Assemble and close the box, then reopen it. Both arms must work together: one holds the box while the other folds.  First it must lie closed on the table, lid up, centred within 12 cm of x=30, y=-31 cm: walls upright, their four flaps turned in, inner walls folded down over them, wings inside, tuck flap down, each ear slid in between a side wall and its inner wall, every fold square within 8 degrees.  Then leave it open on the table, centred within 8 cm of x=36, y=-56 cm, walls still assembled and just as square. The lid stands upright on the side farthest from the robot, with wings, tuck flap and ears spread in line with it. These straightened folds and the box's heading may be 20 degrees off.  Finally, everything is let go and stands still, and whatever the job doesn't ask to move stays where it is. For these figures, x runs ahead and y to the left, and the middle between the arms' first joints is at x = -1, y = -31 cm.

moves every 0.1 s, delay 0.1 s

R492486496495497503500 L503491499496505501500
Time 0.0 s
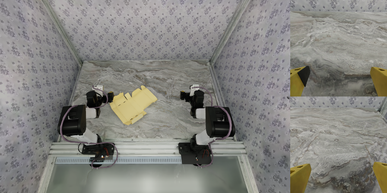C560 R577724386502546589600498499093 L421723387513544589599494488093

R484472491490494507500 L506483497492509502500
R478455489487491510500 L510472498490514503500
R472447489485489513500 L510463500491517503500
R468475482479487514491 L512470495487519504500
R466504474474487514491 L513479489483519504500
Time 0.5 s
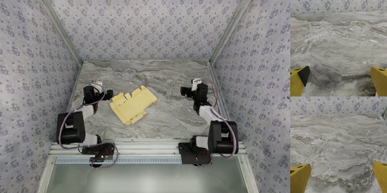C560 R573707386494550586600504505091 L423714388520550584598495479093

R465520469472486514486 L516492485481521504500
R465516471474486515491 L516499483481523503500
R465505477478486515486 L516506482480524503495
R465502480479487515491 L517510483479525503495
R464504479479487515486 L517513483479525503494
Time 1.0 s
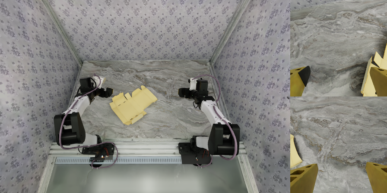C560 R564710379476568569597519514072 L426709387532564569592495462092

R465504478478487516491 L517511482479525503500
R465503477478487516486 L518509481480525502500
R465501477479487516491 L519507481480525502500
R472499481484490512495 L516506481485519500500
R475499482486490512491 L517504481485519500495
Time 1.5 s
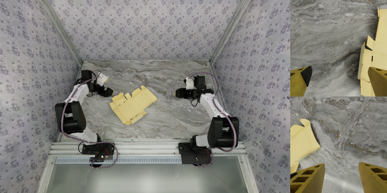C560 R553711373456577546590539521049 L430713386542581542580490441086

R477498483487491511491 L516503481486517499495
R477497485487491511495 L516501486487517499500
R480496487489492509500 L514501486489514498500
R485495490493494507500 L514502483487515499500
R488495492495495505500 L515502483485516499500
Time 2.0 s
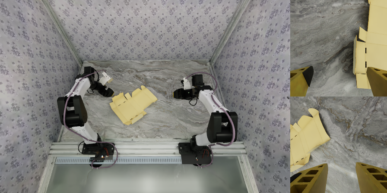C560 R548712370447578534585549521041 L433714385544585527571485431082

R490495493497496504500 L514502485485516499500
R491495495497496504500 L514503483484517500495
R492495495498496504500 L513503480483518501495
R492495496498496504500 L512502479483517501500
R494496497498497503500 L509502479486512501500
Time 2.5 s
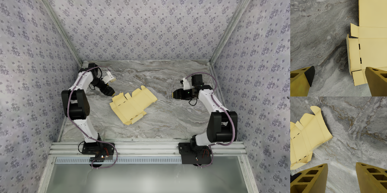C560 R547712368444577530583552521041 L437715385546588508558477422078

R495498498499497502500 L505501479489508500500
R497499498 L503500481491505500500
R499500498 L502499485492504500500
L503499487493504499500
L503499488493503499500
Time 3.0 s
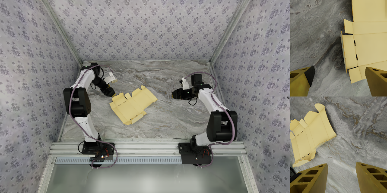C560 R545711367441576528581554522041 L438716383545589501553473420077

L503500489494503499500
L503500490495502499500
L502500493496501499500
L501499496
hold
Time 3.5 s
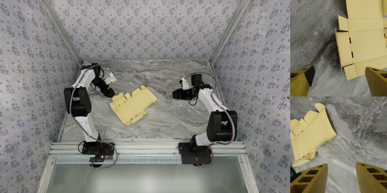C560 R545711367441576527581554523041 L438716380545589495551469420077

hold
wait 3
L503508498503499502500
L506517494505498503500
L505516494505498503500
L502505501507497503500
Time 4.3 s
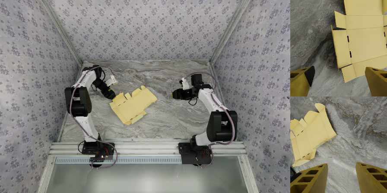C560 R545711367441576527581554523041 L440720376545589491550466421077

L502503512512496505500
L504509512512495506500
L506515509511495506500
L505514511511495506500
L502510513512495505500
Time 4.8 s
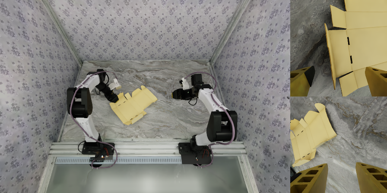C560 R545711367441576527581554523041 L443727375543590494552470420077

L500505514512495505500
L500502514511495504500
L500501513511496504500
L500501511510496504500
L500501510509496504500
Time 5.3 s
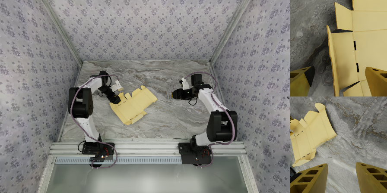C560 R545711367441576527581554523041 L445732377540592498554475420077

L499498510509496503500
L498495510509496503500
L497494508508497503500
L498493508507497502500
L498492507507497502500
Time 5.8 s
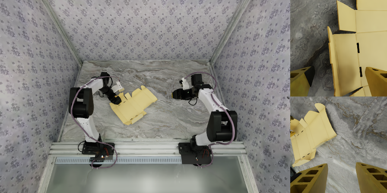C560 R545711367441576527581554523041 L445734377539592500555477420077

L498492507507497502483
L498492506506498502483
L499495505505499501475
L499499503502499501483
L499501500500499500475
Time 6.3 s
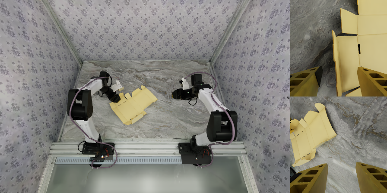C560 R545711367441576527581554523041 L445731378537593506557482420049

L500501499500500500483
L500500499500500500475
L500500499500500500484
L500499500500500500491
hold
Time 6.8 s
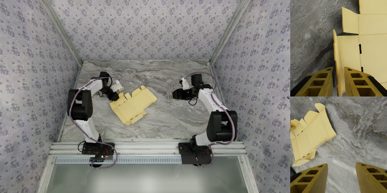C560 R545711367441576527581554523041 L445732378537593507558483420013

L500499500500500500487
L500499500500500500488
hold
hold
hold
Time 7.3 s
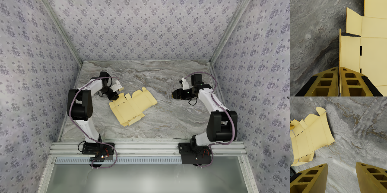C560 R545711367441576527581554523041 L445732379537593507558483420001

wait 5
L501499500500499500500
L501498500500498499500
L502498500500494499500
L504499500500491498500
L506500498500487498500
L507501499500484497500
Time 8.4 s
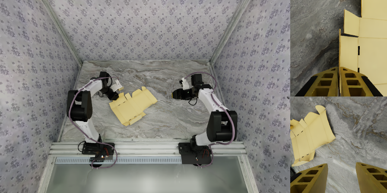C560 R545711367441576528581554523041 L445731378537592509562483423001

L509501500501480497500
L509500502501477497500
L511500502502474496500
L512500503503473496500
L514500503504471496500
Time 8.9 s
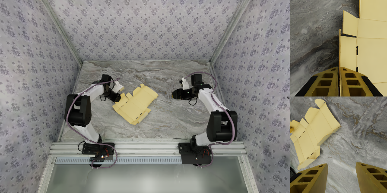C560 R545711367441576528581554523041 L449730375537591517577480439001

L516500504504470497500
L517499505505470497500
L517499506505469497500
L516499506506469497500
L516499507506469497500
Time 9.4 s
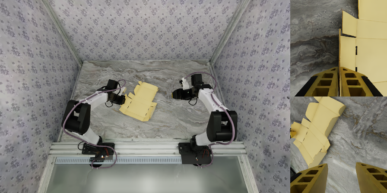C560 R545711367441576528581554523041 L457730371533590529591478465001

L515498507507471497500
L514498508507472497500
R487503500500501498500 L511498509507476498500
R477505499500502496500 L507498510506480499500
R470506498500502496500 L504498510506483499500
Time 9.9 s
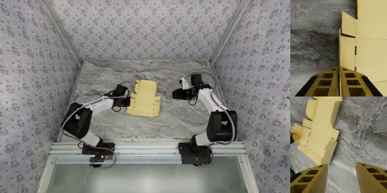C560 R543711368442577528582553523041 L465730368526588539597477489001

R481506498499503497500 L500499510505487500500
R488507499499505497500 L499499510505491500500
R490508498499505497500 L498500510504493500500
R487509496499504497500 L498500509504494500500
R488509495498503497500 L499500509504495500500
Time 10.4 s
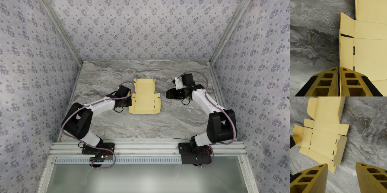C560 R534711368445578529584550524041 L466730368522588543597476499001

R492510495498503497500 L500501508504496501500
R494510495498503497500 L500501507504497501500
R494510496498503498500 L500503504502498501500
R493511496498503498500 L499504503
R494511496498502498500 L499504502
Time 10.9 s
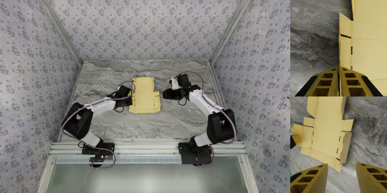C560 R530711368447579531585548522041 L466729370521586546597476502001

R497511496498502498500 L499504502
R500511496497502498500 L499504502
R501512496497501498500 L500504501
R501511495497501498500 L500505500
R501511495497501499500 L499505499
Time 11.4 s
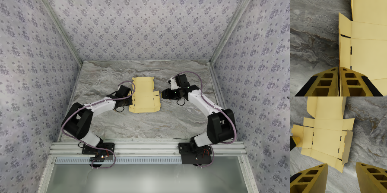C560 R529711368448579532586547521041 L466729371520586547597476502001

R501511495 L499505499
R501509496 L500503499
R500505498 L500502499
hold
hold
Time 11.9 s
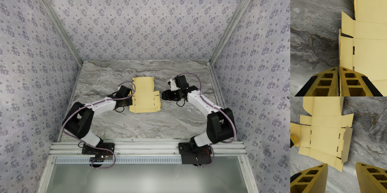C560 R529714367449581530586547519041 L466730371519586547597477502001

hold
hold
R496510489500499501500
R492519478500498503500
R491521473501497504500
R489514475504498507500
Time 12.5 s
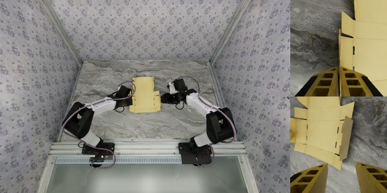C560 R528721362449582525586547519041 L466730371519586547597477502001

R487503483507498509500
R485500486508498509500
R487496492507498508500
R488496499506499508500
R490497505506500507500
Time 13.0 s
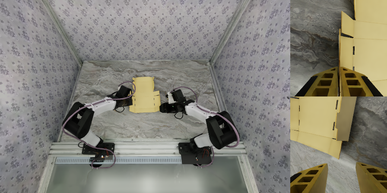C560 R526730352446581525584550521041 L466730371519586547597477502001

R490499506505499506500
R491501504503499505500
R492503503502499504500
R493505502501499503500
R494505501501499503500
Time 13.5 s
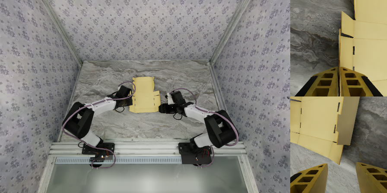C560 R524732353444578528583552522041 L466730371519586547597477502001

R494505502501499503500
R495504501
R495501501
R495498501
R496496502
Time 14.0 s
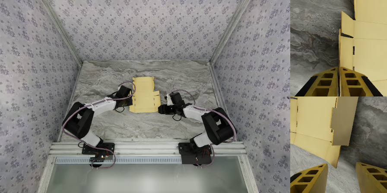C560 R523735353443577528582552522041 L466730371519586547597477503001

R496497501
R497497500
R497497500
R497498500
R497498500
R498498500
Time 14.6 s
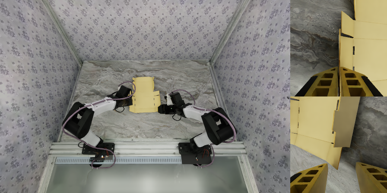C560 R523735353443577529582553522041 L466730371519586547597477503001

R498498500
R498498500
hold
hold
hold
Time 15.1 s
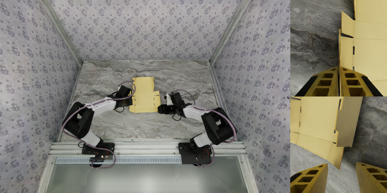C560 R523735353442576528581554523041 L466730371519586547597477503001

R487498501
R474497500500499499500
R472493503
R479487511503502499500
R487484515504505499500
R489485513503505498500
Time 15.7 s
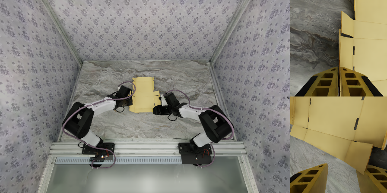C560 R513733351439576523579556526041 L466730371519586547597477503001

R494491511502507491500
R500497510501509484500
R506503508500511477492
R512508506499513474492
R516510505499514472492
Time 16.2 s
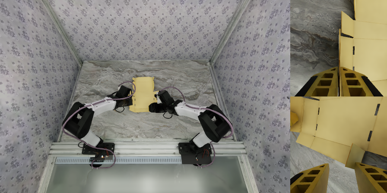C560 R507729353446580528584549525035 L466730371519586547597477503001

R519510505499514471500
R521509505500514470494
R522508505500514469500
R523507504501514469495
R524506503501514469500
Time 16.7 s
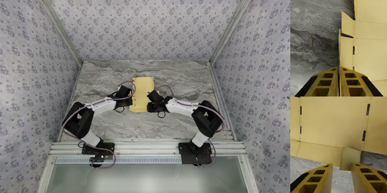C560 R506732355472591531596525515025 L466730371519586547597477503001

R525504502501512475500
R525502502501509481500
R525500501502507486490
R521499502502505489490
R517498502502504491494
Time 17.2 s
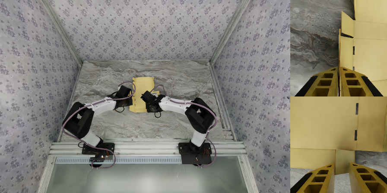C560 R508733355490594532599509507016 L466730371520586547597477503001

R516499502502503491500
R515499502502503492500
R511499502501502494500
R506499502501501497500
R502499501
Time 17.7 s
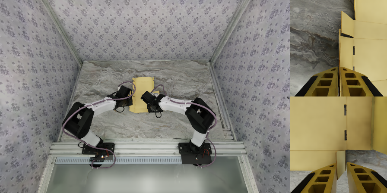C560 R511733355497594533600502504013 L466730371519586547597477503001

R500500501500500500494
R500500500500500500494
hold
hold
hold
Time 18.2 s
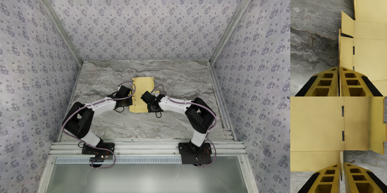C560 R512733355499594534600500503004 L466730370519586547597477503001

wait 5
R499500500500500501520
R499500500500500501520
R499500500499499501511
hold
hold
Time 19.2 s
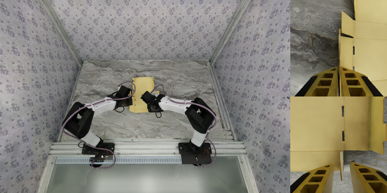C560 R512733355499594534600500503023 L466730370519586547597477503001

R498500498
R498500498499499500521
R499500499499499500521
R499500500500500501510
hold
hold
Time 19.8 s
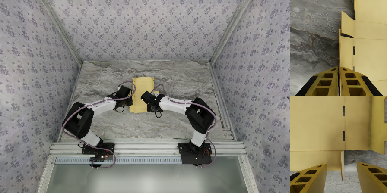C560 R512733355498594534600501504044 L466730370519586547597477503001

hold
R501489499
R501477499
R500465500
R500456500
R503464498
R505475496
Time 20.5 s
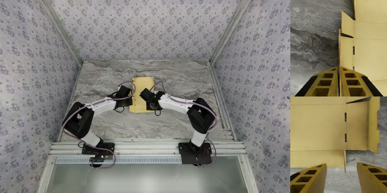C560 R510726357498594534600501504044 L466730370519586547597477503001

R510482503495498506500
R513482512491496513500
R514476521489495520500
R511471523489493524500
R504469520489490527500
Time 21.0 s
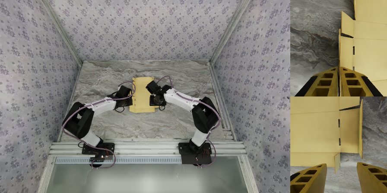C560 R516722362489596524599511502044 L466730370519586547597477503001

R501470517488488528500
R500479522487489524500
R499490527486491520500
R497501521486492514500
R500506520484493513500
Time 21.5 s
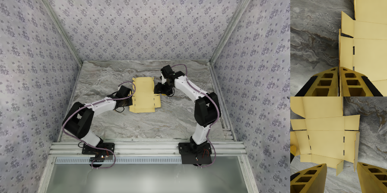C560 R519713374463592513593537503044 L466730370519586547597477503001

R502502522484494513500
R502499522486496512500
R504501523485497512500
R505502520483496513500
R503501517484497512500
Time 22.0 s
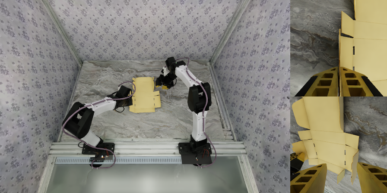C560 R521715390451587498587549500044 L466730370519586547597477503001

R503502503487497509500
R501500488489497506500
R497497484492497504500
R496497489494498504500
R495513491495499503500
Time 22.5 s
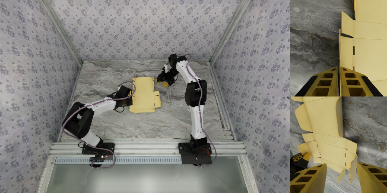C560 R523716395445583490584554496044 L466730370519586547597477503001

R495526491496499503500
R495537491496499502500
R496532495
R494525502502500503500
R493522504502500503500
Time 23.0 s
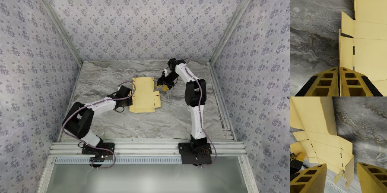C560 R523724392445582485584555493044 L466730370519586547597477503001

R493523501
R493521501
R493521499
R493521498
R493520497
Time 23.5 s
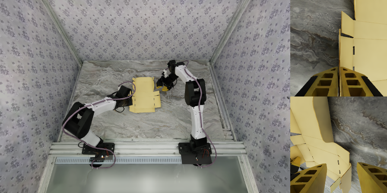C560 R523729393444582487583555495044 L466730370520586547597477503001

R492519496
R493519496
R493516496
R494514496
R494511495
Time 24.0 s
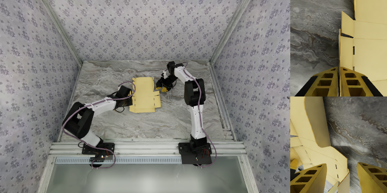C560 R522732394444582487583556496044 L466730370520586547597477503001

R495510495
R495510494
R495510494
R495509495
R497505498
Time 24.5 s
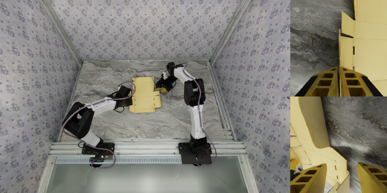C560 R521734393444582486583556495044 L466730370520586547597477503001

R498502500
hold
hold
hold
hold
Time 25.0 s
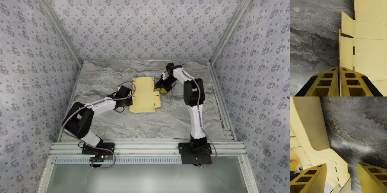C560 R520735393443581486582557494044 L466730370520586547597477503001

R490499500
R479498500
R475494500
R476489502
R481482507503501501500
R485479510504502501500
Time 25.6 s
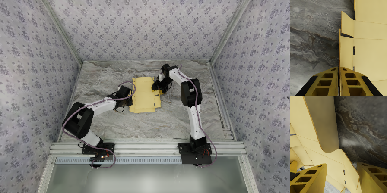C560 R514736390444581483583556494044 L466730370520586547597477503001

R491484508505501494493
R495488506506500487493
R499493505507499480492
R505497503506499475500
R510501502505500472494
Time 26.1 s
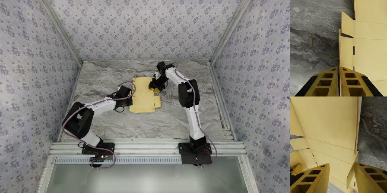C560 R507731392450586487586550498034 L466730370520586547597477503001

R514505501505500470500
R517505500505500469494
R518503500505500469500
R518502500506500469494
R519501500506500469500
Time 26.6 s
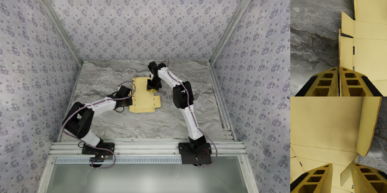C560 R506734391475597492597525503025 L466730370520586547597477503001

R520499500504501475500
R520497501503501482500
R521494501502502487490
R518493502502502490490
R516493503502501492495
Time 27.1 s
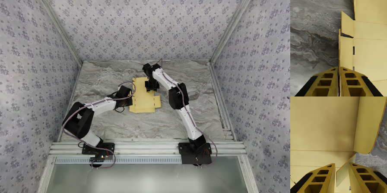C560 R507736391493600494600507504016 L466730370520586547597477503001

R514494502502501494500
R511495502501501495500
R507495502502500496500
R504495502
R500500500500500500500
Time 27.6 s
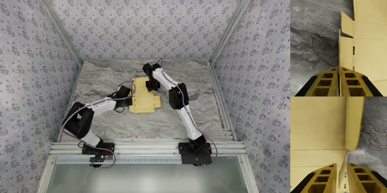C560 R510735391499600495600502504013 L466730370520586547597477503001

R500500500500500500500
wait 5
R500500501
R500500501501501501495
R501500501501501501495
R501501501
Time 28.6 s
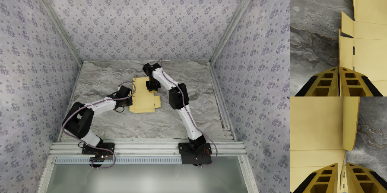C560 R510735390500600495600500503008 L466730370520586547597477503001

R502501502
R502500502
R501500503
R501500503
R501499503
R501500503502501502517
R501499503502501502517
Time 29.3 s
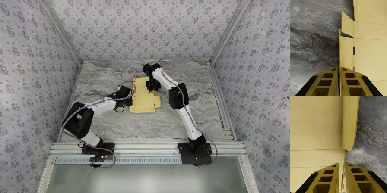C560 R511736390500600494600500503010 L466730370520586547597477503001

R500496504502501502509
R498490506503501503500
R497488505503500503500
R496489503503500502500
R496490502502500502521
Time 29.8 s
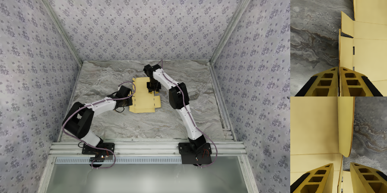C560 R512737390501600494600500502023 L466730370520586547597477503001

R497493501502500501521
R498497500501500501511
R498499500
hold
R499502498
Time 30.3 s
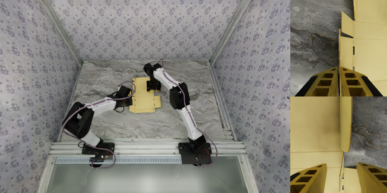C560 R511735391499600497600501502044 L466730370520586547597477503001

R499490498504500500500
R500478498509500500500
R500467498513500500500
R500461502517500499500
R498476503513499499500
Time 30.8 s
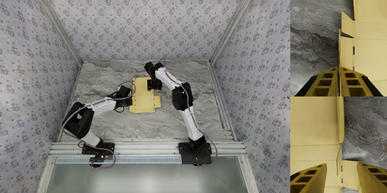C560 R512727390497600504600503501044 L466730370520586547597477503001

R499494503508499497500
R501509514510500496500
R503514524515500496500
R502511533521500497500
R500502541527500498500
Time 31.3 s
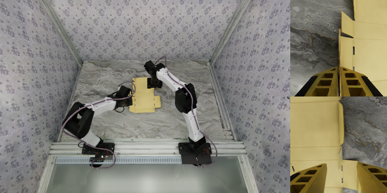C560 R512723393497598517600503501044 L466730370520586547597477503001

R498496545529500499505
R497494543527499499505
R497496538524499499500
R498497529518498498500
R500497524515499498500
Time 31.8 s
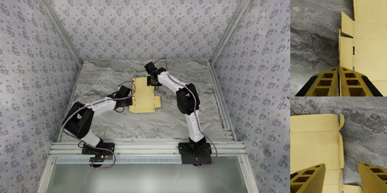C560 R512724404497591541600503501048 L466730370520586547597477503001

R500496522514499498500
R501497520513499497500
R501497519513499497500
R501497518512499497500
R501497518512499497500
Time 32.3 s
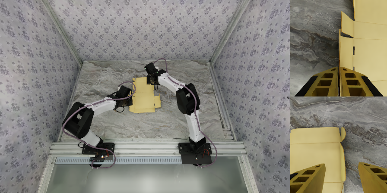C560 R511724409496586551600504501048 L466730370520586547597477503001

R501496516511499497500
R501496513509499497500
R502497510507499497500
R502498508506499497500
R502499506505499497500
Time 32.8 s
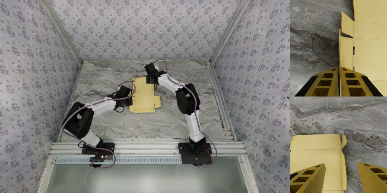C560 R511723412496582557600504502048 L466730370520586547597477503001

R502499505505499497500
R502498505505500497500
R502498505504500498500
R501497504503500499500
R501498502
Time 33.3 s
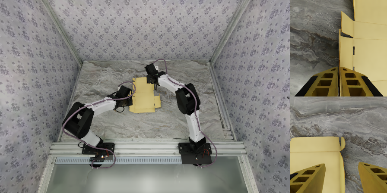C560 R511723413497580560600502503048 L466730370520586547597477503001

hold
hold
hold
hold
R499511508499500499506
R498519515499500499506
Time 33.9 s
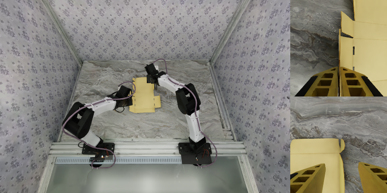C560 R511723414497579561600501503050 L466730370520586547597477503001

R497525520
R496529522
R499535520497501499500
R501535517496501499500
R501531516497501499500
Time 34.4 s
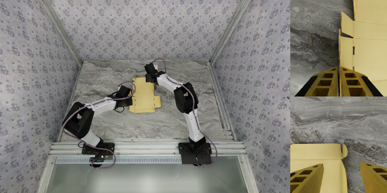C560 R510726418497579562600501503054 L466730370520586547597477503001

R500526513
R499525511
R499526511
R499528512
R500529513497500500500
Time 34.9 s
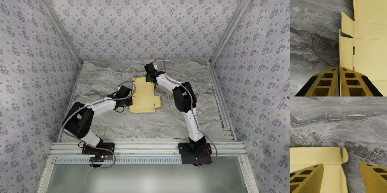C560 R510728421498578562600501503054 L466730370520586547597477503001

R500530512497500499500
R500527510497500500500
R499524508497500500500
R499522507497500500500
R500522507497500500500
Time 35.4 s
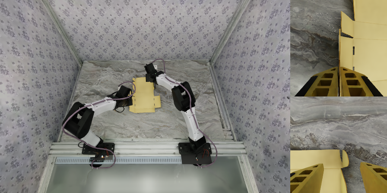C560 R510730423498578562600500503054 L466730370520586547597477503001

R500523506497500500500
R500524505496500500460
R500522503496500500460
R500516501497499500479
R498508499
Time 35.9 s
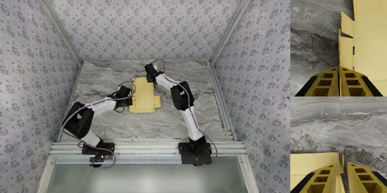C560 R511735424499579561600500502014 L466730370520586547597477503001

R497501499
R498500499
hold
hold
R499500500500500500486
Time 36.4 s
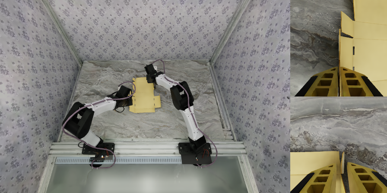C560 R510736424498580560600500503014 L466730370520586547597477503001

R500500500500500500486
hold
hold
hold
hold
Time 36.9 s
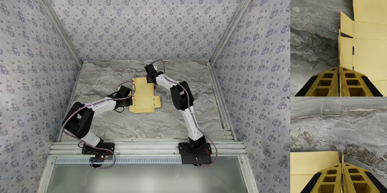C560 R511736424498580560600500503000 L466730370519586547597477503001

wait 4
R499500500500500500540
R499500500500500500540
R499500500500500500535
R499500500500500500511
R500500500500500500505
hold
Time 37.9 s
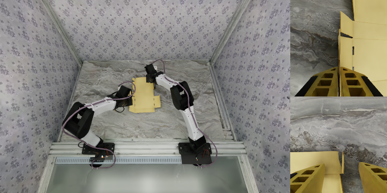C560 R511736424498580560600500503050 L466730370519586547597477503001

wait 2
R499494490497501499500
R499488481493501499500
R500481473490502498500
R499476466488502498500
R498470462488502498500
R498464459488502498500
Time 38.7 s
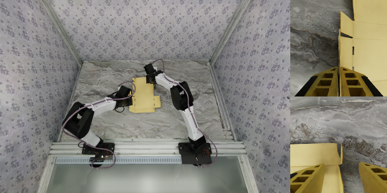C560 R511736421501584554600498502050 L466730370519586547597477503001

R500472464486502498500
R502479470486502498500
R504489475485503498500
R506499476487502497500
R508512475485502496500
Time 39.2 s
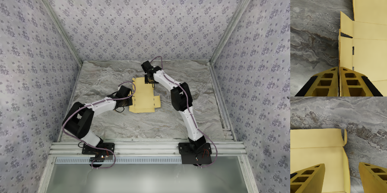C560 R509729413502590544600497501050 L466730370519586547597477503001

R509522474484502495500
R507522477485502495500
R507518479486502495500
R506514480487501496500
R506512480488501496500
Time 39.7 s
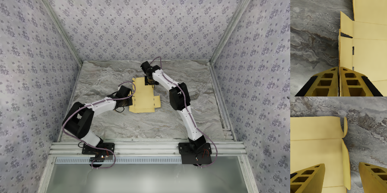C560 R509733410504594533600495500050 L466730370519586547597477503001

R507512480488501496500
R507511481490502496500
R507509483491502496500
R507507484493502496500
R506506486493501497500
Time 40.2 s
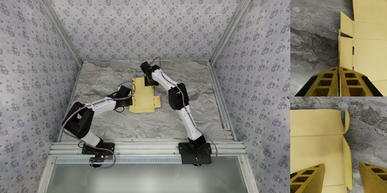C560 R509734408505596528600495500050 L466730370519586547597477503001

R506506487494501497460
R506506487494501497460
R505505489495501497470
R504505491496501498490
R502503494
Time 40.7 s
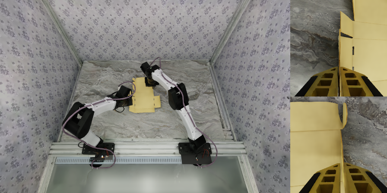C560 R510735406507597525600493500002 L466730370520586547597477502001

R502503496
R502503496
R502503496
R502503496
R502503497
R502503497
R502503497
R502503497
R502503497
R502503497
R502503497
R502503497
R502503497
R502503497
R502503498
R502503498
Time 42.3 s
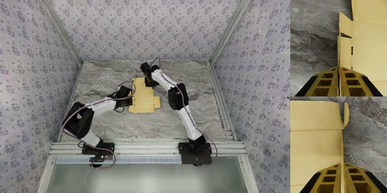C560 R510735405507597524600493500001 L466730370520586547597477502001

R502503498
R502502498
R502502498
R502502498
R501502498
R502502498499500499529
R502502498499500499529
R500501501500498500520
R493491511505495503500
R491485515508495504500 L499500500501502502500
R490485515508495504500 L499500500501502502500
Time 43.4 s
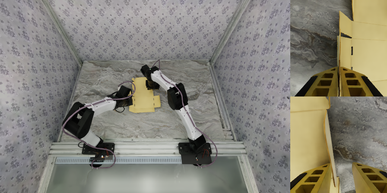C560 R513739401512598516599488496029 L466730370520586547597475505001

R490468510507496504500
R489452504507497504500
R488436500507498504500
R489426493505498503500
R493439490503498502500
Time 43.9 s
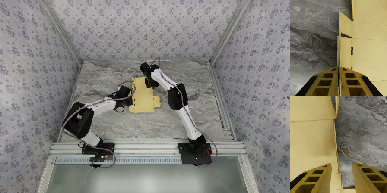C560 R510732403509597521600491499029 L466730371519586547597476504001

R499458489
R507477473498499503505
R510478462498499508505
R507470457502498515508
R497457468509498522506
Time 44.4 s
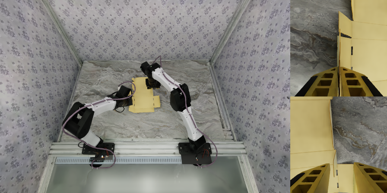C560 R512726394510598514599490501034 L466730371519586547597477503001

R496464477511498524521
R501478478509498522518
R505490479506497520509
R503491489505498516500
R501488496506498515519
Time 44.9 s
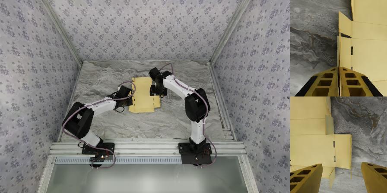C560 R518721375490599514600509503057 L466730371519586547597477503001

R499485498507498514519
R502486493506498512510
R502485494506498511500
R501485498506498510500
R500486499506498509500
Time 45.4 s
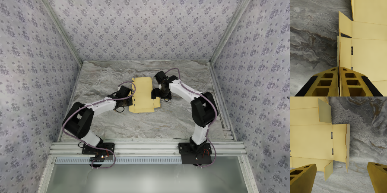C560 R521721369481597514598519503076 L466730370519586547597477503001

R500487500506498508500
R500487500506498508500
R501487500506499508500
R501486500506499507500
R499486503506499506500
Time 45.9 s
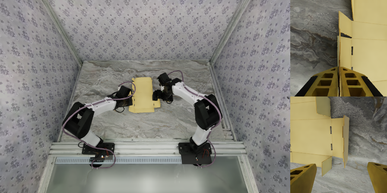C560 R522722366476596513597524504076 L466730370519586547597477503001

R497486505506499506500
R497486507506499505500
R498487506505499505500
R498486506505500504500
R498486506505500504500
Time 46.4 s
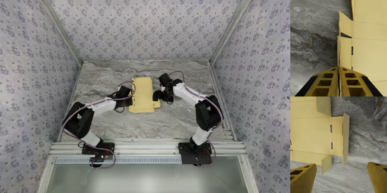C560 R522722366474596514597525505076 L466730370519586547597477503001

R498488505505500504500
R498492504503499503500
R499497502
hold
hold
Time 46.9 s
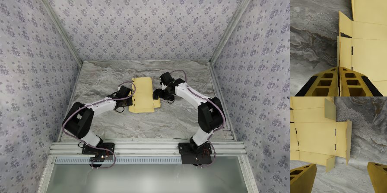C560 R522718367470594518595529507076 L466730370519586547597477503001

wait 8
R502507505500500498500
R503513509500498497500
R503513509500499497500
R502511507
R499517508501500496500
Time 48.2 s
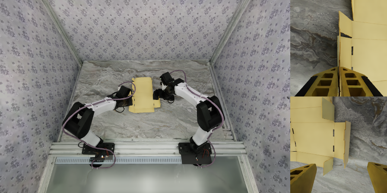C560 R522720368471594517596528508076 L466730370519586547597477503001

R497524509501501494500
R497527509501501493500
R498528507500502492500
R498524506501502492500
R498523504501502492500
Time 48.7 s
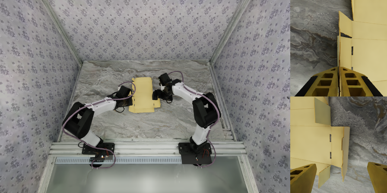C560 R521726371474595516596525508076 L466730370519586547597477503001

R499521504501503493500
R500518503501503493500
R501517503501503493500
R501515501500503494500
R502512500500503495500
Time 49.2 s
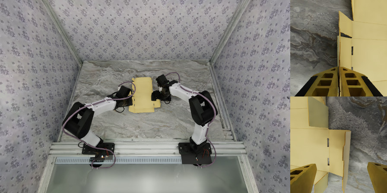C560 R520731372478596517597521508076 L466730370519586547597477503001

R502510500500503496500
R502509499500502496500
R502509499500502496500
R503509498500502496484
R504508498499502496484
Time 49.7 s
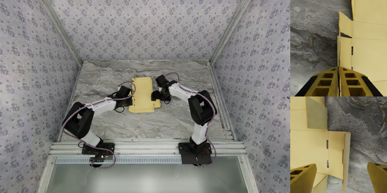C560 R520732373479596518598520508072 L466730370519586547597477503001

R505506498499502497475
R505504498499501498483
R505502498500501499475
R506501498499500499484
R506500499500500499476
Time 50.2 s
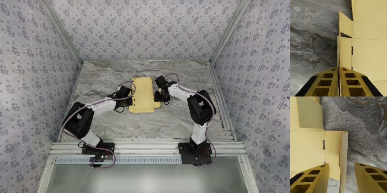C560 R521733372481596518598518506036 L466730370519586547597477503001

R505498500500500499484
R505498500500500499491
R504498500
R504498499500500500488
R504498499500500500488
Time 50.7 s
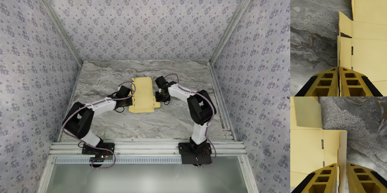C560 R521734372481597518598518506012 L466730370519586547597477503001

R502498499
R500497498
R500497498
R500497498
R500497498
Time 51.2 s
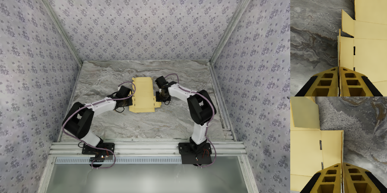C560 R523734372483597519599516505001 L466730370519586547597477503001

R499497498
R499497498
R499497498
R499497499
R499497499
R499497499
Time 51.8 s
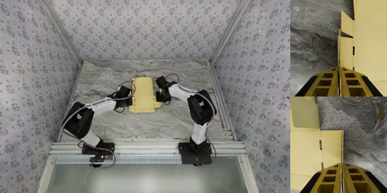C560 R523734372483597518598517505001 L466730370519586547597476503001

R499498499
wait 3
R500497500
R499495501
R498492501 L500500501500500500514
R497491501 L500500501500500500512
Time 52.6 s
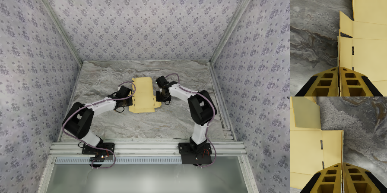C560 R522733372482597518598518505001 L466730370519586547597476503002

R498492502 L500500501500500500521
R497493504 L500500501500500500512
R497493505501503500500 L500500501500500500507
R497493506501503500500
R496493506501504501500
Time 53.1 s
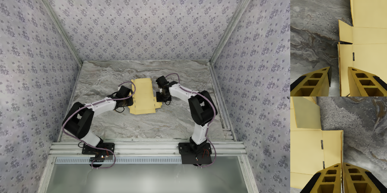C560 R523733371482597517598516508001 L466730370519586547597476503024

R496493507502504501500
R496494506502504501500 L498488494
R497497504501504500500 L495476487
R498498503501503500500 L493467482
R500500503 L491466478
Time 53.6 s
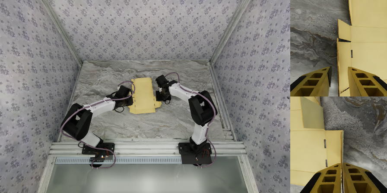C560 R522731372482597518598517507001 L465726370520585549597475503024

R501501501 L492476479497500502500
R501502501 L493488484495500503500
R501502500 L495496489495500503500
R502502500 L494494494495504498506
R502502500 L492489497494508493506
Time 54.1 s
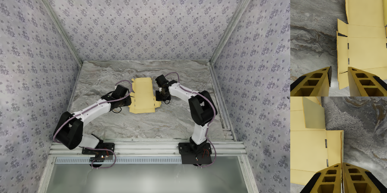C560 R522731372481597518598518506001 L464719365521585549597475502025

R502502500 L494488498495508493500
R501502500 L495486498496510491506
L500486495496513490506
R501502500 L500486495495513489500
L501488496496510492500
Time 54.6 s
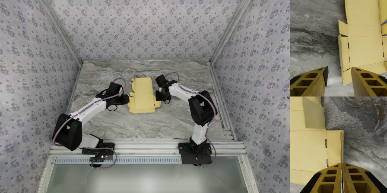C560 R522731372481597518598518506001 L460717367532584544594467496035

L504488495496511492505
L503488494496511492505
L500488495495511491500
L500490495495511491500
L503493494495509493500
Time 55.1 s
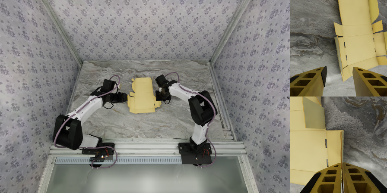C560 R522731372482597518598518506001 L458713368543581539590458488039

L504497492495507495500
L505500492495505497500
L503501493495504498500
L502501495495503498500
L502501495495502498500
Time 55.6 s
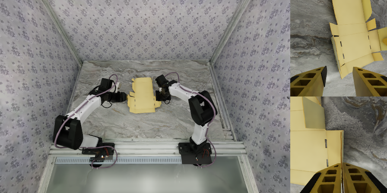C560 R522731372482597518598517506001 L459712367548580537588455483039

L501501496496501499500
L501502496497501499500
L501501498
hold
hold
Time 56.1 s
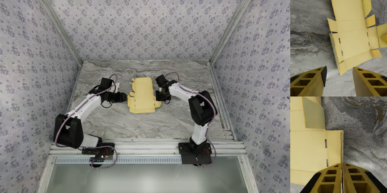C560 R522731372482597518598517506001 L459712366550580532587453483039

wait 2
L504510490500500499500
L508520480500500497500
L511528473500500496500
L514528469502500494500
L517520476505499493500
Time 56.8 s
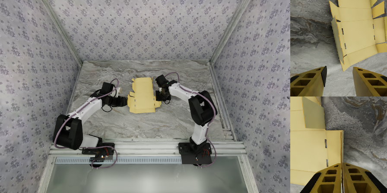C560 R522731372482597518598517506001 L460720359550582528587452485039

L517515482507498492500
L515509490506498493500
L511509498506497494500
L509509503506497495500
L508511503505498496500
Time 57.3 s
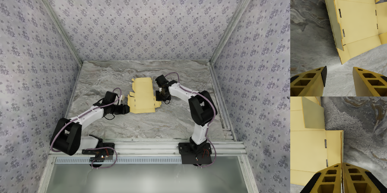C560 R522731372482597518598517506001 L464728352554579528584449484039

L507512502504498497500
L506513502503498498500
L504513501502498498500
L504512500
L503512500
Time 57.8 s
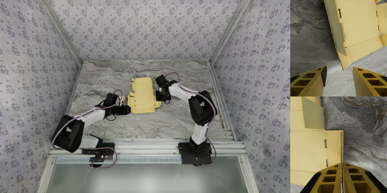C560 R522731372482597518598517506001 L465731352555577530583447483039

L503512499
L503509499
L503507498
L502505498
L501505497
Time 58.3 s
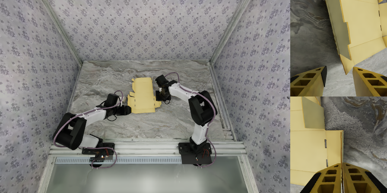C560 R522731372482597518598517506001 L466733353556577531583447483039

L501506496
L501506496
L500504498
hold
L499500503
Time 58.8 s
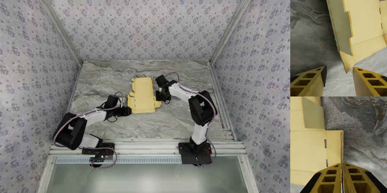C560 R522731372482597518598517506001 L466735352557576531582446483039

hold
hold
hold
hold
hold
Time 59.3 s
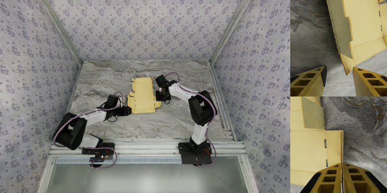C560 R522731372482597518598517506001 L466735353556576533583446483039

L512500499
L521500500
L523499501
L518492508
L515488511502497500500
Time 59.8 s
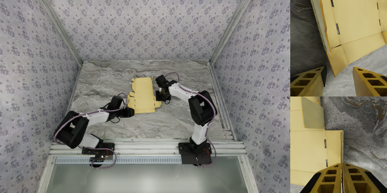C560 R522731372482597518598517506001 L472736350557577530582446482039

L515484512502497500500
L517481513
L511486512500495506500
L504493509498493513500
L498500505496491520500
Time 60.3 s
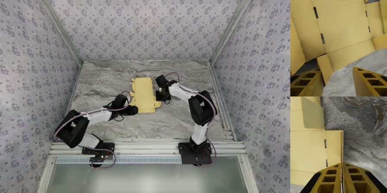C560 R522731372482597518598517506001 L478731353555576533583448481039

L493504504495489523500
L490506503495488525494
L487506503495488526494
L485505502495488526493
L484504502495487527500
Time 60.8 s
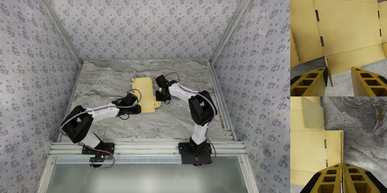C560 R522731372482597518598517506001 L481732354533588535594468490033

L484503501496487527500
L483503500496488528500
L482502498497490522500
L481500498497493515500
L481498497498495510500
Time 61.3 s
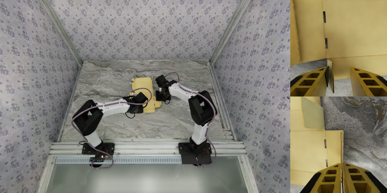C560 R522731372482597518598517506001 L481733356508593535600491501031

L485497498498496508500
L488496500499497506500
L490496500499498506500
L492497500499498505500
L494498499499499504500
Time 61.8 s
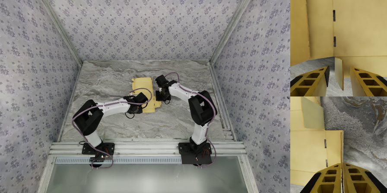C560 R522731372482597518598517506001 L478733355502594534600497504031

L495501498498499503500
L496502498
L499502499
hold
hold
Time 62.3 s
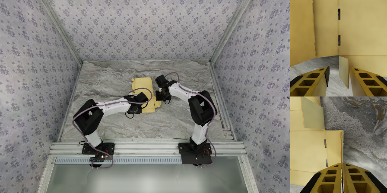C560 R522731372482597518598517506001 L477733355498594533600500505031

hold
L501500501500500499489
L501500501500500499489
L501500500500501499494
hold
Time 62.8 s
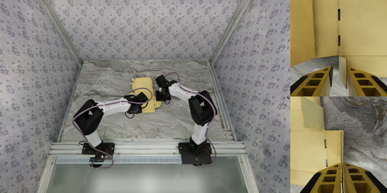C560 R522731372482597518598517506001 L477733355498594533600500505021

hold
hold
L501500500500500499491
L501500500500500499491
L501500500500500499495
hold
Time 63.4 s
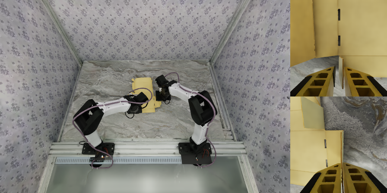C560 R522731372482597518598517506001 L477733355498594533600500505012

hold
hold
L500500499500500500495
L500500499500500500495
hold
hold
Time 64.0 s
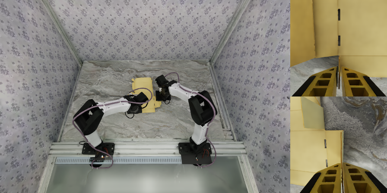C560 R522731372482597518598517506001 L477733355498594533600500505005

hold
hold
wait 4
L500500500500500500519
L500500500500500500519
L500500500500500500511
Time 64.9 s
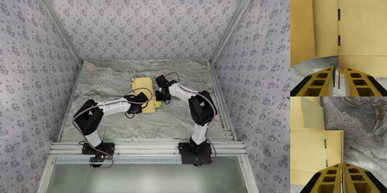C560 R522731372482597518598517506001 L477733355498594533600500505018

hold
hold
hold
L500500500500500500521
L500500500500500500521
L500500500500500500512
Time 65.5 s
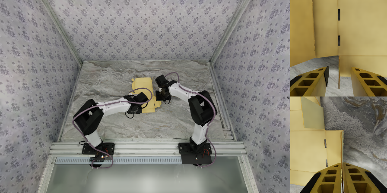C560 R522731372482597518598517506001 L477733355498594533600500505038

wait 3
L500488500
L500476500
L501464501
L501454501
L500463500
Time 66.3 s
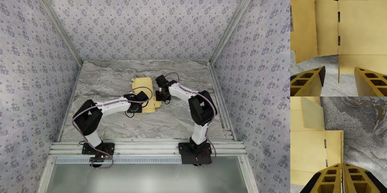C560 R522731372482597518598517506001 L477729355498594533600500505044

L497477497
L491485503495502494500
L487484512491504487500
L486478521490506480500
L488476522490509476500
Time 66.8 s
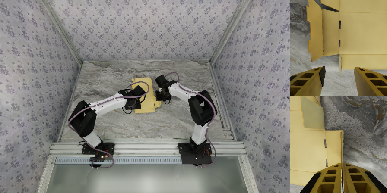C560 R522731372482597518598517506001 L474722358505596529599493507044

L496475520490512474500
L500473520490514472500
L502477526490512474500
L501488530488511478500
L503500524487510484500
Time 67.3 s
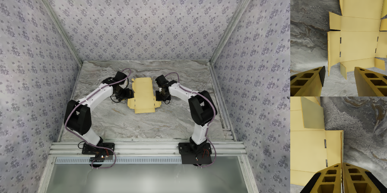C560 R522731372482597518598517506001 L467715371533593519594465506044

L501504523485509486500
L499501524485507485500
L498498524488506486500
L495500524487505486500
L495501523484505485500
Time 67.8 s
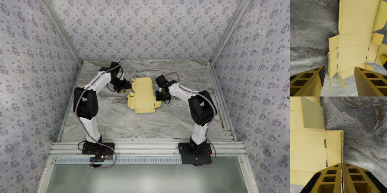C560 R522731372482597518598517506001 L464717386547588505588453509044

L498500521485505486500
L499501506488504490500
L503499490490504493500
L505495486493504494500
L505495491496504495500
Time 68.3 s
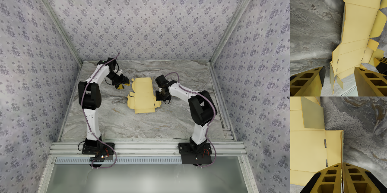C560 R522731372482597518598517506001 L461719394555584495583446513044

L506511493497503496500
L507523493497503496500
L506533493497502497500
L506532495498502497500
L507530500500502497500
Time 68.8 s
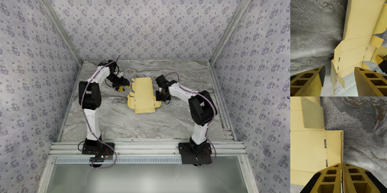C560 R522731372482597518598517506001 L461722392556582492583445514044

L508526503501502497500
L509525502501502497500
L509524501500501497500
L509522500500501497500
L508520500
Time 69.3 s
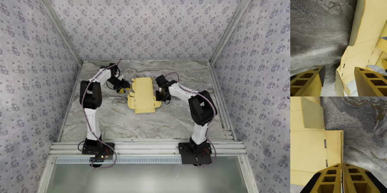C560 R522731372482597518598517506001 L462729392556582492582445513044

L508519500
L508519499
L508519498498501498500
L507517497498501498500
L507514497498501498500
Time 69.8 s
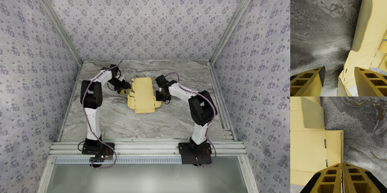C560 R522731372482597518598517506001 L463733393557582493582444512044

L506512497498500498500
L506511497498500498500
L506511496497500498500
L506510496497500498500
L505509497497500498500
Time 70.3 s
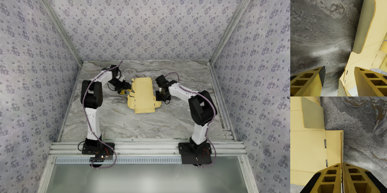C560 R522731372482597518598517506001 L463734393557582493582444512044

L503506497
L501502499
hold
hold
hold
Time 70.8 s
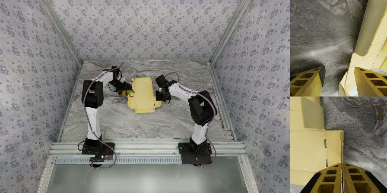C560 R522731372482597518598517506001 L465736392558581491581443513044

L511497500
L520496499
L521495499
L519491501
L514488504
L512484506
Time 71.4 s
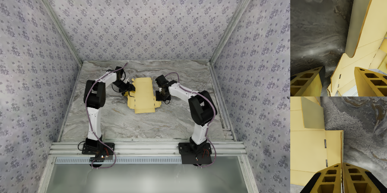C560 R522731372482597518598517506001 L471736390558581489581443513044

L514480508
L511482508504501507494
L506487506505502514494
L500493502504502521493
L493500499502501526500
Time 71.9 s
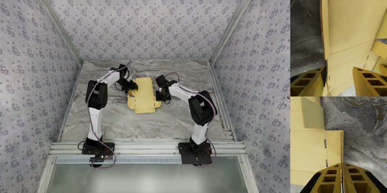C560 R522731372482597518598517506001 L477733391555583491583446510038

L489502499502500529500
L486504499502500530500
L484505498502500531495
L483505498502500531495
L482504499502500532495
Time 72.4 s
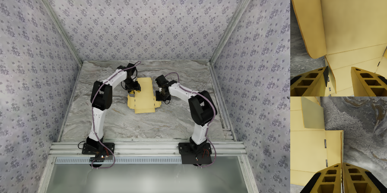C560 R522731372482597518598517506001 L479733391531595493595470505033

L481502499503500532500
L480500498502499525500
L480497498501499518500
L480495500501498513500
L483495502501499510500
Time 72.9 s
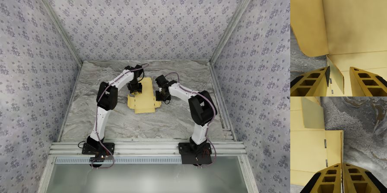C560 R522731372482597518598517506001 L479736390509599495600491503029

L484495502501499509500
L485495502501499508500
L488496502501499507500
L491497501500499505500
L495499500
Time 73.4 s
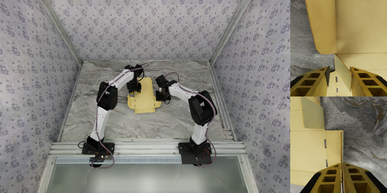C560 R522731372482597518598517506001 L477734390503600495600497504029

L498500500
hold
hold
hold
hold
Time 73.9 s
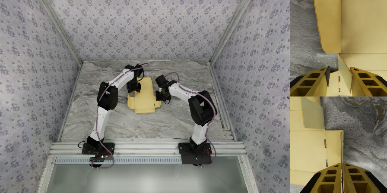C560 R522731372482597518598517506001 L475734390500600495600500504029

hold
L501500501501500499491
L500500501500500499491
L499500501500500499486
L499500501500500499491
L498500502500500499490
L497500502500500499495
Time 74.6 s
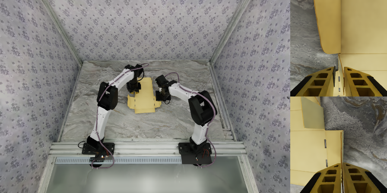C560 R522731372482597518598517506001 L475734390500600495600500504010

L498500502
L498500502
L499500501
L499500501
L499500501500500499520
L499500501500500499520
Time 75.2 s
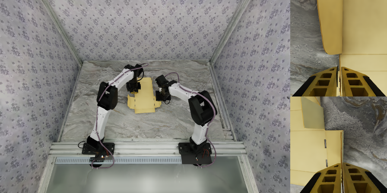C560 R522731372482597518598517506001 L475734390500600495600500505009

L500500500500500499511
hold
hold
hold
L501500500501501500521
L501500500501501500521
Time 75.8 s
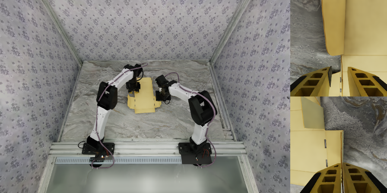C560 R522731372482597518598517506001 L474734391500600495600500506023

L501500500501501500511
hold
L502499501
L502498501
L502486501506500500500
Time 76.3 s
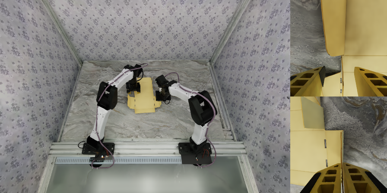C560 R522731372482597518598517506001 L474735391500600495600500505044

L501474501510500500500
L500460502515500500500
L502446506521500500500
L504454508519499500500
L503469509513499500500
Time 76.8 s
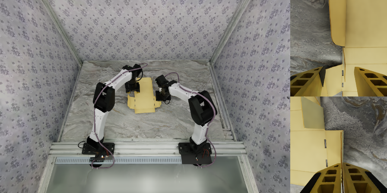C560 R522731372482597518598517506001 L474728389500600504600499503044

L500486519515497502500
L496495529519497503500
L496495537525497503500
L498487544530497501500
L500479539527498500500
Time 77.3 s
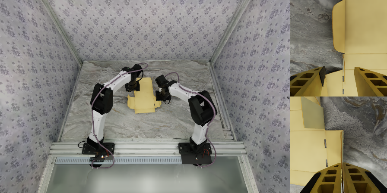C560 R522731372482597518598517506001 L473728393498598517600502503044

L502474541527498499505
L502474540526499499505
L500477537525499500500
L500478530520499500500
L500477528519499500500
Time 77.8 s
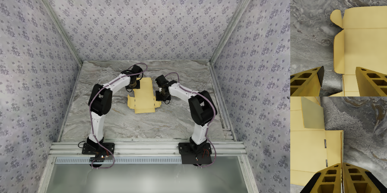C560 R522731372482597518598517506001 L473728402498593538600501504048

L500475527519499500500
L499476525518498500500
L500476524517498500500
L500474525517498499500
L500475524517498499500
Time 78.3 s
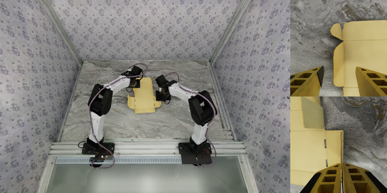C560 R522731372482597518598517506001 L473728407497588548600501503048

L499475522516498499500
L500475519514498499500
L500473517512498499500
L500473514511498499500
L500475512510498499500
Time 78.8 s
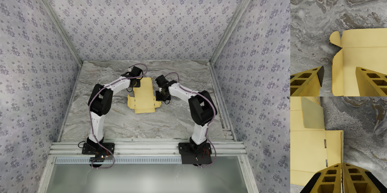C560 R522731372482597518598517506001 L473728409498585553600501503048

L499475512509498499500
L499475511509498499500
L500477510508498499500
L500484508506499500500
L500493505503499500500
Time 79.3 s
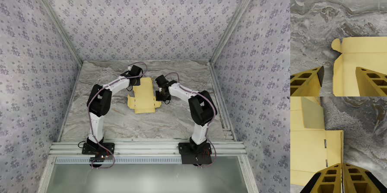C560 R522731372482597518598517506001 L473723411498581559600500504048

L500500502
hold
L502501501
L501501501
L501501501
hold
L501501501
hold
L501502500
L501503499
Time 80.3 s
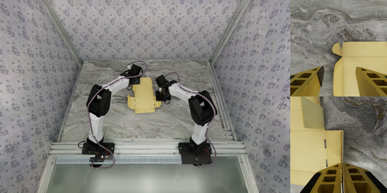C560 R522731372482597518598517506001 L473721413497579561600500505048

L500504499
L500504499
L500513508499500500506
L500520516499500500506
L500526521
L498526517
L498524514
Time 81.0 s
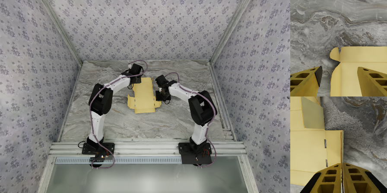C560 R522731372482597518598517506001 L473724417497579561600500505054

L500518513
L502515514
L501514510
L500515508
L500515507
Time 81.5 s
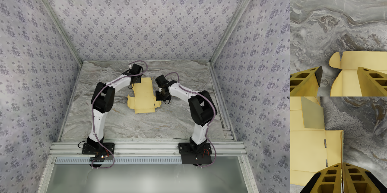C560 R522731372482597518598517506001 L473728420496579561600501506054

L501516508
L501517509
L501517509
L501514507
L501512505
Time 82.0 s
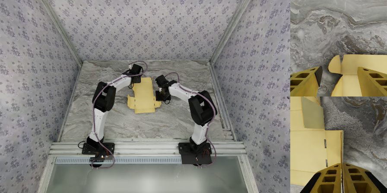C560 R522731372482597518598517506001 L472731422495579561600501506054

L501510503
L502510503
L502510503499502499461
L502510502499502499461
L501509502499501499479
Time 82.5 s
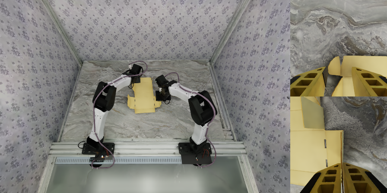C560 R522731372482597518598517506001 L473732423496579561600501505026

L500506501
L500503501
hold
hold
hold
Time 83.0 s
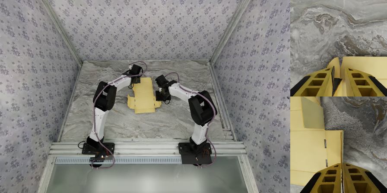C560 R522731372482597518598517506001 L473733423497580560600500505015

L500501499499500500485
L500501499499500500485
hold
hold
hold
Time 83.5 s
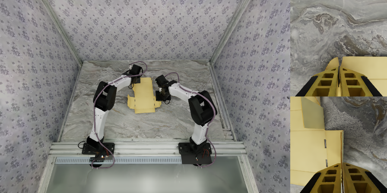C560 R522731372482597518598517506001 L473734424497580560600500505000

hold
hold
L499501498
L499501498
L499501498
L499501498
L499501498
L499501498
L499501498
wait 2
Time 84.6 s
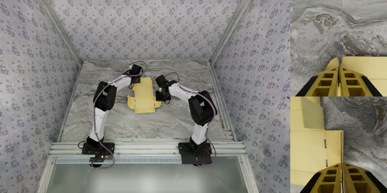C560 R522731372482597518598517506001 L473734423497580560600500505000

hold
L500500500500500500540
L500500500500500500540
L500500500500500500536
L500500500500500500511
L500500500500500500506
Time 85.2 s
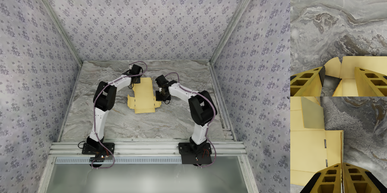C560 R522731372482597518598517506001 L473734423497580560600500505047

hold
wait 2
L502492486495499501500
L504484472490499501500
L507475461486499501500
L509464456486498501500
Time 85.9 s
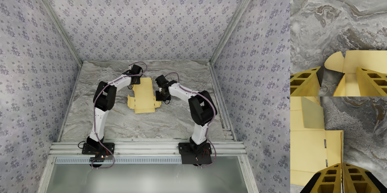C560 R522731372482597518598517506001 L471735420495584554600503505050

L511470461486498500500
L510477468487498500500
L505489476487498500500
L501496481490498500500
L501505482489498501500
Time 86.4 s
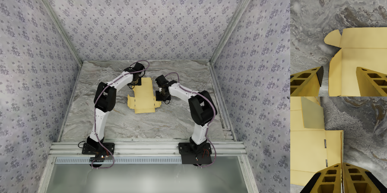C560 R522731372482597518598517506001 L474729411493591540600505506050

L500513482489498502500
L501514484489498502500
L501514485490499502500
L501512485490499502500
L502511486490499502500
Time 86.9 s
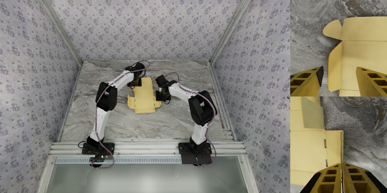C560 R522731372482597518598517506001 L474732408492595531600506507050

L501510487491499501500
L501509488493499501500
L500507488495499501500
L501504491496499501500
L500504492497499501500
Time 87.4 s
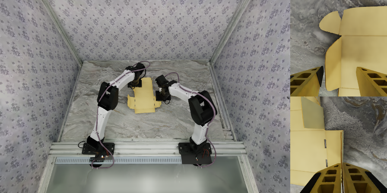C560 R522731372482597518598517506001 L475734406492596525600507506050

L500504492497499501460
L501504492497499501460
L500504493497499501469
L501503494498500501490
L500503496
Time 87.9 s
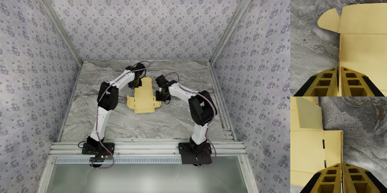C560 R522731372482597518598517506001 L475734405492597524600507507002

L499503497
L499503497
L499503497
L499503497
L498503498
L498503498
L499503498
L499503498
L498503498
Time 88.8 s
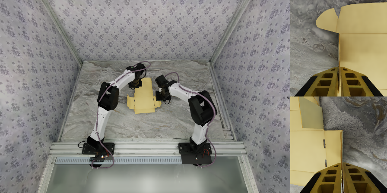C560 R522731372482597518598517507001 L475734405491597524600507507001

L498503498
L499503498
L499503498
L498502498
L499502498
L499503498
L499502498
L499497497506499501500
L499493496512499501500
L499488495519499502500
L500484495521499502500
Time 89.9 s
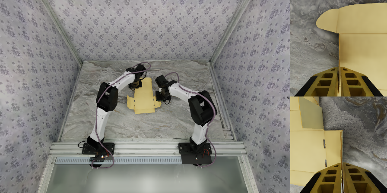C560 R522731371482597517598517507001 L474734404490595530599508507001

R501499503 L502481497524500501500
R501499504 L503478498525501500500
R501499505 L504476498525501500500
R501499505 L504475497525501500500
R501499505 L505473496526502500500
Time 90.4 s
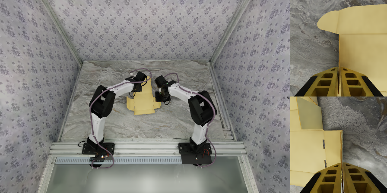C560 R521732370482597516598517507001 L474731400487583554599509511001

R501499505 L505471495526502500500
R501498506 L505470494526502500500
R501498506 L506469494527503500500
R501498506 L507468493527503500500
R501498507503502500500 L507467492527504500500
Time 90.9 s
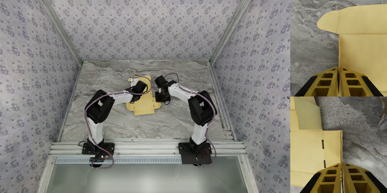C560 R521732370482597515598517508001 L473728396484564575599507514001

R500498507503502500500 L508466492528504500500
R500498507503502500500 L508466491528504501500
R500498507503502500500 L509469491521504501500
R500498507503502500500 L509471492514503500500
R500498507503502500500 L508473493508503500500
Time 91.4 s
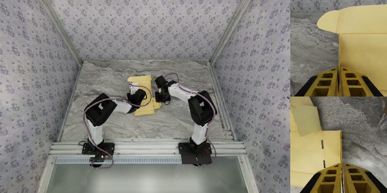C560 R521732369482597515598517508001 L473724392484542589599505515001

R500498507503502500500 L508474492506503500500
R500498507503502500500 L508475490505504500500
R500498507503502500500 L509474489505504499500
R500498507502502500500 L509475488505504499500
R500498507502502501500 L508477487504504499500
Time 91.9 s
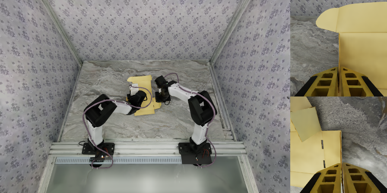C560 R521732369482597515598517508001 L473723390483540590599505516001

R500498506502502501500 L508480487503504499500
R500498506502502501500 L508483486502504499500
R500498506502502501500 L508486490496504499500
R500498506 L508489494490504498500
R500498506 L508492498484505498500
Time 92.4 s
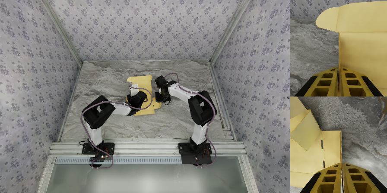C560 R521732370482597515598517508001 L474719388482538591598505517001

R499498505 L507495499480505498500
R499499502 L506500499478505496500
R499500498 L504503497476505496500
R499500495 L504506496475505495500
R498500494498497500500 L504507495475505495500
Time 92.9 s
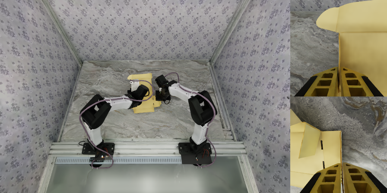C560 R522731373482596520598518504001 L475717391482553583598508517001

R498501493498496499500 L505509495475505495500
R498502490496495499500 L504510497475504495500
R499502489496495499500 L504510497475503495500
R499502489496495499500 L504510497475503495500
R499502489496495499500 L504509495481502495500
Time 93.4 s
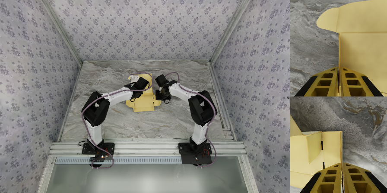C560 R522731374482596522598518503001 L475719393484573567599511513001

R499502489496495499500 L504507492487502495500
R499502489496495499500 L504506491492502495500
R499503489496496499500 L504505492493502495500
R499503489496496499500 L504505492493502495500
R500503489496497499500 L504506491493502495500
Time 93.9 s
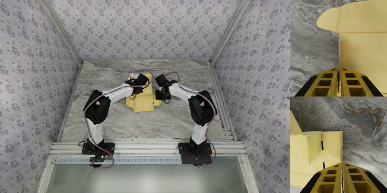C560 R522730374482596522598518504001 L475719394484578561599511512001

R501503490496497499500 L505505492493503495500
R501504491496498499500 L505505492493503495500
R501503492497498499500 L505505492494503496500
R501503493497498499500 L504505492495503496500
R502503493497499499500 L504505492495502496500
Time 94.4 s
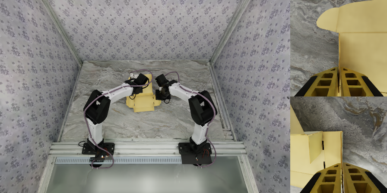C560 R522730374482596522598518505001 L475719394484579560599510512001

R502503493497499499500 L504505493495502496500
R502503493497499499500 L504505493495502497500
R502503494 L504505493495502497500
R501503494 L503505493495502497500
R501503494 L503504494496502497500
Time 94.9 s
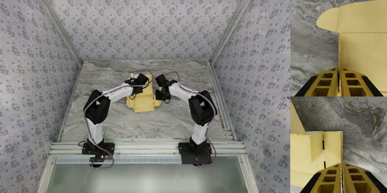C560 R522730374482596521598517505001 L475720393485579559599510512001

R501502495 L503504494496502497500
R501502495 L503504494496502497500
R501502495 L503504494496502497500
R501502496 L503504495496502497500
R500502497 L503504495497502498500
R500502497 L502504496497502498500
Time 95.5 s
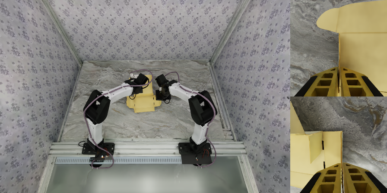C560 R522731373482596520598517505001 L475720393486580558599509511001

R500502497 L502504496497502498500
R500502498 L502504496497502498500
R500502498 L503504496497502498500
R499501498 L503504496497502498500
R499501498 L502504496497502498500
R499501498 L502504496497502498500
R499501498 L503504496497502498500
R499501498 L503504496497502498500
R499501498 L502504496497502498500
L503504496497502498500
L503504496497502498500
L502504496497502498500
L503503496497502498500
L503504496497502498524
L502504496497502498524
R499500505 L502500500500501498516
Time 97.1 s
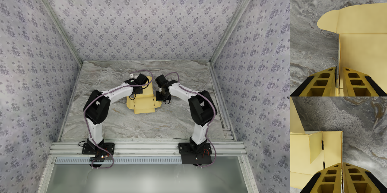C560 R522731371483597517598517506001 L476721391487582556599509510008

R500498515507502501500 L503488509506500497500
R501497517507503501500 L505482515509499497500
R502497516507503501500 L505482515509499497500
R501497514507502500500 L506471507509499497500
R500498512506502501500 L507460498508499497500
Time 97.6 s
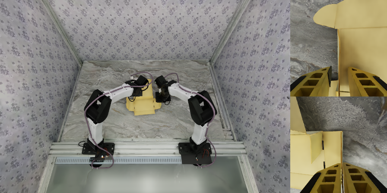C560 R521732369482597513598517507001 L475726388487586549599511508024

R501498510505502500500 L508450489508499498500
R502498507503501500500 L507443483507499499500
R502497505 L505453486506499500500
R502498503 L500468492504499501500
R502498502 L494481482505501498506
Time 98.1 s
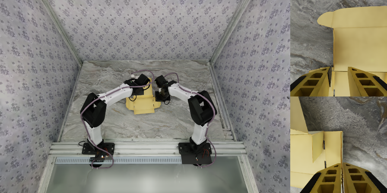C560 R521732371481597517598518507001 L479714385491584554600506508024

R501498501 L493485468508505494506
R500498501 L495485469509505493500
L503480472512507490506
L510481480514508487506
L507488476512508488500
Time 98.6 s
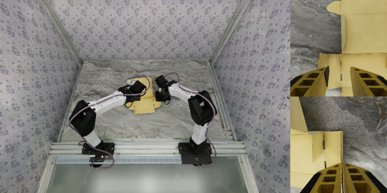C560 R521732371482597518598517507001 L474712373496581558600502504033

L508487485509506491500
L511484491509506491506
L511486492508506491506
L508491487507506492500
L508489488507506493500
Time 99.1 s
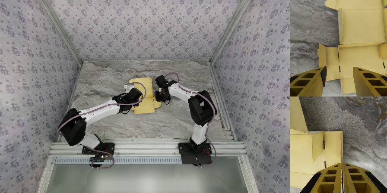C560 R521732371482597518598517507001 L474712365506577564600494498040

L509488491507506493500
L509489493506505493500
L508489493506505494500
L508490492506505494500
L508490493506505495500
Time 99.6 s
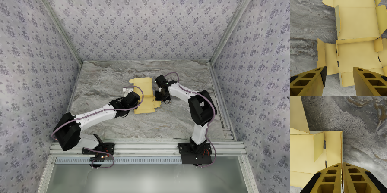C560 R521731372481597518598518507001 L474711361512574566599490494040

L507490496505504495500
L508490500504503496500
L507490501504503497500
L507491500503503497500
L507491500503503497500
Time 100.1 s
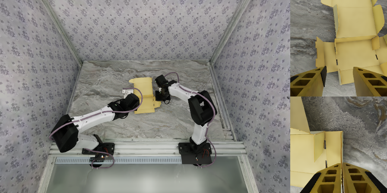C560 R521731372481597518598518507001 L474711359514573567599488493040

L506492500503503497500
L504495500502502498500
L502498500
hold
hold
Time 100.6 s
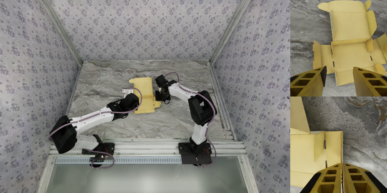C560 R521731372481597518598518507001 L476708360517570569598485490040

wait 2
L502504497501506506500
L504506495501512511500
L505508493502517515500
L506509494502519517500
L506511493502520518500
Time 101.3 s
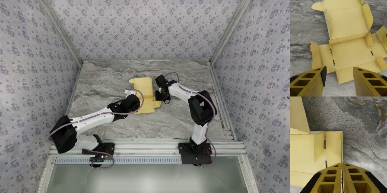C560 R521731372481597518598518507001 L477709358519571568598492481040

L506511494502521519500
L506513493502521519500
L506514493501521520500
L507516493501521521500
L507516493501521521500
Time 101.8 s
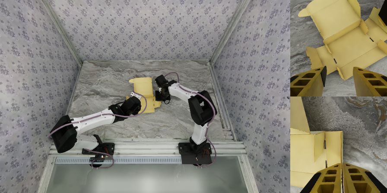C560 R521731372481597518598518507001 L480711355522572566588515455040

L506515493501521521500
L506514493501521520500
L505514493501521521500
L505515493500521521500
L505515493500521521500
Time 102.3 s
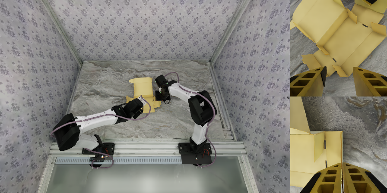C560 R521731372481597518598518507001 L483715352522575563568535435040

L505514492500521521500
L505513492501521521500
L505512492501521521500
L505512493501521522500
L504512493501520522500
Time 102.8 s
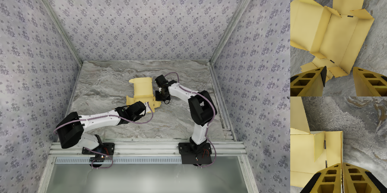C560 R521731372481597518598518507001 L486719349522577559539549422040

L504511493501520522500
L504508494501520522500
L502514500502514517500
L499520504502508512500
L497523507503503508500
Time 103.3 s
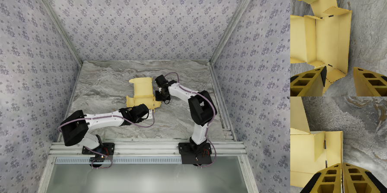C560 R521731372481597518598518507001 L489723345520580556510555417040

L497519506503500505500
L496517507503499504500
L497514508503498503500
L496515508503498503500
L495516507503497504500
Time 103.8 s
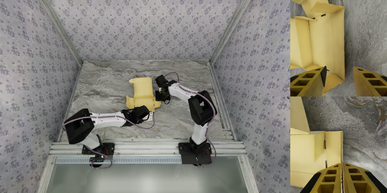C560 R521731372481597518598518507001 L490729346520580557504557418040

L494515507503497504500
L494514508503497503500
L494514507503497503500
L494512507502497503500
L494510506502497503500
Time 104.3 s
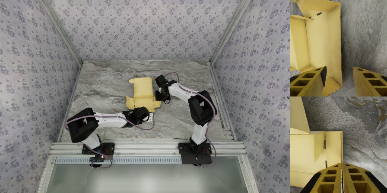C560 R521731372481597518598518507001 L490732346520579558504559419040

L494507506502497503500
L493507505501497504500
L492507505501497504500
L492507505501497504500
L494506503501497504500
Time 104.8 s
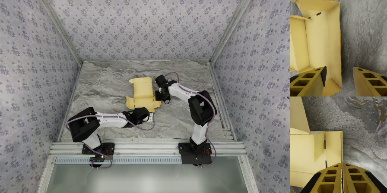C560 R521731372481597518598518507001 L490733347520578559503559420040

L495503503500498502500
L497501502
hold
hold
hold
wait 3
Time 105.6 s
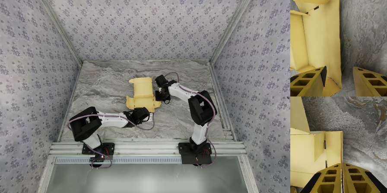C560 R521731372481597518598518507001 L489735348517579560503560420040

hold
L501498511500498500500
L502497523500496500500
L503493525498497500500
L505489520496499500500
L505487512494502500500
L505490508492504500500
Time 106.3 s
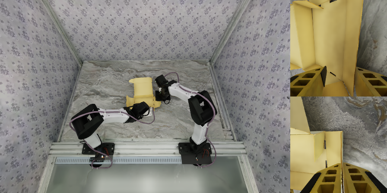C560 R521731372481597518598518507001 L488732356513578561509560421040

L504492505490504500500
L504494504490504500500
L504494503489505500500
L504496502489505500500
L504499499491505500500
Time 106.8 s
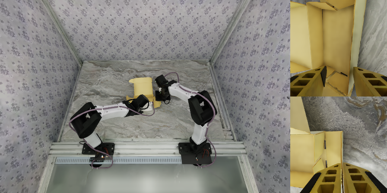C560 R521731372481597518598518507001 L487728362514582556511555417040

L505502495493505501500
L505503494494504501500
L506502495495504500500
L506501496496504500500
L506501496497503499500
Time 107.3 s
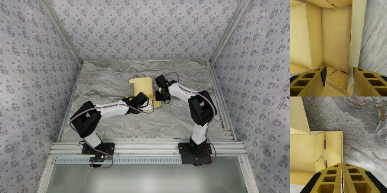C560 R521731372481597518598518507001 L487728362513585552509551414040

L506488489497503499500
L506475481
L504476483
L503479487
L497483492499494493500
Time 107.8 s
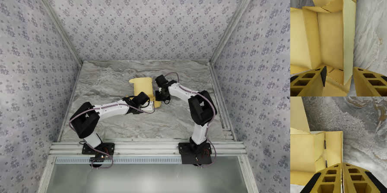C560 R521731372481597518598518507001 L488725359514587548505548412040

L493485494497488488500
L490482494496484483500
L487482494495482481500
L483487493494481481500
L483492490492482481500
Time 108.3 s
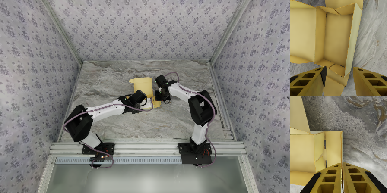C560 R521731372481597518598518507001 L487720358518586548519544412040

L484494489491482481506
L485492490492482481506
L487491491492482480505
L487491490492482480500
L487492490492482480500
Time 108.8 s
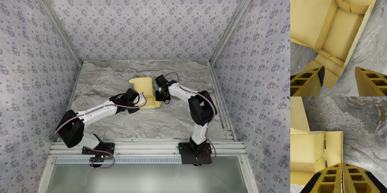C560 R521731372481597518598518507001 L480716357527585545547529417047

L487492491492482480500
L488491491492482480500
L489491492492482480500
L490494494492482479507
L491498496492481478507
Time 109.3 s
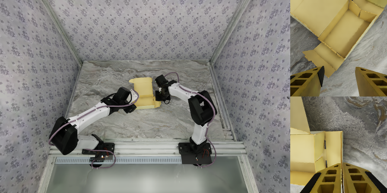C560 R521731372481597518598518507001 L473713357535583544569510428049

L492500499492481477508
L495497503494481476505
L497493507496481475507
L498491508497481474505
L502490506499486480500
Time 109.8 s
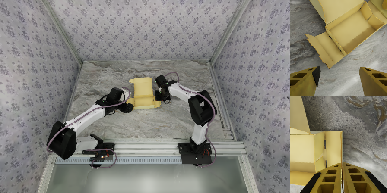C560 R521731372481597518598518507001 L467715357541581543584486447061

L503490506499487481500
L503490506500487481500
L500491506500487482500
L498492506500487482508
L499490507500487481508
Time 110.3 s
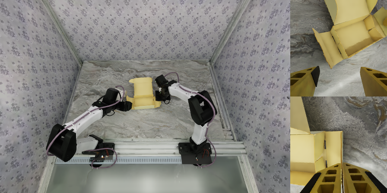C560 R521731372481597518598518507001 L464716358546576545588469464064

L499491507500487482505
L502490505502491486500
L504489504503495489500
L505489504504498492500
L504490503505499493500
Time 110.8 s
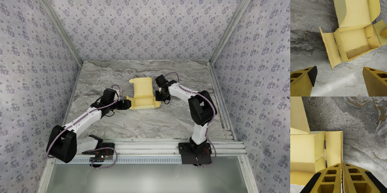C560 R521731372481597518598518507001 L463716359549573547587457476070

L504491503505499494500
L504491503505499495500
L503492503504499496500
L502494502503499497500
L501497501
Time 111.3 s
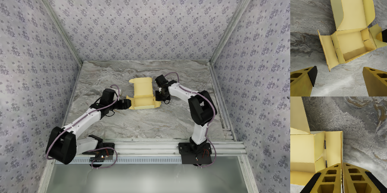C560 R521731372481597518598518507001 L463714360552569550585454476070

hold
hold
hold
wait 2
L504513506500502499500
L507526513501504497500
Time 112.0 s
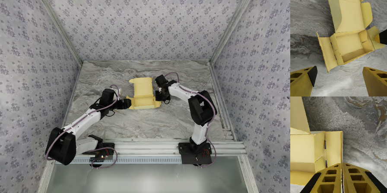C560 R521731372481597518598518507001 L464713360553568551585453475070

L510538519500506496500
L509532517501506497500
L510521513504505498500
L510513510507504498500
L508518507505503499500
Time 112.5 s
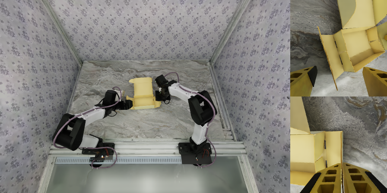C560 R521731372481597518598518507001 L466725364556567548582449475070

L507525503503503500500
L505518503502503501500
L505509503502503500500
L505502503503503500500
L505502501502503501500
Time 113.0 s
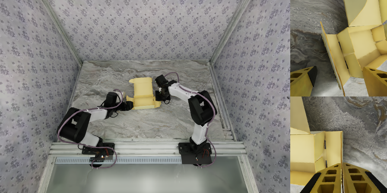C560 R521731372481597518598518507001 L466731366557566549582449473070

L503505499
L503506498499502502500
L509506499
L515504500
L519500502
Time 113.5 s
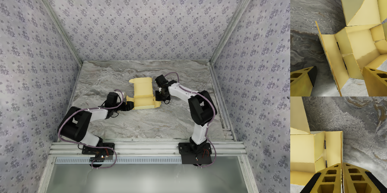C560 R521731372481597518598518507001 L468732365558566548581449471070

L519496508
L516492511501495502500
L513488513501493503500
L511485513501491505500
L508486511500490506500
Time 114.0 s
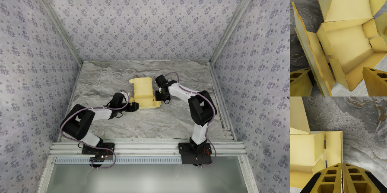C560 R521731372481597518598518507001 L477731364560565546580450467070

L505490509498490508500
L502492508498489508500
L501494508498489508500
L500495507498490508500
L500496507498490508500
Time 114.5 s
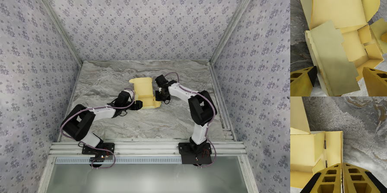C560 R521731372481597518598518507001 L482728366553569550585456471070

L501496507498490508500
L500497507498491506500
L498498506498493505500
L498497505499494503500
L498497505499495502500
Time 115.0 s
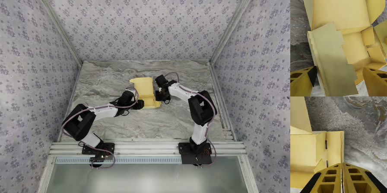C560 R521731372482597518598517507001 L483728366547572551588460475070

L498497505499495502500
L498497505499495502500
L498498504500496502500
L498499503
L498500501
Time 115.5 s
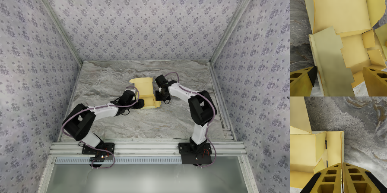C560 R521731372482597518598517507001 L483727367544573552590461478070

L498501501
L498501500
hold
hold
hold
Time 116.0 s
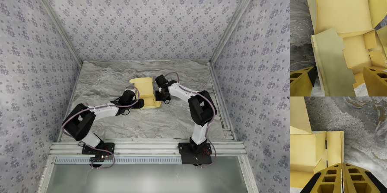C560 R521731372482597518598517507001 L482727367543573553590462480070

hold
L497490501499496506500
L493480502499491513500
L495477503499488516500
L493482501499487518500
L489491498497486519500
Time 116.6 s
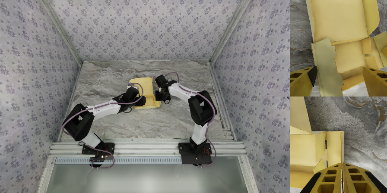C560 R521731372482597518598517507001 L485720370533576556594470484070

L486498497495485521500
L481505496495486520478
L477508495496488517478
L474510494497490514488
L476509495498492512478
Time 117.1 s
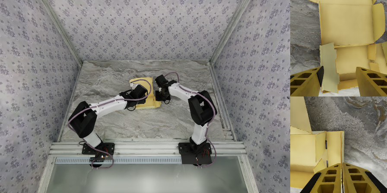C560 R521731372482597518598517507001 L483717370511581557599488498049

L481506497499493511478
L484504499499494510488
L487503499499495508500
L489503498499496506500
L491503497499497505500
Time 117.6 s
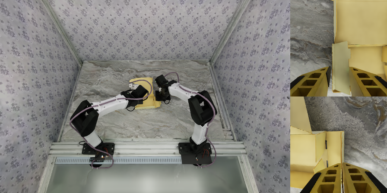C560 R521731372482597518598517507001 L479718370500582557600497505027

L493503497499498504500
L494503498499499503500
L495502498500499503500
L496502498
L497502498
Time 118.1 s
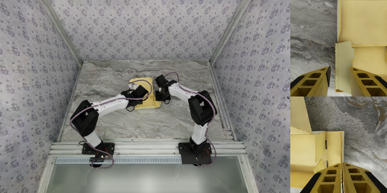C560 R521731372482597518598517507001 L478718370497582557600499506027

L498502499
L498502499
L499502499
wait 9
L500509500497500500500
L500516501495500500500
L500522502493500500500
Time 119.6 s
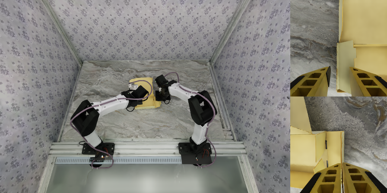C560 R521731372482597518598517507001 L477719370495583556600501507027

L502523502493500498500
L503520502495501496500
L504516503497500495500
L505515504499500495500
L506514505499501495500
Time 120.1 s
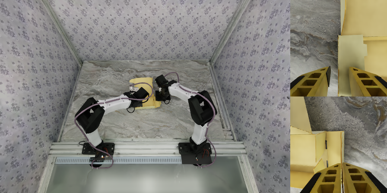C560 R521731372482597518598517507001 L476727369492586551600505507027

L505511505499501495500
L503514503498501496494
L501516502498500497494
L499518500497500498500
L500512501498500498500
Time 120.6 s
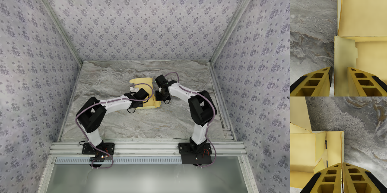C560 R521731372482597518598517507001 L477729370494585552600503507022

L503504504499500496500
L504500506500500495494
L503500506500500495494
L501500505500501495492
L500500504500501495495
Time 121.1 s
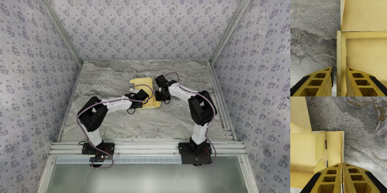C560 R521731372482597518598517507001 L476732369493586550600505507016

L500500504500501496494
L500497504500501496500
L501496505500501496500
L501496504500501496500
L501496504500501496500
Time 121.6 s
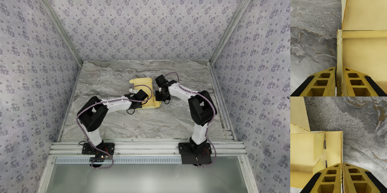C560 R521731372482597518598517507001 L475733369493586550600504507007

L501496504501501496500
L501496504501501496500
L502496504501501497500
L502495504501501497500
L502495503
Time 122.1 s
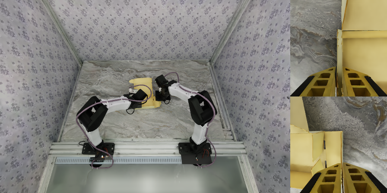C560 R521731372482597518598517507001 L475734369494587549600503507007

L502495503
L503495503
L503495503
L503495503
L503495503
L502496502
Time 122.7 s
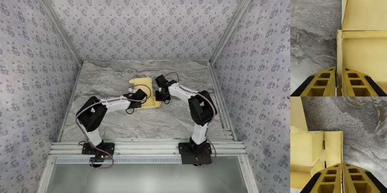C560 R521731372482597518598517506001 L475733369496587549600502506007

L502496502
L502497502
L502498502
L502499502
L502499502
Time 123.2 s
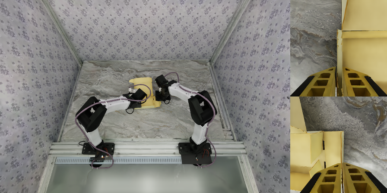C560 R521731372482597518598517506001 L475733369496587549600501506007

R500500500500500500524 L502499502
R500500500500500500524 L502499502
R500500500500500500516
hold
L498501498
L498501498
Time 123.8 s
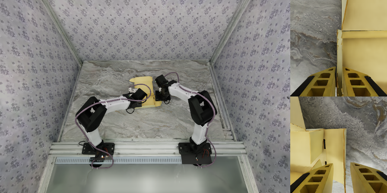C560 R521731372482597518598517506024 L476732370497586551600499506007

R503487497 L497501498
R505474494 L497501498
R507461492 L497501498
R507448494 L498501498
R504455498504500502500 L498501498
R504470499503501501500 L498501498
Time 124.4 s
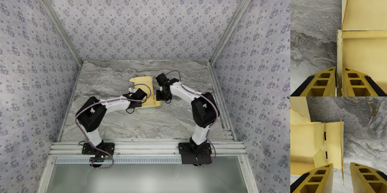C560 R523723370483597517598516507024 L476732370497586551600500506007

R504485497505498505509 L498501499
R503489495509496510509
R502488494513494514515
R497485498517493518510
R491484504519491521514
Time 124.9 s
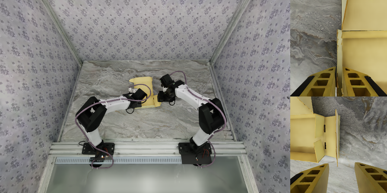C560 R526720364477595520597521511039 L475732370496586550600501506007

R489484506520491522510
R488483507521490522515
R487481507522490522510
R487478507522490523514
R487477507523490523509
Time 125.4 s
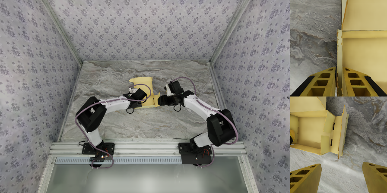C560 R527720361457585532590537523063 L476732370496586550600501506007

R487477509519492518505
R487478511515493513500
R488478512512495510500
R491482510509497508500
R493485508508498506500
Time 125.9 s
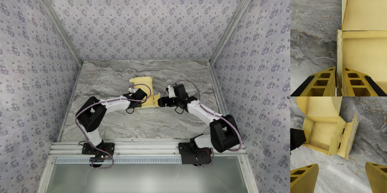C560 R525718361444574538583545533069 L476732370496586550600500506007

R494486507507498505500
R496488506506499504500
R497491505505499503500
R499495503503500502500
hold
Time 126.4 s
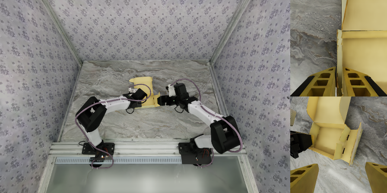C560 R524714363440569541580547537069 L476732370496586550600501506007

hold
hold
hold
R496511505499499501500
R492522510499498502500 L500502500
R489532514499497503500 L500503500501500500500
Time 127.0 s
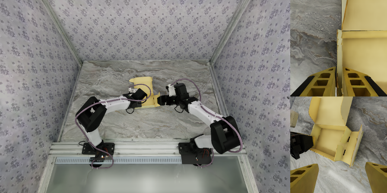C560 R523714364439567542579547539069 L476732370496586550600501506007

R487540516498496503500 L500504499
R489535512499497503500 L500504499
R491528509501498502500 L499505500502500500500
R493526505 L499505500
R494527504 L499505500
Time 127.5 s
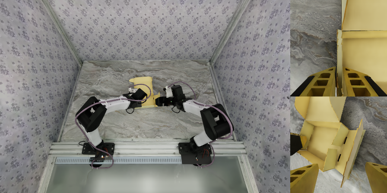C560 R520726368436567539577550540069 L475732370496586551600501507007

R494523502 L499506499
R496515501 L499506499
R496508501 L499506498
R497508500 L499504498
R497510498 L500503499
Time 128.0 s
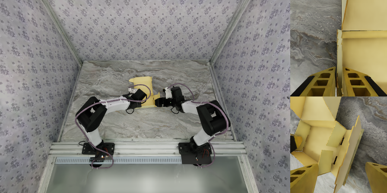C560 R520730369436565541576550541069 L475733370496585552600500507007

R498510498497500499500
R492510497497500499500
R486506497
R481502497
R480499501
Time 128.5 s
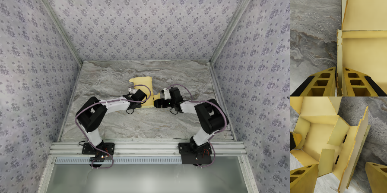C560 R517733367435566538575551542069 L475733370497585552600500507007

R483495506501504498500
R485491509501506496500
R486486511502507495500
R488485510501508494500
R495490508500508494500
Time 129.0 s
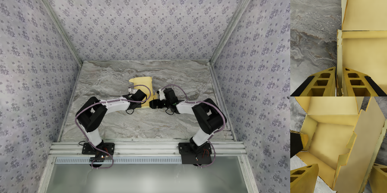C560 R510732366435566538576550543070 L475733370496585552600500507007

R497492507500508493500
R497491507500508493500
R494489507501508493500
R494489507501508493500
R495490507501508493500
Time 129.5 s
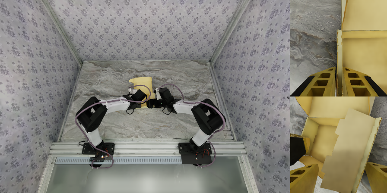C560 R506731366440570540580545540070 L475734370496585552600500507007

R496490507501508493500
R496490507501507494500
R497490506501506496500
R497491506501504498500
R497491506501503499500
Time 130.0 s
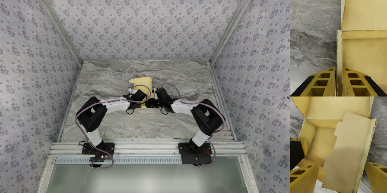C560 R505730367448574543585539535070 L475734370496585552600501507007

R496491506
R496491505
R497492505
R497493504
R497495503
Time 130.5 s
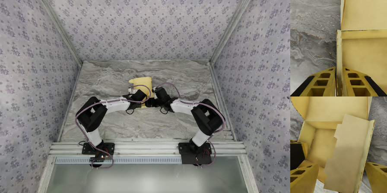C560 R505729367450575544587538533070 L475734370496585552600500507007

R497496502
R497496501
R498497501
R498497502
R498497502
R498497502
R498497502
R499497502
R499497502
R498497501
R499497501
R499497502
R503486502 L501500500500500500511
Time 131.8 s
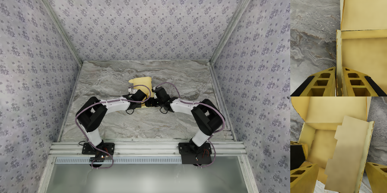C560 R505729368451575545587538532070 L475734370496585552600500507007

R507474502 L501500500500500500511
R508466500 L501492495500500500507
R510465495 L501484491
R511481492496499497500 L502476487
R514501489494500495500 L501468487
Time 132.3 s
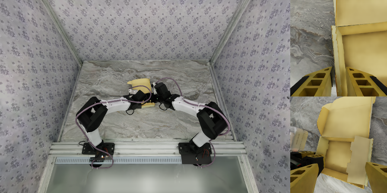C560 R502715371447568550584540535070 L476734368496586551600502505018

R515514486492499494500 L491463491500501492506
R515516486492499494500 L481463494498503485506
R514517488493503489500 L473464495496506480509
R512518490494508483500 L467471494495509479506
R510517494496512479500 L472476491494513478509
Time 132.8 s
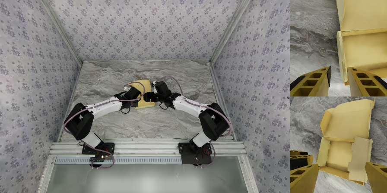C560 R503713370448570549585539534070 L471722366510586550599487504027

R509517497497514477500 L479479489493515478506
R515525498495513480500 L490484489495514483500
R522532497494515479500 L493486488496514485506
R524532497494514479500 L493488486496513486506
R519528496495513480500 L490487486496511486500
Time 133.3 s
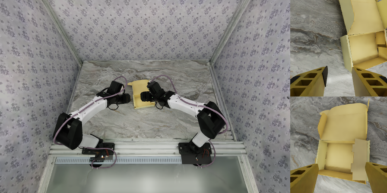C560 R500712371462575554593527527070 L462715367533585542594465496038

R518525496495511482500 L490487488498509488500
R524524497496511482478 L497490488499508492500
R528524497496511482478 L501493489500507495500
R530524497496511482488 L502494491501505497500
R529524496495510483478 L500494493502503497500
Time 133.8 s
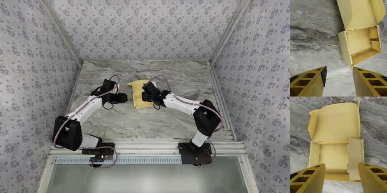C560 R501713372475578557597517518048 L459713365544582536589456492040

R528523496495510483478 L499494495502502498500
R528523496496509482488 L498494495502502498500
R526522495496508484500 L498495496
R523522493496506486500 L498499497
R521520493495505487500 L499502497
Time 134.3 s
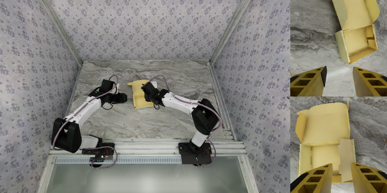C560 R505715373485580558599510512026 L460711364547581537588454489039

R519520493495504488500 L499502498
R518520493495504489500
R518520493496504489500
R516518493496503490500
R513512494497502493500
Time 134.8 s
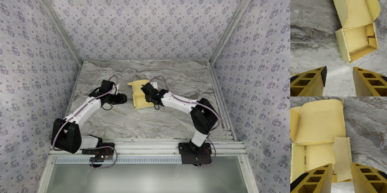C560 R507717372491581558599505509026 L459712363547581536588454489040

R509508495498501495500
R506505497498501497500
R503505498
R501504498
R500502499
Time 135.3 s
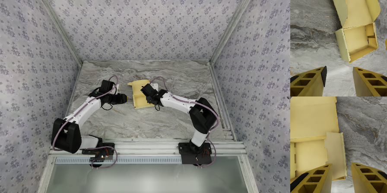C560 R510719371496583556600500507026 L459712363547581536588454489040

hold
hold
R498507504498498501500 L497504515496499496500
R496515508496496500500 L494507529492499492500
R496515508496496500500 L496507529492499492500
R492517511495493502500 L499507534492501490500
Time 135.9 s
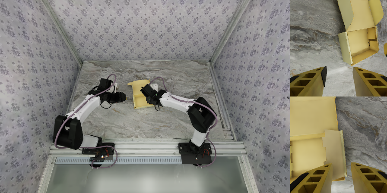C560 R510723371498585553600497508026 L456714368548581533587451494040

R490513515496492504500 L502505535492503488500
R489508516497493505500 L503503532494503489500
R488506514499494505500 L500507533492502488505
R486502512501495506500 L501508531490503487505
R486498511503496507500 L502506529492503489500
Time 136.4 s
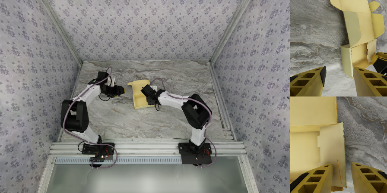C560 R511731372499588547599494512026 L454716380557578526580441501043

R488501510502497506500 L504510530491505488500
R490504509502497505500 L508511529490507487500
R492507507501497505500 L509511530490507487500
R493509506501497504495 L507514531489507487500
R495510505500497504495 L508515527488508487500
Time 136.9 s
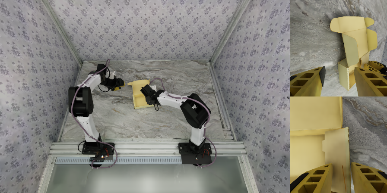C560 R509732374497587549599496513025 L454719396567572519572431503044

R496510504500497503500 L508513526489507487500
R497508504500497503500 L507515519488507488500
R497505504500497504500 L507514511488506489500
R496503504500497504500 L507512509489505490500
R496502504500498503500 L506512505489504491500
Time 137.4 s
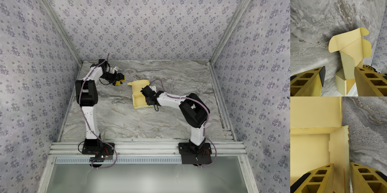C560 R509734374496587549599497513022 L455722409576565509565424503044

R497502504500498503500 L506513503489504492500
R497502504500498503500 L505513502490503493500
R497502503499498503500 L505514500490503493500
R498502502 L504513498491502494500
R499502501499499501494 L504513496492502495500
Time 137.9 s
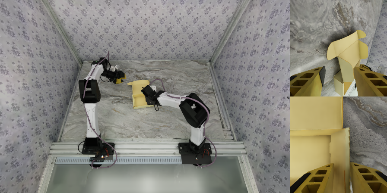C560 R508734375494587549599499514022 L455723414579561504561421504044

R501501500500499501494 L504512494492501496500
R503500500500500500492 L504512494493501496500
R504500500500500500495 L504512495494501496500
R504497501500500500494 L503513496494501496500
R504497501 L503512496495501497500
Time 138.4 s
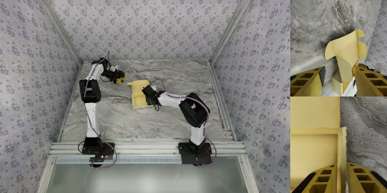C560 R508735375493587548599500515010 L456724413581559502559419506044

R503496501 L502507497496500498500
R503496500
R503496500 L500497500
R503496500 L500498501
R503496500 L500498501
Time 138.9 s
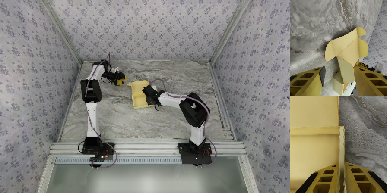C560 R509735375492587548599500516007 L456727412582557498557418510044

R503496499
R502496499
R502496499
R502496499
R502497499
R502497499
R501497500
R500497500
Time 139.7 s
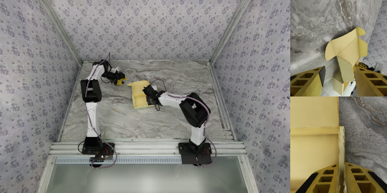C560 R509735375493587548599500516007 L456727412582557499557418510044

R500497500
R500497500
R500497500
R499497501
R499498501
R499499501
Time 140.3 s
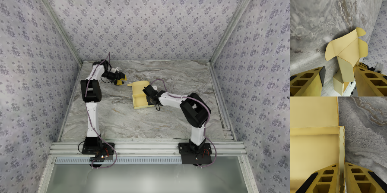C560 R510735375493588548599500516007 L456726412582557499557418510044

R499498501
R499498501
R499498501
R499498501
R499498501 L500508499495497505494
R499499501 L501517498490493509494
R499499502 L502525497485491513488
R499499501 L502532497483489516492
R499499501 L503527496487493513500
R499499501 L507525496492496509500
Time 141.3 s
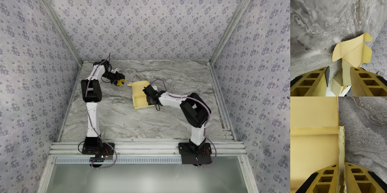C560 R510735374493588548599499516007 L456730412577564499562426526031

R499499501 L508523496495498506500
R499499501 L506521497497499505500
R499499501 L504518496498500504500
R499499501 L503515497499501504500
R499499501 L502515496499501503500
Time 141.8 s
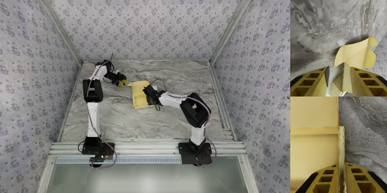C560 R510735374493588548599499516007 L457733412574567498564430531031

R499499501 L506514497499501503500
R499499501 L511513497499501503500
R499499502 L513511498499501503500
R499499502 L514510499
R499499501 L510509499
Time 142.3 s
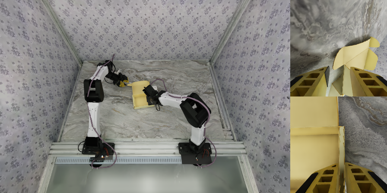C560 R510735375493587548599499516007 L460734412574568497565431531031

L509509500
L508509500
L509509500
L508508500
L506508499
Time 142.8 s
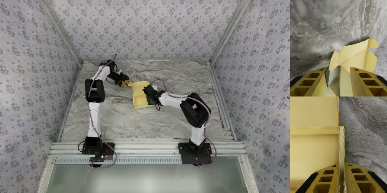C560 R510735375493587549599499515007 L462734412573568498565431532031

L505508499500501501492
L504508499500501501492
L504508499500501501488
L504509499500501501492
L504509498500501501489
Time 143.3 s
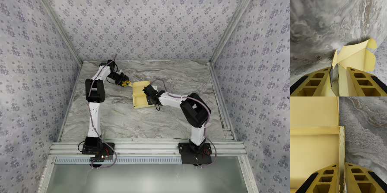C560 R510734375493587549599499515007 L463734412573568498565431532018

L502509498499501501493
L499508498
L497505499
L498503500499500500492
L498500500500500500492
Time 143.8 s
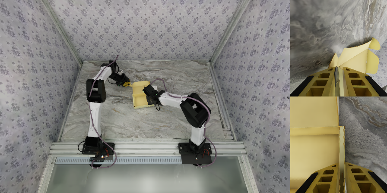C560 R510734375493587549599499515007 L464736412573569497566432531004

L498499500
L498499500
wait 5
L500496500502501502500
L500494501504501504500
L500489501509502508500
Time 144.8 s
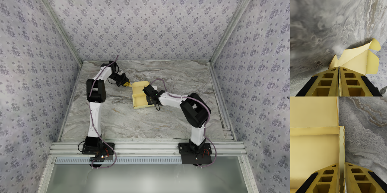C560 R510734375493587548599500515007 L464737412572569497567432531000

L500483502514502511500
L502471504520503515500
L503462507525503518500
L503458511527502517500
L501458514527501517500
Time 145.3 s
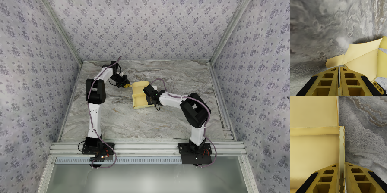C560 R510734375493587548599500515007 L464736408561579501577441524000

L499463516524500514500
L498469515520499511500
L498475513515499507500
L499478511512499504500
L500477511511499502500
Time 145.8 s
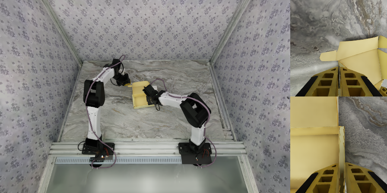C560 R510734375493587548599500515007 L464731409549586513585450513000

L501476510510499501500
L502474509510499500500
L503473509510500499500
L503475508508500499500
L503483507506500499500
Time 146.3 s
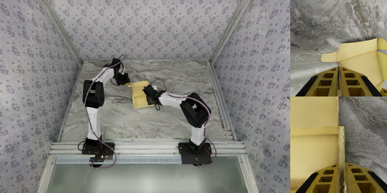C560 R510734375493587548599500515007 L464728410548586518586450511000

L501494504
L500501502
L500502501
L500502500
L500502500
L500502500
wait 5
R501502500 L501498495499500500515
R501503500 L503494490499500500515
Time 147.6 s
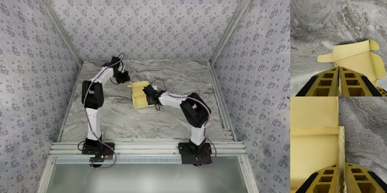C560 R510734375493587548599500515007 L464725412548585522586449508002

R500503500500500500507 L504491485499500500527
R500503500500500500507 L505487481499500500516
R500503500500500500511 L505486480499500508512
R500503500500500500507 L506487480499499517500
R500491499 L505492476496499524506
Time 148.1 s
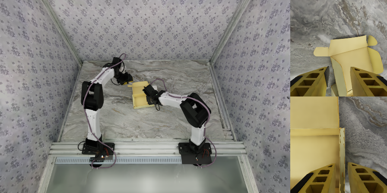C560 R509734375493587549599500515018 L467723408546586521587452508032

R501478497 L503493474494499527500
R501466496 L498492476494498529506
R501455497 L493497476493496531500
R500460499 L489505473491496533506
R502473498 L488514470489495534500
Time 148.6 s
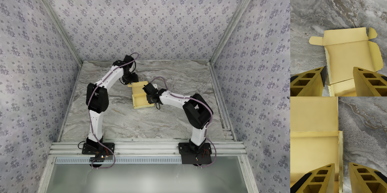C560 R509728375492587549599500515019 L474716402521595522597477506041

R504489496 L484520474488496527500
R504494496498501498500 L480519480489496520500
R510488497496498505505 L479515486491496513500
R517483496493494512505 L481511491494496510500
R522478495491491518508 L484511493494497508500
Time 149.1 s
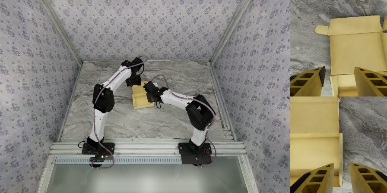C560 R510724374490587548599503516023 L476717397501598517600498508044

R527480493490489520506 L486511494494498507500
R520486490489487519508 L488510494495499505500
R512492486489486517505 L491508495496499504500
R507495484489486515500 L493503497498499502500
R502498484491489511500 L496503498
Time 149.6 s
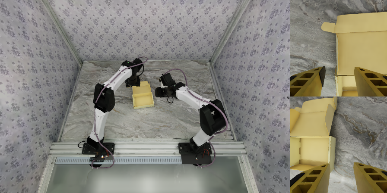C560 R521715376468586539594526521034 L473719396495599514599504510044

R502497485493490510506 L499502499
R503497486494492509506 L500502499
R506496488494493509500 L500502499
R507495489494493508500 L500502499
R506495488494493508500 L500502499
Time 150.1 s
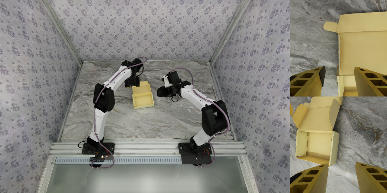C560 R523714374456584531589537526039 L472719396494599513599505510044

R505494488495493508500 L501502499
R502494490496494507500 L500502499
R500494491497495506500 L500502499
R498495492498496504500 L501502499
R498495493498497503500
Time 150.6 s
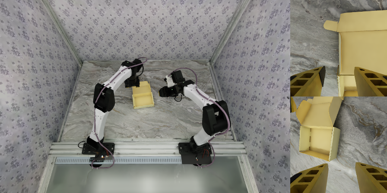C560 R526714373450583526586543528039 L472720395494599513599505510044

R499495495499498503500
R499495495499498503500 L502499501
R499495496
R500497497
R500499498 L501499501
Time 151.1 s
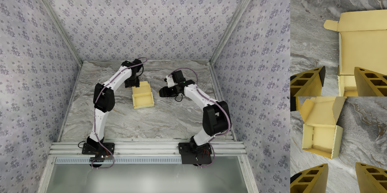C560 R525712372447582524584545530039 L472720395494599512599505510044

hold
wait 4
L501507502498500500500
L500514503496499501500
L500518503495499501500
L500513503496499501500
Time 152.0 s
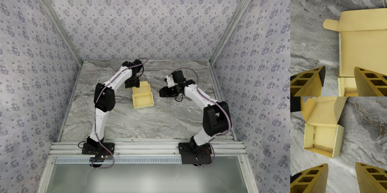C560 R525712371447581523584546530039 L472723395493599510599506510044

L500506502497499500500
L500501503497499500500
L500501503497499500500
L498505500495499500500
L497507497494499501500
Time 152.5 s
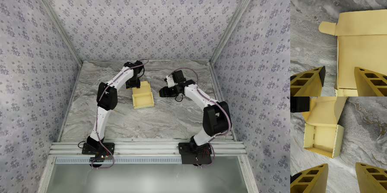C560 R525712371447581523584546530040 L472728397491599508599508510044

L497506496494499501500
L499503497495499500500
L499500496496499500500
L499497496497499499500
L499496496497499499500
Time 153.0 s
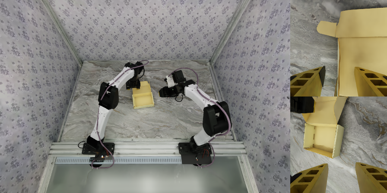C560 R525712371447581523584546530040 L471731397490599505599510511044

L499496496497499499500
L499496496497499499500
L499497496
L500499497498500500482
L500500497498500500482
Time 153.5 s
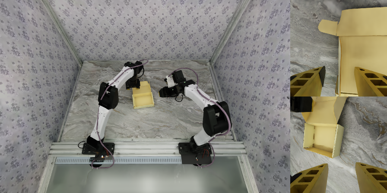C560 R525712371447581523584546530040 L471730397491600503599509511040

L500501499499500500490
hold
hold
hold
L500500501500500500483
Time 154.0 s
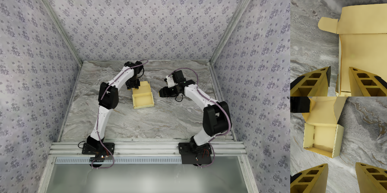C560 R525712371447581523584546530040 L471730396491600502599509511027

L500500501500500500483
L500500500500500500491
hold
hold
hold
L500499500501500500491
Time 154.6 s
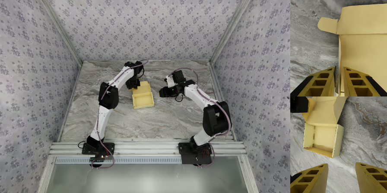C560 R525712371447581523584546530040 L471730396491600502599509511010

L500499500501500500491
hold
hold
hold
hold
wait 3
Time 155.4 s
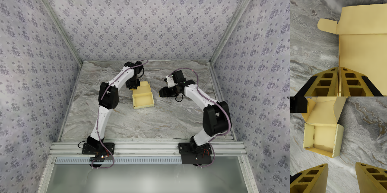C560 R525712371447581523584546530040 L471730396491600501599509511001

hold
hold
hold
L500499501502501501500
L501497501506501501500
L501496501508501502500
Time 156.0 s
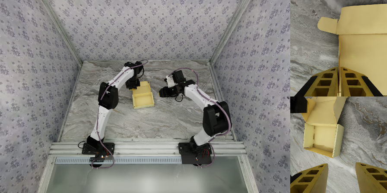C560 R525712371447581523584546530040 L471730396491600502599508512001

L500495503512502503500
L503493506515502503500
L504491506519503504500
L505489508522503504500
L506488509525503504500
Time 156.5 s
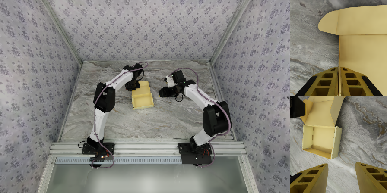C560 R525712371447582523584546530040 L470729394489598515599510512001

L508487510526503503500
L509486511528503503500
L509486511529503502500
L510485510531503502500
L510486510531503502500
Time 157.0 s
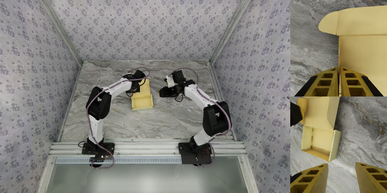C560 R525712371447582523584546530040 L470725392486589543599511511001

L510486509531503502500
L511487508531504502500
L512488507530504501500
L512488507530504501500
L512489505528505501500
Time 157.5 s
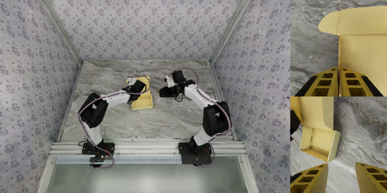C560 R525712371447582523584546530040 L471721391484567572599510512001

L513490502527506501500
L514491500524506501500
L515492499523506501500
L515493498520506502500
L515493499519506502500
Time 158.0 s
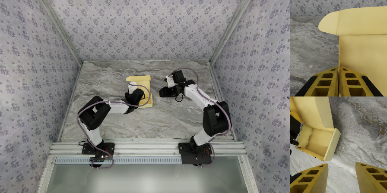C560 R525712371447582523584546530040 L471719389485541590599507513001

L514494501517505501500
L513495501515505501500
L513495501512504501500
L513496500509504501500
L513496501506504500500
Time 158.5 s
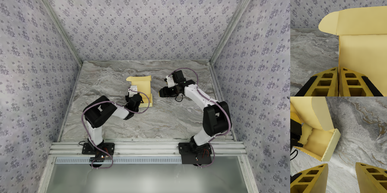C560 R525712371447582523584546530040 L472718388487525596599507512001

L512496501504503500500
L511497502503503500500
L510497502503503500500
L509497502503502500500
L507497502
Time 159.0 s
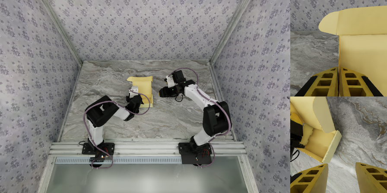C560 R525712371447582523584546530040 L473718387489522597599507510001

L505497502
L504498502
L503498502
L503498502
L502497502
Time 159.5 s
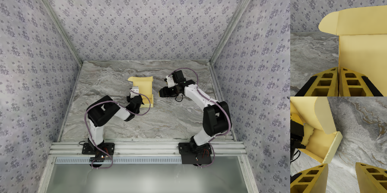C560 R525712371447582523584546530040 L475718387489521597599508509001

L501498501
L500498501
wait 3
L500498499501500499500
L500498497502500499500
L500498495504500500500
L500498494505500500500
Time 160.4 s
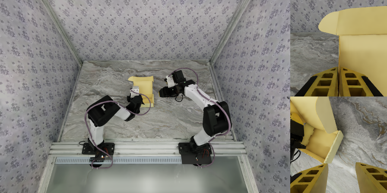C560 R525712371447582523584546530040 L475717388490520597599507509001

L498499492505500500500
L494501491505498501500
L492501490505498501500
L491502490505497502500
L490502490504497502500
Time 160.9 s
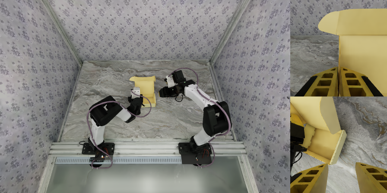C560 R525712371447582523584546530040 L478716386493514599600505506001

L490502489504497502500
L490502491503497501500
L490502493502496501500
L489503494501496502500
L489503495501496502500
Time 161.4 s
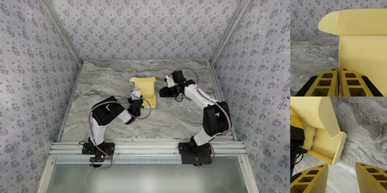C560 R525712371447582523584546530040 L478716385493510599600505507001

L490504495500497502500
L490505494500497502500
L492505495500498502500
L495503497
L497502499
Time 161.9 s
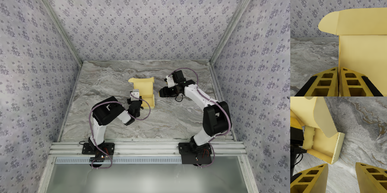C560 R525712371447582523584546530040 L476716384491509599599505509001

L499501499
hold
hold
hold
hold
L500501500499500500514
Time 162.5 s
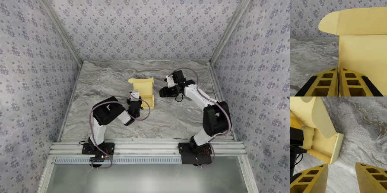C560 R525712371447582523584546530040 L475716383490509599599506509001

L500500500499500500513
L501500500499500500510
L501500500
L500500500
hold
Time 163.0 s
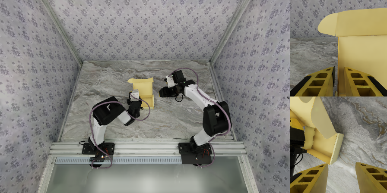C560 R525712371447582523584546530040 L475716383490509599599506509013

L500500500500500500513
L500499501500500500513
L500498501500500499507
hold
L500498501
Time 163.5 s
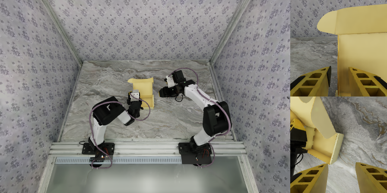C560 R525712371447581523584546530040 L475717383490510599599507509026

L501497501
L502494491495500497500
L503492481489501495500
L504489472484501494500
L502493467480500495500
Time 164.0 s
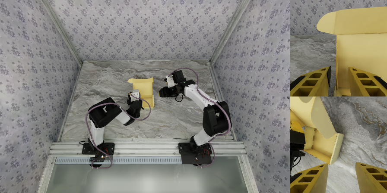C560 R525712371447581523584546530040 L476714380492515598600504507026

L497508476482499500500
L495517486486499503500
L490512496489506504500
L488499499491514503500
R493504499504504495500 L485488500491522501500
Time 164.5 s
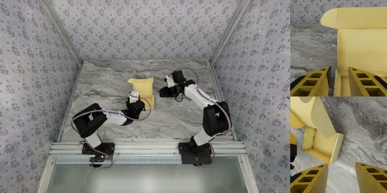C560 R525712371447581523584546530040 L476713373495531595600502504026

R487508498508509490500 L484484501492526502500
R482510497511512486494 L489487500491529504506
R479507498514514485494 L493493497490532506506
R483503504517517485493 L495496495489534506506
R487504507518519485500 L495497493489535506500
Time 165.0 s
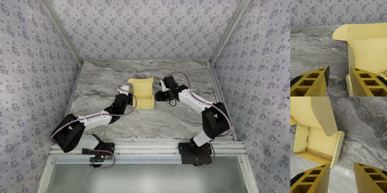C560 R518718368460586532591532527033 L465704376517538591598499482032

R488504507518520485495 L497496491489536506500
R488505508518520484500 L499492491490537504500
R488509507517520483495 L508485499492537502500
R489514507516520482500 L515481507494536501500
R494506509514516487500 L519484512494536501506
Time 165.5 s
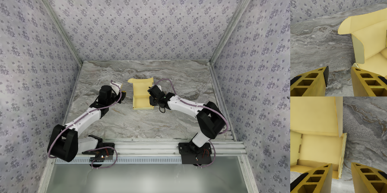C560 R511722366484584552598510515026 L457702377541551576588499453034

R498495512512512493500 L518492513492535501506
R501490513509509497500 L514495512492534501505
R499490511506506499500 L512493511492534500500
R498492509505504499500 L512492510493532500500
R498495507504503499500 L510494506494529499500
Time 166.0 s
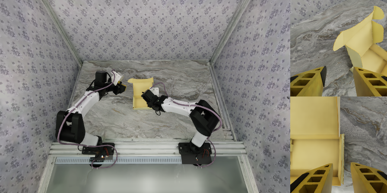C560 R510723367495580560600501506025 L460698387561559553569495427041

R499498505502502498500 L509497501494525498500
R499500503 L507500496495519498500
L506499497495516497500
L505498498496515497500
R500501497 L504496503496515497500
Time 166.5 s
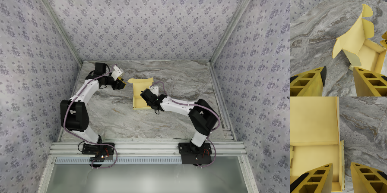C560 R510721370498578563600501503025 L462696390569563536552491415041

R500502497 L503497504496514497500
R500502497 L503498503496514497500
R501502498 L503500499496512496500
R501502498 L503500497496509496500
R501502498 L503501495497507495500
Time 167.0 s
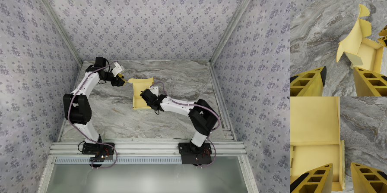C560 R510721369498578563600500503025 L462695393571565526542490410041

R501501498 L503499497498505495500
L503499499498505495500
L503499500499504495500
L502499500499503496500
L502499499499502497500
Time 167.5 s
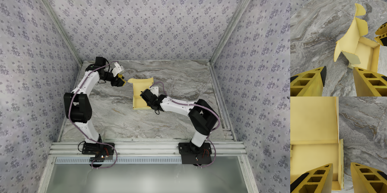C560 R510722369499578562600499503025 L462695392573564522539488409041

L502498499
hold
hold
hold
hold
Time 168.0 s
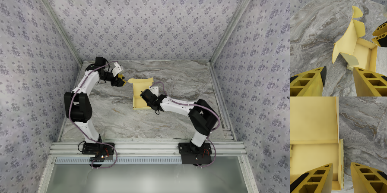C560 R510722369499578562600499503025 L463695392575563521537486408041

R498512500
R497524499
R497536499
R498543498
R500533498
R499518501502501503500
R497505502503501504500
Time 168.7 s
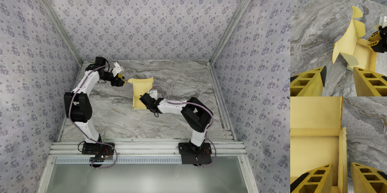C560 R510733368500580560600497504025 L463695392575563521537486408041

R498503502502501503500 L505506503500502500500
R501505500 L510511505499503500500
R502505500 L514514505499505499500
R502506499 L515514504499505499500
R502505499 L517509502501506499500
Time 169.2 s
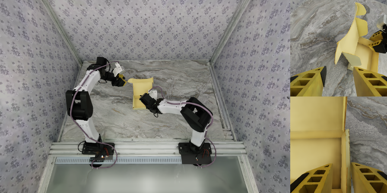C560 R509733369498578562600500503025 L463699394575563519536484408041

R501503500 L514503501502505499500
R501502500500500500492 L512501502503505498500
R502502500500500499492 L512501503503505498500
R502501499500500499495 L513503503502505498500
L514504502502505498500
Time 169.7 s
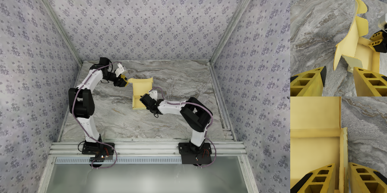C560 R509734368498578562600500503017 L466701395576564515534482407041

L514504501502505498500
R501500500500500500495 L512502500502504498500
R501500500500500499495 L510499501503504498500
R501500500500500500494 L509498501503503498500
L508498501503503499500
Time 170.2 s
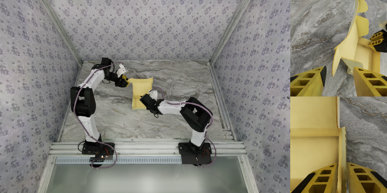C560 R509734368498578562600500503011 L468703395576564513532481407041

L508498500503503499500
L508498501503503499500
L507499501503503499500
L504499502503502499500
L502499502
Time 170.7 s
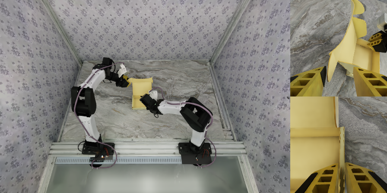C560 R509734368498578562600500503007 L469703395577563512529482406041

hold
hold
hold
hold
hold
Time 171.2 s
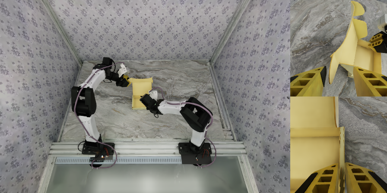C560 R509734368498578562600500503007 L470703396577562513529484406041

hold
L499501500497500500492
L499501501496500499492
L499501502494501499483
L498502501492501499487
L497502499490501500482
L496503496489501500488
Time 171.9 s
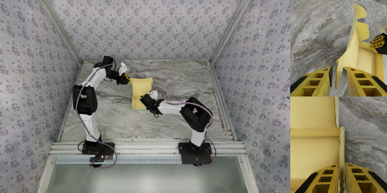C560 R509734368498578562600500503007 L471702398578561512527483405019

L496502494490501500485
L495503492492500500491
L496502491493500500500
L495502492494499501500
L495502493494499501500
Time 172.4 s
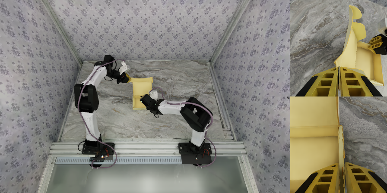C560 R509734368498578562600500503007 L471703399579561508525479405000

L495502493494499501500
L495502493495499501500
L496503495496499501500
L496503496497499501500
L497503498
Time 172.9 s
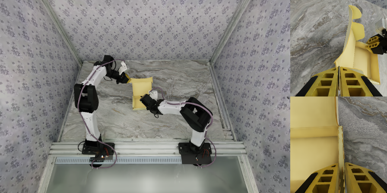C560 R509734368498578562600500503007 L471702398579561506525476406000

L498503498
L499502499
L499502499
L499502499
L499502499
L499502499
L499502499
L499502499
L499502499
L499502499
L499502499
L499502499
L500502499499498501500
L500502499499495502500
L500501498499492503500
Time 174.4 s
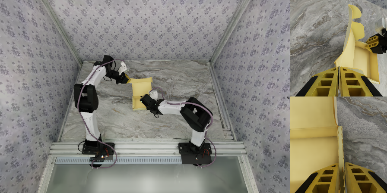C560 R509734368498578562600500503007 L470703397579561506526475407000

L501499497500488504500
L502497498500485504500
L504495499500483505500
L506495501500481505500
L506495501500479506500
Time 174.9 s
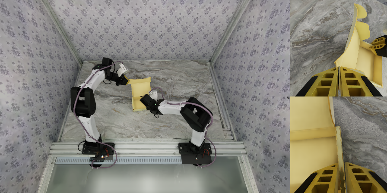C560 R509734368498579562600500504008 L468704396574565517541476412000

L507495501501477506500
L507495501501475506500
L507496501501474505500
L508496502501473505500
L508496501501472505500
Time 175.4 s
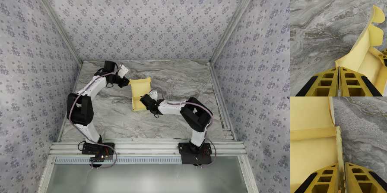C560 R509734368498579562600500504008 L468703395560571537566482427000

L509495501501472505500
L510494500501472504500
L510494499502473504500
L510495498502474504500
L510495498502475503500
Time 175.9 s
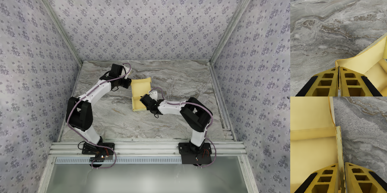C560 R509734368498579562600500504008 L469704395536577553589490455000

L510495497502476503500
L511493497502477502500
L511493498502479502500
L511494499501481502500
L511497501501482502500
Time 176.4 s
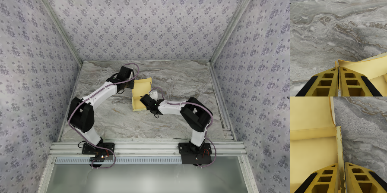C560 R509734368498579562600500503008 L469703394513577563598498482000

L511498501501485501500
L511498501501487501500
L511498500501491500500
L511498500500494500500
L511499500500497499500
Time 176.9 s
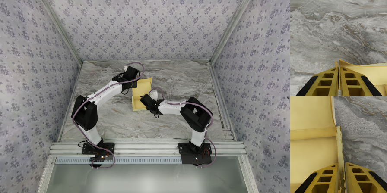C560 R509734368498579562600500503008 L470702394498577564600502500000

L511499500
L511499501
L512498501
L512498501
L510499500
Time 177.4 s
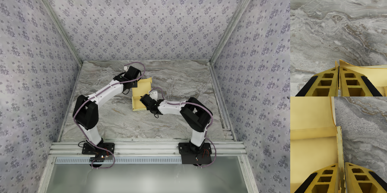C560 R509734368498579562600500503008 L470702395496577564600503504000

L508500500
L507500500
L506500500
L506500500
L505501499
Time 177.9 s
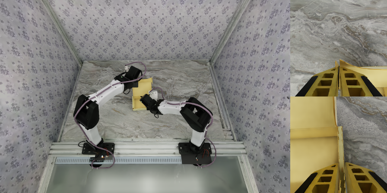C560 R509734368498579562600500503008 L471702395495577564600503503000

L505501499
L504501499
L504501499
L503501499
hold
hold
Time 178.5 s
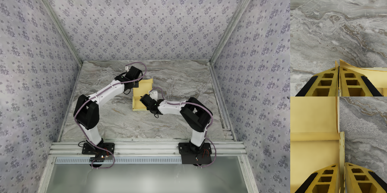C560 R509734368499578562600499503007 L472702394497577564600502503000

hold
R499500500500500500506 L500500501501500500514
R499499500500500500506 L499500501501500500513
L498499502501499500510
R504504497 L490495506503497502500
R505506496 L487494507504496503500
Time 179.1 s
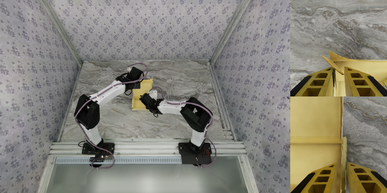C560 R508733369497577563600501503013 L476704392502579561600499498013

R505506496 L488494506504496503500
R505505496498500498507 L489494506504496503513
R505506496498500498507 L490494506504497502513
R505505496 L492495505503497501508
R505505496 L496495503503499500500
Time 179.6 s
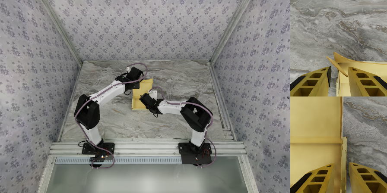C560 R508733369497577563600501503019 L474704393499579562600501500026

R505505496 L500494503
R504505496 L502494502
R504493495 L503484496
R503481494 L503476489
R502469495 L503469482
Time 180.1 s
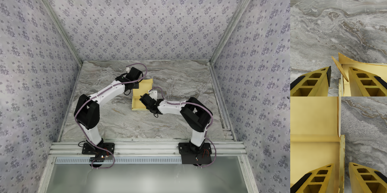C560 R509733368499578562600499503019 L472704393497578563600502501026

R499457497 L502466476
R495463500 L503475479
R494475501 L503485485
R496488500 L501491491
R496492500 L502492494
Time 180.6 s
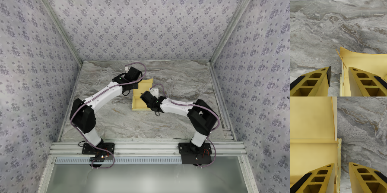C560 R511725367499579562600499503019 L472697389498576564600502500026

R496485500501493501505 L497496490495501494500
R496478499500487501505 L492501486491504488500
R498473498500480501508 L489505482487507483500
R500474496499477500505 L486512479484510481500
R505480495497475497508 L490517477482513481500
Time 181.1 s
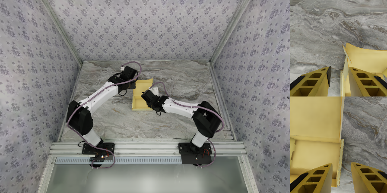C560 R510718366492578562599499514028 L468696387505580560600494500026

R506487493496474496505 L495521475482516480500
R505489491495473495508 L497521474482517479500
R504488490495472496505 L498519473482517479500
R503487490495472496508 L499515473483517478500
R502484490496472497505 L500514471483518477500
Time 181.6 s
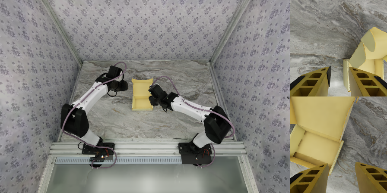C560 R512712365480580556593497537039 L459703383524586546597476496026

R493481497499471496506 L510518469483516477495
R484476505501470496500 L521523468482514476495
R477472511504469496505 L529527468482512476495
R475477514504469495500 L531530470481510476500
R477487514502470492505 L530532474481509476500
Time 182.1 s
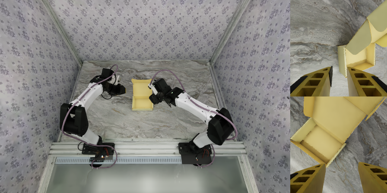C560 R512703366469582548576490565049 L459710375548584525588453491021

R479492513501470491500 L528530479482507475500
R479490513502470491506 L527528481483506474500
R479488512502470492500 L527526481483505474500
R479487512502470492505 L522516485487504479500
R479488512502470492500 L517506490491502484500
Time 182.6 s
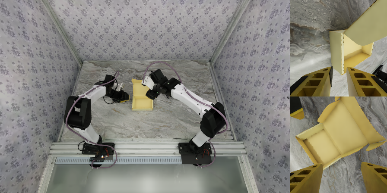C560 R505696371465584542550479584057 L465723369565576506576435497020

R483496520501472493505 L512499494494501487500
R486502527501474493500 L510498495495501489500
R491508521499481495500 L508500493494501491500
R492510519499482496500 L508501492494501492500
R491508516498483497500 L506502493494501493500
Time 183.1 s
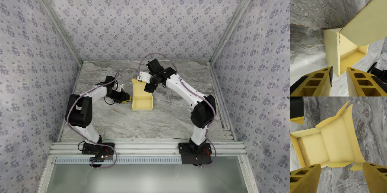C560 R500693380463585536526472592062 L467724368570571505572430497020

R489504521499483498500 L505501494495501494500
R491506516499487499500 L504499497497500496500
R493508512498489499505 L503498498
R493509509497489500505 L501499498
R492507512498490500500 L501499499
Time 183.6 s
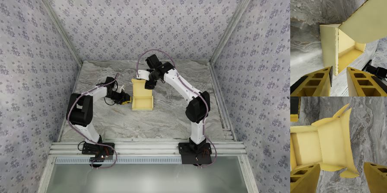C560 R499693386463587532510470595066 L469724367574567501567426501020

R493508512498491500500
R494509510497492500500
R494509510497492501500
R494509510497492501500
R495509508497493501500
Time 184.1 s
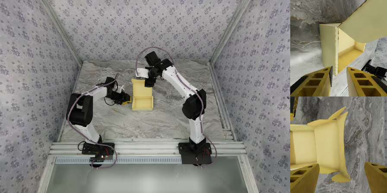C560 R498693390463588531503468595067 L469724366574567500567426502020

R494509505497494501500
R495509503497495502500
R495509503497496502500
R494509503497497502500
R495509503496497503500
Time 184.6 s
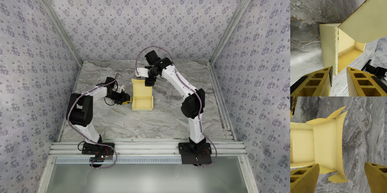C560 R498693391463588529500468595067 L469724366574567500567426502020

R496508503497498502500
R498505502498498502500
R498500500
R498498499
R498498500
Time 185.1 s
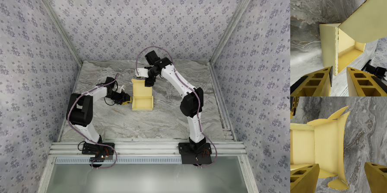C560 R497696392460588526498471596067 L469724366574567500567426502020

hold
hold
hold
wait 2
R501500501500500503500 L496491504507499505500
R502500502500499506500 L493484506512498510500
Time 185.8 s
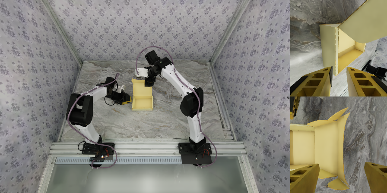C560 R496695392460588525498471596067 L469724367574567501567426502020

R504500502500498509500 L491477509517497514500
R506500503501498510500 L491476510519496517500
R505492502503497512500 L490480510518496518507
R502482502505497514500 L488483511517495519507
R500475502507496516500 L486484513517494519508
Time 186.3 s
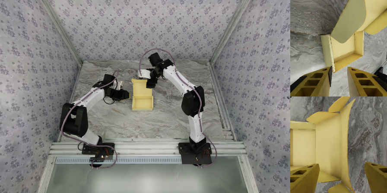C560 R499702392454587520499477597067 L466713369562576520578439488025

R499475502507496516500 L486482514518494520500
R499478501506497513500 L486479515519494520506
R498480500506498509500 L486476516520494520500
R497481498505498506500 L494478519520492519500
R498481497505498505500 L503480523521489518500
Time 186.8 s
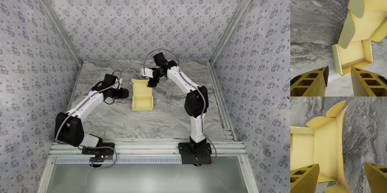C560 R499700394444580520500475597067 L463706371543581539590461482034

R499482497505499504500 L510481526522487517505
R500482497505499504500 L511479530524485516505
R500484498504499503500 L504481529520486511500
R500490499503500502500 L503481530519486509500
R500498500 L504483529517486509500
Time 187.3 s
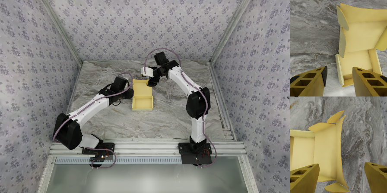C560 R499696393441577523499471596067 L468702373524578558597482483038

R501504501 L508484527517487509500
R501504501 L508486523513490506500
R501503501 L505485523513491505500
R501503501 L504484522513491505500
R501503501 L508485521513492505500
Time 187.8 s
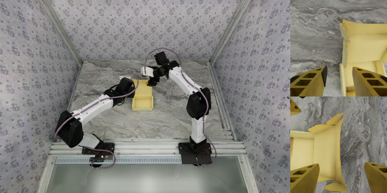C560 R499695393440577523499470596067 L469700377512572568599492490038

R501503501 L510486520512492505500
R501503501 L509486521512491505500
R501503501 L507486520511492504500
R501503500 L505488517509494502500
R500503500 L503489515508495501500
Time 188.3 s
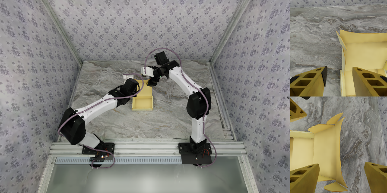C560 R499695393440577523499470596067 L471698379504566575600500495038

R500503500 L504491513506496501500
R500503500 L505492512506496500500
R500502500 L505493511505497500500
R500502500 L505494510504497500500
R500502500 L503495507503498500500
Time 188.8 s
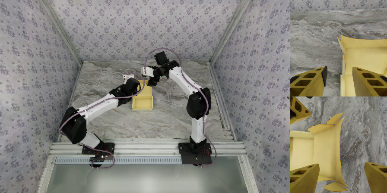C560 R499695393440577523499470596067 L472697381501563577600501497038

R500502500 L502497504
R500502500 L500499501
R500502500
R500502500
R500502500
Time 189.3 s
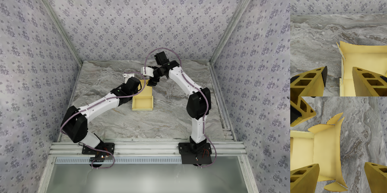C560 R499695393441577524500470596067 L472695383500561579600501500038

R500502500
R501502500
R500502500
R500502500
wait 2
L500506506
L500511513498501500500
L501510512
L501509514
L502505514
L503505516
L503504512
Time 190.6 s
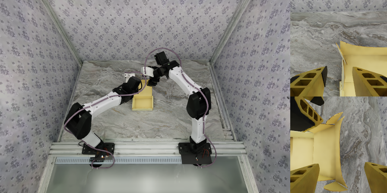C560 R499695393441577524500470596067 L472700387498562578600502501038

L503503510
L503501510
L502502511500502500500
L501504512
L501505511
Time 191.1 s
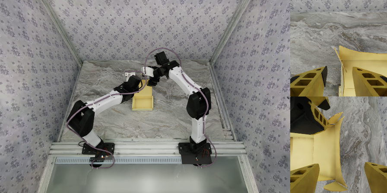C560 R499695393441577524500470596067 L473702390498562578600501501038

L501504509499503500500
L501501507499503499500
L502499505500503499500
L502499504500503499500
L501500503
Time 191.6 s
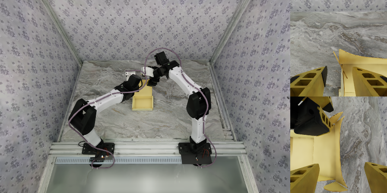C560 R499695393441577524500471596067 L473703392498563578600501501038

L501500503
L501500502
hold
hold
hold
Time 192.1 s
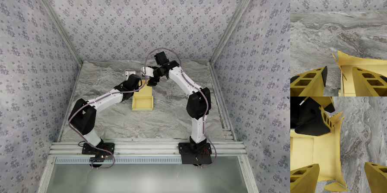C560 R499695393441577524500471596067 L473703392500563578600501499038

hold
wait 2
L499500500500500500493
L499500500500500500493
L499500500500500500495
hold
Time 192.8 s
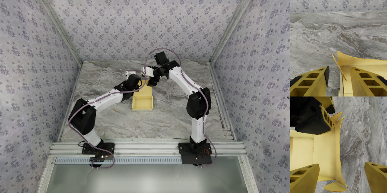C560 R499695393441577524500471596067 L473703393501563578600501498032

hold
hold
L500501500500500500488
L500501500500500500488
L500500500500500500494
hold
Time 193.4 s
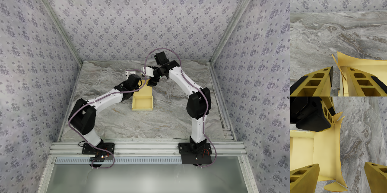C560 R499695393441577524500471596067 L473703393501563578600501498020

hold
hold
L500501499500500501489
L500501499500500501489
L500501499500500501495
hold
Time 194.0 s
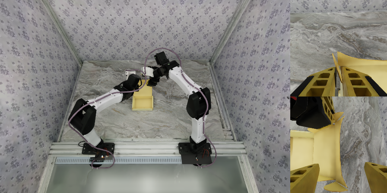C560 R499695393441577524500471596067 L473703393501563578600501498008

hold
hold
L500501499500500500492
L500501500500499500492
hold
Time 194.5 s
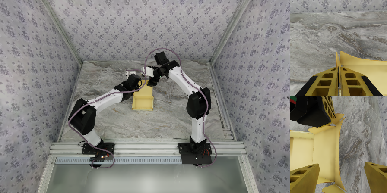C560 R499695393441577524500471596067 L473703393501563578600501498000

hold
hold
hold
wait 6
L499499500500500500517
L499499500500500500517
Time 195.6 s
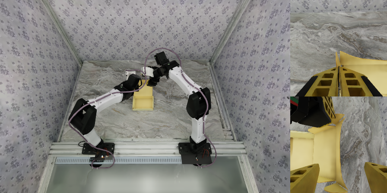C560 R499695393441577524500471596067 L473703393500563578600501499002

L499499499500500500513
hold
hold
hold
L499499499500500500517
L500499499500500500517
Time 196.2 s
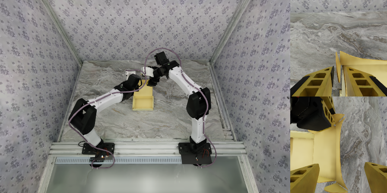C560 R499695393441577524500471596067 L473703393500563578600501499021

L500499499500500500510
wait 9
L499494492
L500488485
L499482478
L500478473
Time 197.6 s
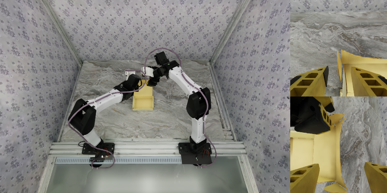C560 R499695393441577524500471596067 L473702391500563578600501500034

L499479471
L497483471
L496492479497500502500
L496499486497500502500
L496503492498500502500
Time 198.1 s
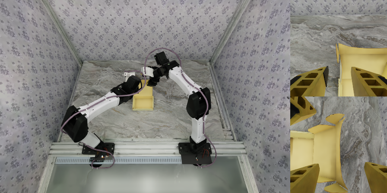C560 R499695393441577523500471596067 L474693383501562579600500499034

L498502495
L487503489494504498500
L476505482489507494500
L469508475485511490492
L467510474483514488492
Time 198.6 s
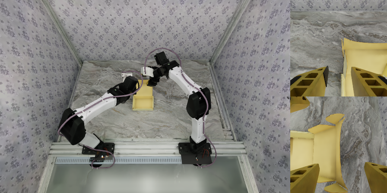C560 R499695393441577523500471596067 L470694381502564577600498498034

L484520476481517487494
L500529478478519486500
L511535481476520484500
L512536481476519483500
R500500500498500497500 L512538482475518483500
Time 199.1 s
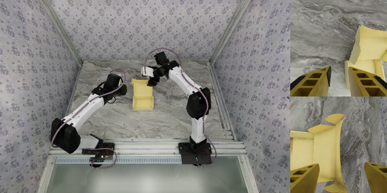C560 R499695393441577523500471596067 L458696376520575564598481493026

R499500500497501494500 L513537481475518482500
R499499501496502491500 L513535480476518481494
R499495502497503490500 L513531481477517480494
R498493499497503490500 L513528481477517479495
R499494497496503489500 L513526481477516478500
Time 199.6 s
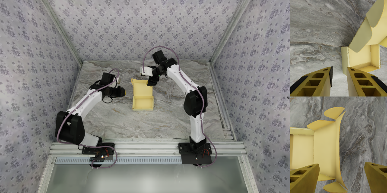C560 R499697394447582521500475597067 L457708374539583539592461490021

R500496497496504488500 L520522483480514478500
R501498497495504488500 L527516486484512478500
R503499495496503491500 L526506490490509482500
R504499494497502494500 L525504492492507483500
R505498494498502496500 L525505494492506484500
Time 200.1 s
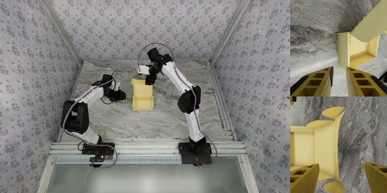C560 R498697394457589518500480598067 L460719369557581514582443494019

R502495498 L524508495491505484500
R500494500 L520507497493504486500
R498494501 L519504497494504487500
R498497500 L519502497495504487500
L519504496494504487500
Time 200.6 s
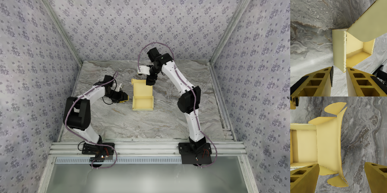C560 R499696393460590518501481598067 L464722368564576508577436497019

L519506496494503487500
L519505495494503487500
L519505495494503488500
L517505493494504489500
L514505493495504490500
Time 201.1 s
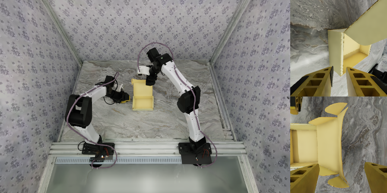C560 R499696393460590517501481598067 L467724369568573505573432499019

L512503494496503491500
L511502494496503492500
L510502493496503492500
L510502493496503492500
L509502493496503493500
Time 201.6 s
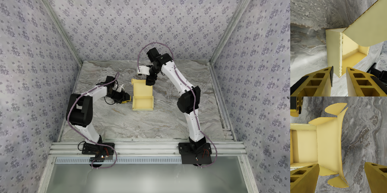C560 R499696393460590517501481598067 L468725369570571503571430500019

L507500494497502495500
L505499496499502496500
L502499498
hold
hold
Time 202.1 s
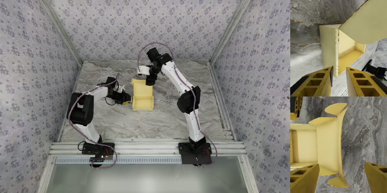C560 R499696393460590517501481598067 L470725367574567500567426501019

hold
hold
hold
hold
R499507501 L500505501
R499514502 L500508501
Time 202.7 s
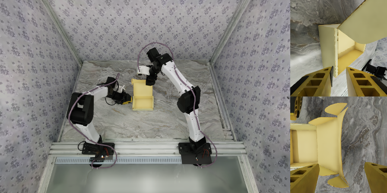C560 R499696393460590517501481598067 L470725367575566500566425500019

R499522503 L501512501
R499523502 L502512501
R499512503 L502508501
R498505504504500502500 L502503502
R498501504504500502500 L502500502
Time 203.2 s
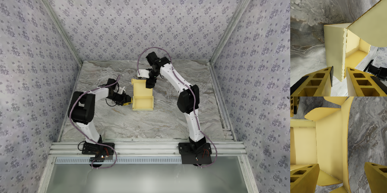C560 R499705393462591515500484599067 L470729367575567499567425500019

R499502502504500502500 L502500502
R500501501503500502500
R501499500503500502500
R500492500504500502500
R500490500504500502500
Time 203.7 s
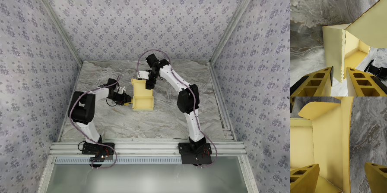C560 R498710394462591515500484599067 L471729367575566500566425499019

R501489499503500502500 L499502501
R501489499503500502500 L499504501
R502489498503500501500 L499506501
R502488498503500501500 L499508500
R501487499503500502500 L499506500
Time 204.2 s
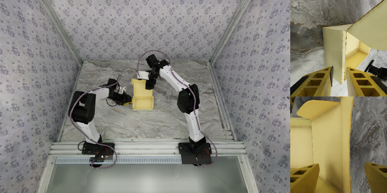C560 R498710394462591515500484599067 L471730367575566500566425499019

R500490501 L499504499
R500496501 L499502500
R500503501 L499502500
R500504500 L499502499
R501504500 L499502499
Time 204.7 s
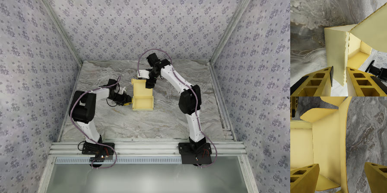C560 R498706394460590518501480598067 L471731367575566500566425499019

R501504500 L499502499
R500504500
R500504500
R500503500
R500503500
R500503500
R500503500
R500503500
R500503500
R500503500
R500503500
R500503500
R500503500
R500503500 L500501500
R499503500 L501501500
R499503500 L501502500
R500502500 L501502500
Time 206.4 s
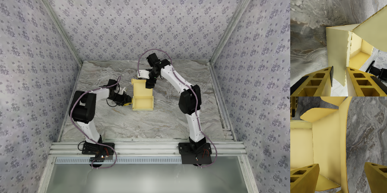C560 R498706394460590518501480598067 L471731367574567500567426500019

R500503500 L501503500
R500503500 L501503500
R499502499 L501503500
R500502500 L500503499
R500502500 L500502499
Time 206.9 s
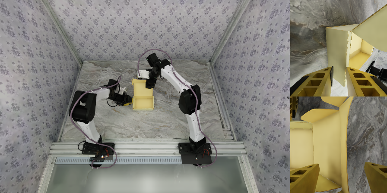C560 R498706394460590518501480598067 L471731367575567500567425500019

L500502499
L500502499
L500502499
L500502499
L499502499
L499502499
L499502499
L499502499
L499502499
R500499499500500500484 L499502499
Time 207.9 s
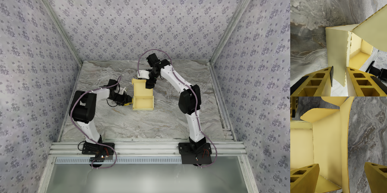C560 R498707394460590518501481598067 L471731367575566500566425500019

R500499498500500500484 L499503499
R500498498500500500475 L499503499
R501498497500500500483 L499503499
R502498497500500500474 L499503499
R502497496500500500483 L499503499
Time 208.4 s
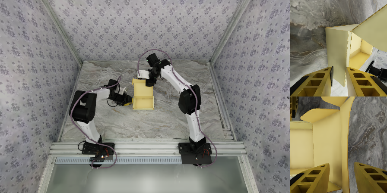C560 R498707394460590518501481598031 L471731367575566500566425499019

R501495497501500500484 L499503499
R501494498501500500492 L499503499
R501493498501500500495 L499503499
R501493498 L499503499
R500493498 L499503499
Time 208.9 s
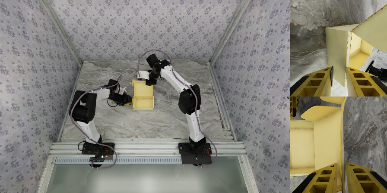C560 R499708394461590517501482598011 L472731367575566500566425499019

R501493498 L499503499
R501493498 L499503499
R501493498 L499503499
R501494498 L499503499
R501494498 L499503499
R501494499 L499503499
R501494499 L499503499
R500494498 L499503499
R500495499 L499503499
R500497499 L499503499
L499503499
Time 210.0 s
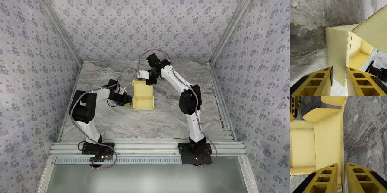C560 R499707393460590517500481598011 L472731367575566500566425499019

L499503499
L499503499
L499503499
L499503499
L499503499
L499503499
L499503499
L499503499
L499503499
L499503499
L499503499
L499503499
L499503499
R500496495507500501500 L499503499
R500493488513500501500 L499503499
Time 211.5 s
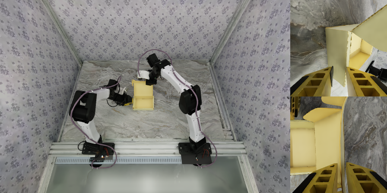C560 R499707393461590518500481598010 L472731367575566500566425499019

R500489483514500501500 L499503499
R495484486514500502500 L499503499
R495490490516501502500 L498502499
R497496491518502502500 L498502499
R498498489521503502500 L499502499
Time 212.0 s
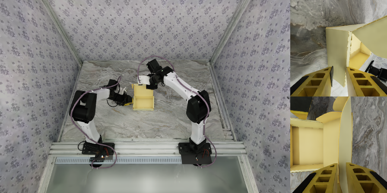C560 R500703382462588528498468595011 L472731367576565500565424499019

R495493492524503503500 L499502499
R494490494526503504500 L499502499
R494490496526503505500 L499502499
R495492498525503505500 L499502499
R495493501523504505500 L499502499
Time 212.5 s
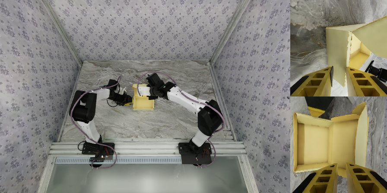C560 R500704372462581544495451587011 L472731367576565500565424499019

R494493504521504505500 L499502499
R494491508516503505500 L499502500
R495491508514503505500 L499502500
R497492507513503505500 L499502499
R497495503513502504500 L499502500
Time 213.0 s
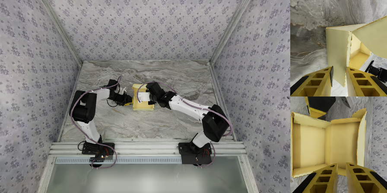C560 R499705368461571558497436576011 L472731367576565500565424499019

R497496501513502503500 L499502500
R497495502513502503500 L499502500
R497494503512502503500 L499502500
R498493506510502503500 L499502500
R498492509508501503500 L499502500
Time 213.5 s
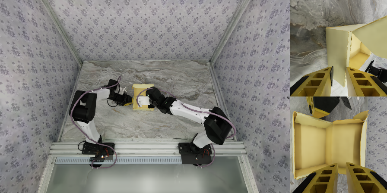C560 R499706365461566564497429571011 L472731367576565500565424499019

R498492509507501503500 L499502500
R498494508506501503500 L499502500
R499495507506501503500 L499502500
R499495506505501502500 L499502500
R499495505503501502500 L499502500
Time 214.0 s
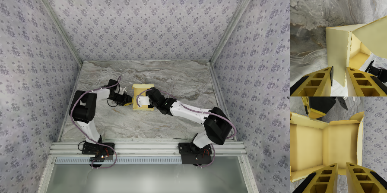C560 R499705366461563567498427568010 L472731367576565500565424499019

R498495504502501502500 L499502500
R499497502 L499502500
L499502500
L499502500
L499502500
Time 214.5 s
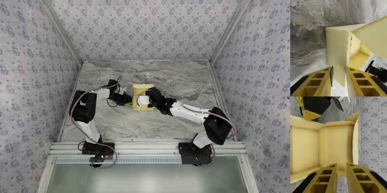C560 R498704367460560569500425566010 L472731367576565500565424499019

L499502500
L499502500
L499502500
R500498506502500500506 L499502500
R501495512505500500506 L499503500
R500493517508500500516 L499503500
R501492521509501500513 L499503499
R502493524510502499520 L499503499
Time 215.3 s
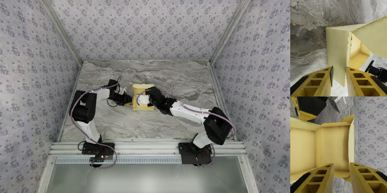C560 R498701369459557572500422562025 L472731367576565500565424499019

R501496524509502499514 L499503499
R500501519506501498507 L498503499
R499507513503501498500 L499503499
R499514517503500498500 L499503499
R499519522503500498500 L499503499
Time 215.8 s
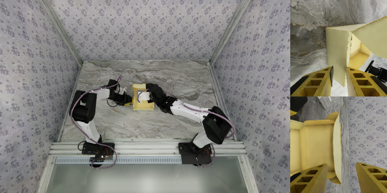C560 R499697375459549577502416554042 L472731367576565500565424499019

R500524525503500498500 L499503499
R499523517 L499503499
R497520513501498499494 L499503499
R496518512501498499494 L498503499
R496519512 L499504499
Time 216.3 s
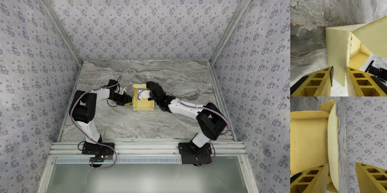C560 R500700382462545581502413550038 L472731367576565500565424499019

R497521511 L499503499
R497520510500498498500 L499503499
R497519511 L498503499
R496519510 L499503499
R497519508 L499503499
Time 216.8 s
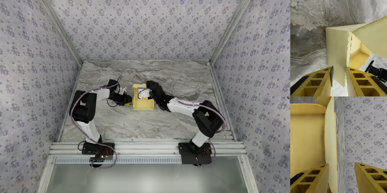C560 R500702385463543582502412547036 L472731367576565500565424499019

R496517506499497499500 L499503499
R495515504499497500500 L499503499
R495515502498497500500 L498503499
R496517501497497499500 L498503499
R496518501497497499474 L499503499
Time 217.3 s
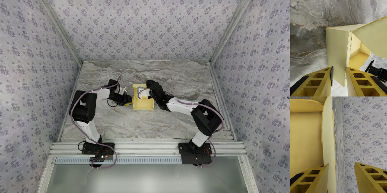C560 R500702387463541583503411546036 L472731367576565500565424499019

R496518501497497499474 L499503499
R497516500497497499486 L499503499
R499510500498498499500 L498503499
R499503500 L499503499
L499503499
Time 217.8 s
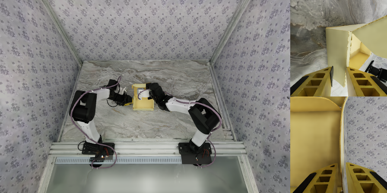C560 R499707387461544581501412548010 L472731367576565500565424499019

R500500500500500500490 L499503499
R500500500500500500490 L499503499
L498504499
L498503499
L499503499
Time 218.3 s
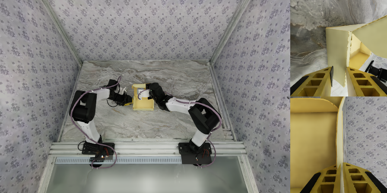C560 R499707387461544581501412548001 L472731367576565500565424499019

L499503499
L499503499
L499503499
L498503499
L498503499
L499503499
L499503499
L499503499
L498503499
L498503499
L499503499
L499503499
L499503499
R500498492 L499503499
R500495483 L498503499
R501494477 L498503499
R502492472 L499503499
R503494470500501499500 L499503499
R502497469 L498503499
R502499470 L499503499
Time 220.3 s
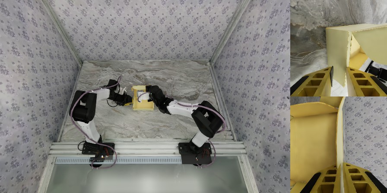C560 R499704381461542582501411546001 L472731367576565500565424499019

R502501474 L499503499
R503503477 L498503499
R503503483 L498503499
R502504484 L499503499
R502504484498501499500 L499503499
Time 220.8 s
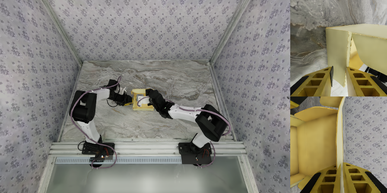C560 R499704375461541582501411545001 L472731367576565500565424499019

R502505482 L499503499
R502506481 L498503499
R502506483 L498503499
R502505486 L499503499
R502505489 L499503499
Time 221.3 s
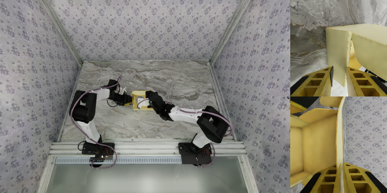C560 R498704371461541582501411545001 L472731367576565500565424499019

R502505491 L499503499
R502505491 L498503499
R502505491 L498503499
R502505491 L498503499
R502504493 L499503499
R502503496 L499503499
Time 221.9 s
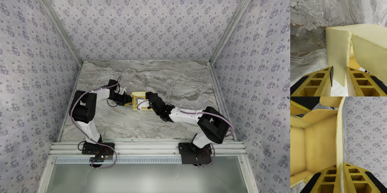C560 R498705370461541582501411545001 L472731367576565500565424499019

R502503498 L499503499
R502503499 L498503499
R502502500 L498503499
R502502500 L498503499
R502502500 L498503499
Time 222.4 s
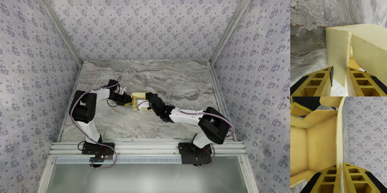C560 R498705369461542582501411546001 L472731367576565500565424499019

R502502501 L499503499
R502502501 L499503500
R502502501 L498503500
R501502500 L498503499
L499503499
R501502500 L499503499
R501502500 L499503499
R501505492 L498503499
R501507483501500500500 L498503499
R502510480 L498503499
R502511481 L498503499
R502503492503503500500 L498503499
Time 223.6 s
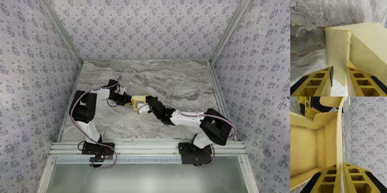C560 R498709362459544580499412548001 L472731368576565500565424499019

R502497497505504501500 L498503499
R501493500506505502500 L498503499
R501492499507505503500
R497488501507503504500 L504488504502501497500
R495486502507503506500 L506482506503501495500
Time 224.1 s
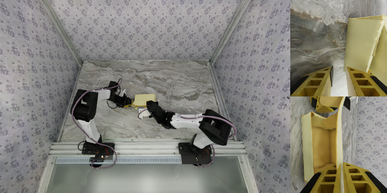C560 R500715357462549579495414551001 L470737366571570499570429503019

R494484503508503507500 L506482506503501495500
R493485502508503507500 L506483506503501495500
R491484502508503508500 L506483506504501495500
R490482504508503509500 L505485505504501496500
R489480506508503510500 L503489503503501497500
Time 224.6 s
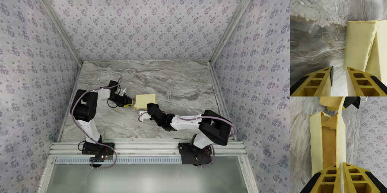C560 R502718355464550579492414551001 L470735367573569499569427502019

R489479507508502510500 L502494502
R489479508508502510500
R489478508508502510500
R489478508508502509500
R488478508508502509500
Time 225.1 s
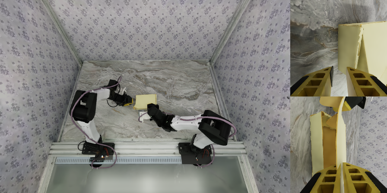C560 R502718354464549579493414550001 L471733367575567500567425500019

R489479508507502509500
R489479508507501509500
R490480507506501508500
R491483505505500507500
R493487503503500505500
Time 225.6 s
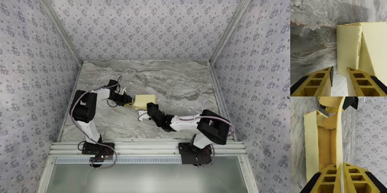C560 R501715356464544582498412547001 L471733367575567500567425500019

R494490502502499503500
R496494501
R497495501
R497497501
R498498500
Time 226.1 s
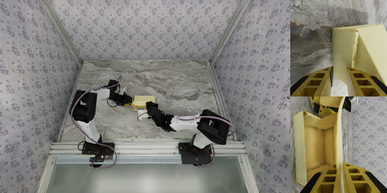C560 R499713357462541583501410544001 L471733367575567500567425499019

hold
hold
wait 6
L499492498
L499482496
L499482496
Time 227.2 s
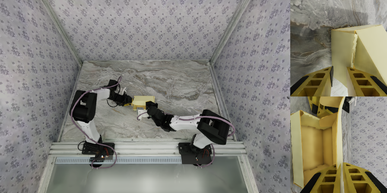C560 R499712357462540583501410544001 L471732367574567500567426500019

L499485499
L502492497
L504497493
L506497490
L507498487
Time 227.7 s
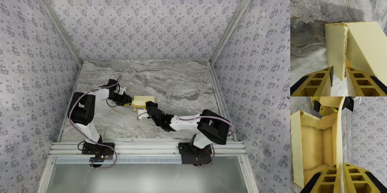C560 R499712357462540583501410544001 L472729365574567499567426499019

L504501493
L502503500
L501504506502497500500
L501505506502497500500
R501494506492500501500 L501504506
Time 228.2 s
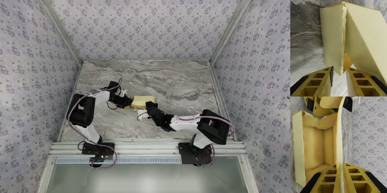C560 R499713357462541583500410545001 L473729361575567497567425499019

R501488511485500501500 L501504505
R501483516478500502500 L501503505
R505483518474502503500 L500503505
R507492515471501502500 L500503505
R507500511469500500500 L500503504
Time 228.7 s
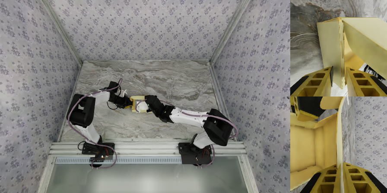C560 R497704364461553575502419558001 L473730361575566498566425499019

R507506510468499500500 L500503504
R505512511467499499500 L500503502
R505517511465499499500 L500502502
R505517511465499499500
R505516511465500499500
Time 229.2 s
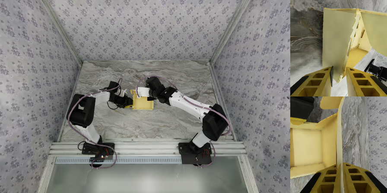C560 R498698373459573555503441581001 L473730362575567500567425500019

R505517510465500499500
R506519509468500499500
R506521508470500499500
R506520499477499499500
R505520499479499499500
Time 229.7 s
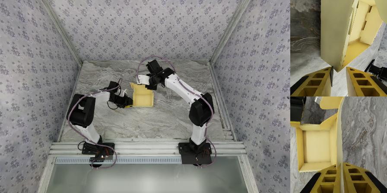C560 R498697382459586531504467594001 L473730362574567501567426500019

R506520498480499499500
R505518505481500499500
R507519502485500499500
R507520499486500498500
R506519498486499499500
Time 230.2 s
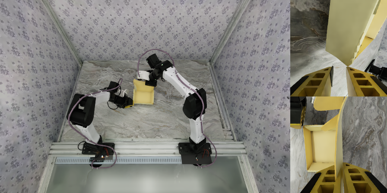C560 R498699385459589519504481598000 L473731362574567500567426500019

R504518502486499499500
R506520503486500499500
R508521502485500498500
R507520499487500498500
R507520497488499498500
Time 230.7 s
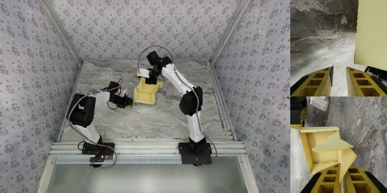C560 R498699388458590513504488599000 L473731362574567500567426500019

R507520494490499498500
R506519494491500499500
R506519496491500499500
R506519496491500499500
R506519496491500498500
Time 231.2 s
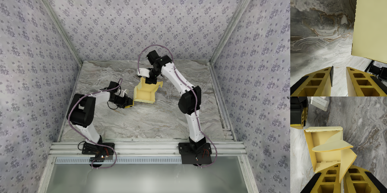C560 R498699388458590510503490599000 L473731362574567500567426500019

R505518497493500498500
R504518497494500498500
R504515497496500497500
R505509497497501498500
R504503498
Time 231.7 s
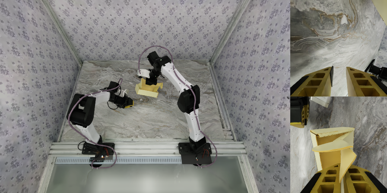C560 R498703388458590505502496600000 L473731362574567500567426500019

R502500498
R501498499
R500498500
R500497501
R500496501
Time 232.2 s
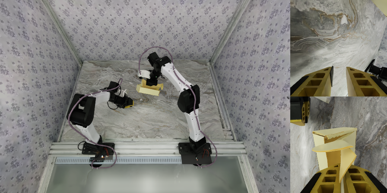C560 R499704387459591503503498600000 L473731362574567500567426500019

R500496501
R500496501
R500496501
R500497501
R500497501
R498501494505501498500 L490493499
R496505488509501496500 L480487499
R494504484514502495500 L472480499
R488496487520502496500 L467474501
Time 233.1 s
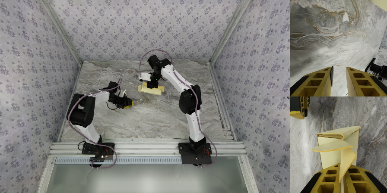C560 R501708383463593503503499600000 L471730361574567499567426500019

R486496493522503496500 L472470511509500501505
R486496497523504497500 L477469519517500502505
R486495500523505498500 L481469527523499504510
R486495500523505498500 L479471533526497505507
R486495501523505499500 L483477529521497505500
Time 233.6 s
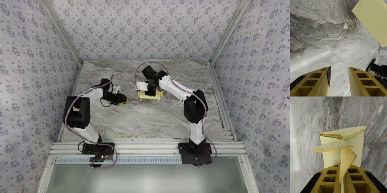C560 R499712375471594517502482598000 L462724365574567505567426495026

R486495501524505499500 L487483524516497505500
R486495501524504500500 L491487518512498504500
R485494502524505500500 L492488515510498503500
R485493503524505501500 L493488514510498503500
R485493504525505501500 L493488514509497503500
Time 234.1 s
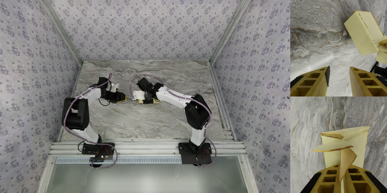C560 R496719368480591537499462593000 L460721369572568512569429488030

R485492503525505502500 L494488513508498502500
R484491504525505502500 L495491510506498501500
R486485508521505504500 L497496505503499501500
R486484508520504505500
R486484509519504506500 L500501498
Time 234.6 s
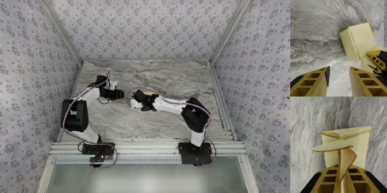C560 R495724364487585552496447585000 L458718373571568519571431483030

R486487506519504505500 L501501498
R486484506515503506500 L501501498
R486485507514503506500 L501501498
R487487507514503505500 L501501498
R488491505514503504500 L501501498
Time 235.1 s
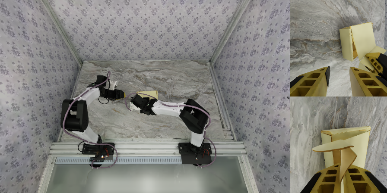C560 R493725363489577563496437577000 L458718373570568519571432483030

R488494503514503503500 L501501498
R489495504513503503500 L501501498
R490495506511503504500 L501501498
R491495507509503504500
R491495507507503504500
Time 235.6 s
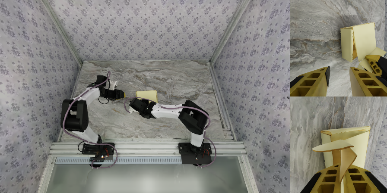C560 R492725363490572569496430572000 L458718373570568519571432483030

R491496506506502504500
R491497505505502503500
R492496504505501503500
R494496503504501503500
R495495503502500503500
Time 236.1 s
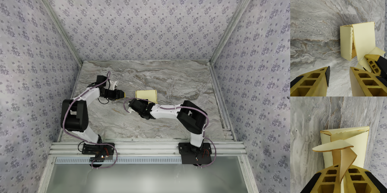C560 R491725364490569572498427569000 L458718373570568520571432483030

R498497502
hold
hold
hold
hold
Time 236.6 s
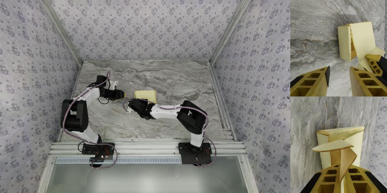C560 R490724364489567573500426567000 L458718373570568520571432483030

hold
hold
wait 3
R500500492
R500500486
R501500481
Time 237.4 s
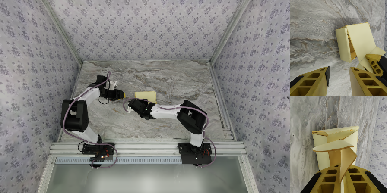C560 R490724364489567573500426567000 L458718373570568519571432483030

R501498477
R503495483
R505492490
R506490496501503501500
R506490497502503500500
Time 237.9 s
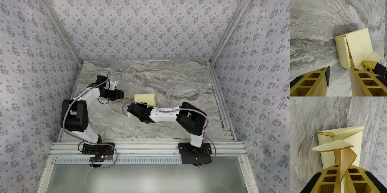C560 R489726358488568572498427569000 L458718373570568519571432483030

R506490497501502500516
R506490497501502499516
R505491498501502500512
R504495499
R502499499
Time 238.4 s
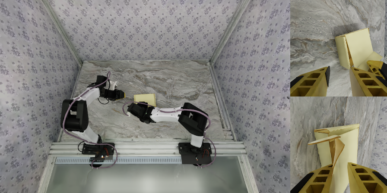C560 R490724358489568573500427568015 L458718373570568519571432483030

hold
R507500498500496502500
R513498497500492506500
R516496497500489509500 L507507492495500495500
R508491500500486513500 L515514485490501491500
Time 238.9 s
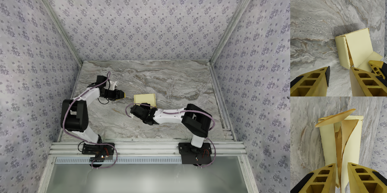C560 R496725355489568573498427568015 L458719373570568519571431484030

R497490505500489513500 L514512487491501491500
R493491504500488512500 L518512489491502490500
R492493502500487512500 L519514491491502489500
R497494501500487511500 L520518489489502488500
R494493503501489510500 L515515492491502491500
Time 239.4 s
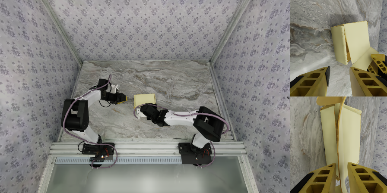C560 R501724354477567571499427569015 L461722367575564513566425490030

R490491503501490510500 L514511494493502492500
R489492503501490509500 L513509496495501492500
R492493502501491508500 L513511494494501492500
R492492503501492508500 L512513494493501493500
R492492502501492508500 L511511495494502493500
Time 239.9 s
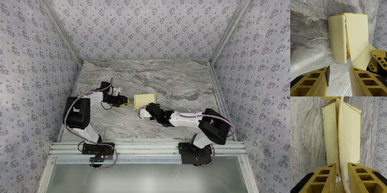C560 R504723354469566569498428569015 L465726363581559507559419496030

R492492503501492508500 L511510495494502494500
R493493502501492508500 L511511494494502494500
R492492503502492507500 L510510495494501494500
R490492503502493507500 L507509497495501495500
R488492504502494506500 L506507499497501496500
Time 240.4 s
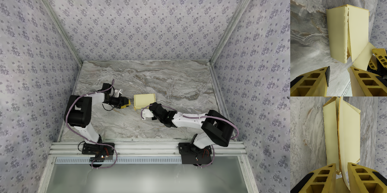C560 R506723354466565567498428569015 L467728362583555504555417499030

R488492504502494506500 L505506500498501497500
R489493504501495506500 L505506499497501498500
R489493504501495505500 L504506498497501498500
R491494503501496505500 L504506498497501498500
R492495502501497503500 L502503500
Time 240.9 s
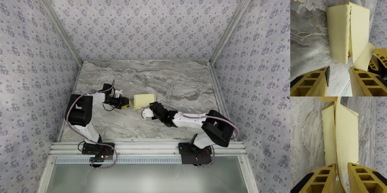C560 R505722354461564567498427569015 L468729362584554502554416501030

R495497501501498502500
R498499501
hold
hold
R501502500
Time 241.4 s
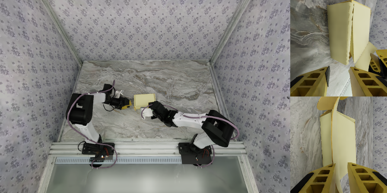C560 R503721355458562566498427568015 L469730361585553501553415502030

R501502500
R501502500
hold
R501502500
R501502500
R501502500
R499504502
R498505504
R496507506
R495507507
R495503506
R495498505
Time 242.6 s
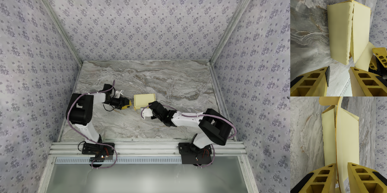C560 R503724355459563566498427569015 L469730361585553501553415502030

R495495503501500502494
R496495501501499502494
R496495500501499502493
R497495499
R497492500 L505502501
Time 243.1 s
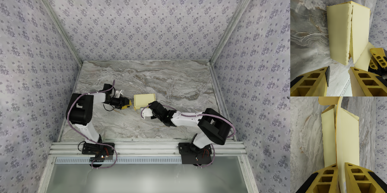C560 R503724356459563566498427568005 L469729362585553501553415502030

R497489500 L509504502
R497486501 L513506504
R497484502 L513506505
R497483502 L510506506
R497483502 L507505506501497500500
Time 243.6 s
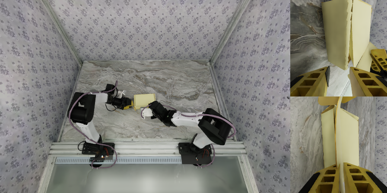C560 R503724356459563566498427568003 L473731361585552499552415501030

R496484502 L505506505501497501500
R496486502 L504507503500497501500
R496486502 L503510500499497502500
R496486502 L502511499499497502500
R496486502 L502512498499498502500
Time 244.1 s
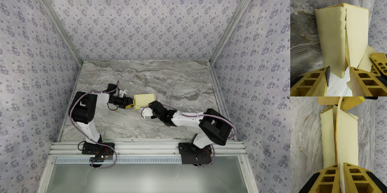C560 R503723356459563566498427569003 L475731363586551501551414500030

R496487502 L500512497499498502500
R497492501 L499511496498498503500
R499497500 L498510496498498503500
L498509495498498503500
L498509495498498503500
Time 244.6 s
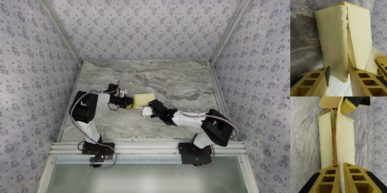C560 R502720356458563566498427568003 L476732364586550501550414500030

L498509495498498503500
L498508496498498502500
R499498501 L499505498
R499498502 L499503499
R499498502 L499502499
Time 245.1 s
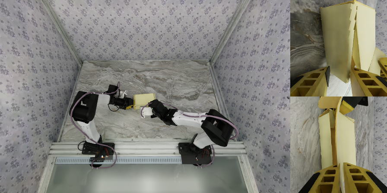C560 R502720356458563565497427569003 L476733363585552502552414502030

R499498502 L499502498
R499498502 L500501498
R499498501
R499498501
R499498501
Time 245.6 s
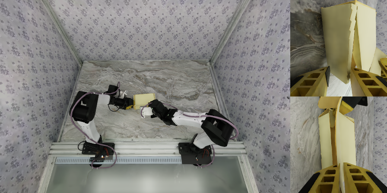C560 R502720356458563565497427569003 L476734363585552502552415502030

R499498501
R499498501
R499498501
R499498501
R499498501
R499502500
R499505500501499501500
R499508500
R499512499501498501500
R500513499
R501513498
R502513499
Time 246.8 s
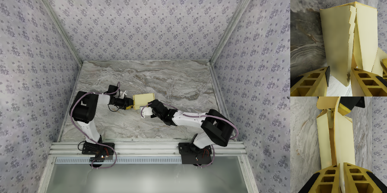C560 R502720356456561566498426567003 L475734363585552503552415502030

R502513499
R502513499499499499496
R502513499
R501509500
R501507500
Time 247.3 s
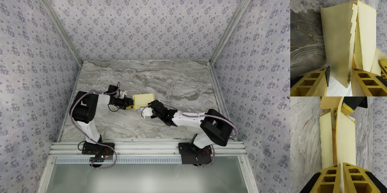C560 R502721356456562565496426567001 L475734363585553503553415502030

R502506500 L501498499
R502505500 L501498499
R502505500 L501498499
R502499501 L501498499
R502494502498501499500 L501498499
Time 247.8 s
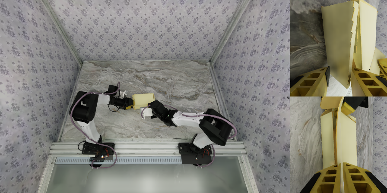C560 R502722356455561565496426567001 L475734363585553503553415502030

R502489503497501499500 L501498499
R501484504496501499500 L501498499
R501480506496501499500 L501498499
R501476507497501500500 L501498499
R501472508498502500500 L501498499
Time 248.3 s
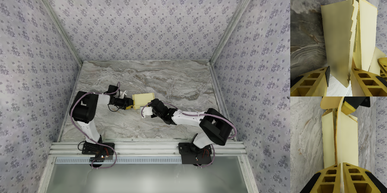C560 R502722356455565562495429570001 L475734363585553503553415502030

R500468510 L501498499
R500465513500502501500 L501498500
R500462516501503502500
R500464515503503503500
R499465514505504503500
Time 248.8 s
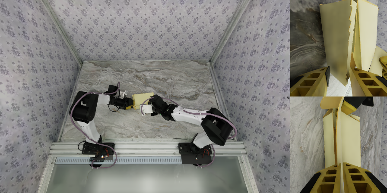C560 R502720357456571555491435576001 L476734363585552502552415502030

R499467514507504504500
R499467514507504504500
R499467514507504504500
R499467514507504504500
R499469513507504505500
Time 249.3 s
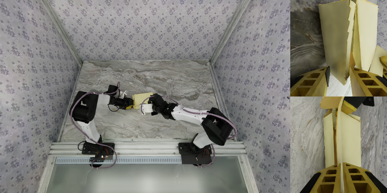C560 R502719357457572554490437577001 L476733363586551502551414502030

R498471512508504505500 L499503500
R497475512507504506500 L498505499
R496479512507504505500 L498506498500499503500
R498500499 L497505501
R498528482492495495500 L497503503501498502500
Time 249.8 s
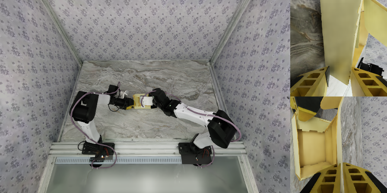C560 R503704366457559568503425566001 L476733362586550501550414501030

R498532480490494495500 L497504503500498503500
R499532481490494495500 L497504503500498503500
R500530483491495495500 L497503503500498502500
R500525487492496495500 L498502503
R501520490494497496500 L498502503
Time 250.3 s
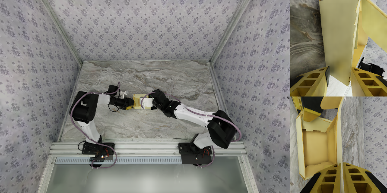C560 R502707364456561566501427568001 L476733362586551501551414501030

R503516494495498496500 L499501502
R504511496496499497500
R505506499498500497500
R505503501
R504500502 L500499502
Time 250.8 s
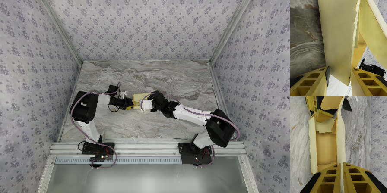C560 R501711361455565561497431572001 L476734362585553501553415502030

R504500502 L500499502
R503500501 L500499502
R503500501 L501499501
R502499502 L501499501
R502499502 L501499501
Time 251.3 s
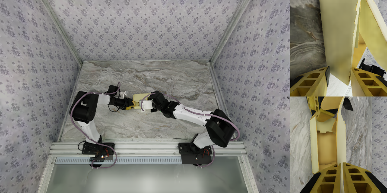C560 R501712361455566560497432573001 L476734362585553501553415503030

R501498501 L501498501
R501498501 L501498501
R501498501
R500497502
R500496503 L501498501
R499496503 L501498501
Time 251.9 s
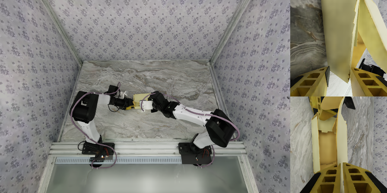C560 R502712360456567560496432573001 L476734362585553501553415503030

R499496503
R499496503
R499496502 L501500501
R499496502
R499496502 L502501501
R498496502 L502502500
R498493506 L502502500
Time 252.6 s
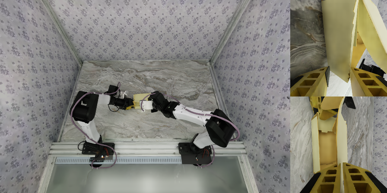C560 R502712360456567560495432573001 L476734363585552502552415502030

R498489510500499501500 L501502499
R497485514 L501502499
R497485515497499501500 L501502498
R497491512495498500500 L501502498
R497494510493497499500 L500502497
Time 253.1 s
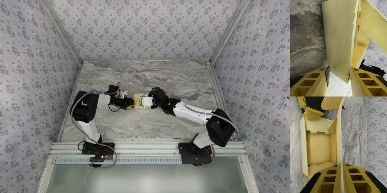C560 R502707366457565563497429571001 L476734364586552503552414501030

R497497509491497499500 L500502497
R496497509489497499500 L500502497
R496499508488497500500 L500502497
R496501506487496500500 L500502497
R496503502487496500500 L500502497
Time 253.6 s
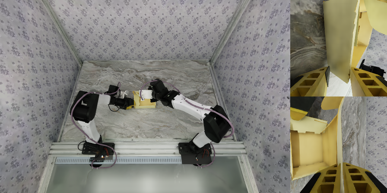C560 R502702373458568561498433574001 L476734364586552503552414501030

R496504498489496500500 L500502498
R496505496490496500500 L500502498
R496505497490496500500 L499501498
R496505500490496500500 L499501498
R497504501490497500500 L499501498
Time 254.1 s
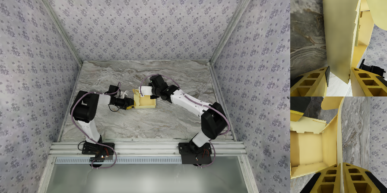C560 R502701376458573555497439579001 L476734363586552502552414501030

R497504499491497501500
R497505496492496501500
R497506494493496501500
R497506493494497500500
R496506494494497500500
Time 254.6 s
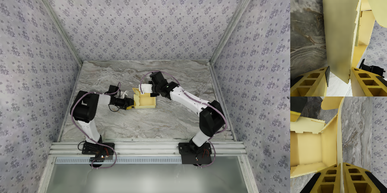C560 R502701378458575552497442581001 L476734363586552502552414502030

R497506494495497500500
R497506494495497500500
R498505495496498501500
R499504496497499500500
R499504497
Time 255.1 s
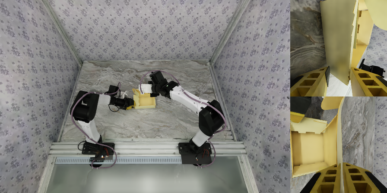C560 R501701377457576548495445583001 L476735363586552502552414502030

R499504498
R499504498
R499503498
R499503498
R499503498
R500503498
R500503498
R500503499
R500503499
R500503499
R500503499
R500503499
R500502505496500500500
R498500511492501500500
R498500516489501499500
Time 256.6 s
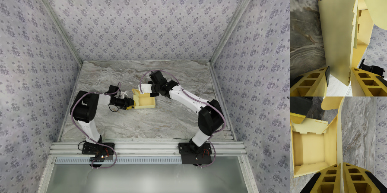C560 R500701378457577547495446584001 L476735363586552502552414502030

R500501516488500499500
R500503513488499499500
R500503510487499499500
R500503503490498499500
R500504501491498499500
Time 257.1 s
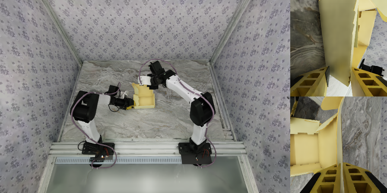C560 R500701387458583538497457590001 L476735363586552502552414502030

R501503500492498499500
R500502502492498499500
R500504499493498499500
R500504498493498499500
R501503499494498499500
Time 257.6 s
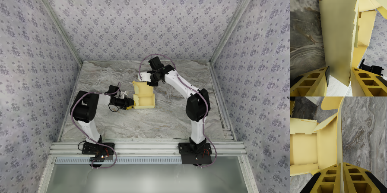C560 R500702391458585532497464593001 L476735363586552502552414502030

R500502501493498500500
R500503501493498499500
R500502499494497499500
R501501496496497499500
R500499493498497500500
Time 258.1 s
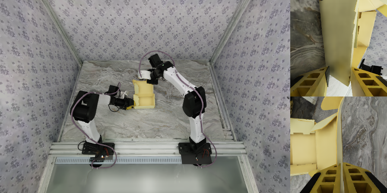C560 R500703394459587527498470595001 L476735363586552502552414502030

R500498493
R500498495
R501497497
R501497498
R501497498
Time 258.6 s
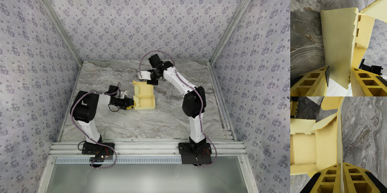C560 R500704392458588523497473596001 L476735363586552502552414502030

R501497499
R501497499
R501497499
R501497499
R501496499
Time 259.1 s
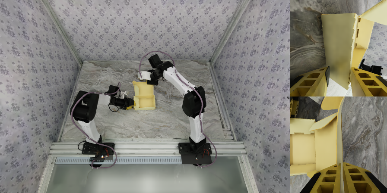C560 R500704392458588523496473596001 L476735363586552502552414502030

R500495499
R500494500
R500494500
R500495500
R500495500 L496496500
R501495500 L492492500
R501496500 L488488500
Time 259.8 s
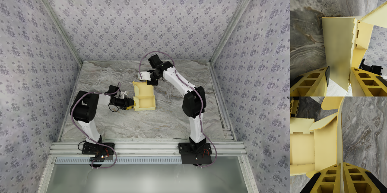C560 R500704392458588522495473596001 L476735363585552502552415502030

R501496502 L487484501
R501497502 L488480504507497503500
R500498503 L492475505514494506500
R501498503 L493472506520492509508
R501498503 L495470508522490510508
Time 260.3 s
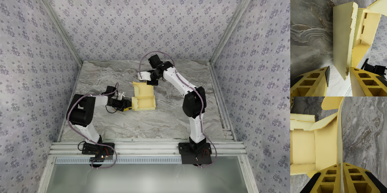C560 R500703391458588522494473596001 L471733358580559504559420503031

R501498503 L498470512523489510509
R501498503 L499470516524488510505
R501498503 L499469518525488509507
R500498503 L498467520525487509500
R500498502 L498466520526487508507
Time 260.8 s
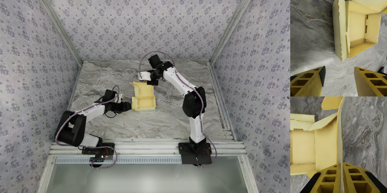C560 R500704391459588523494473596001 L468727354566572523574433496045

R499498502 L498465520526487508505
R499498502 L503468523527486509507
R499498501 L508471528527486510500
R499498501 L511473531528486510506
R499498502 L511471534529485508500
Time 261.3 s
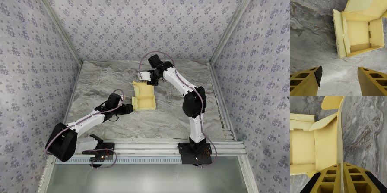C560 R500704391459588523494473596001 L468723353547576544587452489055

R499498502 L512469536530484507507
R499498501 L514469536530484507505
R499498501 L515469535530484507507
R499499501 L516466535531484506500
R499499502 L518460536533484504507
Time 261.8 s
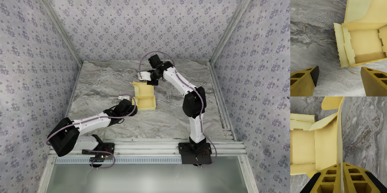C560 R500704391459588523494473596001 L470724355526573563596476488064

R499499501 L520457537533484502500
R499499501 L520455540532485499500
R499499501 L520456541530485497500
R500499502 L518459535524489493500
R499499501 L518461532522491493500
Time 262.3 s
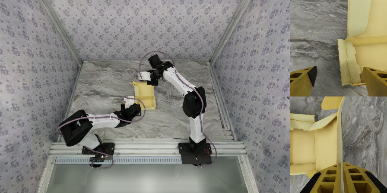C560 R500704391459588523495473596001 L471723361502557582600501497070

R499499501 L518463529521492493500
L520466529520493494500
L520469524517495492500
L519468523517496492500
L519468523517495492500
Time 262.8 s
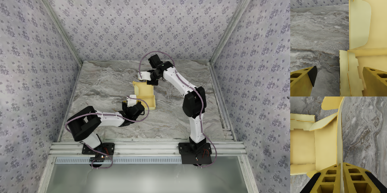C560 R500703391458588523495472596001 L472721366493548588600508503070

L520470524517495493500
L520472523516495493500
L518472520515496491500
L517472517513497489500
L517472515512498488500
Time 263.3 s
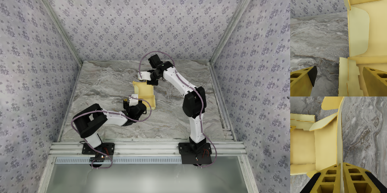C560 R500703391458588523495472596001 L473720369487539591599513508070

L517473514510499488500
L517475513510499488500
L517476513509499488500
L515478511509499489500
L511484508506500492500
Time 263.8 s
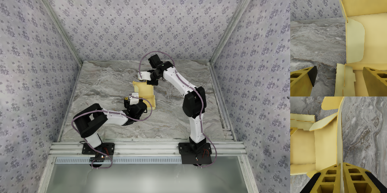C560 R500703391458588523495472596001 L474717371487536592599510510070

L506491504504500494500
L504495503503500496500
L503497502
L502498501
L501499500
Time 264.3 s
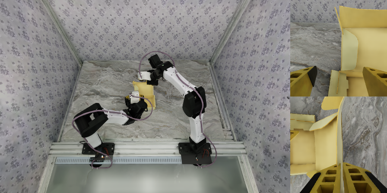C560 R500703391458588523495472596001 L477714373489531594599502511070

hold
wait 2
L500499502496501500500
L500499504492501500500
L499499506488501500500
L498502505485502500500
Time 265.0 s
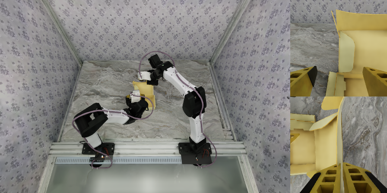C560 R500703391458588523495472596001 L479712374490532594599502510070

L494503504483502500500
L493503502482502499500
L493506503486502499500
L492509504490501499500
L492511504492501499500
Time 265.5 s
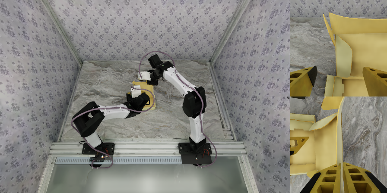C560 R500703391458588523495472596001 L479712378490544589600504509070

L494509503494501499500
L496509503495501499500
L496510504495501499500
L496511507495501500500
L496512508496501500500
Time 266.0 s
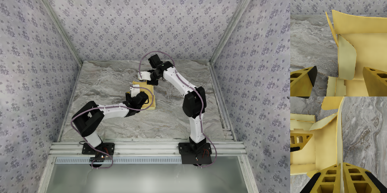C560 R500703391458588523495472596001 L478713379491547588600503509070

L498511507496501500500
L500508505497502499500
L501505504498502498500
L500504503498501498500
L500504503
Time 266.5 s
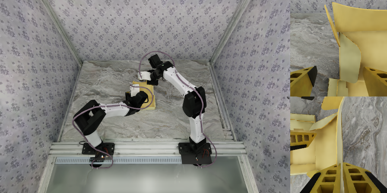C560 R500703391458588523495472596001 L477715381490548587599505509070

L500504502
L499504502
L499504502
L500504501
L500503500
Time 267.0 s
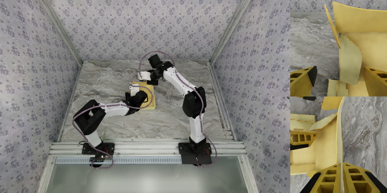C560 R500703391458588523495472596001 L477715381491549587600504509070

hold
hold
hold
hold
L499499500500500500486
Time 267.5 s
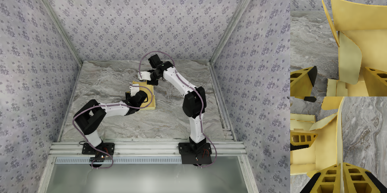C560 R500703391458588523495472596001 L477716381491550586600503508070

L499499500500500500486
L499499501500500500478
L499499501499500500485
L499499501499500500478
L500499501499500500486
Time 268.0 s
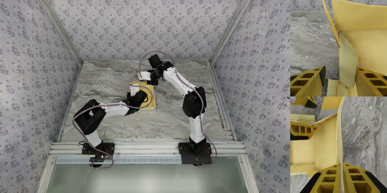C560 R500703391458588523495472596001 L477716382492550586600503508040

L500500500499500501478
L499501500499500501485
L499501499499499501478
L498502499499499501486
hold
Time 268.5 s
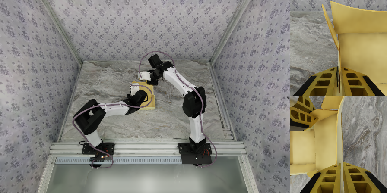C560 R500703391458588523495472596001 L477715382492550586600503508003

hold
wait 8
L499501500499500501521
L499501500499500501521
L500500500500500500516
L501498502
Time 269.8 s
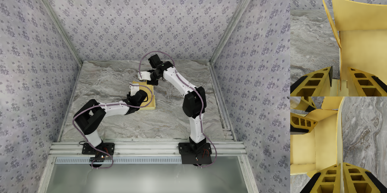C560 R500703391458588523495472596001 L476716382491551585600505508021

L502497502
L502497502
L502497502
L502497502
L503490489
L505482476
L505476465
L503475466
R500501500 L496481477
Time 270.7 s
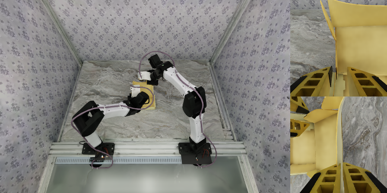C560 R500703391458588523495472596001 L478714378492552585600504507022

R500502500 L490492487500497501500
R500504500 L490505488493499501513
R500505500 L491511486486500500513
R500505500 L494509487487501499507
R500505500 L496510486485501497513
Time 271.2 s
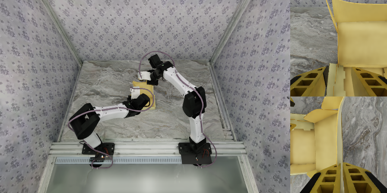C560 R500703392458588524495472596001 L478713372491555583600504508035

R501505499 L496512486485502496513
R501505499 L497513486484502496507
R501505499 L498509487488502497500
R501505498 L499507488489502497513
R501505498 L499508488489502497513
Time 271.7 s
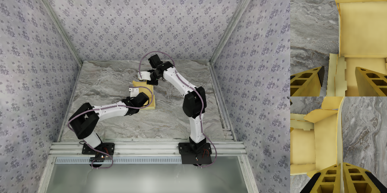C560 R500703392458587524495471596001 L477717370494566574600502507050

R501503498 L498508489488502497507
R501502499 L498508489488501497500
R501502499 L499509488488502498500
R500502499 L499508489490502498500
R500502499 L499507490492501499500
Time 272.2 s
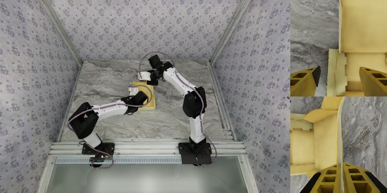C560 R500704392458588524495471596001 L477719369496574568600500505059

R500502499 L499505491494501500500
R501502499 L499504492495501500500
R501502499 L499504493496501500500
R501502499 L499504493496501500500
R500502499 L499503494497500500500
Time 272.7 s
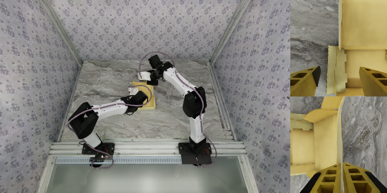C560 R500704392458588524495471596001 L477720368497576565600499505059

R500502499 L499501495
R500502499 L499500497
R501502499
L501498500
L501498500
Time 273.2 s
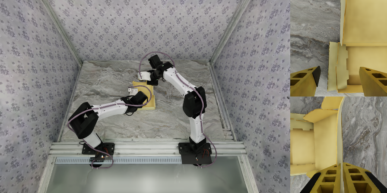C560 R500704392458588524495471596001 L477721367497578563600500505059

L501498500
L501498500
L500498501
L500498501
L500498501
L501498500
L500498500
L500498501
L499510502498500500500
L499521502496501500500
L500521501496501500500
L499529502495501500500
L498535501495501501500
L498538501494501501500
L497533499495501502500
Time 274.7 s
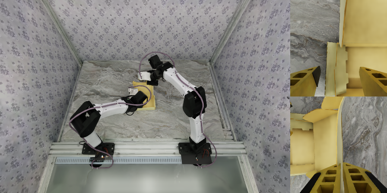C560 R500704392458588524495472596001 L477725368498580560600498506059

L498524499497501501500
L498518499
L499516499498501501493
L499516498498501502493
L500516498497501502490
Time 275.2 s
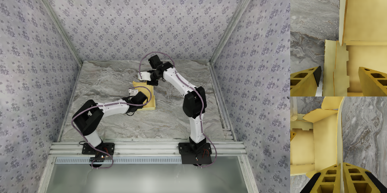C560 R500704392458588524495472596001 L477728368498581559600498506055

L501516498497501502494
L503515498498501502491
L504515498498501502494
L505515499497501501491
L507515500497501501494
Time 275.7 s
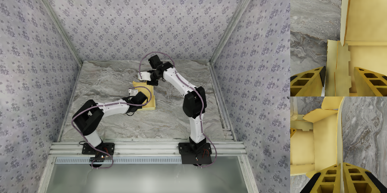C560 R500704392458588524495472596001 L477729368497580559600499506041

L506515499497501501491
L504516499497501501494
L501517497497501501491
L500517497497501501494
L499517497497501501491
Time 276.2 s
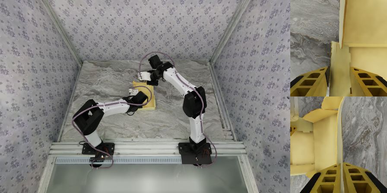C560 R500704392458588524495472596001 L477728369497580560600499506028

L498517497497502501493
L498517496496502501490
L498517495496502500494
L498517495496502500492
L498517494496502500495
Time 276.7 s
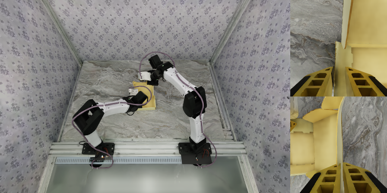C560 R500704392458588524495472596001 L477728369496580560600500507015

L498517494496503500495
L498517494496503500500
L499517494496503500500
L500517494496503500500
L500517494496503500500
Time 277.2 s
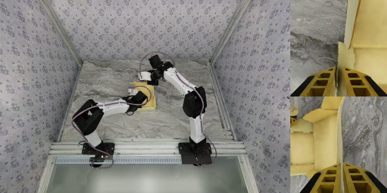C560 R501704392458588524495472596001 L476728369496580560600500507007

L500517494496503500500
L499516495496503500500
L499516495496503500500
L499516494496503500500
L499516494496502500500
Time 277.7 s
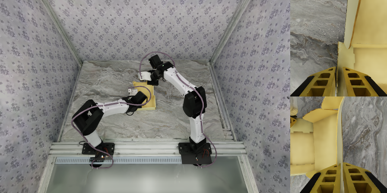C560 R501704392458588524495472596001 L476728369496579561600500507007

L499516494496502500500
L499516495496502501500
L499516494496502501500
L499516494496502501500
L499516495496502501500
L499516494496502501500
L499516494496502501500
L500506496491503500500
L500496497486503500500
L502497496486503500510
L505499496489503501511
L503507493492503504515
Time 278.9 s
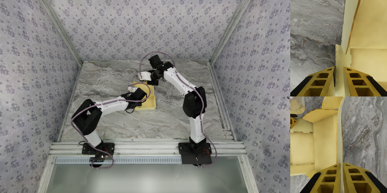C560 R501704392458588524495472596001 L477725370500583555600496506014

L501511493494502505509
L501510495496502505505
L500508497497501504500
L500509498497501503500
L500512498497501503500
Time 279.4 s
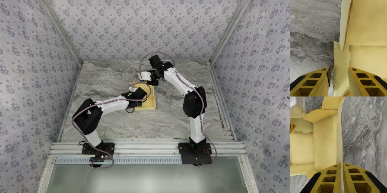C560 R501704392458588524495472596001 L477726369500585552600497505026

L500515498497501503500
L500514498498501503500
L500515499498501503496
L500516499499501503500
L499518499499501503500
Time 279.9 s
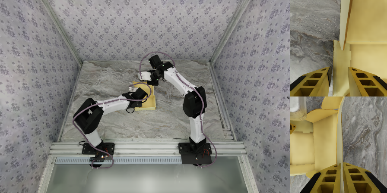C560 R501704392458588524495472596001 L478728369499586551600497505024

L499516499
L499514499
L499512499
L499512498
L499512498
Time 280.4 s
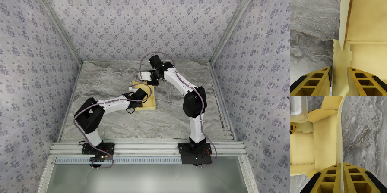C560 R501704392458588524495472596001 L478729369499586551600498505022

L499510499
L499506499
hold
hold
hold
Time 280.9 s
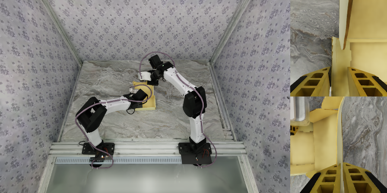C560 R500704392458588524495472596001 L477732369498587550600499505022

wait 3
L499501500
L498502500
L498503500
L498502501500499500494
L498501501500499500494
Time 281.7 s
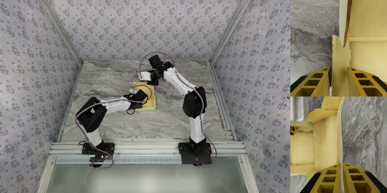C560 R500704392458588524495472596001 L477733368498587550600500504021

L498500501500499500494
L499500501
L499500501
L499500501
L498500501500500499495
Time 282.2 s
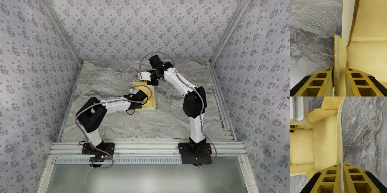C560 R500704392458588524495472596001 L477733368497586550600501504015

L498500500500500499495
L500499500
L500498500
hold
hold
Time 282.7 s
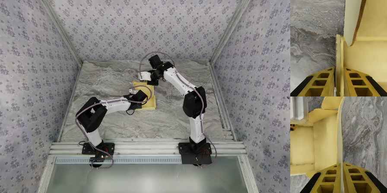C560 R500704392458588524495472596001 L476733368496586550600502505010

hold
hold
L500498500
L501497501
L501496501
L500496501
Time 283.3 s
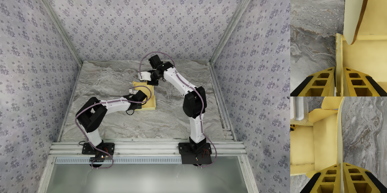C560 R500704392458588524495472596001 L476734368497587550600501504009

L500496501
L500496501
L500496501
L500497501
hold
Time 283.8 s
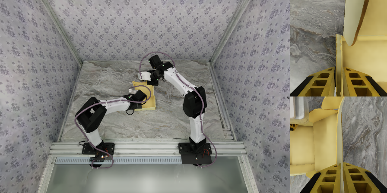C560 R500704392458588524495472596001 L476733368498587550600500504009

hold
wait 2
R500500500500500500514
R500500500500500500509
R500500500500500500506
hold
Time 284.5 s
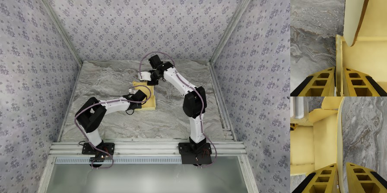C560 R500704392458588524495472596010 L476733368498587550600500504009

hold
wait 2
R500500500500500500509
R500500500500500500509
R500499500500500500505
hold
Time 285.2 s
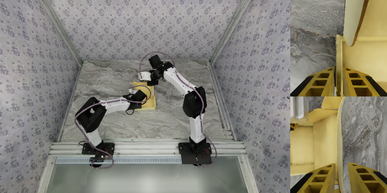C560 R500704392458588524495472596018 L476733368498587550600500504009

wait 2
R504492498
R507486496
R509481495
R508480496
R507474497
R506470498503500502500
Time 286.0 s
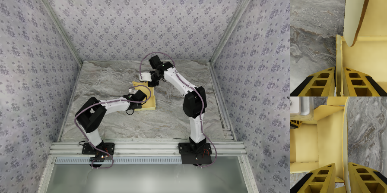C560 R502705390460589520494475597018 L476733368498587550600500504009

R506467499504500502500
R507467499504500503500
R508467499504500503500
R509468499504500503500
R509468500505500502500
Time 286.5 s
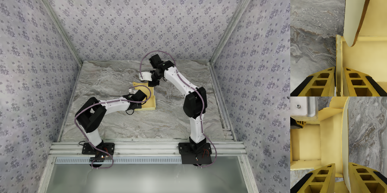C560 R502702388460590519494477597018 L476733368498587550600500504009

R508471501505500502500
R507473501505500502500
R506476502505500502500
R506476503505500502500
R506476503505500502500
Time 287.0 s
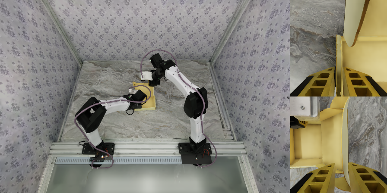C560 R503701388460590519495477597018 L476733368498587550600500504009

R506476503505500502500
R505479503505499502500
R503486501503499502500
R501496500
R499503500
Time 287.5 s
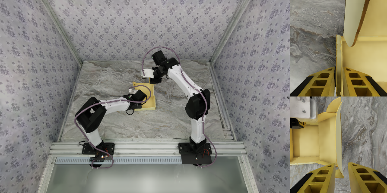C560 R505694389458588524495472596018 L476733368498587550600500504009

R499505500
R499505500
R499504501
R499504501
R500504501
R500504501
R500504501
R500504501
R508504499498506503500
R516504498496512507500
R523503496494517510505 L500500500500500500509
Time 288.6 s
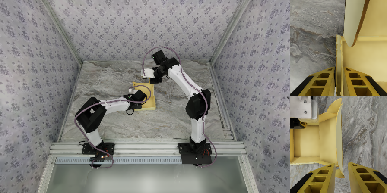C560 R506695388458588522496474596018 L476733368498587550600500504009

R524493497496520513505 L500500500500500500509
R520483498499521516505 L501489499500500500506
R518482498499521517500 L501478497
R518485498498522517500 L501469496
R518488500497522517500 L501465495
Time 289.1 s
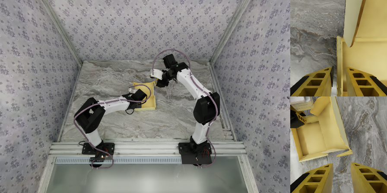C560 R516697385454586524519483597024 L476731368498587550600500504018

R519490499497522517505 L499478494
R519489499497521517505 L497493493498500502500
R514493495498521517505 L496503493497500503500
R508497493498521516500 L498505494497500502500
R504501490498521516500 L499497497505500502506
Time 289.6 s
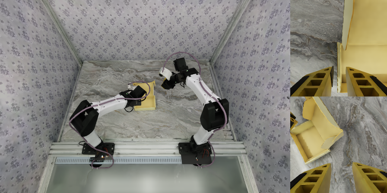C560 R526697383448579531548497587031 L476721368499586551600499504018

R504501491498522517500 L500489498512500502506
R505501493499523517500 L499482499519500501510
R506500494499524517500 L500479501523500500507
R506499495500524517505 L501477505525499500510
R507500495500524517505 L502476508526499500506
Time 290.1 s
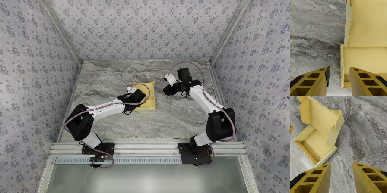C560 R529702376445575537566512574031 L475717366497579561600501503030

R508501496500524516505 L503474514526500500508
R509501497500524516500 L503472519525500500505
R507497502502519511500 L504477517519500500500
R508497503502518510500 L505478516517500500506
R509496504503518509500 L504480514516501500506
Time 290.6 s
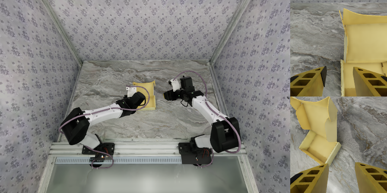C560 R531706370443568546579530553038 L475707370496559581600502504041

R510500501502518508500 L504481513515501500500
R509498503503514506500 L503486509512501499500
R506495507505511504500 L503487509511501499505
R505494508506508502500 L503489507510501499505
R505495507506506501500 L503489507509501499500
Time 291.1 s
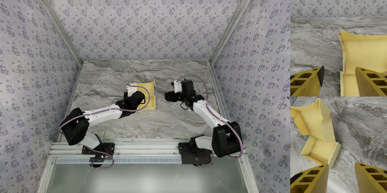C560 R533707369444566551582538542038 L475702373496548588600503503049

R505495506506505500500 L503489507509501498500
R504495506506505500500 L502489507509501498500
R504495506505504500500 L502490506509501498500
R502496505504503500500 L501491506508500498500
R500497503 L501493505506500498500
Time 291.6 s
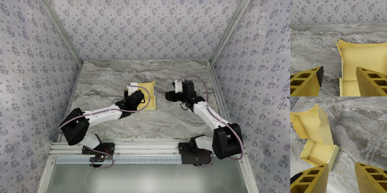C560 R534706370446563555584537540038 L476698375497541591600504501050

L500496503505500498500
L500498502504500498500
L499499502503499498500
L499500502503499497500
L500500502502499498500
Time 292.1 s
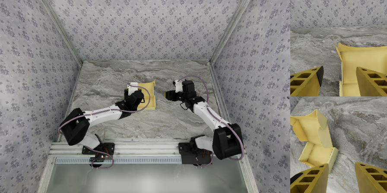C560 R534705371447562558585536539038 L476697376497539592600504501050

hold
hold
hold
hold
L500502500
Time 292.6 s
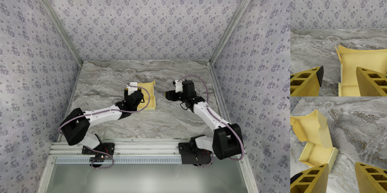C560 R534705371447562558585536539038 L476696376498537593600502502050

L500503500
L499506508
L498509517
L499512522499500500494
L504514522498502500494
L509511518498504499500
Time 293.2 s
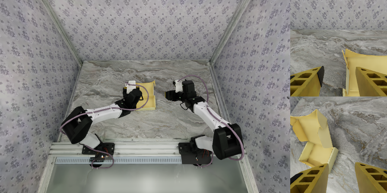C560 R534705371447562558585536539038 L473699381493536593600503507046

L512504513499505498500
L513500512499505498500
L514499513499505498500
L514500514499505498500
L513501514499504498500
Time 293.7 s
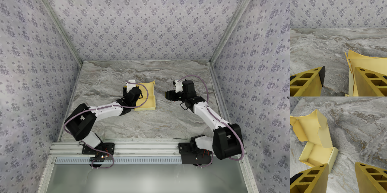C560 R534705371447562558585536539038 L472702384492538592600505506045

L513501513500504497500
L513500514500504497500
L513499511500504497500
L513497509500505497500
L514496507500505497500
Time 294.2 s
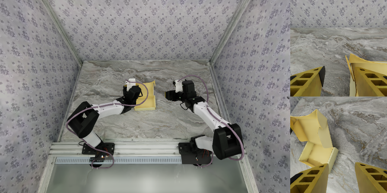C560 R534705371447562558585536539038 L472703387492538592600505507045

L514497506500505498500
L513497506500504498487
L513497506500504498487
L511498504500503498493
L507499502
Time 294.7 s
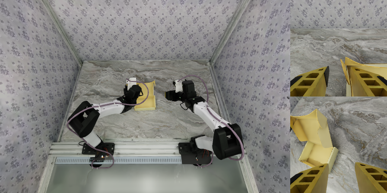C560 R534705371447562557585536539038 L474702388495538592600503505032

L504501500
L502500500
L501500500500501500490
L501500500500500500490
L501500500500500500494
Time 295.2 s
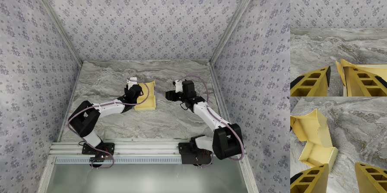C560 R534705371447562557585536539038 L475703389496539592600502503025

hold
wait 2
L499500500500500500490
L499500499500500500490
L499500499500500500495
hold
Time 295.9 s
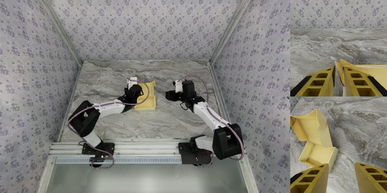C560 R534705371447562557585536539038 L475702389497538592600502503013

hold
hold
L499500499500500500487
L499500500500500500487
hold
hold
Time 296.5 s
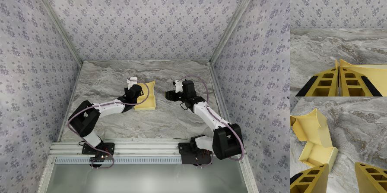C560 R534705371447562557585536539038 L475702389497538592600502503000

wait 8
L500500499500500500514
L500500499500500500510
L500500499500500500507
hold
hold
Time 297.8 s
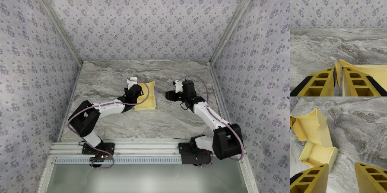C560 R534705371447562557585536539038 L475702389497538592600502503011

hold
hold
L499500499500500500510
L499500500500500500510
L499500500500500500506
hold
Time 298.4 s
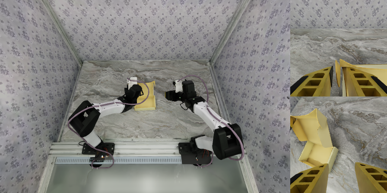C560 R534705371447562557585536539038 L475702389497538592600502503020

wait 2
L500496490
L501493482
L500489478
L500491483
L496496485499496501500
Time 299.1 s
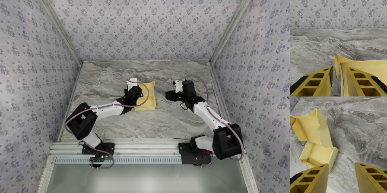C560 R534705371447562557585536539038 L476700385500537593600501500020

L493502486497495503500
L492503484497496503500
L492501485498496503500
L491500486498496502500
L493501487498496502500
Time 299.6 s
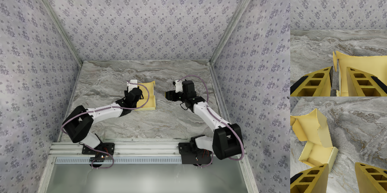C560 R534705371447562557585536539038 L477697381500537593600500499020

L493502487498496502500
L493503488498496503500
L492503491498495503500
L491503494498495503500
L491504495498496502500
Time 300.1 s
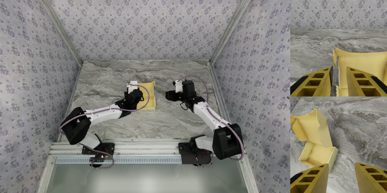C560 R534705371447562557585536539038 L477697378500537593600501500020

L493503496499496502500
L493502496499496502500
L493502496499496502500
L494502497499497502500
L496501498
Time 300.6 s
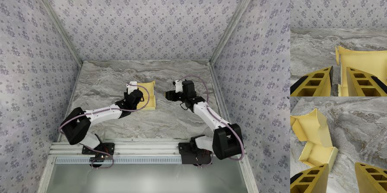C560 R534705371447562557585536539038 L476697378498538593600502501020

L498500499
hold
hold
hold
hold
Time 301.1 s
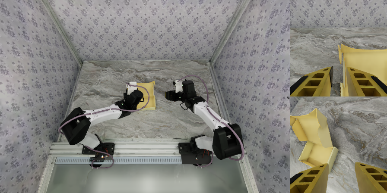C560 R534705371447562557585536539038 L475698377496539592600503503020

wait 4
L494502495496505496500
L488505490491509492500
L482509486487514489500
L481515485484516488500
R489509499497504494500 L485522483481518489500
R477518498494509488500 L490526481480520490500
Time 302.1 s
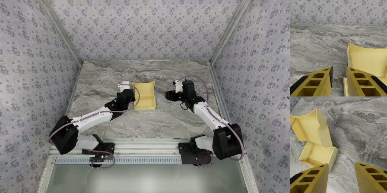C560 R534705371447563558585536539038 L467696374508544589600491496020

R478518498494508489500 L498524483484518493500
R479522503492513486500 L498523482484519492500
R482521508493518484500 L497522481484520492500
R484515508495515487500 L496518484487517493500
R483517505495515487500 L498516482487517493500
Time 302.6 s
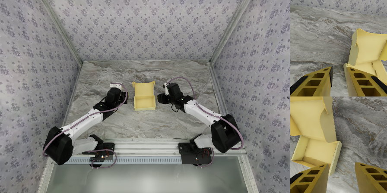C560 R522713367461574554592525531038 L460700370525556579596478485020

R489518505494516486500 L501516482488518493500
R486518506494516485500 L498516483488517493500
R490514503496512489500 L501514485491515494500
R496513502496511490500 L507511487493513496500
R499512502496510490500 L509508490496511497500
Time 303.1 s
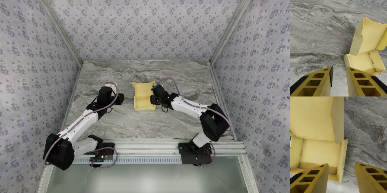C560 R514719368478582553597514518038 L456703367537562569592469478020

R494512503496509490500 L507506493497508498500
R494512501497507491500 L505505495498506499500
R497512500497507492500 L504505496498506499500
R498511500497506492500 L503505496499505499500
R497511501497506492500 L502504497499503500500
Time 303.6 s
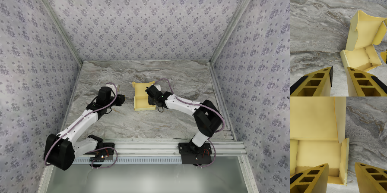C560 R511721368488584552599508511038 L458704365543563565590467473020

R496510500497505492500 L502503498
R498510500497505493500
R501509500498504493500
R503507500498503494500
R503506500499502495500
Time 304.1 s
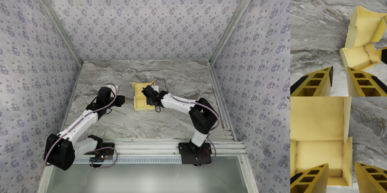C560 R509723368493586551600505507038 L458705365544563563590466471020

R502506501499501495500
R501506501499501495500
R501505500499501496500
R502504500
R502501500
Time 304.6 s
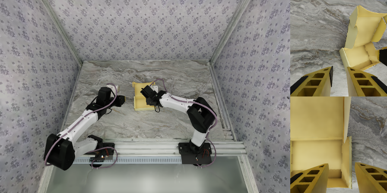C560 R509724368496586550600501505038 L458705365544563563590466471020

hold
hold
hold
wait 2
R501508500501500500496
R501515501
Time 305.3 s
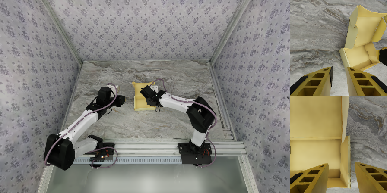C560 R510724368497587550600500505038 L458705365544564563590466471020

R502522501502500500495
R503526500503500501500
R503523500
R501518501504500502500
R499514503504500502500
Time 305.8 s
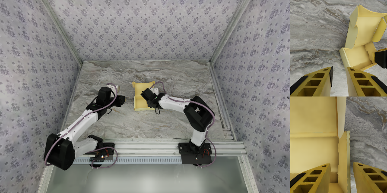C560 R511731368499586550600499505032 L458705365544564563590466471020

R500514502504500502500
R500514501503500501500
R501513500
R500510500
R501508499
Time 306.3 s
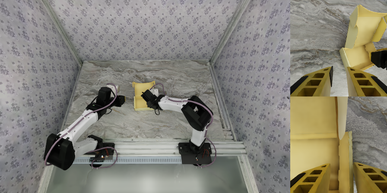C560 R511734369498585553600500504032 L458705365544564563590466471020

R501507498
R501507497
R503507497501500500490
R504507497501500500489
R504505498500500500486
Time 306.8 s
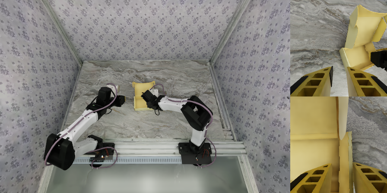C560 R511735369498585553600500504025 L458705365544564563590466471020

R502501500501499501491
R502499501501500501490
R503499501501500501494
R502499501
R502498501
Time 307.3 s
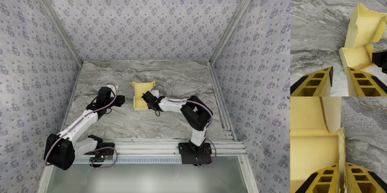C560 R512736368499585553600499504007 L458705365544563563590466471020

R502498501
R502498501
R501498501
R501498500
hold
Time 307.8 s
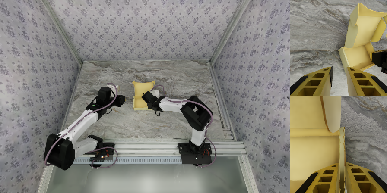C560 R512736368499584554600499504007 L458705365544563563590466471020

R500499499
R500498499
R500498498
R500499498
R500499499
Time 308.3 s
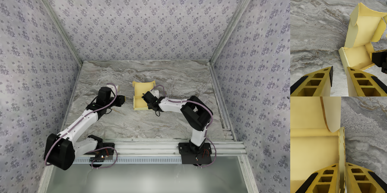C560 R512736368498584554600500504007 L458705365544563563590466471020

hold
hold
hold
hold
hold
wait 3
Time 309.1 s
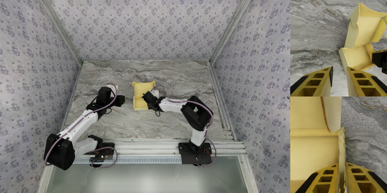C560 R511736368497584554600500505007 L458705365544563563590466471020

hold
hold
R501499500500500500506
R501499500500500500506
hold
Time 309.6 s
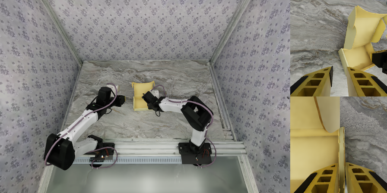C560 R511736368497584554600500505010 L458705365544563563590466471020

hold
hold
hold
R500500500500500500508
R500500500500500500508
hold
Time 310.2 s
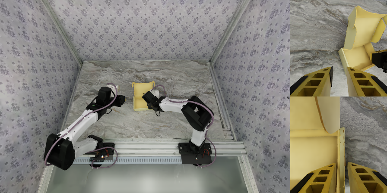C560 R512736368497584554600500505018 L458705365544563563590466471020

hold
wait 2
R500490499
R501480497
R500469496
R497463497
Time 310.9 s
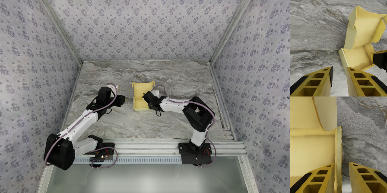C560 R513734367498585553600500505020 L458705365544563563590466471020

R494471500
R494482501
R495492500
R495495500
R492488506508501501500
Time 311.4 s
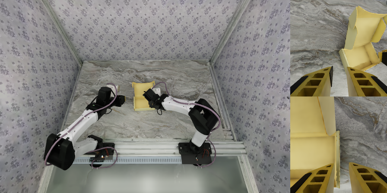C560 R514727366498585553600499505020 L458705365544563563590466471020

R490482510515502502500
R490476514521503502508
R490473517525503502508
R492474518527504502508
R493474519528505501505
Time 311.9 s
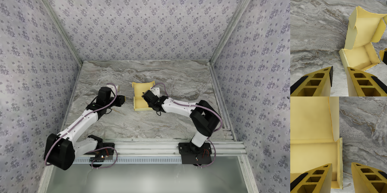C560 R512722368498577563600499504028 L458705365544563563590466471020

R493472519529504501507
R493470520529504502500
R494474516523504502500
R495478512517503503500
R495483508512503503500
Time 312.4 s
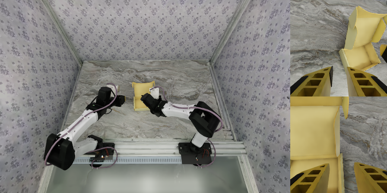C560 R511717372501560580600497502036 L458705365544563563590466471020

R497488505509502502500
R497491503507502502500
R497492502506501501500
R497494502505501501500
R498496502503501501500
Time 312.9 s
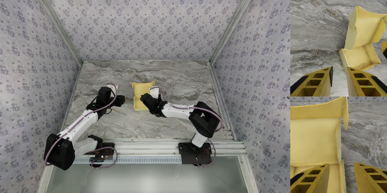C560 R510714374501554584600498500036 L458705365544563563590466471020

R500498501
hold
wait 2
R500505507
R500508513499499500500
R500511518
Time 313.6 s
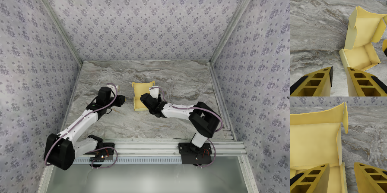C560 R510713375501551586600499499036 L458705365544563563590466471020

R499513515
R498517515497498498500
R496518513496497499500
R495517514496497499500
R495516514497497500500
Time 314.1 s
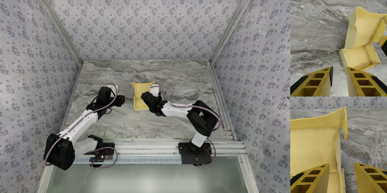C560 R511714378502550587600498499036 L458705365544563563590466471020

R494515514497497500500
R494513514497497501500
R494513514497497500500
R494511512497497501500
R493510509497497501500
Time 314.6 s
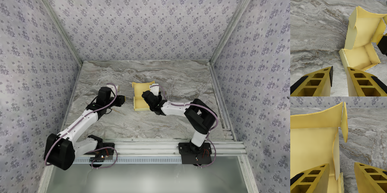C560 R511716381502550586600497499036 L458705365544563563590466471020

R493508508497497501500
R493508507497498501500
R493508507497498501488
R494508507497498501488
R495506506498498501493
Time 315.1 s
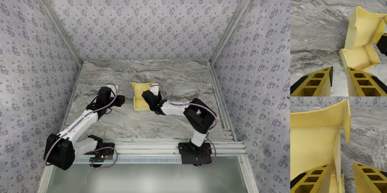C560 R511717382501551586600497501027 L458705365544563563590466471020

R496503504
R496500503
R497499502
R499499501500500501488
R501500500500501500488
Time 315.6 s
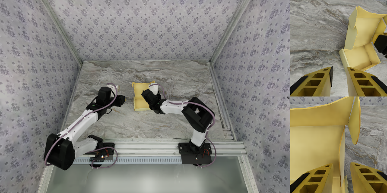C560 R509719383499552585600498502021 L458705365544563563590466471020

R501500500500501500494
hold
hold
hold
R502501500500501500488
R502501500500501500488
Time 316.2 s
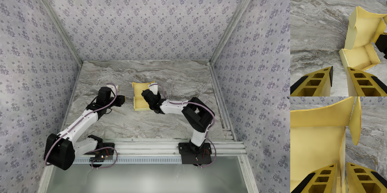C560 R509718383499552585600498503007 L458705365544563563590466471020

hold
hold
hold
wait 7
R501500499500500499514
R501500499500500499509
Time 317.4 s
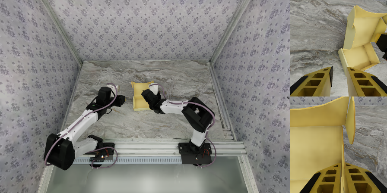C560 R509718383499552585600498502002 L458705365544563564590466471020

R501500499500500499506
hold
hold
hold
hold
R500501499500500499510
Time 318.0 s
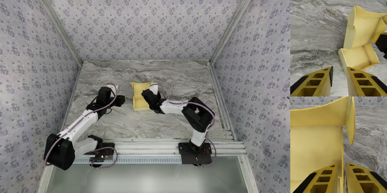C560 R509718383499552585600498502010 L458705365544563564590466471020

R500501499500500500510
R500501499499500500505
hold
hold
hold
R500495490
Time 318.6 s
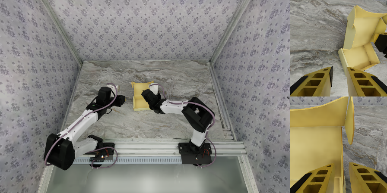C560 R510718383500552585600498502019 L458705365544563564590466471020

R499490481
R500484474
R500476469
R503479476
R506487486
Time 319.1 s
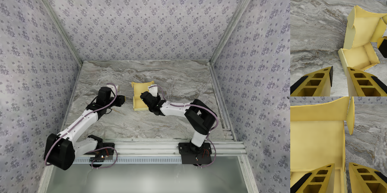C560 R508715377499553585600498502019 L458705365544563564590466471020

R509482497505500500508
R509472503508498500508
R509457508513496502513
R505445513517495504509
R504454512514496504505
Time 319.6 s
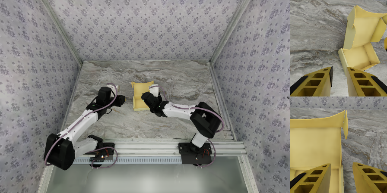C560 R510709376498549587600497504033 L458705365544563564590466471020

R502469508510497503500
R500482503506497501500
R500486501505498501500
R501487501504498502500
R501488500504499503500
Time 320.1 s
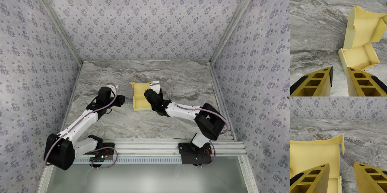C560 R510703379496543590600497506036 L458705365544563564590466471020

R501488500503499503500
R499490501503499503500
R499495501
hold
R500502499
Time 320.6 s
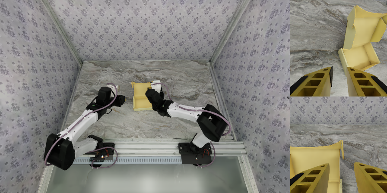C560 R511699379494539592600500507036 L458705365544563564590466471020

hold
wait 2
R499504507
R498508515
R497510520
R493513521
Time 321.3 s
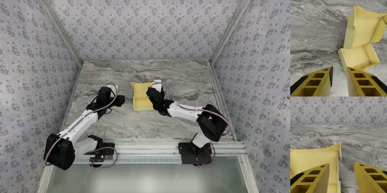C560 R512699381495538592600501506036 L458705365544563564590466471020

R490514519
R488508514
R488502514501498502494
R488500514501498502494
R488503515
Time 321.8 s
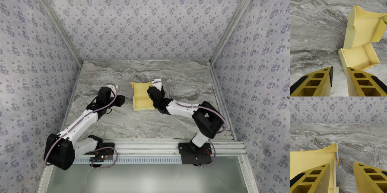C560 R513703385495539592600499506032 L458705365544563564590466471020

R489505515
R489505515
R489504514
R489502512
R489502509
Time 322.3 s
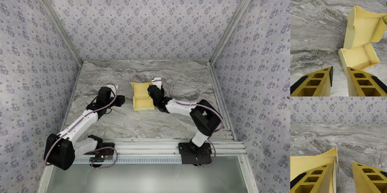C560 R513704388495539592600500506030 L458705365544563564590466471020

R490502507
R490502507
R490503507500499501491
R490503507500499501491
R492503505500499501495
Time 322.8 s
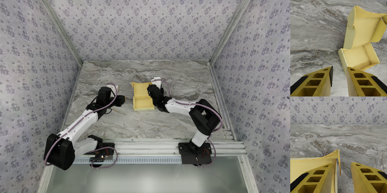C560 R512704389494539592600500506024 L458705365544563564590466471020

R495501502
R498499501
R498499501
R499500500500500500490
R500501500500500500490
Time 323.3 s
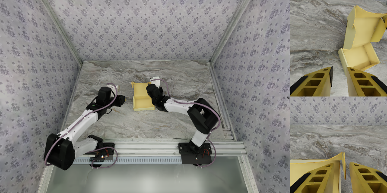C560 R510704390493539592600501507019 L458705365544563564590466471020

R500501500500500500495
hold
hold
hold
R500501499500500500488
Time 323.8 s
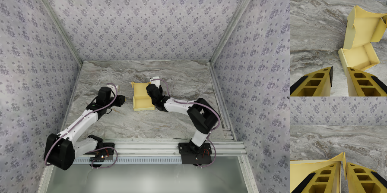C560 R510704391493538592600501507012 L458705365544563564590466471020

R501501499500500500488
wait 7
R501502499
R501502499
R501502499
R501502499
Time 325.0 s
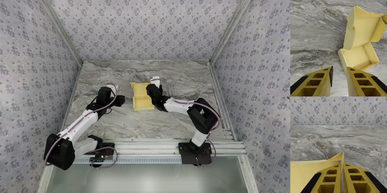C560 R510704391493538592600502507000 L458705365544563564590466471020

R501502499
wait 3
R500501499500500499514
R501501499500500499510
R500501499500500499507
hold
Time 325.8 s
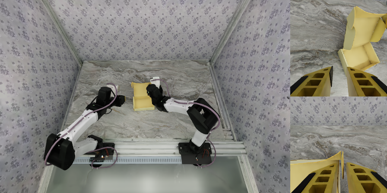C560 R510705390493538592600501507012 L458705365544563564590466471020

hold
hold
hold
R501499501500500500510
R501499501500501500510
R500499501500501500505
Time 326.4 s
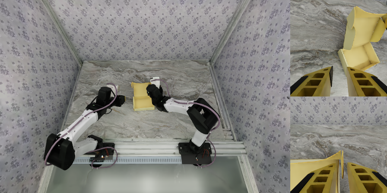C560 R510705390493538592600501507017 L458705365544563564590466471020

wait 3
R501495492
R501492484
R504490479
R504490481
R507488482
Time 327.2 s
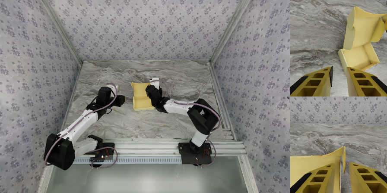C560 R509705388493539592600499508020 L458705365544563564590466471020

R507490484
R507492482
R506492483
R507492484
R507493485
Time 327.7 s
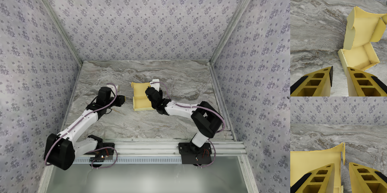C560 R509702384493538592600500508020 L458705365544563564590466471020

R507493484
R507494486
R507495489
R507496492
R507497493
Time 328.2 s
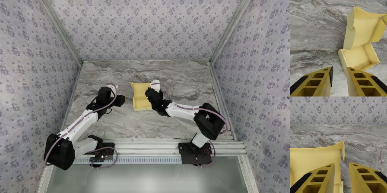C560 R510701381493538592600500507020 L458705365544563564590466471020

R506497493
R505496495
R503497497
R502500498
R501502499
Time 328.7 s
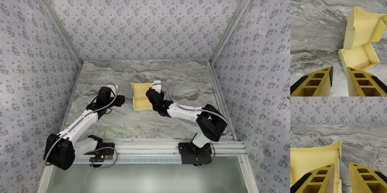C560 R511700379494538592600501506020 L458705365544563564590466471020

hold
hold
hold
R497497501499493496500
R495494502497486492500
R493492503496480489500
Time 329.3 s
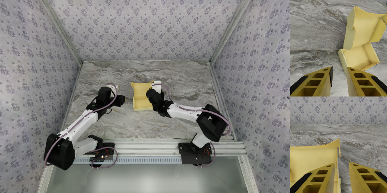C560 R511700379493539592600499507020 L458705365544563564590466471020

R490492504495476487500
R489492505494474486506
R485492504494472485506
R483486505495471486506
R482482505496471487500
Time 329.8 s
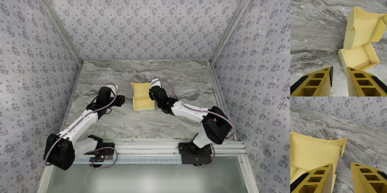C560 R511700379480548585594485531026 L458705365544563564590466471020

R482481504496471488500
R483482503496471488500
R484483502495470487500
R484485502495470487500
R484491503494470487505
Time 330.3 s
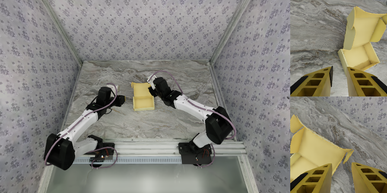C560 R508694381466557575579473556028 L458705365544563564590466471020

R483500505493470486505
R483510506492471485505
R483513506492471485500
R484512505492470485500
R485508506492470486500
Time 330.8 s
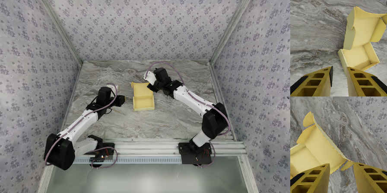C560 R505692384458568560554466577034 L458705365544563564590466471020

R486508506492471487500
R487510505491471487500
R490512501492477491500
R491512500492479492500
R493513499492479492500
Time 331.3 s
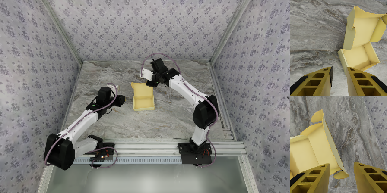C560 R501691387456577546528463589034 L458705365544563564590466471020

R491509503493480493500
R492510504492480492505
R493512502491480491505
R493513501491481492500
R496514498491485495500
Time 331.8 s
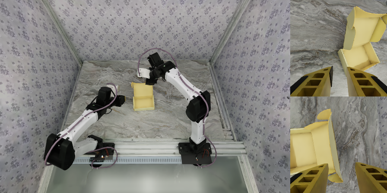C560 R498691390459585534504465593039 L458705365544563564590466471020

R499515495492489498500
R500513495493493500500
R498511498494495501500
R497510499494495502500
R497510500494496502500
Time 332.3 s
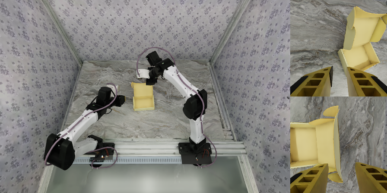C560 R499692388461588528495468595039 L458705365544563564590466471020

R497508501495496503500
R497506500497497502500
R497501499498498502500
R497499499
R498499500
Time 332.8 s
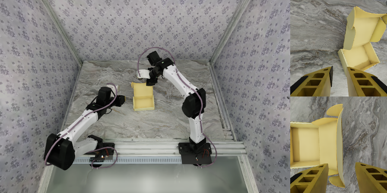C560 R498695389459588523493472596039 L458705365544563564590466471020

hold
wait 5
R500509503
R500516505
R500521507
R500520507
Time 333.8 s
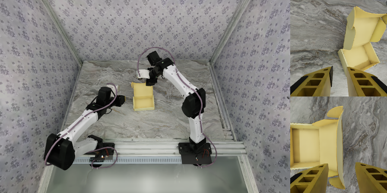C560 R498696388458588522492473596039 L458705365544563564590466471020

R500519508502500500495
R499516508503500501495
R499515507
R499512508503500501500
R499510508503500501500
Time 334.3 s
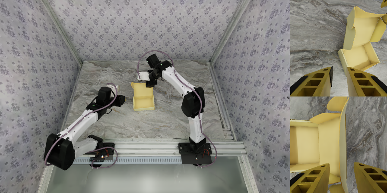C560 R498702389459589521492474596035 L458705365544563564590466471020

R500511508
R501514507
R501513506
R501511504
R500508504
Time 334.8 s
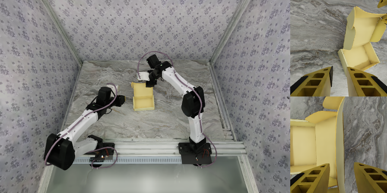C560 R498704391458588522493473596035 L458705365544563564590466471020

R500507503
R500507503501500500488
R500507503501500500488
R501506502501500500494
R501504502
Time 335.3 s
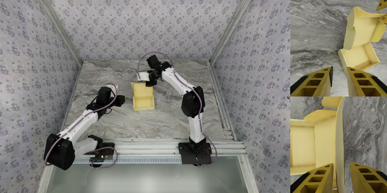C560 R498705391458588522493472596023 L458705365544563564590466471020

R501501502
R500498502
R500499500501500500489
R500499500500500500489
R500499499500500500494
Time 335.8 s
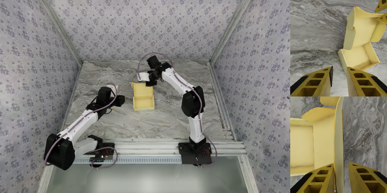C560 R498706392458588523493472596018 L458705365544563564590466471020

hold
hold
hold
R500499499500500500487
R501499499500500500487
hold
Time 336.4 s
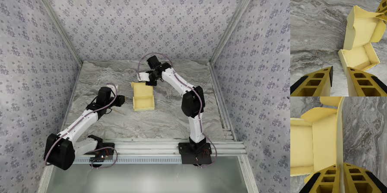C560 R498706392458588523493471595001 L458705365544563564590466471020

hold
hold
hold
hold
R501498499
R501498499
R500498499
R500498499
hold
R500498499
hold
R500498499
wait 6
R501494493507500500500
R501490487514500501500
R502486483521500502500
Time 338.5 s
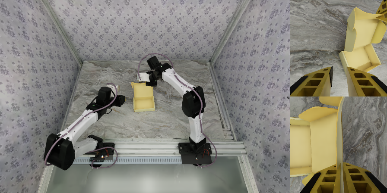C560 R499707390459588523493471596001 L458705365544563564590466471020

R496478489528500503500
R490475496532500505500
R489476500534501506500
R491478502535502506500
R492478501535502506500
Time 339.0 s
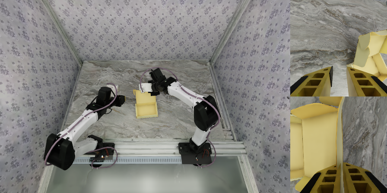C560 R502707378458581541490452587001 L458705365544563564590466471020

R491477502536502507500
R491477501536502507500
R492478500536502507500
R493478499535503508500
R494478499534503508500
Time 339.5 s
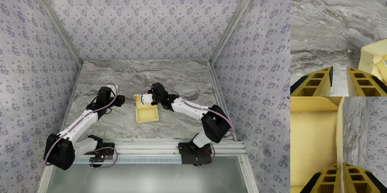C560 R502709370455564562489427568001 L458705365544563564590466471020

R494476501531503508500
R494473503528504509500
R494469507523504509500
R494470506521504509500
R495472505519503509500
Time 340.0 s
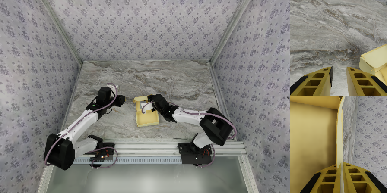C560 R501711367454548575489414549001 L458705365544563564590466471020

R496476502519503509500
R497480500518503508500
R497481500518503508500
R496482502515503507500
R497483504512504507500
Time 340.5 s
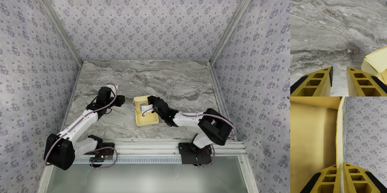C560 R501709365452536580491407536001 L458705365544563564590466471020

R497485506509504506500
R498487505507504506500
R498490505506503505500
R498492504505503504500
R498493503504502504500
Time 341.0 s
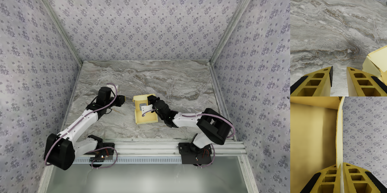C560 R501707365452530583493405531001 L458705365544563564590466471020

R498492502504502504500
R498491502503501504500
R499493502502500503500
R499496501
hold
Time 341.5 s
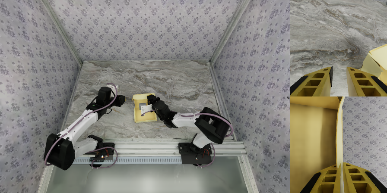C560 R500705366453526584497404528001 L458705365544563564590466471020

hold
hold
hold
L504505487496496496500
L507510473492492492500
L506511471492492493500
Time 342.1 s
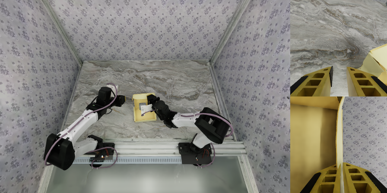C560 R500705366453525585498404527001 L459705364545563563589464473020

L504515466490489492500
L502519463488487492500
L500521467488488494500
L498522465486486493495
L498523464486484492495
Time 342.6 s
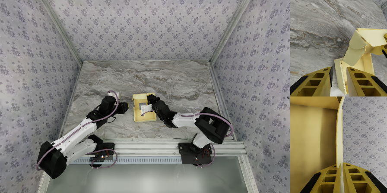C560 R500705366453525585498404527001 L464707352548563561586452481020

L498523467487487494500
L496524466486486494500
L496524466486483494500
L495523470488486496500
L494524467487484495494
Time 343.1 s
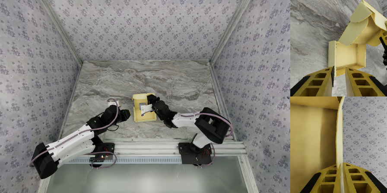C560 R500705366453525585498404527001 L469712338550565557580440498016

L492524468486481494494
L492522472488484496500
L498527485487482495500
L505532499486480494500
L516536501485480491500
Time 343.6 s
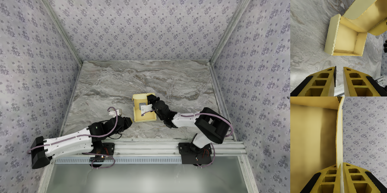C560 R500705366453525585498404527001 L472717327551568554571432518010

L526534501486482488500
L521517503492485487500
L522510505494486486490
L521507505495487486490
L519513503494489489500
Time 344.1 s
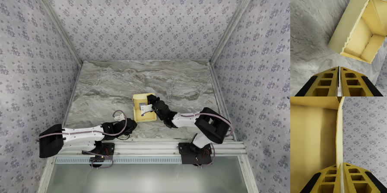C560 R500705366453526584497404528001 L480729326548573549560432542000

L514510502495491491500
L510506505498493493500
L508506507500496496500
L505508507
L502506505
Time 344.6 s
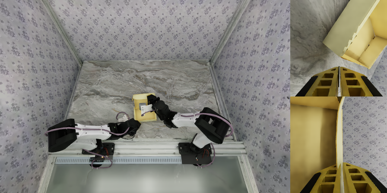C560 R500705366453526584497404528001 L485733327549572549551430550000

L502504505
L502505506
L502508508
L502508508
L502504506
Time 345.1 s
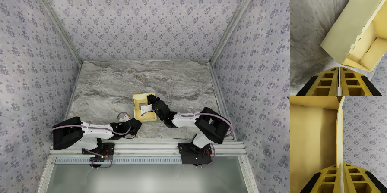C560 R500705366453526584497404528001 L486736329549571550550430551000

L503501503
L502499502
L501500502
hold
hold
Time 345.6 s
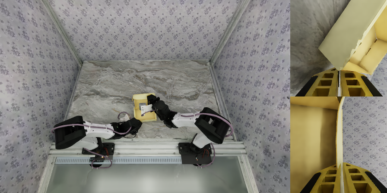C560 R500705366453526584497404528001 L487736330549571550549429551000

hold
hold
hold
hold
hold
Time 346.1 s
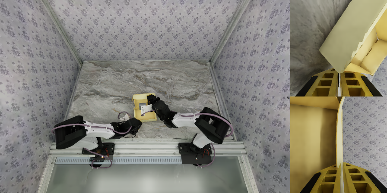C560 R500705366453526584497404528001 L487736330549571550551430550000

L504500502
L506502504
R501500500497500500500 L505501508
R502501499493500500500 L503500511
R501500499492500500500 L501498513
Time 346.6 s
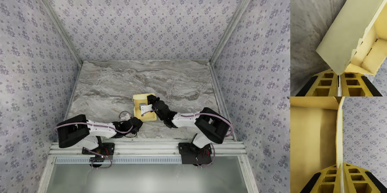C560 R500706366453527584497404529001 L488737331549572550551431550000

R500495500492500500500 L501498513
R500496500493499499500 L500498514
R500498500492499499500 L501498513
R500499500492499499500 L501498513
R500500499492500499500 L500499513
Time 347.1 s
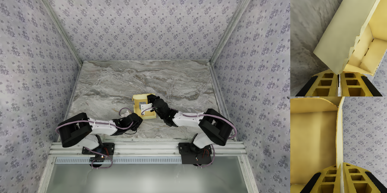C560 R500705366453533582497407536001 L488737336549572549551430551000

R500501499492499499500 L500499514
R501502498491499499500 L499499514
R501503498491499499500 L500498514
R501504497490499499500 L499498514
R501506497490499499500 L499499514
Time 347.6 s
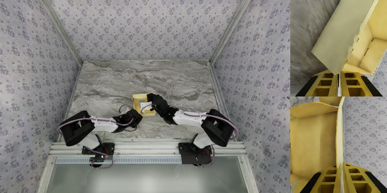C560 R500704366453537580497409541001 L487737341549572549551430551000

R502506497490499499500 L499499514
R502507497490499499500 L499499514
R502509496489499498500 L499499514
R502509496491499498500 L499500510
R503509496491499498500 L499500509
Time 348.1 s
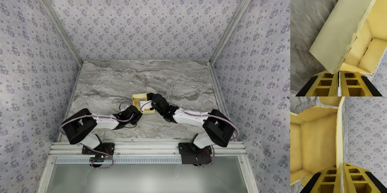C560 R500704367453542577497412546001 L487737347549572549551430550000

R504510496491500498500 L500500508
R504510497491500498500 L500500509
R504511497491500498500 L500500509
R504512497491500498500 L500500509
R504512497491500498500 L500499508
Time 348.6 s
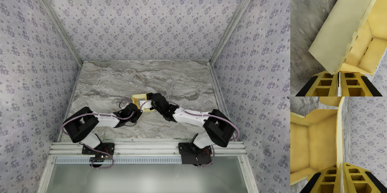C560 R499704366452546575497414550001 L487737350549572550551430550000

R504511497492500497500 L500499506
R504509499493500498500 L501499502
R504504501496501498500
R503500503
R502498504
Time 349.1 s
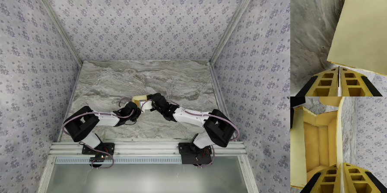C560 R500708364452552571494417556001 L486737352549571550551430550000

R502498504
R502498504
R500498502
R500498502
R499498501
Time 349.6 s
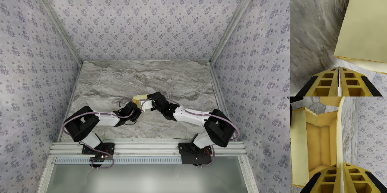C560 R501708365454553571494418557001 L486737352549571550551430550000

R499498501
R499498501
R499498501
R499498501
R499499501
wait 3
L497498492
L494496484
L486487478
L478479473
L470476472498498501500
L466481470496497504500
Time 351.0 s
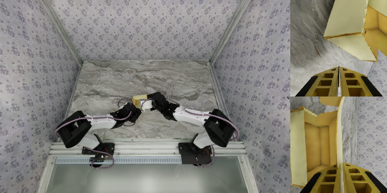C560 R500708365454553571494418557001 L487731349553568551549426547000

L462496479498503511500
L460508489500509517500
R501501494 L460514497503514521500
R502504488502501501500 L462512501505518522500
R502506483 L468503501507522520500
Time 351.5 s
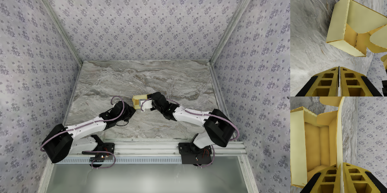C560 R500708365454553571494418557001 L477721347552567553553426541000

R505509481503501500500 L472496502509525518500
R506509480503501500500 L477491503509525516500
R508505483504502501500 L482491501508523514500
R507501487504502502500 L486493498507521512500
R506498490504502502500 L491496494504516509500
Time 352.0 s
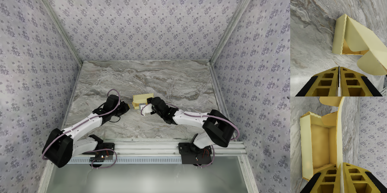C560 R500712361453552572493417555001 L466719353549571550575436517000

R506498490503502502500 L491498494503513507500
R506499489503502502500 L492497494502511506500
R506501488502502502500 L491496497502510506500
R506502489502502502500 L491495497502509506500
R506502489 L491495497502509505500
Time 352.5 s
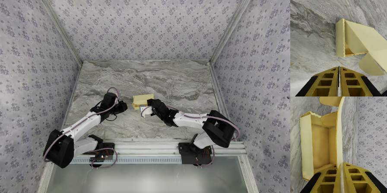C560 R501712359453550573494416553001 L463718354550572548581442504000

R506503489 L491497497501509505500
R506502489 L493499495500507504500
R506501491 L496500494499505503500
R506500492 L498502492498504502500
R506500492 L498502492497502501500
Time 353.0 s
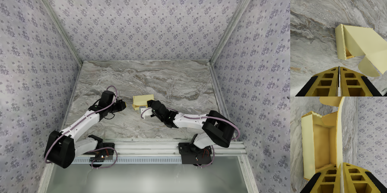C560 R501713358453549574495415553001 L461716356550572548584446495000

R506500492 L498502493497502501500
R506500492 L498502493497501501500
R505499494 L498501495
R504499498 L498500497
R502500500 L499498499
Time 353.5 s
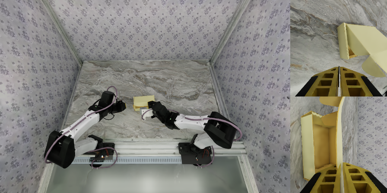C560 R502713356453548574496415552001 L461717354550574545584447495000

L500498500
L500497500
L500497500
L500498500
L501499501
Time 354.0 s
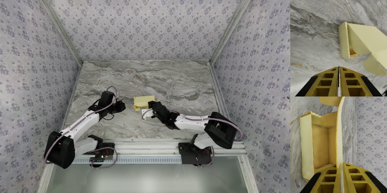C560 R502713356454548575496415552001 L461717354550574544584447495000

hold
hold
R501506495502500500500
R501512490503501500500
R501517488504501499500
R500518491504502500500
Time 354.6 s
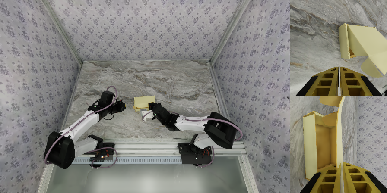C560 R503715354454547575496414551001 L461717354550574545584447495000

R499520495504502500500
R500523495504502500500
R500516498503502500500
R500513500503502500500
R499511501504501501500
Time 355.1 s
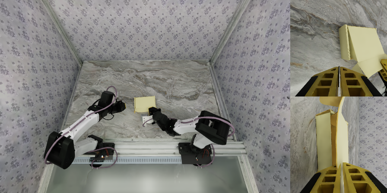C560 R503722350454544577496412547001 L461717354550574545584447495000

R499515500503501500500
R499513499
R498509500
R498508500503500500500
R499513500
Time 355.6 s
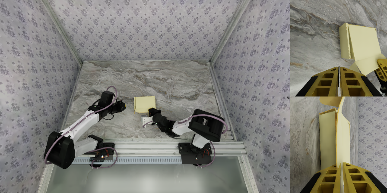C560 R503725350454540579499411545001 L461717354550574545584447495000

R500516499502499498500
R500513500502500498500
R499509500502499498500
R499507500502499497500
R499506500501499497500
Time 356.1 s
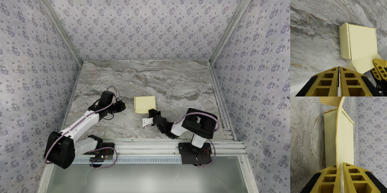C560 R503728350454538580500410543001 L461717354550574545584446495000

R500507500501499496500
R500508499500499496500
R500508499500499496500
R500507499500499496500
R500505500
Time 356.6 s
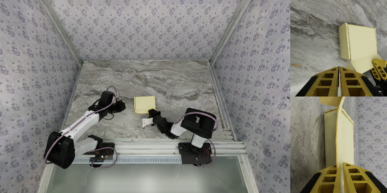C560 R502729350454538580499410543001 L461717354550574545584446495000

R500503500
R501503500
R501503500
R501503500
R500502500
R500502500
R500502500
R501502500
R500502500
R500502500
R500502500
R501502500499500499518 L502501512494504498500
R500502500499500499518 L505501524487508497500
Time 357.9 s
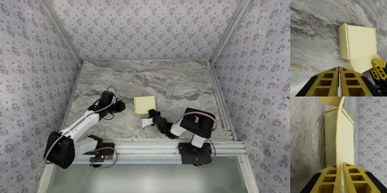C560 R502729350454538580497409542003 L461717354550574545584446495000

R506497490500500500513 L509500533482512495500
R510489481 L511502529480516494500
R515483473 L513502520478519492500
R519477471501502504500 L513504515476520492500
R516481483501503504500 L518510508475518492500
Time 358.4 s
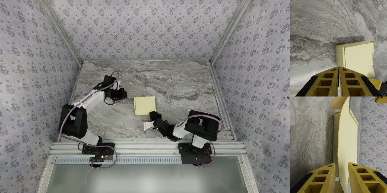C560 R504730345454541578493410543018 L463716373555578530582443498000

R513490493501504502500 L523514502474517492500
R511499500500504500500 L518512488479513494500
R509500500500503500500 L518511487479511494500
R506497499 L517508486480510495500
R505496499501502502500 L520508493481510494500
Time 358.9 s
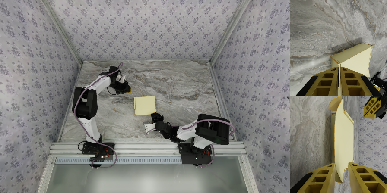C560 R507726340454541579494410543018 L469721385562578505578438498000

R504494500501502503500 L516508486484509495500
R501494500501501503500 L513508480483508496500
R500495500 L512505480484507496500
R499497500 L513504486485507496500
R499498500 L512505484485506496500
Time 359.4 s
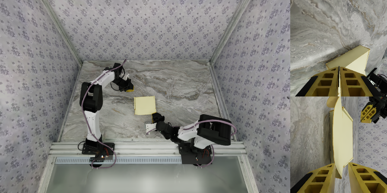C560 R508725340455540580496410543018 L474723390564577495577436499000

R499498500 L510506482485506496500
L510505481485506496500
L510504482486506496500
L510504482486505496500
L508503479487505497500
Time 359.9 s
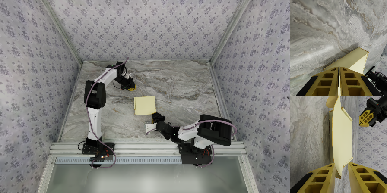C560 R508725340455540580497410543018 L477725393565575489576435500000

L506502478488504497500
L504502478488504497500
L504501479489503497500
L504501479489503497500
L504502479490503497500
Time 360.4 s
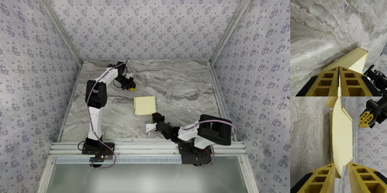C560 R508725340455540580497410543018 L478725392565575486576435501000

L503502481490503498500
L502502484492502499500
L500502489494501500500
L499499494
L499499497
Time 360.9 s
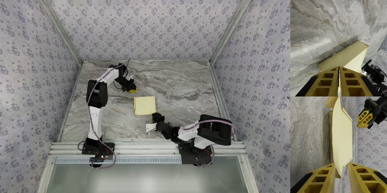C560 R508725340455539580497410543018 L479726388566572479574433504000

hold
hold
hold
R498499500494502505500 L511507500499501500500
R497498499489505509500 L523514499497503500500
R496499499483507513505 L534520498495505500500
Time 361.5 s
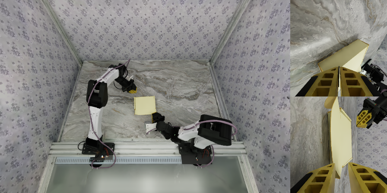C560 R508724340455539580500410544018 L480727387566572477574433504000

R494501499479508514505 L539523498493504500500
R493502499477509514505 L532520496493502500500
R494503498476509514500 L523514496494500500500
R496504499475509513500 L518510497496498500500
R497505500475509513500 L518510499497498500500
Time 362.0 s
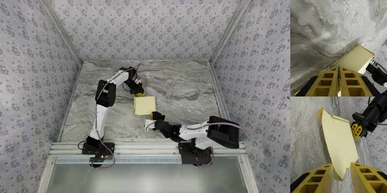C560 R506722339453545576522423560024 L493735384564570467574433502000

R496504499475509514500 L514508502
R496503498475509514500 L510507505
R495502498475509514507 L505504508
R495500498475509515507 L503501510502497499500
R494499498475509515506 L503501510502497499500
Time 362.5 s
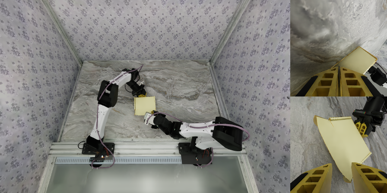C560 R505722339451555568543447573029 L496737382563569464575434504000

R495499498475509515500 L503501509502498499500
R494498498475509516500 L502502507
R494497498475509516500 L500502504
R493496497475509516500
R492495497476509516500
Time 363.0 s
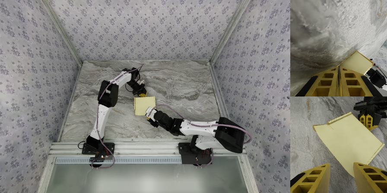C560 R504721339448561559560477577033 L497737384564569467574433505000

R492494497476509517507
R493494497476509517507
R492494502481513511508
R490495507487517505500
R489496511492521500507
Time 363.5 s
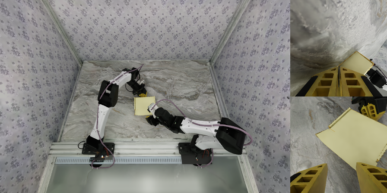C560 R503721338443564552570505571042 L497737384564569467574433505000

R493504513493524496505
R499510515494526492507
R503509518496528491500
R503508519497528491507
R504508518497528490500
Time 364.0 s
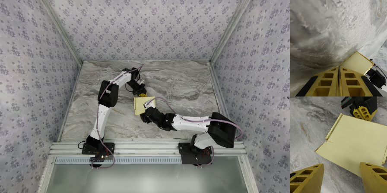C560 R497718342454567559585512552053 L497737384564569467574433505000

R506508516497527490507
R508509514498525490500
R511509511498522489500
R512510510498520489500
R511510510498519488500
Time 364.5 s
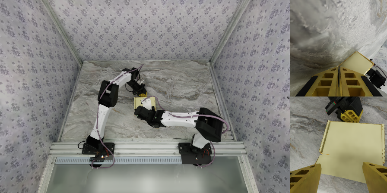C560 R493719348476570567597511524061 L497737384564569467574433505000

R510509509498519488500
R511509506499515489500
R513509503499510489500
R516509501499506490500
R513508501499504490500
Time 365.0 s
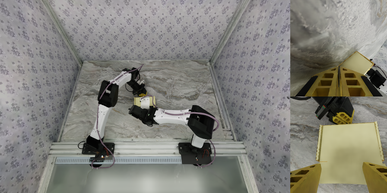C560 R493719351488571569599509508061 L497737384564569467574433505000

R511507502500503490500
R510507502500502490500
R509506501500502492500
R508505500499501494500
R506502500499501496500
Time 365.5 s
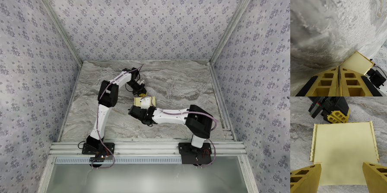C560 R495721351494572569600503505061 L497737384564569467574433505000

R503501500
hold
hold
hold
hold
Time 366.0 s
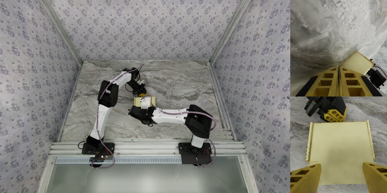C560 R496721351496573569600500505061 L497737384564569467574433504000

hold
R499506497 L500500498
R499512493 L500500497
R500517489 L499500496
R500521486 L499499496
R501524488 L500497498
R501525492 L501495501
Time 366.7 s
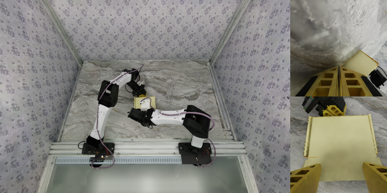C560 R496725348497573568600500505061 L496739383564569465575434506000

R500521497 L501493503503499499500
R499517500 L501493503503499499500
R498514501502499502500 L501493503503500499500
R499514502 L501493504503500500500
R501514503 L501493504503500500500
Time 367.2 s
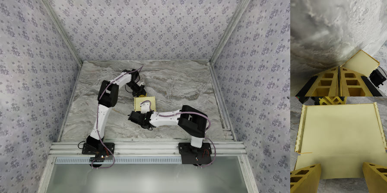C560 R496730348497573568600500504061 L496739382564568465574433507000

R501513504 L501493504503500500500
R501513505 L500494504503500500500
R501512506 L500494503
R503511505 L500494503
R504509507 L500496502
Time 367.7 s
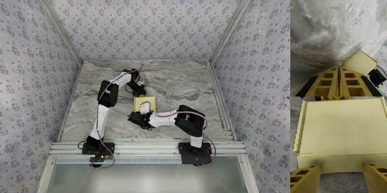C560 R494734348496573569600501504061 L497738383564568466574433505000

R504509507
R504509509
R504510509
R503509506
R503508503
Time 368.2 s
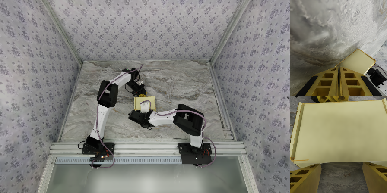C560 R495735351497572569600501504061 L496737383564569467574433505000

R502506501
R502506500
R503506500
R503506500
R503506500
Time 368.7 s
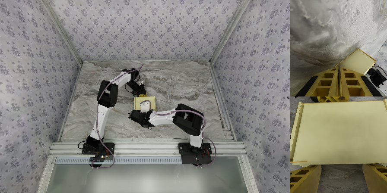C560 R495735352496572570600501504061 L496737383564569467574433505000

R501504500
R498502499
R498501499
R499502498
hold
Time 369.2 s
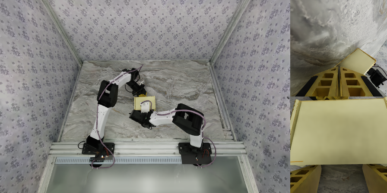C560 R495736352496572570600500505061 L496737383564569467574433505000

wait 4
R501500501
R500500502 L500501499
R501499503
R500499504 L500501498
R500499503 L500501498
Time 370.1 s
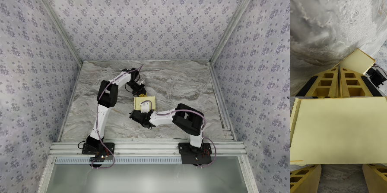C560 R495737352496572569600501506061 L497737383564569467574433505000

R499499502 L500501498
R499499502 L500501498
R499499502 L500501498
R499499502 L500501498
R499498502
R499498502
R498498501
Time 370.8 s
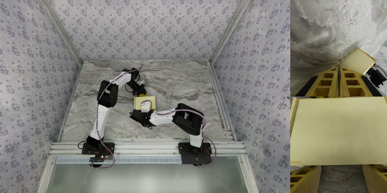C560 R496737353496573569600500506061 L497737383564569467574433505000

R498498501
R498498501
R498498501
R498498501
R498498501
R498498501
R498498501
R499497494 L489492508501499500500
R499496486 L479484516502498500500
R500496484 L477482518
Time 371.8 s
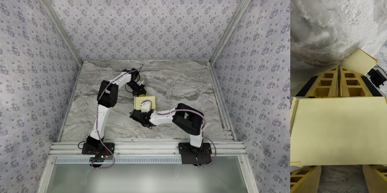C560 R496737353496573569600500506061 L496738383564569467574433505000

R502495478 L469477516505497500500
R505494473500502500500 L463477510507497500500
R519492478504497500500 L458476502507496501500
R532490485509491501500 L458475502509496501500
R543488492513486502500 L460482495516496500500
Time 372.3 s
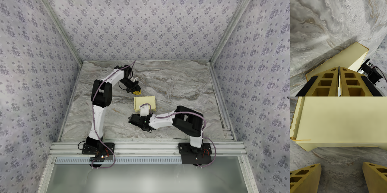C560 R494738346493573568600501508061 L487730386566570473574433507000

R535483498516482506500 L463490487523497499500
R525479502517480508500 L465495482528497499500
R523479504517479509500 L468493490534498498500
R509480503513484509500 L479495507529499498500
R507480502513482509494 L478495509530498499500
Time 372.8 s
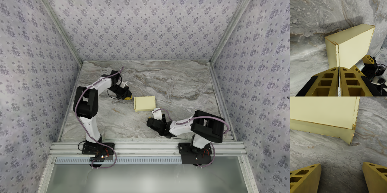C560 R513738343481565573596498527061 L471724373567573489573432501000

R508481500513480510494 L476497505531498499500
R522485507511484508500 L479501492529497499500
R524486515508488507500 L487499494529498499500
R520484522506491508500 L497499499529498499500
R510485515505491507500 L499500506523498500500
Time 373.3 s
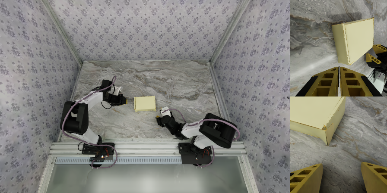C560 R525737346469558576592497539056 L464723363569571511572432486000

R499488503504490506500 L500500502523497500500
R490489495504490505500 L502499500524497499500
R490490494504492505500 L501500493524496499500
R493491494504494505500 L501496504519496499500
R495492495503495505500 L502492511519496499500
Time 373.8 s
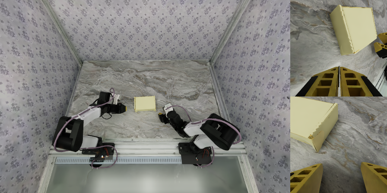C560 R529735351465556575590498543056 L463726352569567528572436472000

R495493494503496505500 L502492512517496499500
R495493496502497504500 L501495505516497499500
R496493499502498503500 L501494506514497499500
R498496500 L501493509514497499500
R499499499 L501493509513497500500
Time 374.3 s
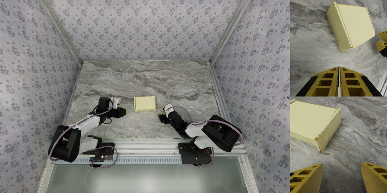C560 R528733350461552576589501546056 L463727349570562537572439466000

R501502499 L500493508513496500500
R501502499 L500493508512496500500
L500492510511496499500
L500492513509497499500
L500491514508497499500
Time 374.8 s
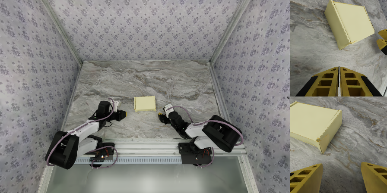C560 R527733350460552576589501546056 L463727346569559542572442463000

L500491514507498500500
L500492513507498500500
L500493513507498500500
L500493512506498500500
L501495509504499500500
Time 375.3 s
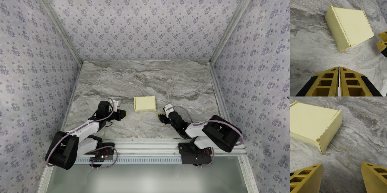C560 R527733350460552576589501546056 L463726347569558544573443462000

L501498506
L501499503
L501498502
L501497502
L501498501
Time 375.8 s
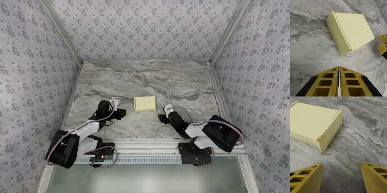C560 R527733350460552576589501546056 L463726349568556547573444461000

L501498501
L501498501
L501498501
L501498501
L501498502
L500498501
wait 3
L509495509494498502500
L518489519488497505500
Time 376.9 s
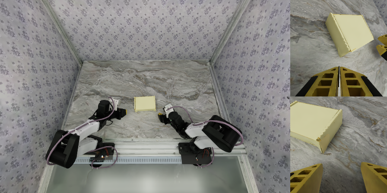C560 R527733350460552575589501546056 L463725350568556547573444460000

L517490519487496505500
L514496519483494507500
L512504514477492510500
L509509509478493509500
L513514510479493510500
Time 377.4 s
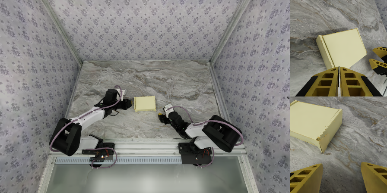C560 R527733350460552575589501546056 L474716362565563542576443467000

L514525508478493511500
L510526504480495510500
L510524505482495509500
L507520504483495508500
L512519507484496508500
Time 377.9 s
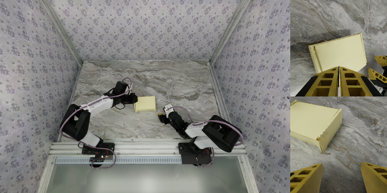C560 R527733350460552575589501546056 L482719369559574532581444480000

L506519501487496507500
L502519497487497507500
L500518496488497507500
L502516499488497507500
L502516497489497507500
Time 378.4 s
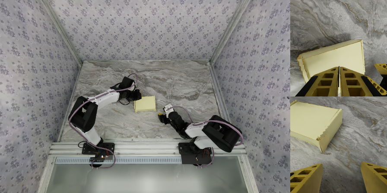C560 R527733350460552575589501546056 L488721374556579526583446486000

L500516495489498507500
L499517494490498507500
L498517495490498506500
L498517495490498506500
L497516493491498506500
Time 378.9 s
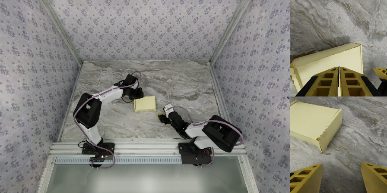C560 R527733350460552575589501546056 L491722376554581523584447490000

L496515491492498506500
L494514490492498505500
L493514490493498505500
L493513491493498505500
L493513491494499505500
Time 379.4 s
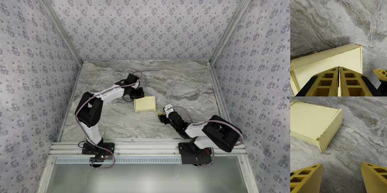C560 R527733350460552575589501546056 L492723376553582521585448492000

L494512492494499504500
L496508495496499503500
L498504497
hold
hold
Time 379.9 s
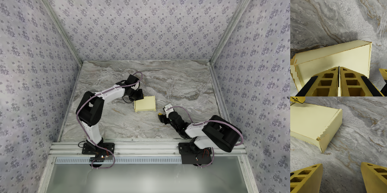C560 R527733350460552575589501546056 L490726374549586517587451496000

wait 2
L500502501
L500506501
L500509501
L500512501
L500510501
L501511501
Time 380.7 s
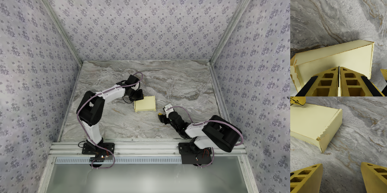C560 R527733350460552575589501546056 L490727374548586516587452496000

L500512501
L500513500
L499512499
L499510499
L499508500
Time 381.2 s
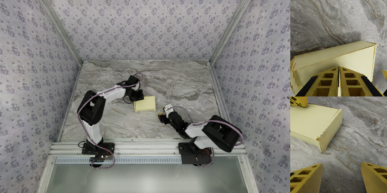C560 R527733350460552575589501546056 L490729375549586517587451496000

L499508501
L499508502
L499507502
L498507502
L498507503
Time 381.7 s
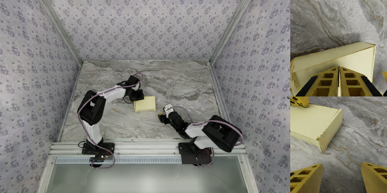C560 R527733350460552575589501546056 L490729375549585517587451496000

L498507503
L498507503
L498507503
L498507503
L499507501
L498507500
L497507498
L497507497
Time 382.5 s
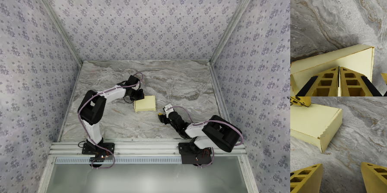C560 R527733350460552575589501546056 L491729376550585519586450495000

L497507495
L497507495
L497507495
L497507495
L497507495
L497507495
L497507495
L497507494
L497507493
L497507492
L497507491
L497507491
L497507491
L496507491
L496507492
L496507492
L496507492
L496507491
L496507492
L496507492
L496507492
L496507491
L496507491
L496507492
L496507492
L496507492
L497506492
L498505493
L498504493
L499503495
L499503495
L499503495
L499503494
L498503494
L499499494
L499495494
L498491494
L499488495
L499488495
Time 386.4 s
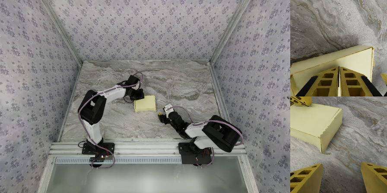C560 R527733350460552575589501546056 L491729377550584519586450495000

L499488495
L499488496
L500488497
L500488497
L500488497
L500488498
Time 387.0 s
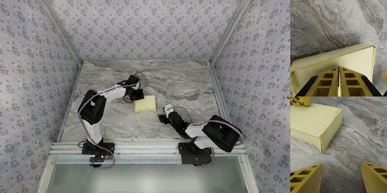C560 R527733350460552575589501546056 L490729376549586517587451496000

L501489499
L502489501
L503489502503501498500
L503489502503501498500
L503489503504501498500
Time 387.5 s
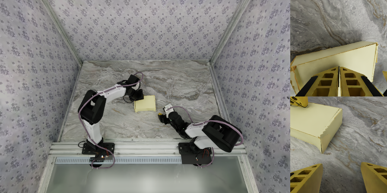C560 R527733350460552575589501546056 L490729375547587515588452498000

L503490503503501498500
L503494503503501499500
L502498502
hold
hold
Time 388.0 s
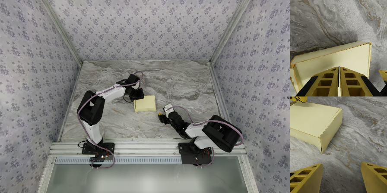C560 R527733350460552575589501546056 L490726375549586517587451496000

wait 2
L500502496
L500504491
L500505486500500499500
L499508482
L498511486
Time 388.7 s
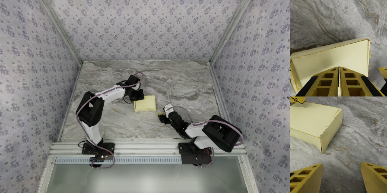C560 R527733350460552575589501546056 L491726373549585517587451494000

L498512491
L497512494499497499500
L497511495499497499500
L497511494498497500500
L498510495498497500500
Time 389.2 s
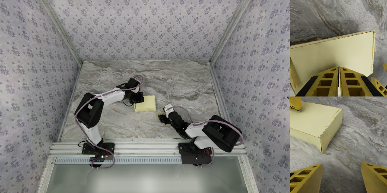C560 R527733350460552575589501546056 L490728370550585516587451492000

R493501499 L498509496499497499500
R486503498 L497509496498497500500
R480503499 L497508495498497500500
R477496505503504503500 L497507493498497500500
R475488511506506506500 L497508492497497500500
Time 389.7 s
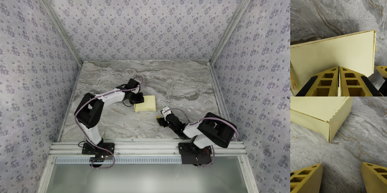C560 R524739346459558571586499551056 L491729369550585517587451492000

R478488510506506505500 L497508492497497500500
R484488510505506505500 L497508493497497500500
R487489510505506504500 L497508493497497500500
R489490510504506504500 L497508493497497501500
R488491510504506504500 L497508493497497501500
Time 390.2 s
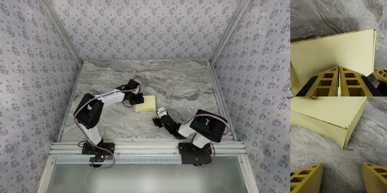C560 R517739346459556572586500550056 L491729368550585517586450492000

R489492509504505503500 L497508493497497501500
R489492508504505503500 L497508493497497500500
R493492508503504503500 L496508492497497500500
R495492508503504503500 L496508491497497500500
R497492508503504502500 L497508492497497501500
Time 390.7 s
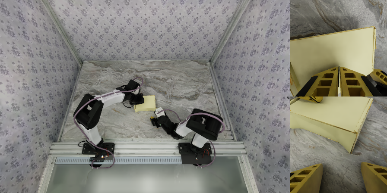C560 R514739346459555572587500549056 L491729368550585517586450492000

R497492508503504502500 L497508493497497501500
R497492508503504502500 L497508495497497501500
R498492508503504502500 L496508495497497500500
R498493507503504502500 L496508495497497500500
R499495504502503501500 L496508495497497500500
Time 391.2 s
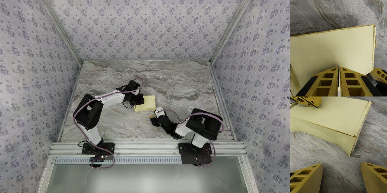C560 R513738347459554574588500548056 L491729367550585517586450492000

R499497503 L496508496497497501500
R499498502 L496507496497498501500
L496507496497499502500
L496507496497500502500
L496507496498500502500
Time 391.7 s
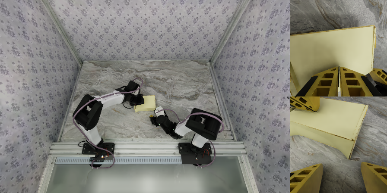C560 R513737348461553576589500546056 L491729367551584518586449494000

L497507496
L497507496498500502500
L497506496497500502500
L497506496497500502500
L497506496498500502500
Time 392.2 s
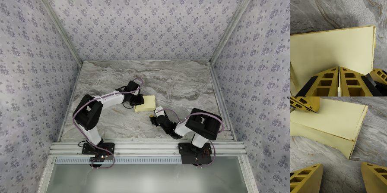C560 R513737348461552576589500546056 L491729367551584519586449494000

L497505497
L497505497
L497505497
L497505497
L498505497
L498505497
L498505497
L498505497
L498505497
L498505497
R494500498 L498505497
R487501496 L498506497
R481501496 L498506497
R481502495 L498507497
R486504498 L498507497
R490506500499502497500 L498507497
R492507502499502496500 L498507497
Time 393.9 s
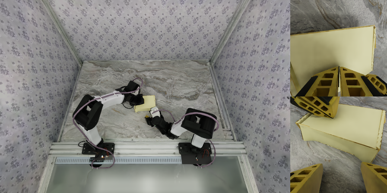C560 R505736347457550575588503548056 L491729367551584519586449494000

R492507503499501496500 L498507497
R495507503499501496500 L498507497
R500508503499501496500 L498507497
R503507503499501496500 L498507497
R504507505499501496500 L498507497
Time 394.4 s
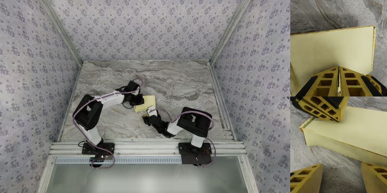C560 R500737349458550575588503548056 L491729367551584519586449494000

R502505505499501496500 L498506497
R502504507499501497500 L498507497
R503505507499500496500 L498507497
R504507507498500496500 L498507497
R503507504498499496500 L498507497
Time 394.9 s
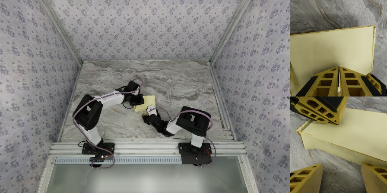C560 R500737351458550576589503546056 L491729367551584519586449494000

R503506502498499496500 L498507497
R503506502499499496500 L498507497
R503506502499499496500 L498507497
R505505498499499496500 L498506497
R507504494499499496500 L498507497
R508504494499499496500 L498507497
R509504491499499496500 L498504497
R511503488499499496500 L498501498
R513503486499500496500 L498499498
R513502488499500496500 L498499498
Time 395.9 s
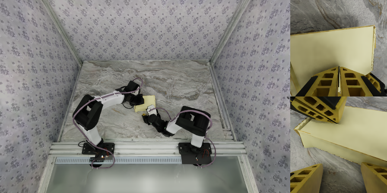C560 R500737350458550576588503547056 L491729367551584519586449494000

R510500490 L498496498
R510499493 L498493498
R510500494 L499491498
R510500493 L499491498
R509500494 L499491498
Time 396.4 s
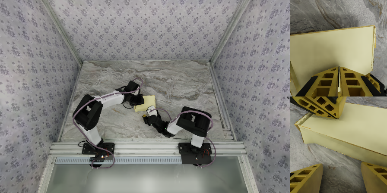C560 R501738349459552575588502548056 L491729367551584518586449494000

R508499495 L499491499
R505500498 L499491499
R503501499 L500492500
R501501499 L501492502
L502492504
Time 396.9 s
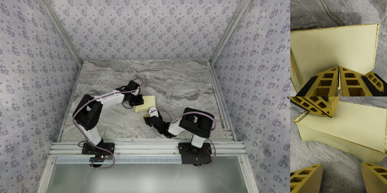C560 R503738347460552575588500547056 L490729365549586515587451496000

L503492505503500498500
L504492506503500498500
L504492507503500498500
L505492507503500497500
L505492507504500497500
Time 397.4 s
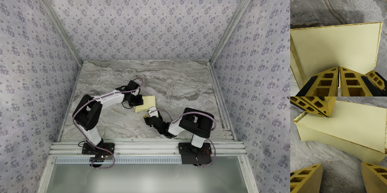C560 R503738347460553575588500547056 L489729364547587514588452497000

L506493507504500497500
L505493506503500497500
R494500502 L505492506503500497500
R488500504 L505492506503500497500
R488500506 L505491506503500497500
R488500508 L505491506503500497500
R491503509 L505491505503500497500
R493505509 L505492505503500497500
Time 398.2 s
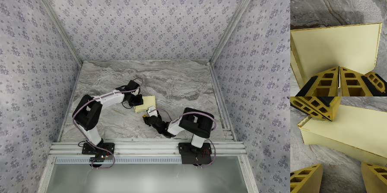C560 R501736348459552575588501547056 L489728365547587515588453497000

R493505510 L505492505502500497500
R493504510 L504493504502501497500
R494504510 L504495504
R494505508 L502497502
R494505506 L502498502
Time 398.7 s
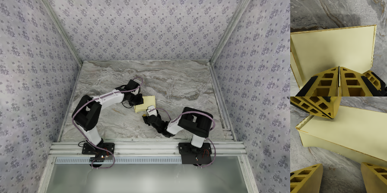C560 R501736349460551576589501546056 L490727365548586516588452496000

R493505506 L502499502
R493505506 L502499501
R493505506
R497503499
R501500492
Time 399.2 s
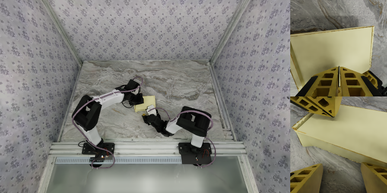C560 R500738350461552576589500546056 L490727366549586517587451495000

R505498487
R508498483
R517497484
R523494489
R520494494
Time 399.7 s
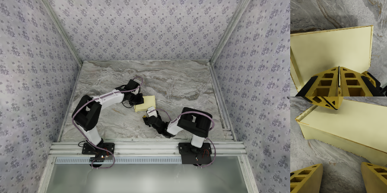C560 R502738347460553574588499548056 L490726366549585517587451495000

R518494496
R517495497
R519495498
R514494498
R510494500
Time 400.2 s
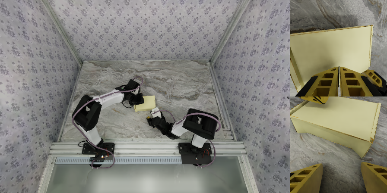C560 R509738346461554575588499547056 L490726366550585517587450495000

R508494501502499503500
R509494503502499503500
R508493504502499503500
R506492504502498503500
R504492501502498503500
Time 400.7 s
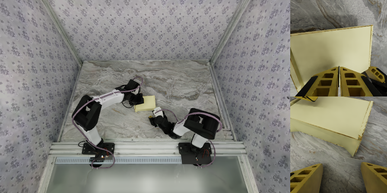C560 R512739347463555575589498546056 L490726366550585517587450495000

R502492499502498504500
R500492498502498504500
R501492498502499504500
R501492499502499504500
R501492499502499504500
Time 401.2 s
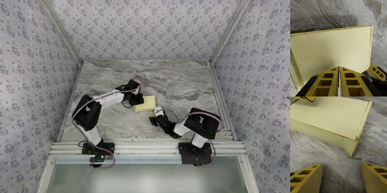C560 R513739348462555575588498547056 L490726366550585517587450495000

R500493499502500503500
R499494500
R499497500
hold
hold
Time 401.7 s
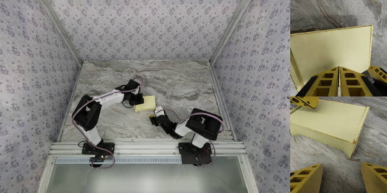C560 R513737348460552575588500547056 L490726366550585517587450495000

hold
L500502507
L500503515
L501503522500499501500
L500508525
L497517514496499503500
L495521503495499503500
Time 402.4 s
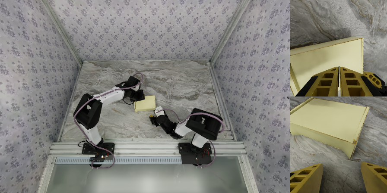C560 R513737348460552575588500547056 L492723373551583521586449493000

L494522497495500503500
L495521496496500502500
L494524495496500502500
L494526494495500502500
L494525494495499503500
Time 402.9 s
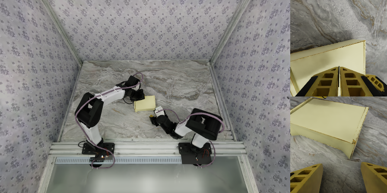C560 R513737348460552576588500547056 L492725373551584520586449493000

L494523496495499502500
L494522496496499502500
L494522496495499503500
R498501503 L494521494495499503500
R495502505 L494520493495499503500
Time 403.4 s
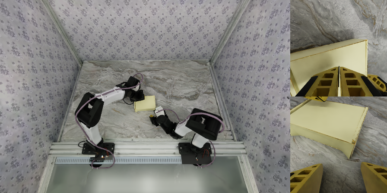C560 R513737348460552576589500547056 L492726373551584520586449493000

R494502505 L494518494496499502500
R492502506 L496514494497499502500
R489502508499499500500 L496513495497499502500
R488500510 L497511495497499501500
R489500509 L497511494
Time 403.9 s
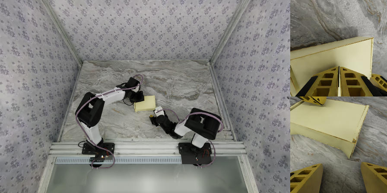C560 R513737349461552576589499546056 L491728372550584519586450494000

R491501506 L497511493
R492502503 L497510492
R492502503 L498508492
R492502503 L497509490497499502500
R492502503 L496509489497499502500
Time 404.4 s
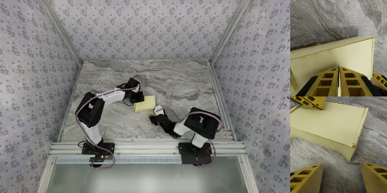C560 R512737350462552576589499545056 L491729372551584519586450494000

R492501502 L495509490497498502500
R494500501 L495509490497498502500
R497501500 L495509490497498502500
R499502499 L495509490496498503500
R500502499 L495509490496498503500
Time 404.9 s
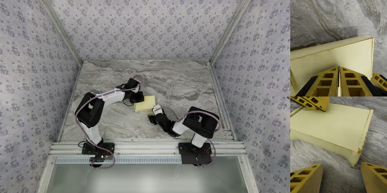C560 R510737351460552575588500547056 L491729372551583520586449493000

L495509490496499503500
L495509491496499503500
L495508492496499503500
L495508493496499503500
L496507494497500503500
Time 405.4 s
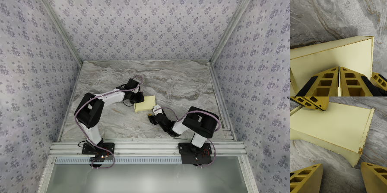C560 R510737350460553575588500547056 L491729371552583520585448494000

L496507493497500503500
L496507493497501503500
L496507494497500503500
L496507494497500502500
L496506494497500502500
L496506494497500502500
L496506494497500502500
L496507494497500502500
L496506494497500502500
L496506494497500502500
L496506495497500502500
L496506495497500502500
R499500501 L496506495497500502500
R497500502 L497506495497500502500
R495500502 L497506495497500502500
R495501501 L497506495497500502500
R496501500 L497506495497500502500
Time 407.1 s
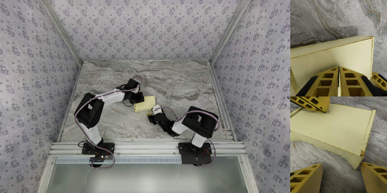C560 R509737351460552575588500547056 L491729371552583520585448494000

R497501500 L497506495497500502500
R496501500 L497506495497500502500
R495501499 L496506495497500502500
R495500499 L496506495497500502500
R495500498 L497506495497500502500
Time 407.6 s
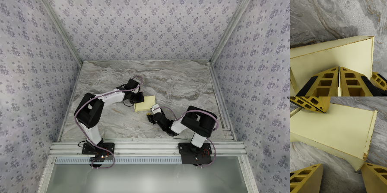C560 R508738352461553575588499547056 L491729371552583520585448494000

R496500498 L497506495497500502500
R496499498 L497506495497500502500
R496499498 L496506495497500502500
R496499498 L496506495497500502500
R496499496 L497506495497500502500
R497499495 L497506495497500502500
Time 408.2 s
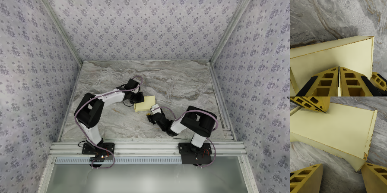C560 R508738352462553576589498546056 L491729371552583520585448494000

R497499494 L497506495497500502500
R497499493 L497506495497500502500
R497498492 L497506495497500502500
R498497491 L497506495497500502500
R498496490 L497506495497500502500
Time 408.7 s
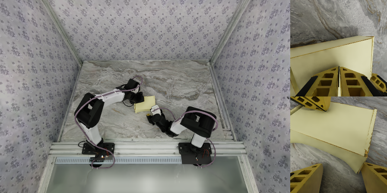C560 R508738350463553576589497545056 L491729371551583520586448495000

R499495490 L497506496497500502500
R499494490 L497506496498500502500
R499492489499498502500 L497506496497500502500
R499491490500498503500 L497506496498500502500
R499490490500498503500 L497506496498500502500
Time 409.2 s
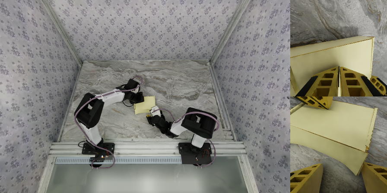C560 R508738348464553576589496545056 L491729371551584520586449495000

R500492492500498503500 L498506497
R501492494500498503500 L498506497
R501493496500499503500 L498506497
R501493496500499503500 L498506497
R501493496500499503500 L498506497
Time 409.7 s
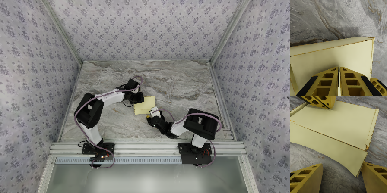C560 R507737347463554576589496546056 L491729370551584520586449495000

R501494497500499503500 L498506497
R501494498501499503500 L498506497
R500497499 L498506497
L498506497
L498506497
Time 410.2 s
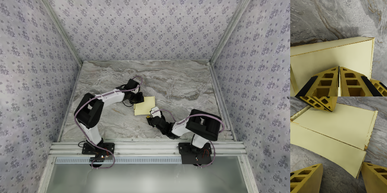C560 R507736346461553575588498547056 L491729370551584520586449495000

L498506497
L498506497
L498506497
L498506497
L498506497
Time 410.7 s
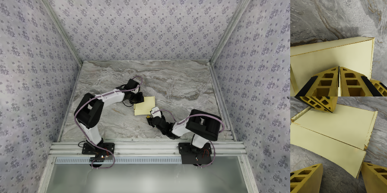C560 R507735346461552576588499547056 L491729370551584520586449495000

R499500499500499500500 L498506497
R498499499500498500500 L498506497
R499498497500495500500 L498506497
R499497495500492500500 L498506497
R500496495500491499500 L498506497
R499495495500491499500 L498506497
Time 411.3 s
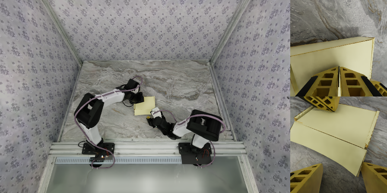C560 R507735345459552575587499549056 L491729370551584520586449495000

R499496498500494499500 L498506497
R502498501500497499500 L498506497
R503501502 L498506497
R504502502 L498506497
R510501502500499498500 L498506497
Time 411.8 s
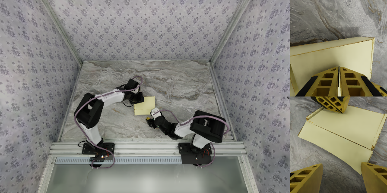C560 R506734343452552570583501556056 L491729370551584520586449495000

R516500503500498498500 L498506497
R514499502 L498506497
R507499501 L498506498
R502498491499492499500 L498506497
R504496482497488498500 L498506497
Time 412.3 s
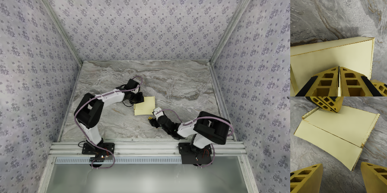C560 R509733343451552570582501558056 L491729370551584520586449495000

R505493475496484498500 L498506497
R506496472495482497500 L498506497
R506508478498483488500 L498506498
R506517486502486480500 L498506497
R504520493507488475500 L498506497
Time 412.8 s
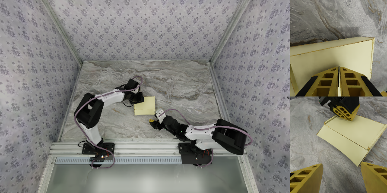C560 R509726336437549561571502571056 L491729370551584520586449495000

R501514498510489475500 L498506497
R497508501513489476495 L498506497
R495504504515490476495 L498506497
R496503506516491476500 L498506497
R498503508516492475500 L498506497
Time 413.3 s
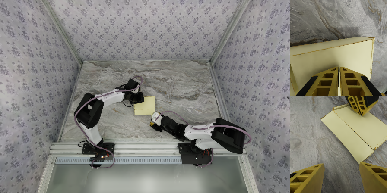C560 R509730334441556558557478579051 L491729370551584520586449495000

R498503508517493475500 L498506497
R498503508517493475500 L498506497
R499503508517493475500 L498506497
R500502509517493475500 L498506497
R499501509517493476500 L498506497
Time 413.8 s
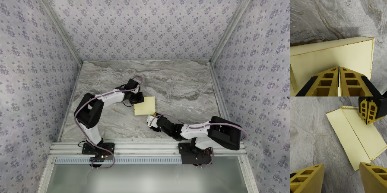C560 R507730335447557562539451578051 L491729370551584520586449495000

R499501508518493475500 L498506497
R499502508518493475500 L498506497
R498501508518493475500 L498506497
R498500509518493476500 L498506498
R497498509518493477500 L498506498
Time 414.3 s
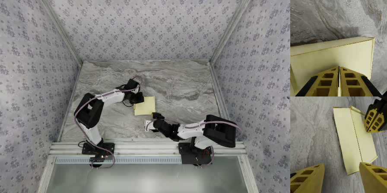C560 R506731336453557567515430570051 L491729370551584520586449495000

R494499510513495483500 L498506497
R492498511509498489500 L498506497
R490497512506500494500 L498506497
R489497513505502497500 L498506497
R489498513504503498500 L498506497
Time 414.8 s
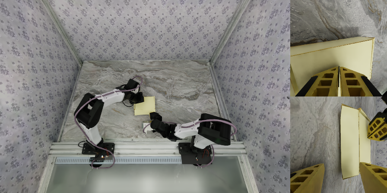C560 R505732338457557570497422562051 L491729370551584520586449495000

R489498512503503499500 L498506497
R492497511503503499500 L498506497
R494496510503503499500 L498506497
R496497509503503499500 L498506497
R497497509502503499500 L498506498
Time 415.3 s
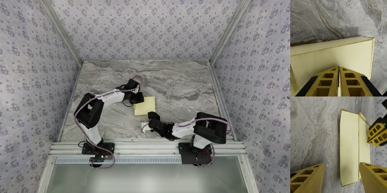C560 R502732339456557570496421561051 L491729370551584520586449495000

R498498509502503499500 L498506497
R498498508502503499500 L498506497
R499498507502503499500 L498506498
R501499505502502499500 L498506497
R501499503 L498506498
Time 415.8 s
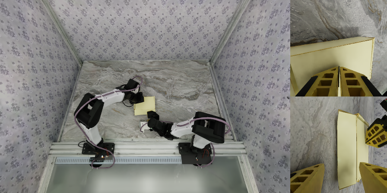C560 R501732340457556571497420560051 L491729370551584520586449495000

R501500502 L498506498
L498506497
L498506497
L498506497
L498506497
R502502504497500500500 L498506498
R503504508495501500500 L498506498
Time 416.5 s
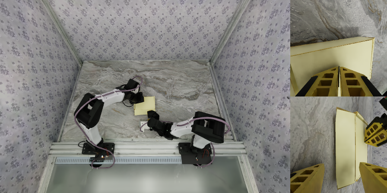C560 R501731341459555573497420559051 L491729370551584520586449495000

R504506510492500500500 L498506497
R503510507490498500500 L498506497
R502513499490496498500 L498506497
R500513493492495497500 L498506498
R498512493493494497500 L498506497
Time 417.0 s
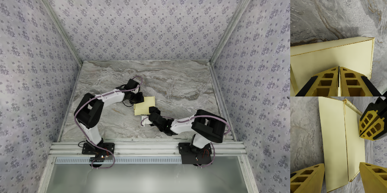C560 R503730348461556573503422562051 L491729370551584520586449495000

R499511498494495497500 L498506498
R500510502495496497500 L498506498
R499509503495496497500 L498506498
R498508503496495498500 L498506497
R497508503496495498500 L498506497
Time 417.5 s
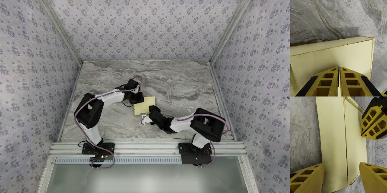C560 R504732351462558572502423563051 L491729370551584520586449495000

R497508500496495499500 L498506497
R495505497496495500500 L498506498
R494503494497495501500 L498506497
R494503494497496501500 L498506497
R495501493499496501500 L498506498
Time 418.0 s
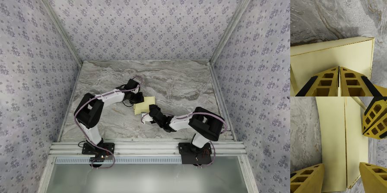C560 R504733352462560571500423564051 L491729370551584520586449495000

R495499492501496501500 L498506497
R496498492503496501500 L498506498
R497497491505497501500 L498506497
R498497488508497500500 L498506498
R502497486512498499500 L498506498
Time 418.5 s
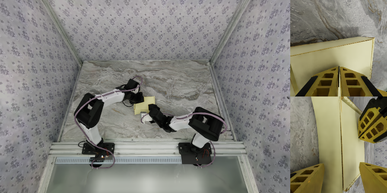C560 R502731352459556572500421562051 L491729370551584520586449495000

R506498488515500498500 L498506497
R507497491516501498500 L498506497
R506497494513501499500 L498506498
R506496497508501500500 L498506497
R506497498505501500500 L498506498
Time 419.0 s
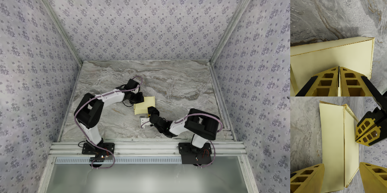C560 R502730349458546579498413549051 L491729370551584520586449495000

R506500496 L498506498
R507503495 L498506497
R507505494 L498506497
R506505495 L498506498
R503503497 L498506497
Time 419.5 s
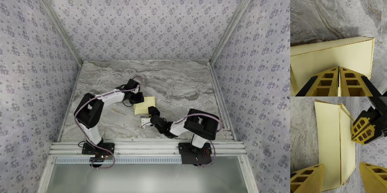C560 R503729349459543580498411546051 L491729370551584520586449495000

L498506497
L498506498
L498506497
L498506497
L498506498
L498506498
L498506497
L498506497
L498506498
R507502490495500500500 L498506498
R513504481490500501500 L498506498
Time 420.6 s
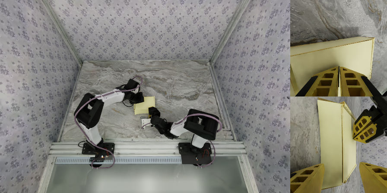C560 R503729349459543580498411546051 L491729370551584520586449495000

R524504484489501501500 L498506498
R530503493490501501500 L498506497
R534508499490501499500 L498506498
R533511501490500499500 L498506498
R524509499491498499500 L498506497
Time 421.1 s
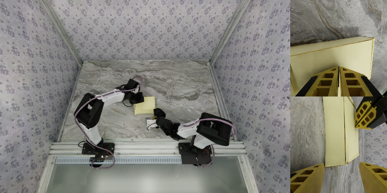C560 R511729345459547578500414551051 L491729370551584520586449495000

R511507496493497499500 L498506497
R502506495495496499500 L498506498
R500506502495496499500 L498506498
R500506507495496500500 L498506498
R500506511496496500500 L498506498
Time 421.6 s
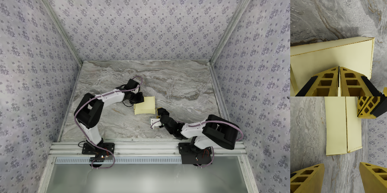C560 R518730347461551577501417556051 L491729370551584520586449495000

R496505507496495500500 L498506498
R492501507497495502500 L498506497
R490497508498495503500 L498506498
R490497510499496503500 L498506498
R490498511498496503500 L498506498
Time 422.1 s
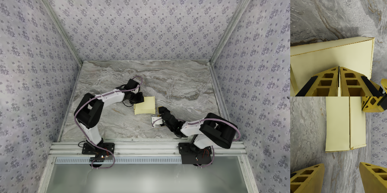C560 R519732349460553575499419558051 L491729370551584520586449495000

R491498512498496503500 L498506498
R492499509498496502500 L498506498
R492499506498496501500 L498506498
R492499503498496501500 L498506498
R492499503498497501500 L498506498
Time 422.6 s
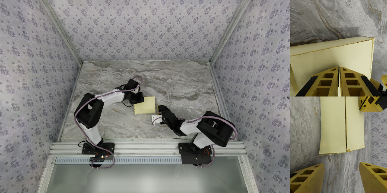C560 R519732352459553574499418558051 L491729370551584520586449495000

R493499503498497501500 L498506497
R493499503498497501500 L498506498
R494499502498498501500 L498506497
R496499501 L498506497
L498506498
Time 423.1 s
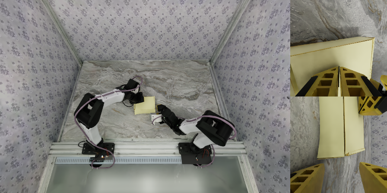C560 R517732353456553573499419559051 L491729370551584520586449495000

L498506498
R502501500 L498506497
L498506498
L498506498
L498506497
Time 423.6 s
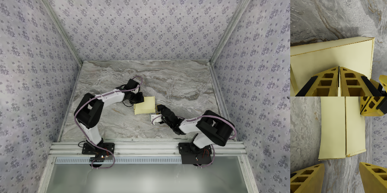C560 R517732352456554572498420560051 L491729370551584520586449495000

L498506497
L498506498
L498506498
L498506497
R498498500 L498506498
R496497500 L498506498
R494497500 L498506497
R493497499 L498506498
R494498499 L498506498
R494499497 L498506497
R496500497 L498506497
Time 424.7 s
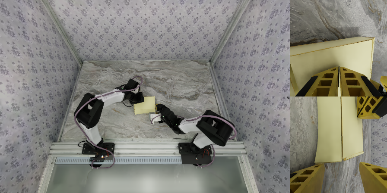C560 R515731353456554572498419559051 L491729370551584520586449495000

R497500498 L498506497
L498506498
L498506498
R500499498 L498506498
R499499496 L498506498
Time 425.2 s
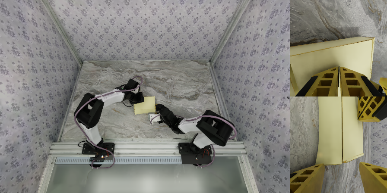C560 R514731353455554571497420560051 L491729370551584520586449495000

R499497495 L498506497
R500495495 L498506498
R500492496 L498506498
R500490497 L498506498
R500490497 L498506498
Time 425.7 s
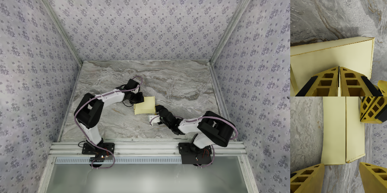C560 R514731351456555571496420560051 L491729370551584520586449495000

R500491497 L498506498
R499490498 L498506498
R499490498 L498506498
R499490499 L498506498
R500490499 L498506498
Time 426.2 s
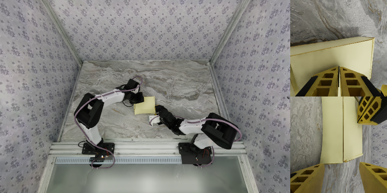C560 R514729350456555571497420560051 L491729370551584520586449495000

R500489499 L498506498
R499489500 L498506498
R499490500 L498506497
R499493500 L498506498
R500495500 L498506498
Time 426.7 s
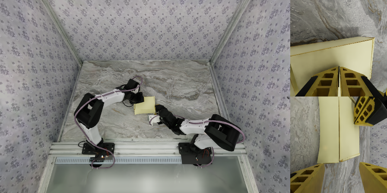C560 R514727349456555571497420560051 L491729370551584520586449495000

R499494500 L498506497
R499494500 L498506498
R499494500 L498506498
R499494501 L498506498
R500496501 L498506498
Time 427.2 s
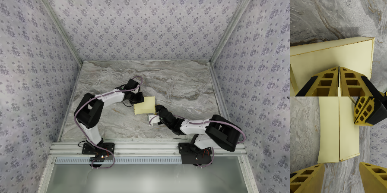C560 R514727349456555571497420560051 L491729370551584520586449495000

R500498501 L498506498
L498506498
L498506498
L498506498
L498506498
L498506498
L498506498
L498506497
L498506498
R504502500 L498506498
R508504500 L498506498
R512506499 L498506497
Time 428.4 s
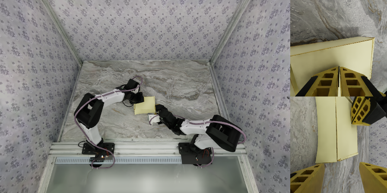C560 R514726349457554572499420560051 L491729370551584520586449495000

R515509498 L498506498
R514513501 L498506498
R510514504 L498506498
R504513506500497500500 L498506498
R502517507499496499500 L498506498
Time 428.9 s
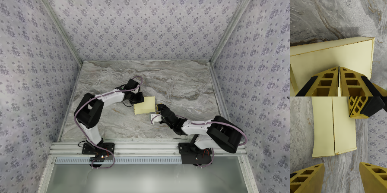C560 R517726351458553574502419559051 L491729370551584520586449495000

R502519506499496498500 L498506498
R501517506499496499500 L498506498
R500512503500496500500 L498506498
R500508501500496500500 L498506498
R500506499500496500500 L498506498
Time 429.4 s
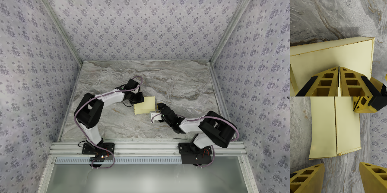C560 R517730355459554574501419559051 L491729370551584520586449495000

R501508498500496499500 L498506498
R502508498499497499500 L498506498
R500509497499497499500 L498506498
R499510497499497499500 L498506498
R497508496 L498506498
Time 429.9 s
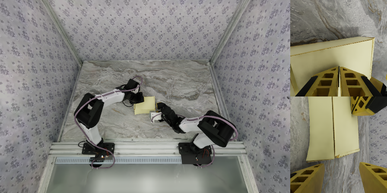C560 R517730355457553573501419558051 L491729370551584520586449495000

R496506496 L498506498
R495505496 L498506498
R495504497 L498506497
R493503498 L498506498
R491501498 L498506498
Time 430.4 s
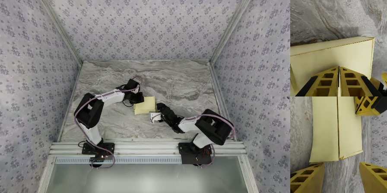C560 R516731355457553573500419559051 L491729370551584520586449495000

R492500499 L498506498
R493498501 L498506498
R494496502 L498506498
R494496502 L498506498
R494496502 L498506498
R494496502 L498506498
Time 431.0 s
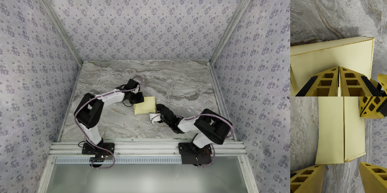C560 R515732354456555571497420560051 L491729370551584520586449495000

R496497502 L498506498
R499498502 L498506498
L498506498
L498506498
L498506498
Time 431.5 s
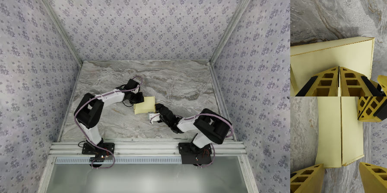C560 R514732354455554572498419559051 L491729370551584520586449495000

L498506498
L498506498
L498506498
L498506498
R507491488 L498506498
R514482477 L498506498
R515483478 L498506498
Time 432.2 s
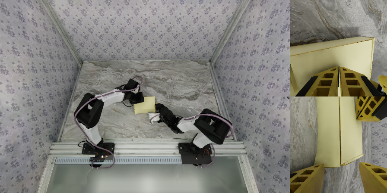C560 R514731354456553572499419559051 L491729370551584520586449495000

R517498483497501497500 L498506498
R517521487489506498500 L498506498
R515529486484509502500 L498506498
R512524485483511509500 L498506498
R510522486482513512500 L498506498
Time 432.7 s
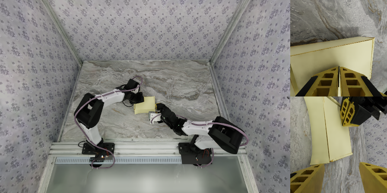C560 R514722350453548574510420559051 L491729370551584520586449495000

R510521486482514514500 L498506498
R511521486481514514500 L498506498
R511521487481515515500 L498506498
R511522487481515515500 L498506498
R511521487481515515500 L498506498
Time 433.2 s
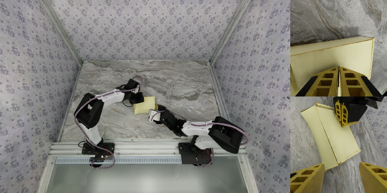C560 R512723348451549572537437568051 L491729370551584520586449495000

R511522487481515514500 L498506498
R511522487481515514500 L498506498
R512522487481515514500 L498506498
R512522487481515514500 L498506498
R512523487481515514500 L498506498
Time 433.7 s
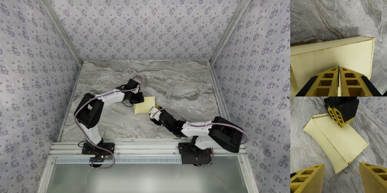C560 R510724345450550571562463569051 L491729370551584520586449495000

R512523487481515514500 L498506498
R512523487482515514500 L498506498
R512521488482515514505 L498506498
R511519489483515515505 L498506498
R510522496488515510500 L498506498
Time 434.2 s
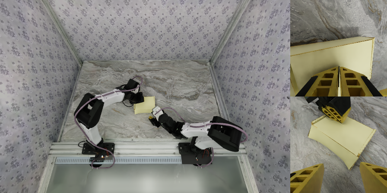C560 R509726342449551569578493562054 L491729370551584520586449495000

R510526502493514504500 L498506498
R509526506498512500500 L498506498
R508515505500509500500 L498506498
R505506506503507501500 L498506498
R504503506503506501500 L498506498
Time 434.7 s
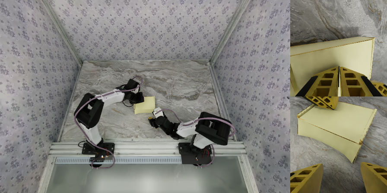C560 R510734343456555572586502551055 L491729370551584520586449495000

R504507506503506499500 L498506498
R503507506502506499500 L498506498
R501505507503506499500 L498506498
R500503508503506500500 L498506498
R501502506503504500500 L498506498
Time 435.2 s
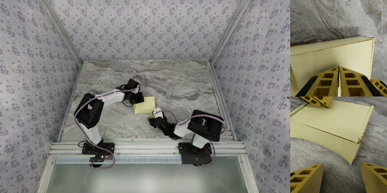C560 R510736345461553575589500546055 L491729370551584520586449495000

R503501504502503500500 L498506498
R503499502 L498506498
R504500501 L498506498
R504501500 L498506498
R504501500 L498506498
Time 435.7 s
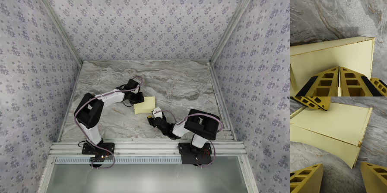C560 R509736346462551577590501544055 L491729370551584520586449495000

R504502500 L498506498
R504502500 L498506498
R503502499 L498506498
R503502499 L498506498
R503502499 L498506498
R502502499 L498506498
R502502499 L498506498
R498504501 L498506498
R494505503 L498506498
R491504503 L498506498
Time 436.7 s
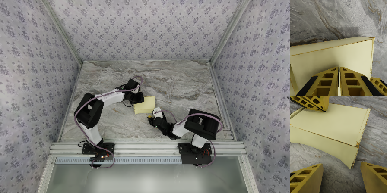C560 R510737346463551578590500543055 L491729370551584520586449495000

R487500504 L498506498
R485496503 L498506498
R486498502 L498506498
R490499501 L498506498
R494500501 L498506498
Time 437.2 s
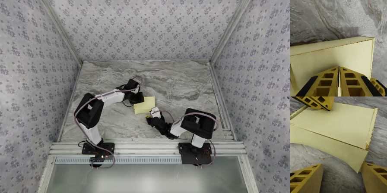C560 R507737347463551577590500543055 L491729370551584520586449495000

R497501501 L498506498
R498502501 L498506498
R497501499 L498506498
R497501498498501501500 L498506498
R498500496498502502500 L498506498
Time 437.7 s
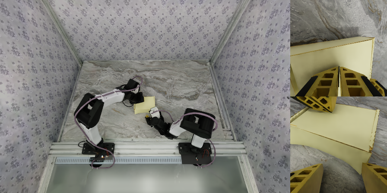C560 R506737347463551578590500543055 L491729370551584520586449495000

R500500495498503503500 L498506498
R500498495498503503500 L498506498
R500496495498503504500 L498506498
R501495496498503504500 L498506498
R500492496498503505500 L498506498
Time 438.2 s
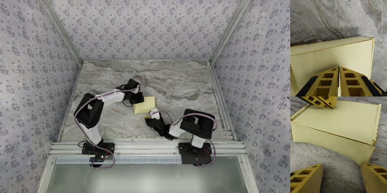C560 R505738345463552577591503541055 L491729370551584520586449495000

R499489497498503506500 L498506498
R499487497499503506500 L498506498
R499487497499503506500 L498506498
R499487497499503506500 L498506498
R499487498499503505500 L498506498
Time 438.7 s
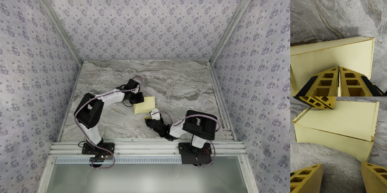C560 R505737343463552577592508539055 L491729370551584520586449495000

R499487498499504505500 L498506498
R498487499499503505500 L498506498
R498488499499503505500 L498506498
R499489500499502504500 L498506498
R499490500500502503500 L498506498
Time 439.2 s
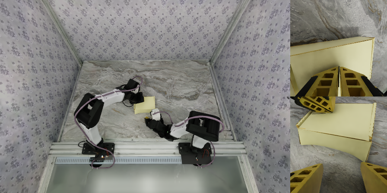C560 R505735342464553577593512536055 L491729370551584520586449495000

R499491501500501503500 L498506498
R498491501 L498506498
R498491501 L498506498
R498491501 L498506498
R498492501 L498506498
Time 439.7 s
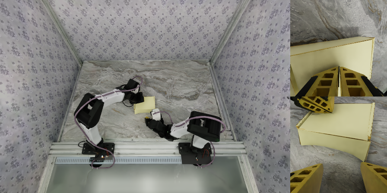C560 R505734342464553577593513535055 L491729370551584520586449495000

R499496501 L498506498
L498506498
L498506498
L498506498
L498506498
L498506498
L498506498
L498506498
R508505504502497495500 L498506498
R514510507504494491500 L498506498
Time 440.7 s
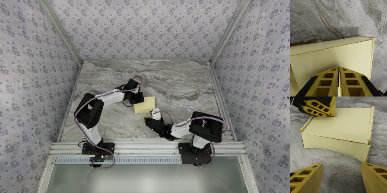C560 R505732342463552577593514535055 L491729370551584520586449495000

R514511506504493491500 L498506498
R511513508503492491500 L498506498
R504513509503491492500 L498506498
R502514511502491492500 L498506498
R501515507502492493500 L498506498
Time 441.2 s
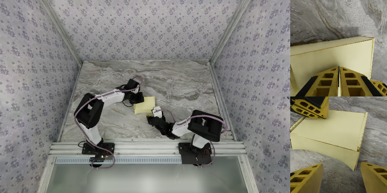C560 R508733347465551579593506537055 L491729370551584520586449495000

R497511503501493495500 L498506498
R494509501500494497500 L498506498
R492507500500495498500 L498506498
R490506500500495499500 L498506498
R487505500500496500500 L498506498
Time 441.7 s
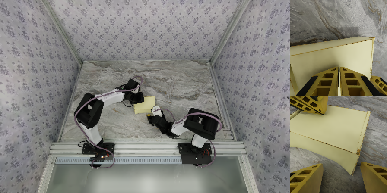C560 R509736349465552578591499541055 L491729370551584519586449495000

R486504500500496501500 L498506498
R488504499500496501500 L498506498
R492504499500497500500 L498506498
R493504498500497500500 L498506498
R493504499500497500500 L498506498
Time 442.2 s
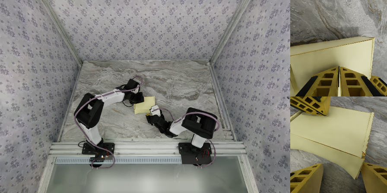C560 R507736350465552578591499541055 L491729370551584519586449495000

R494504499499497500500 L498506498
R494504498499497500500 L498506498
R494503498500497500500 L498506498
R494502498500497501500 L498506498
R494501498500497501500 L498506498
R494498499500497502500 L498506498
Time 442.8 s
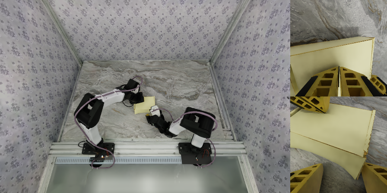C560 R507737350466552578591498541055 L491729370551584519586449495000

R495498499 L498506498
R495498499 L498506498
R495498499 L498506498
R495498499 L498506498
R496498499 L498506498
R496498499 L498506498
R496498499 L498506498
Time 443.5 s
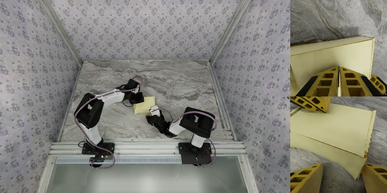C560 R507738350466552578591498542056 L491729370551584520586449495000

R497498499 L498506498
R497498499 L498506498
R498499499 L499506498
L499506498
L499506498
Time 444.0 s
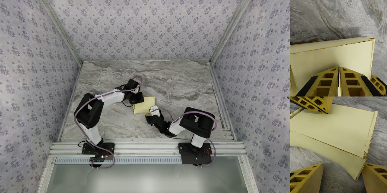C560 R506737350464552578590499543056 L490729370551584520586449495000

L499506498
L499506498
L500506498
L500506498
R501500499500502500500 L500507498
R500500499500503500500 L500508498
R499500497500503500500 L500508498
R499500496 L500508498
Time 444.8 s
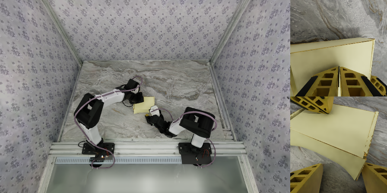C560 R506737350463552577590500543056 L490729370550584520586450495000

R498500495 L500508498
R499501496500503498500 L500508499
R500501496500503498500 L500508499
R501501496500503498500 L500508499
R501501495499503498500 L500508500
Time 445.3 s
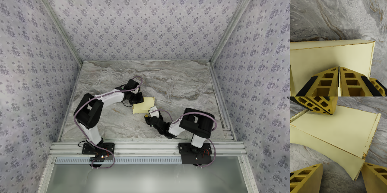C560 R504737348462551577590501544056 L490729370550584519586450495000

R502501495499503497500 L501508500
R502501494499503497500 L501508500
R503500494499503497500 L501508500
R503499493499503496500 L501508500
R504498493499503496500 L501508501
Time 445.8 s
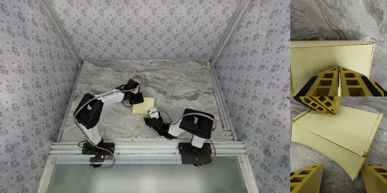C560 R503736346462550578590502544056 L490729370550584519586450495000

R504497494499503496500 L501508501
R504496495500504497500 L501508501
R504495496500504497500 L501508501
R504494497500504497500 L501508501
R505494498500504497500 L501508501
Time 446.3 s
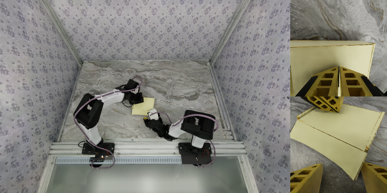C560 R503736343461551577590501544056 L490729369550584519586450495000

R505495500500504497500 L501507501
R505496501500504497500 L501508501
R505496502501504497500 L501508501
R505496502501504497500 L501508501
R505496502501504497500 L501508501
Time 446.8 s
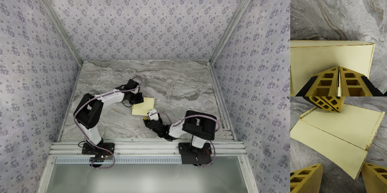C560 R503736343461551577590502544056 L490729369550584519586450495000

R505497502501504497500 L501508501
R505498502501503497500 L501508501
R505499503501503497500 L501508501
R505499503501503498500 L501508501
R505500503501502498500 L501508501
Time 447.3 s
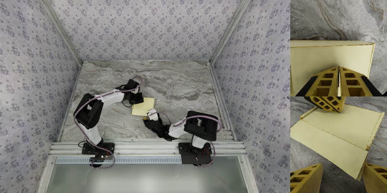C560 R502735342462552576590501544056 L490729369550584519586450495000

R505500503 L501508501
R505500503 L501508501
R505501503 L501508501
R505501502 L501508501
R505502502 L501508501
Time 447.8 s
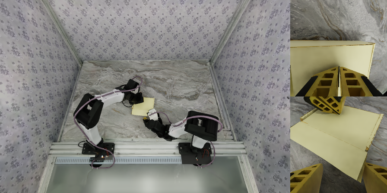C560 R502734342463552577590501543056 L490729369550584519586450495000

R504502501 L501508501
R504503501 L501508501
R503503500 L501508501
R503503500 L501508501
R503503499 L501508501
R502503499 L501508501
R502503499 L501508501
R502503499 L501508501
R502503499 L501508501
R502503499 L501508501
R502503499 L501508501
R502503499500500499510 L501508501
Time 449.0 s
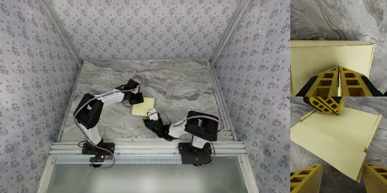C560 R502734343463551578590500543056 L490729369550584519586450495000

R502503500500500499510 L501508501
R502503500500501499506 L501508501
R502503499 L501508501
R502503499 L501508501
R502503500 L501508501
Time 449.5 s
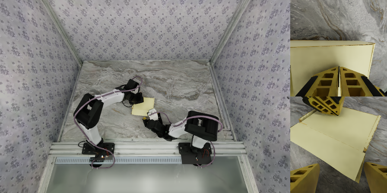C560 R503734343464551578591500542066 L490729369550584519586450495000

R506499492 L501508501
R509494484 L501508501
R512490477 L501508501
R512483474 L501508501
R511488483 L501508501
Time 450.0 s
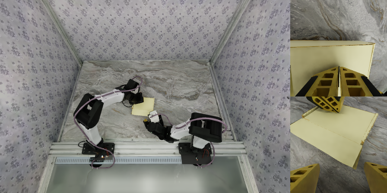C560 R504732338464551578590499543066 L490729369550584519586450495000

R511496491 L501508501
R507502497501500493500 L501508501
R502501497504496488500 L501508501
R497499496507493484494 L501508501
R492497496509490481494 L501508501
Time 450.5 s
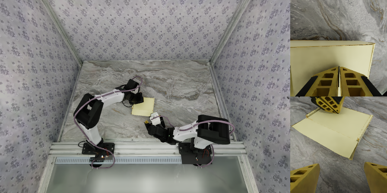C560 R506730335465551578590494544065 L490729369550584519586450495000

R489496497510490480494 L501508501
R487494498510489479500 L501508501
R487494499510489479500 L501508501
R488494499510489479500 L501508501
R488495498510489479500 L501508501
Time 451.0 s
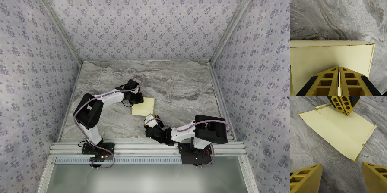C560 R504730334467551580580470552058 L490729369550584519586450495000

R488495497511489479500 L501508501
R490494500511489477495 L501508501
R493493504512488476495 L501508501
R494492506512488475500 L501508501
R495492508513488475500 L501508501
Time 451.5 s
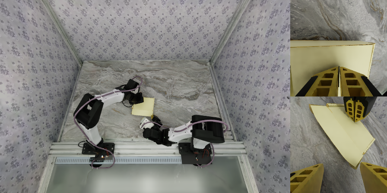C560 R502729334469549582561444557054 L490729369550584519586450495000

R494492508513487475500 L501508501
R493491509513487476500 L501508501
R492489511513487478500 L501508501
R492489512513488478500 L501508501
R493489511513488478500 L501508501
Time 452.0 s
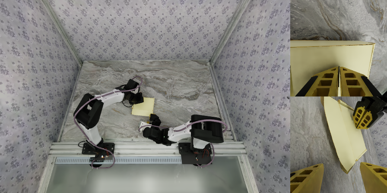C560 R503729336471547583530422555054 L490729369550584519586450495000

R493490511513488478500 L501508501
R493491508510491485500 L501508501
R494493506507494492500 L501508501
R495494504504497497500 L501508501
R496496504 L501508501
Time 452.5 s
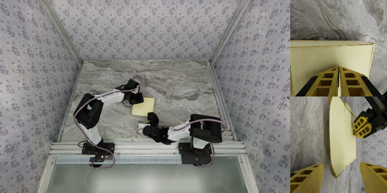C560 R502727338471544585505412547054 L490729369550584519586450495000

R497497503 L501508501
R498498503 L501508501
R498498502 L501508501
R498498502 L501508501
R498499501 L501508501
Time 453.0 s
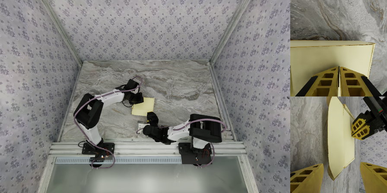C560 R502726339470543585503411546054 L490729369550584519586450495000

L501507501
L501508501
L501508501
L501508501
L501508501
L501508501
L501508501
L501508501
L501508501
R497503507 L501508501
R496507512 L501508501
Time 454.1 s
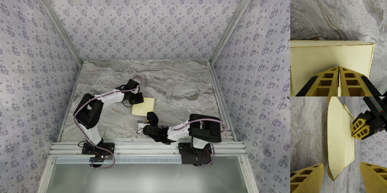C560 R501726339471542586504411546054 L490729369550584519586450495000

R495509515 L501508501
R492505509 L501508501
R488502506499496503500 L501508501
R486500505499495503500 L501508501
R487502506498496502500 L501508501
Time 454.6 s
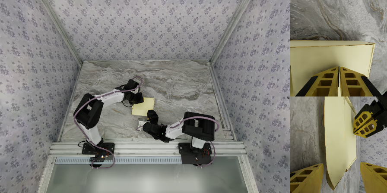C560 R502729344474542587505410544054 L490729369550584519586450495000

R488503506498496501500 L501508501
R489503505498496501500 L501508501
R491503502498495501500 L501508501
R492503500498495501500 L501508501
R492501498498495501486 L501508501
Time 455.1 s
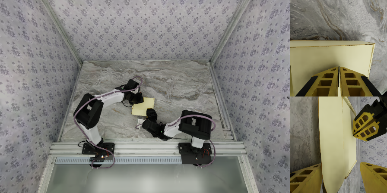C560 R501730348474542587506411544054 L490729369550584519586450495000

R493501497498496501486 L501508501
R493500497498496501483 L501508501
R493500497498496500490 L501508501
R494499497498496500485 L501508501
R494498497499496501490 L501508501
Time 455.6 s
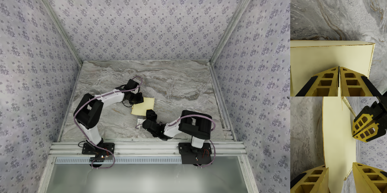C560 R500730348473542587506411544028 L490729369550584519586450495000

R494499497498496500474 L501508501
R494499497498496500479 L501508501
R494499497498496500494 L501508501
R494501496498496501500 L501508501
R494501496498496501500 L501508501
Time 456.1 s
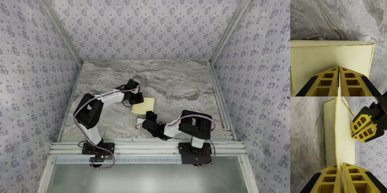C560 R500729348474541587506410544001 L490729369550584519586450495000

R494500497498496501500 L501508501
R495500497498497501500 L501508501
R495500497498497501500 L501508501
R495500497498497501500 L501508501
R495500497498497501500 L501508501
R496500497498497501500 L501508501
R496500497498497501500 L501508501
R496500498 L501508501
R497500498 L501508501
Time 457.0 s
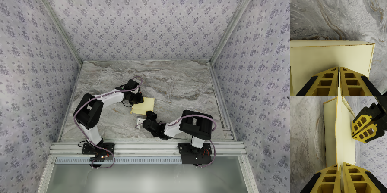C560 R500729348473542587505411545001 L490729369550584519586450495000

R497500499 L501508501
R498500499 L501508501
R498500499 L501508501
R498500499 L501508501
R498500499 L501508501
R498500499 L501508501
R498500499 L501508501
R498500499 L501508501
R498500499 L501508501
R498500499 L501508501
R498500499 L501501501
R498500499 L501494501
R498500499 L501487501
R498500499 L501480501
L492479498497505495514
L485478498497509489506
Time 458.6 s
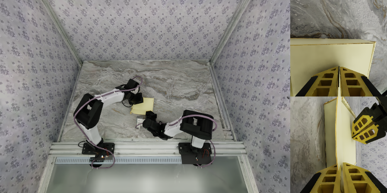C560 R499729347470543585505411546001 L489729368548586516587452497001

R503500501 L478478498497512483500
R505501502502503499500 L475478500499513479500
R506501502502504499500 L477475500501515477505
R506501502502504499500 L480473500503517476505
R506501502502504499500 L483478501503514474510
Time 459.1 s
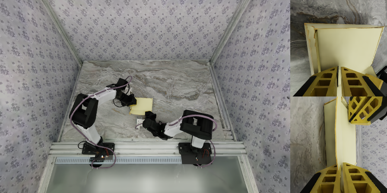C560 R498729347468543584504412547001 L477729363559580499580441498004

R505501502501503499500 L488483502503511472509
R505501502501503499500 L497486506505508476505
R505501502501503499500 L498491508505506478510
R505501502501503499500 L496494508505505480510
R505501502501503499500 L493497507503504481506
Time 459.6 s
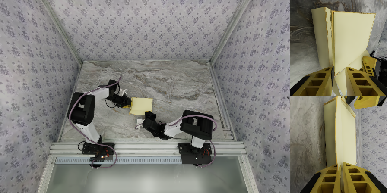C560 R498729347468543584504412547001 L471727359575565489565424496019

R505501503501503499500 L493499507503502486500
R505501503501503499500 L496499506504502491500
R505501503 L499499507505502494500
R504501502 L502502507505502496500
R502501501 L503504509505501496500
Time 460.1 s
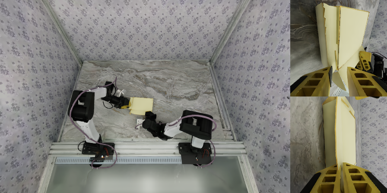C560 R499729347470542585505411546001 L469728359582555487556417497022

L503506509505501496500
L504508510506501497505
L504511510506501498505
L504515511507501499500
L503515511506501501500
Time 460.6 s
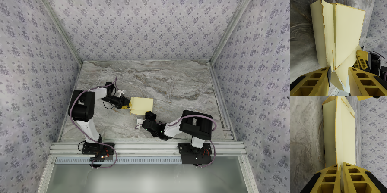C560 R499729347470542586505411546001 L470727358585551487551414498025

L502515511506501502500
L500516511506501503500
L500516511506500504500
L500516511506500504500
L499516511506500505500
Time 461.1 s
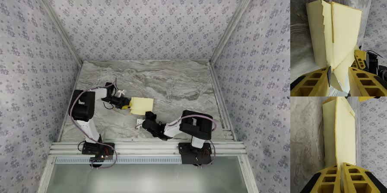C560 R499729347470542586505411546001 L471727358587548487548412498025

L499517511506501505500
L498517511506501506500
L498517511506501506500
L498517511506500506500
L498517511506501506500
L498517511506501506500
L498517511506501506500
L498517510506501506494
L497517509506501506494
L496516507506500506490
L495514506506500505494
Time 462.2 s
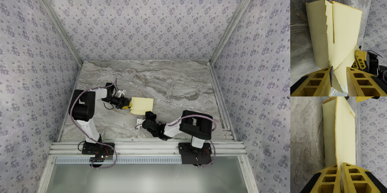C560 R499729347471542586505411546001 L471727358587548487548412498020

L495513505506500505492
L494511505506500505495
L494510505506500506490
L494507507508500505494
L496502513509500503500
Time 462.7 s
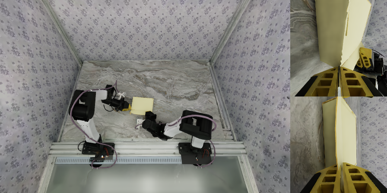C560 R499729347471542586505411546001 L470731355585551485551414501000

L499496516510500500500
L501491521511500497500
L502489521512500496500
L503488521512500496500
L503488521511500496500
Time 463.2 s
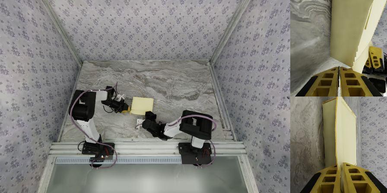C560 R499729347471542586505411546001 L468734353582555484556417502000

L503489521511500496500
L503489521511500496500
L503490518510501496500
L503492513508501496500
L502494507504500497500
L501496502
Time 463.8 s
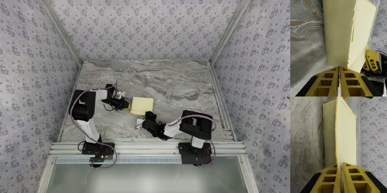C560 R499729347471542586505411546001 L469732357583555488554416494000

L500497501
L500498500
hold
hold
hold
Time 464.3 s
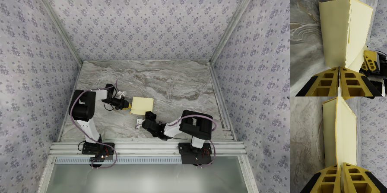C560 R499729347471542586505411546001 L469731358584553488553415493000

L497497503500500498514
L496496505499500496508
L497496505499500496505
L497498502497501495500
L497501497494501495500
L497503496493501495500
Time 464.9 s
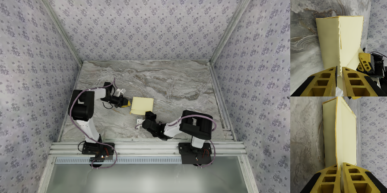C560 R499729347471542586505411546001 L468728362586550492549413489007

L499506494492501494506
L502508492491502493506
L504508491491502492507
L504507491491501492500
L503506492492501494500
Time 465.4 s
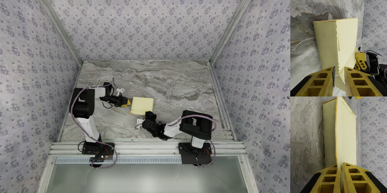C560 R499729347471542586505411546001 L468727363590543491542410489013

L501506492493500497500
L500508492493500499500
L500508492493500499500
L500509492493500500500
L499509493493500500500
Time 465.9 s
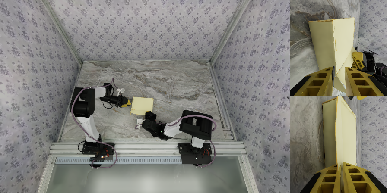C560 R499729347471542586505411546001 L469727362592538490537408490015

L499507493494500500500
L499504495496500500500
L500501496
L500501497
L500501498
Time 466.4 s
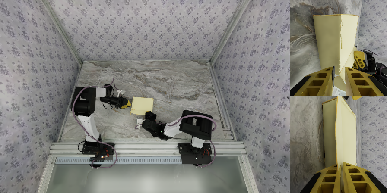C560 R499729347471542586505411546001 L469729361592538488537407495015

L500501498
L500501498
hold
hold
hold
hold
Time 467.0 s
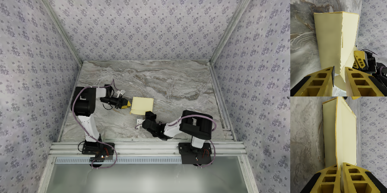C560 R499729347471542586505411546001 L469729361592538488537407495015

L502500499
L504501498
L506501498
L508500500
L507499504
L507497505504500500500
L506495507504500500500
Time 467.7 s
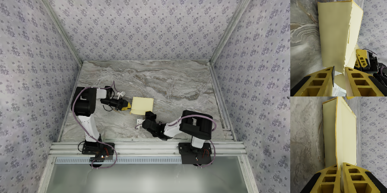C560 R499729347471542586505411546001 L469731358592538487538407499015

L505495506504500500500
L505497506504501500500
L504500505504501500500
L504502505504500500500
L503505506504500500500
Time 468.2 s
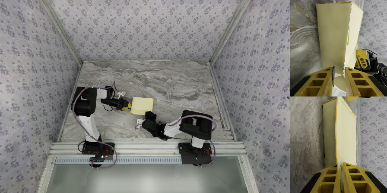C560 R499729347471542586505411546001 L470731359592538487538407498015

L503504505503500500500
L503503504
L503503503
L503503502
L502503502
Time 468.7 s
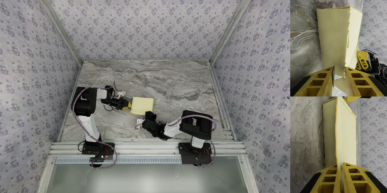C560 R499729347471542586505411546001 L470731360592538488538407496015

L502503502
L502503501
L501502501
L501502501
hold
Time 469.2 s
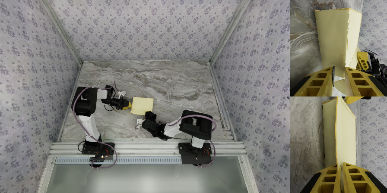C560 R499729347471542586505411546001 L470732360592538488537407495015

hold
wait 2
L500501500
L500500500
L500499500500500501505
L500498500500500501505
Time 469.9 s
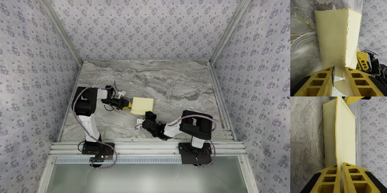C560 R499729347471542586505411545001 L471732360592537488537407496016

L501498500
L502497499
L501497500
L499497501
L499497501
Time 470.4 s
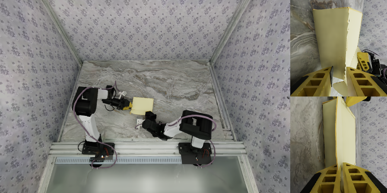C560 R499729347471542586505411545001 L471732360592538487538407496019

L498498500
L498499500
L498501500
L499503500
L499504501
L499504501
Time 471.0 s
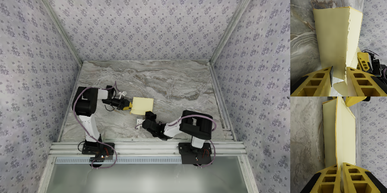C560 R499729347471542586505411545001 L471732360592538488537407496019

L498503501
L498504500
L498503500
L498503500
L498503500
L498503500
L499503500
L499503500
L499503499
L499503500
L499503499
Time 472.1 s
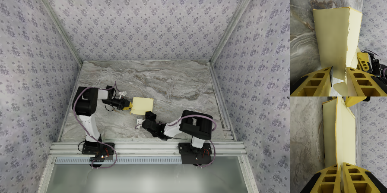C560 R499729347471542586505411545001 L472732360592537488537407496020

L499503500
L499503500
L500503500
L500502500
L499502500
R500498500 L499502500
R500496499 L499502500
R500494500499500500500 L499502500
R500491500498500500500 L499502500
R501488501497500501500
R500483502497500501500
R499480503497500501500
R499477504
R499475505496501501500
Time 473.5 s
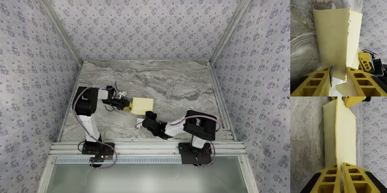C560 R499728347470546584504413549001 L472732360592537488536407496020

R499474506495501502500
R499472507493501503500
R500470509492501504500
R500474508495502503500
R500478506498502503500
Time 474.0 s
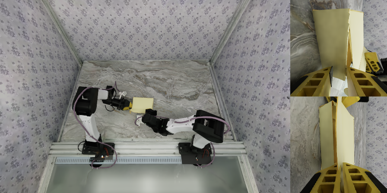C560 R499724348470553579503418557001 L472732360592537488536407496020

R500482505500503503500
R500482505502503504500
R500481506502503503500
R500481506503502503500
R500482506503502503500
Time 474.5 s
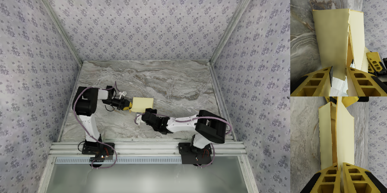C560 R499722348470557577503420560001 L472732360592537488536407495020

R500486505503502503500
R499491504502502502500
R499494503
R499494503
R499495503502501502500
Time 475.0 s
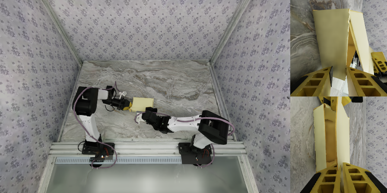C560 R499720348470556577504420560001 L472732360592537488536407495020

R499495503502501502500
R499495502
R499495502
R499496502
R499497502
R498498501
R498499501
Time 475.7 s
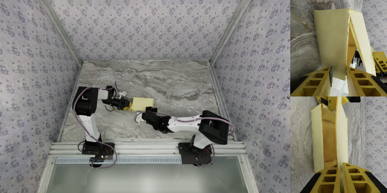C560 R499719349470555578505419559001 L472732360592537488536407495020

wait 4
R498501499
R498501499
R498501499
hold
R498501499 L500503500
R498501499 L500504500
R499496502496499501500 L500504500
R499490504493499501500 L500504500
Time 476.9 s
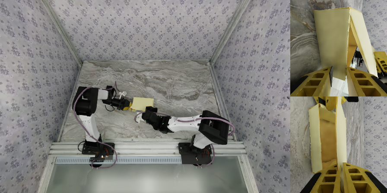C560 R500718349470554579506419558001 L472732360592537488536407495020

R499485508488499502500 L500504500
R500481508485499502500 L500504499
R501482509482499503500 L499504498
R501486507480499503500 L499504498
R501489506477499503500 L499504498
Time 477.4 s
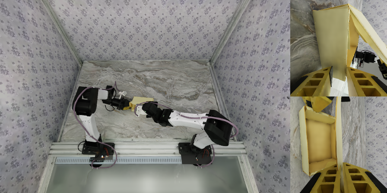C560 R500711355470561573508425566001 L472732360592537488536407494020

R501491505475498503500 L500504498
R501494505473499503500 L500504498
R501499505472499503500 L500504498
R501501504470499503500 L499505498
R501501503468498504500 L499505498
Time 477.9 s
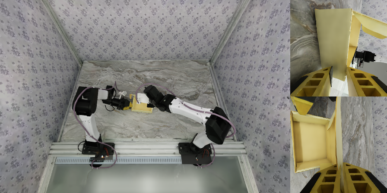C560 R501703364469574559511441580001 L472732360592536488536407494020

R501502502467498504500 L499504498
R500503499468497504500 L500505498
R498504492474497504500 L500505498
R497504489477496503500 L500505498
R497504488479496503500 L499505498
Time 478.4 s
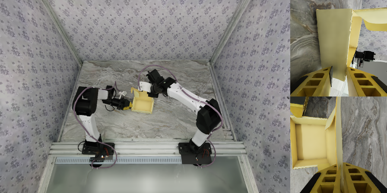C560 R503701372467586540515463592001 L472732360592536488536407494020

R497503491480497503500 L499505498
R498504491483497503500 L499505498
R497503490484496503500 L500504498
R497503491484496503500 L500505498
R497503493484496503500 L499505498
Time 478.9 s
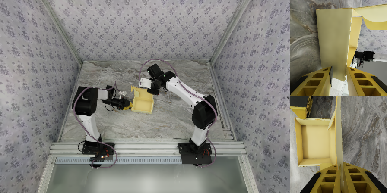C560 R503701374465589528516476596001 L472732360592536488536407494020

R497502492485496503500 L499505498
R497502488487496502500 L499504498
R496502486489497502500 L500505498
R497503485490497502500 L499505498
R497503486491497502500 L499505498
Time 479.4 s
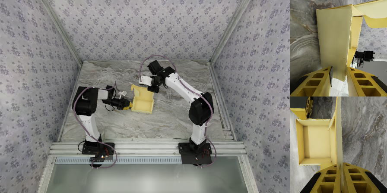C560 R503701376464591521516483597001 L472732360592536488536407494020

R497503486491497502500 L499504498
R497503486491497502500 L500505498
R497503487492497502500 L500505498
R498503490494498501500 L500505498
R498503492496498501500 L499504498
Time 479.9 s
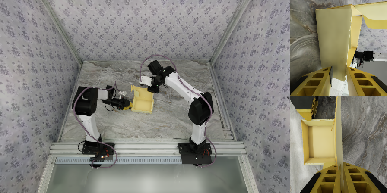C560 R503701374463591516515489598001 L472732360592536488536407494020

R499502495 L499504498
R499502497 L499504498
R499501498 L499504498
L499504498
L499504498
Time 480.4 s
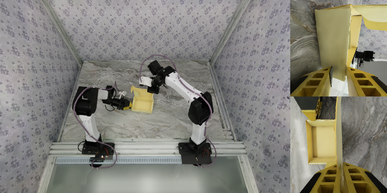C560 R502701373462592513514491599001 L472732360592536488536407494020

L500504498
L500504497
L499501498
L499499498
L499496498
L499493498
L491486498
L484479499
L479461495
L478445491
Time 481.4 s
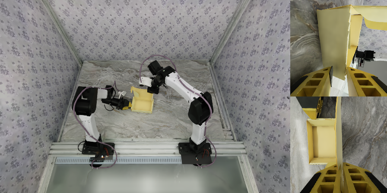C560 R502701372461591513513492599001 L469732360591539488539408495020

L488444491505496500500
R501501501 L500444495511493500500
R501501501 L508453498515489501500
R502501501 L510463503516487502500
R502501502 L512468508517487502500
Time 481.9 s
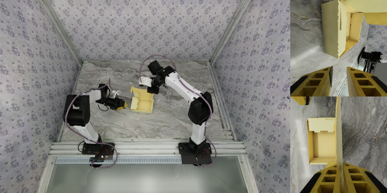C560 R502701372461591512513492599001 L462724356585552495552415493020

R502501502 L512468512519486502500
L512466513520486502500
L512465512521487502500
L512465512521488502504
L512466511521488502500
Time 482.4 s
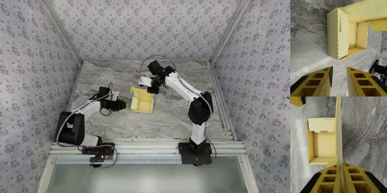C560 R502701372461591512513492599001 L463722355572567520569429488021

L512466510521488502500
L512466510522488503500
L511465510522488503500
L510465510523488503500
L513468512523487503500
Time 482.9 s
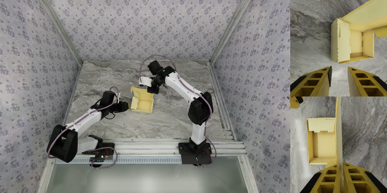C560 R502701373461591513513491599001 L464720355555572542583445486024

L516470515523486503500
L519471517523485503500
L518471519523484502500
L518474519523484502500
L517475519522483501500
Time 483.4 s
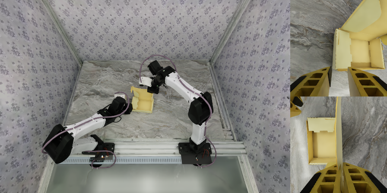C560 R502701373462591513513491599001 L468719356533570564594467488024

L518474518523484501505
L520471518523484500505
L522468519524484499500
L525465520524484498500
L527463520525484496500
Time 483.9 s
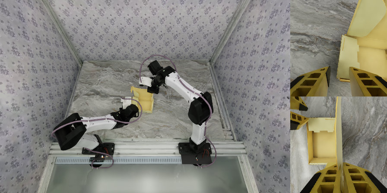C560 R502701373462591513513491599001 L470722358506559581600491499028

L527465519524485496500
L525469516522486496500
L523471514520487495500
L521473511517489494500
L520475509516491494500
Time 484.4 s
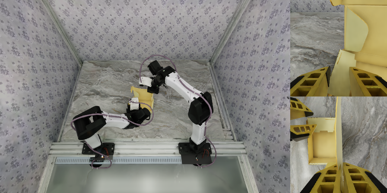C560 R502701373462591513513491599001 L476719362484537591599505515028

L520478508515492494500
L521481508514492495500
L519482506511495493500
L517482505507498491500
L513484503504500490500
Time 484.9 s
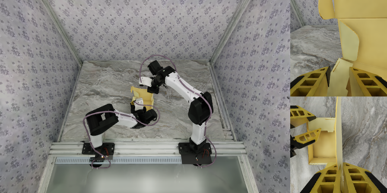C560 R502701373462591513513491599001 L478717364471521593596509527028

L514486503502501489500
L515488503501502489500
L514490502501503490500
L512492501500503492500
L508495501499503494500
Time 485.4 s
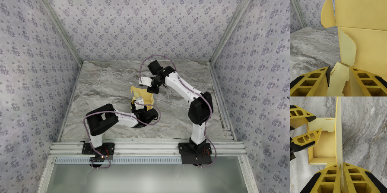C560 R502701373462591513513491599001 L480715364471519594596505529028

L507495501499502494500
L505495501499502495500
L503495501499501497500
L501497500
hold
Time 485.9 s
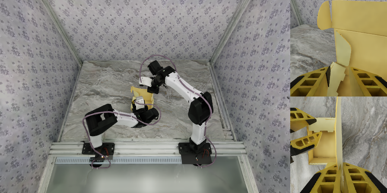C560 R502701373462591513513491599001 L482713365474521594596499527028

hold
L499501500
L499501500
hold
hold
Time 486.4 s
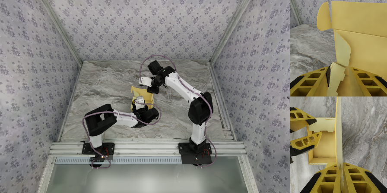C560 R502702373462591513513491599001 L482714365474521594596499527028

hold
L501500505
L501499511501499499500
L502500515
L503500517501499499500
L503502516
L503504515
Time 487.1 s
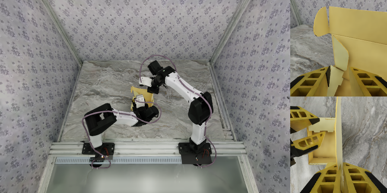C560 R502702373462591513513491599001 L482712367474521594596498527028

L502507514
L501508512
L501508512
L501508512
L501508511
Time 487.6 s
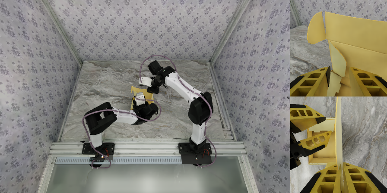C560 R502702373462591513513491599001 L483711370473521594596497528028

L501509509
L502509507
L502509506
L501508506
L501508505
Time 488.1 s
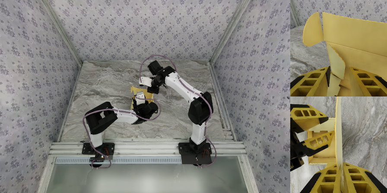C560 R502702373462591513513491599001 L483711372474521594596498528028

L500507504
L501504503
L500501502
hold
hold
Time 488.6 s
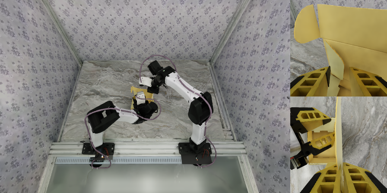C560 R502702373462591513513491599001 L483713373473521594596499527028

hold
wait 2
L497501501
L494501502
L491501503
L489501501
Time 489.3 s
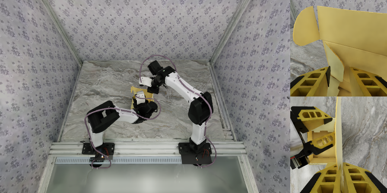C560 R502702373462591513513491599001 L483713374473520594596498528028

L488502499
L488502497
L490499496
L492498495
L492496493
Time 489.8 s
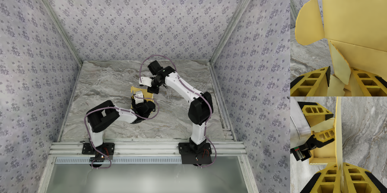C560 R502702373462591513513491599001 L480714374473521594596500528028

L492495492
L491494490
L491492489
L489491488502500497500
L487492488502499497500
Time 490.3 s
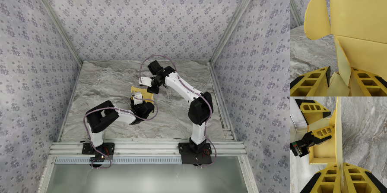C560 R502702373462591513513491599001 L478715373473521594596501528028

L485493489502499497500
L485492489502499497500
L484492491503499497500
L485491492503499496500
L485491495503500496500
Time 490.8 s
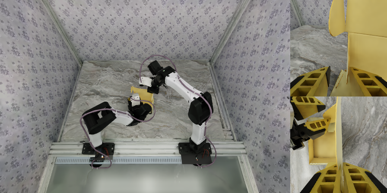C560 R502702373462591513513491599001 L474716371472522594596502528028

L485491497502500497500
L484491500502500497500
L485491502502500497500
L487492504
L488492506
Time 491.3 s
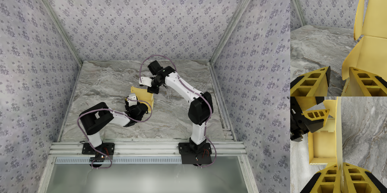C560 R502702373462591513513491599001 L469715371472521594596501529028

L491492507
L492492506
L495493504
L496494503
L497495504
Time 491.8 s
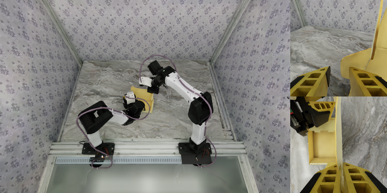C560 R502702373462591513513491599001 L466714375472521594596499529028

L497495502
L498496502
L499496502
L499497501
L499497501
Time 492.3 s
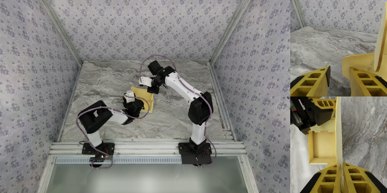C560 R502702373462591513513491599001 L466714376472521594596499529028

L500497500
L500497499
L500497499
L500498499
L500497499
L500498499
L499498499
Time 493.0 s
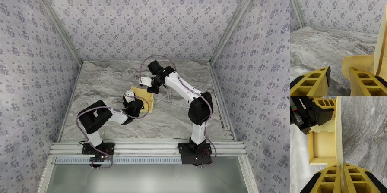C560 R502702373462591513513491599001 L466713377473520594596499528028

L499498499
L499498498
L499498499
L499498499
hold
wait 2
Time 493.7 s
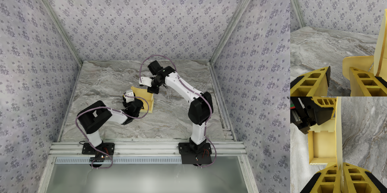C560 R502702373462591513513491599001 L466713376473520594596498528028

hold
L500500492
L501500484
L501500478500500501506
L501501474500499501506
L500495468499497502508
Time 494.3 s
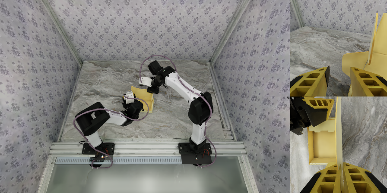C560 R502702373462591513513491599001 L466712374475520595597497526031

L501488463499496502505
L503480471500495503500
L505475482500494503500
L506473492500494504500
L507472494500495505500
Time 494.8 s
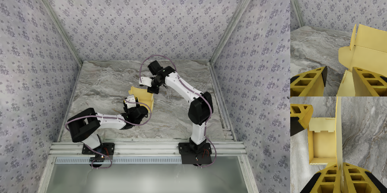C560 R502702373462591513513491599001 L471705363477521595597494525038

L503480494500496505500
L499488495501496505500
L495494504501496505500
L495494513501496504500
L496493520502497504500
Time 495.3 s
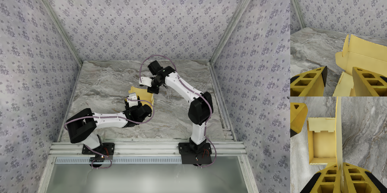C560 R502702373462591513513491599001 L473701363476522594597496526038

L498493526502498502500
L503496519
L505501511
L503504505499501503500
L497506502499500503500
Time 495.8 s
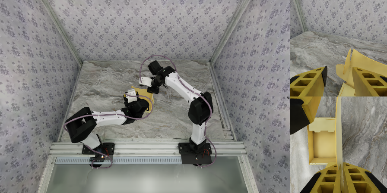C560 R502702373462591513513491599001 L471697369473520594596495528038

L492507502498500503500
L489508501498500503500
L488504503
L490499504
L491498506
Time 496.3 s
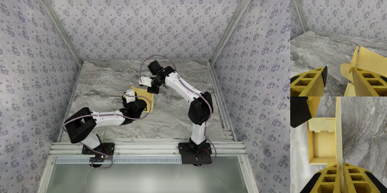C560 R502702373462591513513491599001 L468699369473521594596498528038

L493498507
L494500508
L496499509
L498499508
L499499508
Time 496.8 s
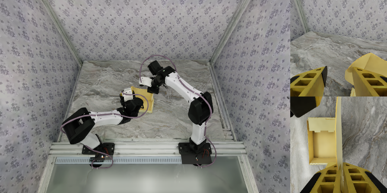C560 R502702373462591513513491599001 L465699372473521594596498528038

L500500508
L500501508
L501501508
L502502506
L503503504
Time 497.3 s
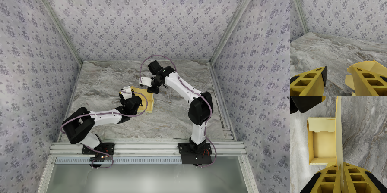C560 R502702373462591513513491599001 L464698374473520594596497528038

L503503503
L503503503
L503503503
L502503503
L502502503
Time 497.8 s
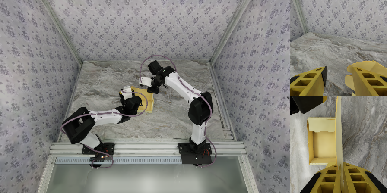C560 R502702373462591513513491599001 L464698374473520594596498528038

L502499502
L502497501
L502497501
L501497501
hold
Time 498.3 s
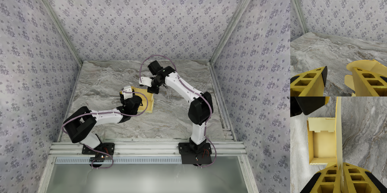C560 R502702373462591513513491599001 L464699375473521594596499528038

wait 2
L501502491
L503504482
L503506474
L501508467
L497512470494500502500
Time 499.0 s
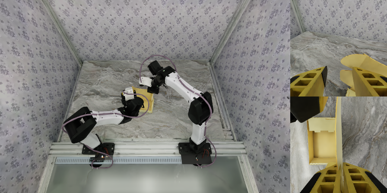C560 R502702373462591513513491599001 L468699372476521595597497525038

L494515475488502502500
L493517479484504502500
L499517480481508501500
L504518480479510500495
L506520479478511500495
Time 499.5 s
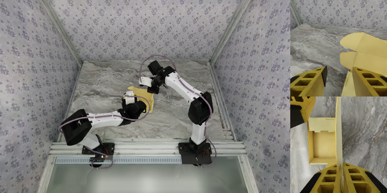C560 R502702373462591513513491599001 L469704366481533592598500520037

L507520479477512500500
L506521478476512500500
L503523483476512500500
L499525488476512500500
L495520492482508501500
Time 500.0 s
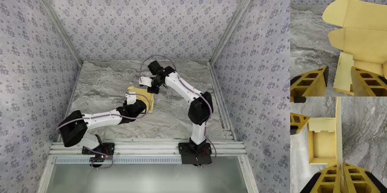C560 R502702373462591513513491599001 L474710362494554584600502506034

L495518493483509501500
L498516493484510501500
L498516494484510501500
L498512494488508502500
L499512493489507502500
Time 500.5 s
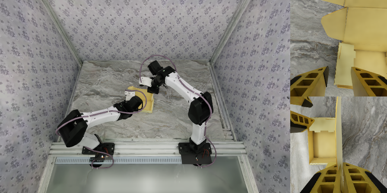C560 R502702373462591513513491599001 L473717363503570571600499496034

L498513493489507503500
L497515494489506503500
L496516494488506503500
L496517493488507503500
L496514493490506503500
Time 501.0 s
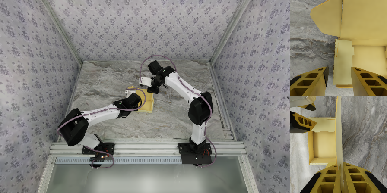C560 R502702373462591513513491599001 L474720363509576564599498490034

L496511492492504503500
L497508492494503503500
L496506493495502503500
L495506493496501503500
L495506493496501504500
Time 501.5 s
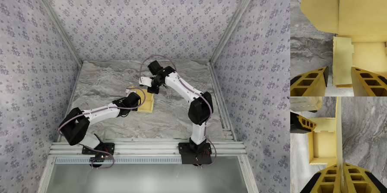C560 R502702373462591513513491599001 L474722363511579560599497486034

L495505494496501503500
L496504496497500502500
L498502498
hold
hold
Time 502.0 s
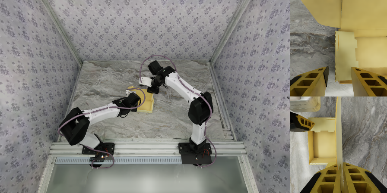C560 R502702373462591513513491599001 L473723361509582557599499485034

hold
L502508505498500499500
L503515509495500499500
L503515509495500499500
L505513507498501498500
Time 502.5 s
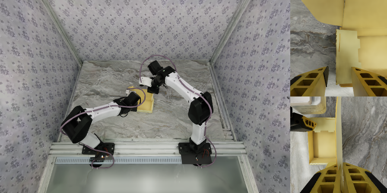C560 R502702373462591513513491599001 L472726363507584554599500487034

L508510505501502497500
L510510506503502497492
L509511507503501497492
L507508505503501497495
L505508504502501497494
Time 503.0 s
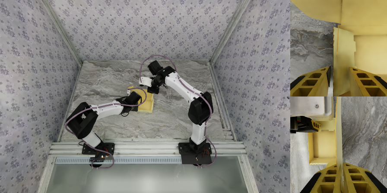C560 R502702373462591513513491599001 L473731364508585551599500486026

L504508503502501498495
L502511503
L501510502
L500507501
L499505500502500498495
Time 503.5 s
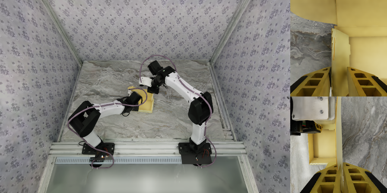C560 R502702373462591513513491599001 L474733365509585552599499486021

L497505500502500498495
L496505499502500499492
L496505499501501499494
L496504499501501499494
L496504499
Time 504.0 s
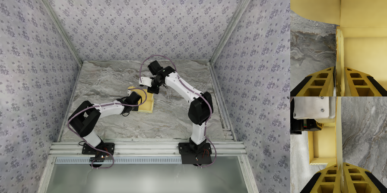C560 R502702373462592513513491599001 L474733366509585552599499486011

L497503499
L499503498
L499503498
L499502498
L499502498
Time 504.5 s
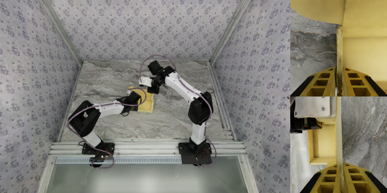C560 R502702373462592513513491599001 L473734366509585552599499486007

hold
hold
L500497501
L500497501
L500496501
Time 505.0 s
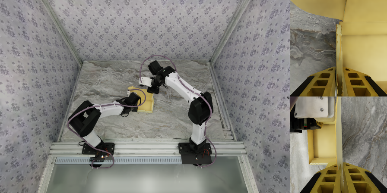C560 R502702373462592513513491599001 L473735365509585552599498485007

L500497501
L500497501
hold
hold
hold
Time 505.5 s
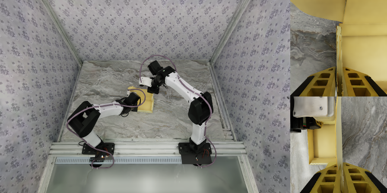C560 R502702373462592513513491599001 L473734365510584553599498485007

hold
R499500500500500500524
R499500500500500500524
R499500500500500500516
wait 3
R504490498
R508481497
R512471496
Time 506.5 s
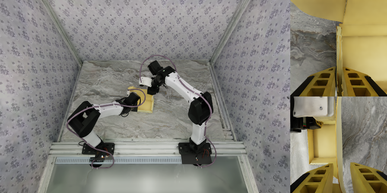C560 R502701373462592513513492599024 L473734365510584553599498485007

R516464494
R514472493
R511481491
R508486490499506500500
R506485491499513501500
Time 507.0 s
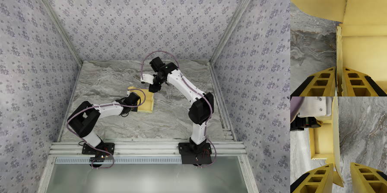C560 R505696373463592513515492599024 L473734365510584553599498485007

R506484492499520501500
R508485492499525500500
R508488492499527500506
R506490493500528499506
R506490496500529500506
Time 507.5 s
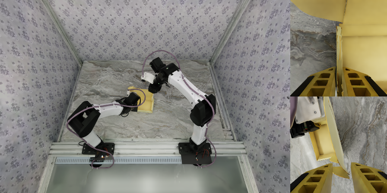C560 R506694371466593517537497593027 L473734365510584553599498485007

R506488498502529500500
R507488499502530500500
R507487498502530500500
R507487498502530500500
R507487498502530500500
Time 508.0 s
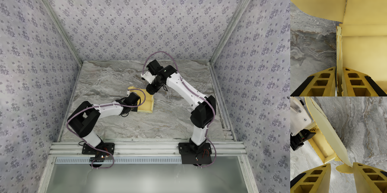C560 R506694370473594522562499579031 L473734365510584553599498485007

R508488498502530500506
R509488497502530499506
R510489497501530499506
R510489497501530499500
R510490497501530498500
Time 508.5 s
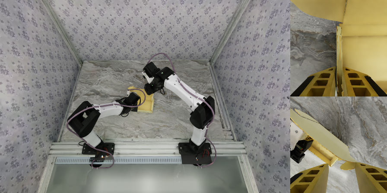C560 R506694369481594528586502552039 L473734365510584553599498485007

R510493497501529498500
R510497497500529497500
R510501498499530496500
R510502498498530495506
R510503498498530495506
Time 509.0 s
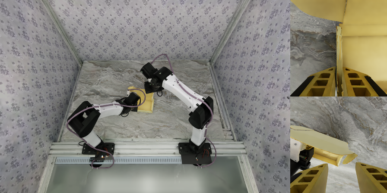C560 R507692368489594531598504521041 L473734365510584553599498485007

R511503496498529495505
R512502495498529495500
R512501496499522495500
R511500497500514494500
R511500497501508494500
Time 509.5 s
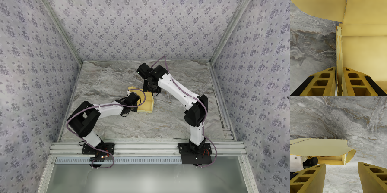C560 R507693368497595530599506491047 L473734365510584553599498485007

R509499498501505494500
R508499499501503494500
R508499499501502494500
R506500499501501495500
R505500499501500496500
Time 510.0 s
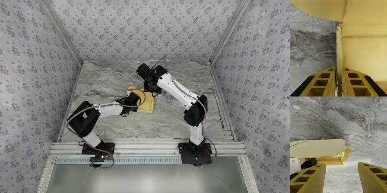C560 R508692368501595530599503486047 L473734365510584553599498485007

R503500500
hold
hold
hold
hold
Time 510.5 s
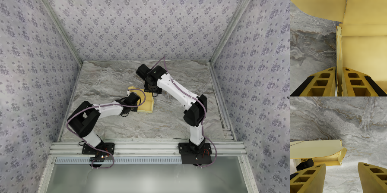C560 R509693368504595530599500486047 L473734365510584553599498485007

hold
R499511500
R499522499
R499532498
R498531498
R494517501504500504500
R493509504505500506500
R494504505506500507500
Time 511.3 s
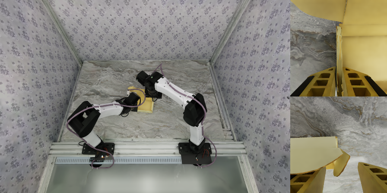C560 R511706365510596525599494486047 L473734365510584553599498485007

R496505504505501506500
R498500503505501505500
R497497504505501506500
R498498503505501505500
R499500502504501505500
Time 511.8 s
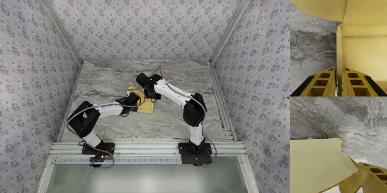C560 R510710366508596526599495486047 L473734365510584553599498485007

R500500502504501505500
R500500502504501505500
R500497502504501505500
R499493502504501505500
R499491503504501505500
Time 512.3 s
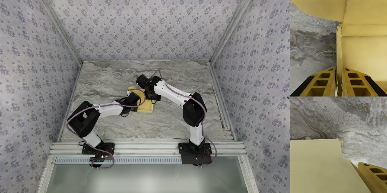C560 R510714366508596526599495486047 L473734365510584553599498485007

R500491502504501504461
R500491502504501504461
R500491502504501504480
R500491501503501504500
R500492501502501503500
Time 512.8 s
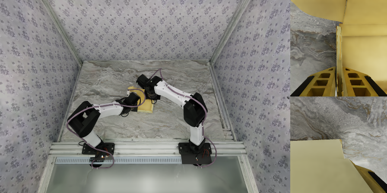C560 R509713367507596528599497486007 L473734365510584553599498485007

R500496501
hold
R500502499
R500502499
R500502499
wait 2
R502501500500492500500
R504501500500484500500
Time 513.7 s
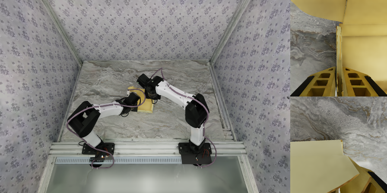C560 R509711367505595530599500486007 L473734365510584553599498485007

R504500499500476500500
R503495502500473501500
R501494504500471502500
R500496504500469502500
R499497504499468502500
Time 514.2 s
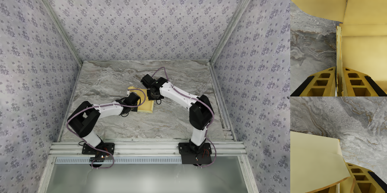C560 R512712366500595530600497510007 L473734365510584553599498485007

R498497503499468502500
R497496504500468502500
R498497503500467502500
R498496503500467503500
R497496504500467503500
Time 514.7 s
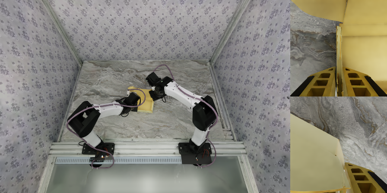C560 R515712367492596527591496542006 L473734365510584553599498485007

R496496504500467503500
R496496503500467503500
R496496503499467503500
R496496504499467503500
R495495504499467504500
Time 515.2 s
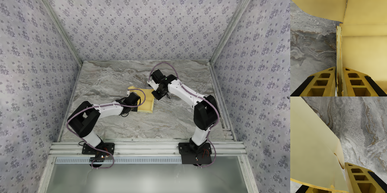C560 R517712369484596522572496569006 L473734365510584553599498485007

R494495505499467503500
R494496505498467503500
R494500504497467502500
R494505502495467501500
R495506501495467501500
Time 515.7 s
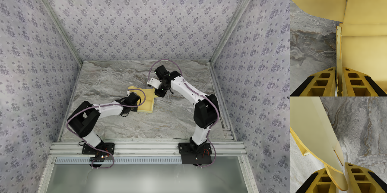C560 R518709372477596518545494589006 L473734365510584553599498485007

R495505501494467501494
R495504501495467501494
R495504498494475502500
R495505496494483502500
R495506494494489502500
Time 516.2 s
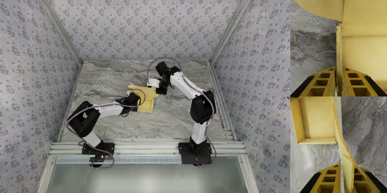C560 R518709375474596510515494599001 L473734365510584553599498485007

R495506495494493502500
R495506495494495502500
R496506495494496502500
R496506495494497502500
R496505495495497502500
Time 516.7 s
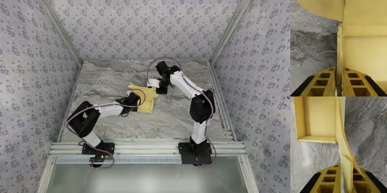C560 R518710375473596507509495599001 L473734365510584553599498485007

R496505494496498502500
R497504495497499501500
R497504495497500501500
R498504496
R498504496
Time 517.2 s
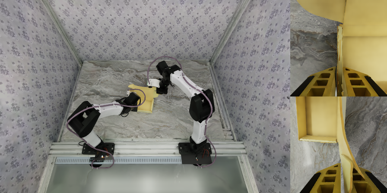C560 R518710374472596505508497600001 L473734365509584553599498485007

R498504498
R498504499
R498504499
R498504499
R498503499
R499503499
R499503499
R499504499
R498504499
R499504499
R499504499499500500522
R498504499499500500522
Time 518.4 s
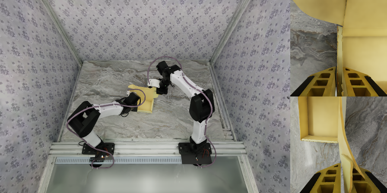C560 R518710374471596503507499600004 L473734365509584553599498485007

R500502500500500499515
R503495502503501499500
R503491504505501499500
R503491504505501499500
R514489503505501499500
R525488501505501499500
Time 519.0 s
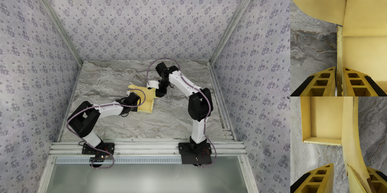C560 R517713372471596499507503600022 L473734365510584553599498485007

R534486500505501499500
R539485502505500500500
R530487504505499500500 L500500500501500500509
R518490502504498499500 L500500500501500500509
R508493499502497499500 L500500500501500500506
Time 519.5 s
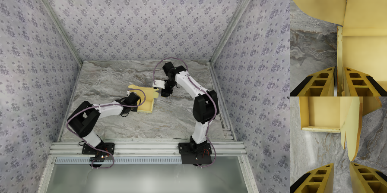C560 R526711372471596502509501600022 L473734365510585553599498485013

R506494498
R506494498
R506494498
R504494489503506500500 L499501500500500500510
R502495480503514501500 L498501499500499501510
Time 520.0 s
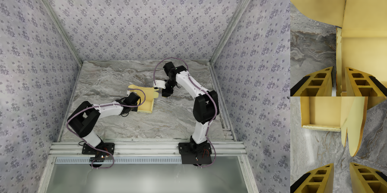C560 R527711371471596501507501600022 L473734366510584553599497485018

R500496475505520502500 L497490493500500501506
R494496481507524503500 L496478486
R490497486508526504500 L494467480
R490498489508528504500 L492462475
R488500497508530504500 L491476481498498503500
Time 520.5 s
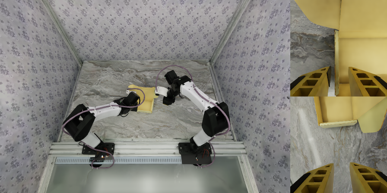C560 R528710356472596507526500596022 L474727363513583555599495484026

R486502504508531505500 L490489488497497504500
R484503510509531505500 L478492491495501500500
R484504512509531505500 L466486491494505494500
R486500514509525505500 L469486491495506494500
R486498514509525505506 L468488486494510492500
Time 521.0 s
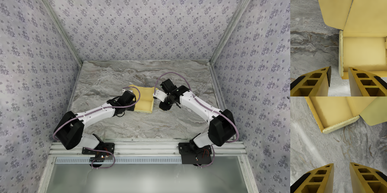C560 R524713350474595518553498585022 L468719361517582555598489485026

R486499514510527505506 L471495481491515491500
R487499512509522505500 L475502480490514493500
R487499511509524505500 L475497480490515491500
R487498512510526506500 L478494477490518489500
R487497512510522505500 L482497478491516490500
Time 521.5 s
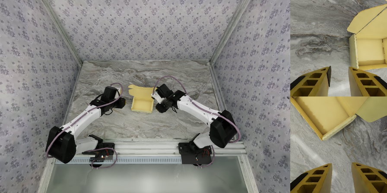C560 R521715349479594527571496571027 L454713361531580551595477480026

R487498512510524506500 L494498480493514493500
R486498512510527506500 L509500481495513496500
R485502514510529506500 L510501484496510497500
R484505517510530506500 L507500488497507498500
R486510522510532505500 L505500490497506498500
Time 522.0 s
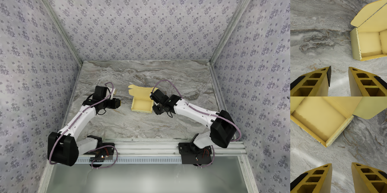C560 R517715348483591537585495552027 L450712359539580545592470474026

R486514523509532505500 L504500490497505498500
R484512523510532505505 L504500492497504499500
R482508524511531506505 L503499495498502499500
R483501523511524506500 L501498498
R482498524512522507500 L500497501
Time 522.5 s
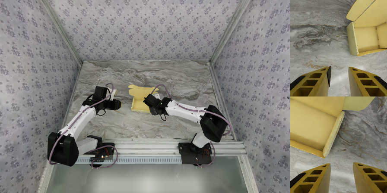C560 R515723350496591542597493523032 L451713356542581541590468471026

R483497523512521507500 L500497502
R482500522511520506500 L500497503
R485499519510516505500 L500497503
R486499518509515504500 L500497503
R486499518509515504500 L500498502
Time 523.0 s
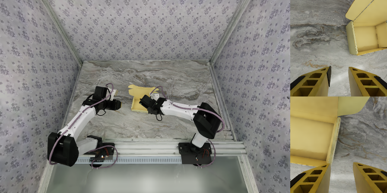C560 R512724352502588547600496504032 L451713356542581540590468470026

R484501518509516504500
R487503516508516503500
R490502514508513501500
R493500512507509501500
R494499511507506500500
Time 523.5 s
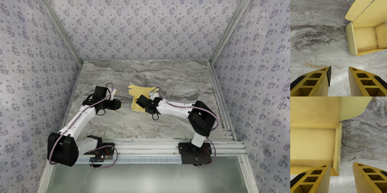C560 R509725355505587549600500491032 L451712356542581541590468470026

R495499511506505500500
R495499510506504499500
R494499510506504499500
R495500509505503499500
R497500506503502500500
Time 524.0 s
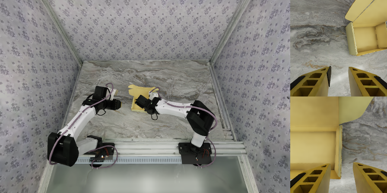C560 R509725356506586551599500488032 L451712356542581541590468470026

R499499504
R498498503
R498499502
R498500501
hold
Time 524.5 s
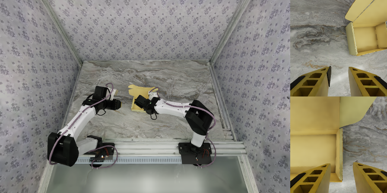C560 R508724357508584553599499486032 L451712356542581541590468470026

hold
R498510503500501501500
R497517505500502501500
R498518505
R500518504499502501495
R501516503500501501495
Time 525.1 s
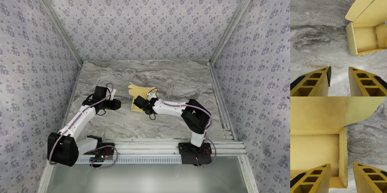C560 R506728358508584553599500485031 L451712356542581541590468470026

R503515502
R505517501
R508518499
R509521499497500498500
R510524498496500497500
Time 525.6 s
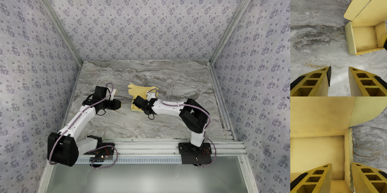C560 R504729360505583556599504485028 L451712356542581541590468470026

R510524496495500497500
R511523495495500497500
R513523493494500497491
R514524493493500496491
R514524492493500497489
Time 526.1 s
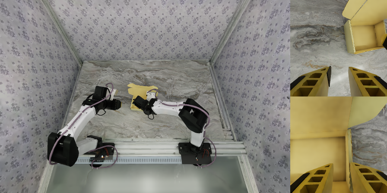C560 R504729362505581558599505484024 L451712356542581541590468470026

R513524491493499497493
R513524490492499497492
R513524489492499497495
R513524489491499498500
R512524488491498498500
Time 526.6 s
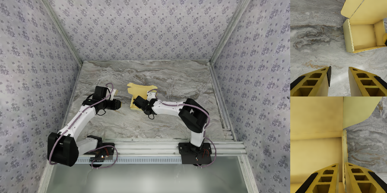C560 R505729362507580559599504483007 L451712356542581541590468470026

R512524488491498498500
R512524488491498498500
R512524488491498497500
R512524488490498497500
R512524487490498497500
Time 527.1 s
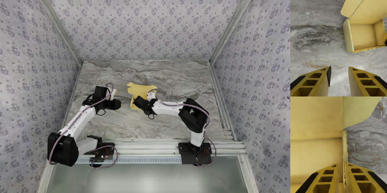C560 R505729363506580560598505483007 L451712356542581541590468470026

R512523487490498497500
R512524487490498497500
R512524487490498497500
R512524487490498497500
R513524487490498497500
R512523487490498497500
R512524487490498497500
R512524487490498497500
R512524487490498497500
R512524487490498497500
R500500500500500500500
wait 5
R500498499
R501494499
R501491499
R501488499
R502490498497499499509
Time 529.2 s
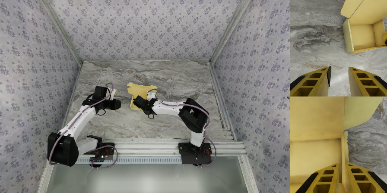C560 R504728363506579561598506483006 L451712356542581541590468470026

R504492497496499498509
R506494495494499498516
R507497494493498497511
R507498494491498497516
R507499494491497497510
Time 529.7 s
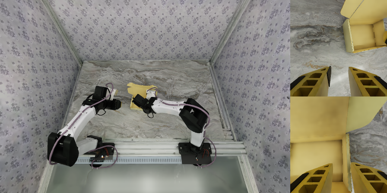C560 R503726363506580560598505483028 L451712356542581541590468470026

R506499494492497498505
R506501493493497498500
R505501493494498498500
R505500494495498498500
R505500495496498498500
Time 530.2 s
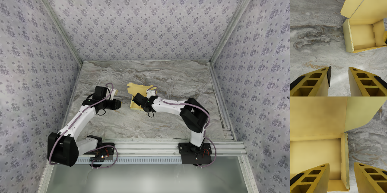C560 R504726363506582557599504484035 L451712356542581541590468470026

R504500496497498499500
R502499498
R501498499
R501497499
R500496500
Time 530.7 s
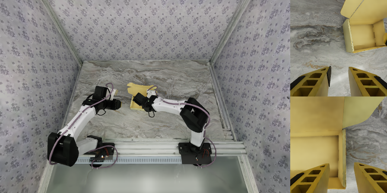C560 R505727362507584553599501485035 L451712356542581541590468470026

R500496500
R500496500
R500496500
R500497500
hold
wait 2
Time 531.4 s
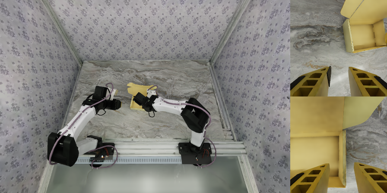C560 R505726362506584554599502486035 L451712356542581541590468470026

hold
R502502500
R503503500
R505505500
R507506500499501499500
R506506500
R503504501500500499505
R502508500
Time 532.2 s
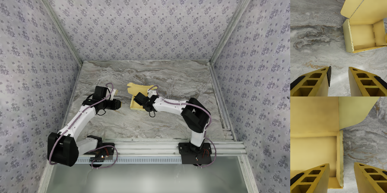C560 R506726362507584553599501485036 L451712356542581541590468470026

R502512501
R502516502
R500518503
R499519504
R499520504
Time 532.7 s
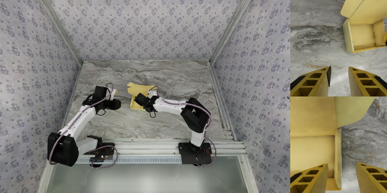C560 R507728362507584553599501485040 L451712356542581541590468470026

R499521504
R499523504
R500525503
R500526503
R501524502498500497500
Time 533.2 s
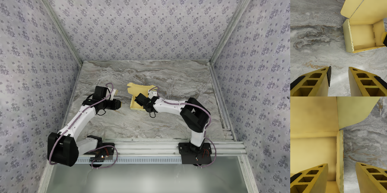C560 R506730363506584554599503485040 L451712356542581541590468470026

R501521502498500497500
R501519501498500498490
R500518501499500498490
R500518501499500498486
R500518501499500498491
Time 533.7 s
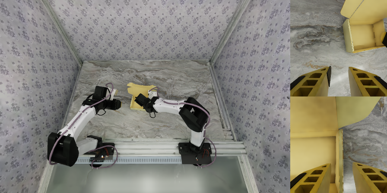C560 R507731363506584554599503485029 L451712356542581541590468470026

R501516500498500498487
R502510500499500498492
R501504500500500500490
R500501500500500500494
hold
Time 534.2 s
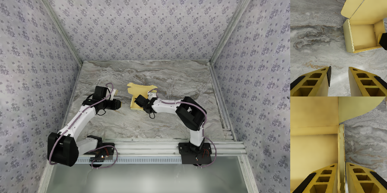C560 R507735363508584553599501485009 L451712356542581541590468470026

hold
hold
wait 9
L508506495502500494492
L515512490504499489492
L521518485505498483487
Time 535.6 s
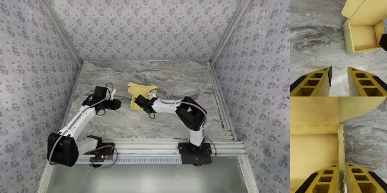C560 R507736363508584553599501485007 L451713356543580543590467471021

L527518483505499480491
L530514487506499477486
L531510490507499476490
L533509497506499481500
L536508504505500487500
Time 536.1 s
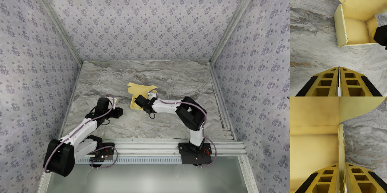C560 R507736363508584553599501485007 L458723348556568547583452472000

L528501508505500492500
L521505510504498495500
L516508509503497497500
L517513506502498498500
L511512504
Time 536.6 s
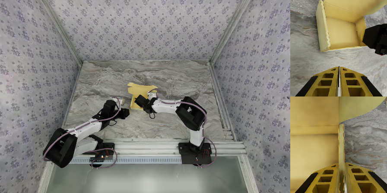C560 R507736363508584553599501485007 L469726349563562547577445468000

L508509504502497499500
L507507504502497500500
L508510502
L506511501
L505511502
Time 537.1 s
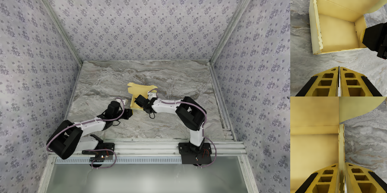C560 R507736363508584553599501485007 L473728350563561548577445468000

L505510502
L506510501
L504508501
L502506500
L500504500
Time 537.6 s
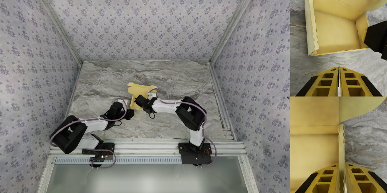C560 R507736363508584553599501485007 L476731350562561549578445469000

L499505499
L499506499
L499506499
L499506498
L499505497
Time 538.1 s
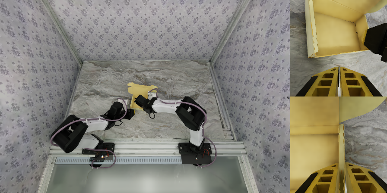C560 R507736363508584553599501485007 L476731351562560550578445469000

L499503498
hold
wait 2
L500501504
L501501508499501499500
L502501512
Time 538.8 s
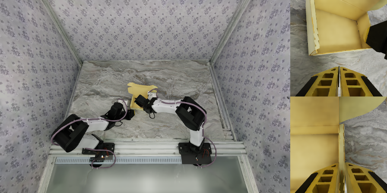C560 R507735363508584553599501485007 L476732350561562549578446470000

L504496514
L507490515502502497500
L510486516504503496500
L510486516504503496500
L510488515503504497500
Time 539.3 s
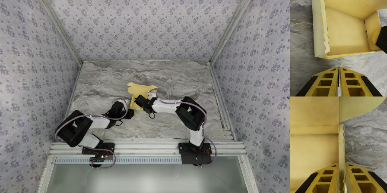C560 R507735363508584553599501485007 L475735353559564549580446473000

L509488515503504497500
L509488513503504497500
L508489510503504497500
L507489508503504498500
L507488508503504498500
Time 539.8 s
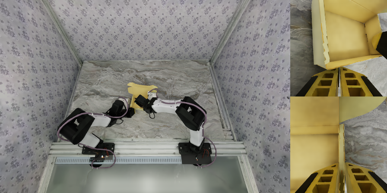C560 R507735363508584553599501485007 L475735355560564549579445474000

L507488508504504498500
L506489507503503498500
L505492505502503498500
L503495502
L501498500
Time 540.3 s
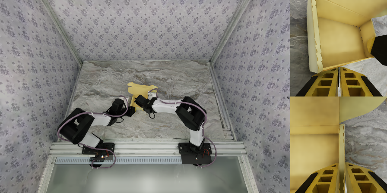C560 R507735363508584553599501485007 L477733357562561549578445470000

hold
hold
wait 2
L498500495
L497499491
L496499488
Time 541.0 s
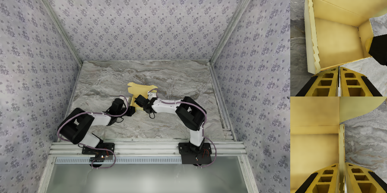C560 R507735363508584553599501485007 L477732357563561548577444469000

L496500487
L494505485
L493508483497499502500
L493509481497499502500
L493508480497499502500
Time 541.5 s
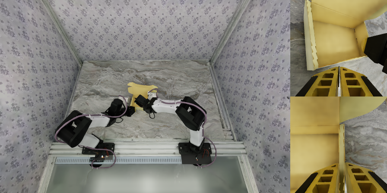C560 R507735363508584553599501485007 L477730356564558550576444467000

L493508482497498502500
L494509485496498503500
L493510488496497503500
L493512490495497503500
L492511491496496503500
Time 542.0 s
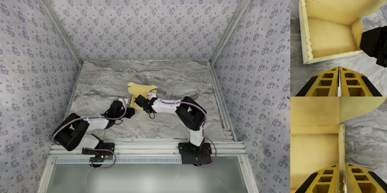C560 R507735363508584553599501485007 L477729353566557549575444465000

L493511491496497503500
L493509492496497502500
L495506495497498501500
L497503498
hold
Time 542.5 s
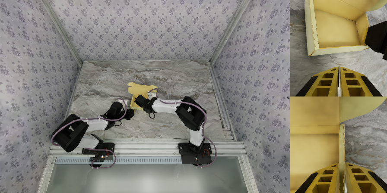C560 R507735363508584553599501485007 L476731351563560548577444469000

hold
hold
R503500501 L494494498
R506500501 L488487497
R513500503500499500500 L483482495
R521501504 L481482494
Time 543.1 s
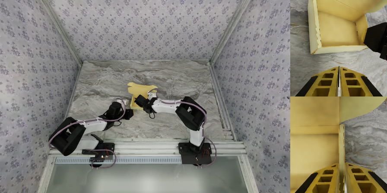C560 R507735363508584553599501485007 L473728350563560550577444470000

R531500505500497500500 L475485491495502506514
R536499505500496500500 L470484490491503509508
R526497504501496501500 L479487493492504508505
R525496506501496502500 L480482493492504509500
R527496508502495503500 L477484490490505510500
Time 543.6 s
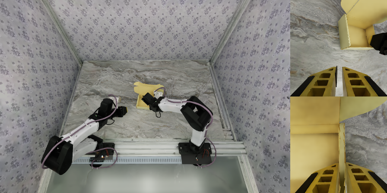C560 R518737365510585552599498485007 L462721350556564552582448476007

R524496506502495503500 L480485492492504508500
R529495507502495503500 L479480494493504507509
R529495508503493503500 L478481490491504508509
R525495507503494503500 L481481493492504506506
R529494509503494502500 L480478493493504507506
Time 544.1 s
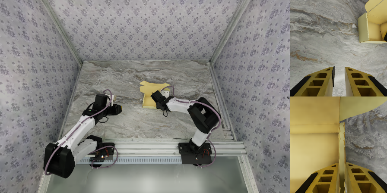C560 R531737367509586551599498487007 L452715350547575547588455484015

R529494510503493503500 L478479491492504507506
R527495509503494503500 L480481492492504506500
R530494509504493503500 L489488494494505504500
R529495510504492503500 L498497493495506502500
R525495509504492503500 L502499494496505500500
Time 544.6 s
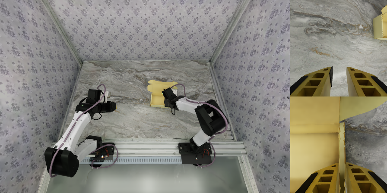C560 R544737370507586550599498489007 L444708349540581543592462487020

R528494510504492503500 L503497498498504499500
R528494511505491503500 L503495500499504499500
R523494509505492503500 L503494501499504498500
R525494509505492502500 L503494501500503498500
R522494509505491503500 L503495501
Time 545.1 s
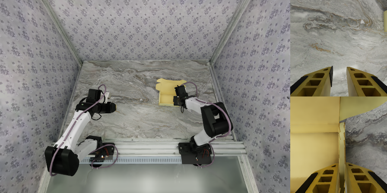C560 R559737373506587549600498491007 L444709348540583539592463486020

R519494508505492503500 L503497500
R517494507505493502500 L502498500
R512493507506492502500
R513493507506493502500
R509493507506494502500
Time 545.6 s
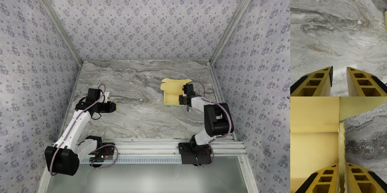C560 R568737375504587549600498495007 L445708348542582539591461484020

R506493507506494502500
R504493507506494502500
R505493507506495502500
R505493508506496502500
R503493508506496502500
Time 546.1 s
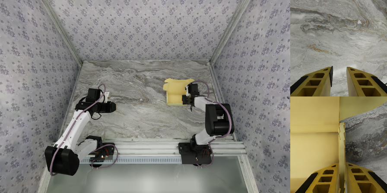C560 R573737375503587549600498498007 L445708348542582539591461484020

R504493509506496502500
R504493509506496502500
R502493509506497502500
R499493509506497502500
R497493509506497502500
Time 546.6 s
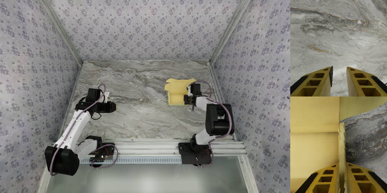C560 R576737375502587548600498498007 L445708348542582539591461484020

R497493509506497502500
R497493509506497502500
R497493509506497502500
R498494508506498502500
R499495506504499502500
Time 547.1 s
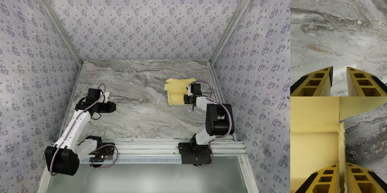C560 R575737377500586551600500500007 L445708348542582539591461484020

R499497503503499501500
hold
hold
R500501497
R500501496
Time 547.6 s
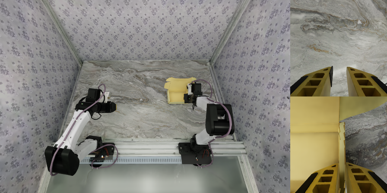C560 R575735379499584554600501502007 L445708348542582539591461484020

R500500497
hold
hold
hold
hold
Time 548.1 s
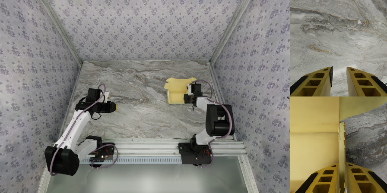C560 R575735378499584554600501502007 L445708348542582539591461485020

hold
R501502499
R501502499498500500500
R500504499
R500505499497500500500
R500507500496500500500
R501508500494500500500
R501510500494500500500
R500511500493500500500
R500510501493500500500
R500509502494500500500
R500507502495500500500
R500507501495500500500
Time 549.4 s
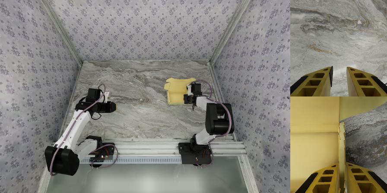C560 R575737378498586551600501502007 L445708348542582539591461485020

R501507501495500500500
R501507501495500500500
R500506500496500500500
R500505498497500500500
R500504496
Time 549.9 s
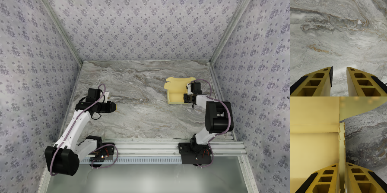C560 R575737379498587550600501502007 L445708348542582539591461485020

R500504496
R500504496
R500504496
R500504496
R500503497
R500503497
R500503497
R500502497
R500502498
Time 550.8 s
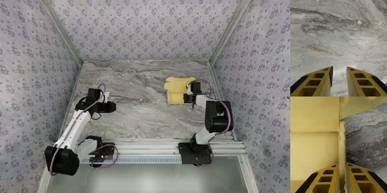C560 R575738379498587549600501502007 L445708348542582539591461485020

R500501498
hold
hold
hold
hold
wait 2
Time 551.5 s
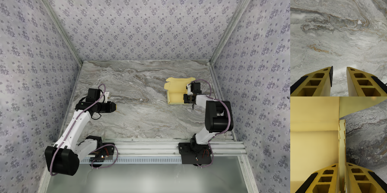C560 R575738378498588548600501502007 L445708348542582539591461485020

hold
R500499500500500500509
R500499500500500500509
R500498502501500500515
R500496503502500500511
R501489500502500500506
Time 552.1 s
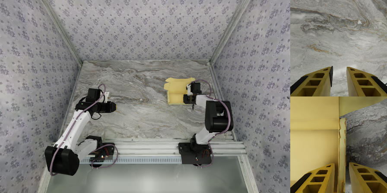C560 R575739377498589546600501502023 L445708348542582539591461485020

R501481497
R501474494
R501467494503500500500
R501463495504500500500
R501463496504500500500
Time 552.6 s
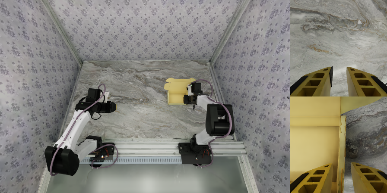C560 R575736374498590544600501501026 L445708348542582539591461485020

R500462497504500500500
R501460498505500500500
R496463490505500500500
R492467483504501500500
R490472480504501499500
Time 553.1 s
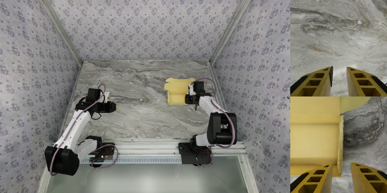C560 R575726369499590545600501501026 L445708348542582539591461485020

R492481485502502499500
R493489484
R496493484500503499500
R497491484501503499500
R497489487502503499500
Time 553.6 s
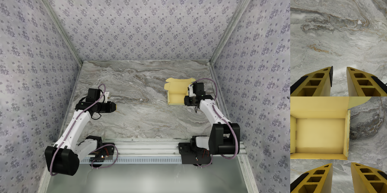C560 R571721363497589545600502503026 L445708348542582539591461485020

R498490489502504498500
R498492489502504498500
R499493489502504498500
R500492490502504498500
R501492493503503498500
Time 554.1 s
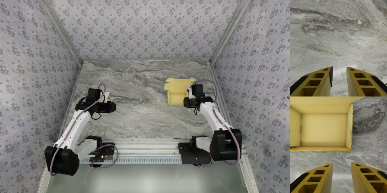C560 R569719359497590544600502502026 L445708348542582539591461485020

R501493495503503498500
R502494497503503498500
R502494499503503498500
R502494500503503498500
R502494500503502498500
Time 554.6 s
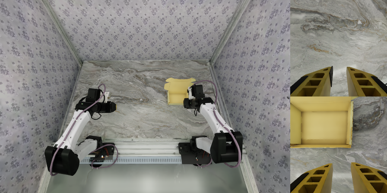C560 R569719358498590544600502501026 L445708348542582539591461485020

R502495500503502499500
R502497500
hold
hold
hold
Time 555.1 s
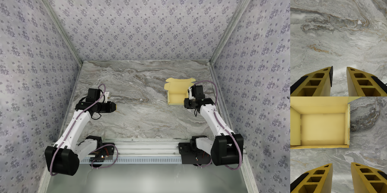C560 R570718358500589546600501499026 L445708348542582539591461485020

hold
R497501502499492499500
R495502504498485498500
R493503505496478497500
R492504506495474497500
R490503508495472498500
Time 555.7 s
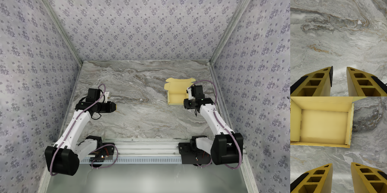C560 R569719357499590544599497510026 L445708348542582539591461485020

R490498510496471498500
R488496511497470499505
R488497510496470499505
R489498509496470500505
R489499508495470500500
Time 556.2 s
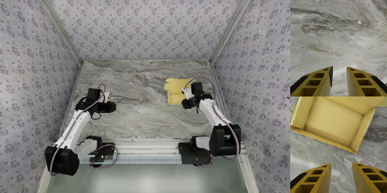C560 R567721359491593536591493540031 L445708348542582539591461485020

R489499508495470500500
R489499507495470500500
R489500506495470500500
R489500505495470500500
R489500505494470500500
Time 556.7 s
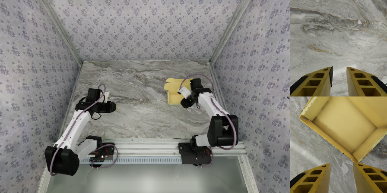C560 R565722361486595527574492567032 L445708348542582539591461485020

R489501505494470501500
R488501504493470501505
R488502502493470501505
R487502501493470501500
R487502501492470501500
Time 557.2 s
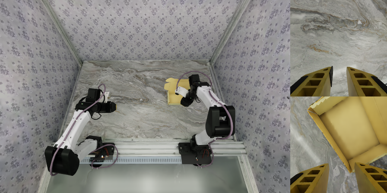C560 R564723364485597517549493587037 L445708348542582539591461485020

R486503500492470501500
R486503500492470501500
R487503498491470501505
R488503498491470500505
R491503497492478501500
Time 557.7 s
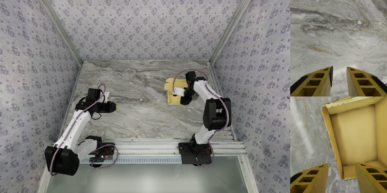C560 R561724366485599507521496598039 L445708348542582539591461485020

R494502494493486502500
R497502493494492502500
R497501494494495502500
R497501495495496502500
R497501496495496502500
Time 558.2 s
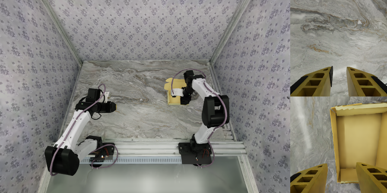C560 R560724366486599502505499600042 L445708348542582539591461485020

R497501497495497502500
R497501497496498502500
R497500497498500502500
R497500497
R498500499
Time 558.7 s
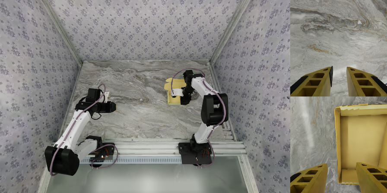C560 R560725366486599497502503600042 L445708348542582539591461485020

hold
hold
hold
hold
hold
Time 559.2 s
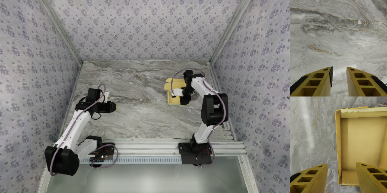C560 R559725366484599497502503600042 L445708348542582539591461485020

R500506498
R500512497
R500518497500500500500
R499520499
R499519504502499501495
R499519506503499500495
R498515507
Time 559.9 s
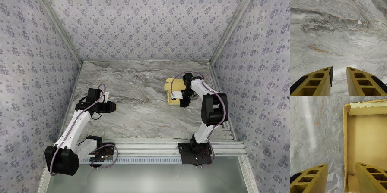C560 R559729363484599495502505600039 L445708348542582539591461485020

R499515506
R499515505
R499515504
R499516504501500500493
R499516504501500500493
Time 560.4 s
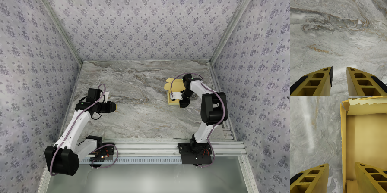C560 R559733363484599496502504600036 L445708348542582539591461485020

R499516504
R499513503
R499510504
R499508503501500500488
R499508503501500500488
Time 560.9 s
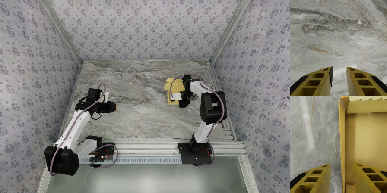C560 R559735364484599496502504600028 L445708348542582539591461485020

R499507502501500500494
R499507502
R499506502
R499504502
R499502501501500500490
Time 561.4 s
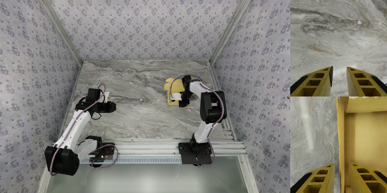C560 R559737364484599497502504600019 L445708348542582539591461485020

R499500500500500500490
R500500500500500500495
hold
hold
hold
R500499500500500500491
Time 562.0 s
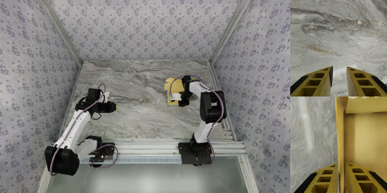C560 R559737364484599497502503600009 L445708348542582539591461485020

R500499500500500500491
hold
hold
hold
hold
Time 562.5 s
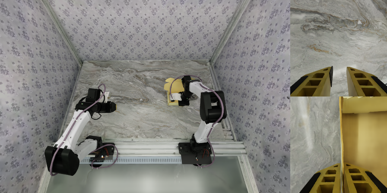C560 R559737365484599497502503600001 L445708348542582539591461485020

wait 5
R500499500500500500519
R500499500500500500519
R500499500500500500514
hold
hold
hold
R500499500500500500521
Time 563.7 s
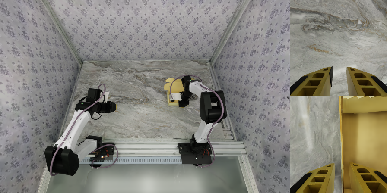C560 R559737365484599497502503600019 L445708348542582539591461485020

R500499500500500500520
R500499500500500500510
hold
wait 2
R500493500
R500487500
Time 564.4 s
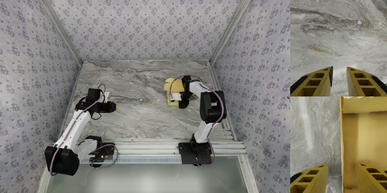C560 R559737364484599497502504600039 L445708348542582539591461485020

R500481501
R500476502
R500473502
R501469501
R501468501
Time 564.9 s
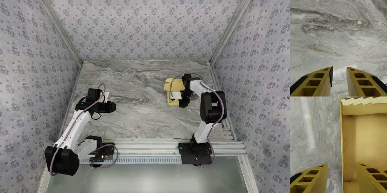C560 R559733364484599495502505600039 L445708348542582539591461485020

R501467500
R506468491508500501500
R510467482514500502500
R514467474518499503500
R516470474521499503500
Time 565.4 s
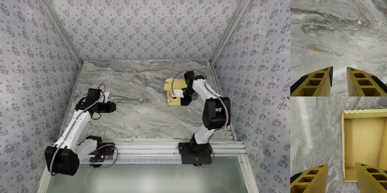C560 R559723363484599501502500600039 L445708348542582539591461485020

R517475480522498503500
R515477483523498503500
R515476485524497503500
R514475486525497503500
R509483494519497502500
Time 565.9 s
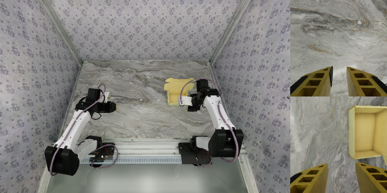C560 R566710349480595526503475597039 L445708348542582539591461485020

R503492502512496501500
R500500507506496501500
R501502508504498501500
R502503508504499500500
R502503508504499500500
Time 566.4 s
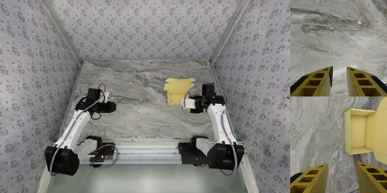C560 R567706347478591535502465594039 L445708348542582539591461485020

R502502507504499500500
R501500507503500500500
R501499505
R500500503
hold
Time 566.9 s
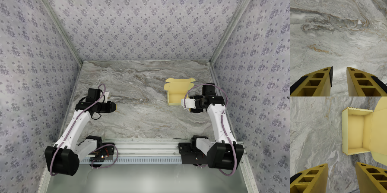C560 R568707348477590537501462593039 L445708348542582539591461485020

hold
hold
hold
hold
hold
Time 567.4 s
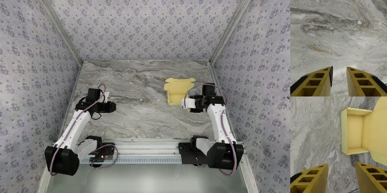C560 R568707349477590538501461592039 L445708348542582539591461485020

hold
hold
hold
hold
hold
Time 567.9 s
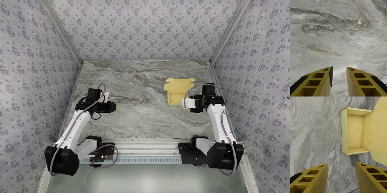C560 R568707349477590538501461592039 L445708348542582539591461485020

hold
hold
hold
hold
hold
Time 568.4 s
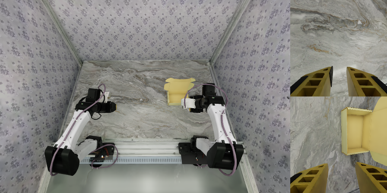C560 R568707349477590538501461592039 L445708348542582539591461485020

done
